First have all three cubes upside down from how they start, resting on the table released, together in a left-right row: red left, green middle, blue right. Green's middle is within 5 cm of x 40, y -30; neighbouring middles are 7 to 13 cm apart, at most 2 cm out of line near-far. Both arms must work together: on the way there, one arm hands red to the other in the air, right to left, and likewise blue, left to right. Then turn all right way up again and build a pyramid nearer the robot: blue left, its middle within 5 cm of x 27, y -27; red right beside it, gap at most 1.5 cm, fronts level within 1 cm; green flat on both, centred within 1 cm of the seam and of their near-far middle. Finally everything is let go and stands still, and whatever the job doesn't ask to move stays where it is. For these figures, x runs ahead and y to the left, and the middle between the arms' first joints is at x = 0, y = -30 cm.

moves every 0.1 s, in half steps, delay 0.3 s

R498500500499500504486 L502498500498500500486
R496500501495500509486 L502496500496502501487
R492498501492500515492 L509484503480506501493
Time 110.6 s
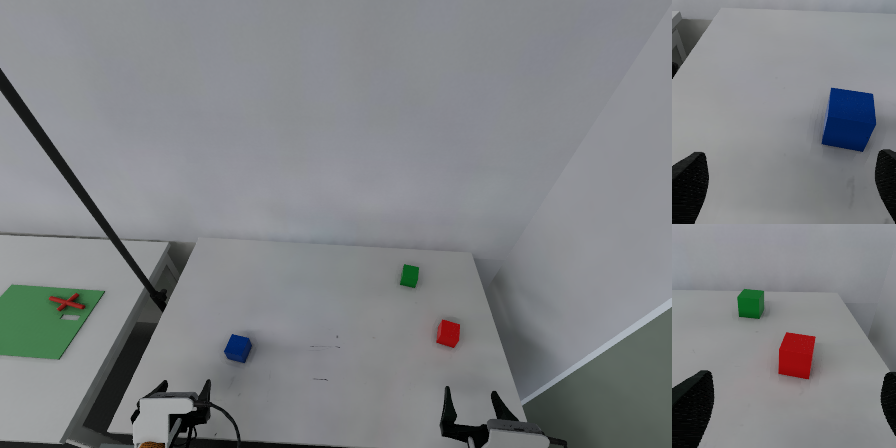C546 R574677299510521597599498490094 L423688307500541591600499501094

R488496504491498520500 L517470505464508500500
R483488507486498530500 L523454517458510502500
R477480510484498539500 L527450528456512503500
R471476511481498545500 L528462540454512503500
R468478513479498548500 L532470548454514503500
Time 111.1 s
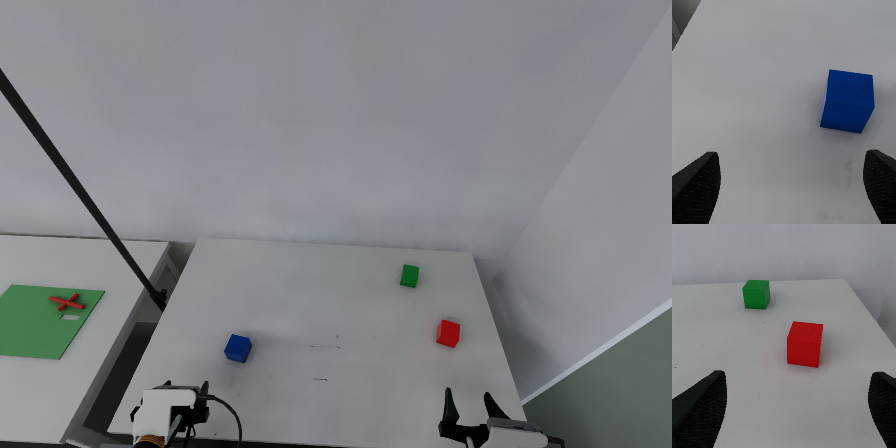C546 R573679299508526596599505490080 L424687307501555584600501498081

R466478513477498548500 L537482555454514503500
R464478516475498548500 L540490561454514503500
R460476516475498546500 L540502561454512503500
R458476519475498546500 L538510561456512503500
R454476519475498546500 L534518551462510502500
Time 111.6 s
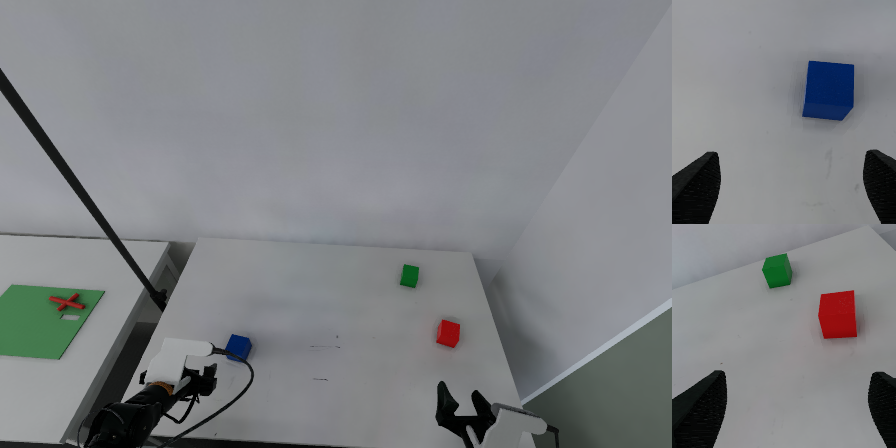C546 R568677301498541591593533488080 L429681315504579561599504489081

R453476521475498546500 L533520541468510501500
R449474522475498548500 L529518530474508500500
R447474522473498549500 L526514522478506499500
R445472523473498549500 L523510515482506501500
R443472523471496547500 L522508509484504500500
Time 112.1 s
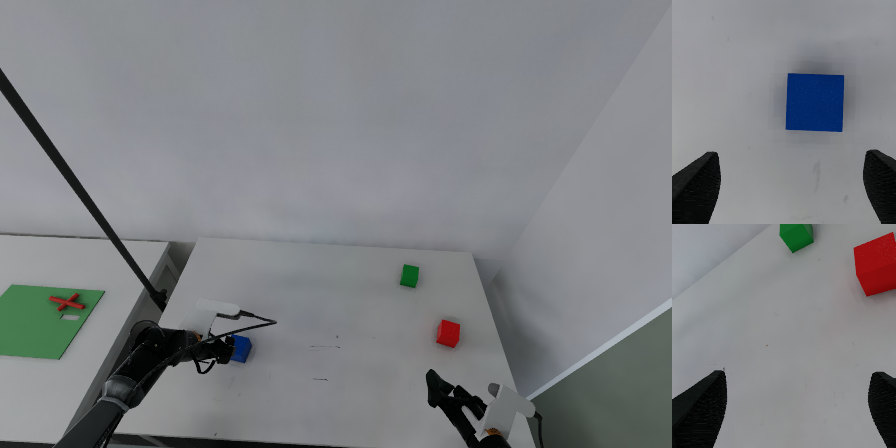C546 R559673304481554582577560479080 L434686328504594534598503481081

R441470525471496547500 L519506503486504498500
R437468524471496547500 L516504500486502498500
R435466524471494549500 L514500498488502500500
R433466525469494549500 L516498496490502498500
R431464525469492551500 L516498496490502498500
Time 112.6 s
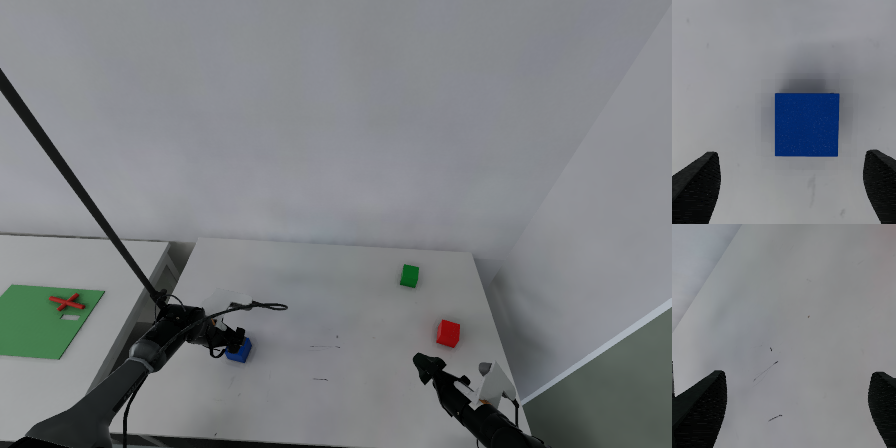C546 R550669310465560572556575465080 L437690333503597524597502478081

R429460525469494551500 L513498494490502500500
R427458525469492551500 L513494490491502497500
R427456525469490551500 L510490486493502497500
R425454526469490551500 L508486485
R425450524470488553500 L508486485
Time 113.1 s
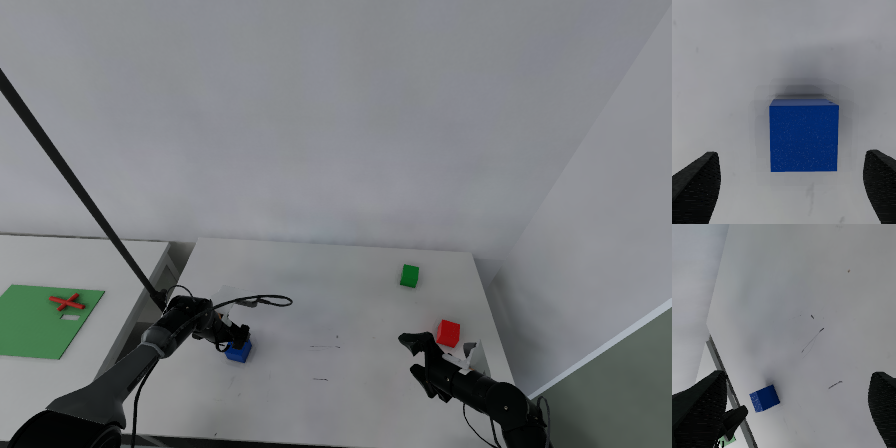C546 R541665316450560562534580450080 L438692335503598520597502476081

R423446524470488555500 L508486485
R422444522470486555500 L508486485
R422440522470486557500 L506488487
R424436522470484557500 L505488491
R430436517474484555500 L503492495
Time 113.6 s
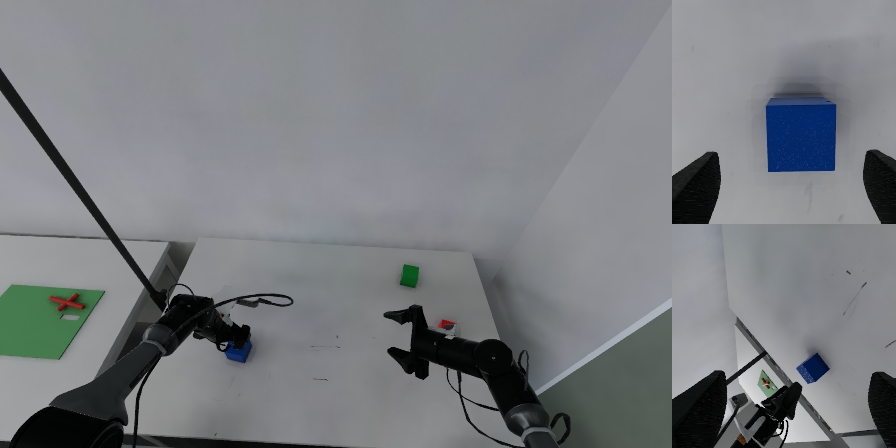C546 R532662326435556552510574433080 L439692334503598518597502476081

R433434514478482552500 L502496498
R440434505483482547500
R443432501487482545500
R450432494490482542500
R454432489494480539500
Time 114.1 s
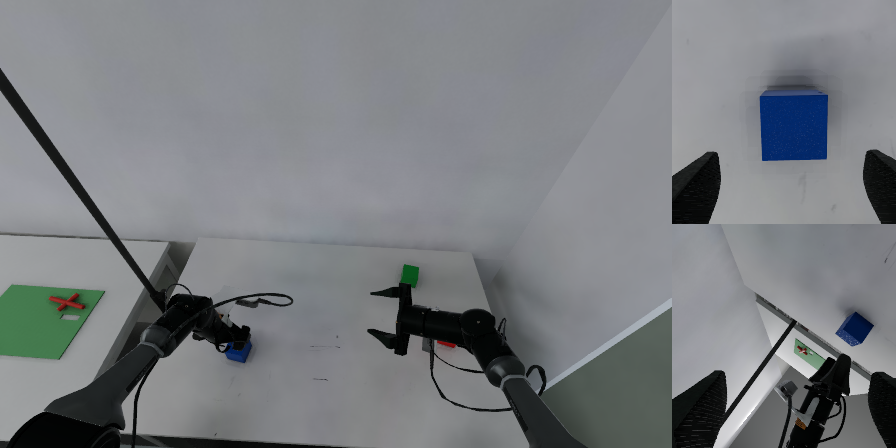C546 R523659337423546544490559420080 L439691333504598517597500476081

R460434480499480533500
R462432478501480530500
R462430476501480532500
R463432473501480530500
R463430471503480530500
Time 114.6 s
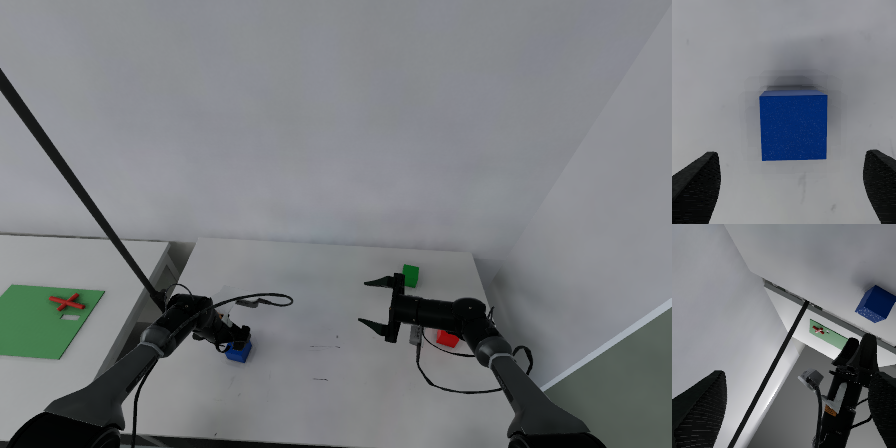C546 R520658342418540541482550415080 L439691333504598517597500476081

R463428473503480530500
R463426473503480532500
R464426475503480532500
R467428471505478530500
R468428466506478525500
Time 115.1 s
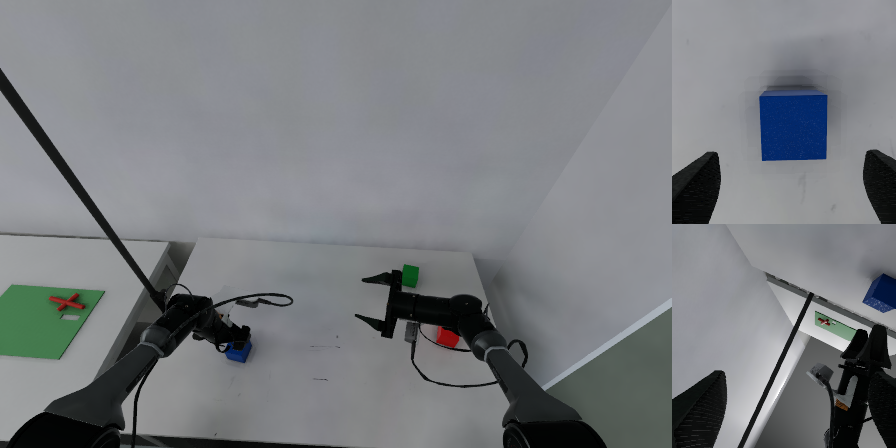C546 R518658345416537540478545413080 L439691333504598517597500476081

R472428462508480525500
R472428460508480523500
R472428460508480523500
R472430460510480523500
R476436461509480521500
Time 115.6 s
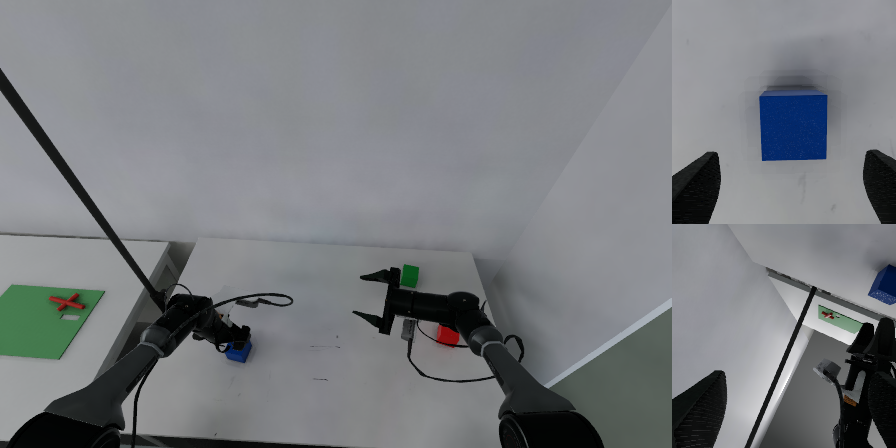C546 R517658346415535539477543412080 L439691333504598517597500476081

R480450465506482515500
R483468470504484510500
R488484478501488506500
R494492487501492504500
R497498492
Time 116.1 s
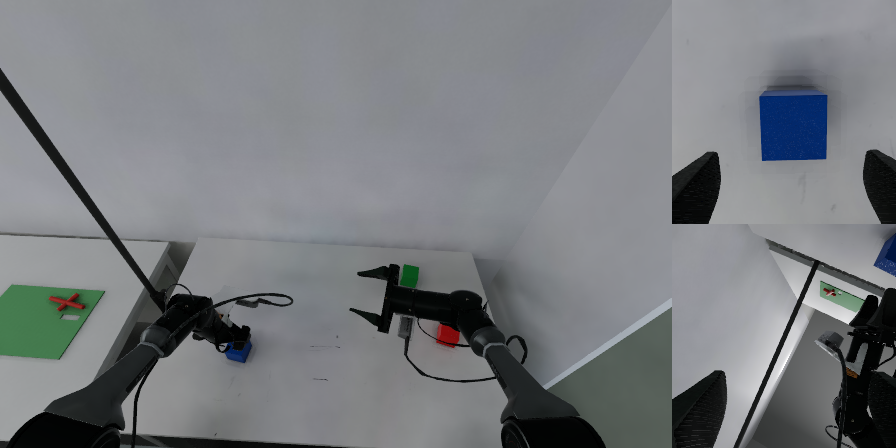C546 R515650343411527536478544413080 L439691333504598517597500476081

hold
hold
hold
hold
L503530506
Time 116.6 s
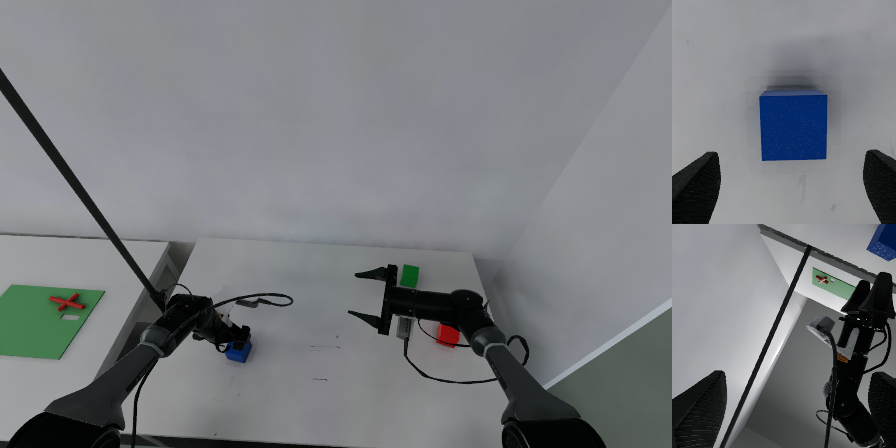C546 R514649341409525532481544412080 L439691333504598517597500476081

L507558509
L508566511
L506576511
L504582512
L504572510
L501558508
L501546508
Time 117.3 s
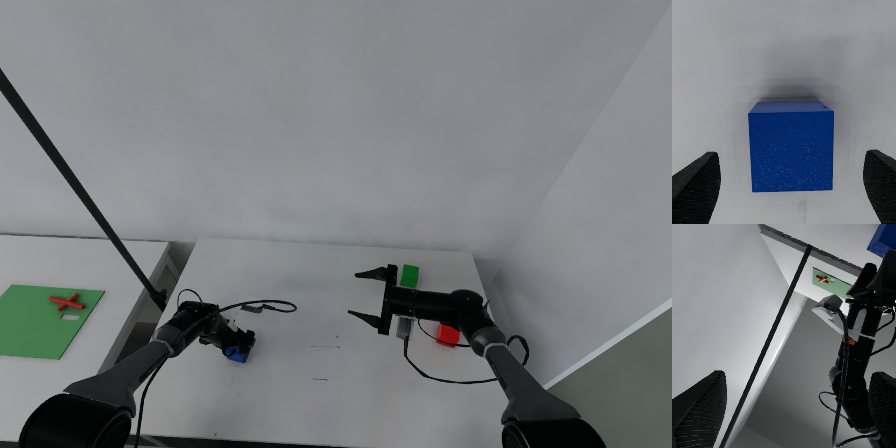C546 R514649341409525533481544412080 L440701335504598518597500476081

L501530504502502502460
L500518500502502502460
L500508498500502502460
L498506498498500500460
L498506498498500500460
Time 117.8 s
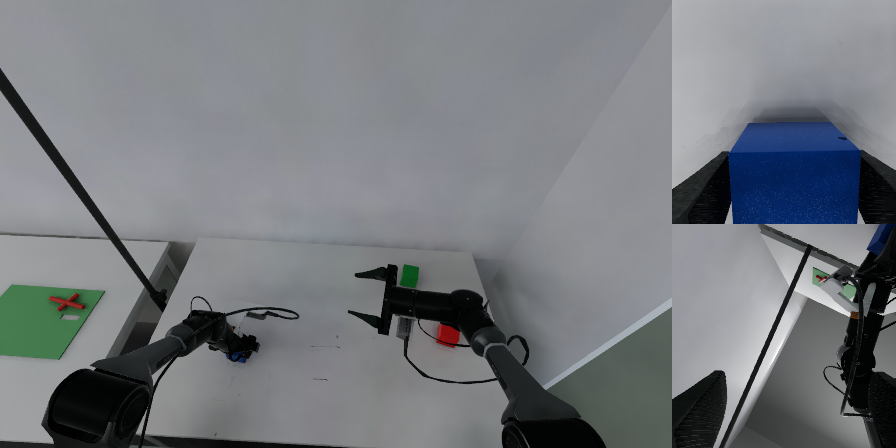C546 R514649341409525533481544412080 L441710336504598518597500476057

L498506498498500502460
L498506498500500502460
L500484500501502492490
L502464500502504484490
L522432501503508469490
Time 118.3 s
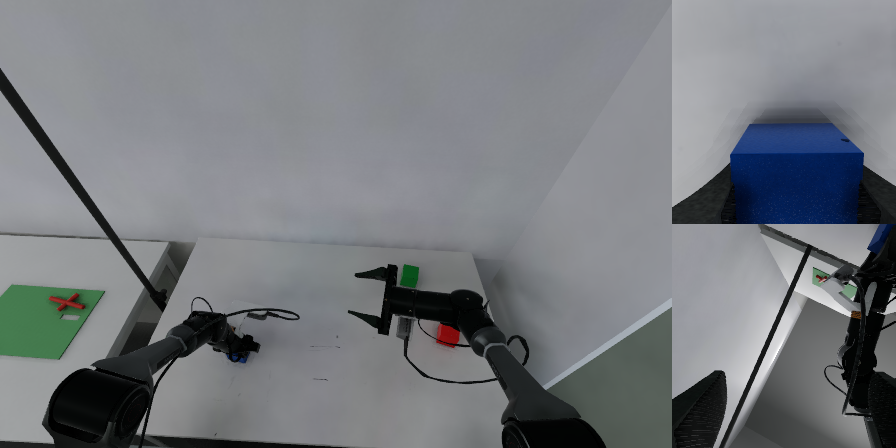C546 R514649341409525533481544412080 L441711336504598519597500476047

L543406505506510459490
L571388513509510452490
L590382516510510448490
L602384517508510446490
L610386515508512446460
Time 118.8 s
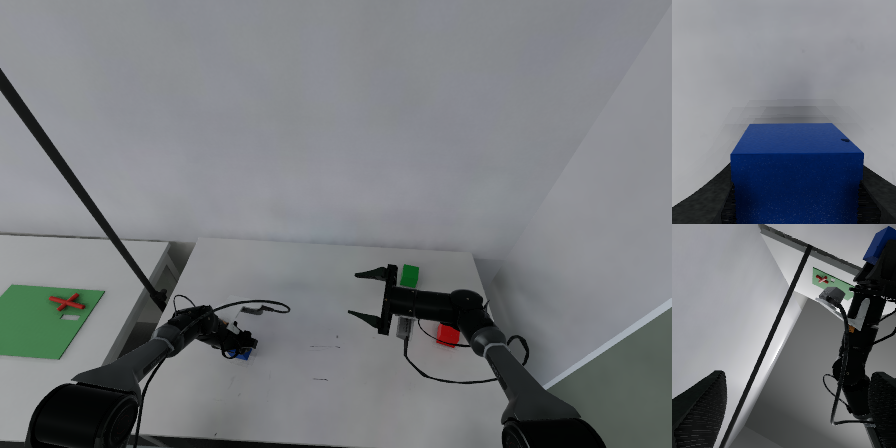C546 R514649341409525533481544412080 L445702336520596518595485472047

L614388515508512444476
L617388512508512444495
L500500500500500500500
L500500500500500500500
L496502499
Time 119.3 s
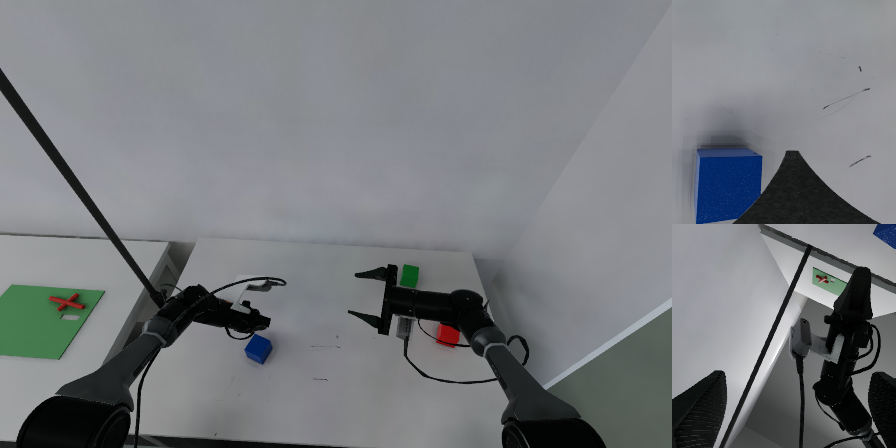C546 R514649341409525533481544412080 L463683340551583521584458466000

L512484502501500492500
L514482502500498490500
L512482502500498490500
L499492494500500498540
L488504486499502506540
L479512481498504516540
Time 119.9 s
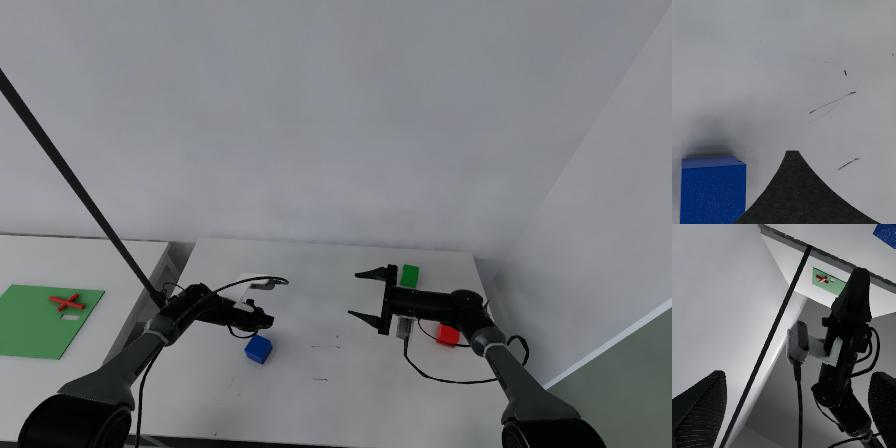C546 R514649341409525532481544412080 L464684340551583521583458464000

L474514478498504525540
L475512480498504527535
L479510483498504527519
L488502490501502518505
L491498491501502520500
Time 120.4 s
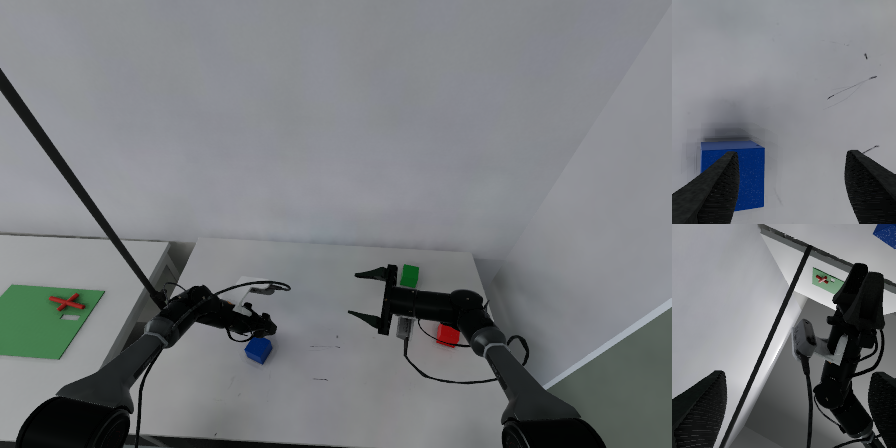C546 R514649341409525532481544412080 L461686338543588519587466463068

L491496493501504522500
L491494497503504518500
L491494497501504520500
L491496497500504524500
L489498496500504526500
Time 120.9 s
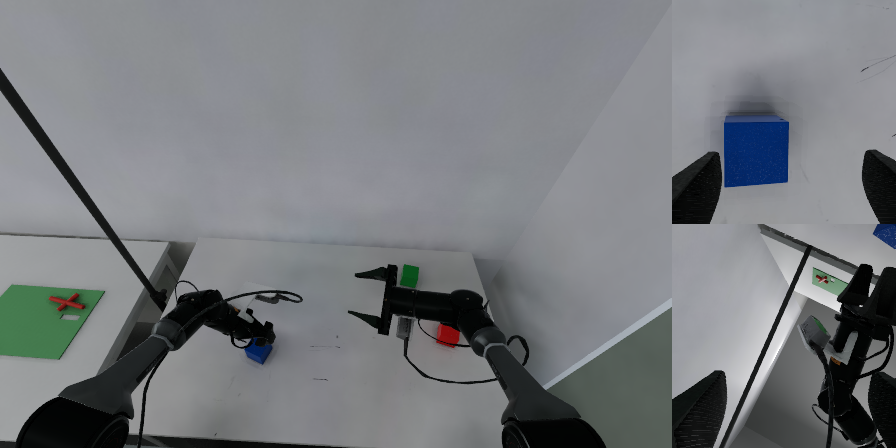C546 R514649341409525532481544412080 L457689335527595516590481461080

L485502496500504526500
L488500498499502518500
L492496501500502512500
L494494503501500506500
L497494505
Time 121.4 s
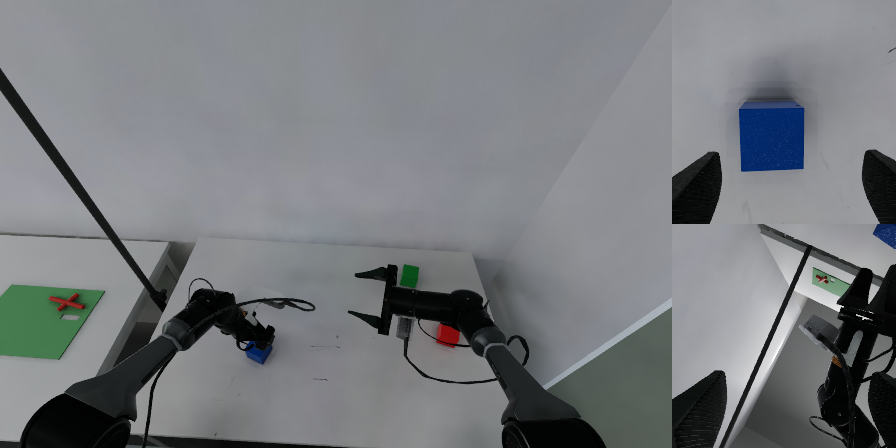C546 R514649341409525532481544412080 L456690334513598515591494459080

L497496505
L497496505
L496496503
hold
hold
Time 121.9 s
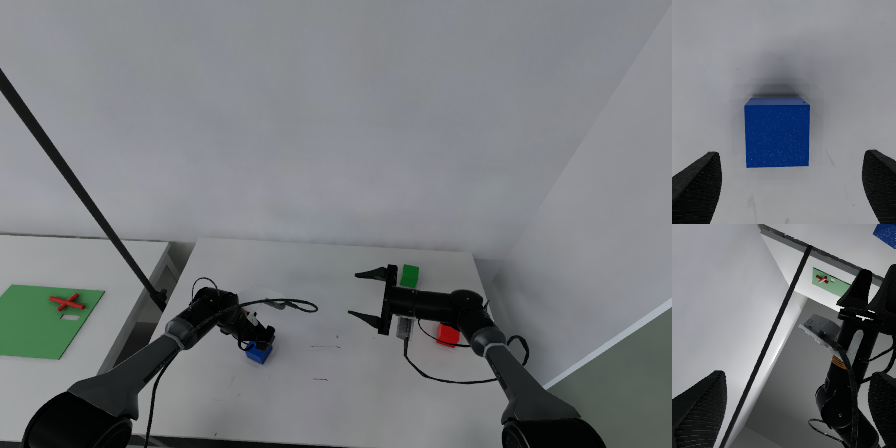C546 R514649341409525532481544412080 L455690334511598515591496459080

hold
hold
L498530502500502502500
L496560503501502504500
L494572503
L495582505501504506500
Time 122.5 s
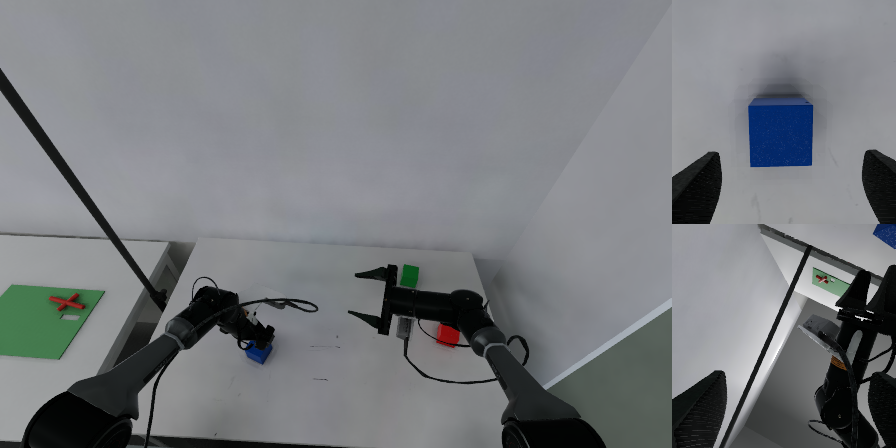C546 R514649341409525532481544412080 L455689334510598515591497459080

L497584507503504506500
L497576507503504506500
L499560504
L499548504
L498530502502502500460
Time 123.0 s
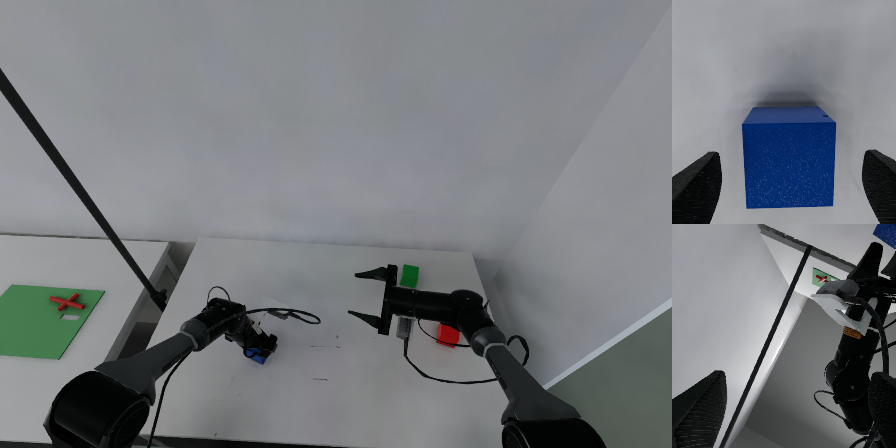C546 R514649341409525532481544412080 L454705335507599514590500457080

L498518500502502500460
L498508498502502500460
L497506496500500500460
L497506496500500500460
L497506496500500500460
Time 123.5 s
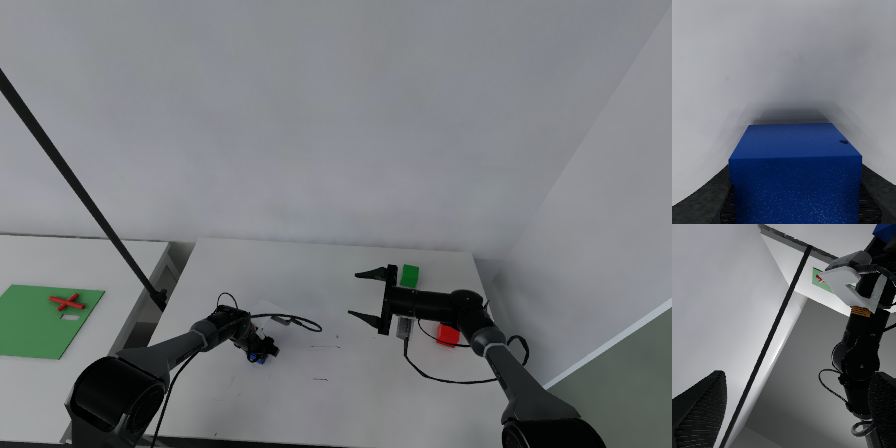C546 R514649341409525532481544412080 L455711336506599515590501456047

L499488496501500492490
L501468496502502484490
L516438498501502469490
L531412503501502457490
L552396506503504451490
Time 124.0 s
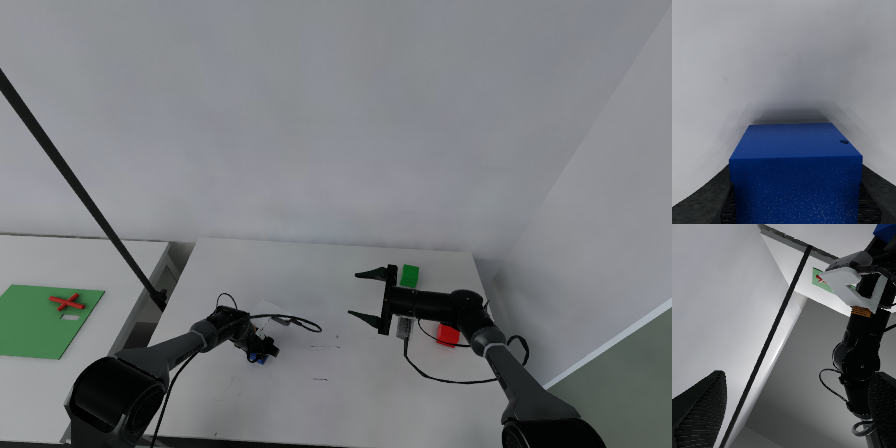C546 R514649341409525532481544412080 L455710336508598515590499456047

L567386514504504447490
L579384516504504445490
L586384517504504445490
L592384516504504445490
L596382516503504443490
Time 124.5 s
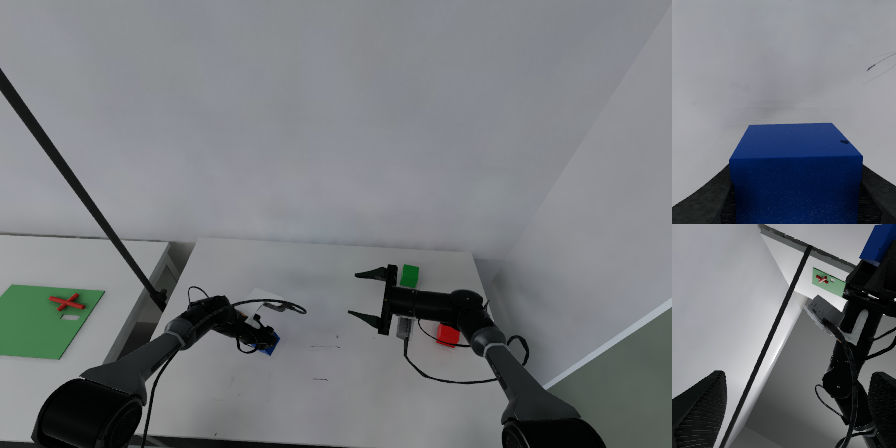C546 R514649341409525532481544412080 L464694337538591516584473454047

L597382515503504441490
L601382515503504439490
L605384512503506439490
L607384512503506439490
L602386508503508439490
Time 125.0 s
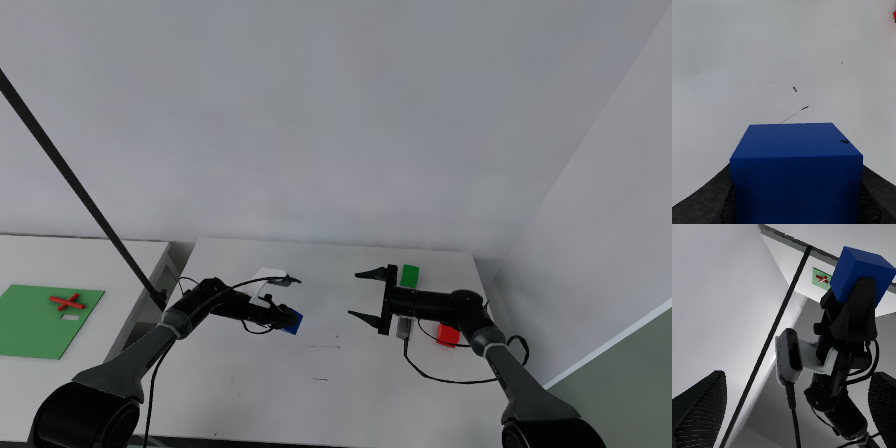C546 R514649341409525532481544412080 L478677341563576518573451453047

L598388505502508437490
L583398501503510439490
L571404499503510441490
L548420495503508455490
L531430489505508467490
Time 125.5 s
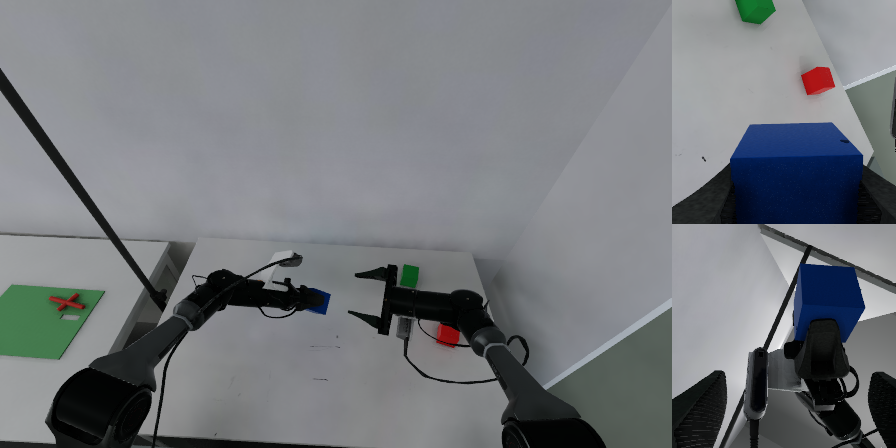C546 R514649341409525532481544412080 L496664346584551519553431452047

L520438485504508475490
L517444481503510479490
L517446481501510480490
L515448481501510482490
L514452484502508484490
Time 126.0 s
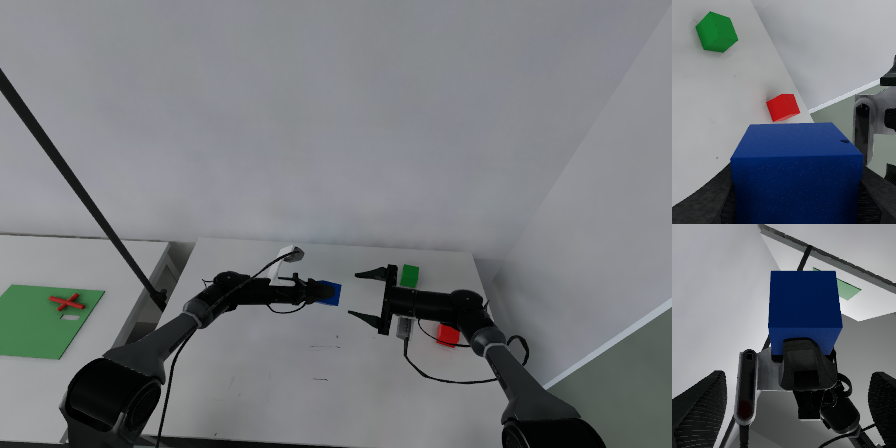C546 R514649341409525532481544412080 L501659348590538520543424451047

L510464486502506488490
L507476491503504493490
L503484493
L500492498
hold
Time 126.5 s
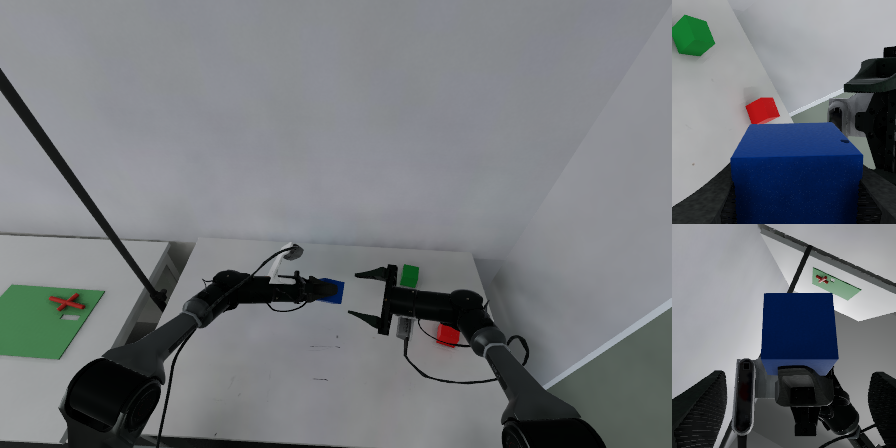C546 R514649341409525532481544412080 L503654346593532517536421450047

hold
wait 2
R481504507
R459508512502500502500
R450510518
R455510523506502499500
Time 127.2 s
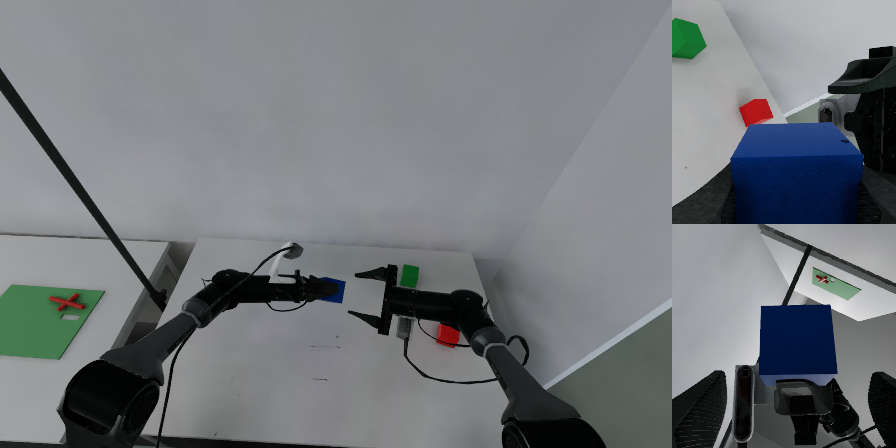C546 R513649341409525532481544412080 L504653346594531517535421449047

R463504524506502499500
R469500521508500499500
R474498518506502499500
R478498518506502499500
R480496515
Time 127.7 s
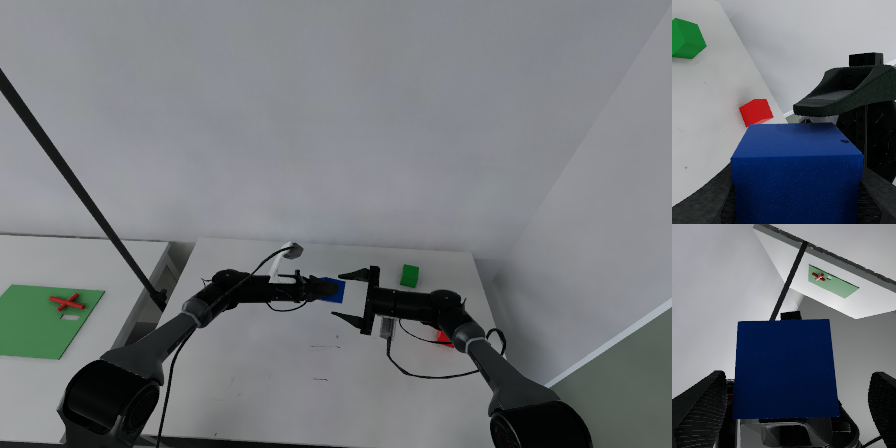C546 R504652343408524530482544412080 L504653346594531517535421449047

R484494515
R486492512
R488492512
R493490509506502499460
R497488507506502499460
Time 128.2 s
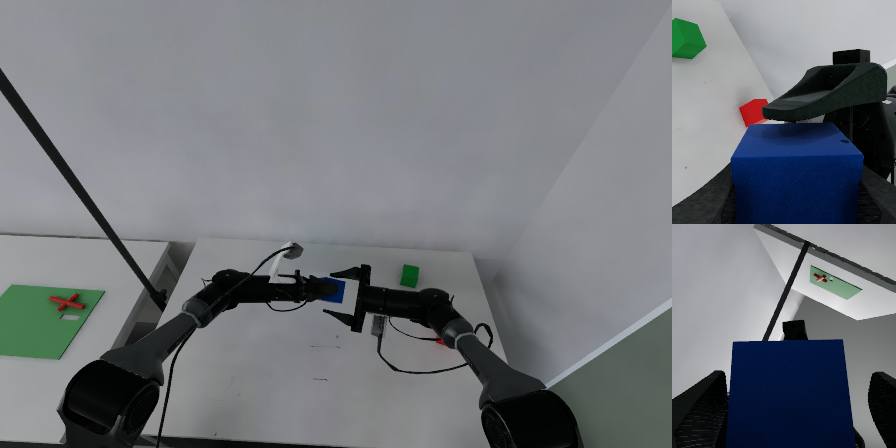C546 R500654345408524531482544412080 L504653346594531517535421449047

R499488506506502499460
R498490500506498499460
R498490500506498499460
R498490500504498499460
R498490500 L500500502500500498535
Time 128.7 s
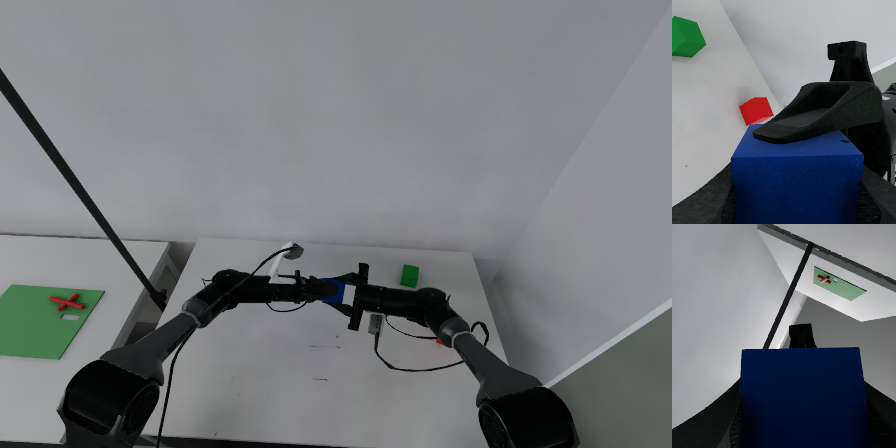C546 R499654346408524532481544412048 L504653345594531516535422449047

R498492500 L500500500500500498535
R500494500 L500500500498500500528
L502502500498500500509
hold
hold
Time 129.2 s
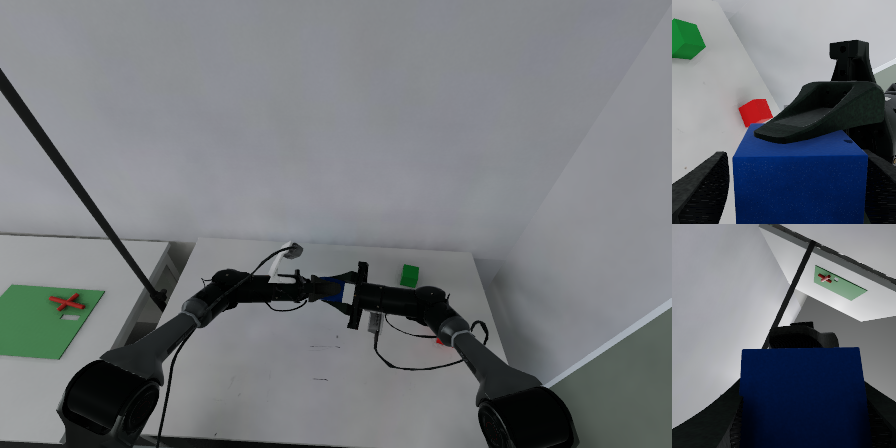C546 R498653346408523532481546413048 L504653346594531516535421449075

hold
R511504494503498493490 L481496497
R521508491506496489490 L463492494
R536524494513492478490 L456490489496498501500
R549536501519490469490 L455494485490498500500
R554552506522490460490 L461500484488498500500
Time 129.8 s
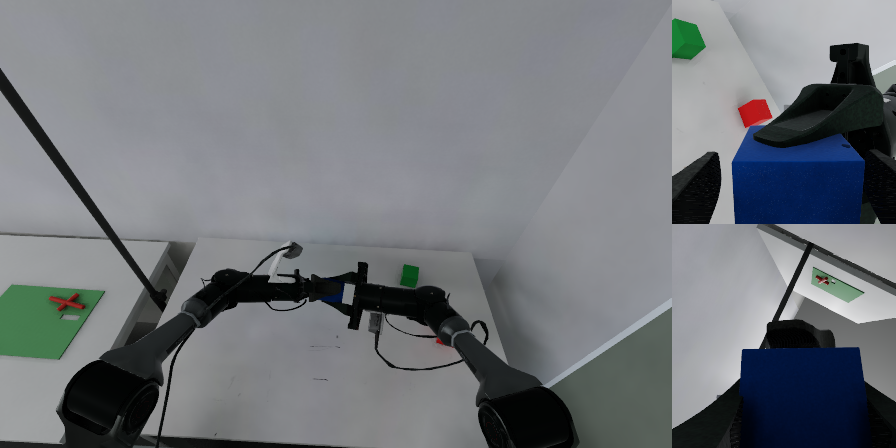C546 R499654346408526530485547413047 L502651346594530517535421449080

R554562512524490458490 L465502485486498500500
R553570516524488458490 L472504488486496500500
R554576522522490458490 L474506490486496500500
R550570523522490456490 L478508491486496500500
R544562524524492456490 L480510491486496500500
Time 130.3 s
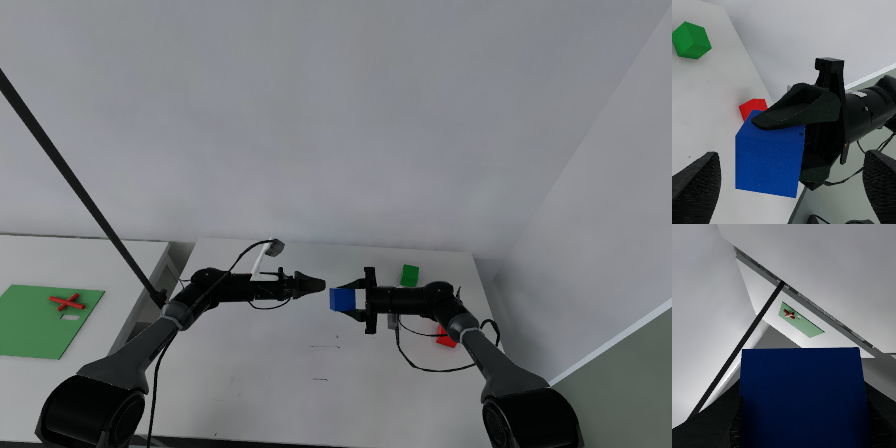C546 R507662345413542527504559420047 L495648344594530518535419453080

R542556526526494456490 L482512491486496500500
R541556528527494455490 L485512492486496500500
R539556528527494455490 L487512494486496500500
R537556529527494453490 L487512494486496500500
R535554529529494453490 L489512496488498502500
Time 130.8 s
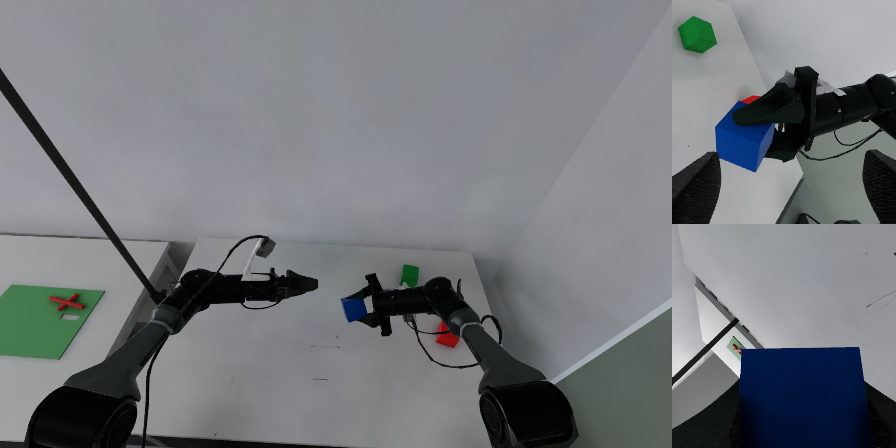C546 R514674346424560524530565431047 L491647343593531520536416459080

R537554531531494453490 L493514495492498501500
R537554533531494453490 L495514497494500501500
R539558532531494453490 L496514499
R539560530531494453490 L496514499
R537560531533494452490 L496514501
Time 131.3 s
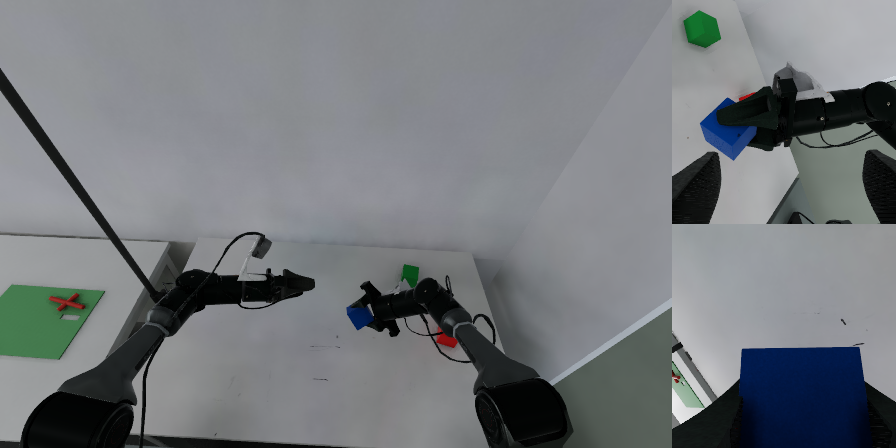C546 R519684348442577527557562447047 L489647342593531520537414464080

R535558533535494452490 L498512500
R533556533537494452490 L498510500
R532550536537492452490 L500508500
R528542536539490453490 L500506500
R522532537542488455490 L500504502
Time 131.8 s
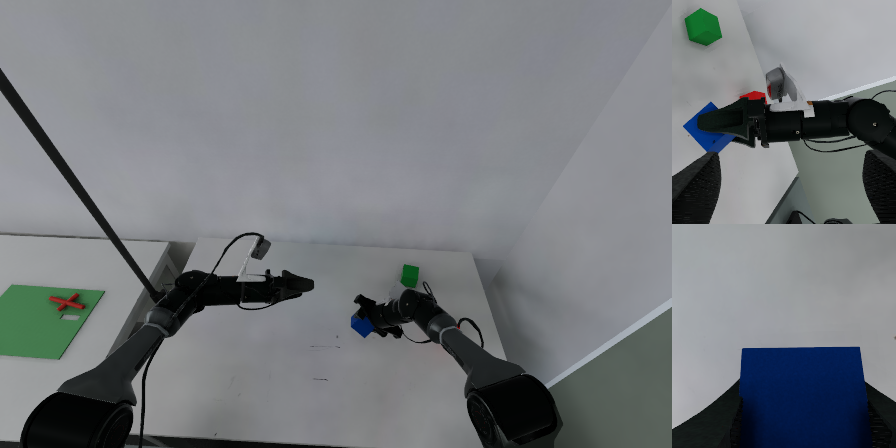C546 R523695348460586532577550460047 L489647342593532520537414465080

R516524538544486457490
R508516537544482459490
R497510535543478461490
R488504530541474463490
R482502525539472466490
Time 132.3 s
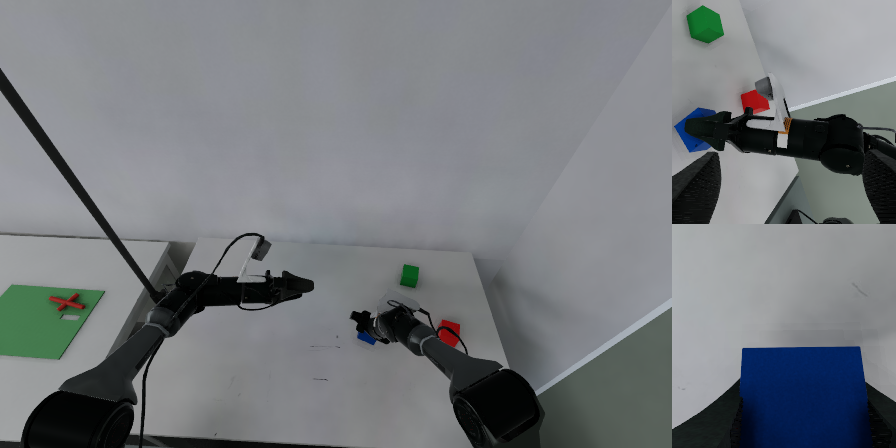C546 R529705348488590542592526471047 L489648342593532519537414466080

R481504519534470468490
R484506513526472470490
R487506510517478479490
R491506507510482486490
R493506505507486493490
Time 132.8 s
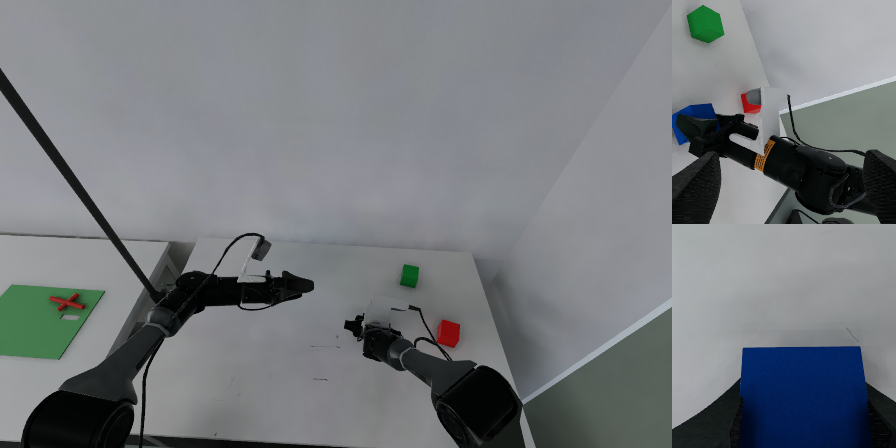C546 R529707352505580560598506484047 L489648342593532519537414466080

R494508503505486493490
R494506503503486495490
R494504503503486495490
R492500503503486495490
R492500501503486495490
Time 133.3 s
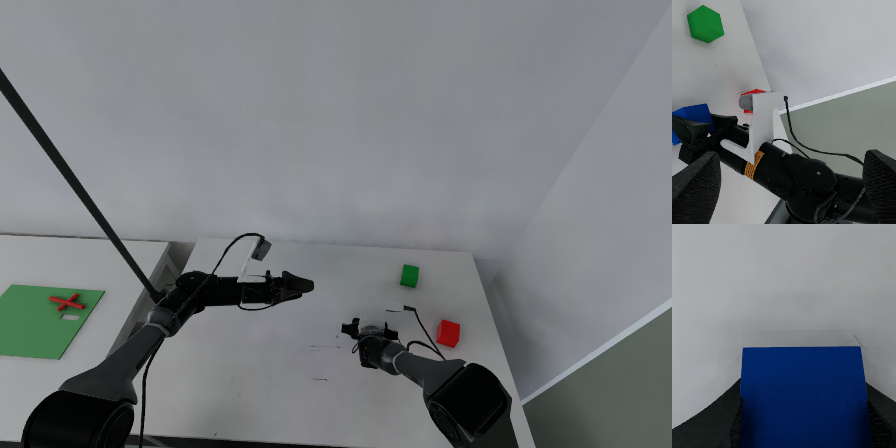C546 R528709352508577563599501486047 L489648342593532519537414466080

R492500501503486495490
R492500501503486495490
R490500504503486495490
R490498504504488497490
R492498503502492498490
hold
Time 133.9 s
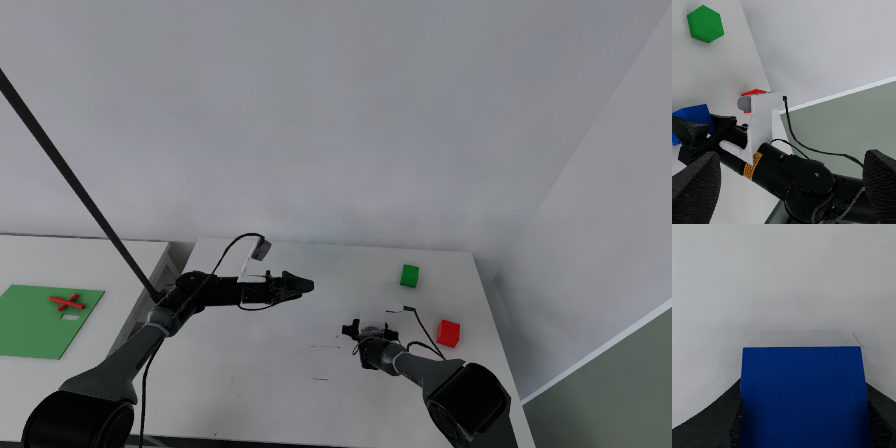C546 R528709352507577564599500489047 L489648342593532519537414466080

hold
hold
R500502500500500500514
R500504500500500500513
R500504500500500500530
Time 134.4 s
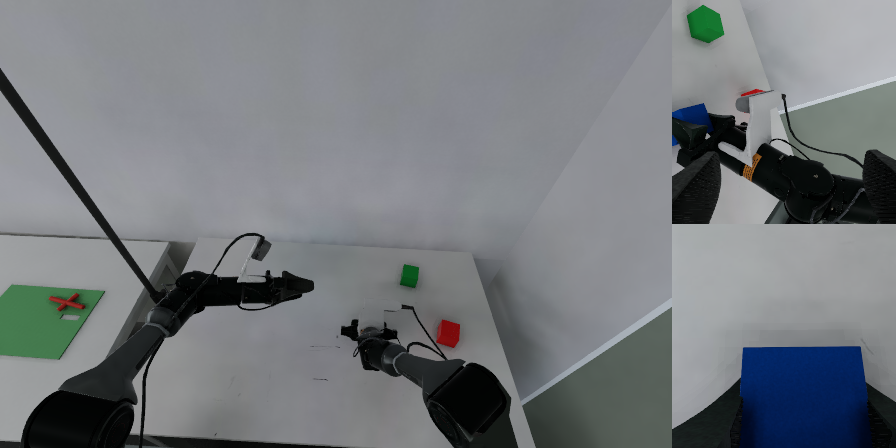C546 R528709353506576564600499492047 L489648342593532519537414466080

R500504500500500500521
R502504500500502500511
R502504498
R502506498
R502504500
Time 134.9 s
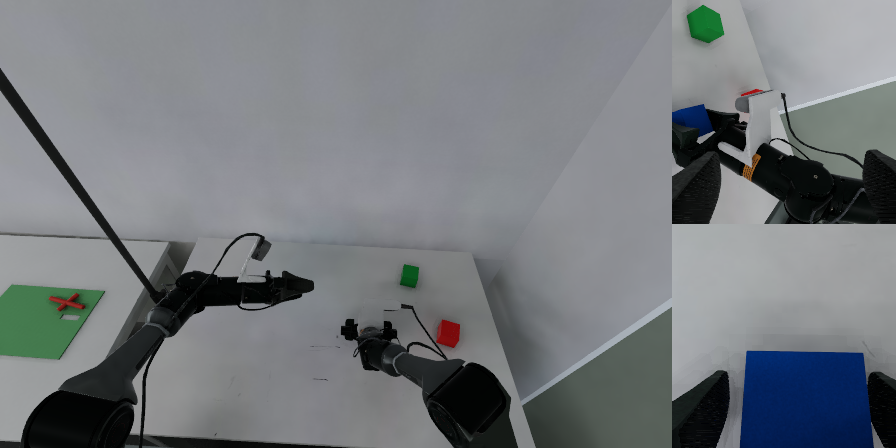C546 R527709353505576565600499493078 L489648342593532519537414466080

R502502500
R502474500
R502448500
R518430497500502500500
R532418497502506502500
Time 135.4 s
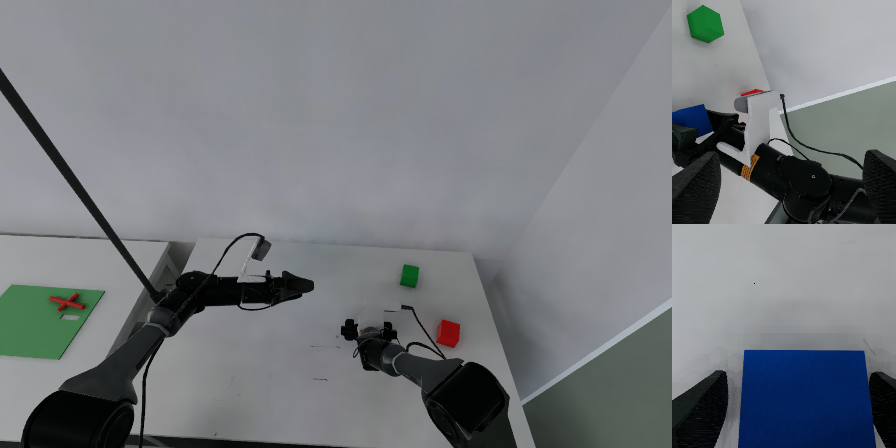C546 R527710353506576564600499492079 L489648342593532519537414466080

R550432494500506502500
R566446494500508502500
R577464488498508500500
R578476484498508500500
R578482484498506500500
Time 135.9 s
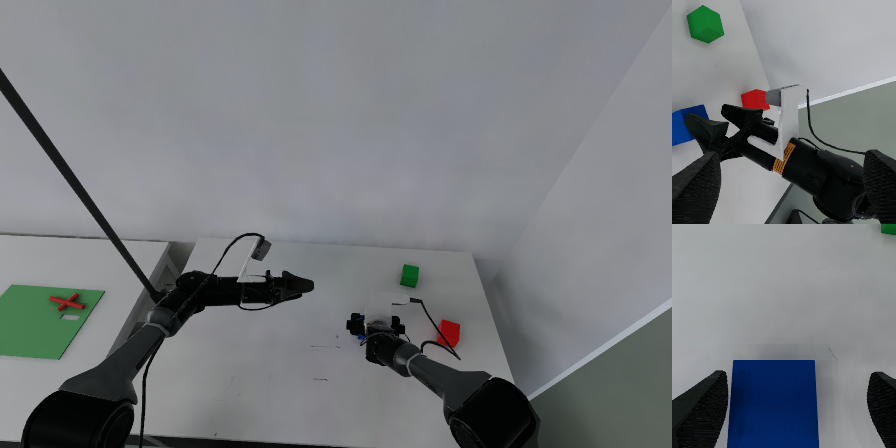C546 R532698351506577564600499491079 L489648342593532519537414466080

R576486484498506502500
R575488486501504504500
R571490487501504506500
R567492490501502506500
R563494490501502506500
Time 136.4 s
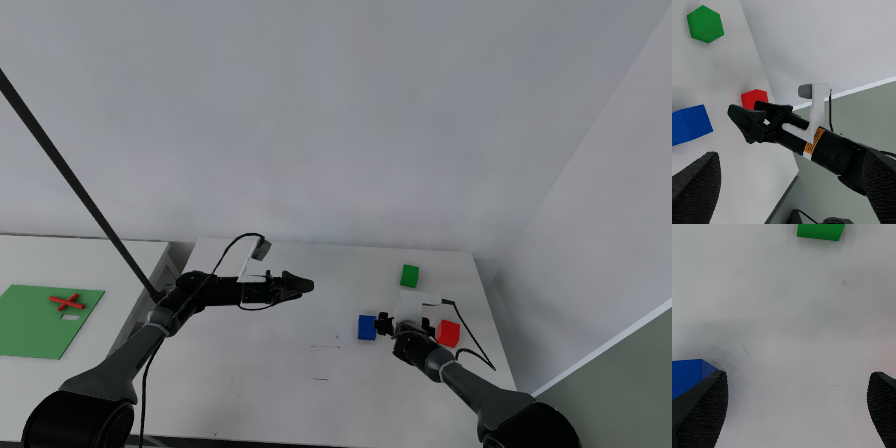C546 R550694347513578561599496483079 L489648342593532519537414465080

R559496491501500506500
R554498494503500506500
R544498497503500508500
R538498500503502508500
R529496504505502507500
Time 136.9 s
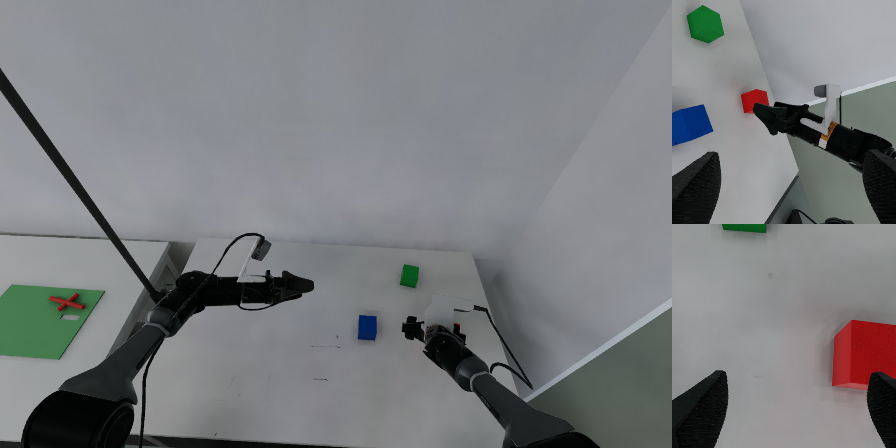C546 R567693343517579558597496478079 L489648342593532519537414465080

R523496507505502507500
R516496510505502507500
R512496512505502507500
R504496514507500507500
R502494514507500507500
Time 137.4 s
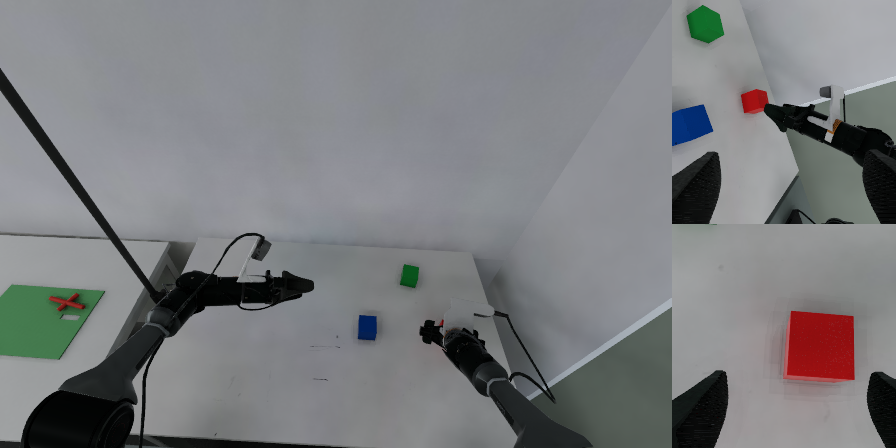C546 R577693340519581555596495474079 L489648342593532519537414465080

R502494514507502507500
R504496514507502507500
R504496514507504507500
R506496513505504507500
R506496513505504507500
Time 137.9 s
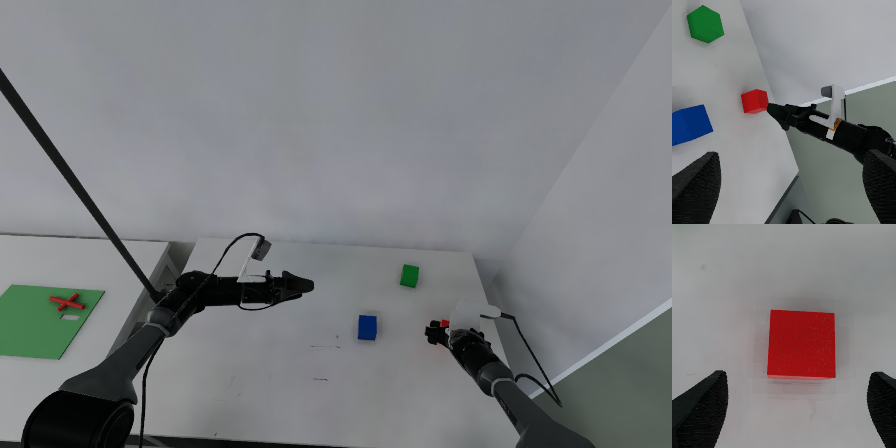C546 R580693339520582554596495471079 L489648342593532519537414465080

R502496514505502505500
R498494516507500505500
R495494517507500505500
R495492519509498505500
R495492519509498505500
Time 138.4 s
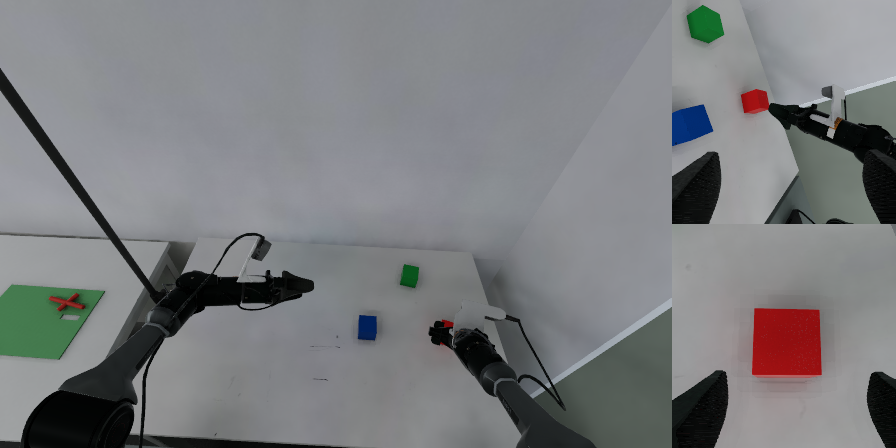C546 R582694338522582553595496468079 L489648342593532519537414465080

R493494519507498505500
R493494517507498505500
R492494515507498505500
R496498511
R497500507
R499500504
hold
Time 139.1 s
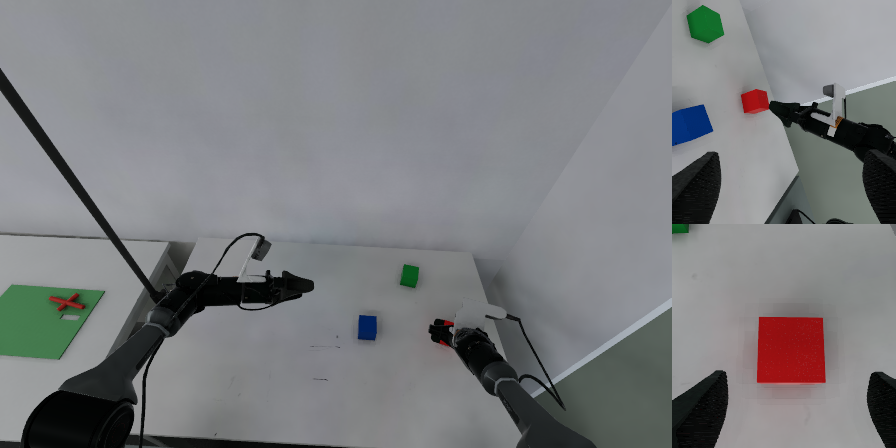C546 R582693339520581555595498468079 L489648342593532519537414465080

hold
hold
hold
R504526512
R508554525
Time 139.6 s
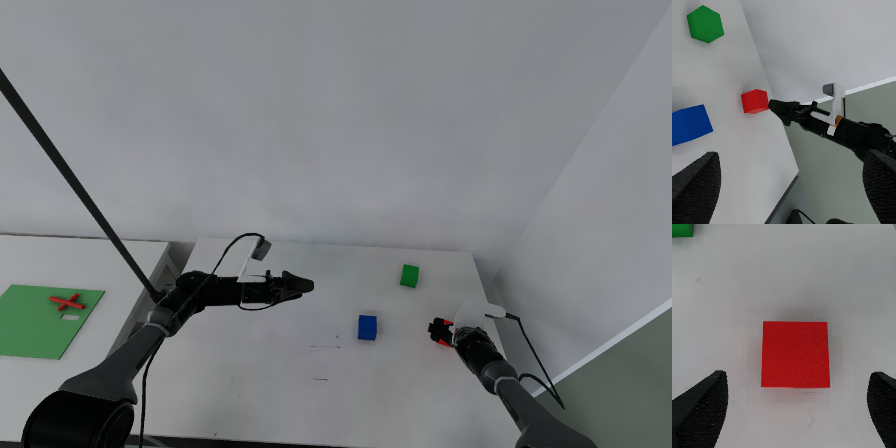C546 R582693340519581556595499468079 L489648342593532519537414465080

R508554523
R510562523
R511570521
R510560515
R509546507
R512534502
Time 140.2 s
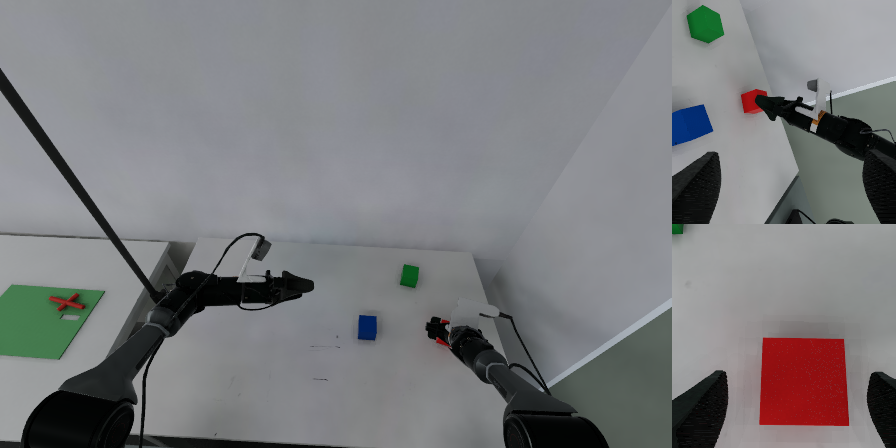C546 R583704347519580557595500469079 L489648342593532519537414465080

R514520498499506494460
R515508494499508494460
R519498493499508492460
R519496491499506492460
R519496491499506492460
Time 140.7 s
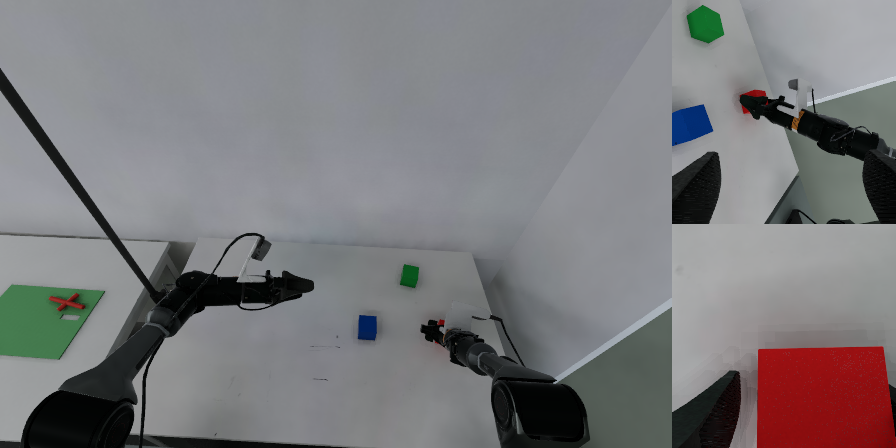C546 R581711349514581557596503471057 L489648342593532519537414465080

R519496491501508492460
R517482491497508496490
R513478492498508500490
R507464495495506505490
R504462501499506506490
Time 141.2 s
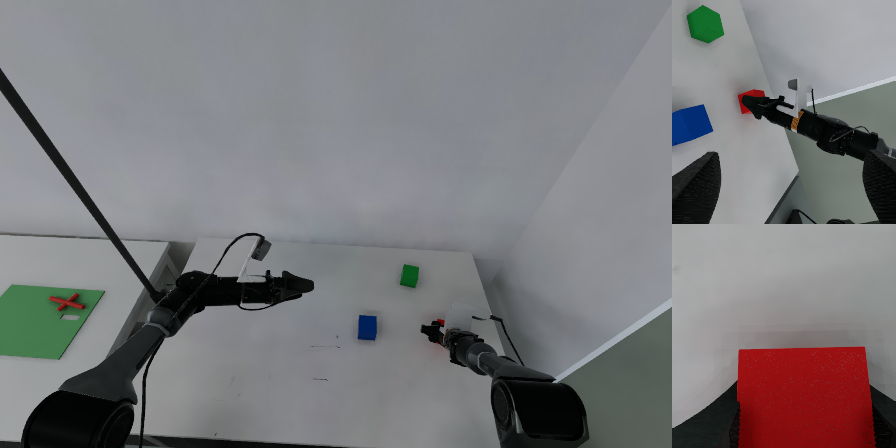C546 R582711349515581556595502470048 L489648342593532519537414465080

R484444504496506513490
R475448506498504514490
R451430510496504525490
R425416510495506533490
R399402512494506537490
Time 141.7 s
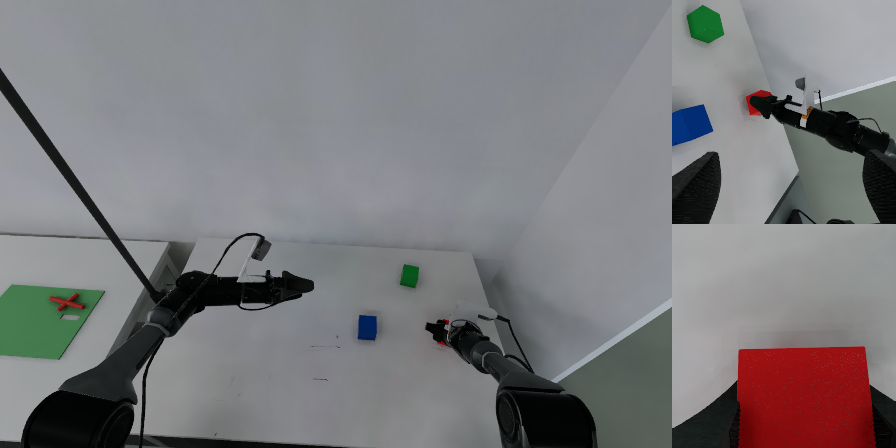C546 R583706346517586549592504462048 L489648342593532519537414465080

R384402512494508539490
R380406510494510537490
R394420508494512539490
R408432508494514539490
R416440509494514539490
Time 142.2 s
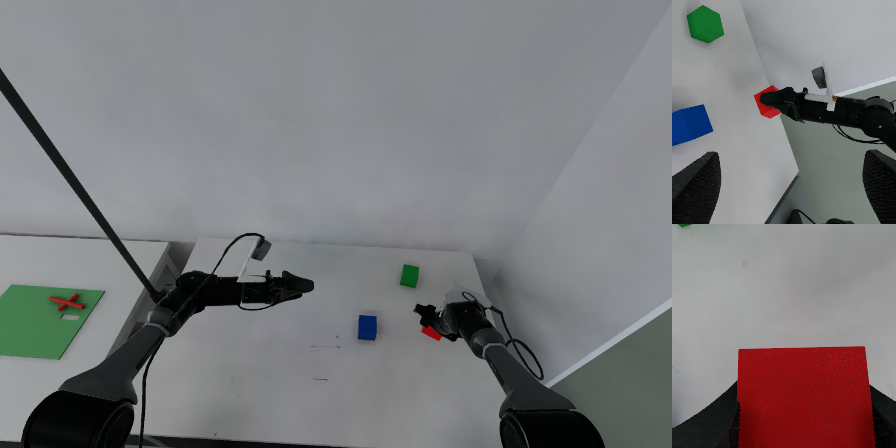C546 R568692346501592539587518454048 L489648342593532519537414465080

R419442511492514542490
R417446511490514542490
R414450509490514542490
R414452507490514542490
R414450507490514542490
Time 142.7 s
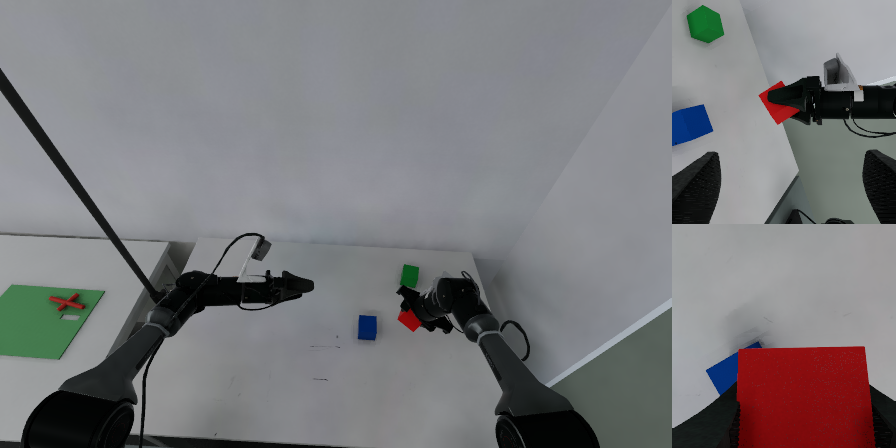C546 R551680345482593531575534443048 L489648342593532519537414465080

R412450508491516544490
R410448508489516544490
R410448508489516544490
R410446506489516546490
R408444504489516546490
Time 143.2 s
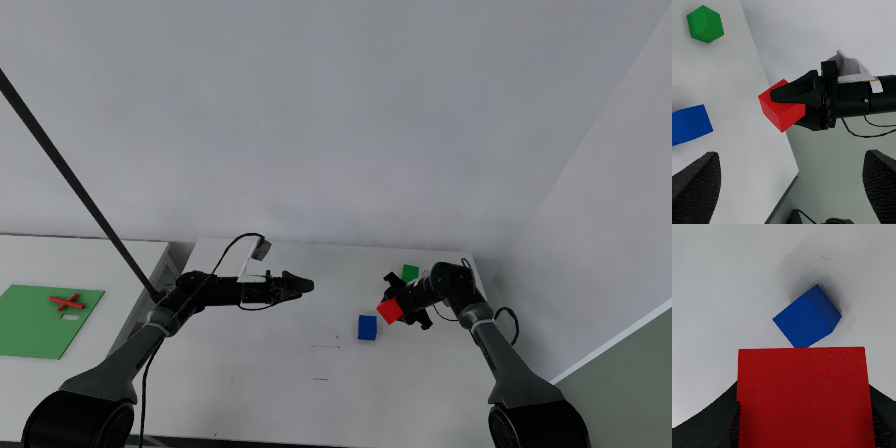C546 R536672345462589524559544432048 L489648342593532519537414465080

R408442504489514548490
R410444504489514548490
R414444505487516549490
R422446506487516549490
R429446509490518550490
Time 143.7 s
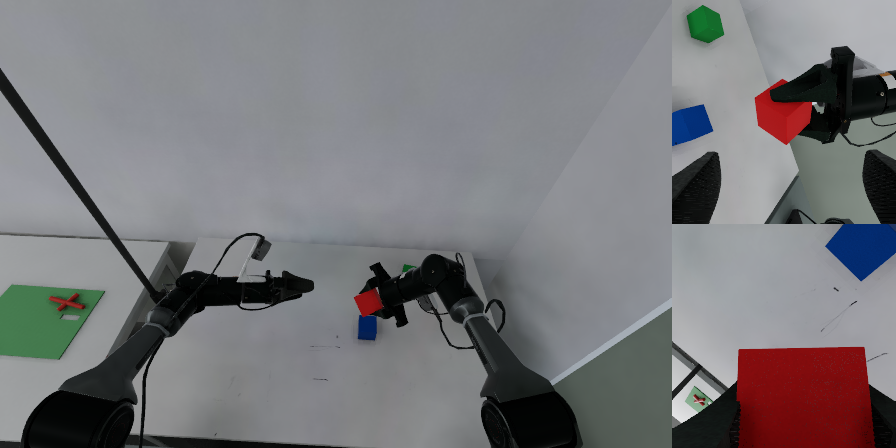C546 R521665345444580521539548422048 L489648342593532519537414465080

R439450511490518550490
R445454511490520550490
R453460509488520550490
R459462508488520550490
R469464509494514539490
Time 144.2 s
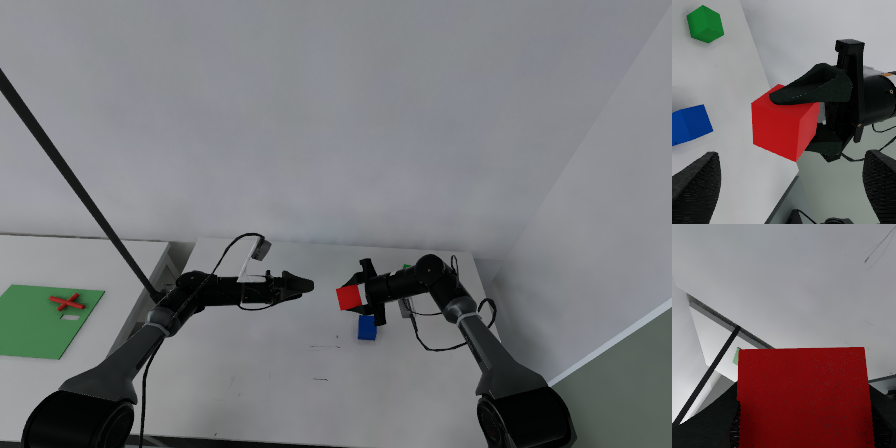C546 R508660345425564519517546413048 L489648342593532519537414465080

R473462510494514539490
R475460510492516542490
R475460508489518548490
R477460510488520550490
R481458509489518548490
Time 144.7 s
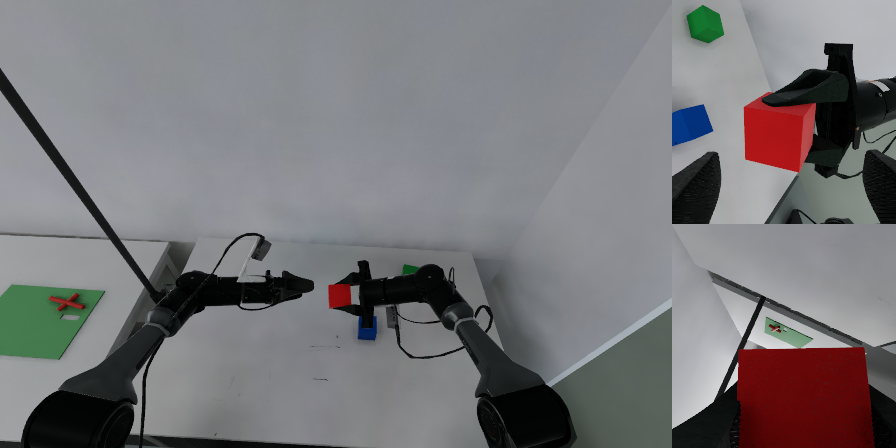C546 R503658345416550521502540408048 L489648342593532519537414465080

R483456511489518548490
R487460508493512535490
R491462507498508527490
R493466505501504518490
R492468501502502516490
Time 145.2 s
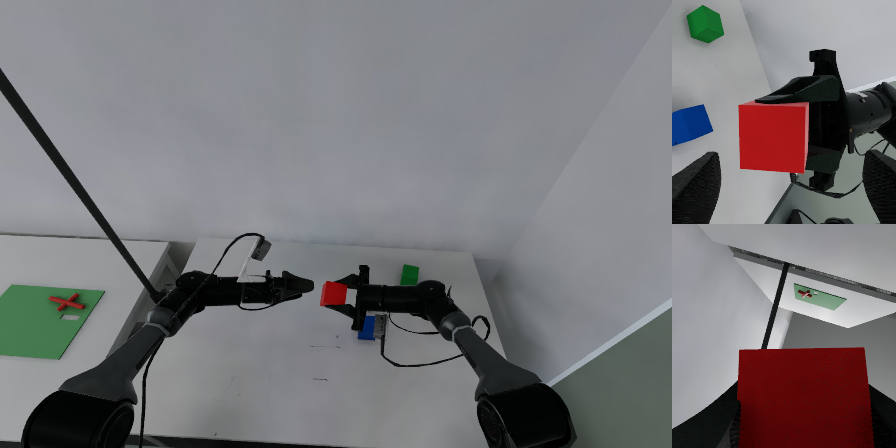C546 R500657345409533526483529406048 L489648342593532519537414465080

R492470501502502516490
R492470501502502516490
R494472501500502512490
R496478499500500510490
R497486496499500506490
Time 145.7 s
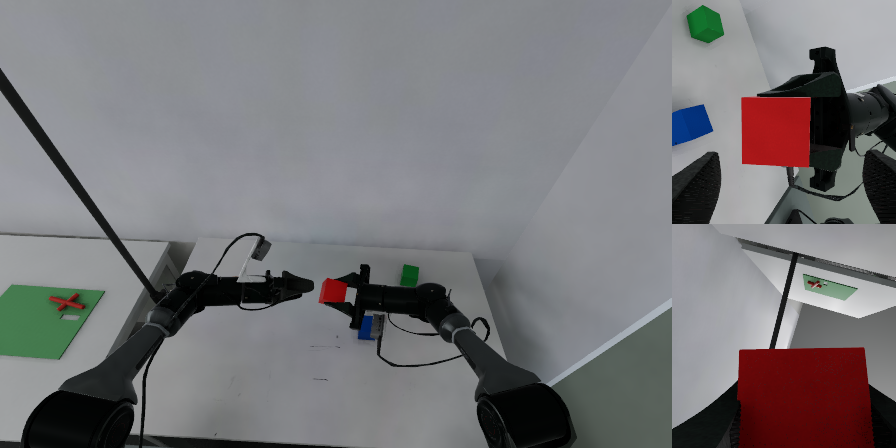C546 R500656346409529529479528406048 L489648342593532519537414465080

R497488494
R497492494
R499494494
R499496496
R499498496
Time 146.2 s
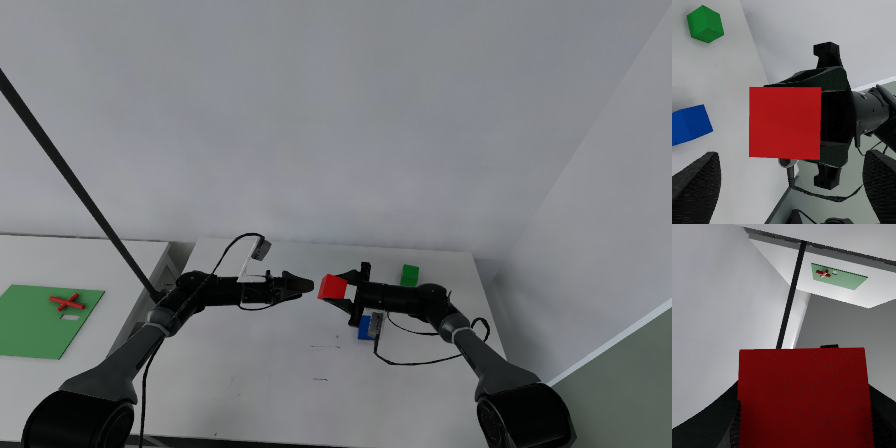C546 R499654347408525530476527407048 L489648342593532519537414465080

hold
hold
hold
hold
L521508505
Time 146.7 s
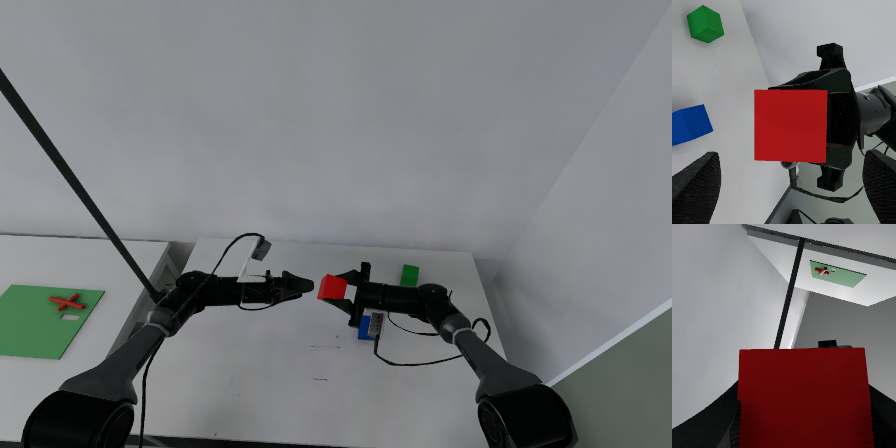C546 R499653347408524530477527407048 L489648342593532519537414465080

L542514510
L552516512
L553514516504498497500
L545508515506498497500
L538506512506498497500
L532502509
L530500508
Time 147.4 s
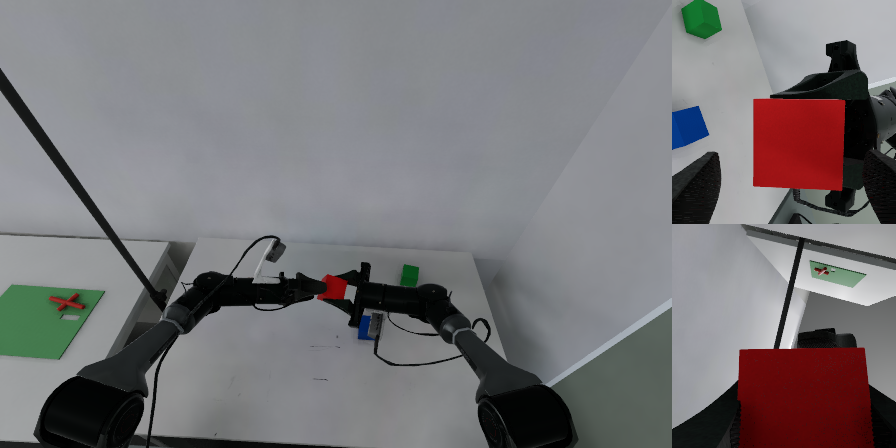C546 R499653347408524530477527407047 L496652344593532518537413466080

L525498506
L523496505
L519494503
L516494502
L512492500504500499460
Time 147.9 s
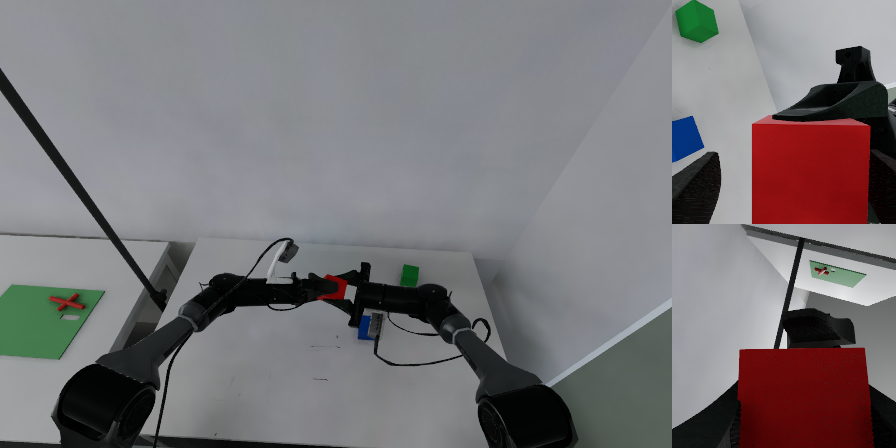C546 R499653347408524530477527407047 L503655346593532519536413466080

L508492499504500499460
L506490499506500499460
R498494500 L500498500504500501460
R498494500 L500498502504500501460
R498496500 L500498502504498501460
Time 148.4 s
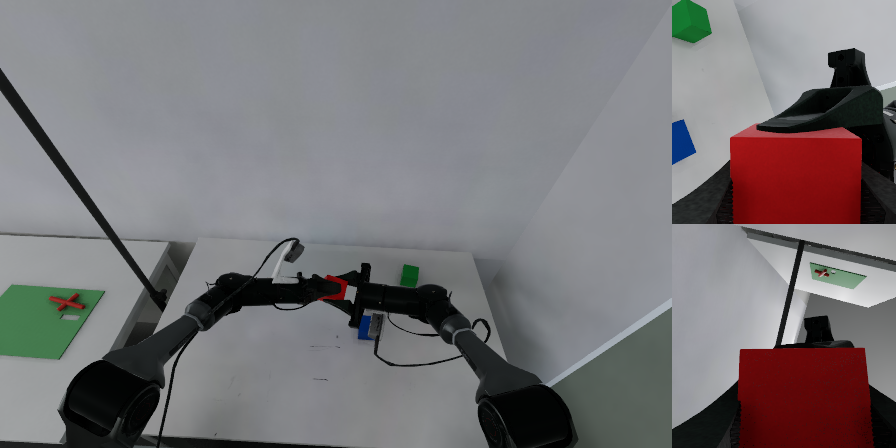C546 R499654347408525530476527406047 L505654346593531518535413465049

R500496500502498502533
R500496500502498502533
R498496500502498500527 L498498502502498502460
R501500504502500500507 L501496496500502500460
R503502504 L501494494500502500460
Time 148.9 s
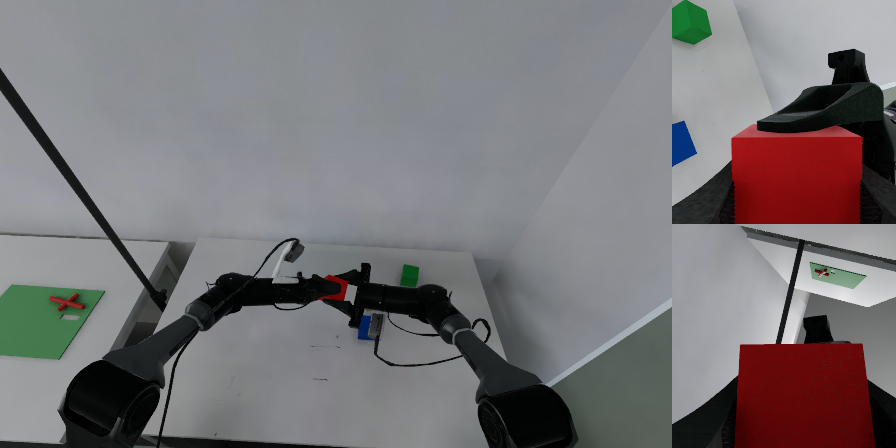C546 R499653346407524529477526406072 L505655347593531520537414464047

R502506502 L501494494
R500506502 L501496494
R521500495501500494500 L485504494499502504490
R541496490502502490500 L467514493499500508490
R561510503507500481500 L459528496498496516490
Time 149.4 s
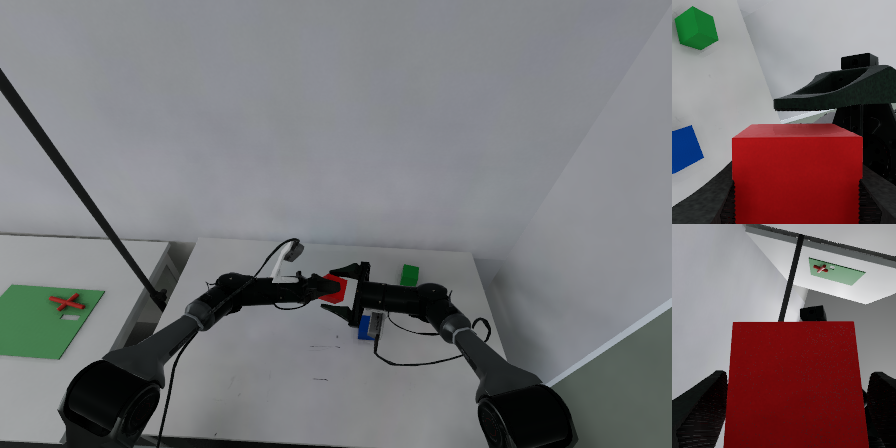C546 R499652346407524529478528407079 L505655347593532521537414464047

R572528521510500472500 L454542505497494521490
R570540532510500470500 L459546510497492523490
R569546542512500462500 L456558519498488529490
R570552548516500457500 L451570524497486533490
R571556552517498451500 L448578528498484537490
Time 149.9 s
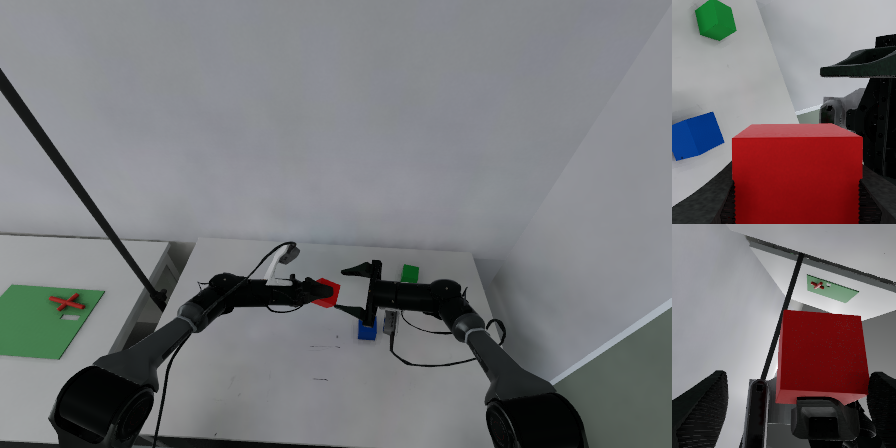C546 R508653347410531530482535408079 L500658346590539520544418464047

R571558556516498449500 L446582531498484539490
R574558557516496449500 L446586533496482541490
R576558559516498449500 L447588535496482541490
R578558561516498449500 L447592535496482541490
R579556563516496449500 L449590534498482541490
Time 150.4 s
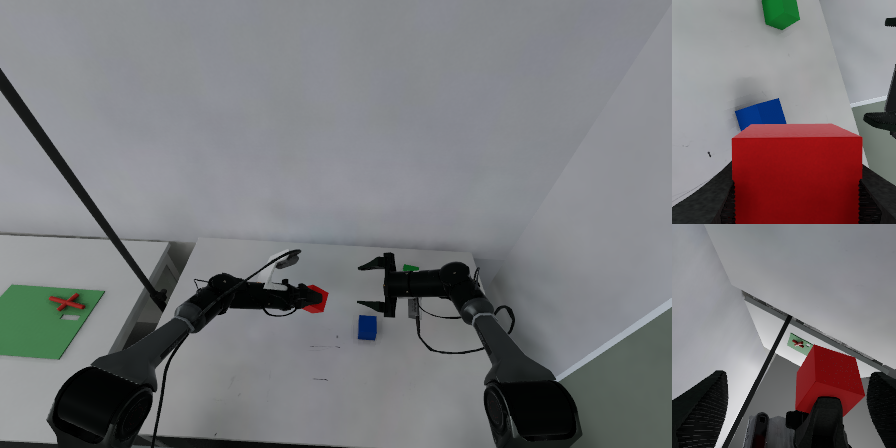C546 R520661355420552530499548413079 L492669348578557524562429467047

R579554565518494447500 L455590533500482542490
R581552566520494446500 L455590533502482542490
R581550566522494446500 L459588533504482542490
R583548568522492446500 L460582532507484543490
R584546570524490446500 L466572530507484543490
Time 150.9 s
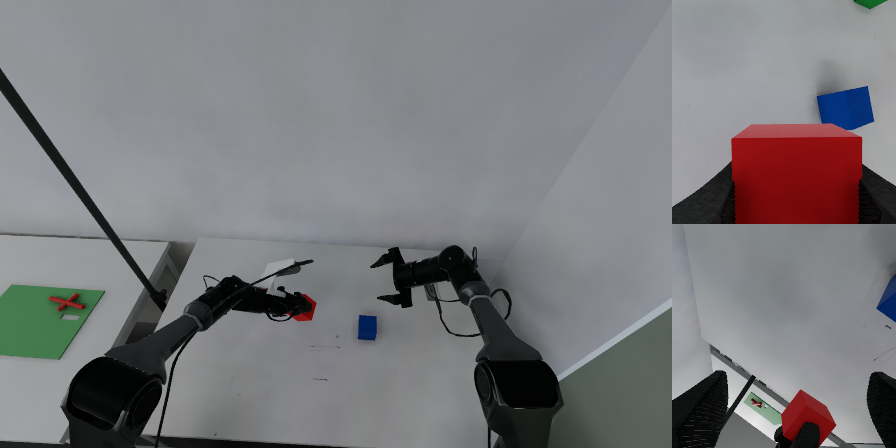C546 R532672364438573529523552418079 L484685351560576526580446475047

R586544570524490446500 L470562529509484543490
R582538570526488445500 L475546534513484543490
R579532569528486445500 L480534538516486540490
R571524566530484447500 L486524539516488538490
R567516567532484446500 L490518538516490538490
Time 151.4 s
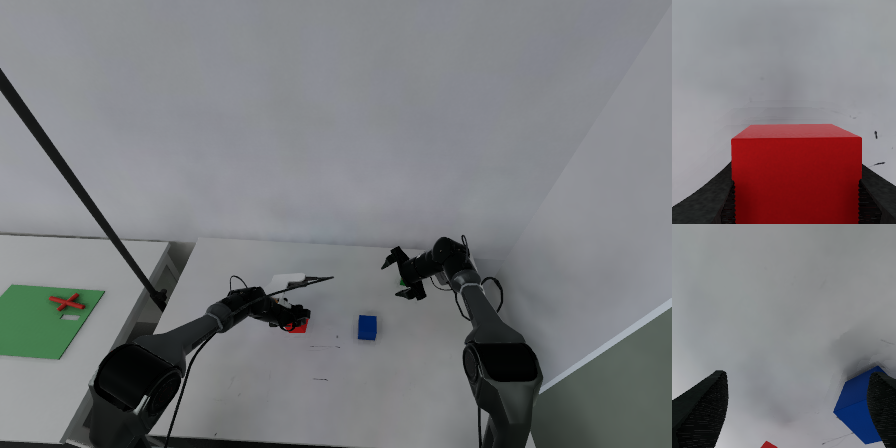C546 R544683373459587528549547426079 L479701351534591524594469484047

R558506564536482446500 L493514533516494536490
R552500561536480446500 L493512531515496532490
R547492557538476446500 L494510529515500520490
R545490554538476446500 L498506529516504510490
R538486547532482459500 L498502529515508506490
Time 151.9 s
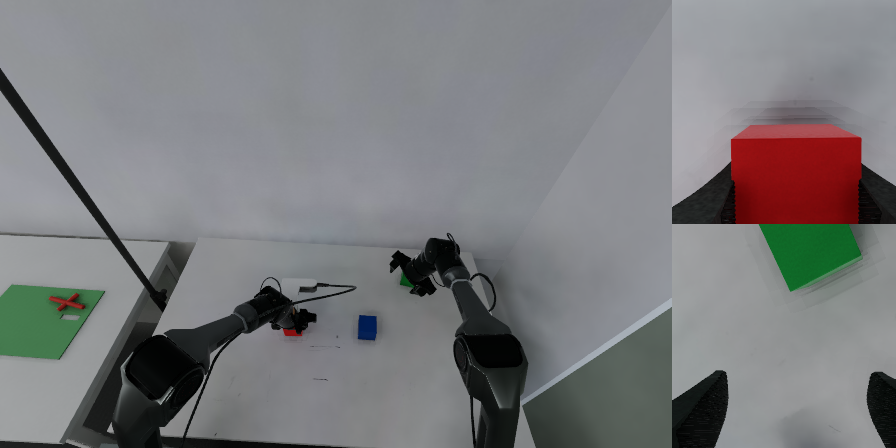C546 R554692380483594531573533440079 L476708352504596526600497494047

R535482545534480460500 L500502528515508504490
R533478545536478458500 L500504528515508504490
R529476544535480464500 L503500530516510502490
R527466546537476462500 L503498530516510502490
R525460547540472457500 L502498528514510502490
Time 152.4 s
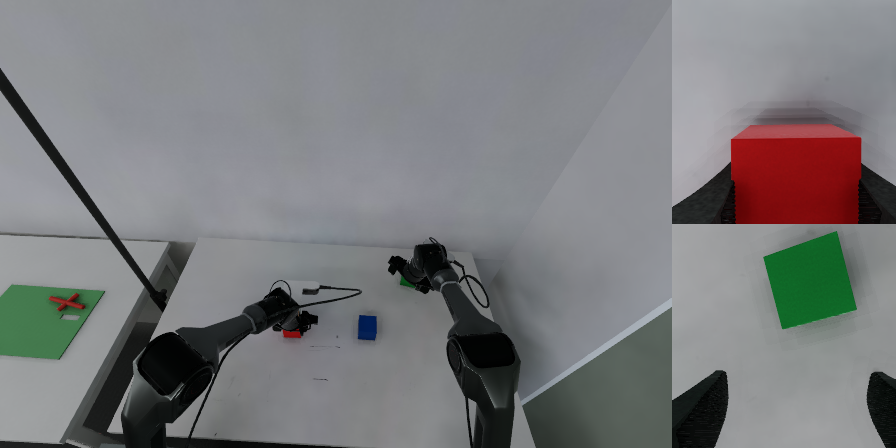C546 R558696382498593537585521452079 L476710352500597526600501497047

R526460549542468455500 L500498528514510502490
R522460549542468455500 L500498528514510502490
R515456546538474468500 L500498528514510502490
R509452543533482481500 L502500524512510502490
R502450540529486489500 L500498516510506502490
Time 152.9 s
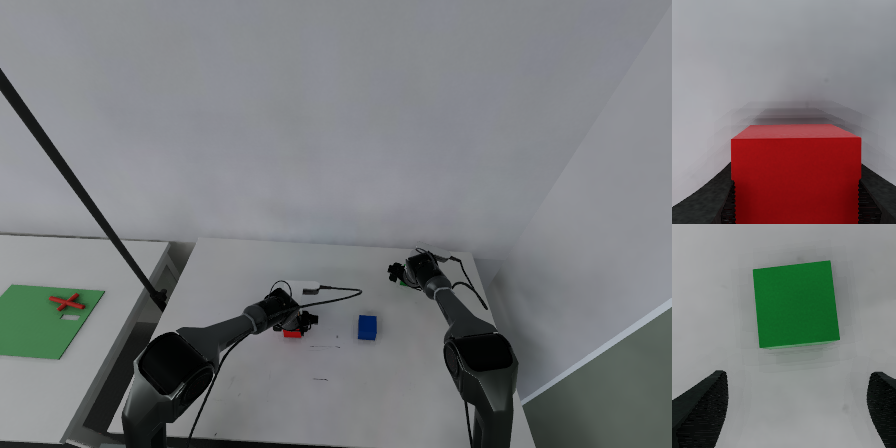C546 R561699383512589544594505466079 L476710352500596526600501497047

R500450538527488492500 L499498508506504501490
R502450536527488492500
R502450536527488492500
R501458534523488492500
R500470526517490493500
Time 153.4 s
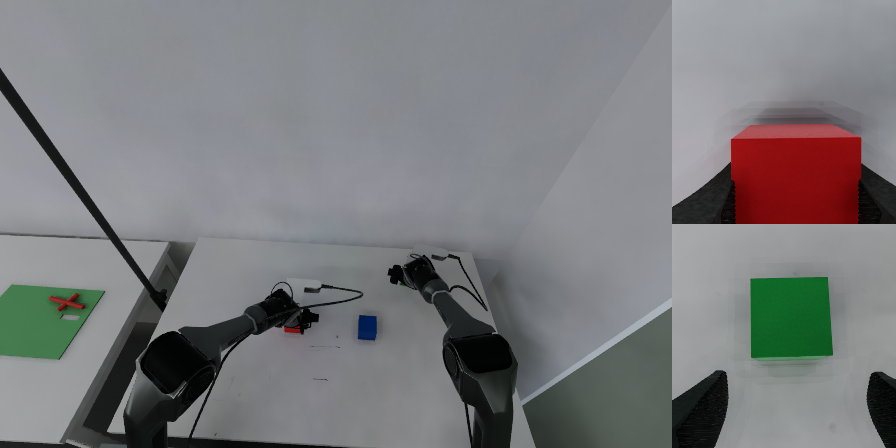C546 R563699385516586549596499471079 L476710356501595532600502492047

R499482518511492494500
R498490512508496497500
R499496506
hold
hold
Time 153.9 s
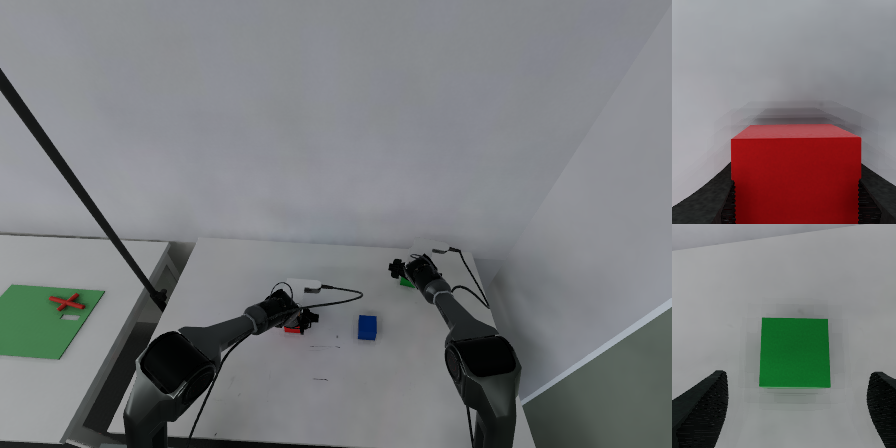C546 R563694389516580558597498476079 L476710356501595532600502492047

hold
hold
R502526512
R506552525
R508554525498502500500
R509566529
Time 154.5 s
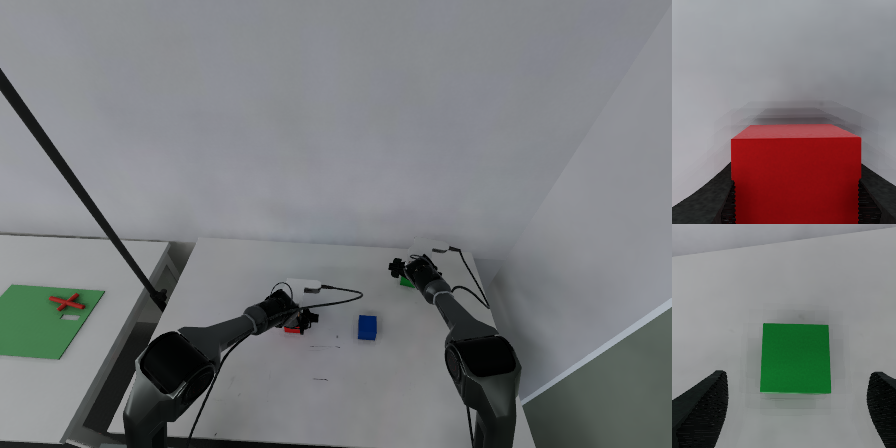C546 R563694389516579559597498476079 L476710356501595532600502492047

R513568534
R513550530502504502500
R514540524
R513528520
R513514516502504500460
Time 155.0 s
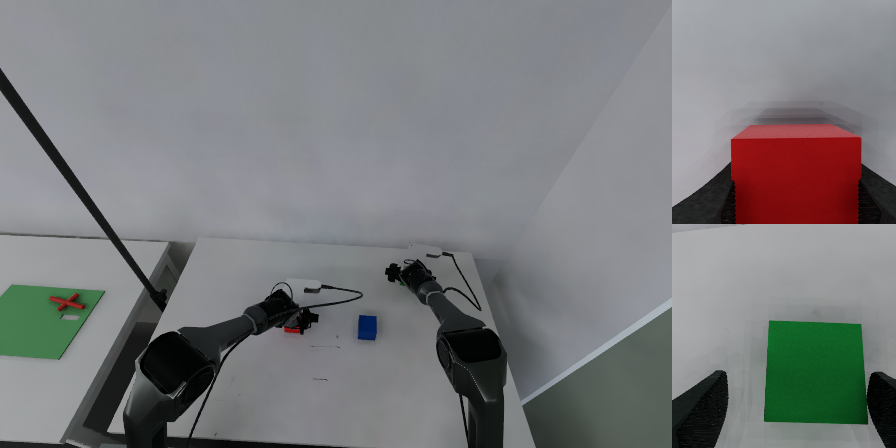C546 R563707393516580558597498477079 L476710356501595532600502492047

R512506512502502500460
R511498508502502500460
R511496506502502500460
R511496506502502500460
R511496506500502500460
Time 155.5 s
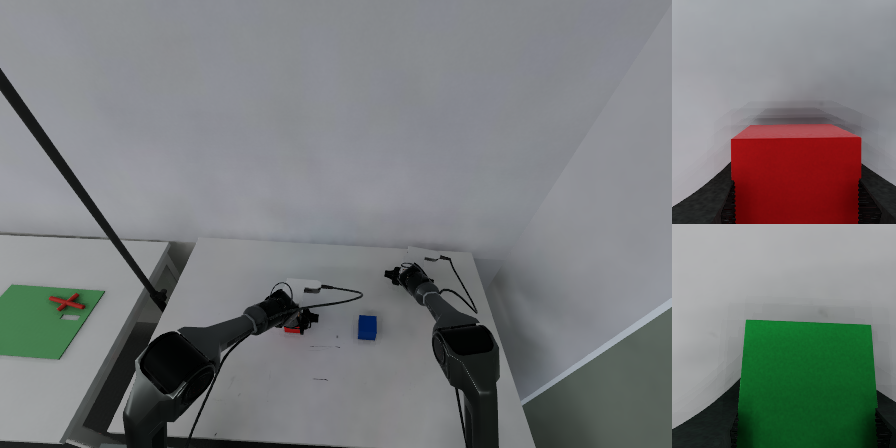C546 R563712396516580558597498476047 L476710356501595532600502492047

R509496505
R507496503
hold
hold
R499482496497504507490
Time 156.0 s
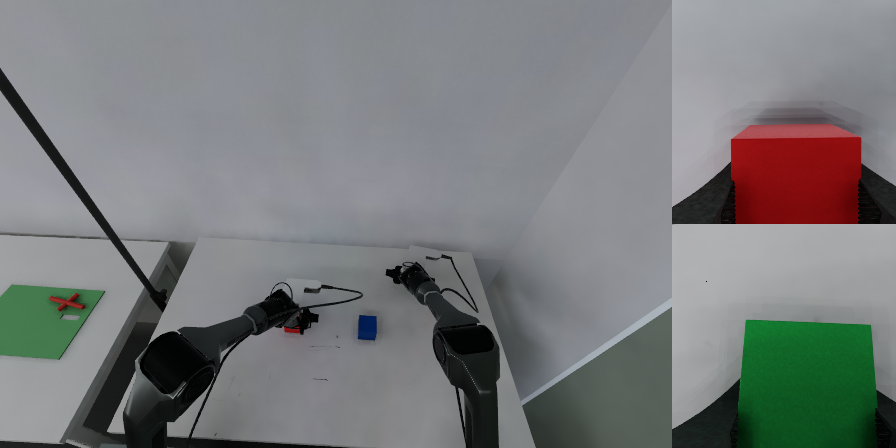C546 R564711397516579559597499476047 L476710356501595532600502492047

R497464494494508511490
R483442482491512520490
R469426472490512526490
R465430473492510524490
R457436468493510523490
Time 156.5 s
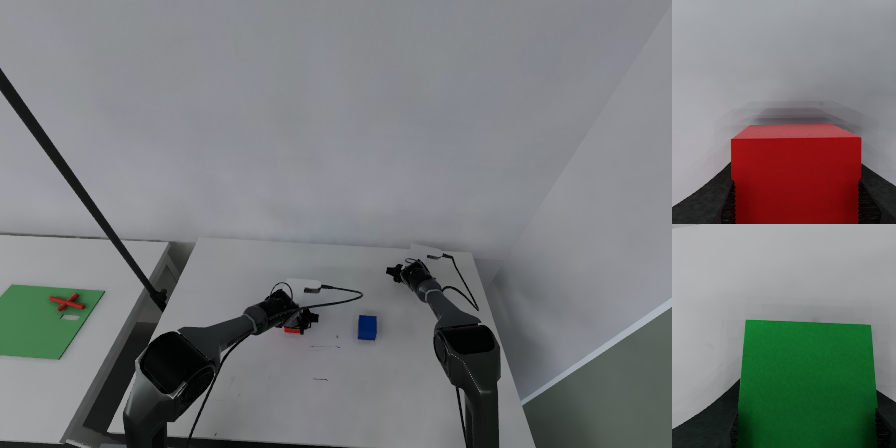C546 R564710396515581556596501473047 L476710356501595532600502492047

R448440462492510524490
R441440457492510526490
R430440454492510528490
R428442452492510530490
R430448452492510528490
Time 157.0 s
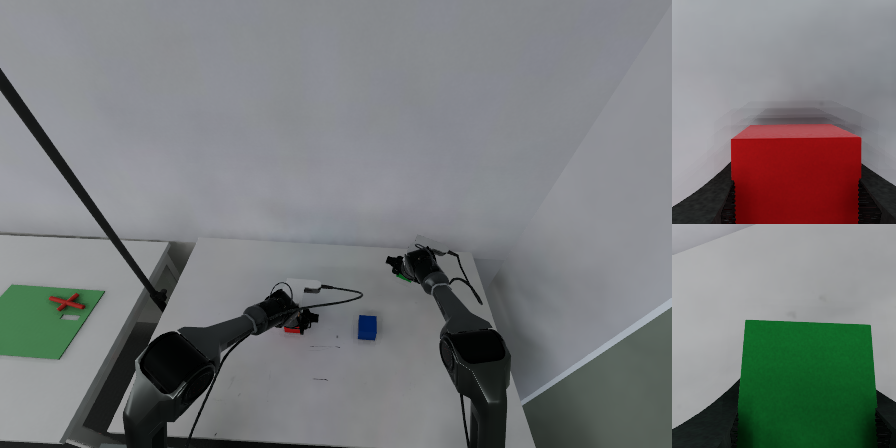C546 R559697390507587550592514463047 L476710356501595532600502492047

R430452452489512532490
R432456452487514536490
R432458450484514541490 L500504500500500500515
R430458450484514543490 L500508500500500500515
R428460450484514543490 L500508500500500500532
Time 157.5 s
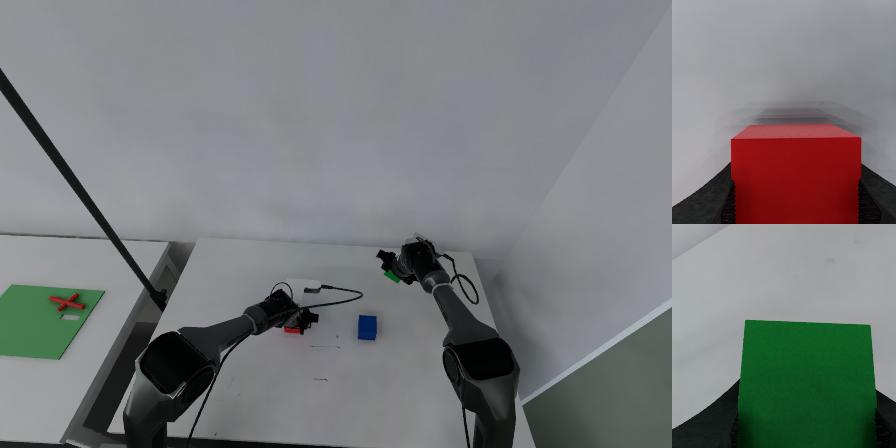C546 R547685382495589545585528454047 L476710356501595532600502492047

R425462449484514543490 L500508500500500500521
R425464447482512543490 L500506500500500500510
R422470443480512544490 L500506502
R424474443478510544490 L500488502500502498500
R422474443479510546490 L500472502501504496500
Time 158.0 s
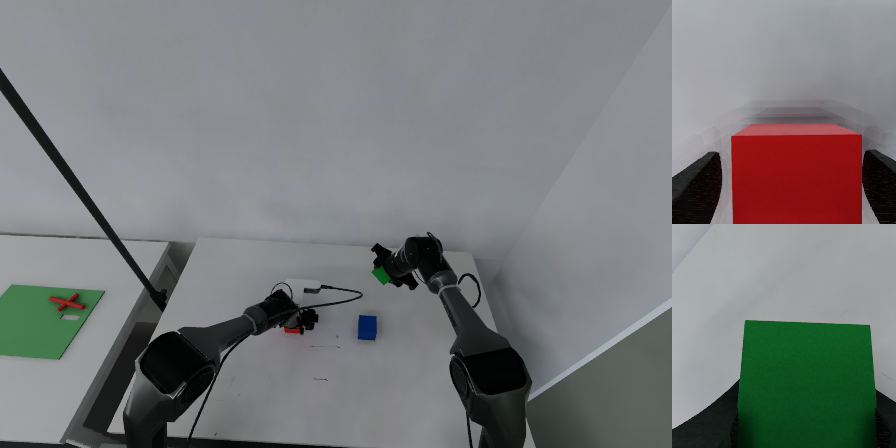C546 R536675374476589540569544443047 L476710355501595532600502493079

R422474441479510546490 L506446497502508484500
R420474442479510546490 L508424497502508473500
R420474442477510548490 L511416490502512463500
R419472446477510548490 L514418486502514459500
R421472449477510550490 L517420481503516455500
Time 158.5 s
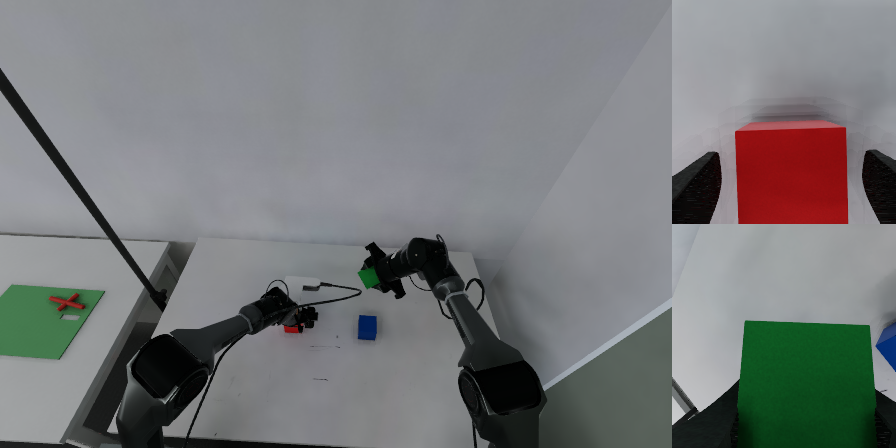C546 R523666363455583534549555432047 L477703355508594533599495490080

R424472455479510550490 L522420484505514453500
R431476460479510550490 L524418484505514453500
R436478465477512550490 L526416484505514451500
R443482470475512550490 L528416484503514451500
R448484476475510550490 L528414482502512449500
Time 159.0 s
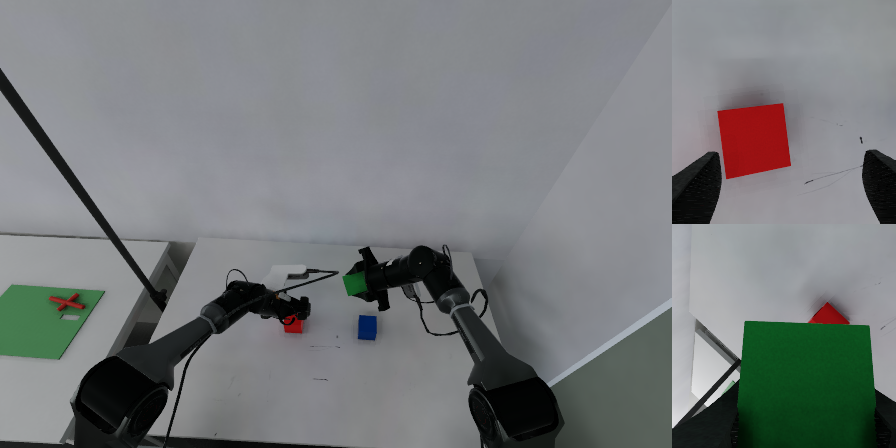C546 R513660354438573530530557424047 L479688351535588532593470481080

R454486479476510552490 L529414481502512449500
R456488480476508552490 L529412481502512447500
R463488483475508550490 L529414481500512449500
R470488488477508546490 L529420481499512452500
R476488492480506540490 L526434486498510458500
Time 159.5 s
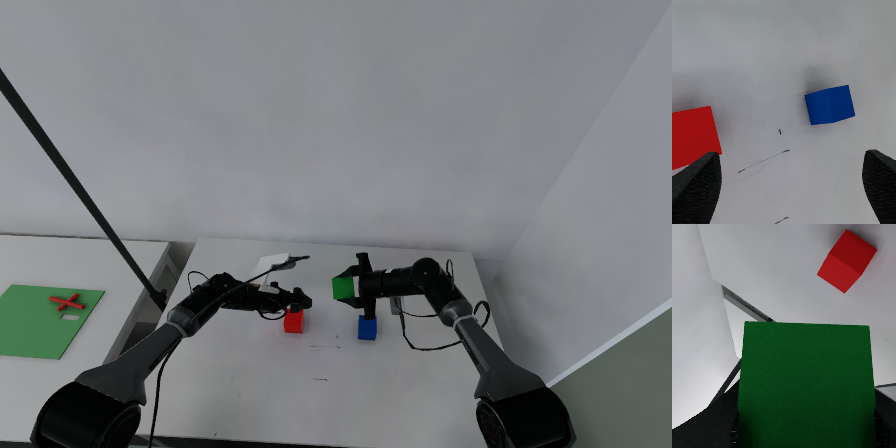C546 R505657349423557528509554416047 L482671347562573529578445471080

R479488493481504537490 L524444486498510460500
R481490493481504537490 L522448488496508462500
R480490491483502535490 L522452488496508464500
R482492491483502533490 L521454491497508466500
R482490491486500528490 L519462493495506470500
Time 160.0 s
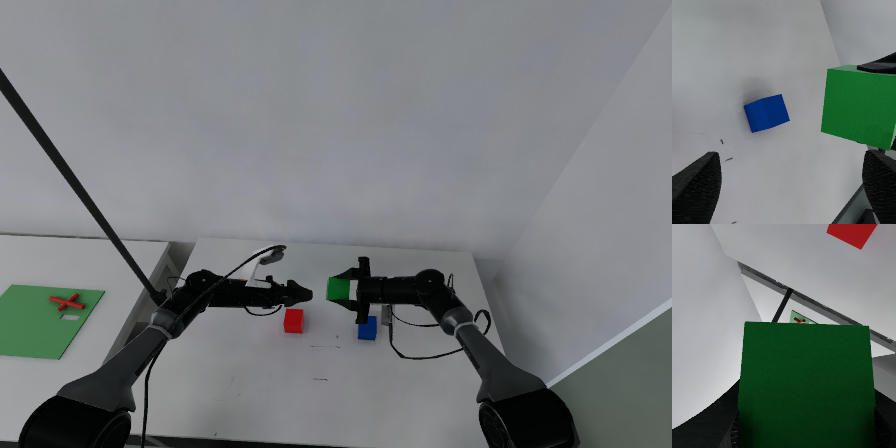C546 R502656348415543530493547412047 L485659345578556527562430465080

R484490490486500528490 L517462495495506470500
R482488491484500529490 L517462495495506470500
R482488491485500531490 L517462495495508468500
R482486489485498531490 L517462493495508466500
R484488488486498528490 L517466495495508468500
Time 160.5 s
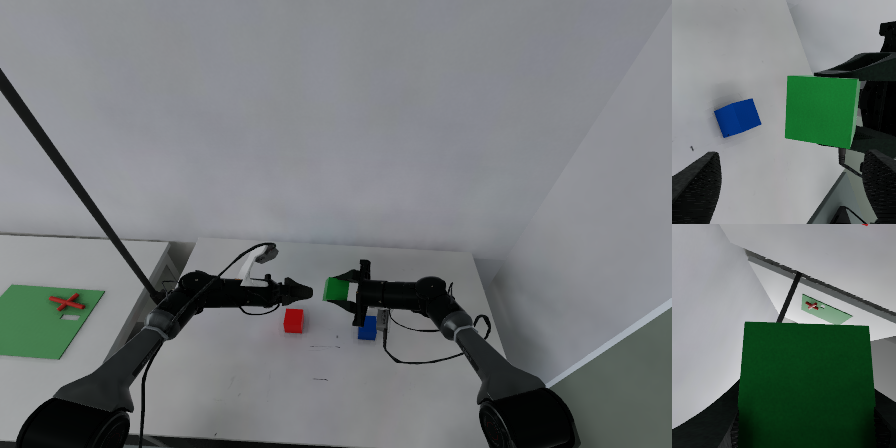C546 R501655348412536531485542410047 L486655343585547524553424462080

R484488488488496524490 L514472498494506475500
R484490488489494522490 L512478502495504479500
R486490488489494520490 L512482502493502481500
R486490488491494520490 L512482502493502481500
R486490488489494520490 L512482502493502481500
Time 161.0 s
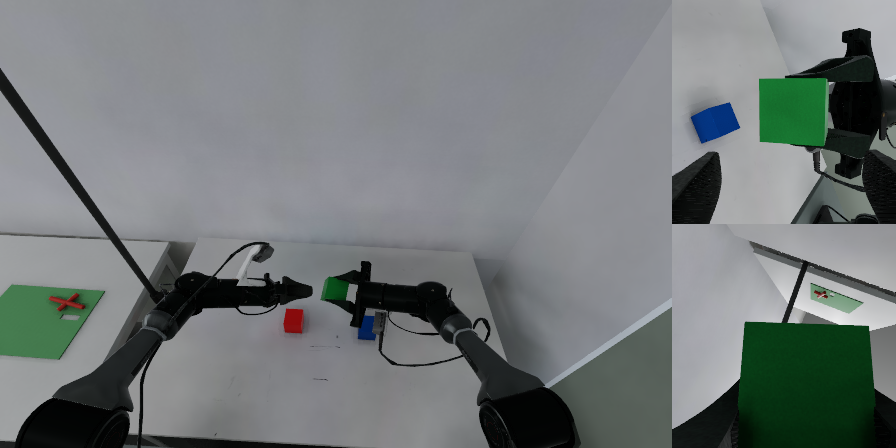C546 R500655348411531533480538410047 L487651342589540522546421460080

R486490488491494518490 L510482502493502483500
R489492492494494513490 L507486503496502486500
R493494493495496509490 L504488501499500492500
R495498497 L502492502
L502496500
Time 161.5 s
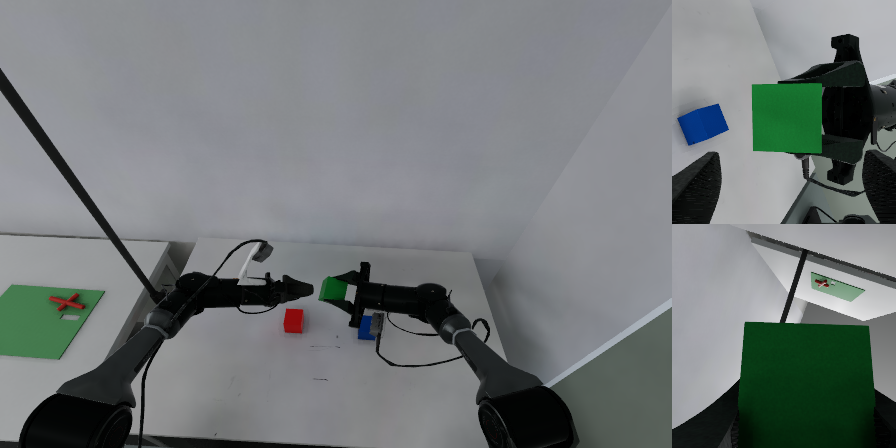C546 R499654347409526531479533408047 L488650342591535520540417462080

hold
hold
hold
L521510505
L540522510
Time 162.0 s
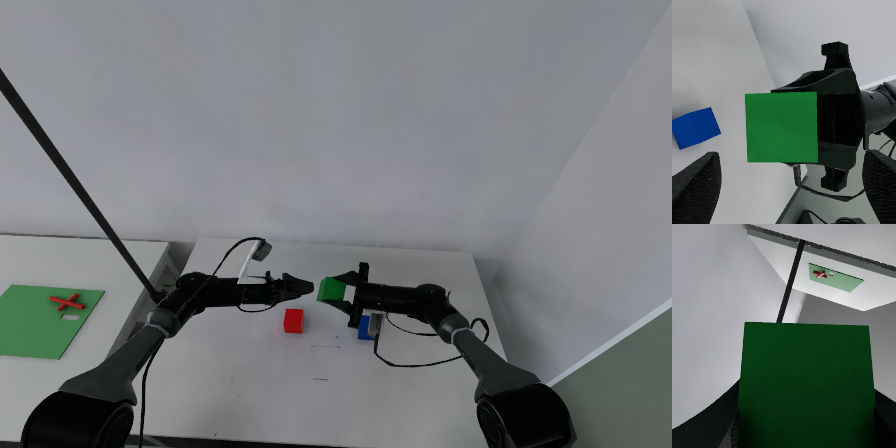C546 R499654346408525529479532408047 L489649343592533521539416462080

L551526514498500500500
L549526519
L543518518
L539508514
L532502513
L530498510
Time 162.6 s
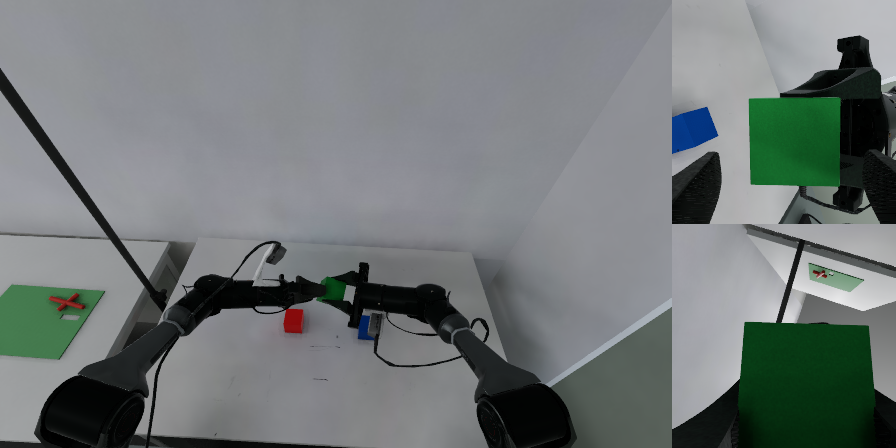C546 R499654346408525529479532408047 L497655344592534519539415464080

L526496508
L523496507
L519494505
L517494505
L513490504506500499460
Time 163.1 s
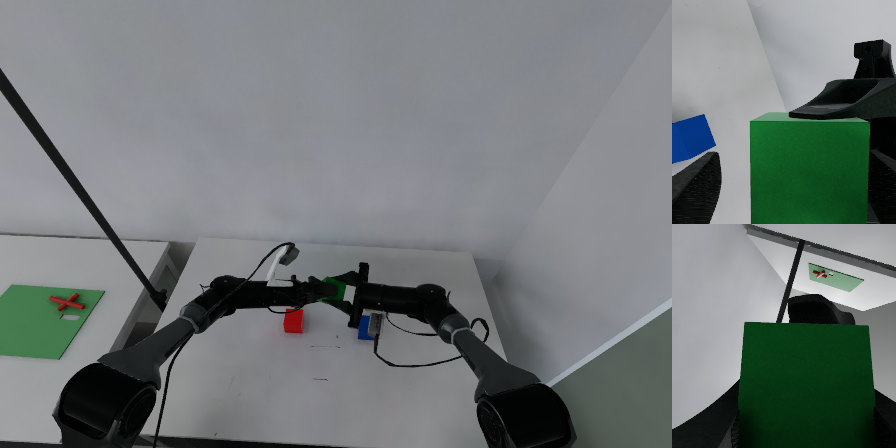C546 R499654346408525529479532408047 L502658346592534520539415465080

L509488503506500499460
L506486501506502499460
R500492498 L500492502505500503460
R500492498 L500494502505500503460
R500494498 L501494504504500501460
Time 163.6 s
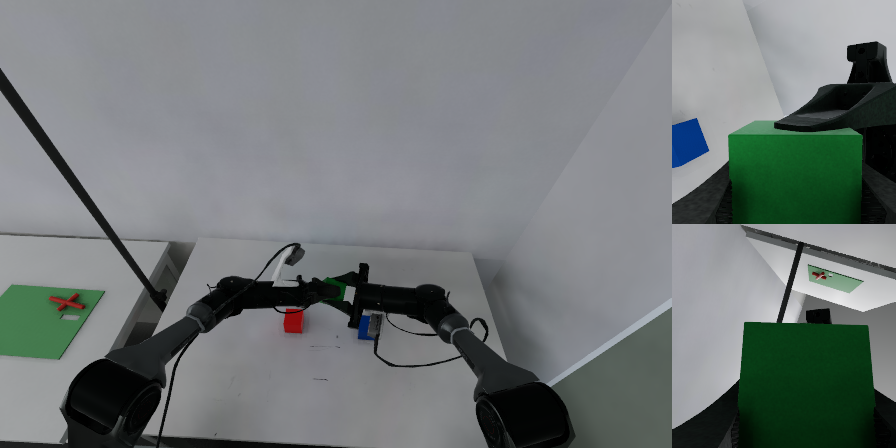C546 R499655347408525529479531407047 L505658346592533519538414464050

R500494498502500500534 L499494504
R500496498502500500534 L498496502
R500498498502500500527 L500498502502500502460
R498500498500500498508 L502496498502502500460
R500502500 L501496496500502500460
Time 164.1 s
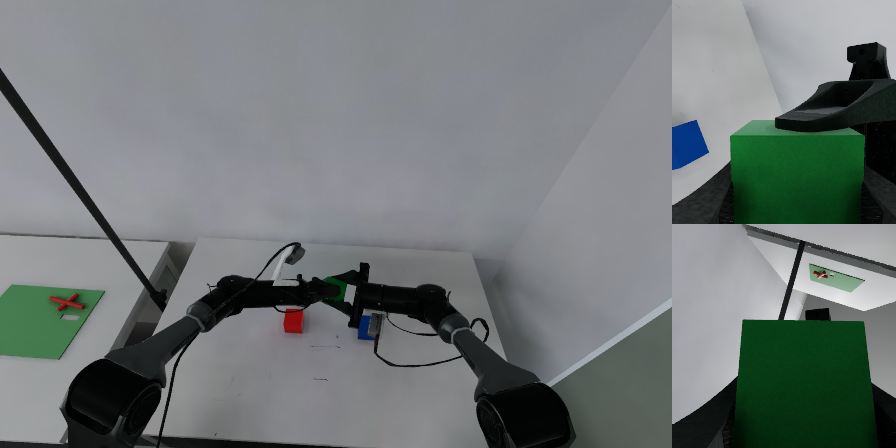C546 R499654347408525530479531407062 L505657346592533520538415464048

L501498496
L501498496
R521496495 L487510496499500504490
R541492488502500500500 L473524496498498510490
R558488483504502499500 L474552502497494523490
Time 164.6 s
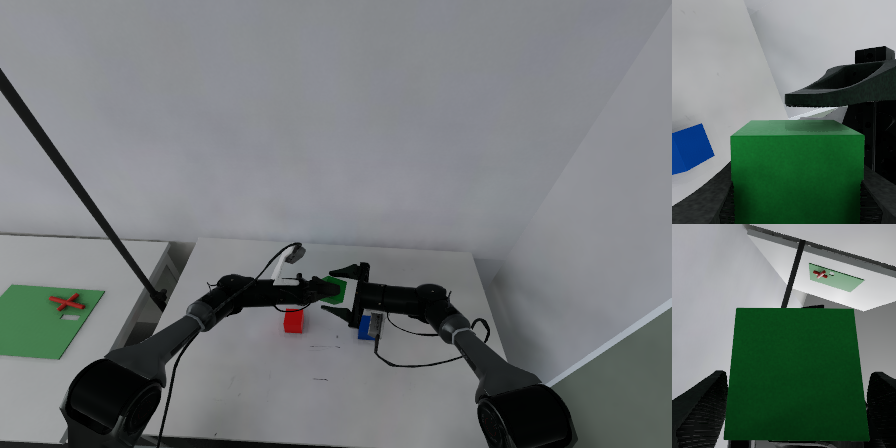C546 R499654346408525530479532408079 L505657347592534521539416462048

R566490480504504497500 L481576509495488533490
R560492483506504497500 L491592520494484541490
R554494484506504497500 L499600522493484546490
R547500487506504497500 L504602524493484546490
R541502490503504495500 L502598528497484545490
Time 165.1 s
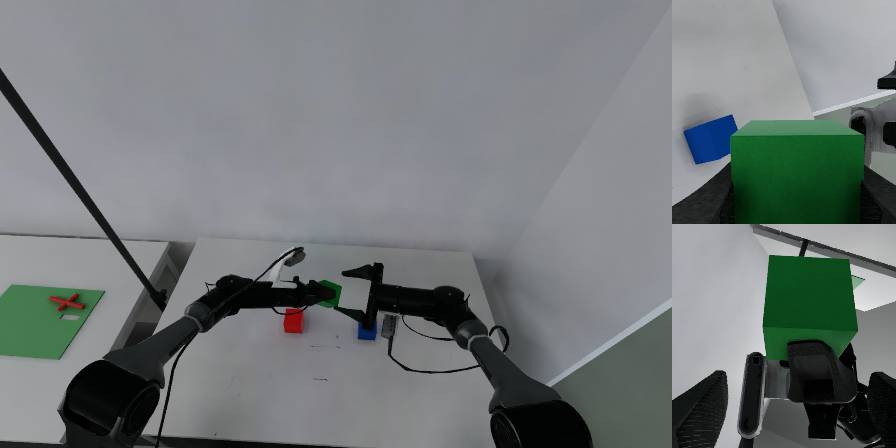C546 R509650343408524532478535409079 L501666348585547524553423464048

R533504493503504495500 L501594530499482547490
R530506495504504497500 L499594533501482546490
R526508496504506497500 L497586533503480548490
R524508498504506497500 L493580533505480548490
R520508501504506497500 L491564534509480547490
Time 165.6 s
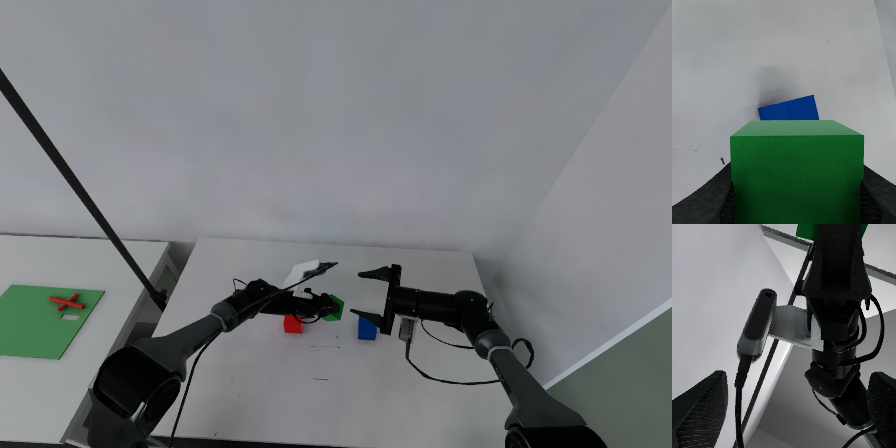C546 R515647341409525535477540411079 L503684349567570523574438472047

R521510503504506497500 L491552536511482545490
R519512503504506497500 L493536535515484544490
R519512503502506498500 L495528531515486542490
R515514506 L496520529515488542490
R511514506 L498514529514490540490
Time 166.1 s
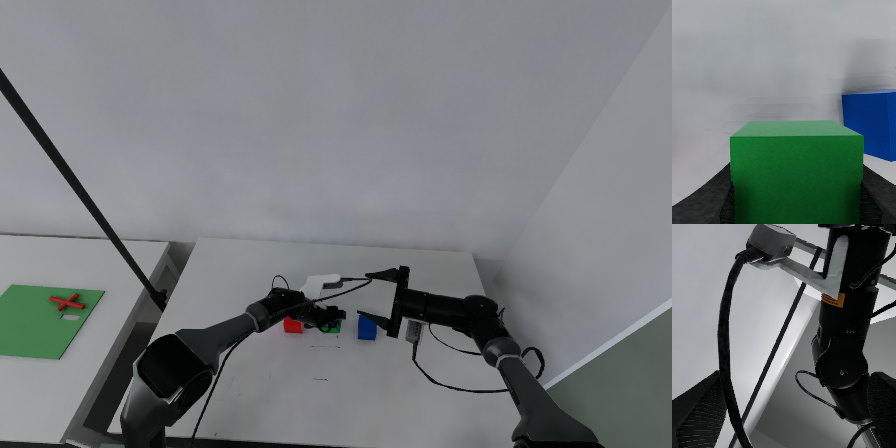C546 R519646339411524538476545414079 L502701350537590523593466483047

R509516507 L500502528516494528490
R507516507 L500498526516496524490
R507516509 L500498526516498524490
R507516509 L500494526515502518490
R507514507 L500494526516504510490
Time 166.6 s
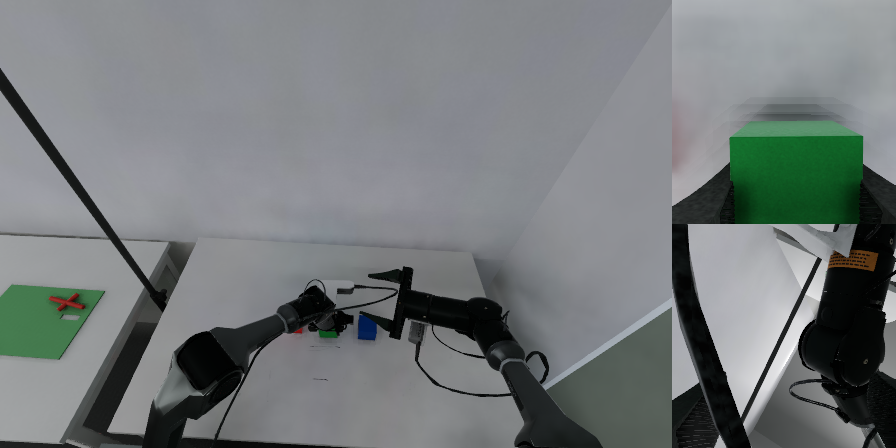C546 R520645339411524539475547415079 L501708351508597523600493493047

R505512507 L500494526517506503490
R503508506 L500496528518506501490
R501506504 L502498528518506501490
R501502504 L502496528518508501490
L502496526516508502490
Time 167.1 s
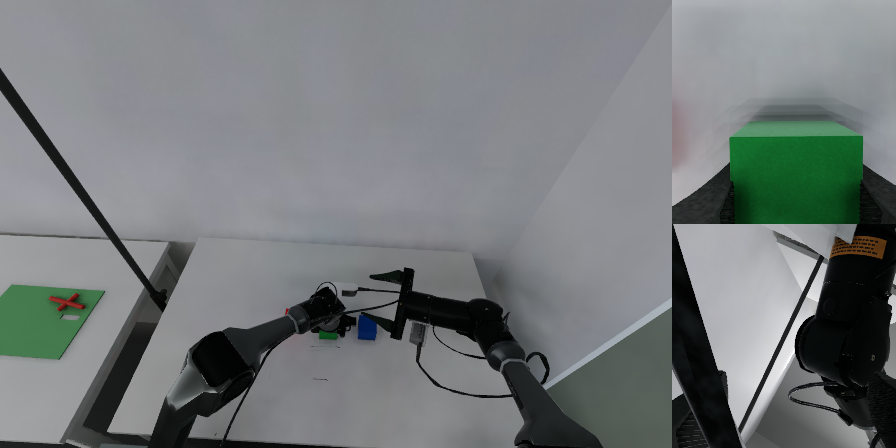C546 R521647339412525540475546415079 L501710350499598522600502496047

L502496524516508502490
L502496524516508502490
L502494524516508502490
L502494524516508502490
L499496522514508502490
L498496516510506500490
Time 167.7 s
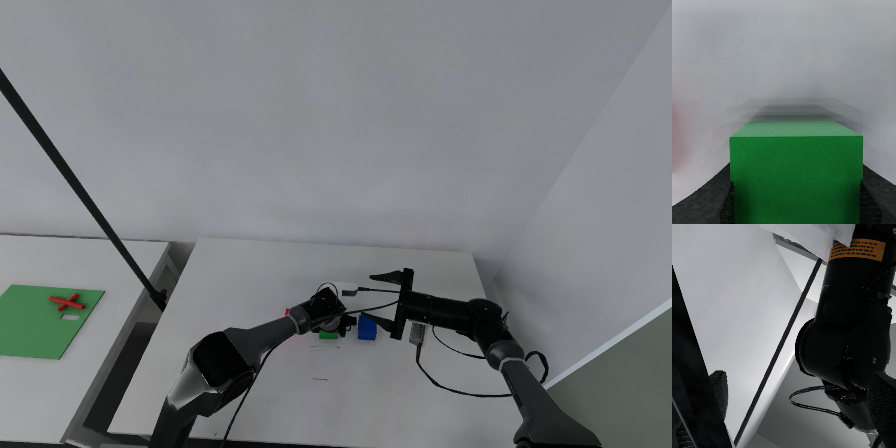C546 R521647339412525539475545414079 L501710351499597523600502496047

L498496510506504501490
L499496504
L498496502
L498496500
hold
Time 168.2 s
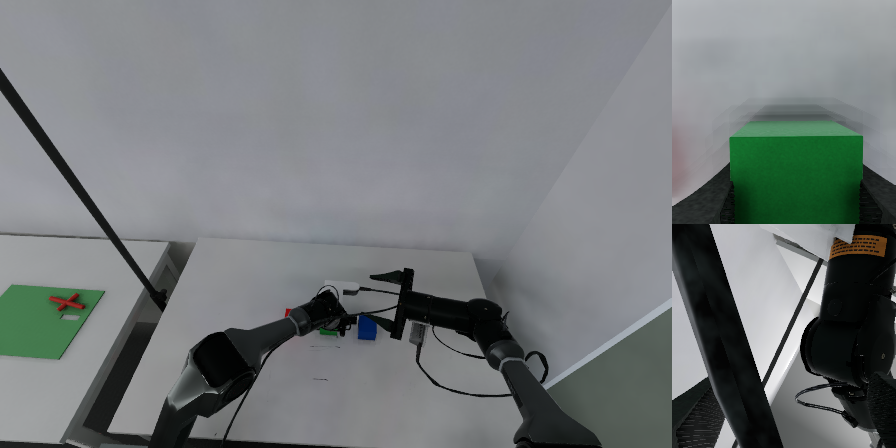C546 R521647339412525540474545415079 L501711354500596529600503493047

hold
hold
L500500500500500500514
L500504500500500500514
L500504500500500500531
L500504500500500498522
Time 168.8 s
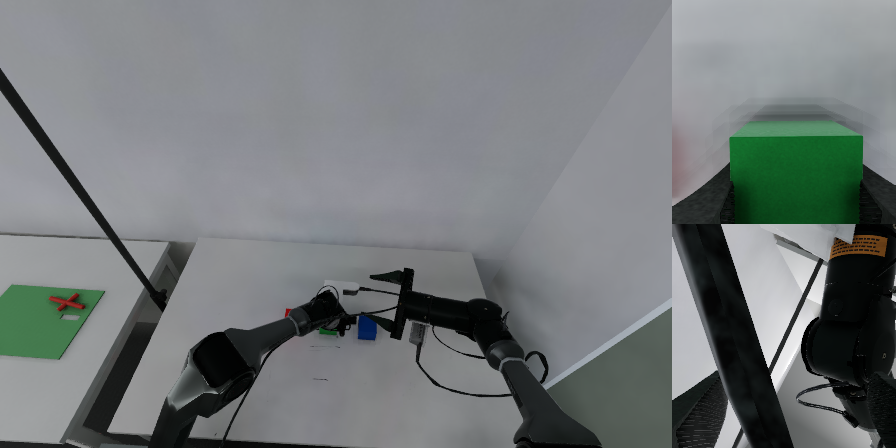C546 R521647339412525540474545415079 L501710354499595530600503492048

L502502502500500498510
hold
L504498501
L504498501
L502470502
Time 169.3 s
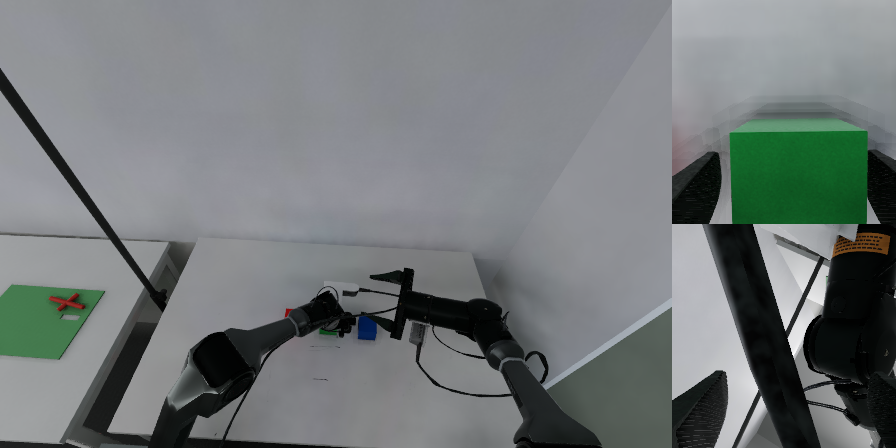C546 R521647339412525540474545415079 L500711354499596529600503492080

L502442502
L475410496494500499500
L448390490490498500500
L423398488488498502500
L415412485486498502500
L425438483484500502500
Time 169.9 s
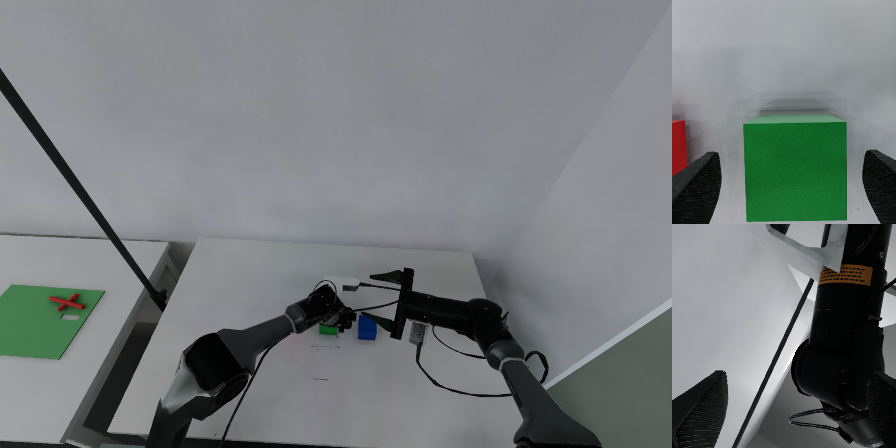C546 R521647339412525540474545415079 L499702353500596529600503491080

L434460482482500503500
L459484484486500502500
L478500489490500502500
L493508491494500501500
L495510491494500501500
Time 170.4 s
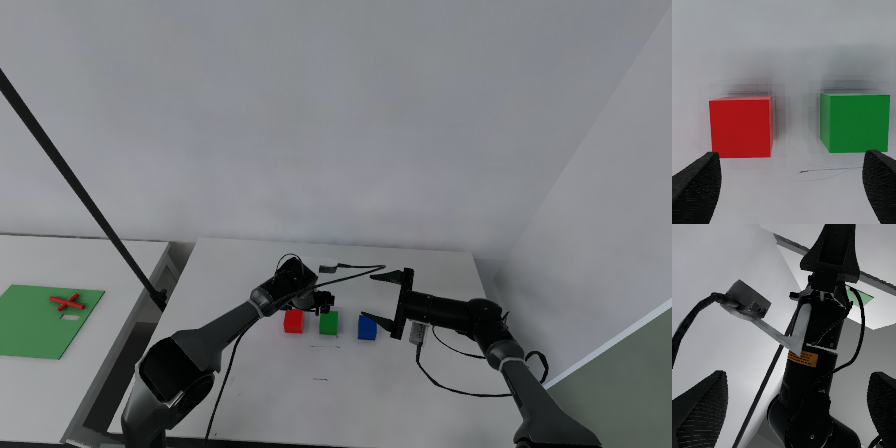C546 R521647339412525540474545415079 L485685352500597523600502492080

L497510492494498501500
L497510494494498501500
L497508496
L497508496
L500506498
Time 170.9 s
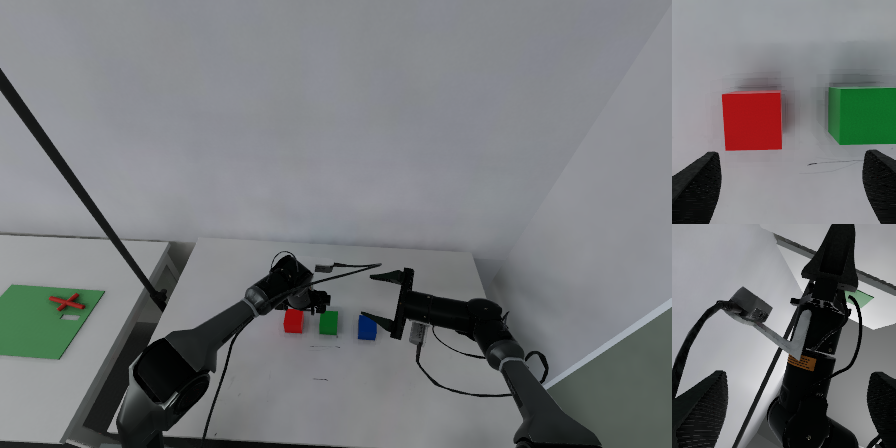C546 R521647339412525540474545415079 L484684351500598521600502491080

L500506500
L500504500
hold
hold
hold
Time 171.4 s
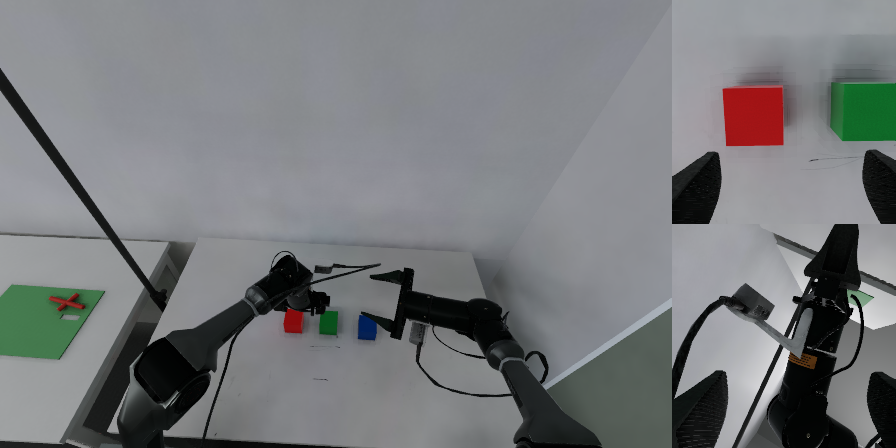C546 R521647339412525540474545415079 L483685351499598519600502492080

hold
L483520509
L464544516
L466542515
L474552516
L484564515
L488570514
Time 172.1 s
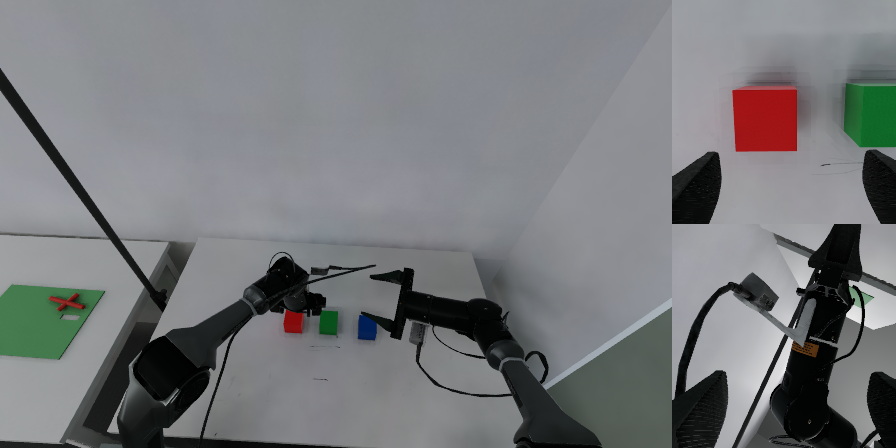C546 R521647339412525540474545415079 L479690352498598518600503493080

L492580515
L498584514
L502560512
L503544508
L503532508
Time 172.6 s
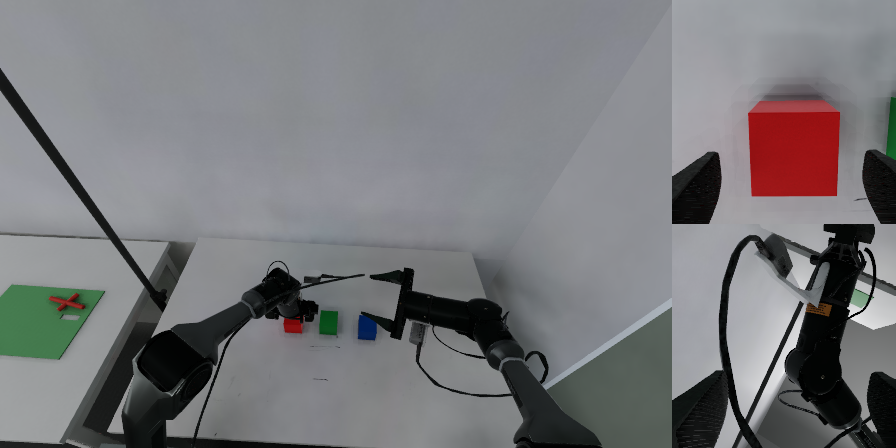C546 R521647339412525540474545415079 L476702354499598518600503493080

L503522506504502499460
L500514502502502500460
L500506500502500500460
L500502500502500500460
L500502500502500500460
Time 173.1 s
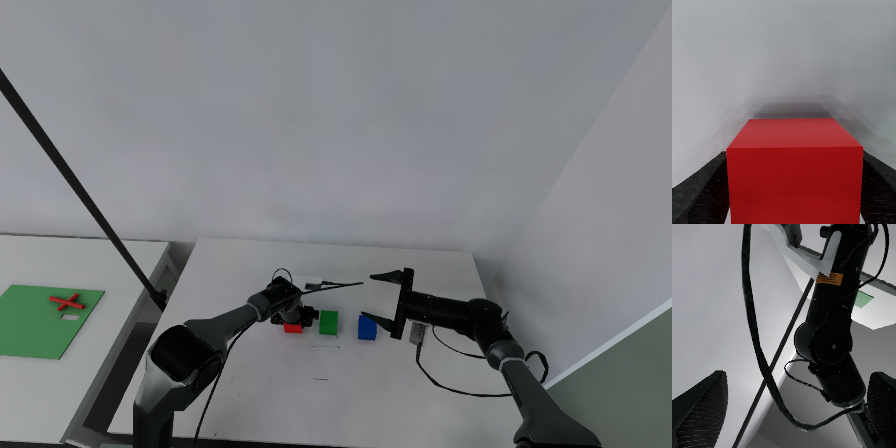C546 R521647339412525540474545415079 L476710355499598518600502492057

L500502500502502500460
L500502500502502500460
L500486500503504493490
L502472502504506485490
L508448499506512473490
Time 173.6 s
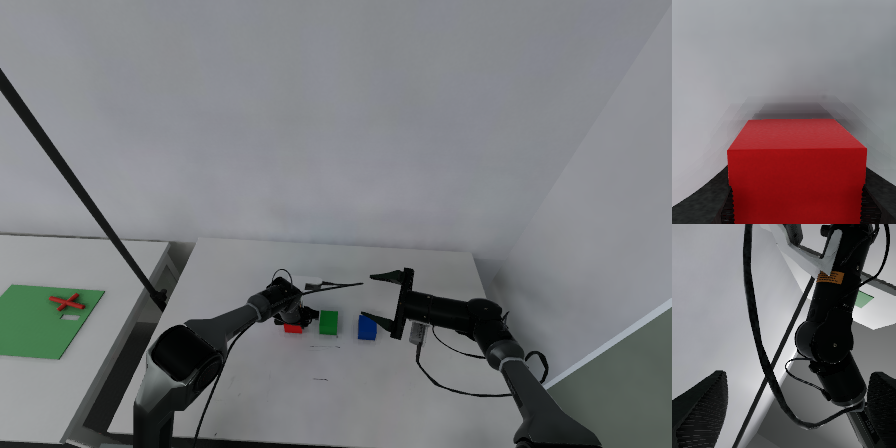C546 R521647339412525540474545415079 L476711355500598518600502492047

L518424499508516460490
L534408497511518454490
L546400495511518452490
L553400492511518452490
L557400491510518450490
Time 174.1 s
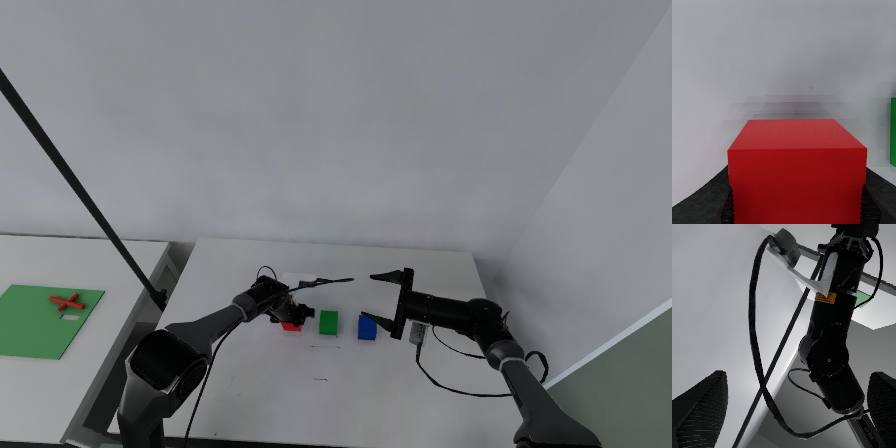C546 R521647339412525540474545415079 L476704354514597520598489486047

L561404487510518450490
L564404482508518448490
L568402481508518448490
L570400481508518446490
L572400479508518446490
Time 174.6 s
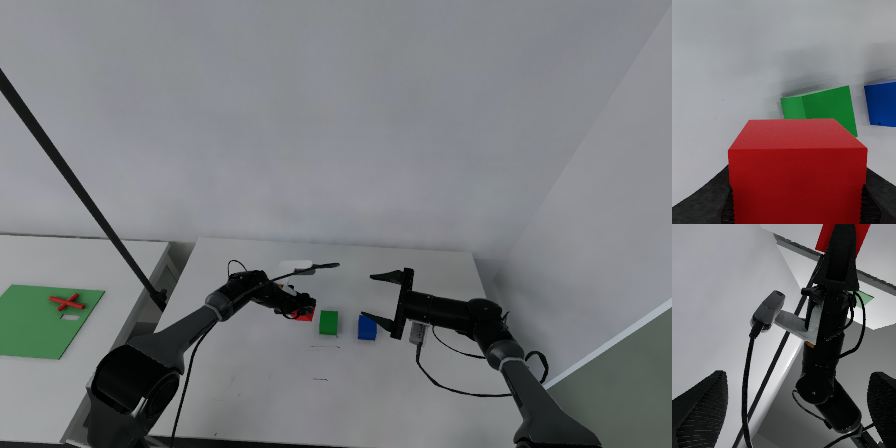C546 R521647339412525540474545415079 L487685352548585522586459471047

L571398477508518444490
L573396477506518444490
L575394476505520443490
L571396475505520443490
L571396475507522440490
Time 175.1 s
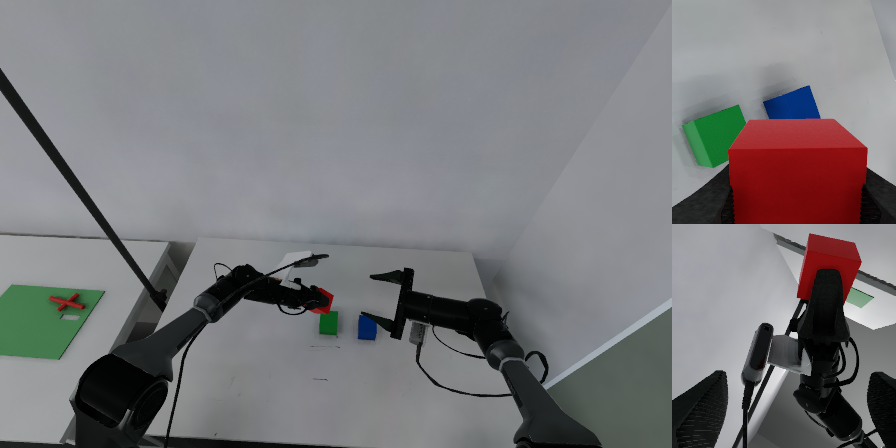C546 R521647339412525540474545415079 L497672349571568520569440460047

L561406476507522442490
L554418480506520444490
L540436484501516457490
L528450486497512468490
L520456485496508476490
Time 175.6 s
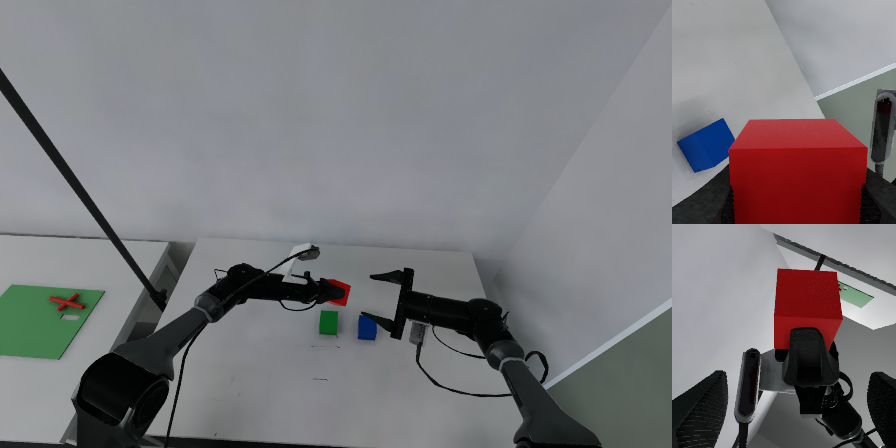C546 R521647339412525540474545415079 L508658347590542515543426449047

L518458485497508478490
L516458483497508480490
L516458483497508480490
L514462486495506483490
L511468490498504486490
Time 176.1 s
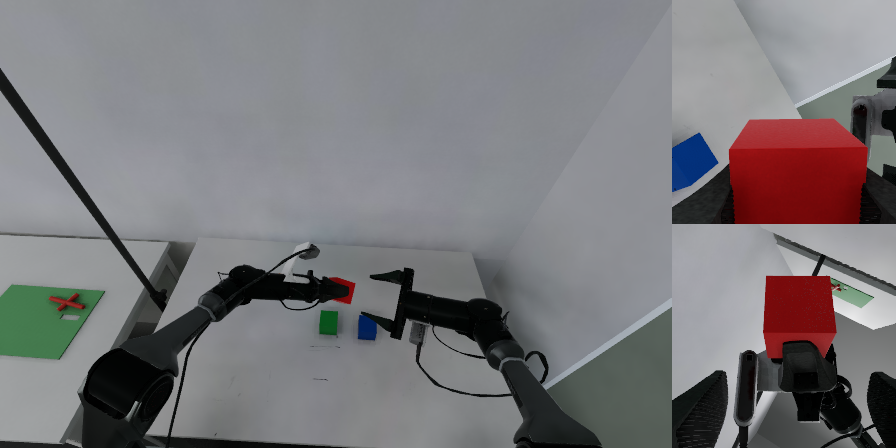C546 R521647339412525540474545415079 L510657347592537513538424448047

L507478495498502490490
L506486497501502494490
L504490499
L502494500
hold
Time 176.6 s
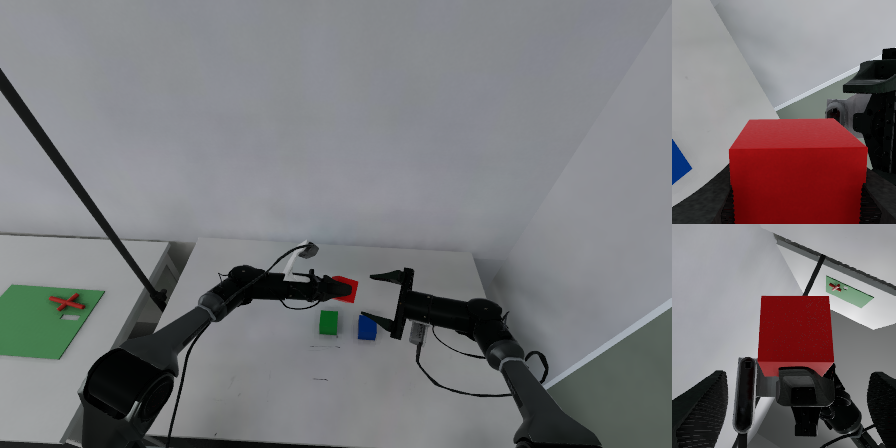C546 R521647339412525540474545415079 L511653345595530510531420448047

hold
hold
R481502509
R463504520
R453506523502500498500
R455506521
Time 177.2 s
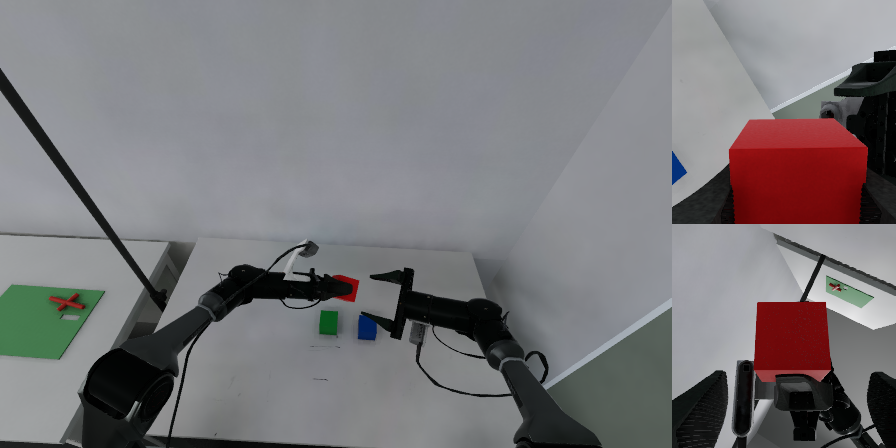C546 R521647340412525540474545415079 L512652345595529510530420448047

R462506518
R466506515
R471504511
R475502508
R479500505
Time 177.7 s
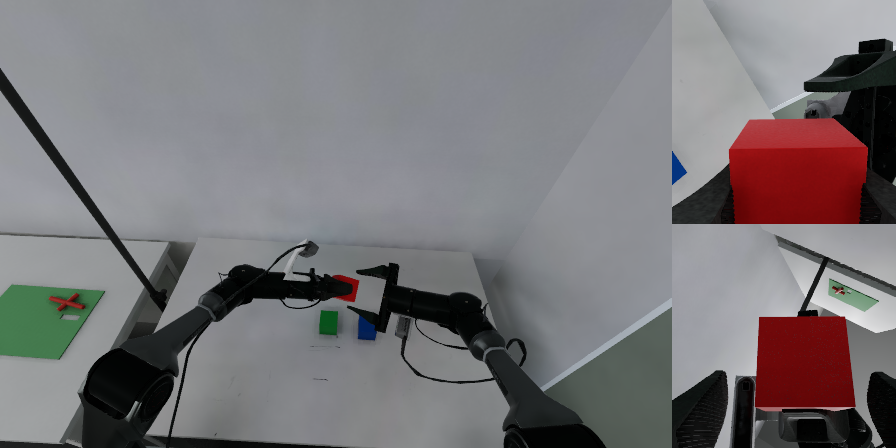C546 R513649345412526540474545414079 L512652345595529510530420448047

R481498505
R482498503
R484496500
R490496498506500499460
R493494497506500499460
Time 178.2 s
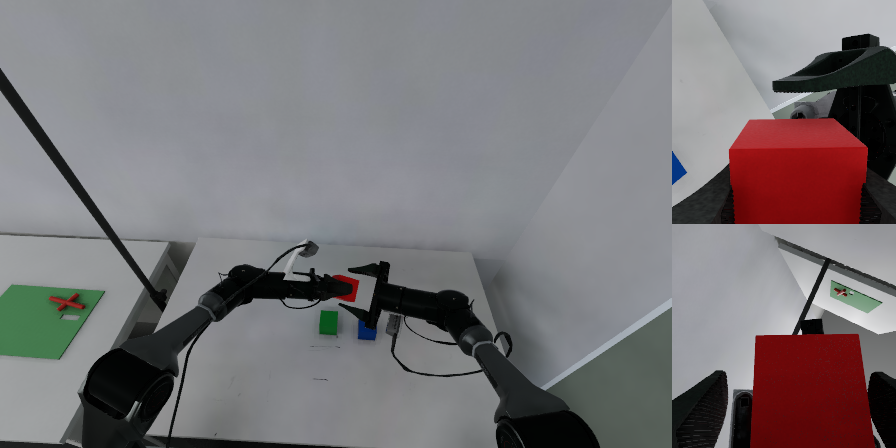C546 R509651347412526541473544414079 L512652345595529510530420448047

R495494495506498499460
R497494496504498499460 L501504496
R497494496504498499460 L501504496
R497494496504500499460 L501504496
R497494496 L501502496498502500535
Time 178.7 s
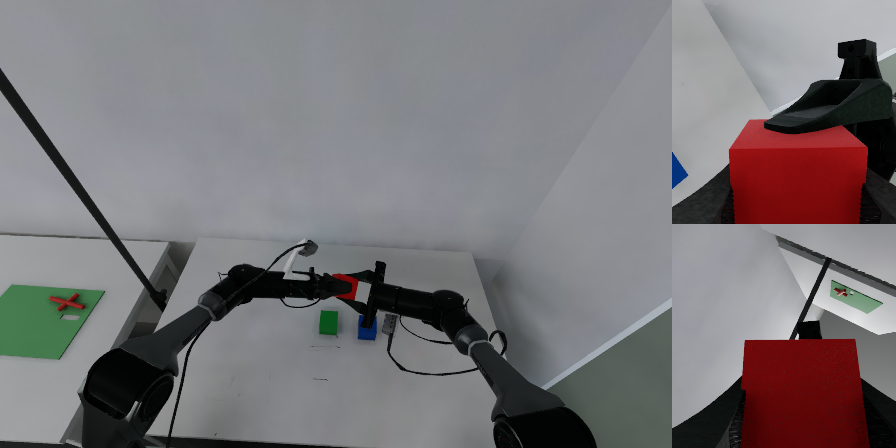C546 R507651347412526541474545415048 L511652346595529511530421447047

R499494496 L502502498498500500535
R502494498 L502502498498500500528
R499496496 L497504505498498502508
R499498494 L495504507
R499498494 L495502507
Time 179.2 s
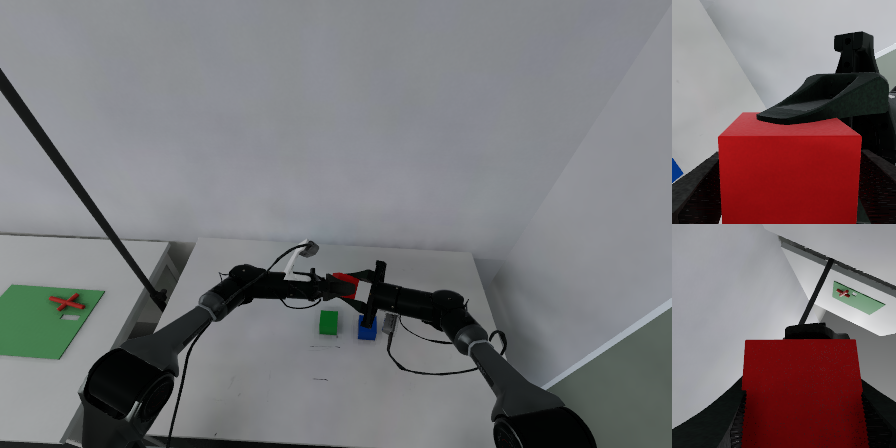C546 R507651347413525542473546415047 L512652345595529509529420447076

R499500496 L497502505
R509506493501496494490 L476496504
R518514487504494487490 L458490500
R516534475510490474490 L441484497502496500500
R517550469515486465490 L436480492504496499500
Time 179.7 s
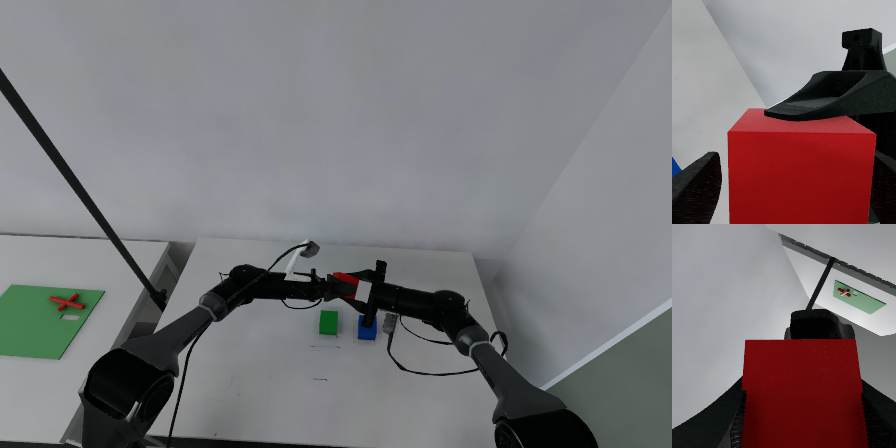C546 R507650347413525542473547416047 L512652345595529509529420448080

R511568466516484459490 L442482493
R507578467518484457490 L446486494504498501500
R501584469519486455490 L457490495504496501500
R495586470521486454490 L461492496
R497576478521486454490 L467494497504496501500
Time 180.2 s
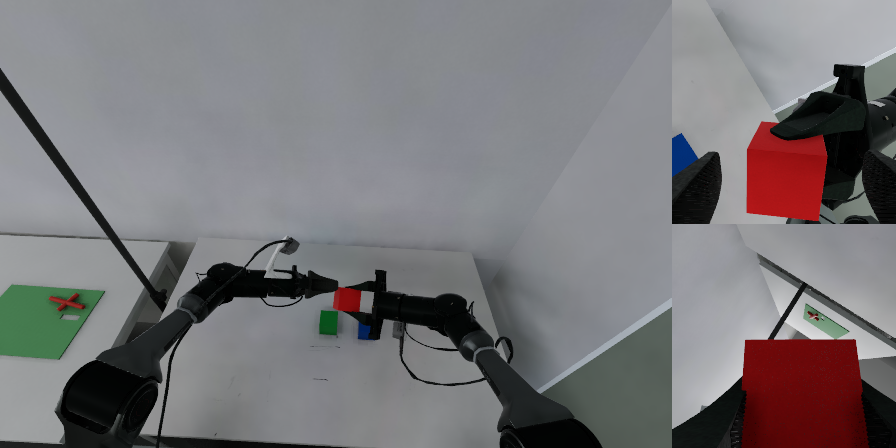C546 R510659341416540536493558419047 L500648345595529513531421447080

R500568484521486454490 L471496498504496501500
R502560488523488452490 L475500498504496501500
R504560489523488452490 L480500499502494502500
R507560493523488450490 L482500501502494500500
R508560497523490452490 L482502503502494500500
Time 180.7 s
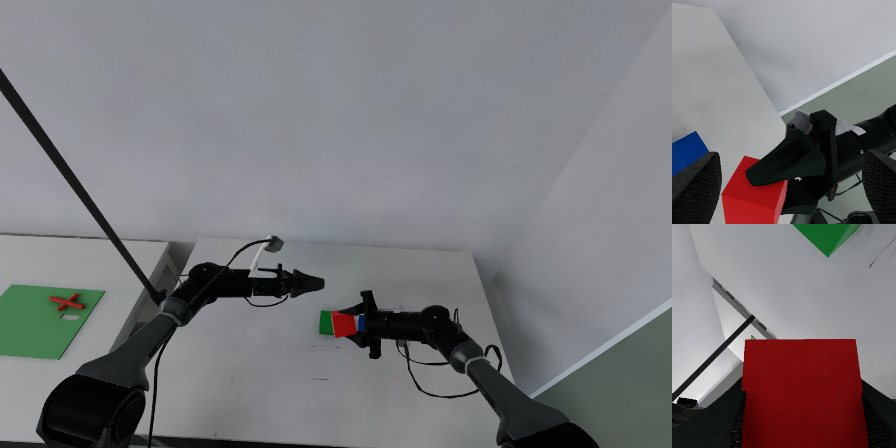C546 R508671334424556533518567428047 L494646345594529516533423446080

R510560500525490452490 L483502505502494502500
R511558506529492451490 L483502505502494502500
R511556508529492451490 L488504504
R512556514531492451490 L492506503
R513556518533490452490 L495508505
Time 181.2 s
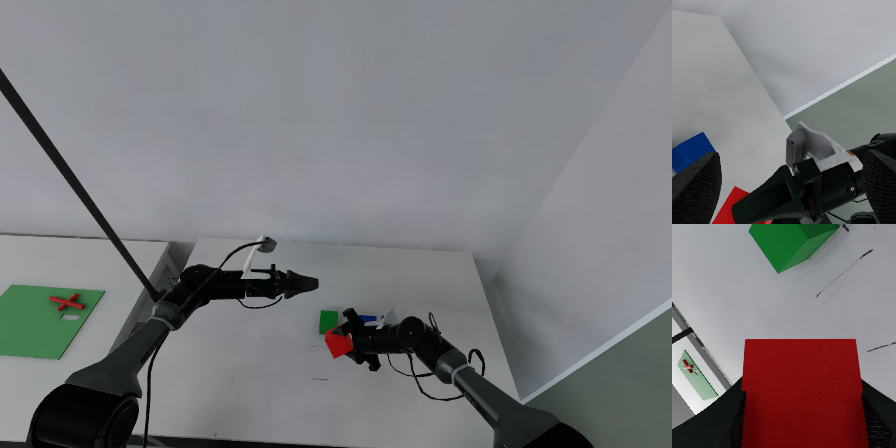C546 R506681328438572531547565440047 L491645344594530519535424445080

R512554522535490452490 L495508505
R506552525535488454490 L495508507
R502546528538484458490 L495508507
R497540531538480460490 L495508507
R490536530539478462490 L497506505
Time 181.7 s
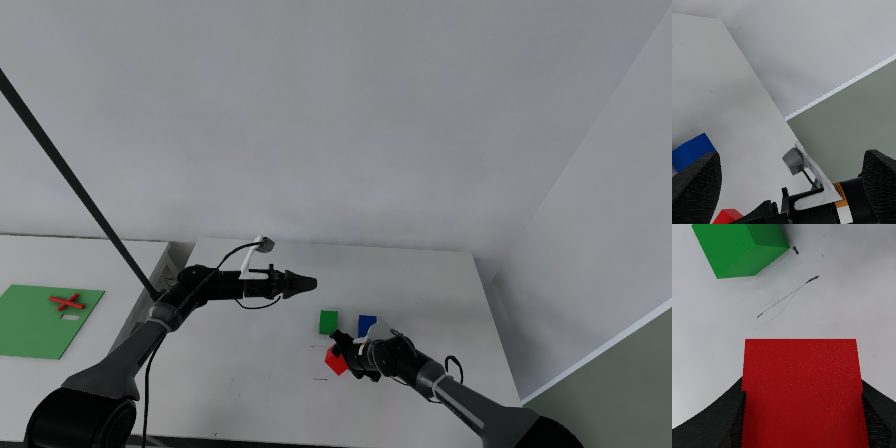C546 R507693324461586534572551453047 L491644344593530520535425444080

R486530528537476462490 L499504504
R485526523534474460490 L499502504
R489524520532472459490
R489518520530472457490
R489512522530472457490
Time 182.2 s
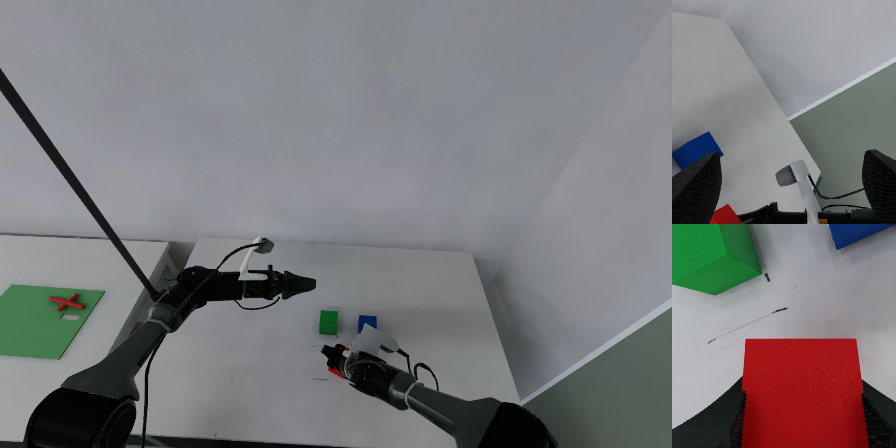C546 R509702325485587547588533467047 L490645344593530521536425445080

R492508524531472455490
R490504526530474459490
R490500526528474461490
R490496526522480474490
R492496526516484485490
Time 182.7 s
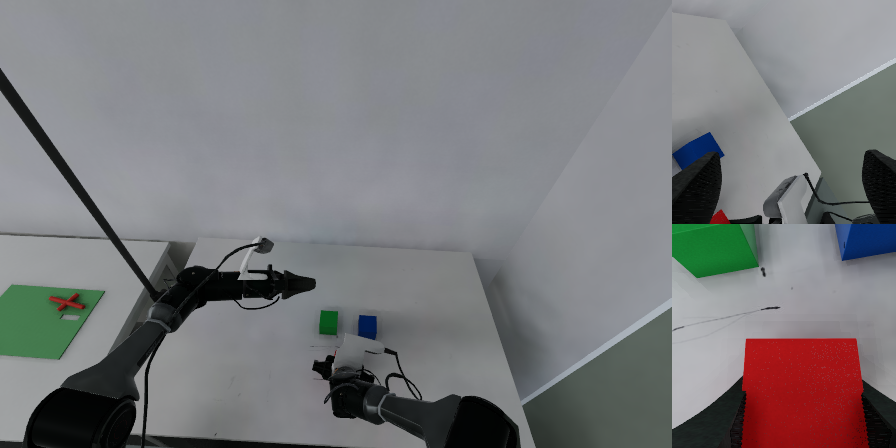C546 R509708324501583556598511482047 L490645344593530521537425445080

R494498525513488492490
R493498523513488492490
R493498523513488492490
R493498521511488492490
R495498521511488492490
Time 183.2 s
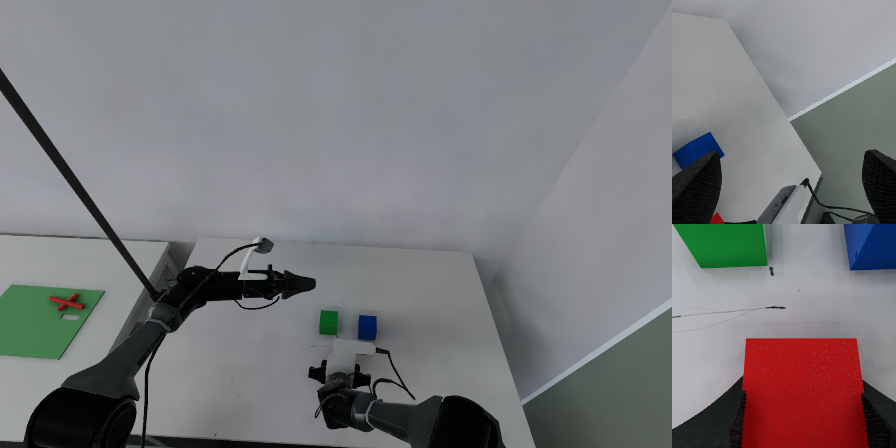C546 R508709325506579561599501488047 L490645344593530521537425445080

R495498519511488492490
R495498519511488492490
R495496517509490493490
R496496515507490495490
R498496510505492495490
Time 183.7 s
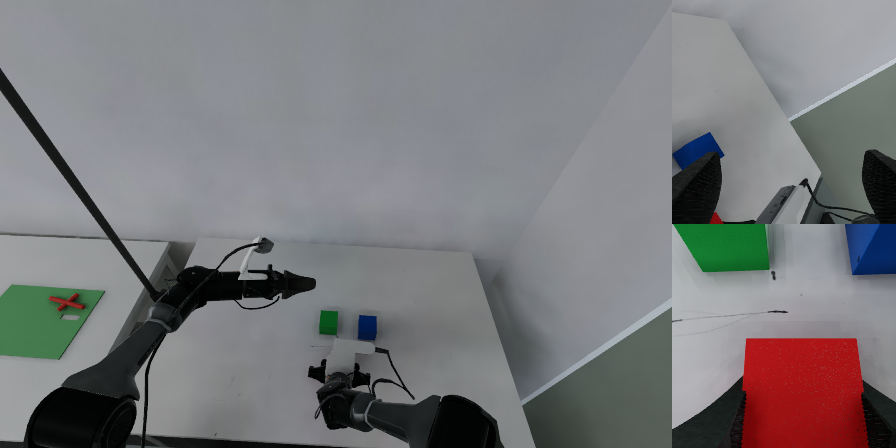C546 R508709326506578562599501489047 L490645344593530521537425445080

R499498506504496497490
R499498504
hold
hold
hold
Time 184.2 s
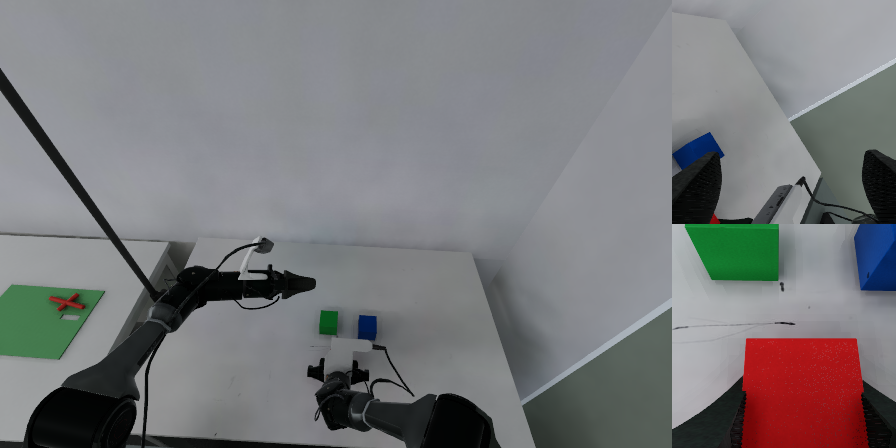C546 R507709327506576565600499493047 L490645344593530521537425445080

R500498500500500500514
R500498500500500500513
R500498500500500500510
hold
hold
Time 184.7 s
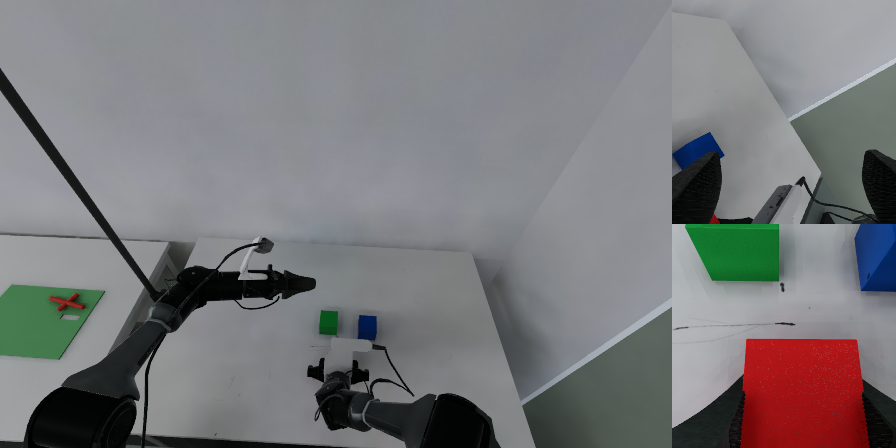C546 R507709327506576565600499493053 L490645344593530521537425445080

hold
R500498500500500500521
R500498500500500500521
R500498500500500500511
hold
hold
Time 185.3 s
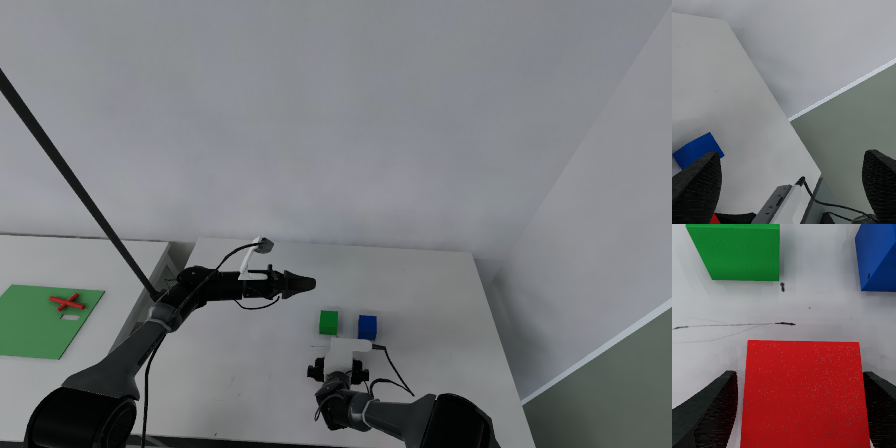C546 R507709327506576565600498493073 L490645344593530521537425445080

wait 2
R500470502
R500442502
R521412519
R546396537498502500500
R563406551
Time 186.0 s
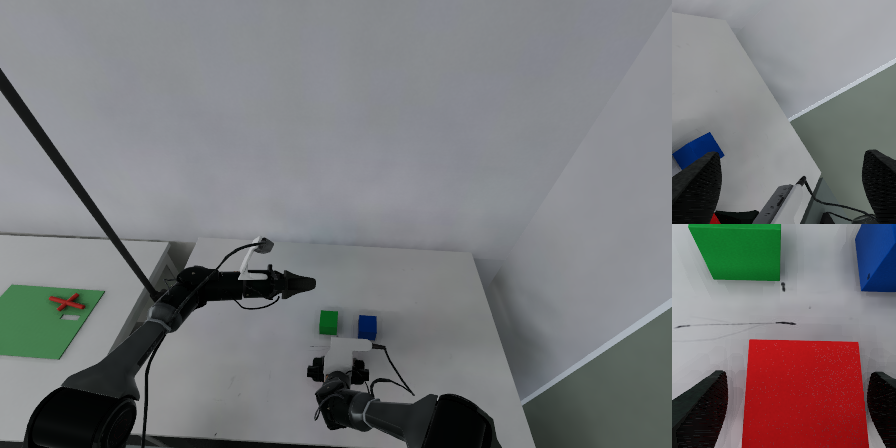C546 R507707327505576565600498494079 L490645344593530521537425445080

R567420554496500499500
R554442548
R541454542496496501500
R518472526498494502500
R502484514501494504500
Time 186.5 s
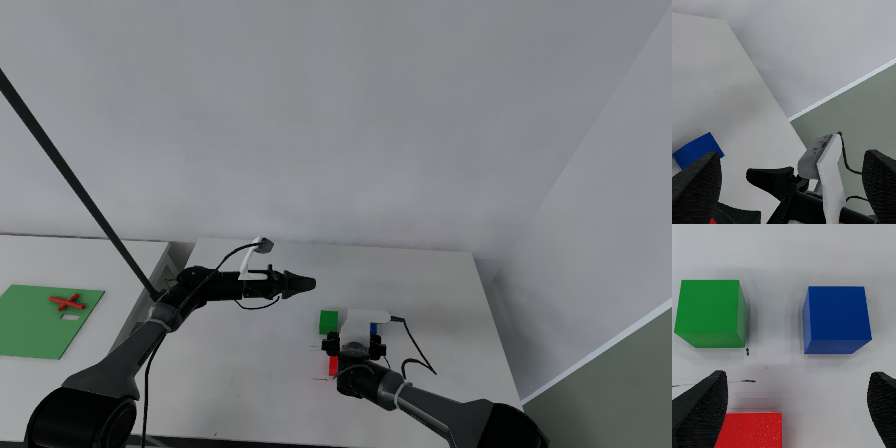C546 R519688336508577563600498490079 L490645344593530521537425445080

R491492507503494504500
R487494508503494506500
R487494508503496506500
R487494508503496506500
R487494506503496506500
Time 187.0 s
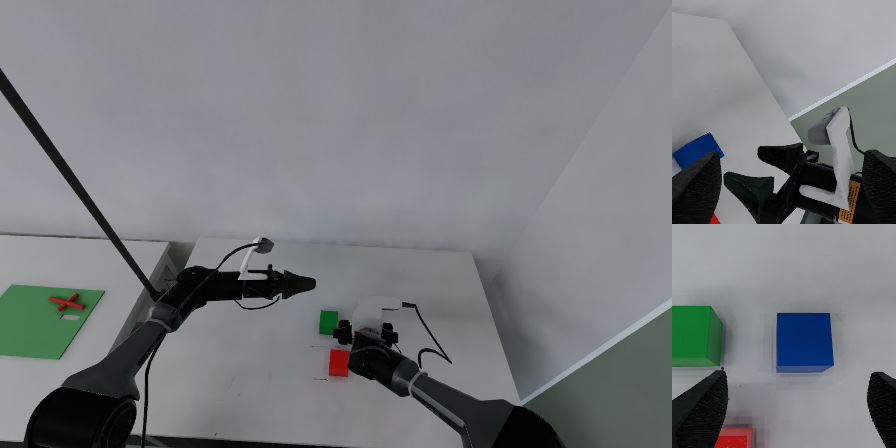C546 R523685339509579561600496491079 L490645344593530521537425445080

R489496506503496504500
R491496505
R492498503
R496498503
hold
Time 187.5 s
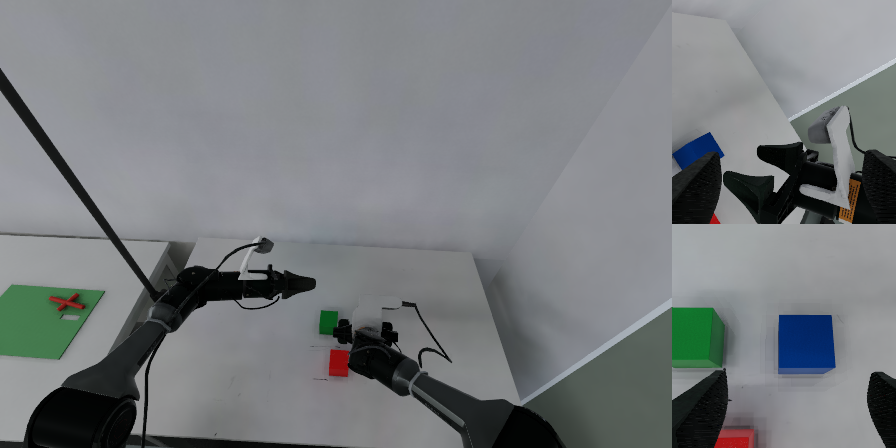C546 R522685339507579561600497492079 L490645344593530521537425445080

hold
hold
R510524515
R522548527
R522552525
R522568523
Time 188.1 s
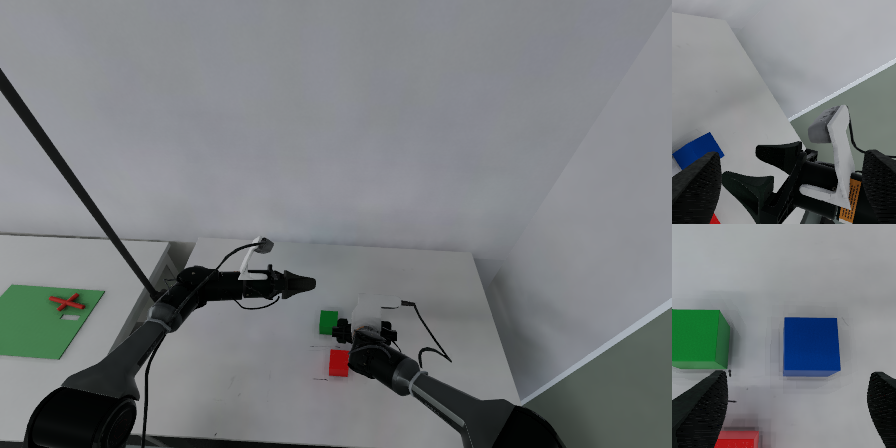C546 R522685340506578562600498493079 L490645344593530521537425445080

R518578528
R518582528
R514586528
R512588528
R509566519
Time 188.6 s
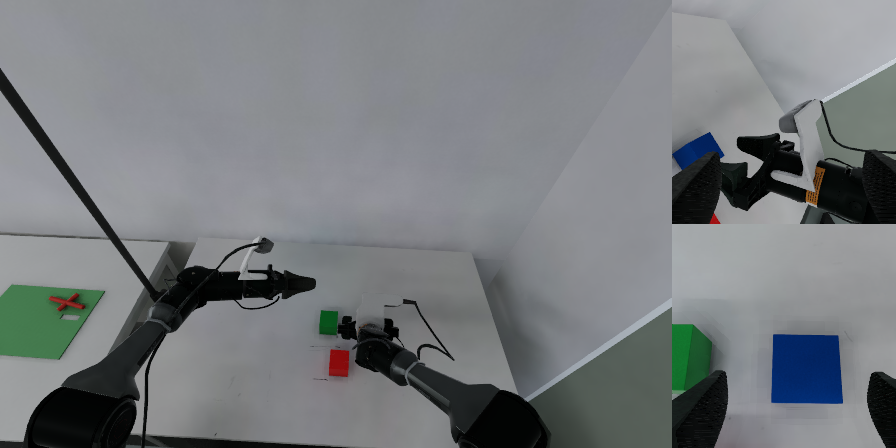C546 R525695346505577563600499493079 L490645344593530521537425445080

R510550511
R513538506
R514526502498506498460
R514516498500506498460
R513508494500506498460
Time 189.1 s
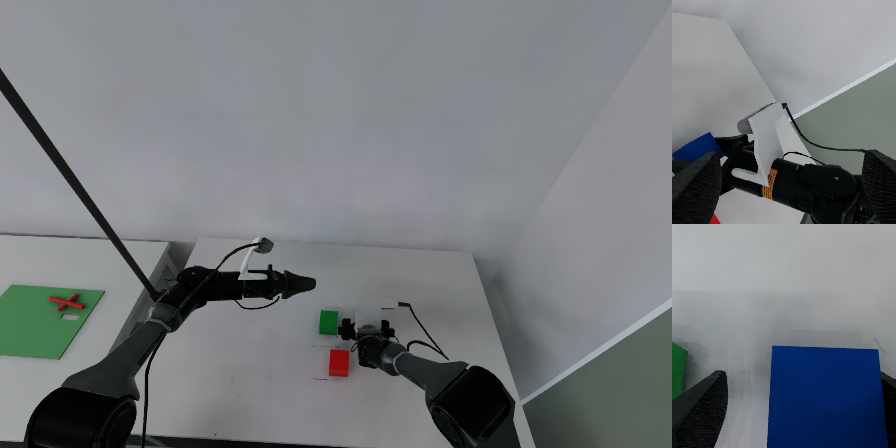C546 R525708352503578563600500496079 L490645344593530521537425445080

R513508494498506498460
R515508492497506496460
R515508492497506496460
R513508492497506496490
R513498492495508505490
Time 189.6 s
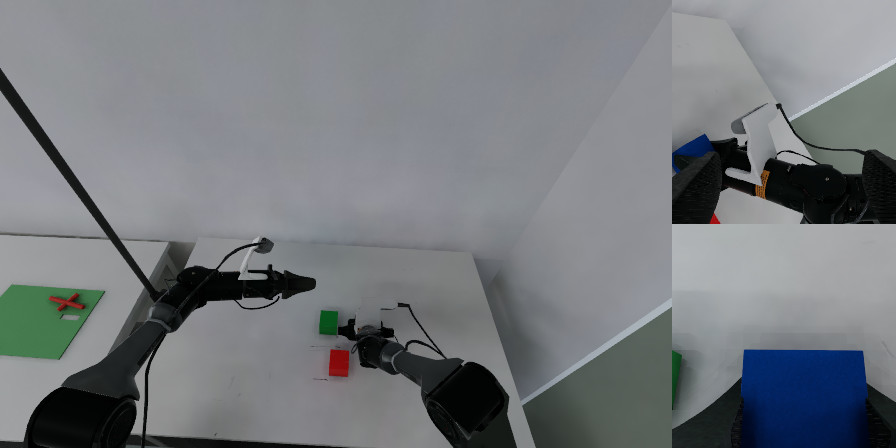C546 R525710353502577563600501496047 L490645344593530521537425445080

R511488492492510511490
R507472493486512524490
R499460496481512535490
R484444502480510544490
R471430509483508549490
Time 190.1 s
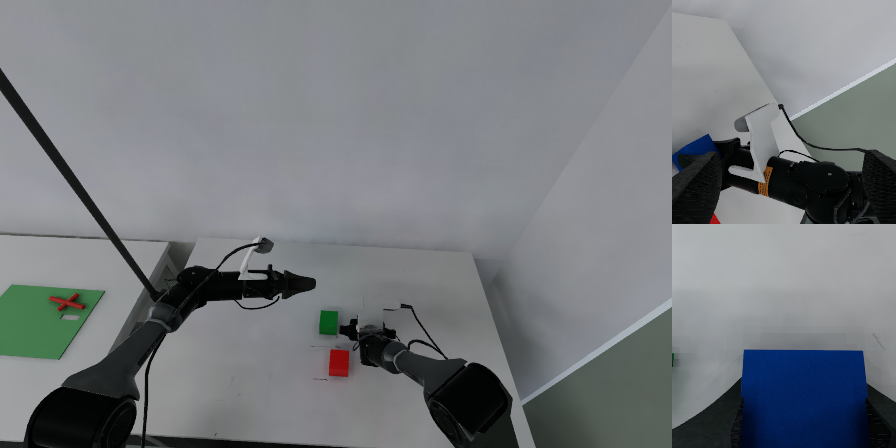C546 R527709352503580560600503491047 L490645344593530521537425445080

R463422510486508551490
R463420510488510550490
R461420512490510552490
R460418514492512552490
R458416517492512552490
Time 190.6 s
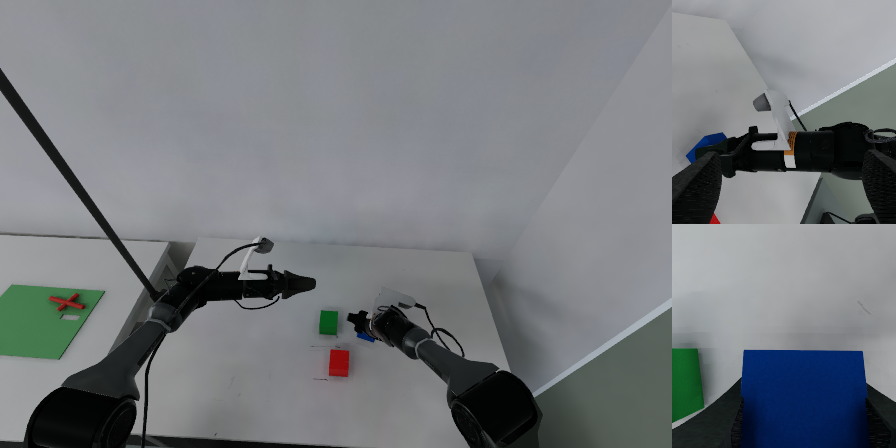C546 R527702349488589544594524476047 L490645344593530521537425445080

R458414519492514552490
R460414518492516552490
R460414518492516552490
R460414518492518552490
R460414518492518554490
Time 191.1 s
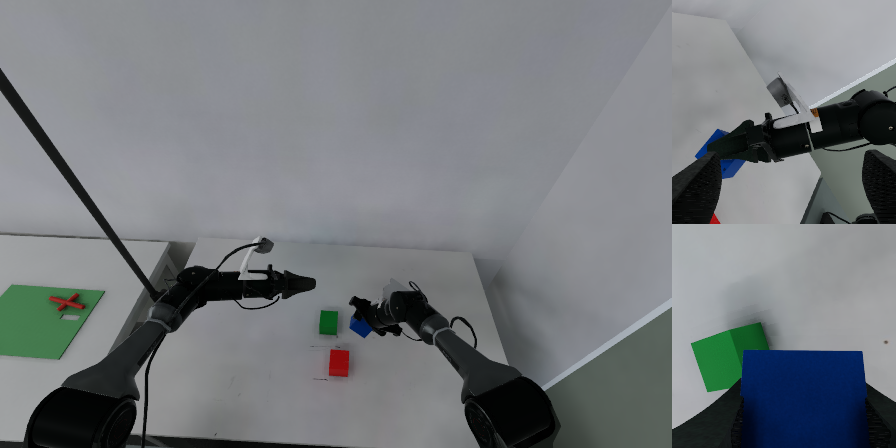C546 R522691347465588532580546462047 L490645344593530521537425445080

R458412517490518554490
R458412515490518554490
R457410513488520554490
R457410513486520555490
R457408513485520557490
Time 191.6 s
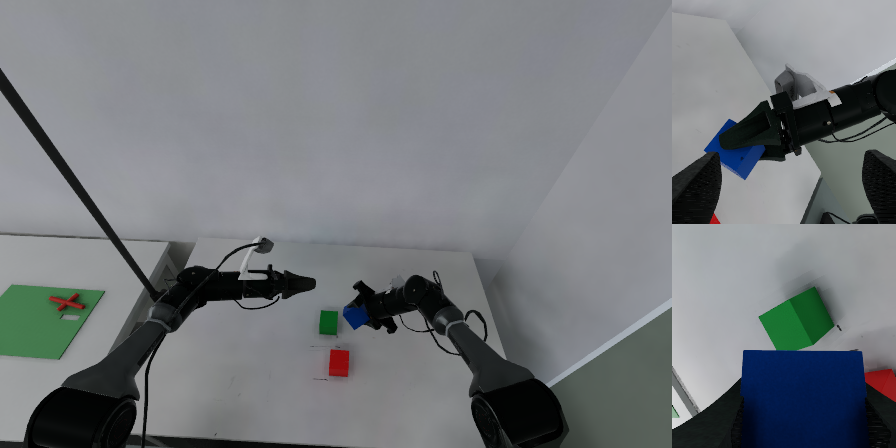C546 R516679347442577525557561445047 L490645344593530521537425445080

R457406513485520557490
R455406509485520559490
R455404509485520559490
R457404507483520559490
R458408504481520560490
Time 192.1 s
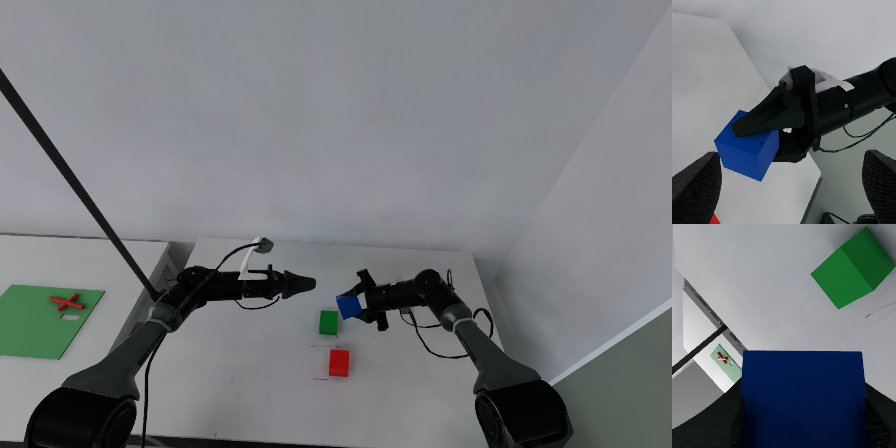C546 R510670347426563524534565432047 L490645344593530521537425445080

R462412504479520560490
R464412502479518560490
R468420501481516558490
R472424500485514557490
R478436499491510544490
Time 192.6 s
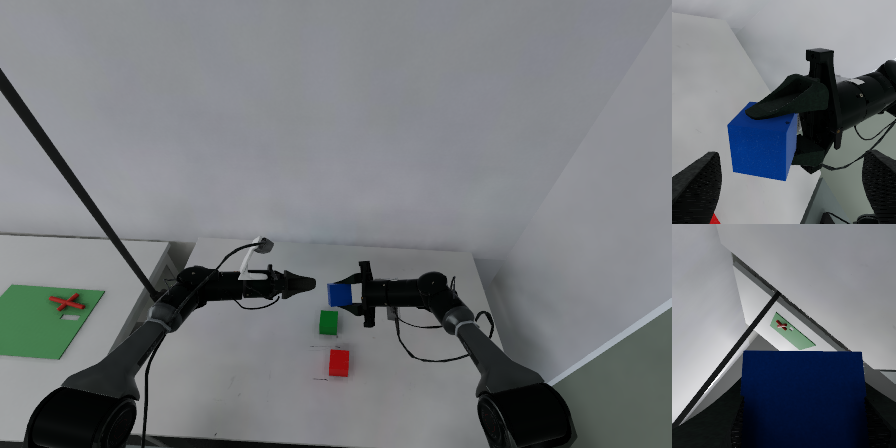C546 R504659348414543528505561421047 L490645344593530521537425445080

R482444501497506531490
R486450500501502522490
R488454500503500520490
R488454500503502520490
R488454500503500520490
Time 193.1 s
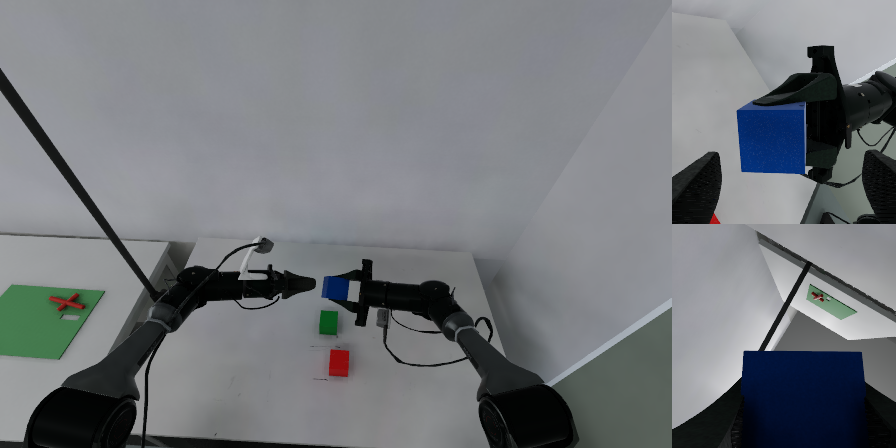C546 R502655349410529532487552416047 L490645344593530521537425445080

R490460500502500516490
R494470499502500512490
R496478501503500508490
R498486500
R498492500
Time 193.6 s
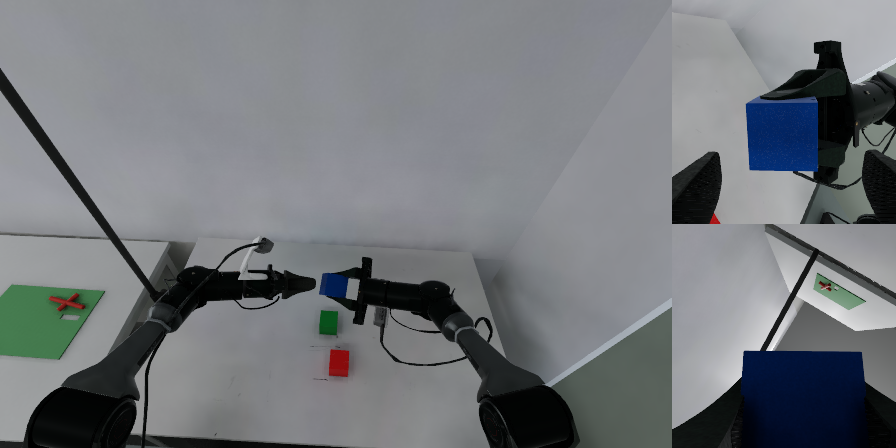C546 R501651349409524533483551416047 L490645344593530521537425445080

R500496500
hold
hold
hold
hold
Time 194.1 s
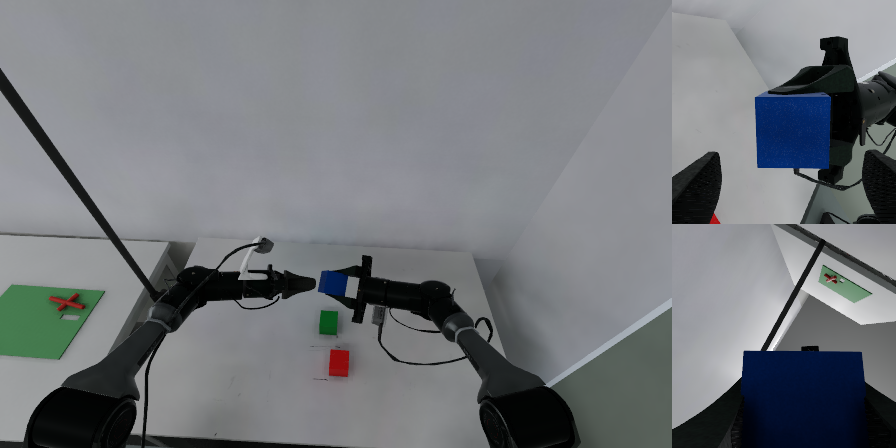C546 R500650349408522533482552416047 L490645344593530521537425445080

hold
L521504503
L542508508
L552510512502500498500
L552508512
L544504511
L540502508
L533498505
L531496503
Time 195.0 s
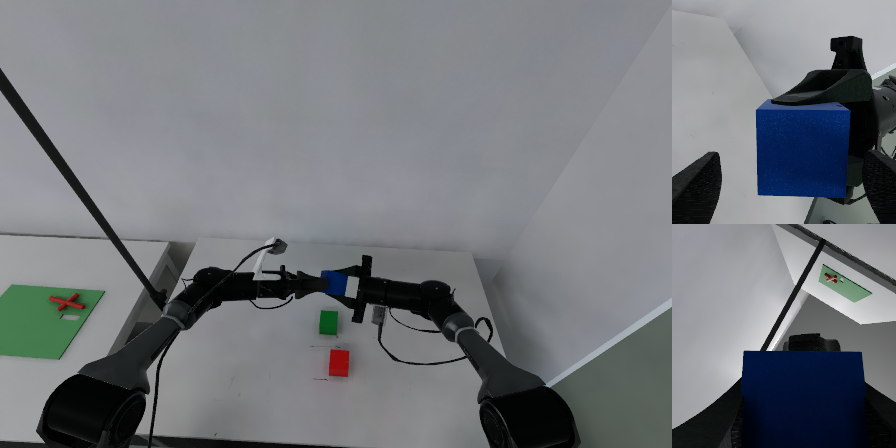C546 R500649349408522533483552416047 L498649347593530521536424446080

L525496502
L522494501
L520494499
L520492499506502499500
L514490498506502499460
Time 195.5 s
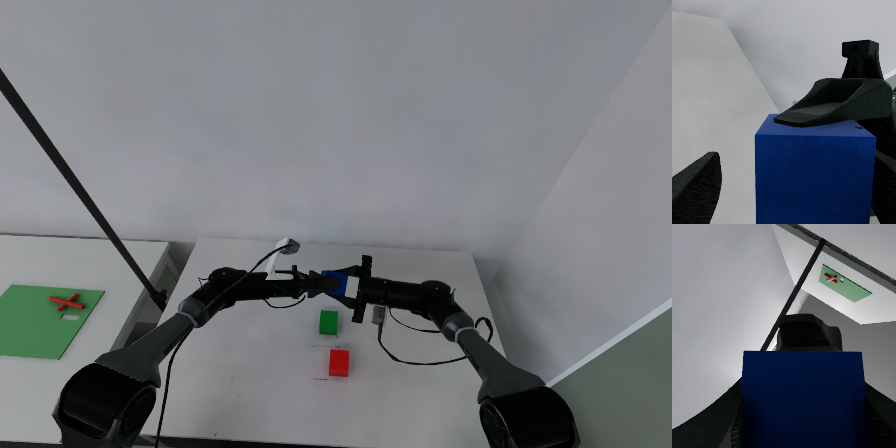C546 R500649349408522533483552416047 L503650348593530521537424447080

L510488496506502499460
L505486495506502499460
R498496498 L500496500505500503460
R498496498 L500498500505500503460
L500498500505500503460
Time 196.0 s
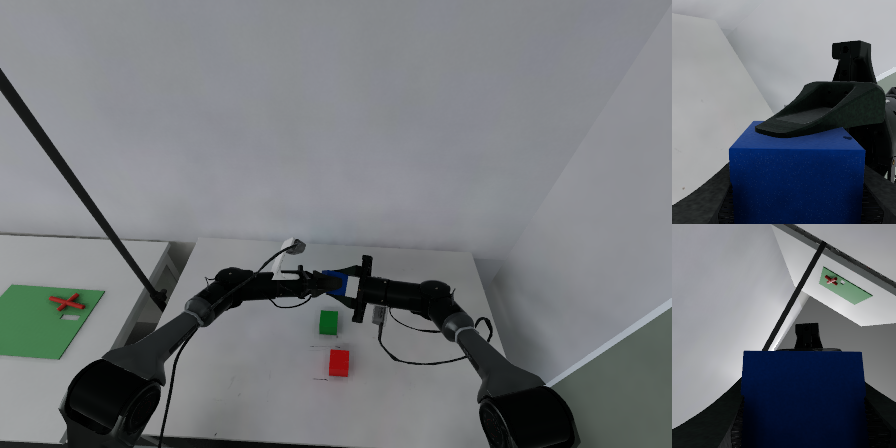C546 R501650349408522533482552416047 L506650348594528520534423446048

R500498498500500502534
R498498498500500502534
R498498498498500500527
R500506502498500498508 L501492496
R503508506 L503490493
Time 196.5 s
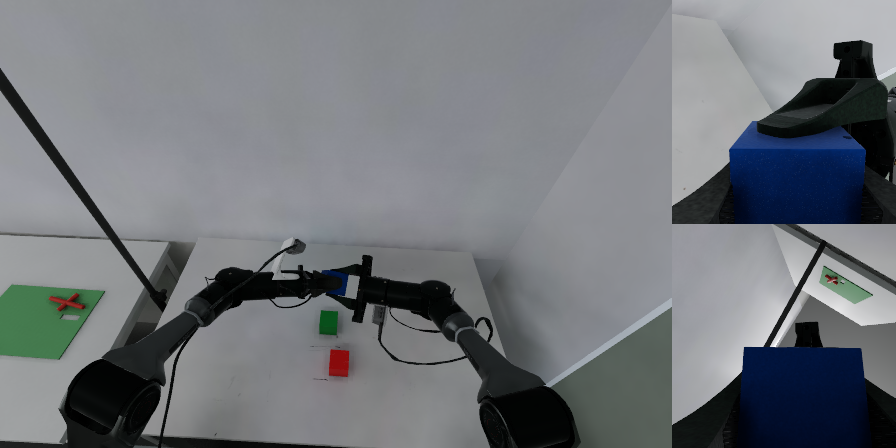C546 R500649349408521533482552417061 L505650348593529521536424445048

R503508504 L503490493
R500508502 L501492494
R520506497498502498500 L488504488502506502490
R539500490 L475514482505508507490
R560496483500508498500 L469536472509518519490
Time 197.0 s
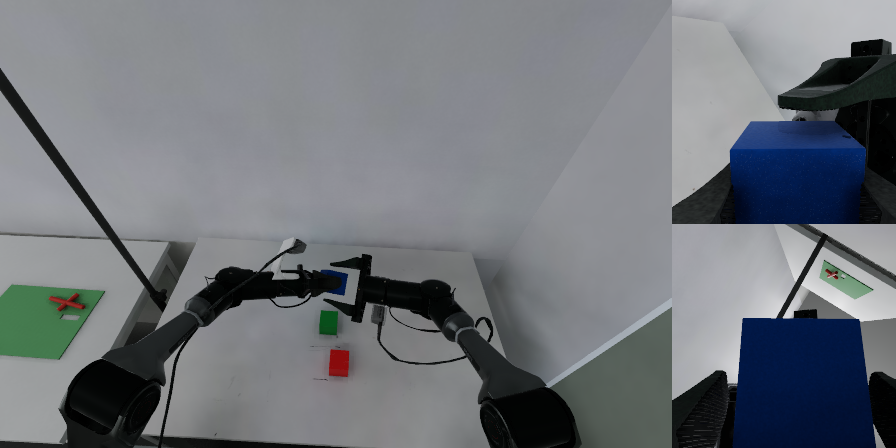C546 R500648348408521532483552417079 L505651349593530522537425445047

R571494477501510496500 L469558468512524528490
R573496477501512496500 L472574464515528532490
R578496480501514496500 L474580462516530536490
R574496482499514496500 L474584464516530536490
R568504481497512496500 L475588467514528536490
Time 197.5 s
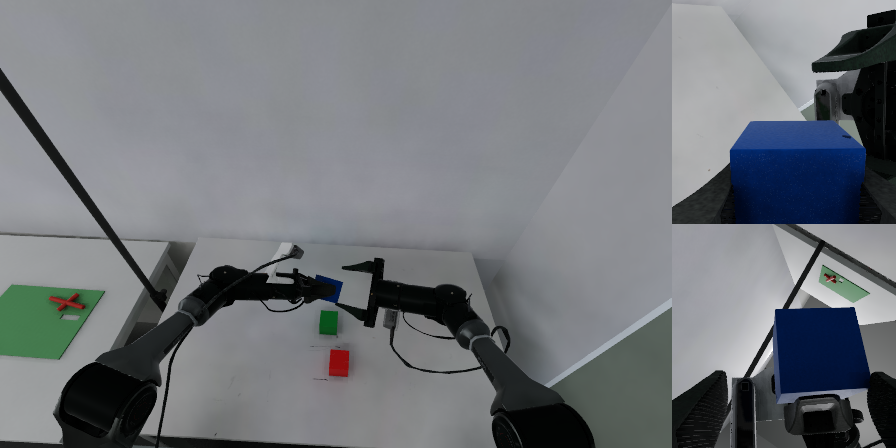C546 R508647345409522535482553417079 L501654345592537515538433436047

R558506483495512497500 L477590469514526536490
R552510486495514497500 L479590467512526537490
R543510491494514499500 L481588467512526537490
R540512494492514499500 L483586468512526539490
R534514497490514502500 L484580474514526538490
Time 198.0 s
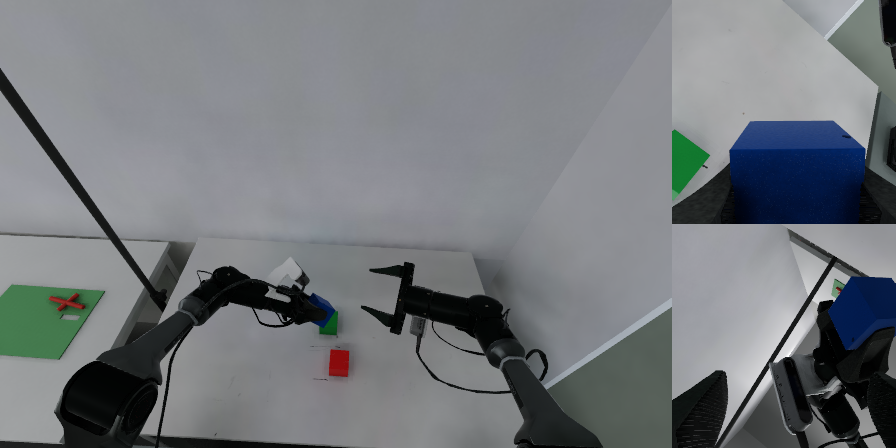C546 R523643340413524544476556421079 L496668337581559502535455418047

R530514497490514504500 L483574480514526538490
R526516500488514504500 L484564488516524538490
R525516502487514506500 L487554494520524537490
R525516504485514506500 L490546498520524537490
R523516507485512506500 L490544502520522537490
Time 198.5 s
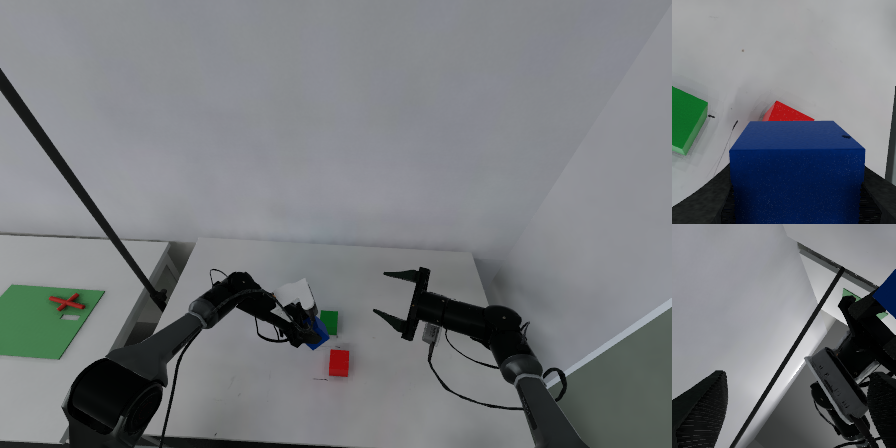C546 R528643338416524549470555422079 L493678331566575494526470408047

R518516509489510506500 L491536505514512526490
R517518507489508506500 L491534505512514528490
R519518505487506506500 L491532505515518532490
R515516508489506506500 L491532505520522535490
R511516506491504505500 L489532506522524537490
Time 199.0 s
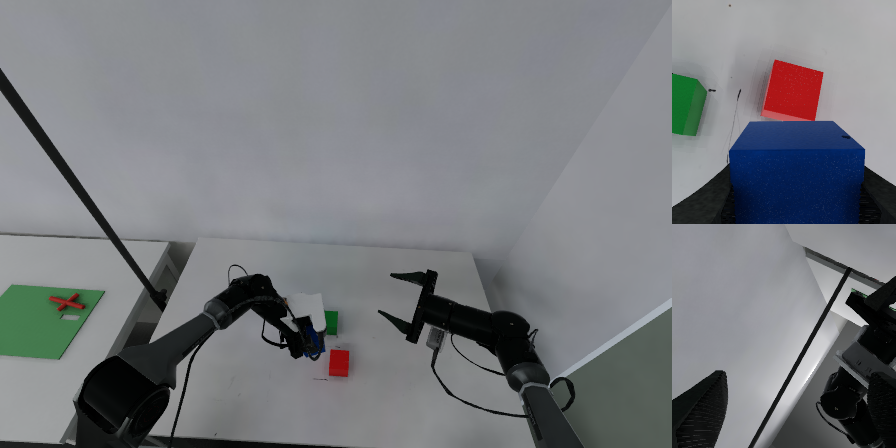C546 R531642337418524552465551421079 L492684329548588493512486402047

R509518507492504503500 L489530508522522537490
R509518507492504503500 L489530510520520535490
R507518509492504503500 L490524512514512524490
R507516509494504503500 L490520516510504515490
R507514507494504501500 L493518517507500507490
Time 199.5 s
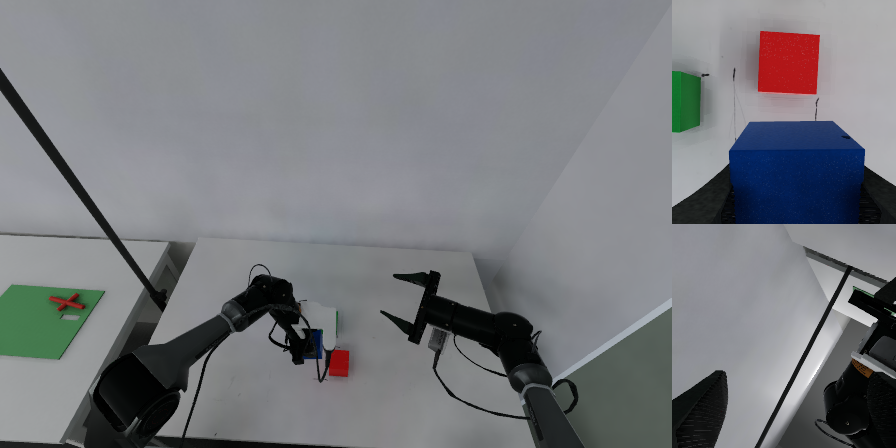C546 R532642337418524552463548420079 L491686327525597497494498400047

R505512507 L495516517507498505490
R503508508 L495516517507498505490
R503506506 L497516517507498505490
R503504506 L496514513507498503490
R503502504 L500508510
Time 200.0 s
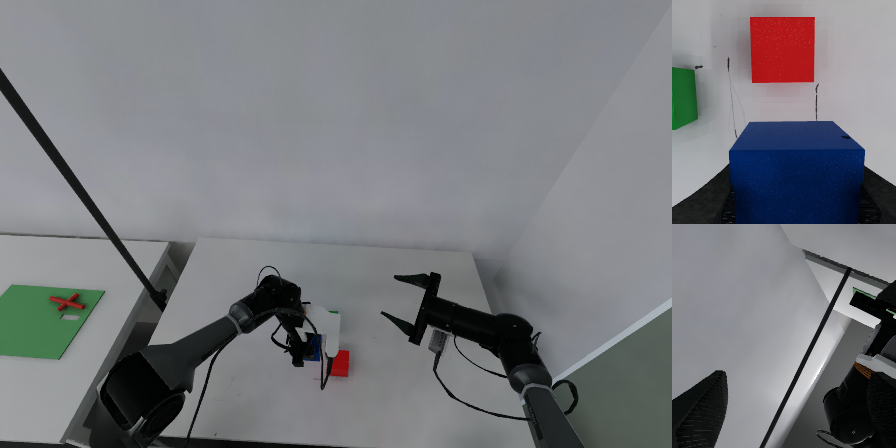C546 R532643337418525552462546420079 L490687327521598497492499400047

L499506506
L498506500
L498504498
hold
hold
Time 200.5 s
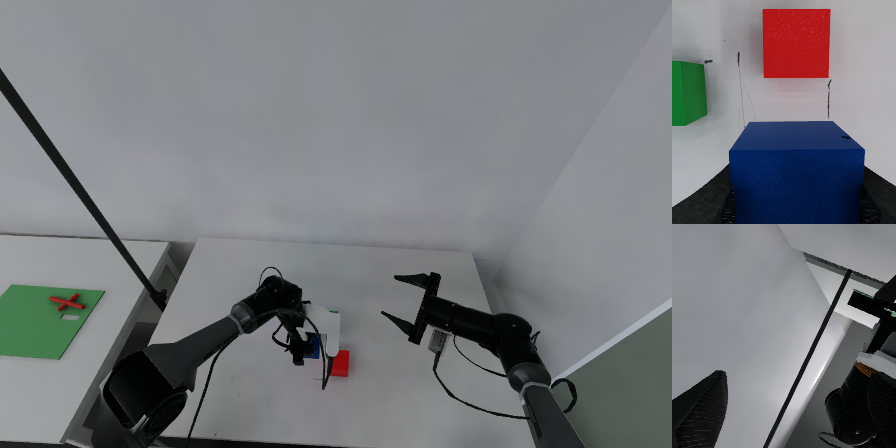C546 R533644338419525553462545420079 L490689329519598500492502400047

hold
L506520499
L512540498
L518560497
L520566497
L520560497500502500490
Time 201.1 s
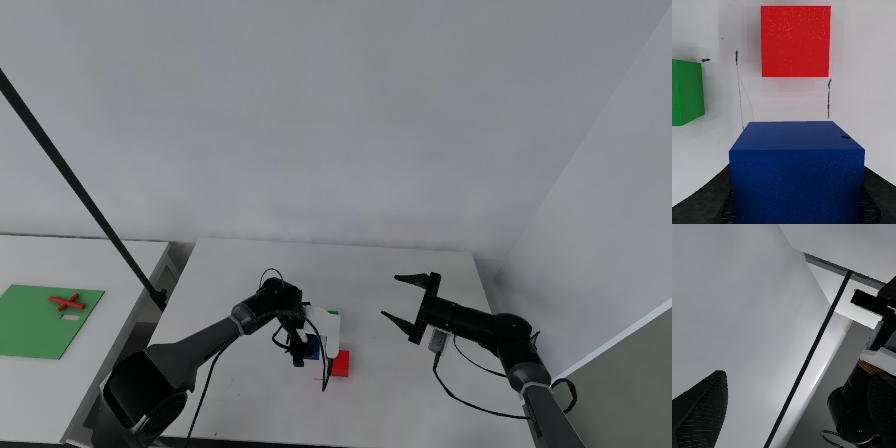C546 R533644338419525553462545420079 L490690328519598500492502400047

L516542498
L514532498
L512528498
L510526498
L508524497
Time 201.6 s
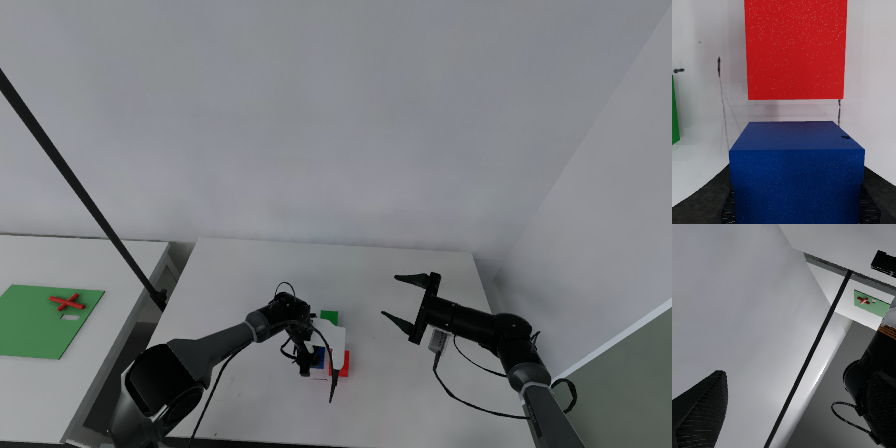C546 R533644338419525553462545420079 L493703328518598501492502400047

L508518497
L508516497
L506516497
L506516497
L504514499
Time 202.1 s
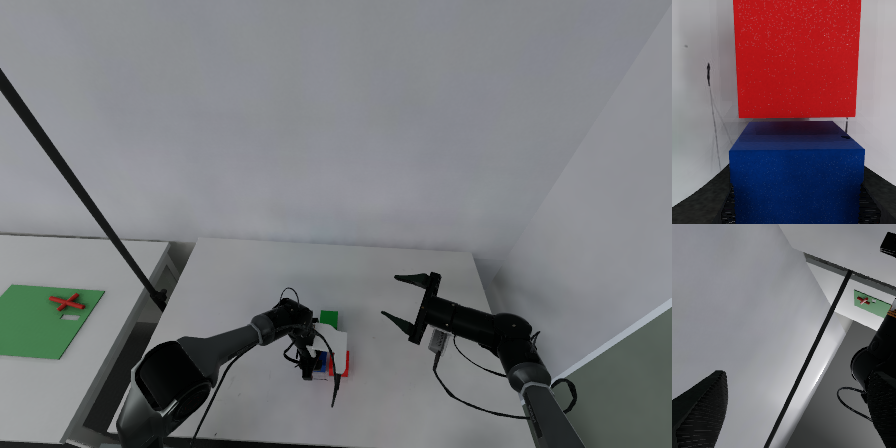C546 R533644338419525553462545420079 L494707327518598501491502400047

L504508499
L504502497
hold
hold
hold
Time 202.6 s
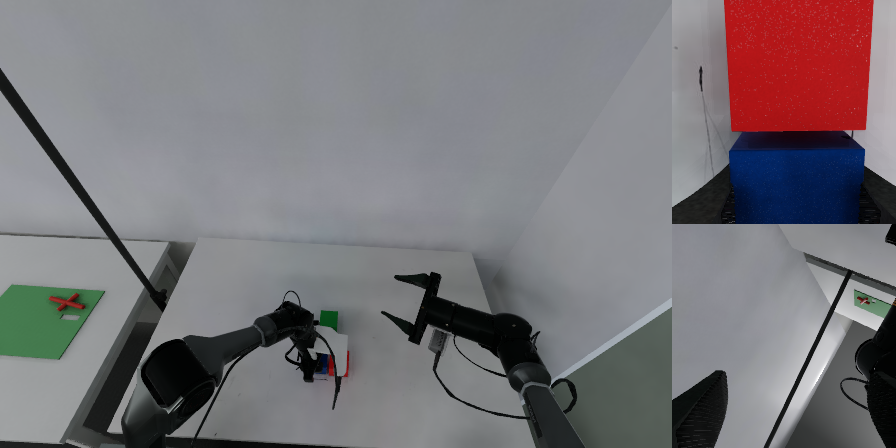C546 R533644338419525553462545420079 L494710327518598501491502400047

hold
hold
hold
R507498493 L500502500500500500515
R514496486500502500500 L500506500500500500515
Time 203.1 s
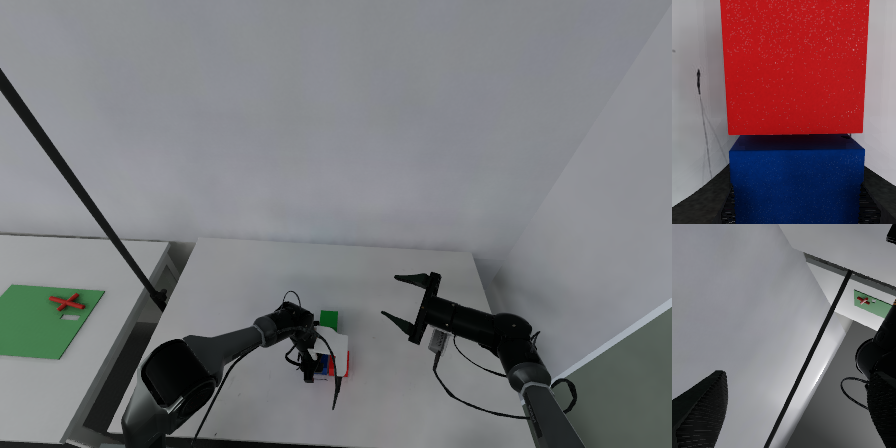C546 R533644338419525553462545420079 L495710327518598500491502400047

R515492481500504502500 L500504500500500500532
R510492476 L500504500500500500521
R507492477500500500500 L500504500500500500510
R505494479500500500500
R505496481500500500500 L498482500498498500500
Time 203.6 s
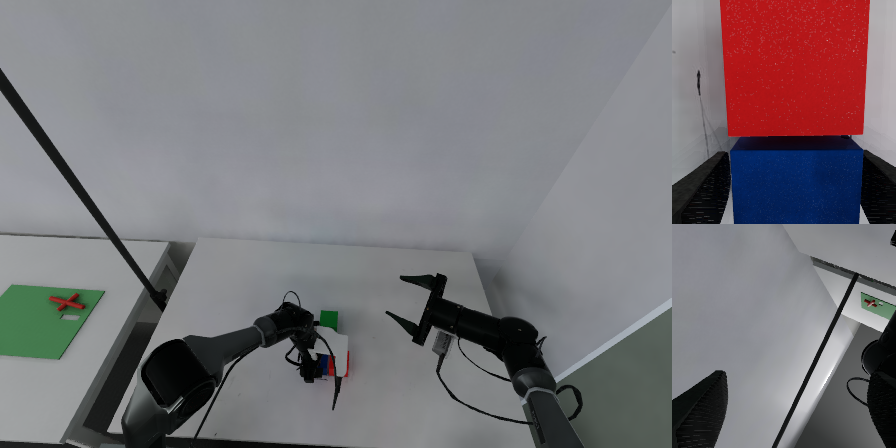C546 R536644337421525556458545421079 L495711327519598500491502400075

R503498481500500500500 L498460500498494500500
R503498483500500500500 L498440500498480500500
R502498484 L501424504502468498500
R500498488 L499422508502458498500
R496500490 L499424508502454498500
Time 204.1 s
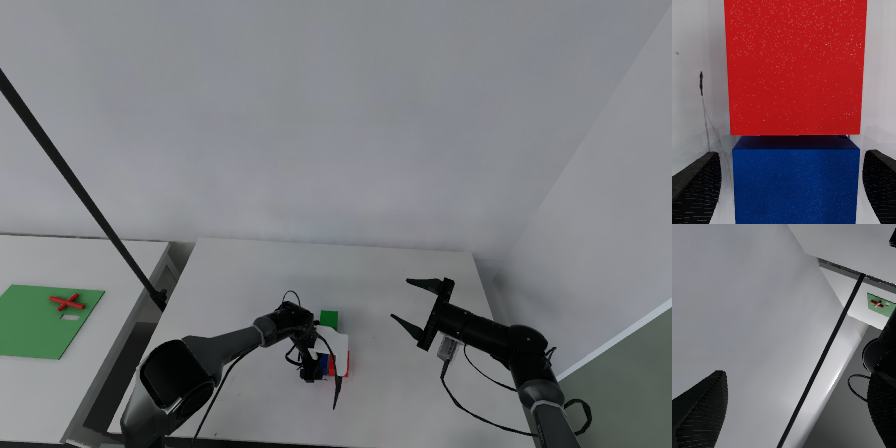C546 R538643335423524559455545423079 L495708327519598500493502400080

R496500490 L500424514502450500500
R495500491 L501426520504448499500
R495500493 L505430530504448499500
R495502495 L506432538504448497500
R497502496 L507444547504448497500
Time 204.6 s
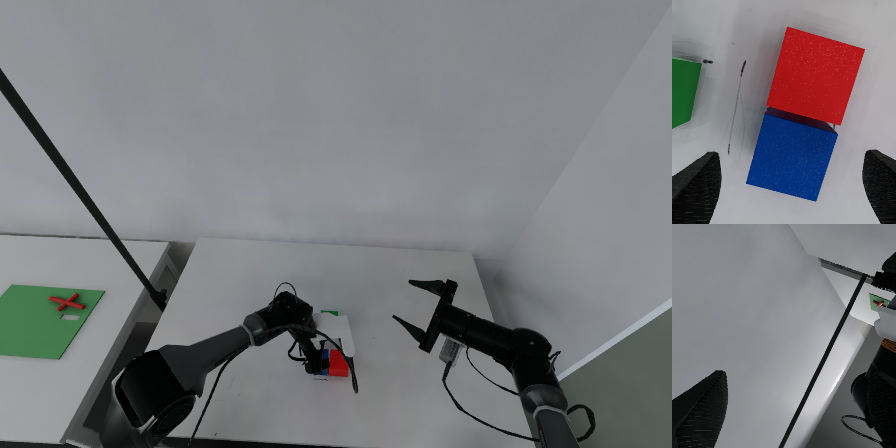C546 R539642334423524560455545423079 L495695328519598506523501403080

L508456553504448499500
L506474554504448499500
L506486552504448499500
L505492546506448499500
L504494542506448499500
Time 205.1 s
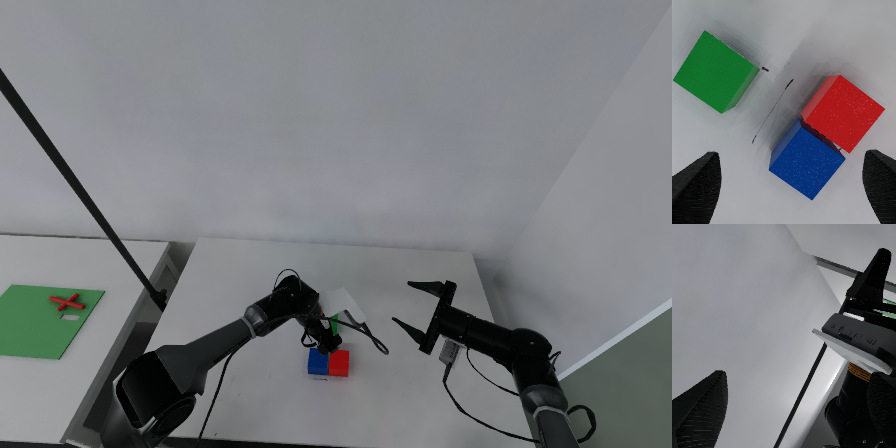C546 R538642333422524558456545422079 L498684335517598514556502417080

L502498536506448499500
L499498533506448499500
L498496525508464501500
L497494523508464501500
L497494523510460500500
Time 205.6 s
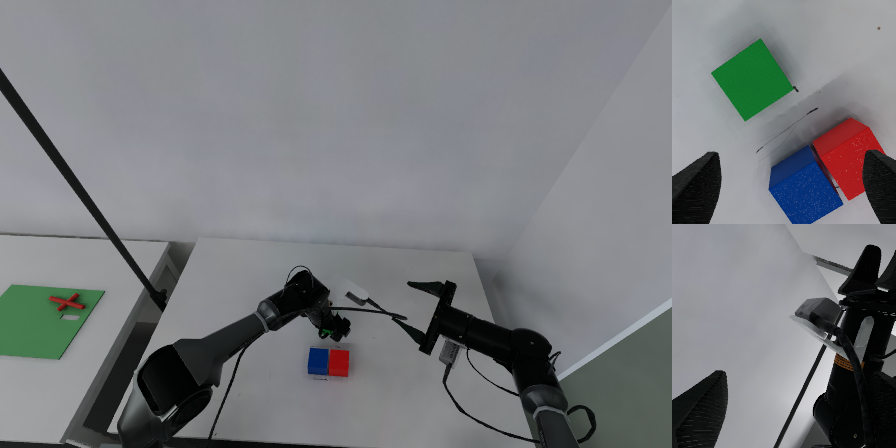C546 R538642333422524558456545422079 L500685340512598518582501442080

L495496523510452498500
L493496521510448500500
L495496519510450500500
L493496519508454501500
L493492519508470501500
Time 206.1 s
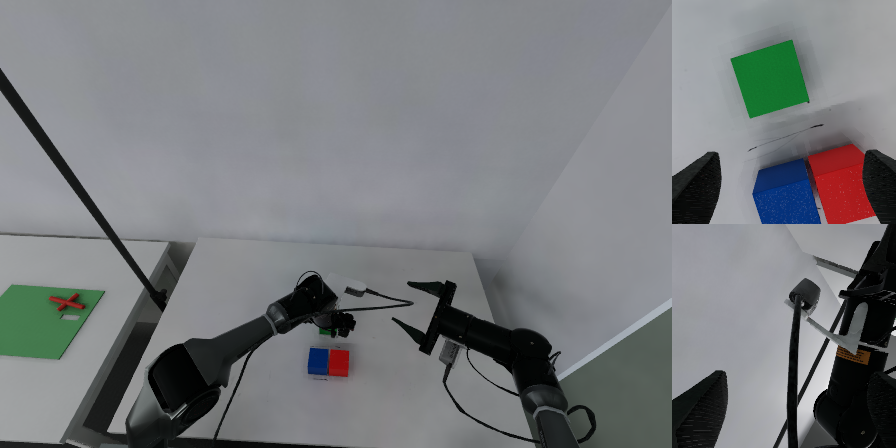C546 R538642333422524558456545422079 L500688342506597522595501468080

L491486520509484503500
L491484518511496504500
L491482518511498504500
L491484518509500505500
L491484518509500505500
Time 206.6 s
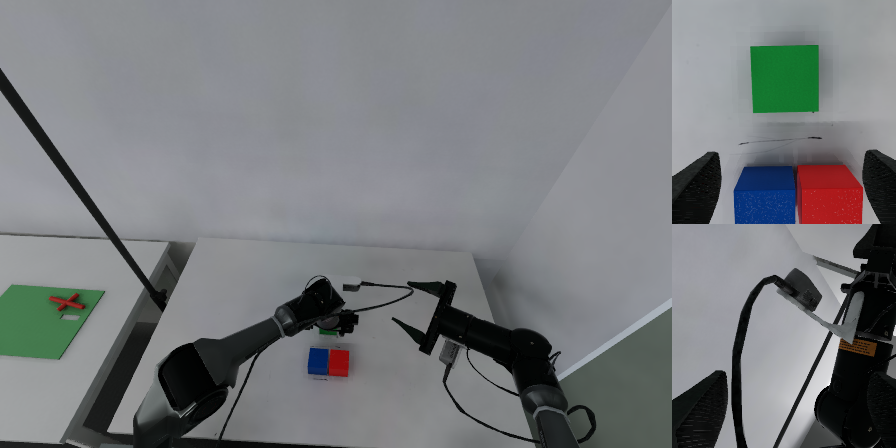C546 R538642333422524558456545422079 L501690342502597523600500491080

L492486513507500503500
L493490509
L495492507
L497494505
L498496502
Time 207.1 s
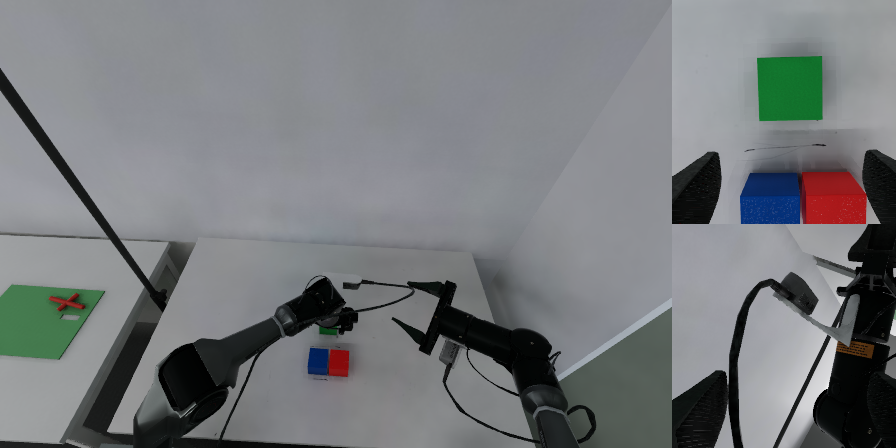C546 R538642333422524558456545422079 L500688343500597526600503491080

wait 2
L503522518
L505546534
L507568547
L508582551
L509570543
L509568535
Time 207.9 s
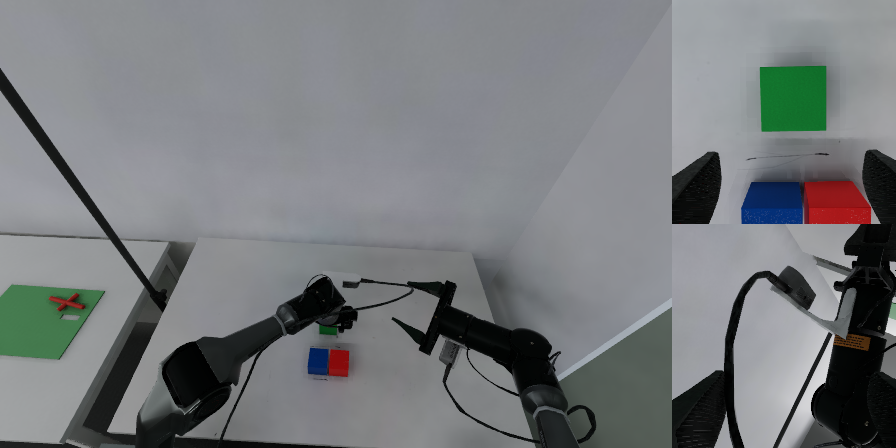C546 R538642333422524558456545422079 L500691346499597526600503492080

L509572531
L506562523
L502552516
L499532506502500500460
L499518504502500498460
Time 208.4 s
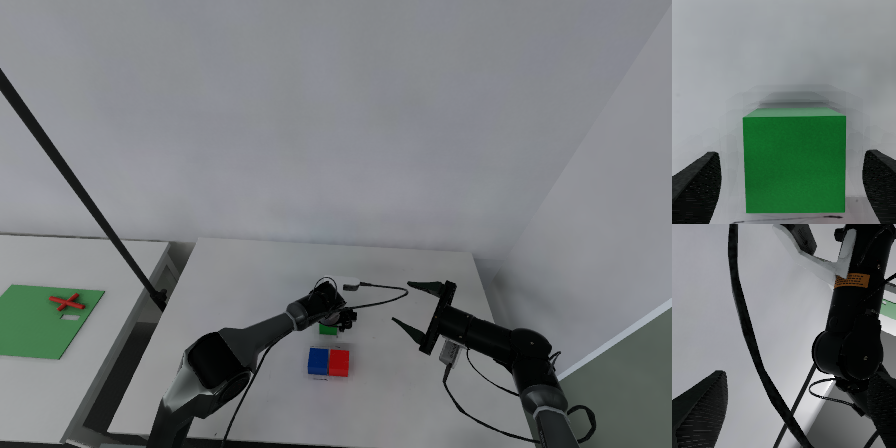C546 R538642333422524558456545422079 L501707354499597526600503491080

L498512500500498498460
L500510500500500498460
L498508498500500500460
L498508498500500500460
L498508498
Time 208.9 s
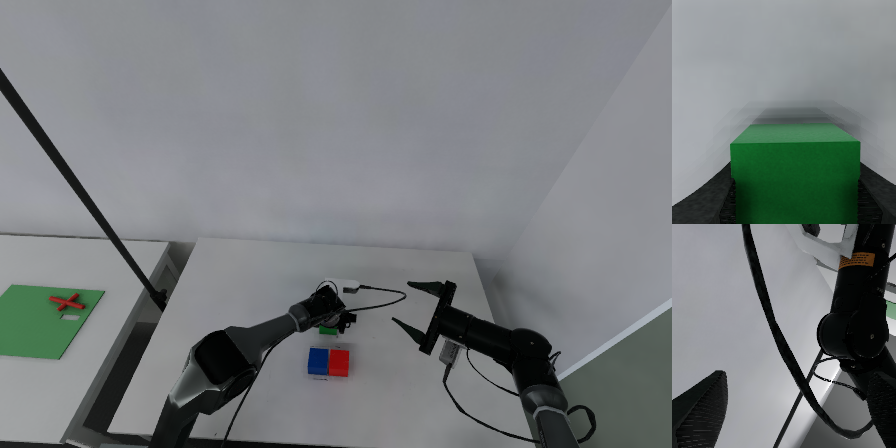C546 R538642333422524558456545422079 L501710355500596527600503491048

L500494498499502492490
L500480498500506486490
L506456497502514473490
L512432496504520463490
L526408496507524452490
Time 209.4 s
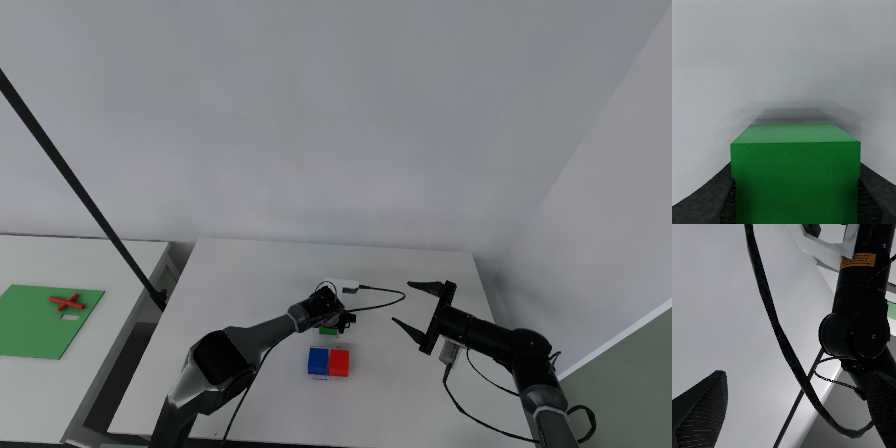C546 R538642333422524558456545422079 L501710355502596527600501491047

L536396494508524448490
L542394494508524448490
L545394491508524448490
L549394490508524448490
L551392490508522446490
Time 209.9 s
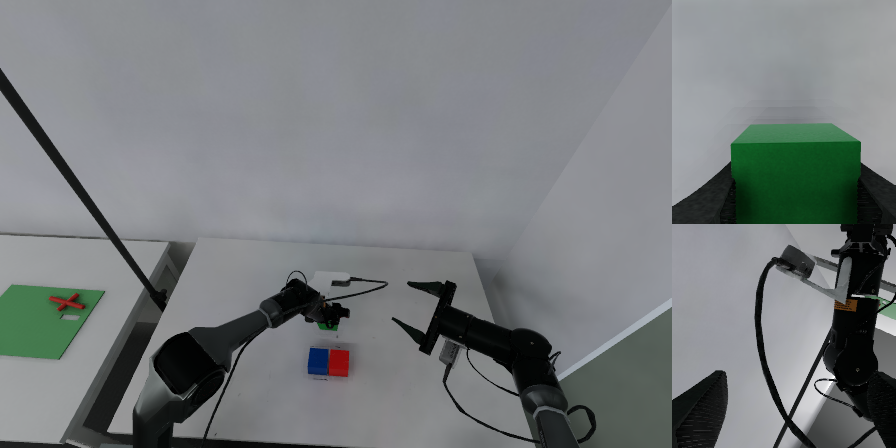C546 R538642333422524558456545422079 L502698353528593525595478478047

L555390489508520444490
L555390487508520444490
L554388482506522444490
L553388478503522443490
L555386477503524443490
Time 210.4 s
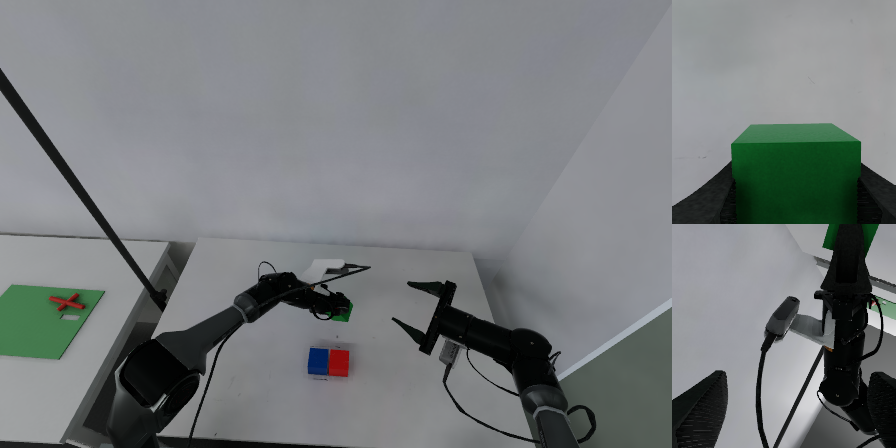C546 R538642333422524558456545422079 L509681351559578521579451462047

L555384475501524443490
L555384473501524441490
L553384476503526439490
L547394479503526441490
L542406481501526441490
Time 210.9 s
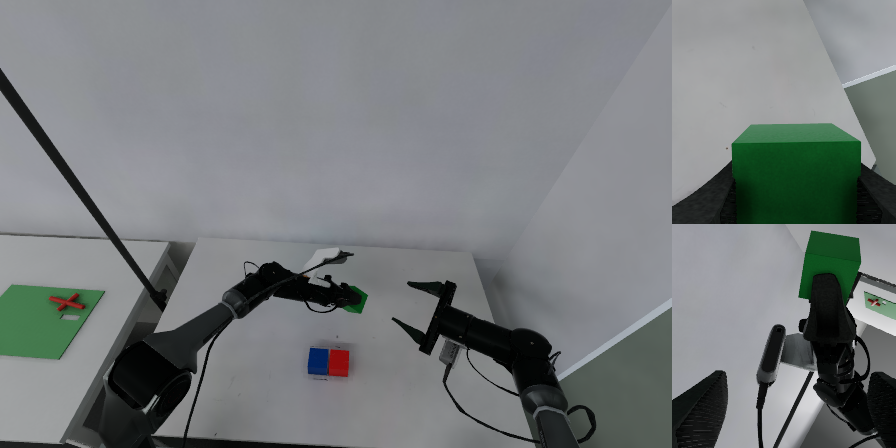C546 R538642333422524558456545422079 L517664348583554513553431450047

L530424485499518456490
L522434486499512466490
L516440487498508474490
L516444487496508476490
L514446488496508476490
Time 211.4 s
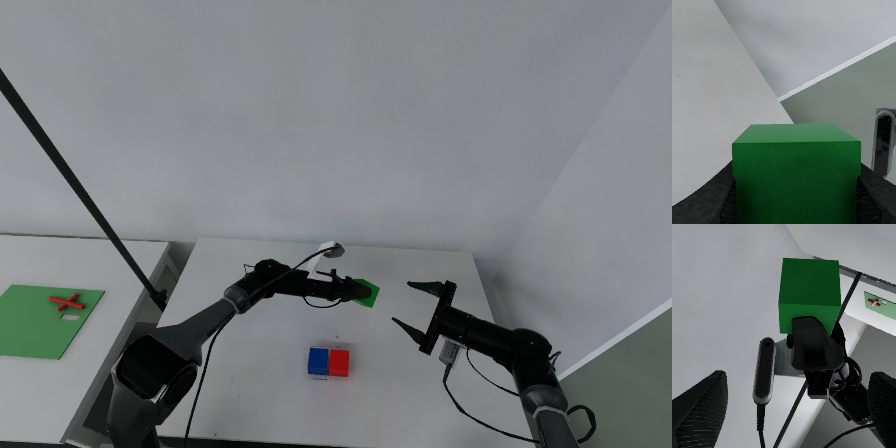C546 R538642333422524558456545422079 L522657346593536505532424444047

L514446488496508476490
L513452490497506480490
L509464495496504484490
L506478497496502490490
L502490498
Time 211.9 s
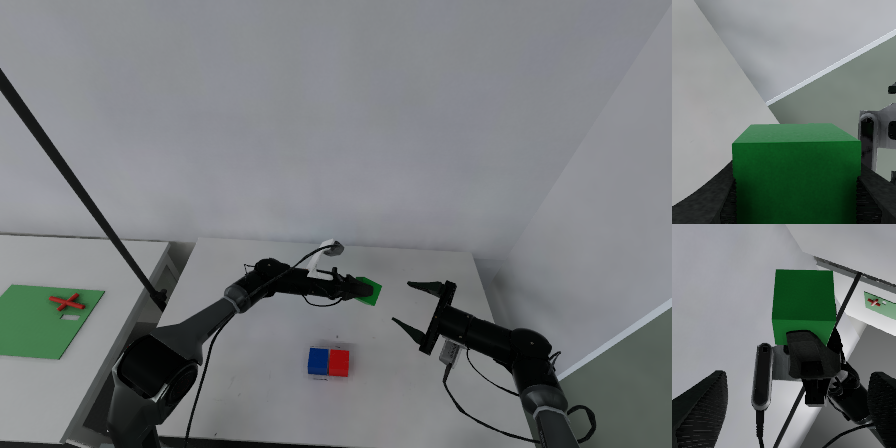C546 R538642333422524558456545422079 L524653345595531503527422443047

hold
hold
hold
hold
R480506517
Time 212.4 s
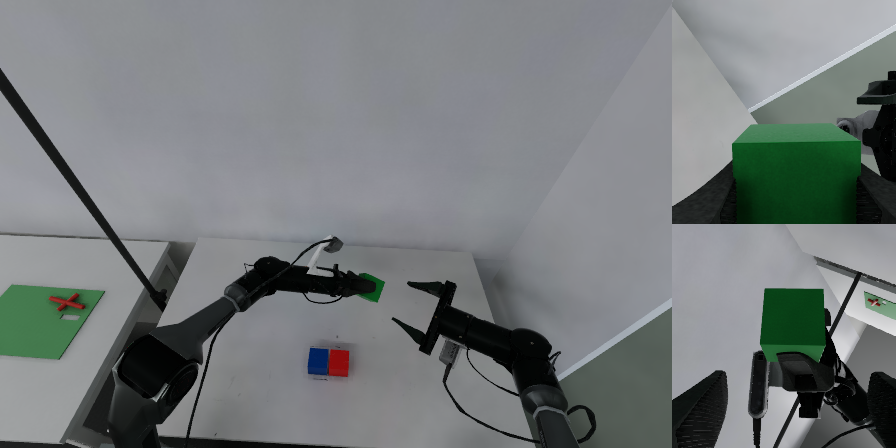C546 R538642333422524558456545422079 L525650345597526501522420444047

R459512535500498500500
R448516546500496498500
R449510550
R454504546504498499500
R458500541504496499500
R465496534504496499500
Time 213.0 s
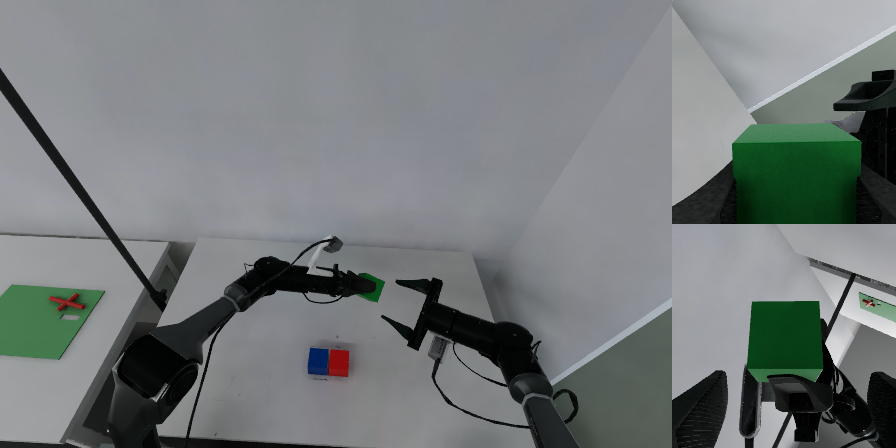C546 R532646337421526555458544420079 L525650345597526501522420444047

R468494527506496499500
R473492520506498499500
R474490518506500499500
R478488516506500499500
R482486513506500499500
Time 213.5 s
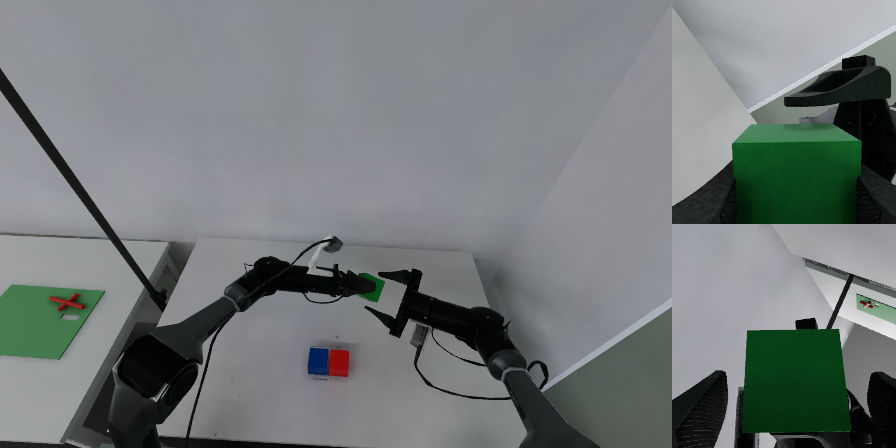C546 R524649344419526553461543419079 L525650345597526501522420444047

R483484511508500499500
R485484508508500499500
R489482506508500499460
R492480503508500499460
R494480501508500499460
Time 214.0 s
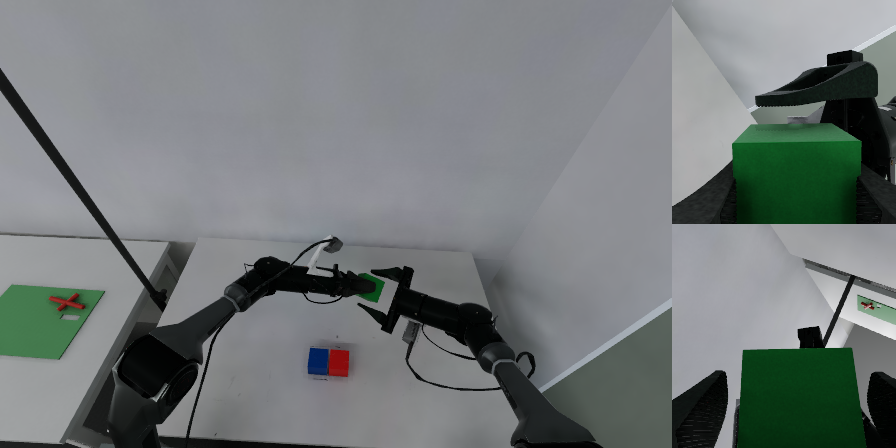C546 R521651346419527553460542418079 L524650345597526501522420444047

R494480499508498499460
R494480499506498499460
R494480499506498499460
R496480499506498499490 L502500500500500500534
R496482499 L502500500500500500534
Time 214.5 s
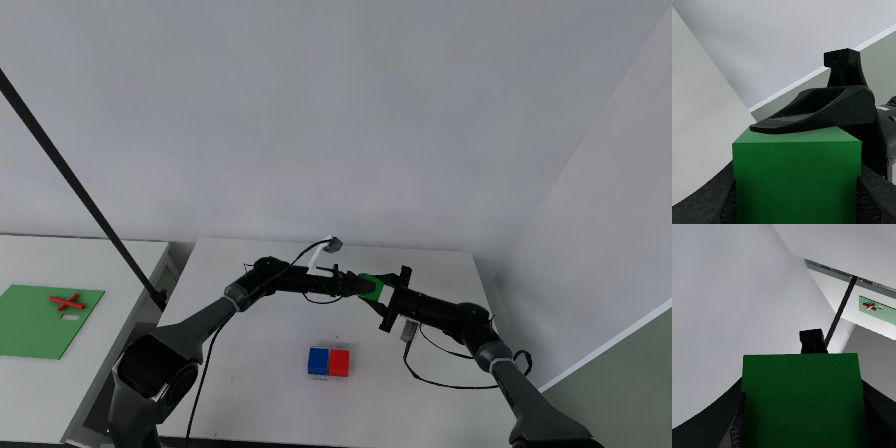C546 R520651347420526553460542419047 L524650345597526501522420444047

R497484496 L502502500498500500528
R499494496 L502502500498498500508
R499498496
hold
hold
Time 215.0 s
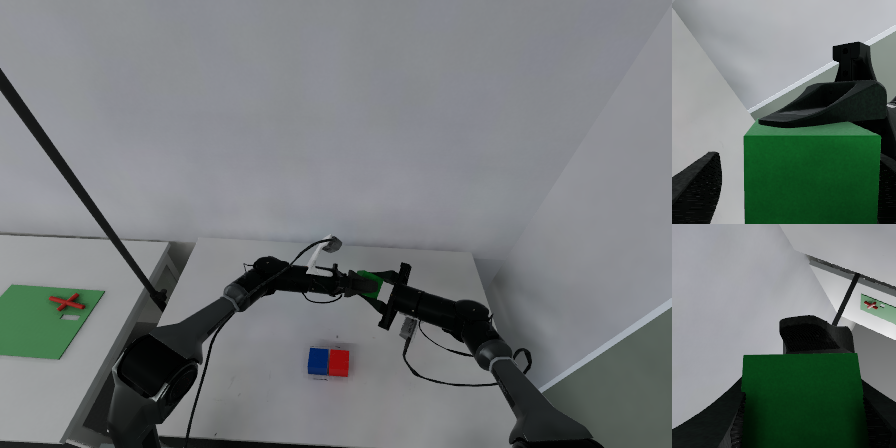C546 R520649347419525553461545420047 L524650345597525501522420444080

R506508489501498494490 L482496501
R513514480504496487490 L464490500
R503534465508490474490 L455486499
R495552452511486466490 L451482497502498500500
R486558452514484459490 L458486492
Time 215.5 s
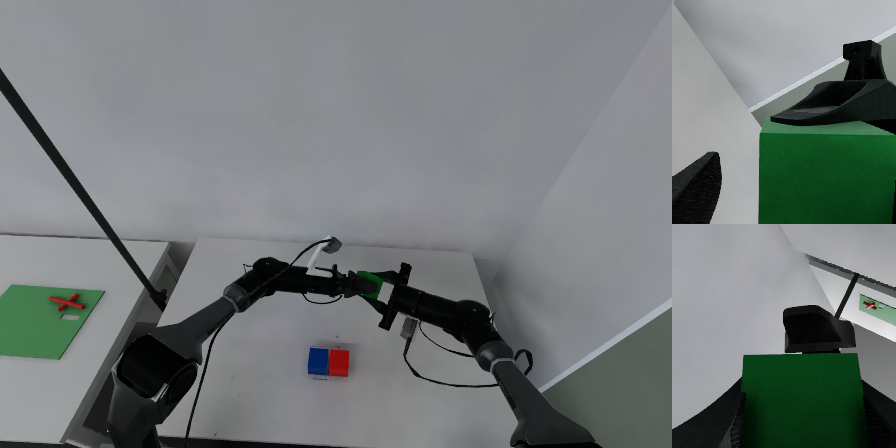C546 R520648347419526553462546420047 L523650345597526502523419445080

R483558458515484455490 L464490491502498500500
R485556468517486453490 L470494492
R488556472517488453490 L473496494
R488558474517488451490 L477494493502500500500
R490558475517488451490 L479494493502498500500
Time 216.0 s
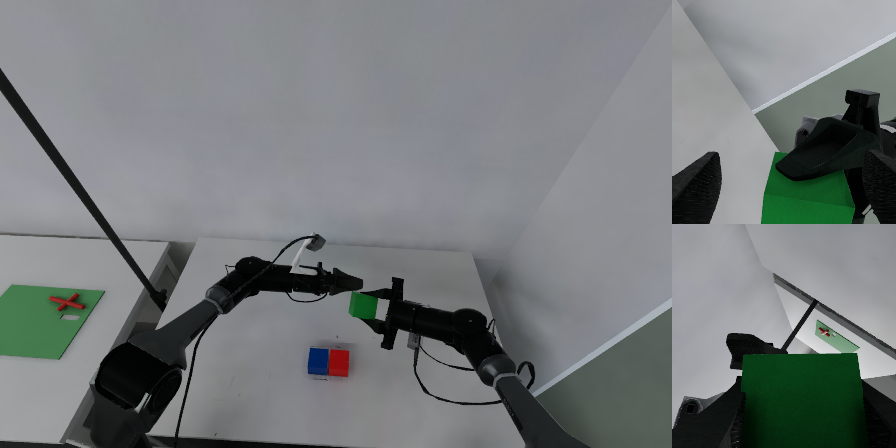C546 R517655337421540546485561422047 L515647345597525505524419446080

R490558477517490451490 L483496495
R493556481519492451490 L483498497502498502500
R496556486521494452490 L484498498
R496554488523494452490 L484500498502498502500
R495550493525494452490 L488502500
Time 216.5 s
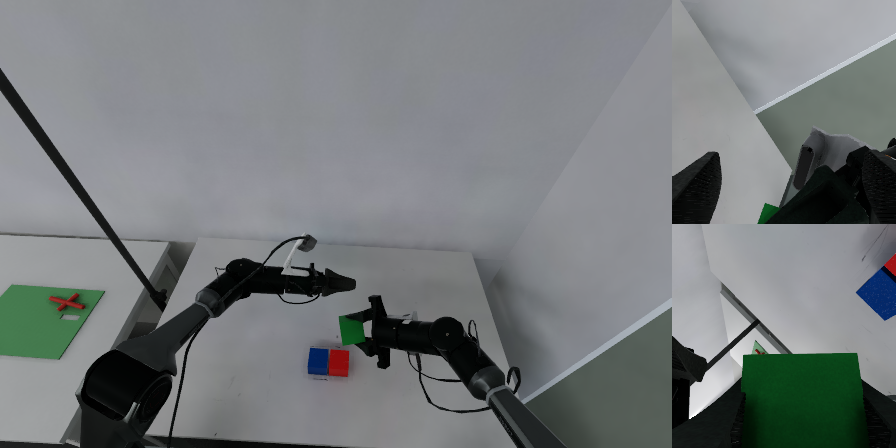C546 R511663327429558539517569429047 L512646344597525507525419446080

R493546495527492451490 L492504501
R494542499531492453490 L494504503
R490538504533490454490 L494506503
R485532510536490458490 L496504503
R481530511536486458490 L498504500
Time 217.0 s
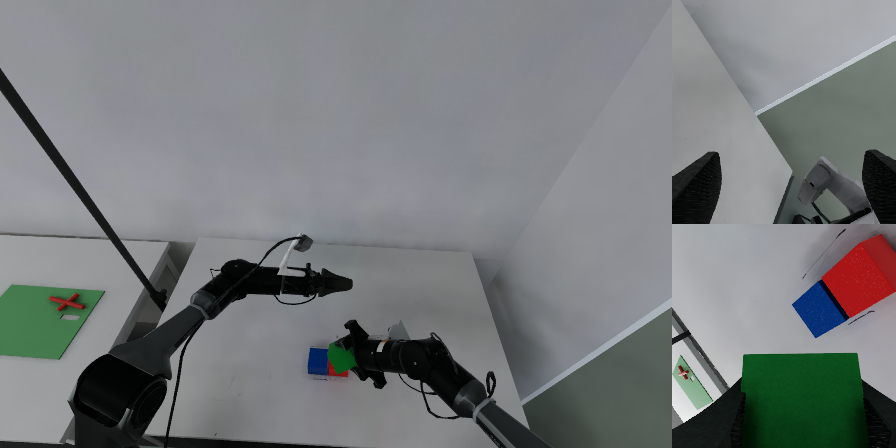C546 R508674317446576536548563439047 L510645343596525508525420446080

R478524514536482460490
R476518514536480460490
R476510516534476460490
R476508516534476458490
R478506516532474457490
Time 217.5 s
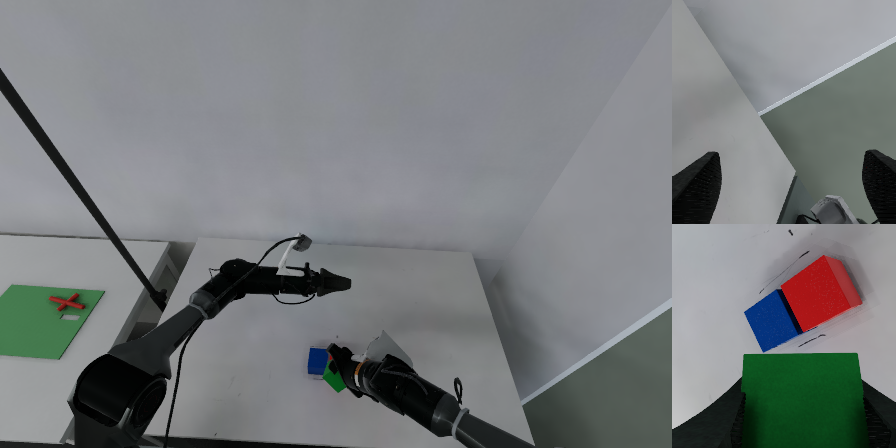C546 R507682312468585542572550452047 L509645344596526508526420446080

R480506517532472457490
R483504519532472457490
R485502521531472455490
R486500524533472454490
R488498524533470452490
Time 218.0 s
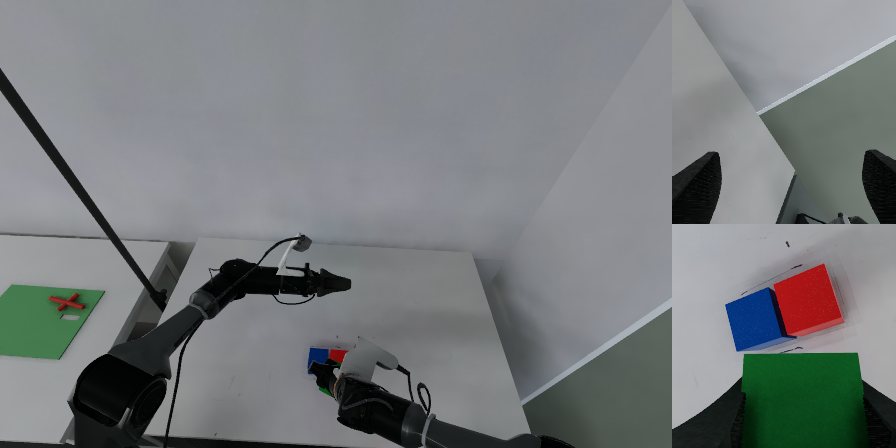C546 R504685310488586549589531467047 L509645344596526508526420446080

R490496526531472455490
R490494526530472457490
R492492528526478470490
R494490529521482481490
R495488531521486489490
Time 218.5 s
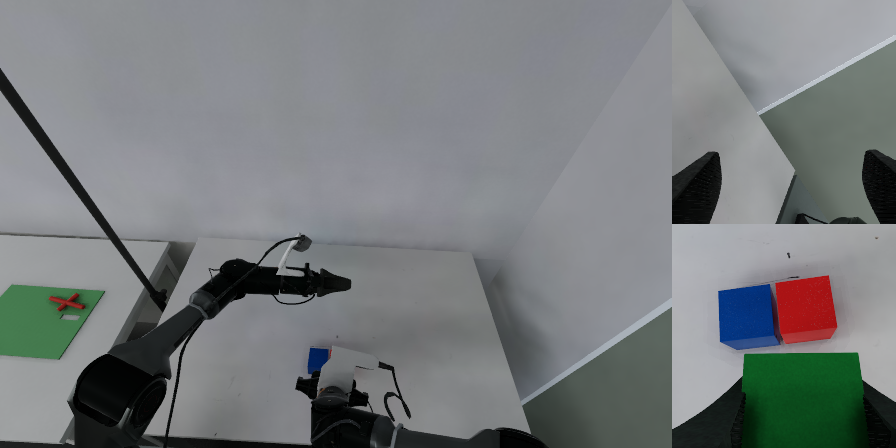C546 R502687308503582557598508483047 L509645344596526508526420446080

R495488531519488491490
R495488531519488491490
R497488531517490491490
R496488527515490494490
R495488523514492496490
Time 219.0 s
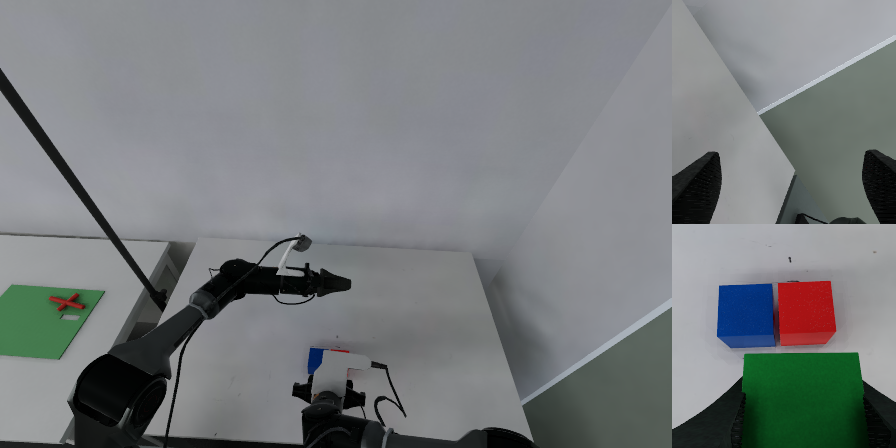C546 R502687308507580560599501488047 L509646344596526508526420446080

R497490517512494496490
R498494510508496499490
R499498506
hold
hold
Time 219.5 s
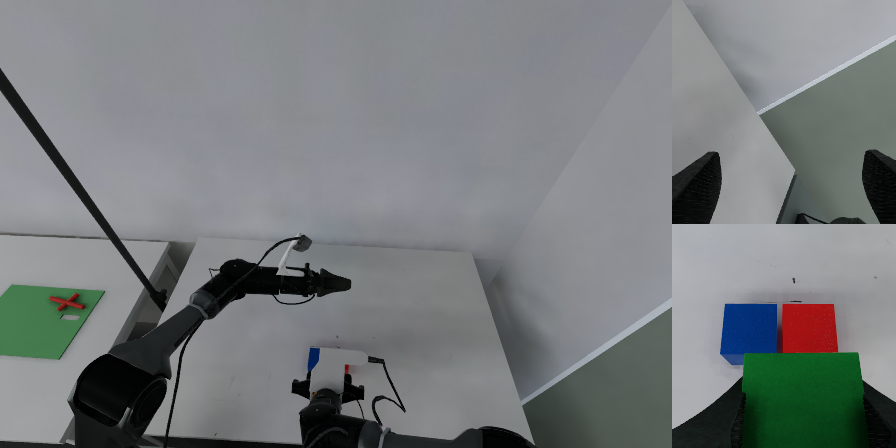C546 R502686311507576565600498491047 L509646344596526508526420446080

hold
hold
hold
hold
R497502521
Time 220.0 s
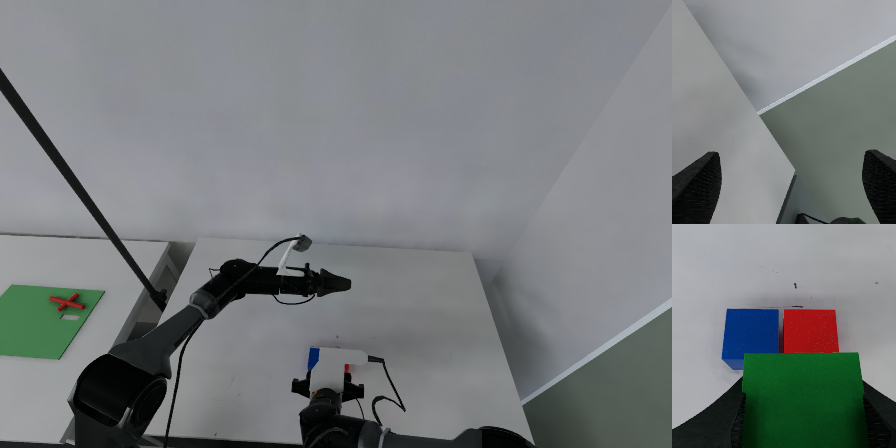C546 R502686312506575566600499492047 L509646344596526508526420446080

R496506541
R494512564
R493512570
R490510566
R491504548
R492506538
R493508531
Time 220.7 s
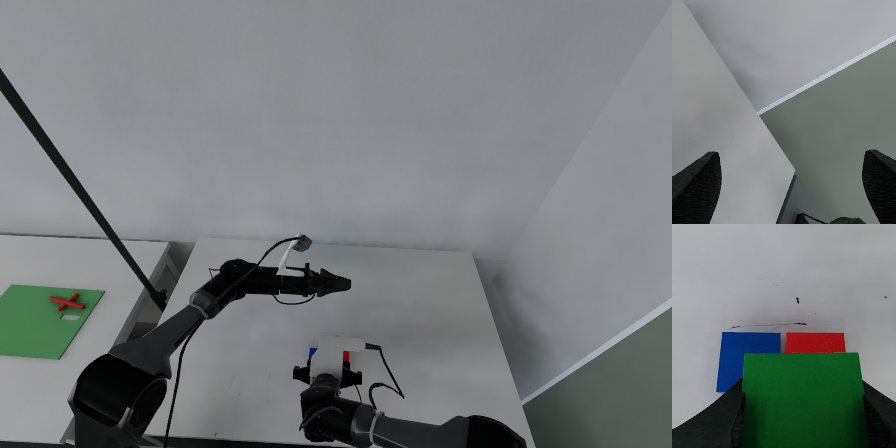C546 R501689320507575565600498492047 L509646344596526508526420446080

R492508530
R492504526
R493500521
R494500515
R494502511
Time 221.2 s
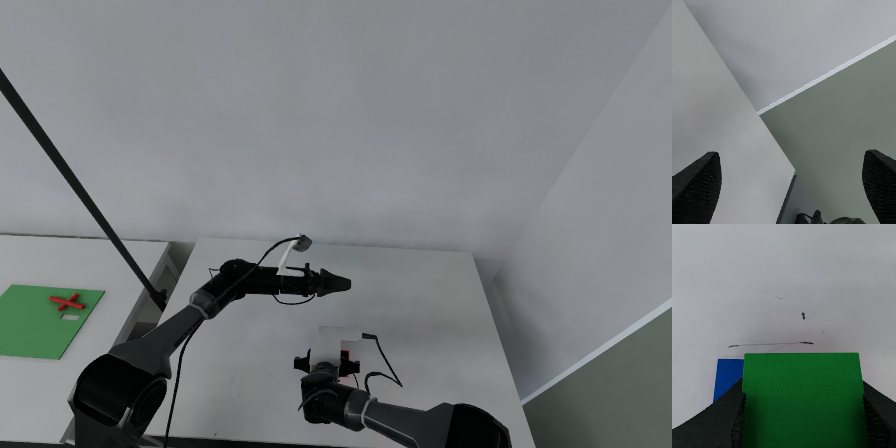C546 R501694327507576565600496493047 L509646344596526508526420446080

R495504509
R497504509
R499500506
R503498504
R503496504
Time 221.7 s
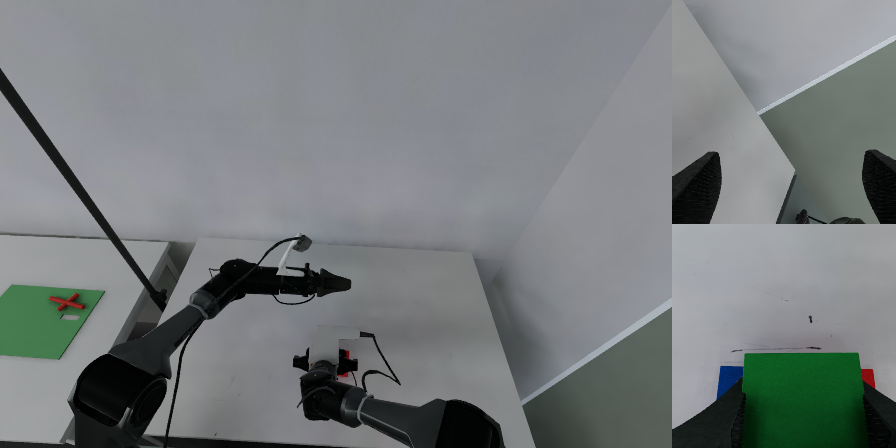C546 R500696328506575565600497494047 L509646344596526508526420446080

R505494503
R503494504
R503494504
R503494504
R500494502
R500496500
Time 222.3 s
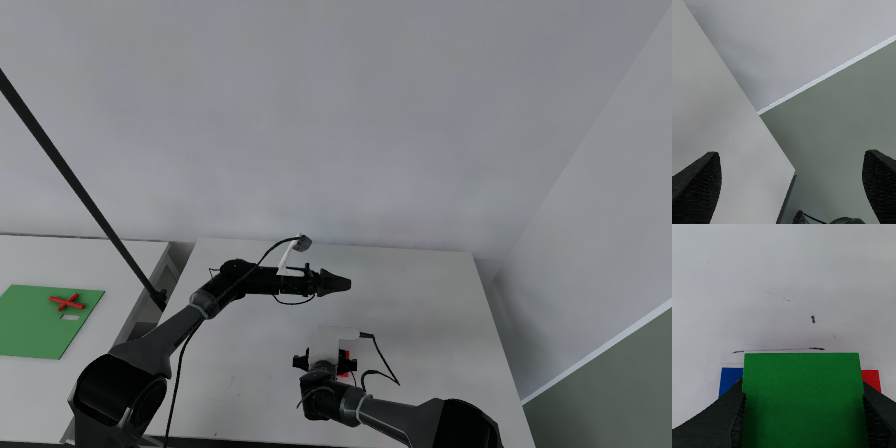C546 R500697329506575566600498493047 L509646344596526508526420446080

R500496500
R498496500
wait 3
R500500500500500500514
R500502500500500500514
R500502500500500500531
R500502500500500500521
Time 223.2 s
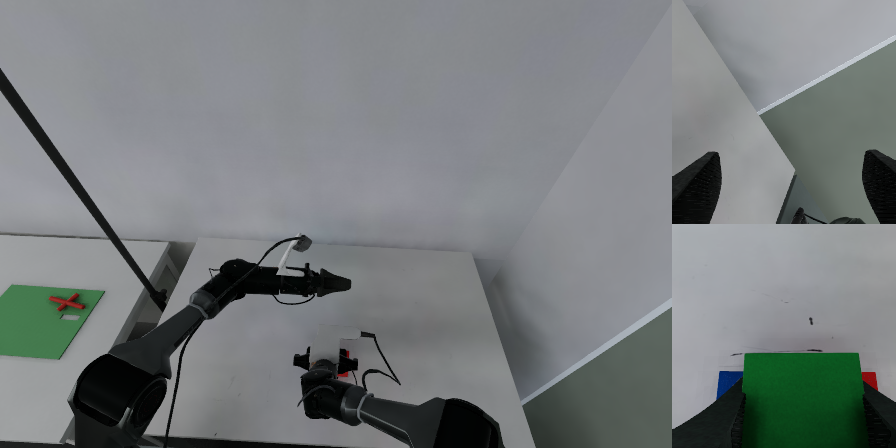C546 R500696329506575566600498492048 L509646344596526508526420446080

R500502500500500500510
hold
hold
hold
R499480492
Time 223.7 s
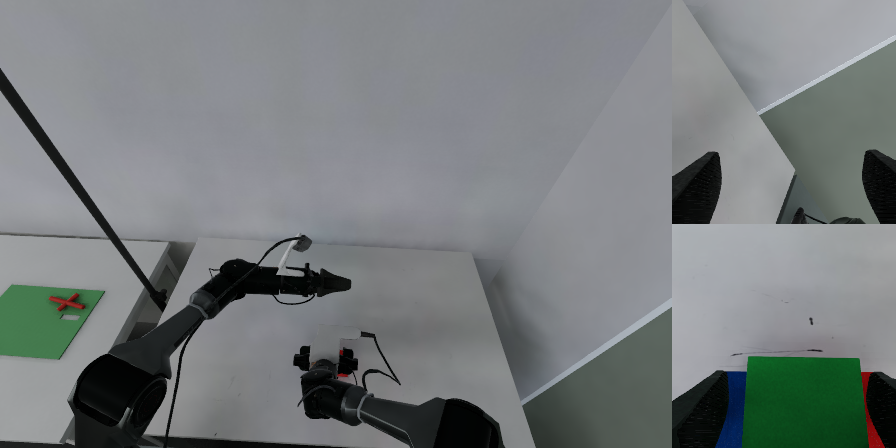C546 R500696329506575566600498492078 L509646344596526508526420446080

R500460484
R498428472
R498406462
R498408460
R501420465
R501454478
R500480488
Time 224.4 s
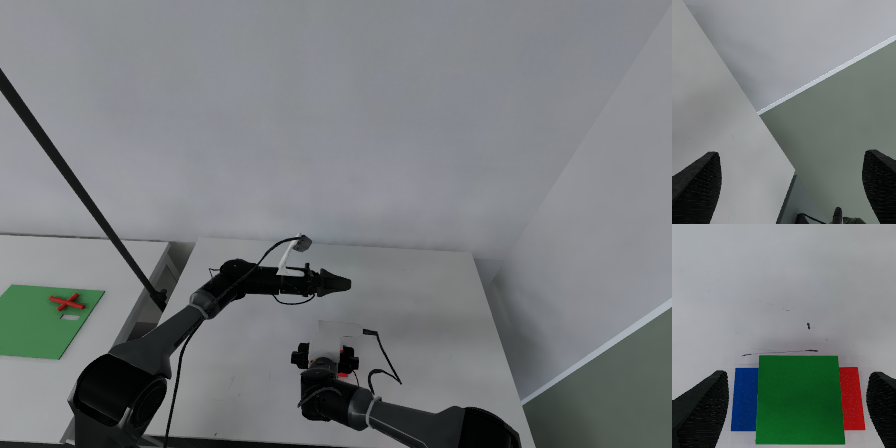C546 R499685325505575566600501491078 L509646344596526508526420446080

R499496494
R497500496
R497498496
hold
hold
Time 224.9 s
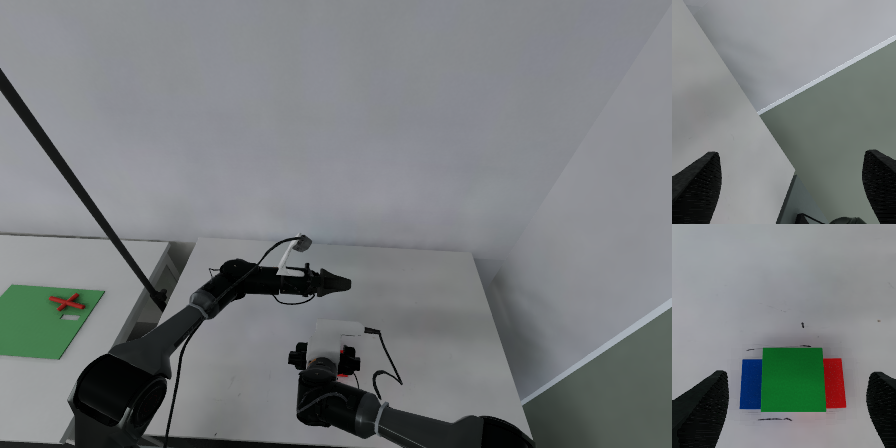C546 R500677322506575565600500491078 L509646344596526508526420446080

hold
hold
hold
hold
hold
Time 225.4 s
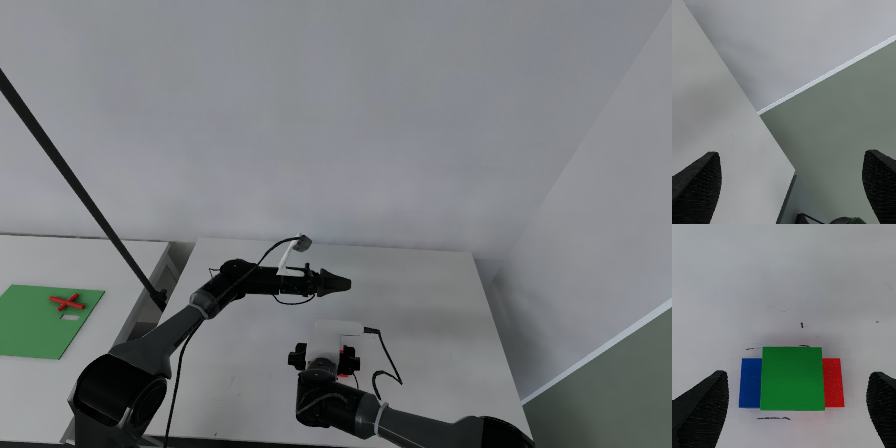C546 R499677322506575566600499492078 L509646344596526508526420446080

hold
hold
hold
hold
hold
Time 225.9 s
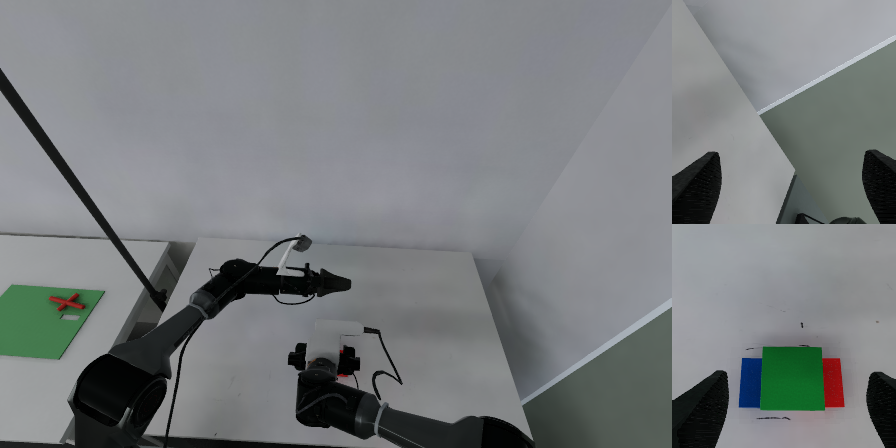C546 R499677322506575566600499492078 L509646344596526508526420446080

hold
hold
hold
hold
hold
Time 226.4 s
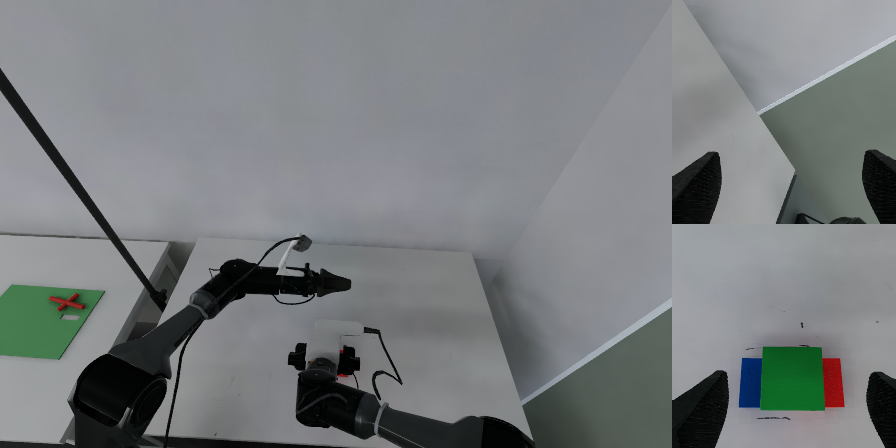C546 R499677322506575566600499492078 L509646344596526508526420446080

done
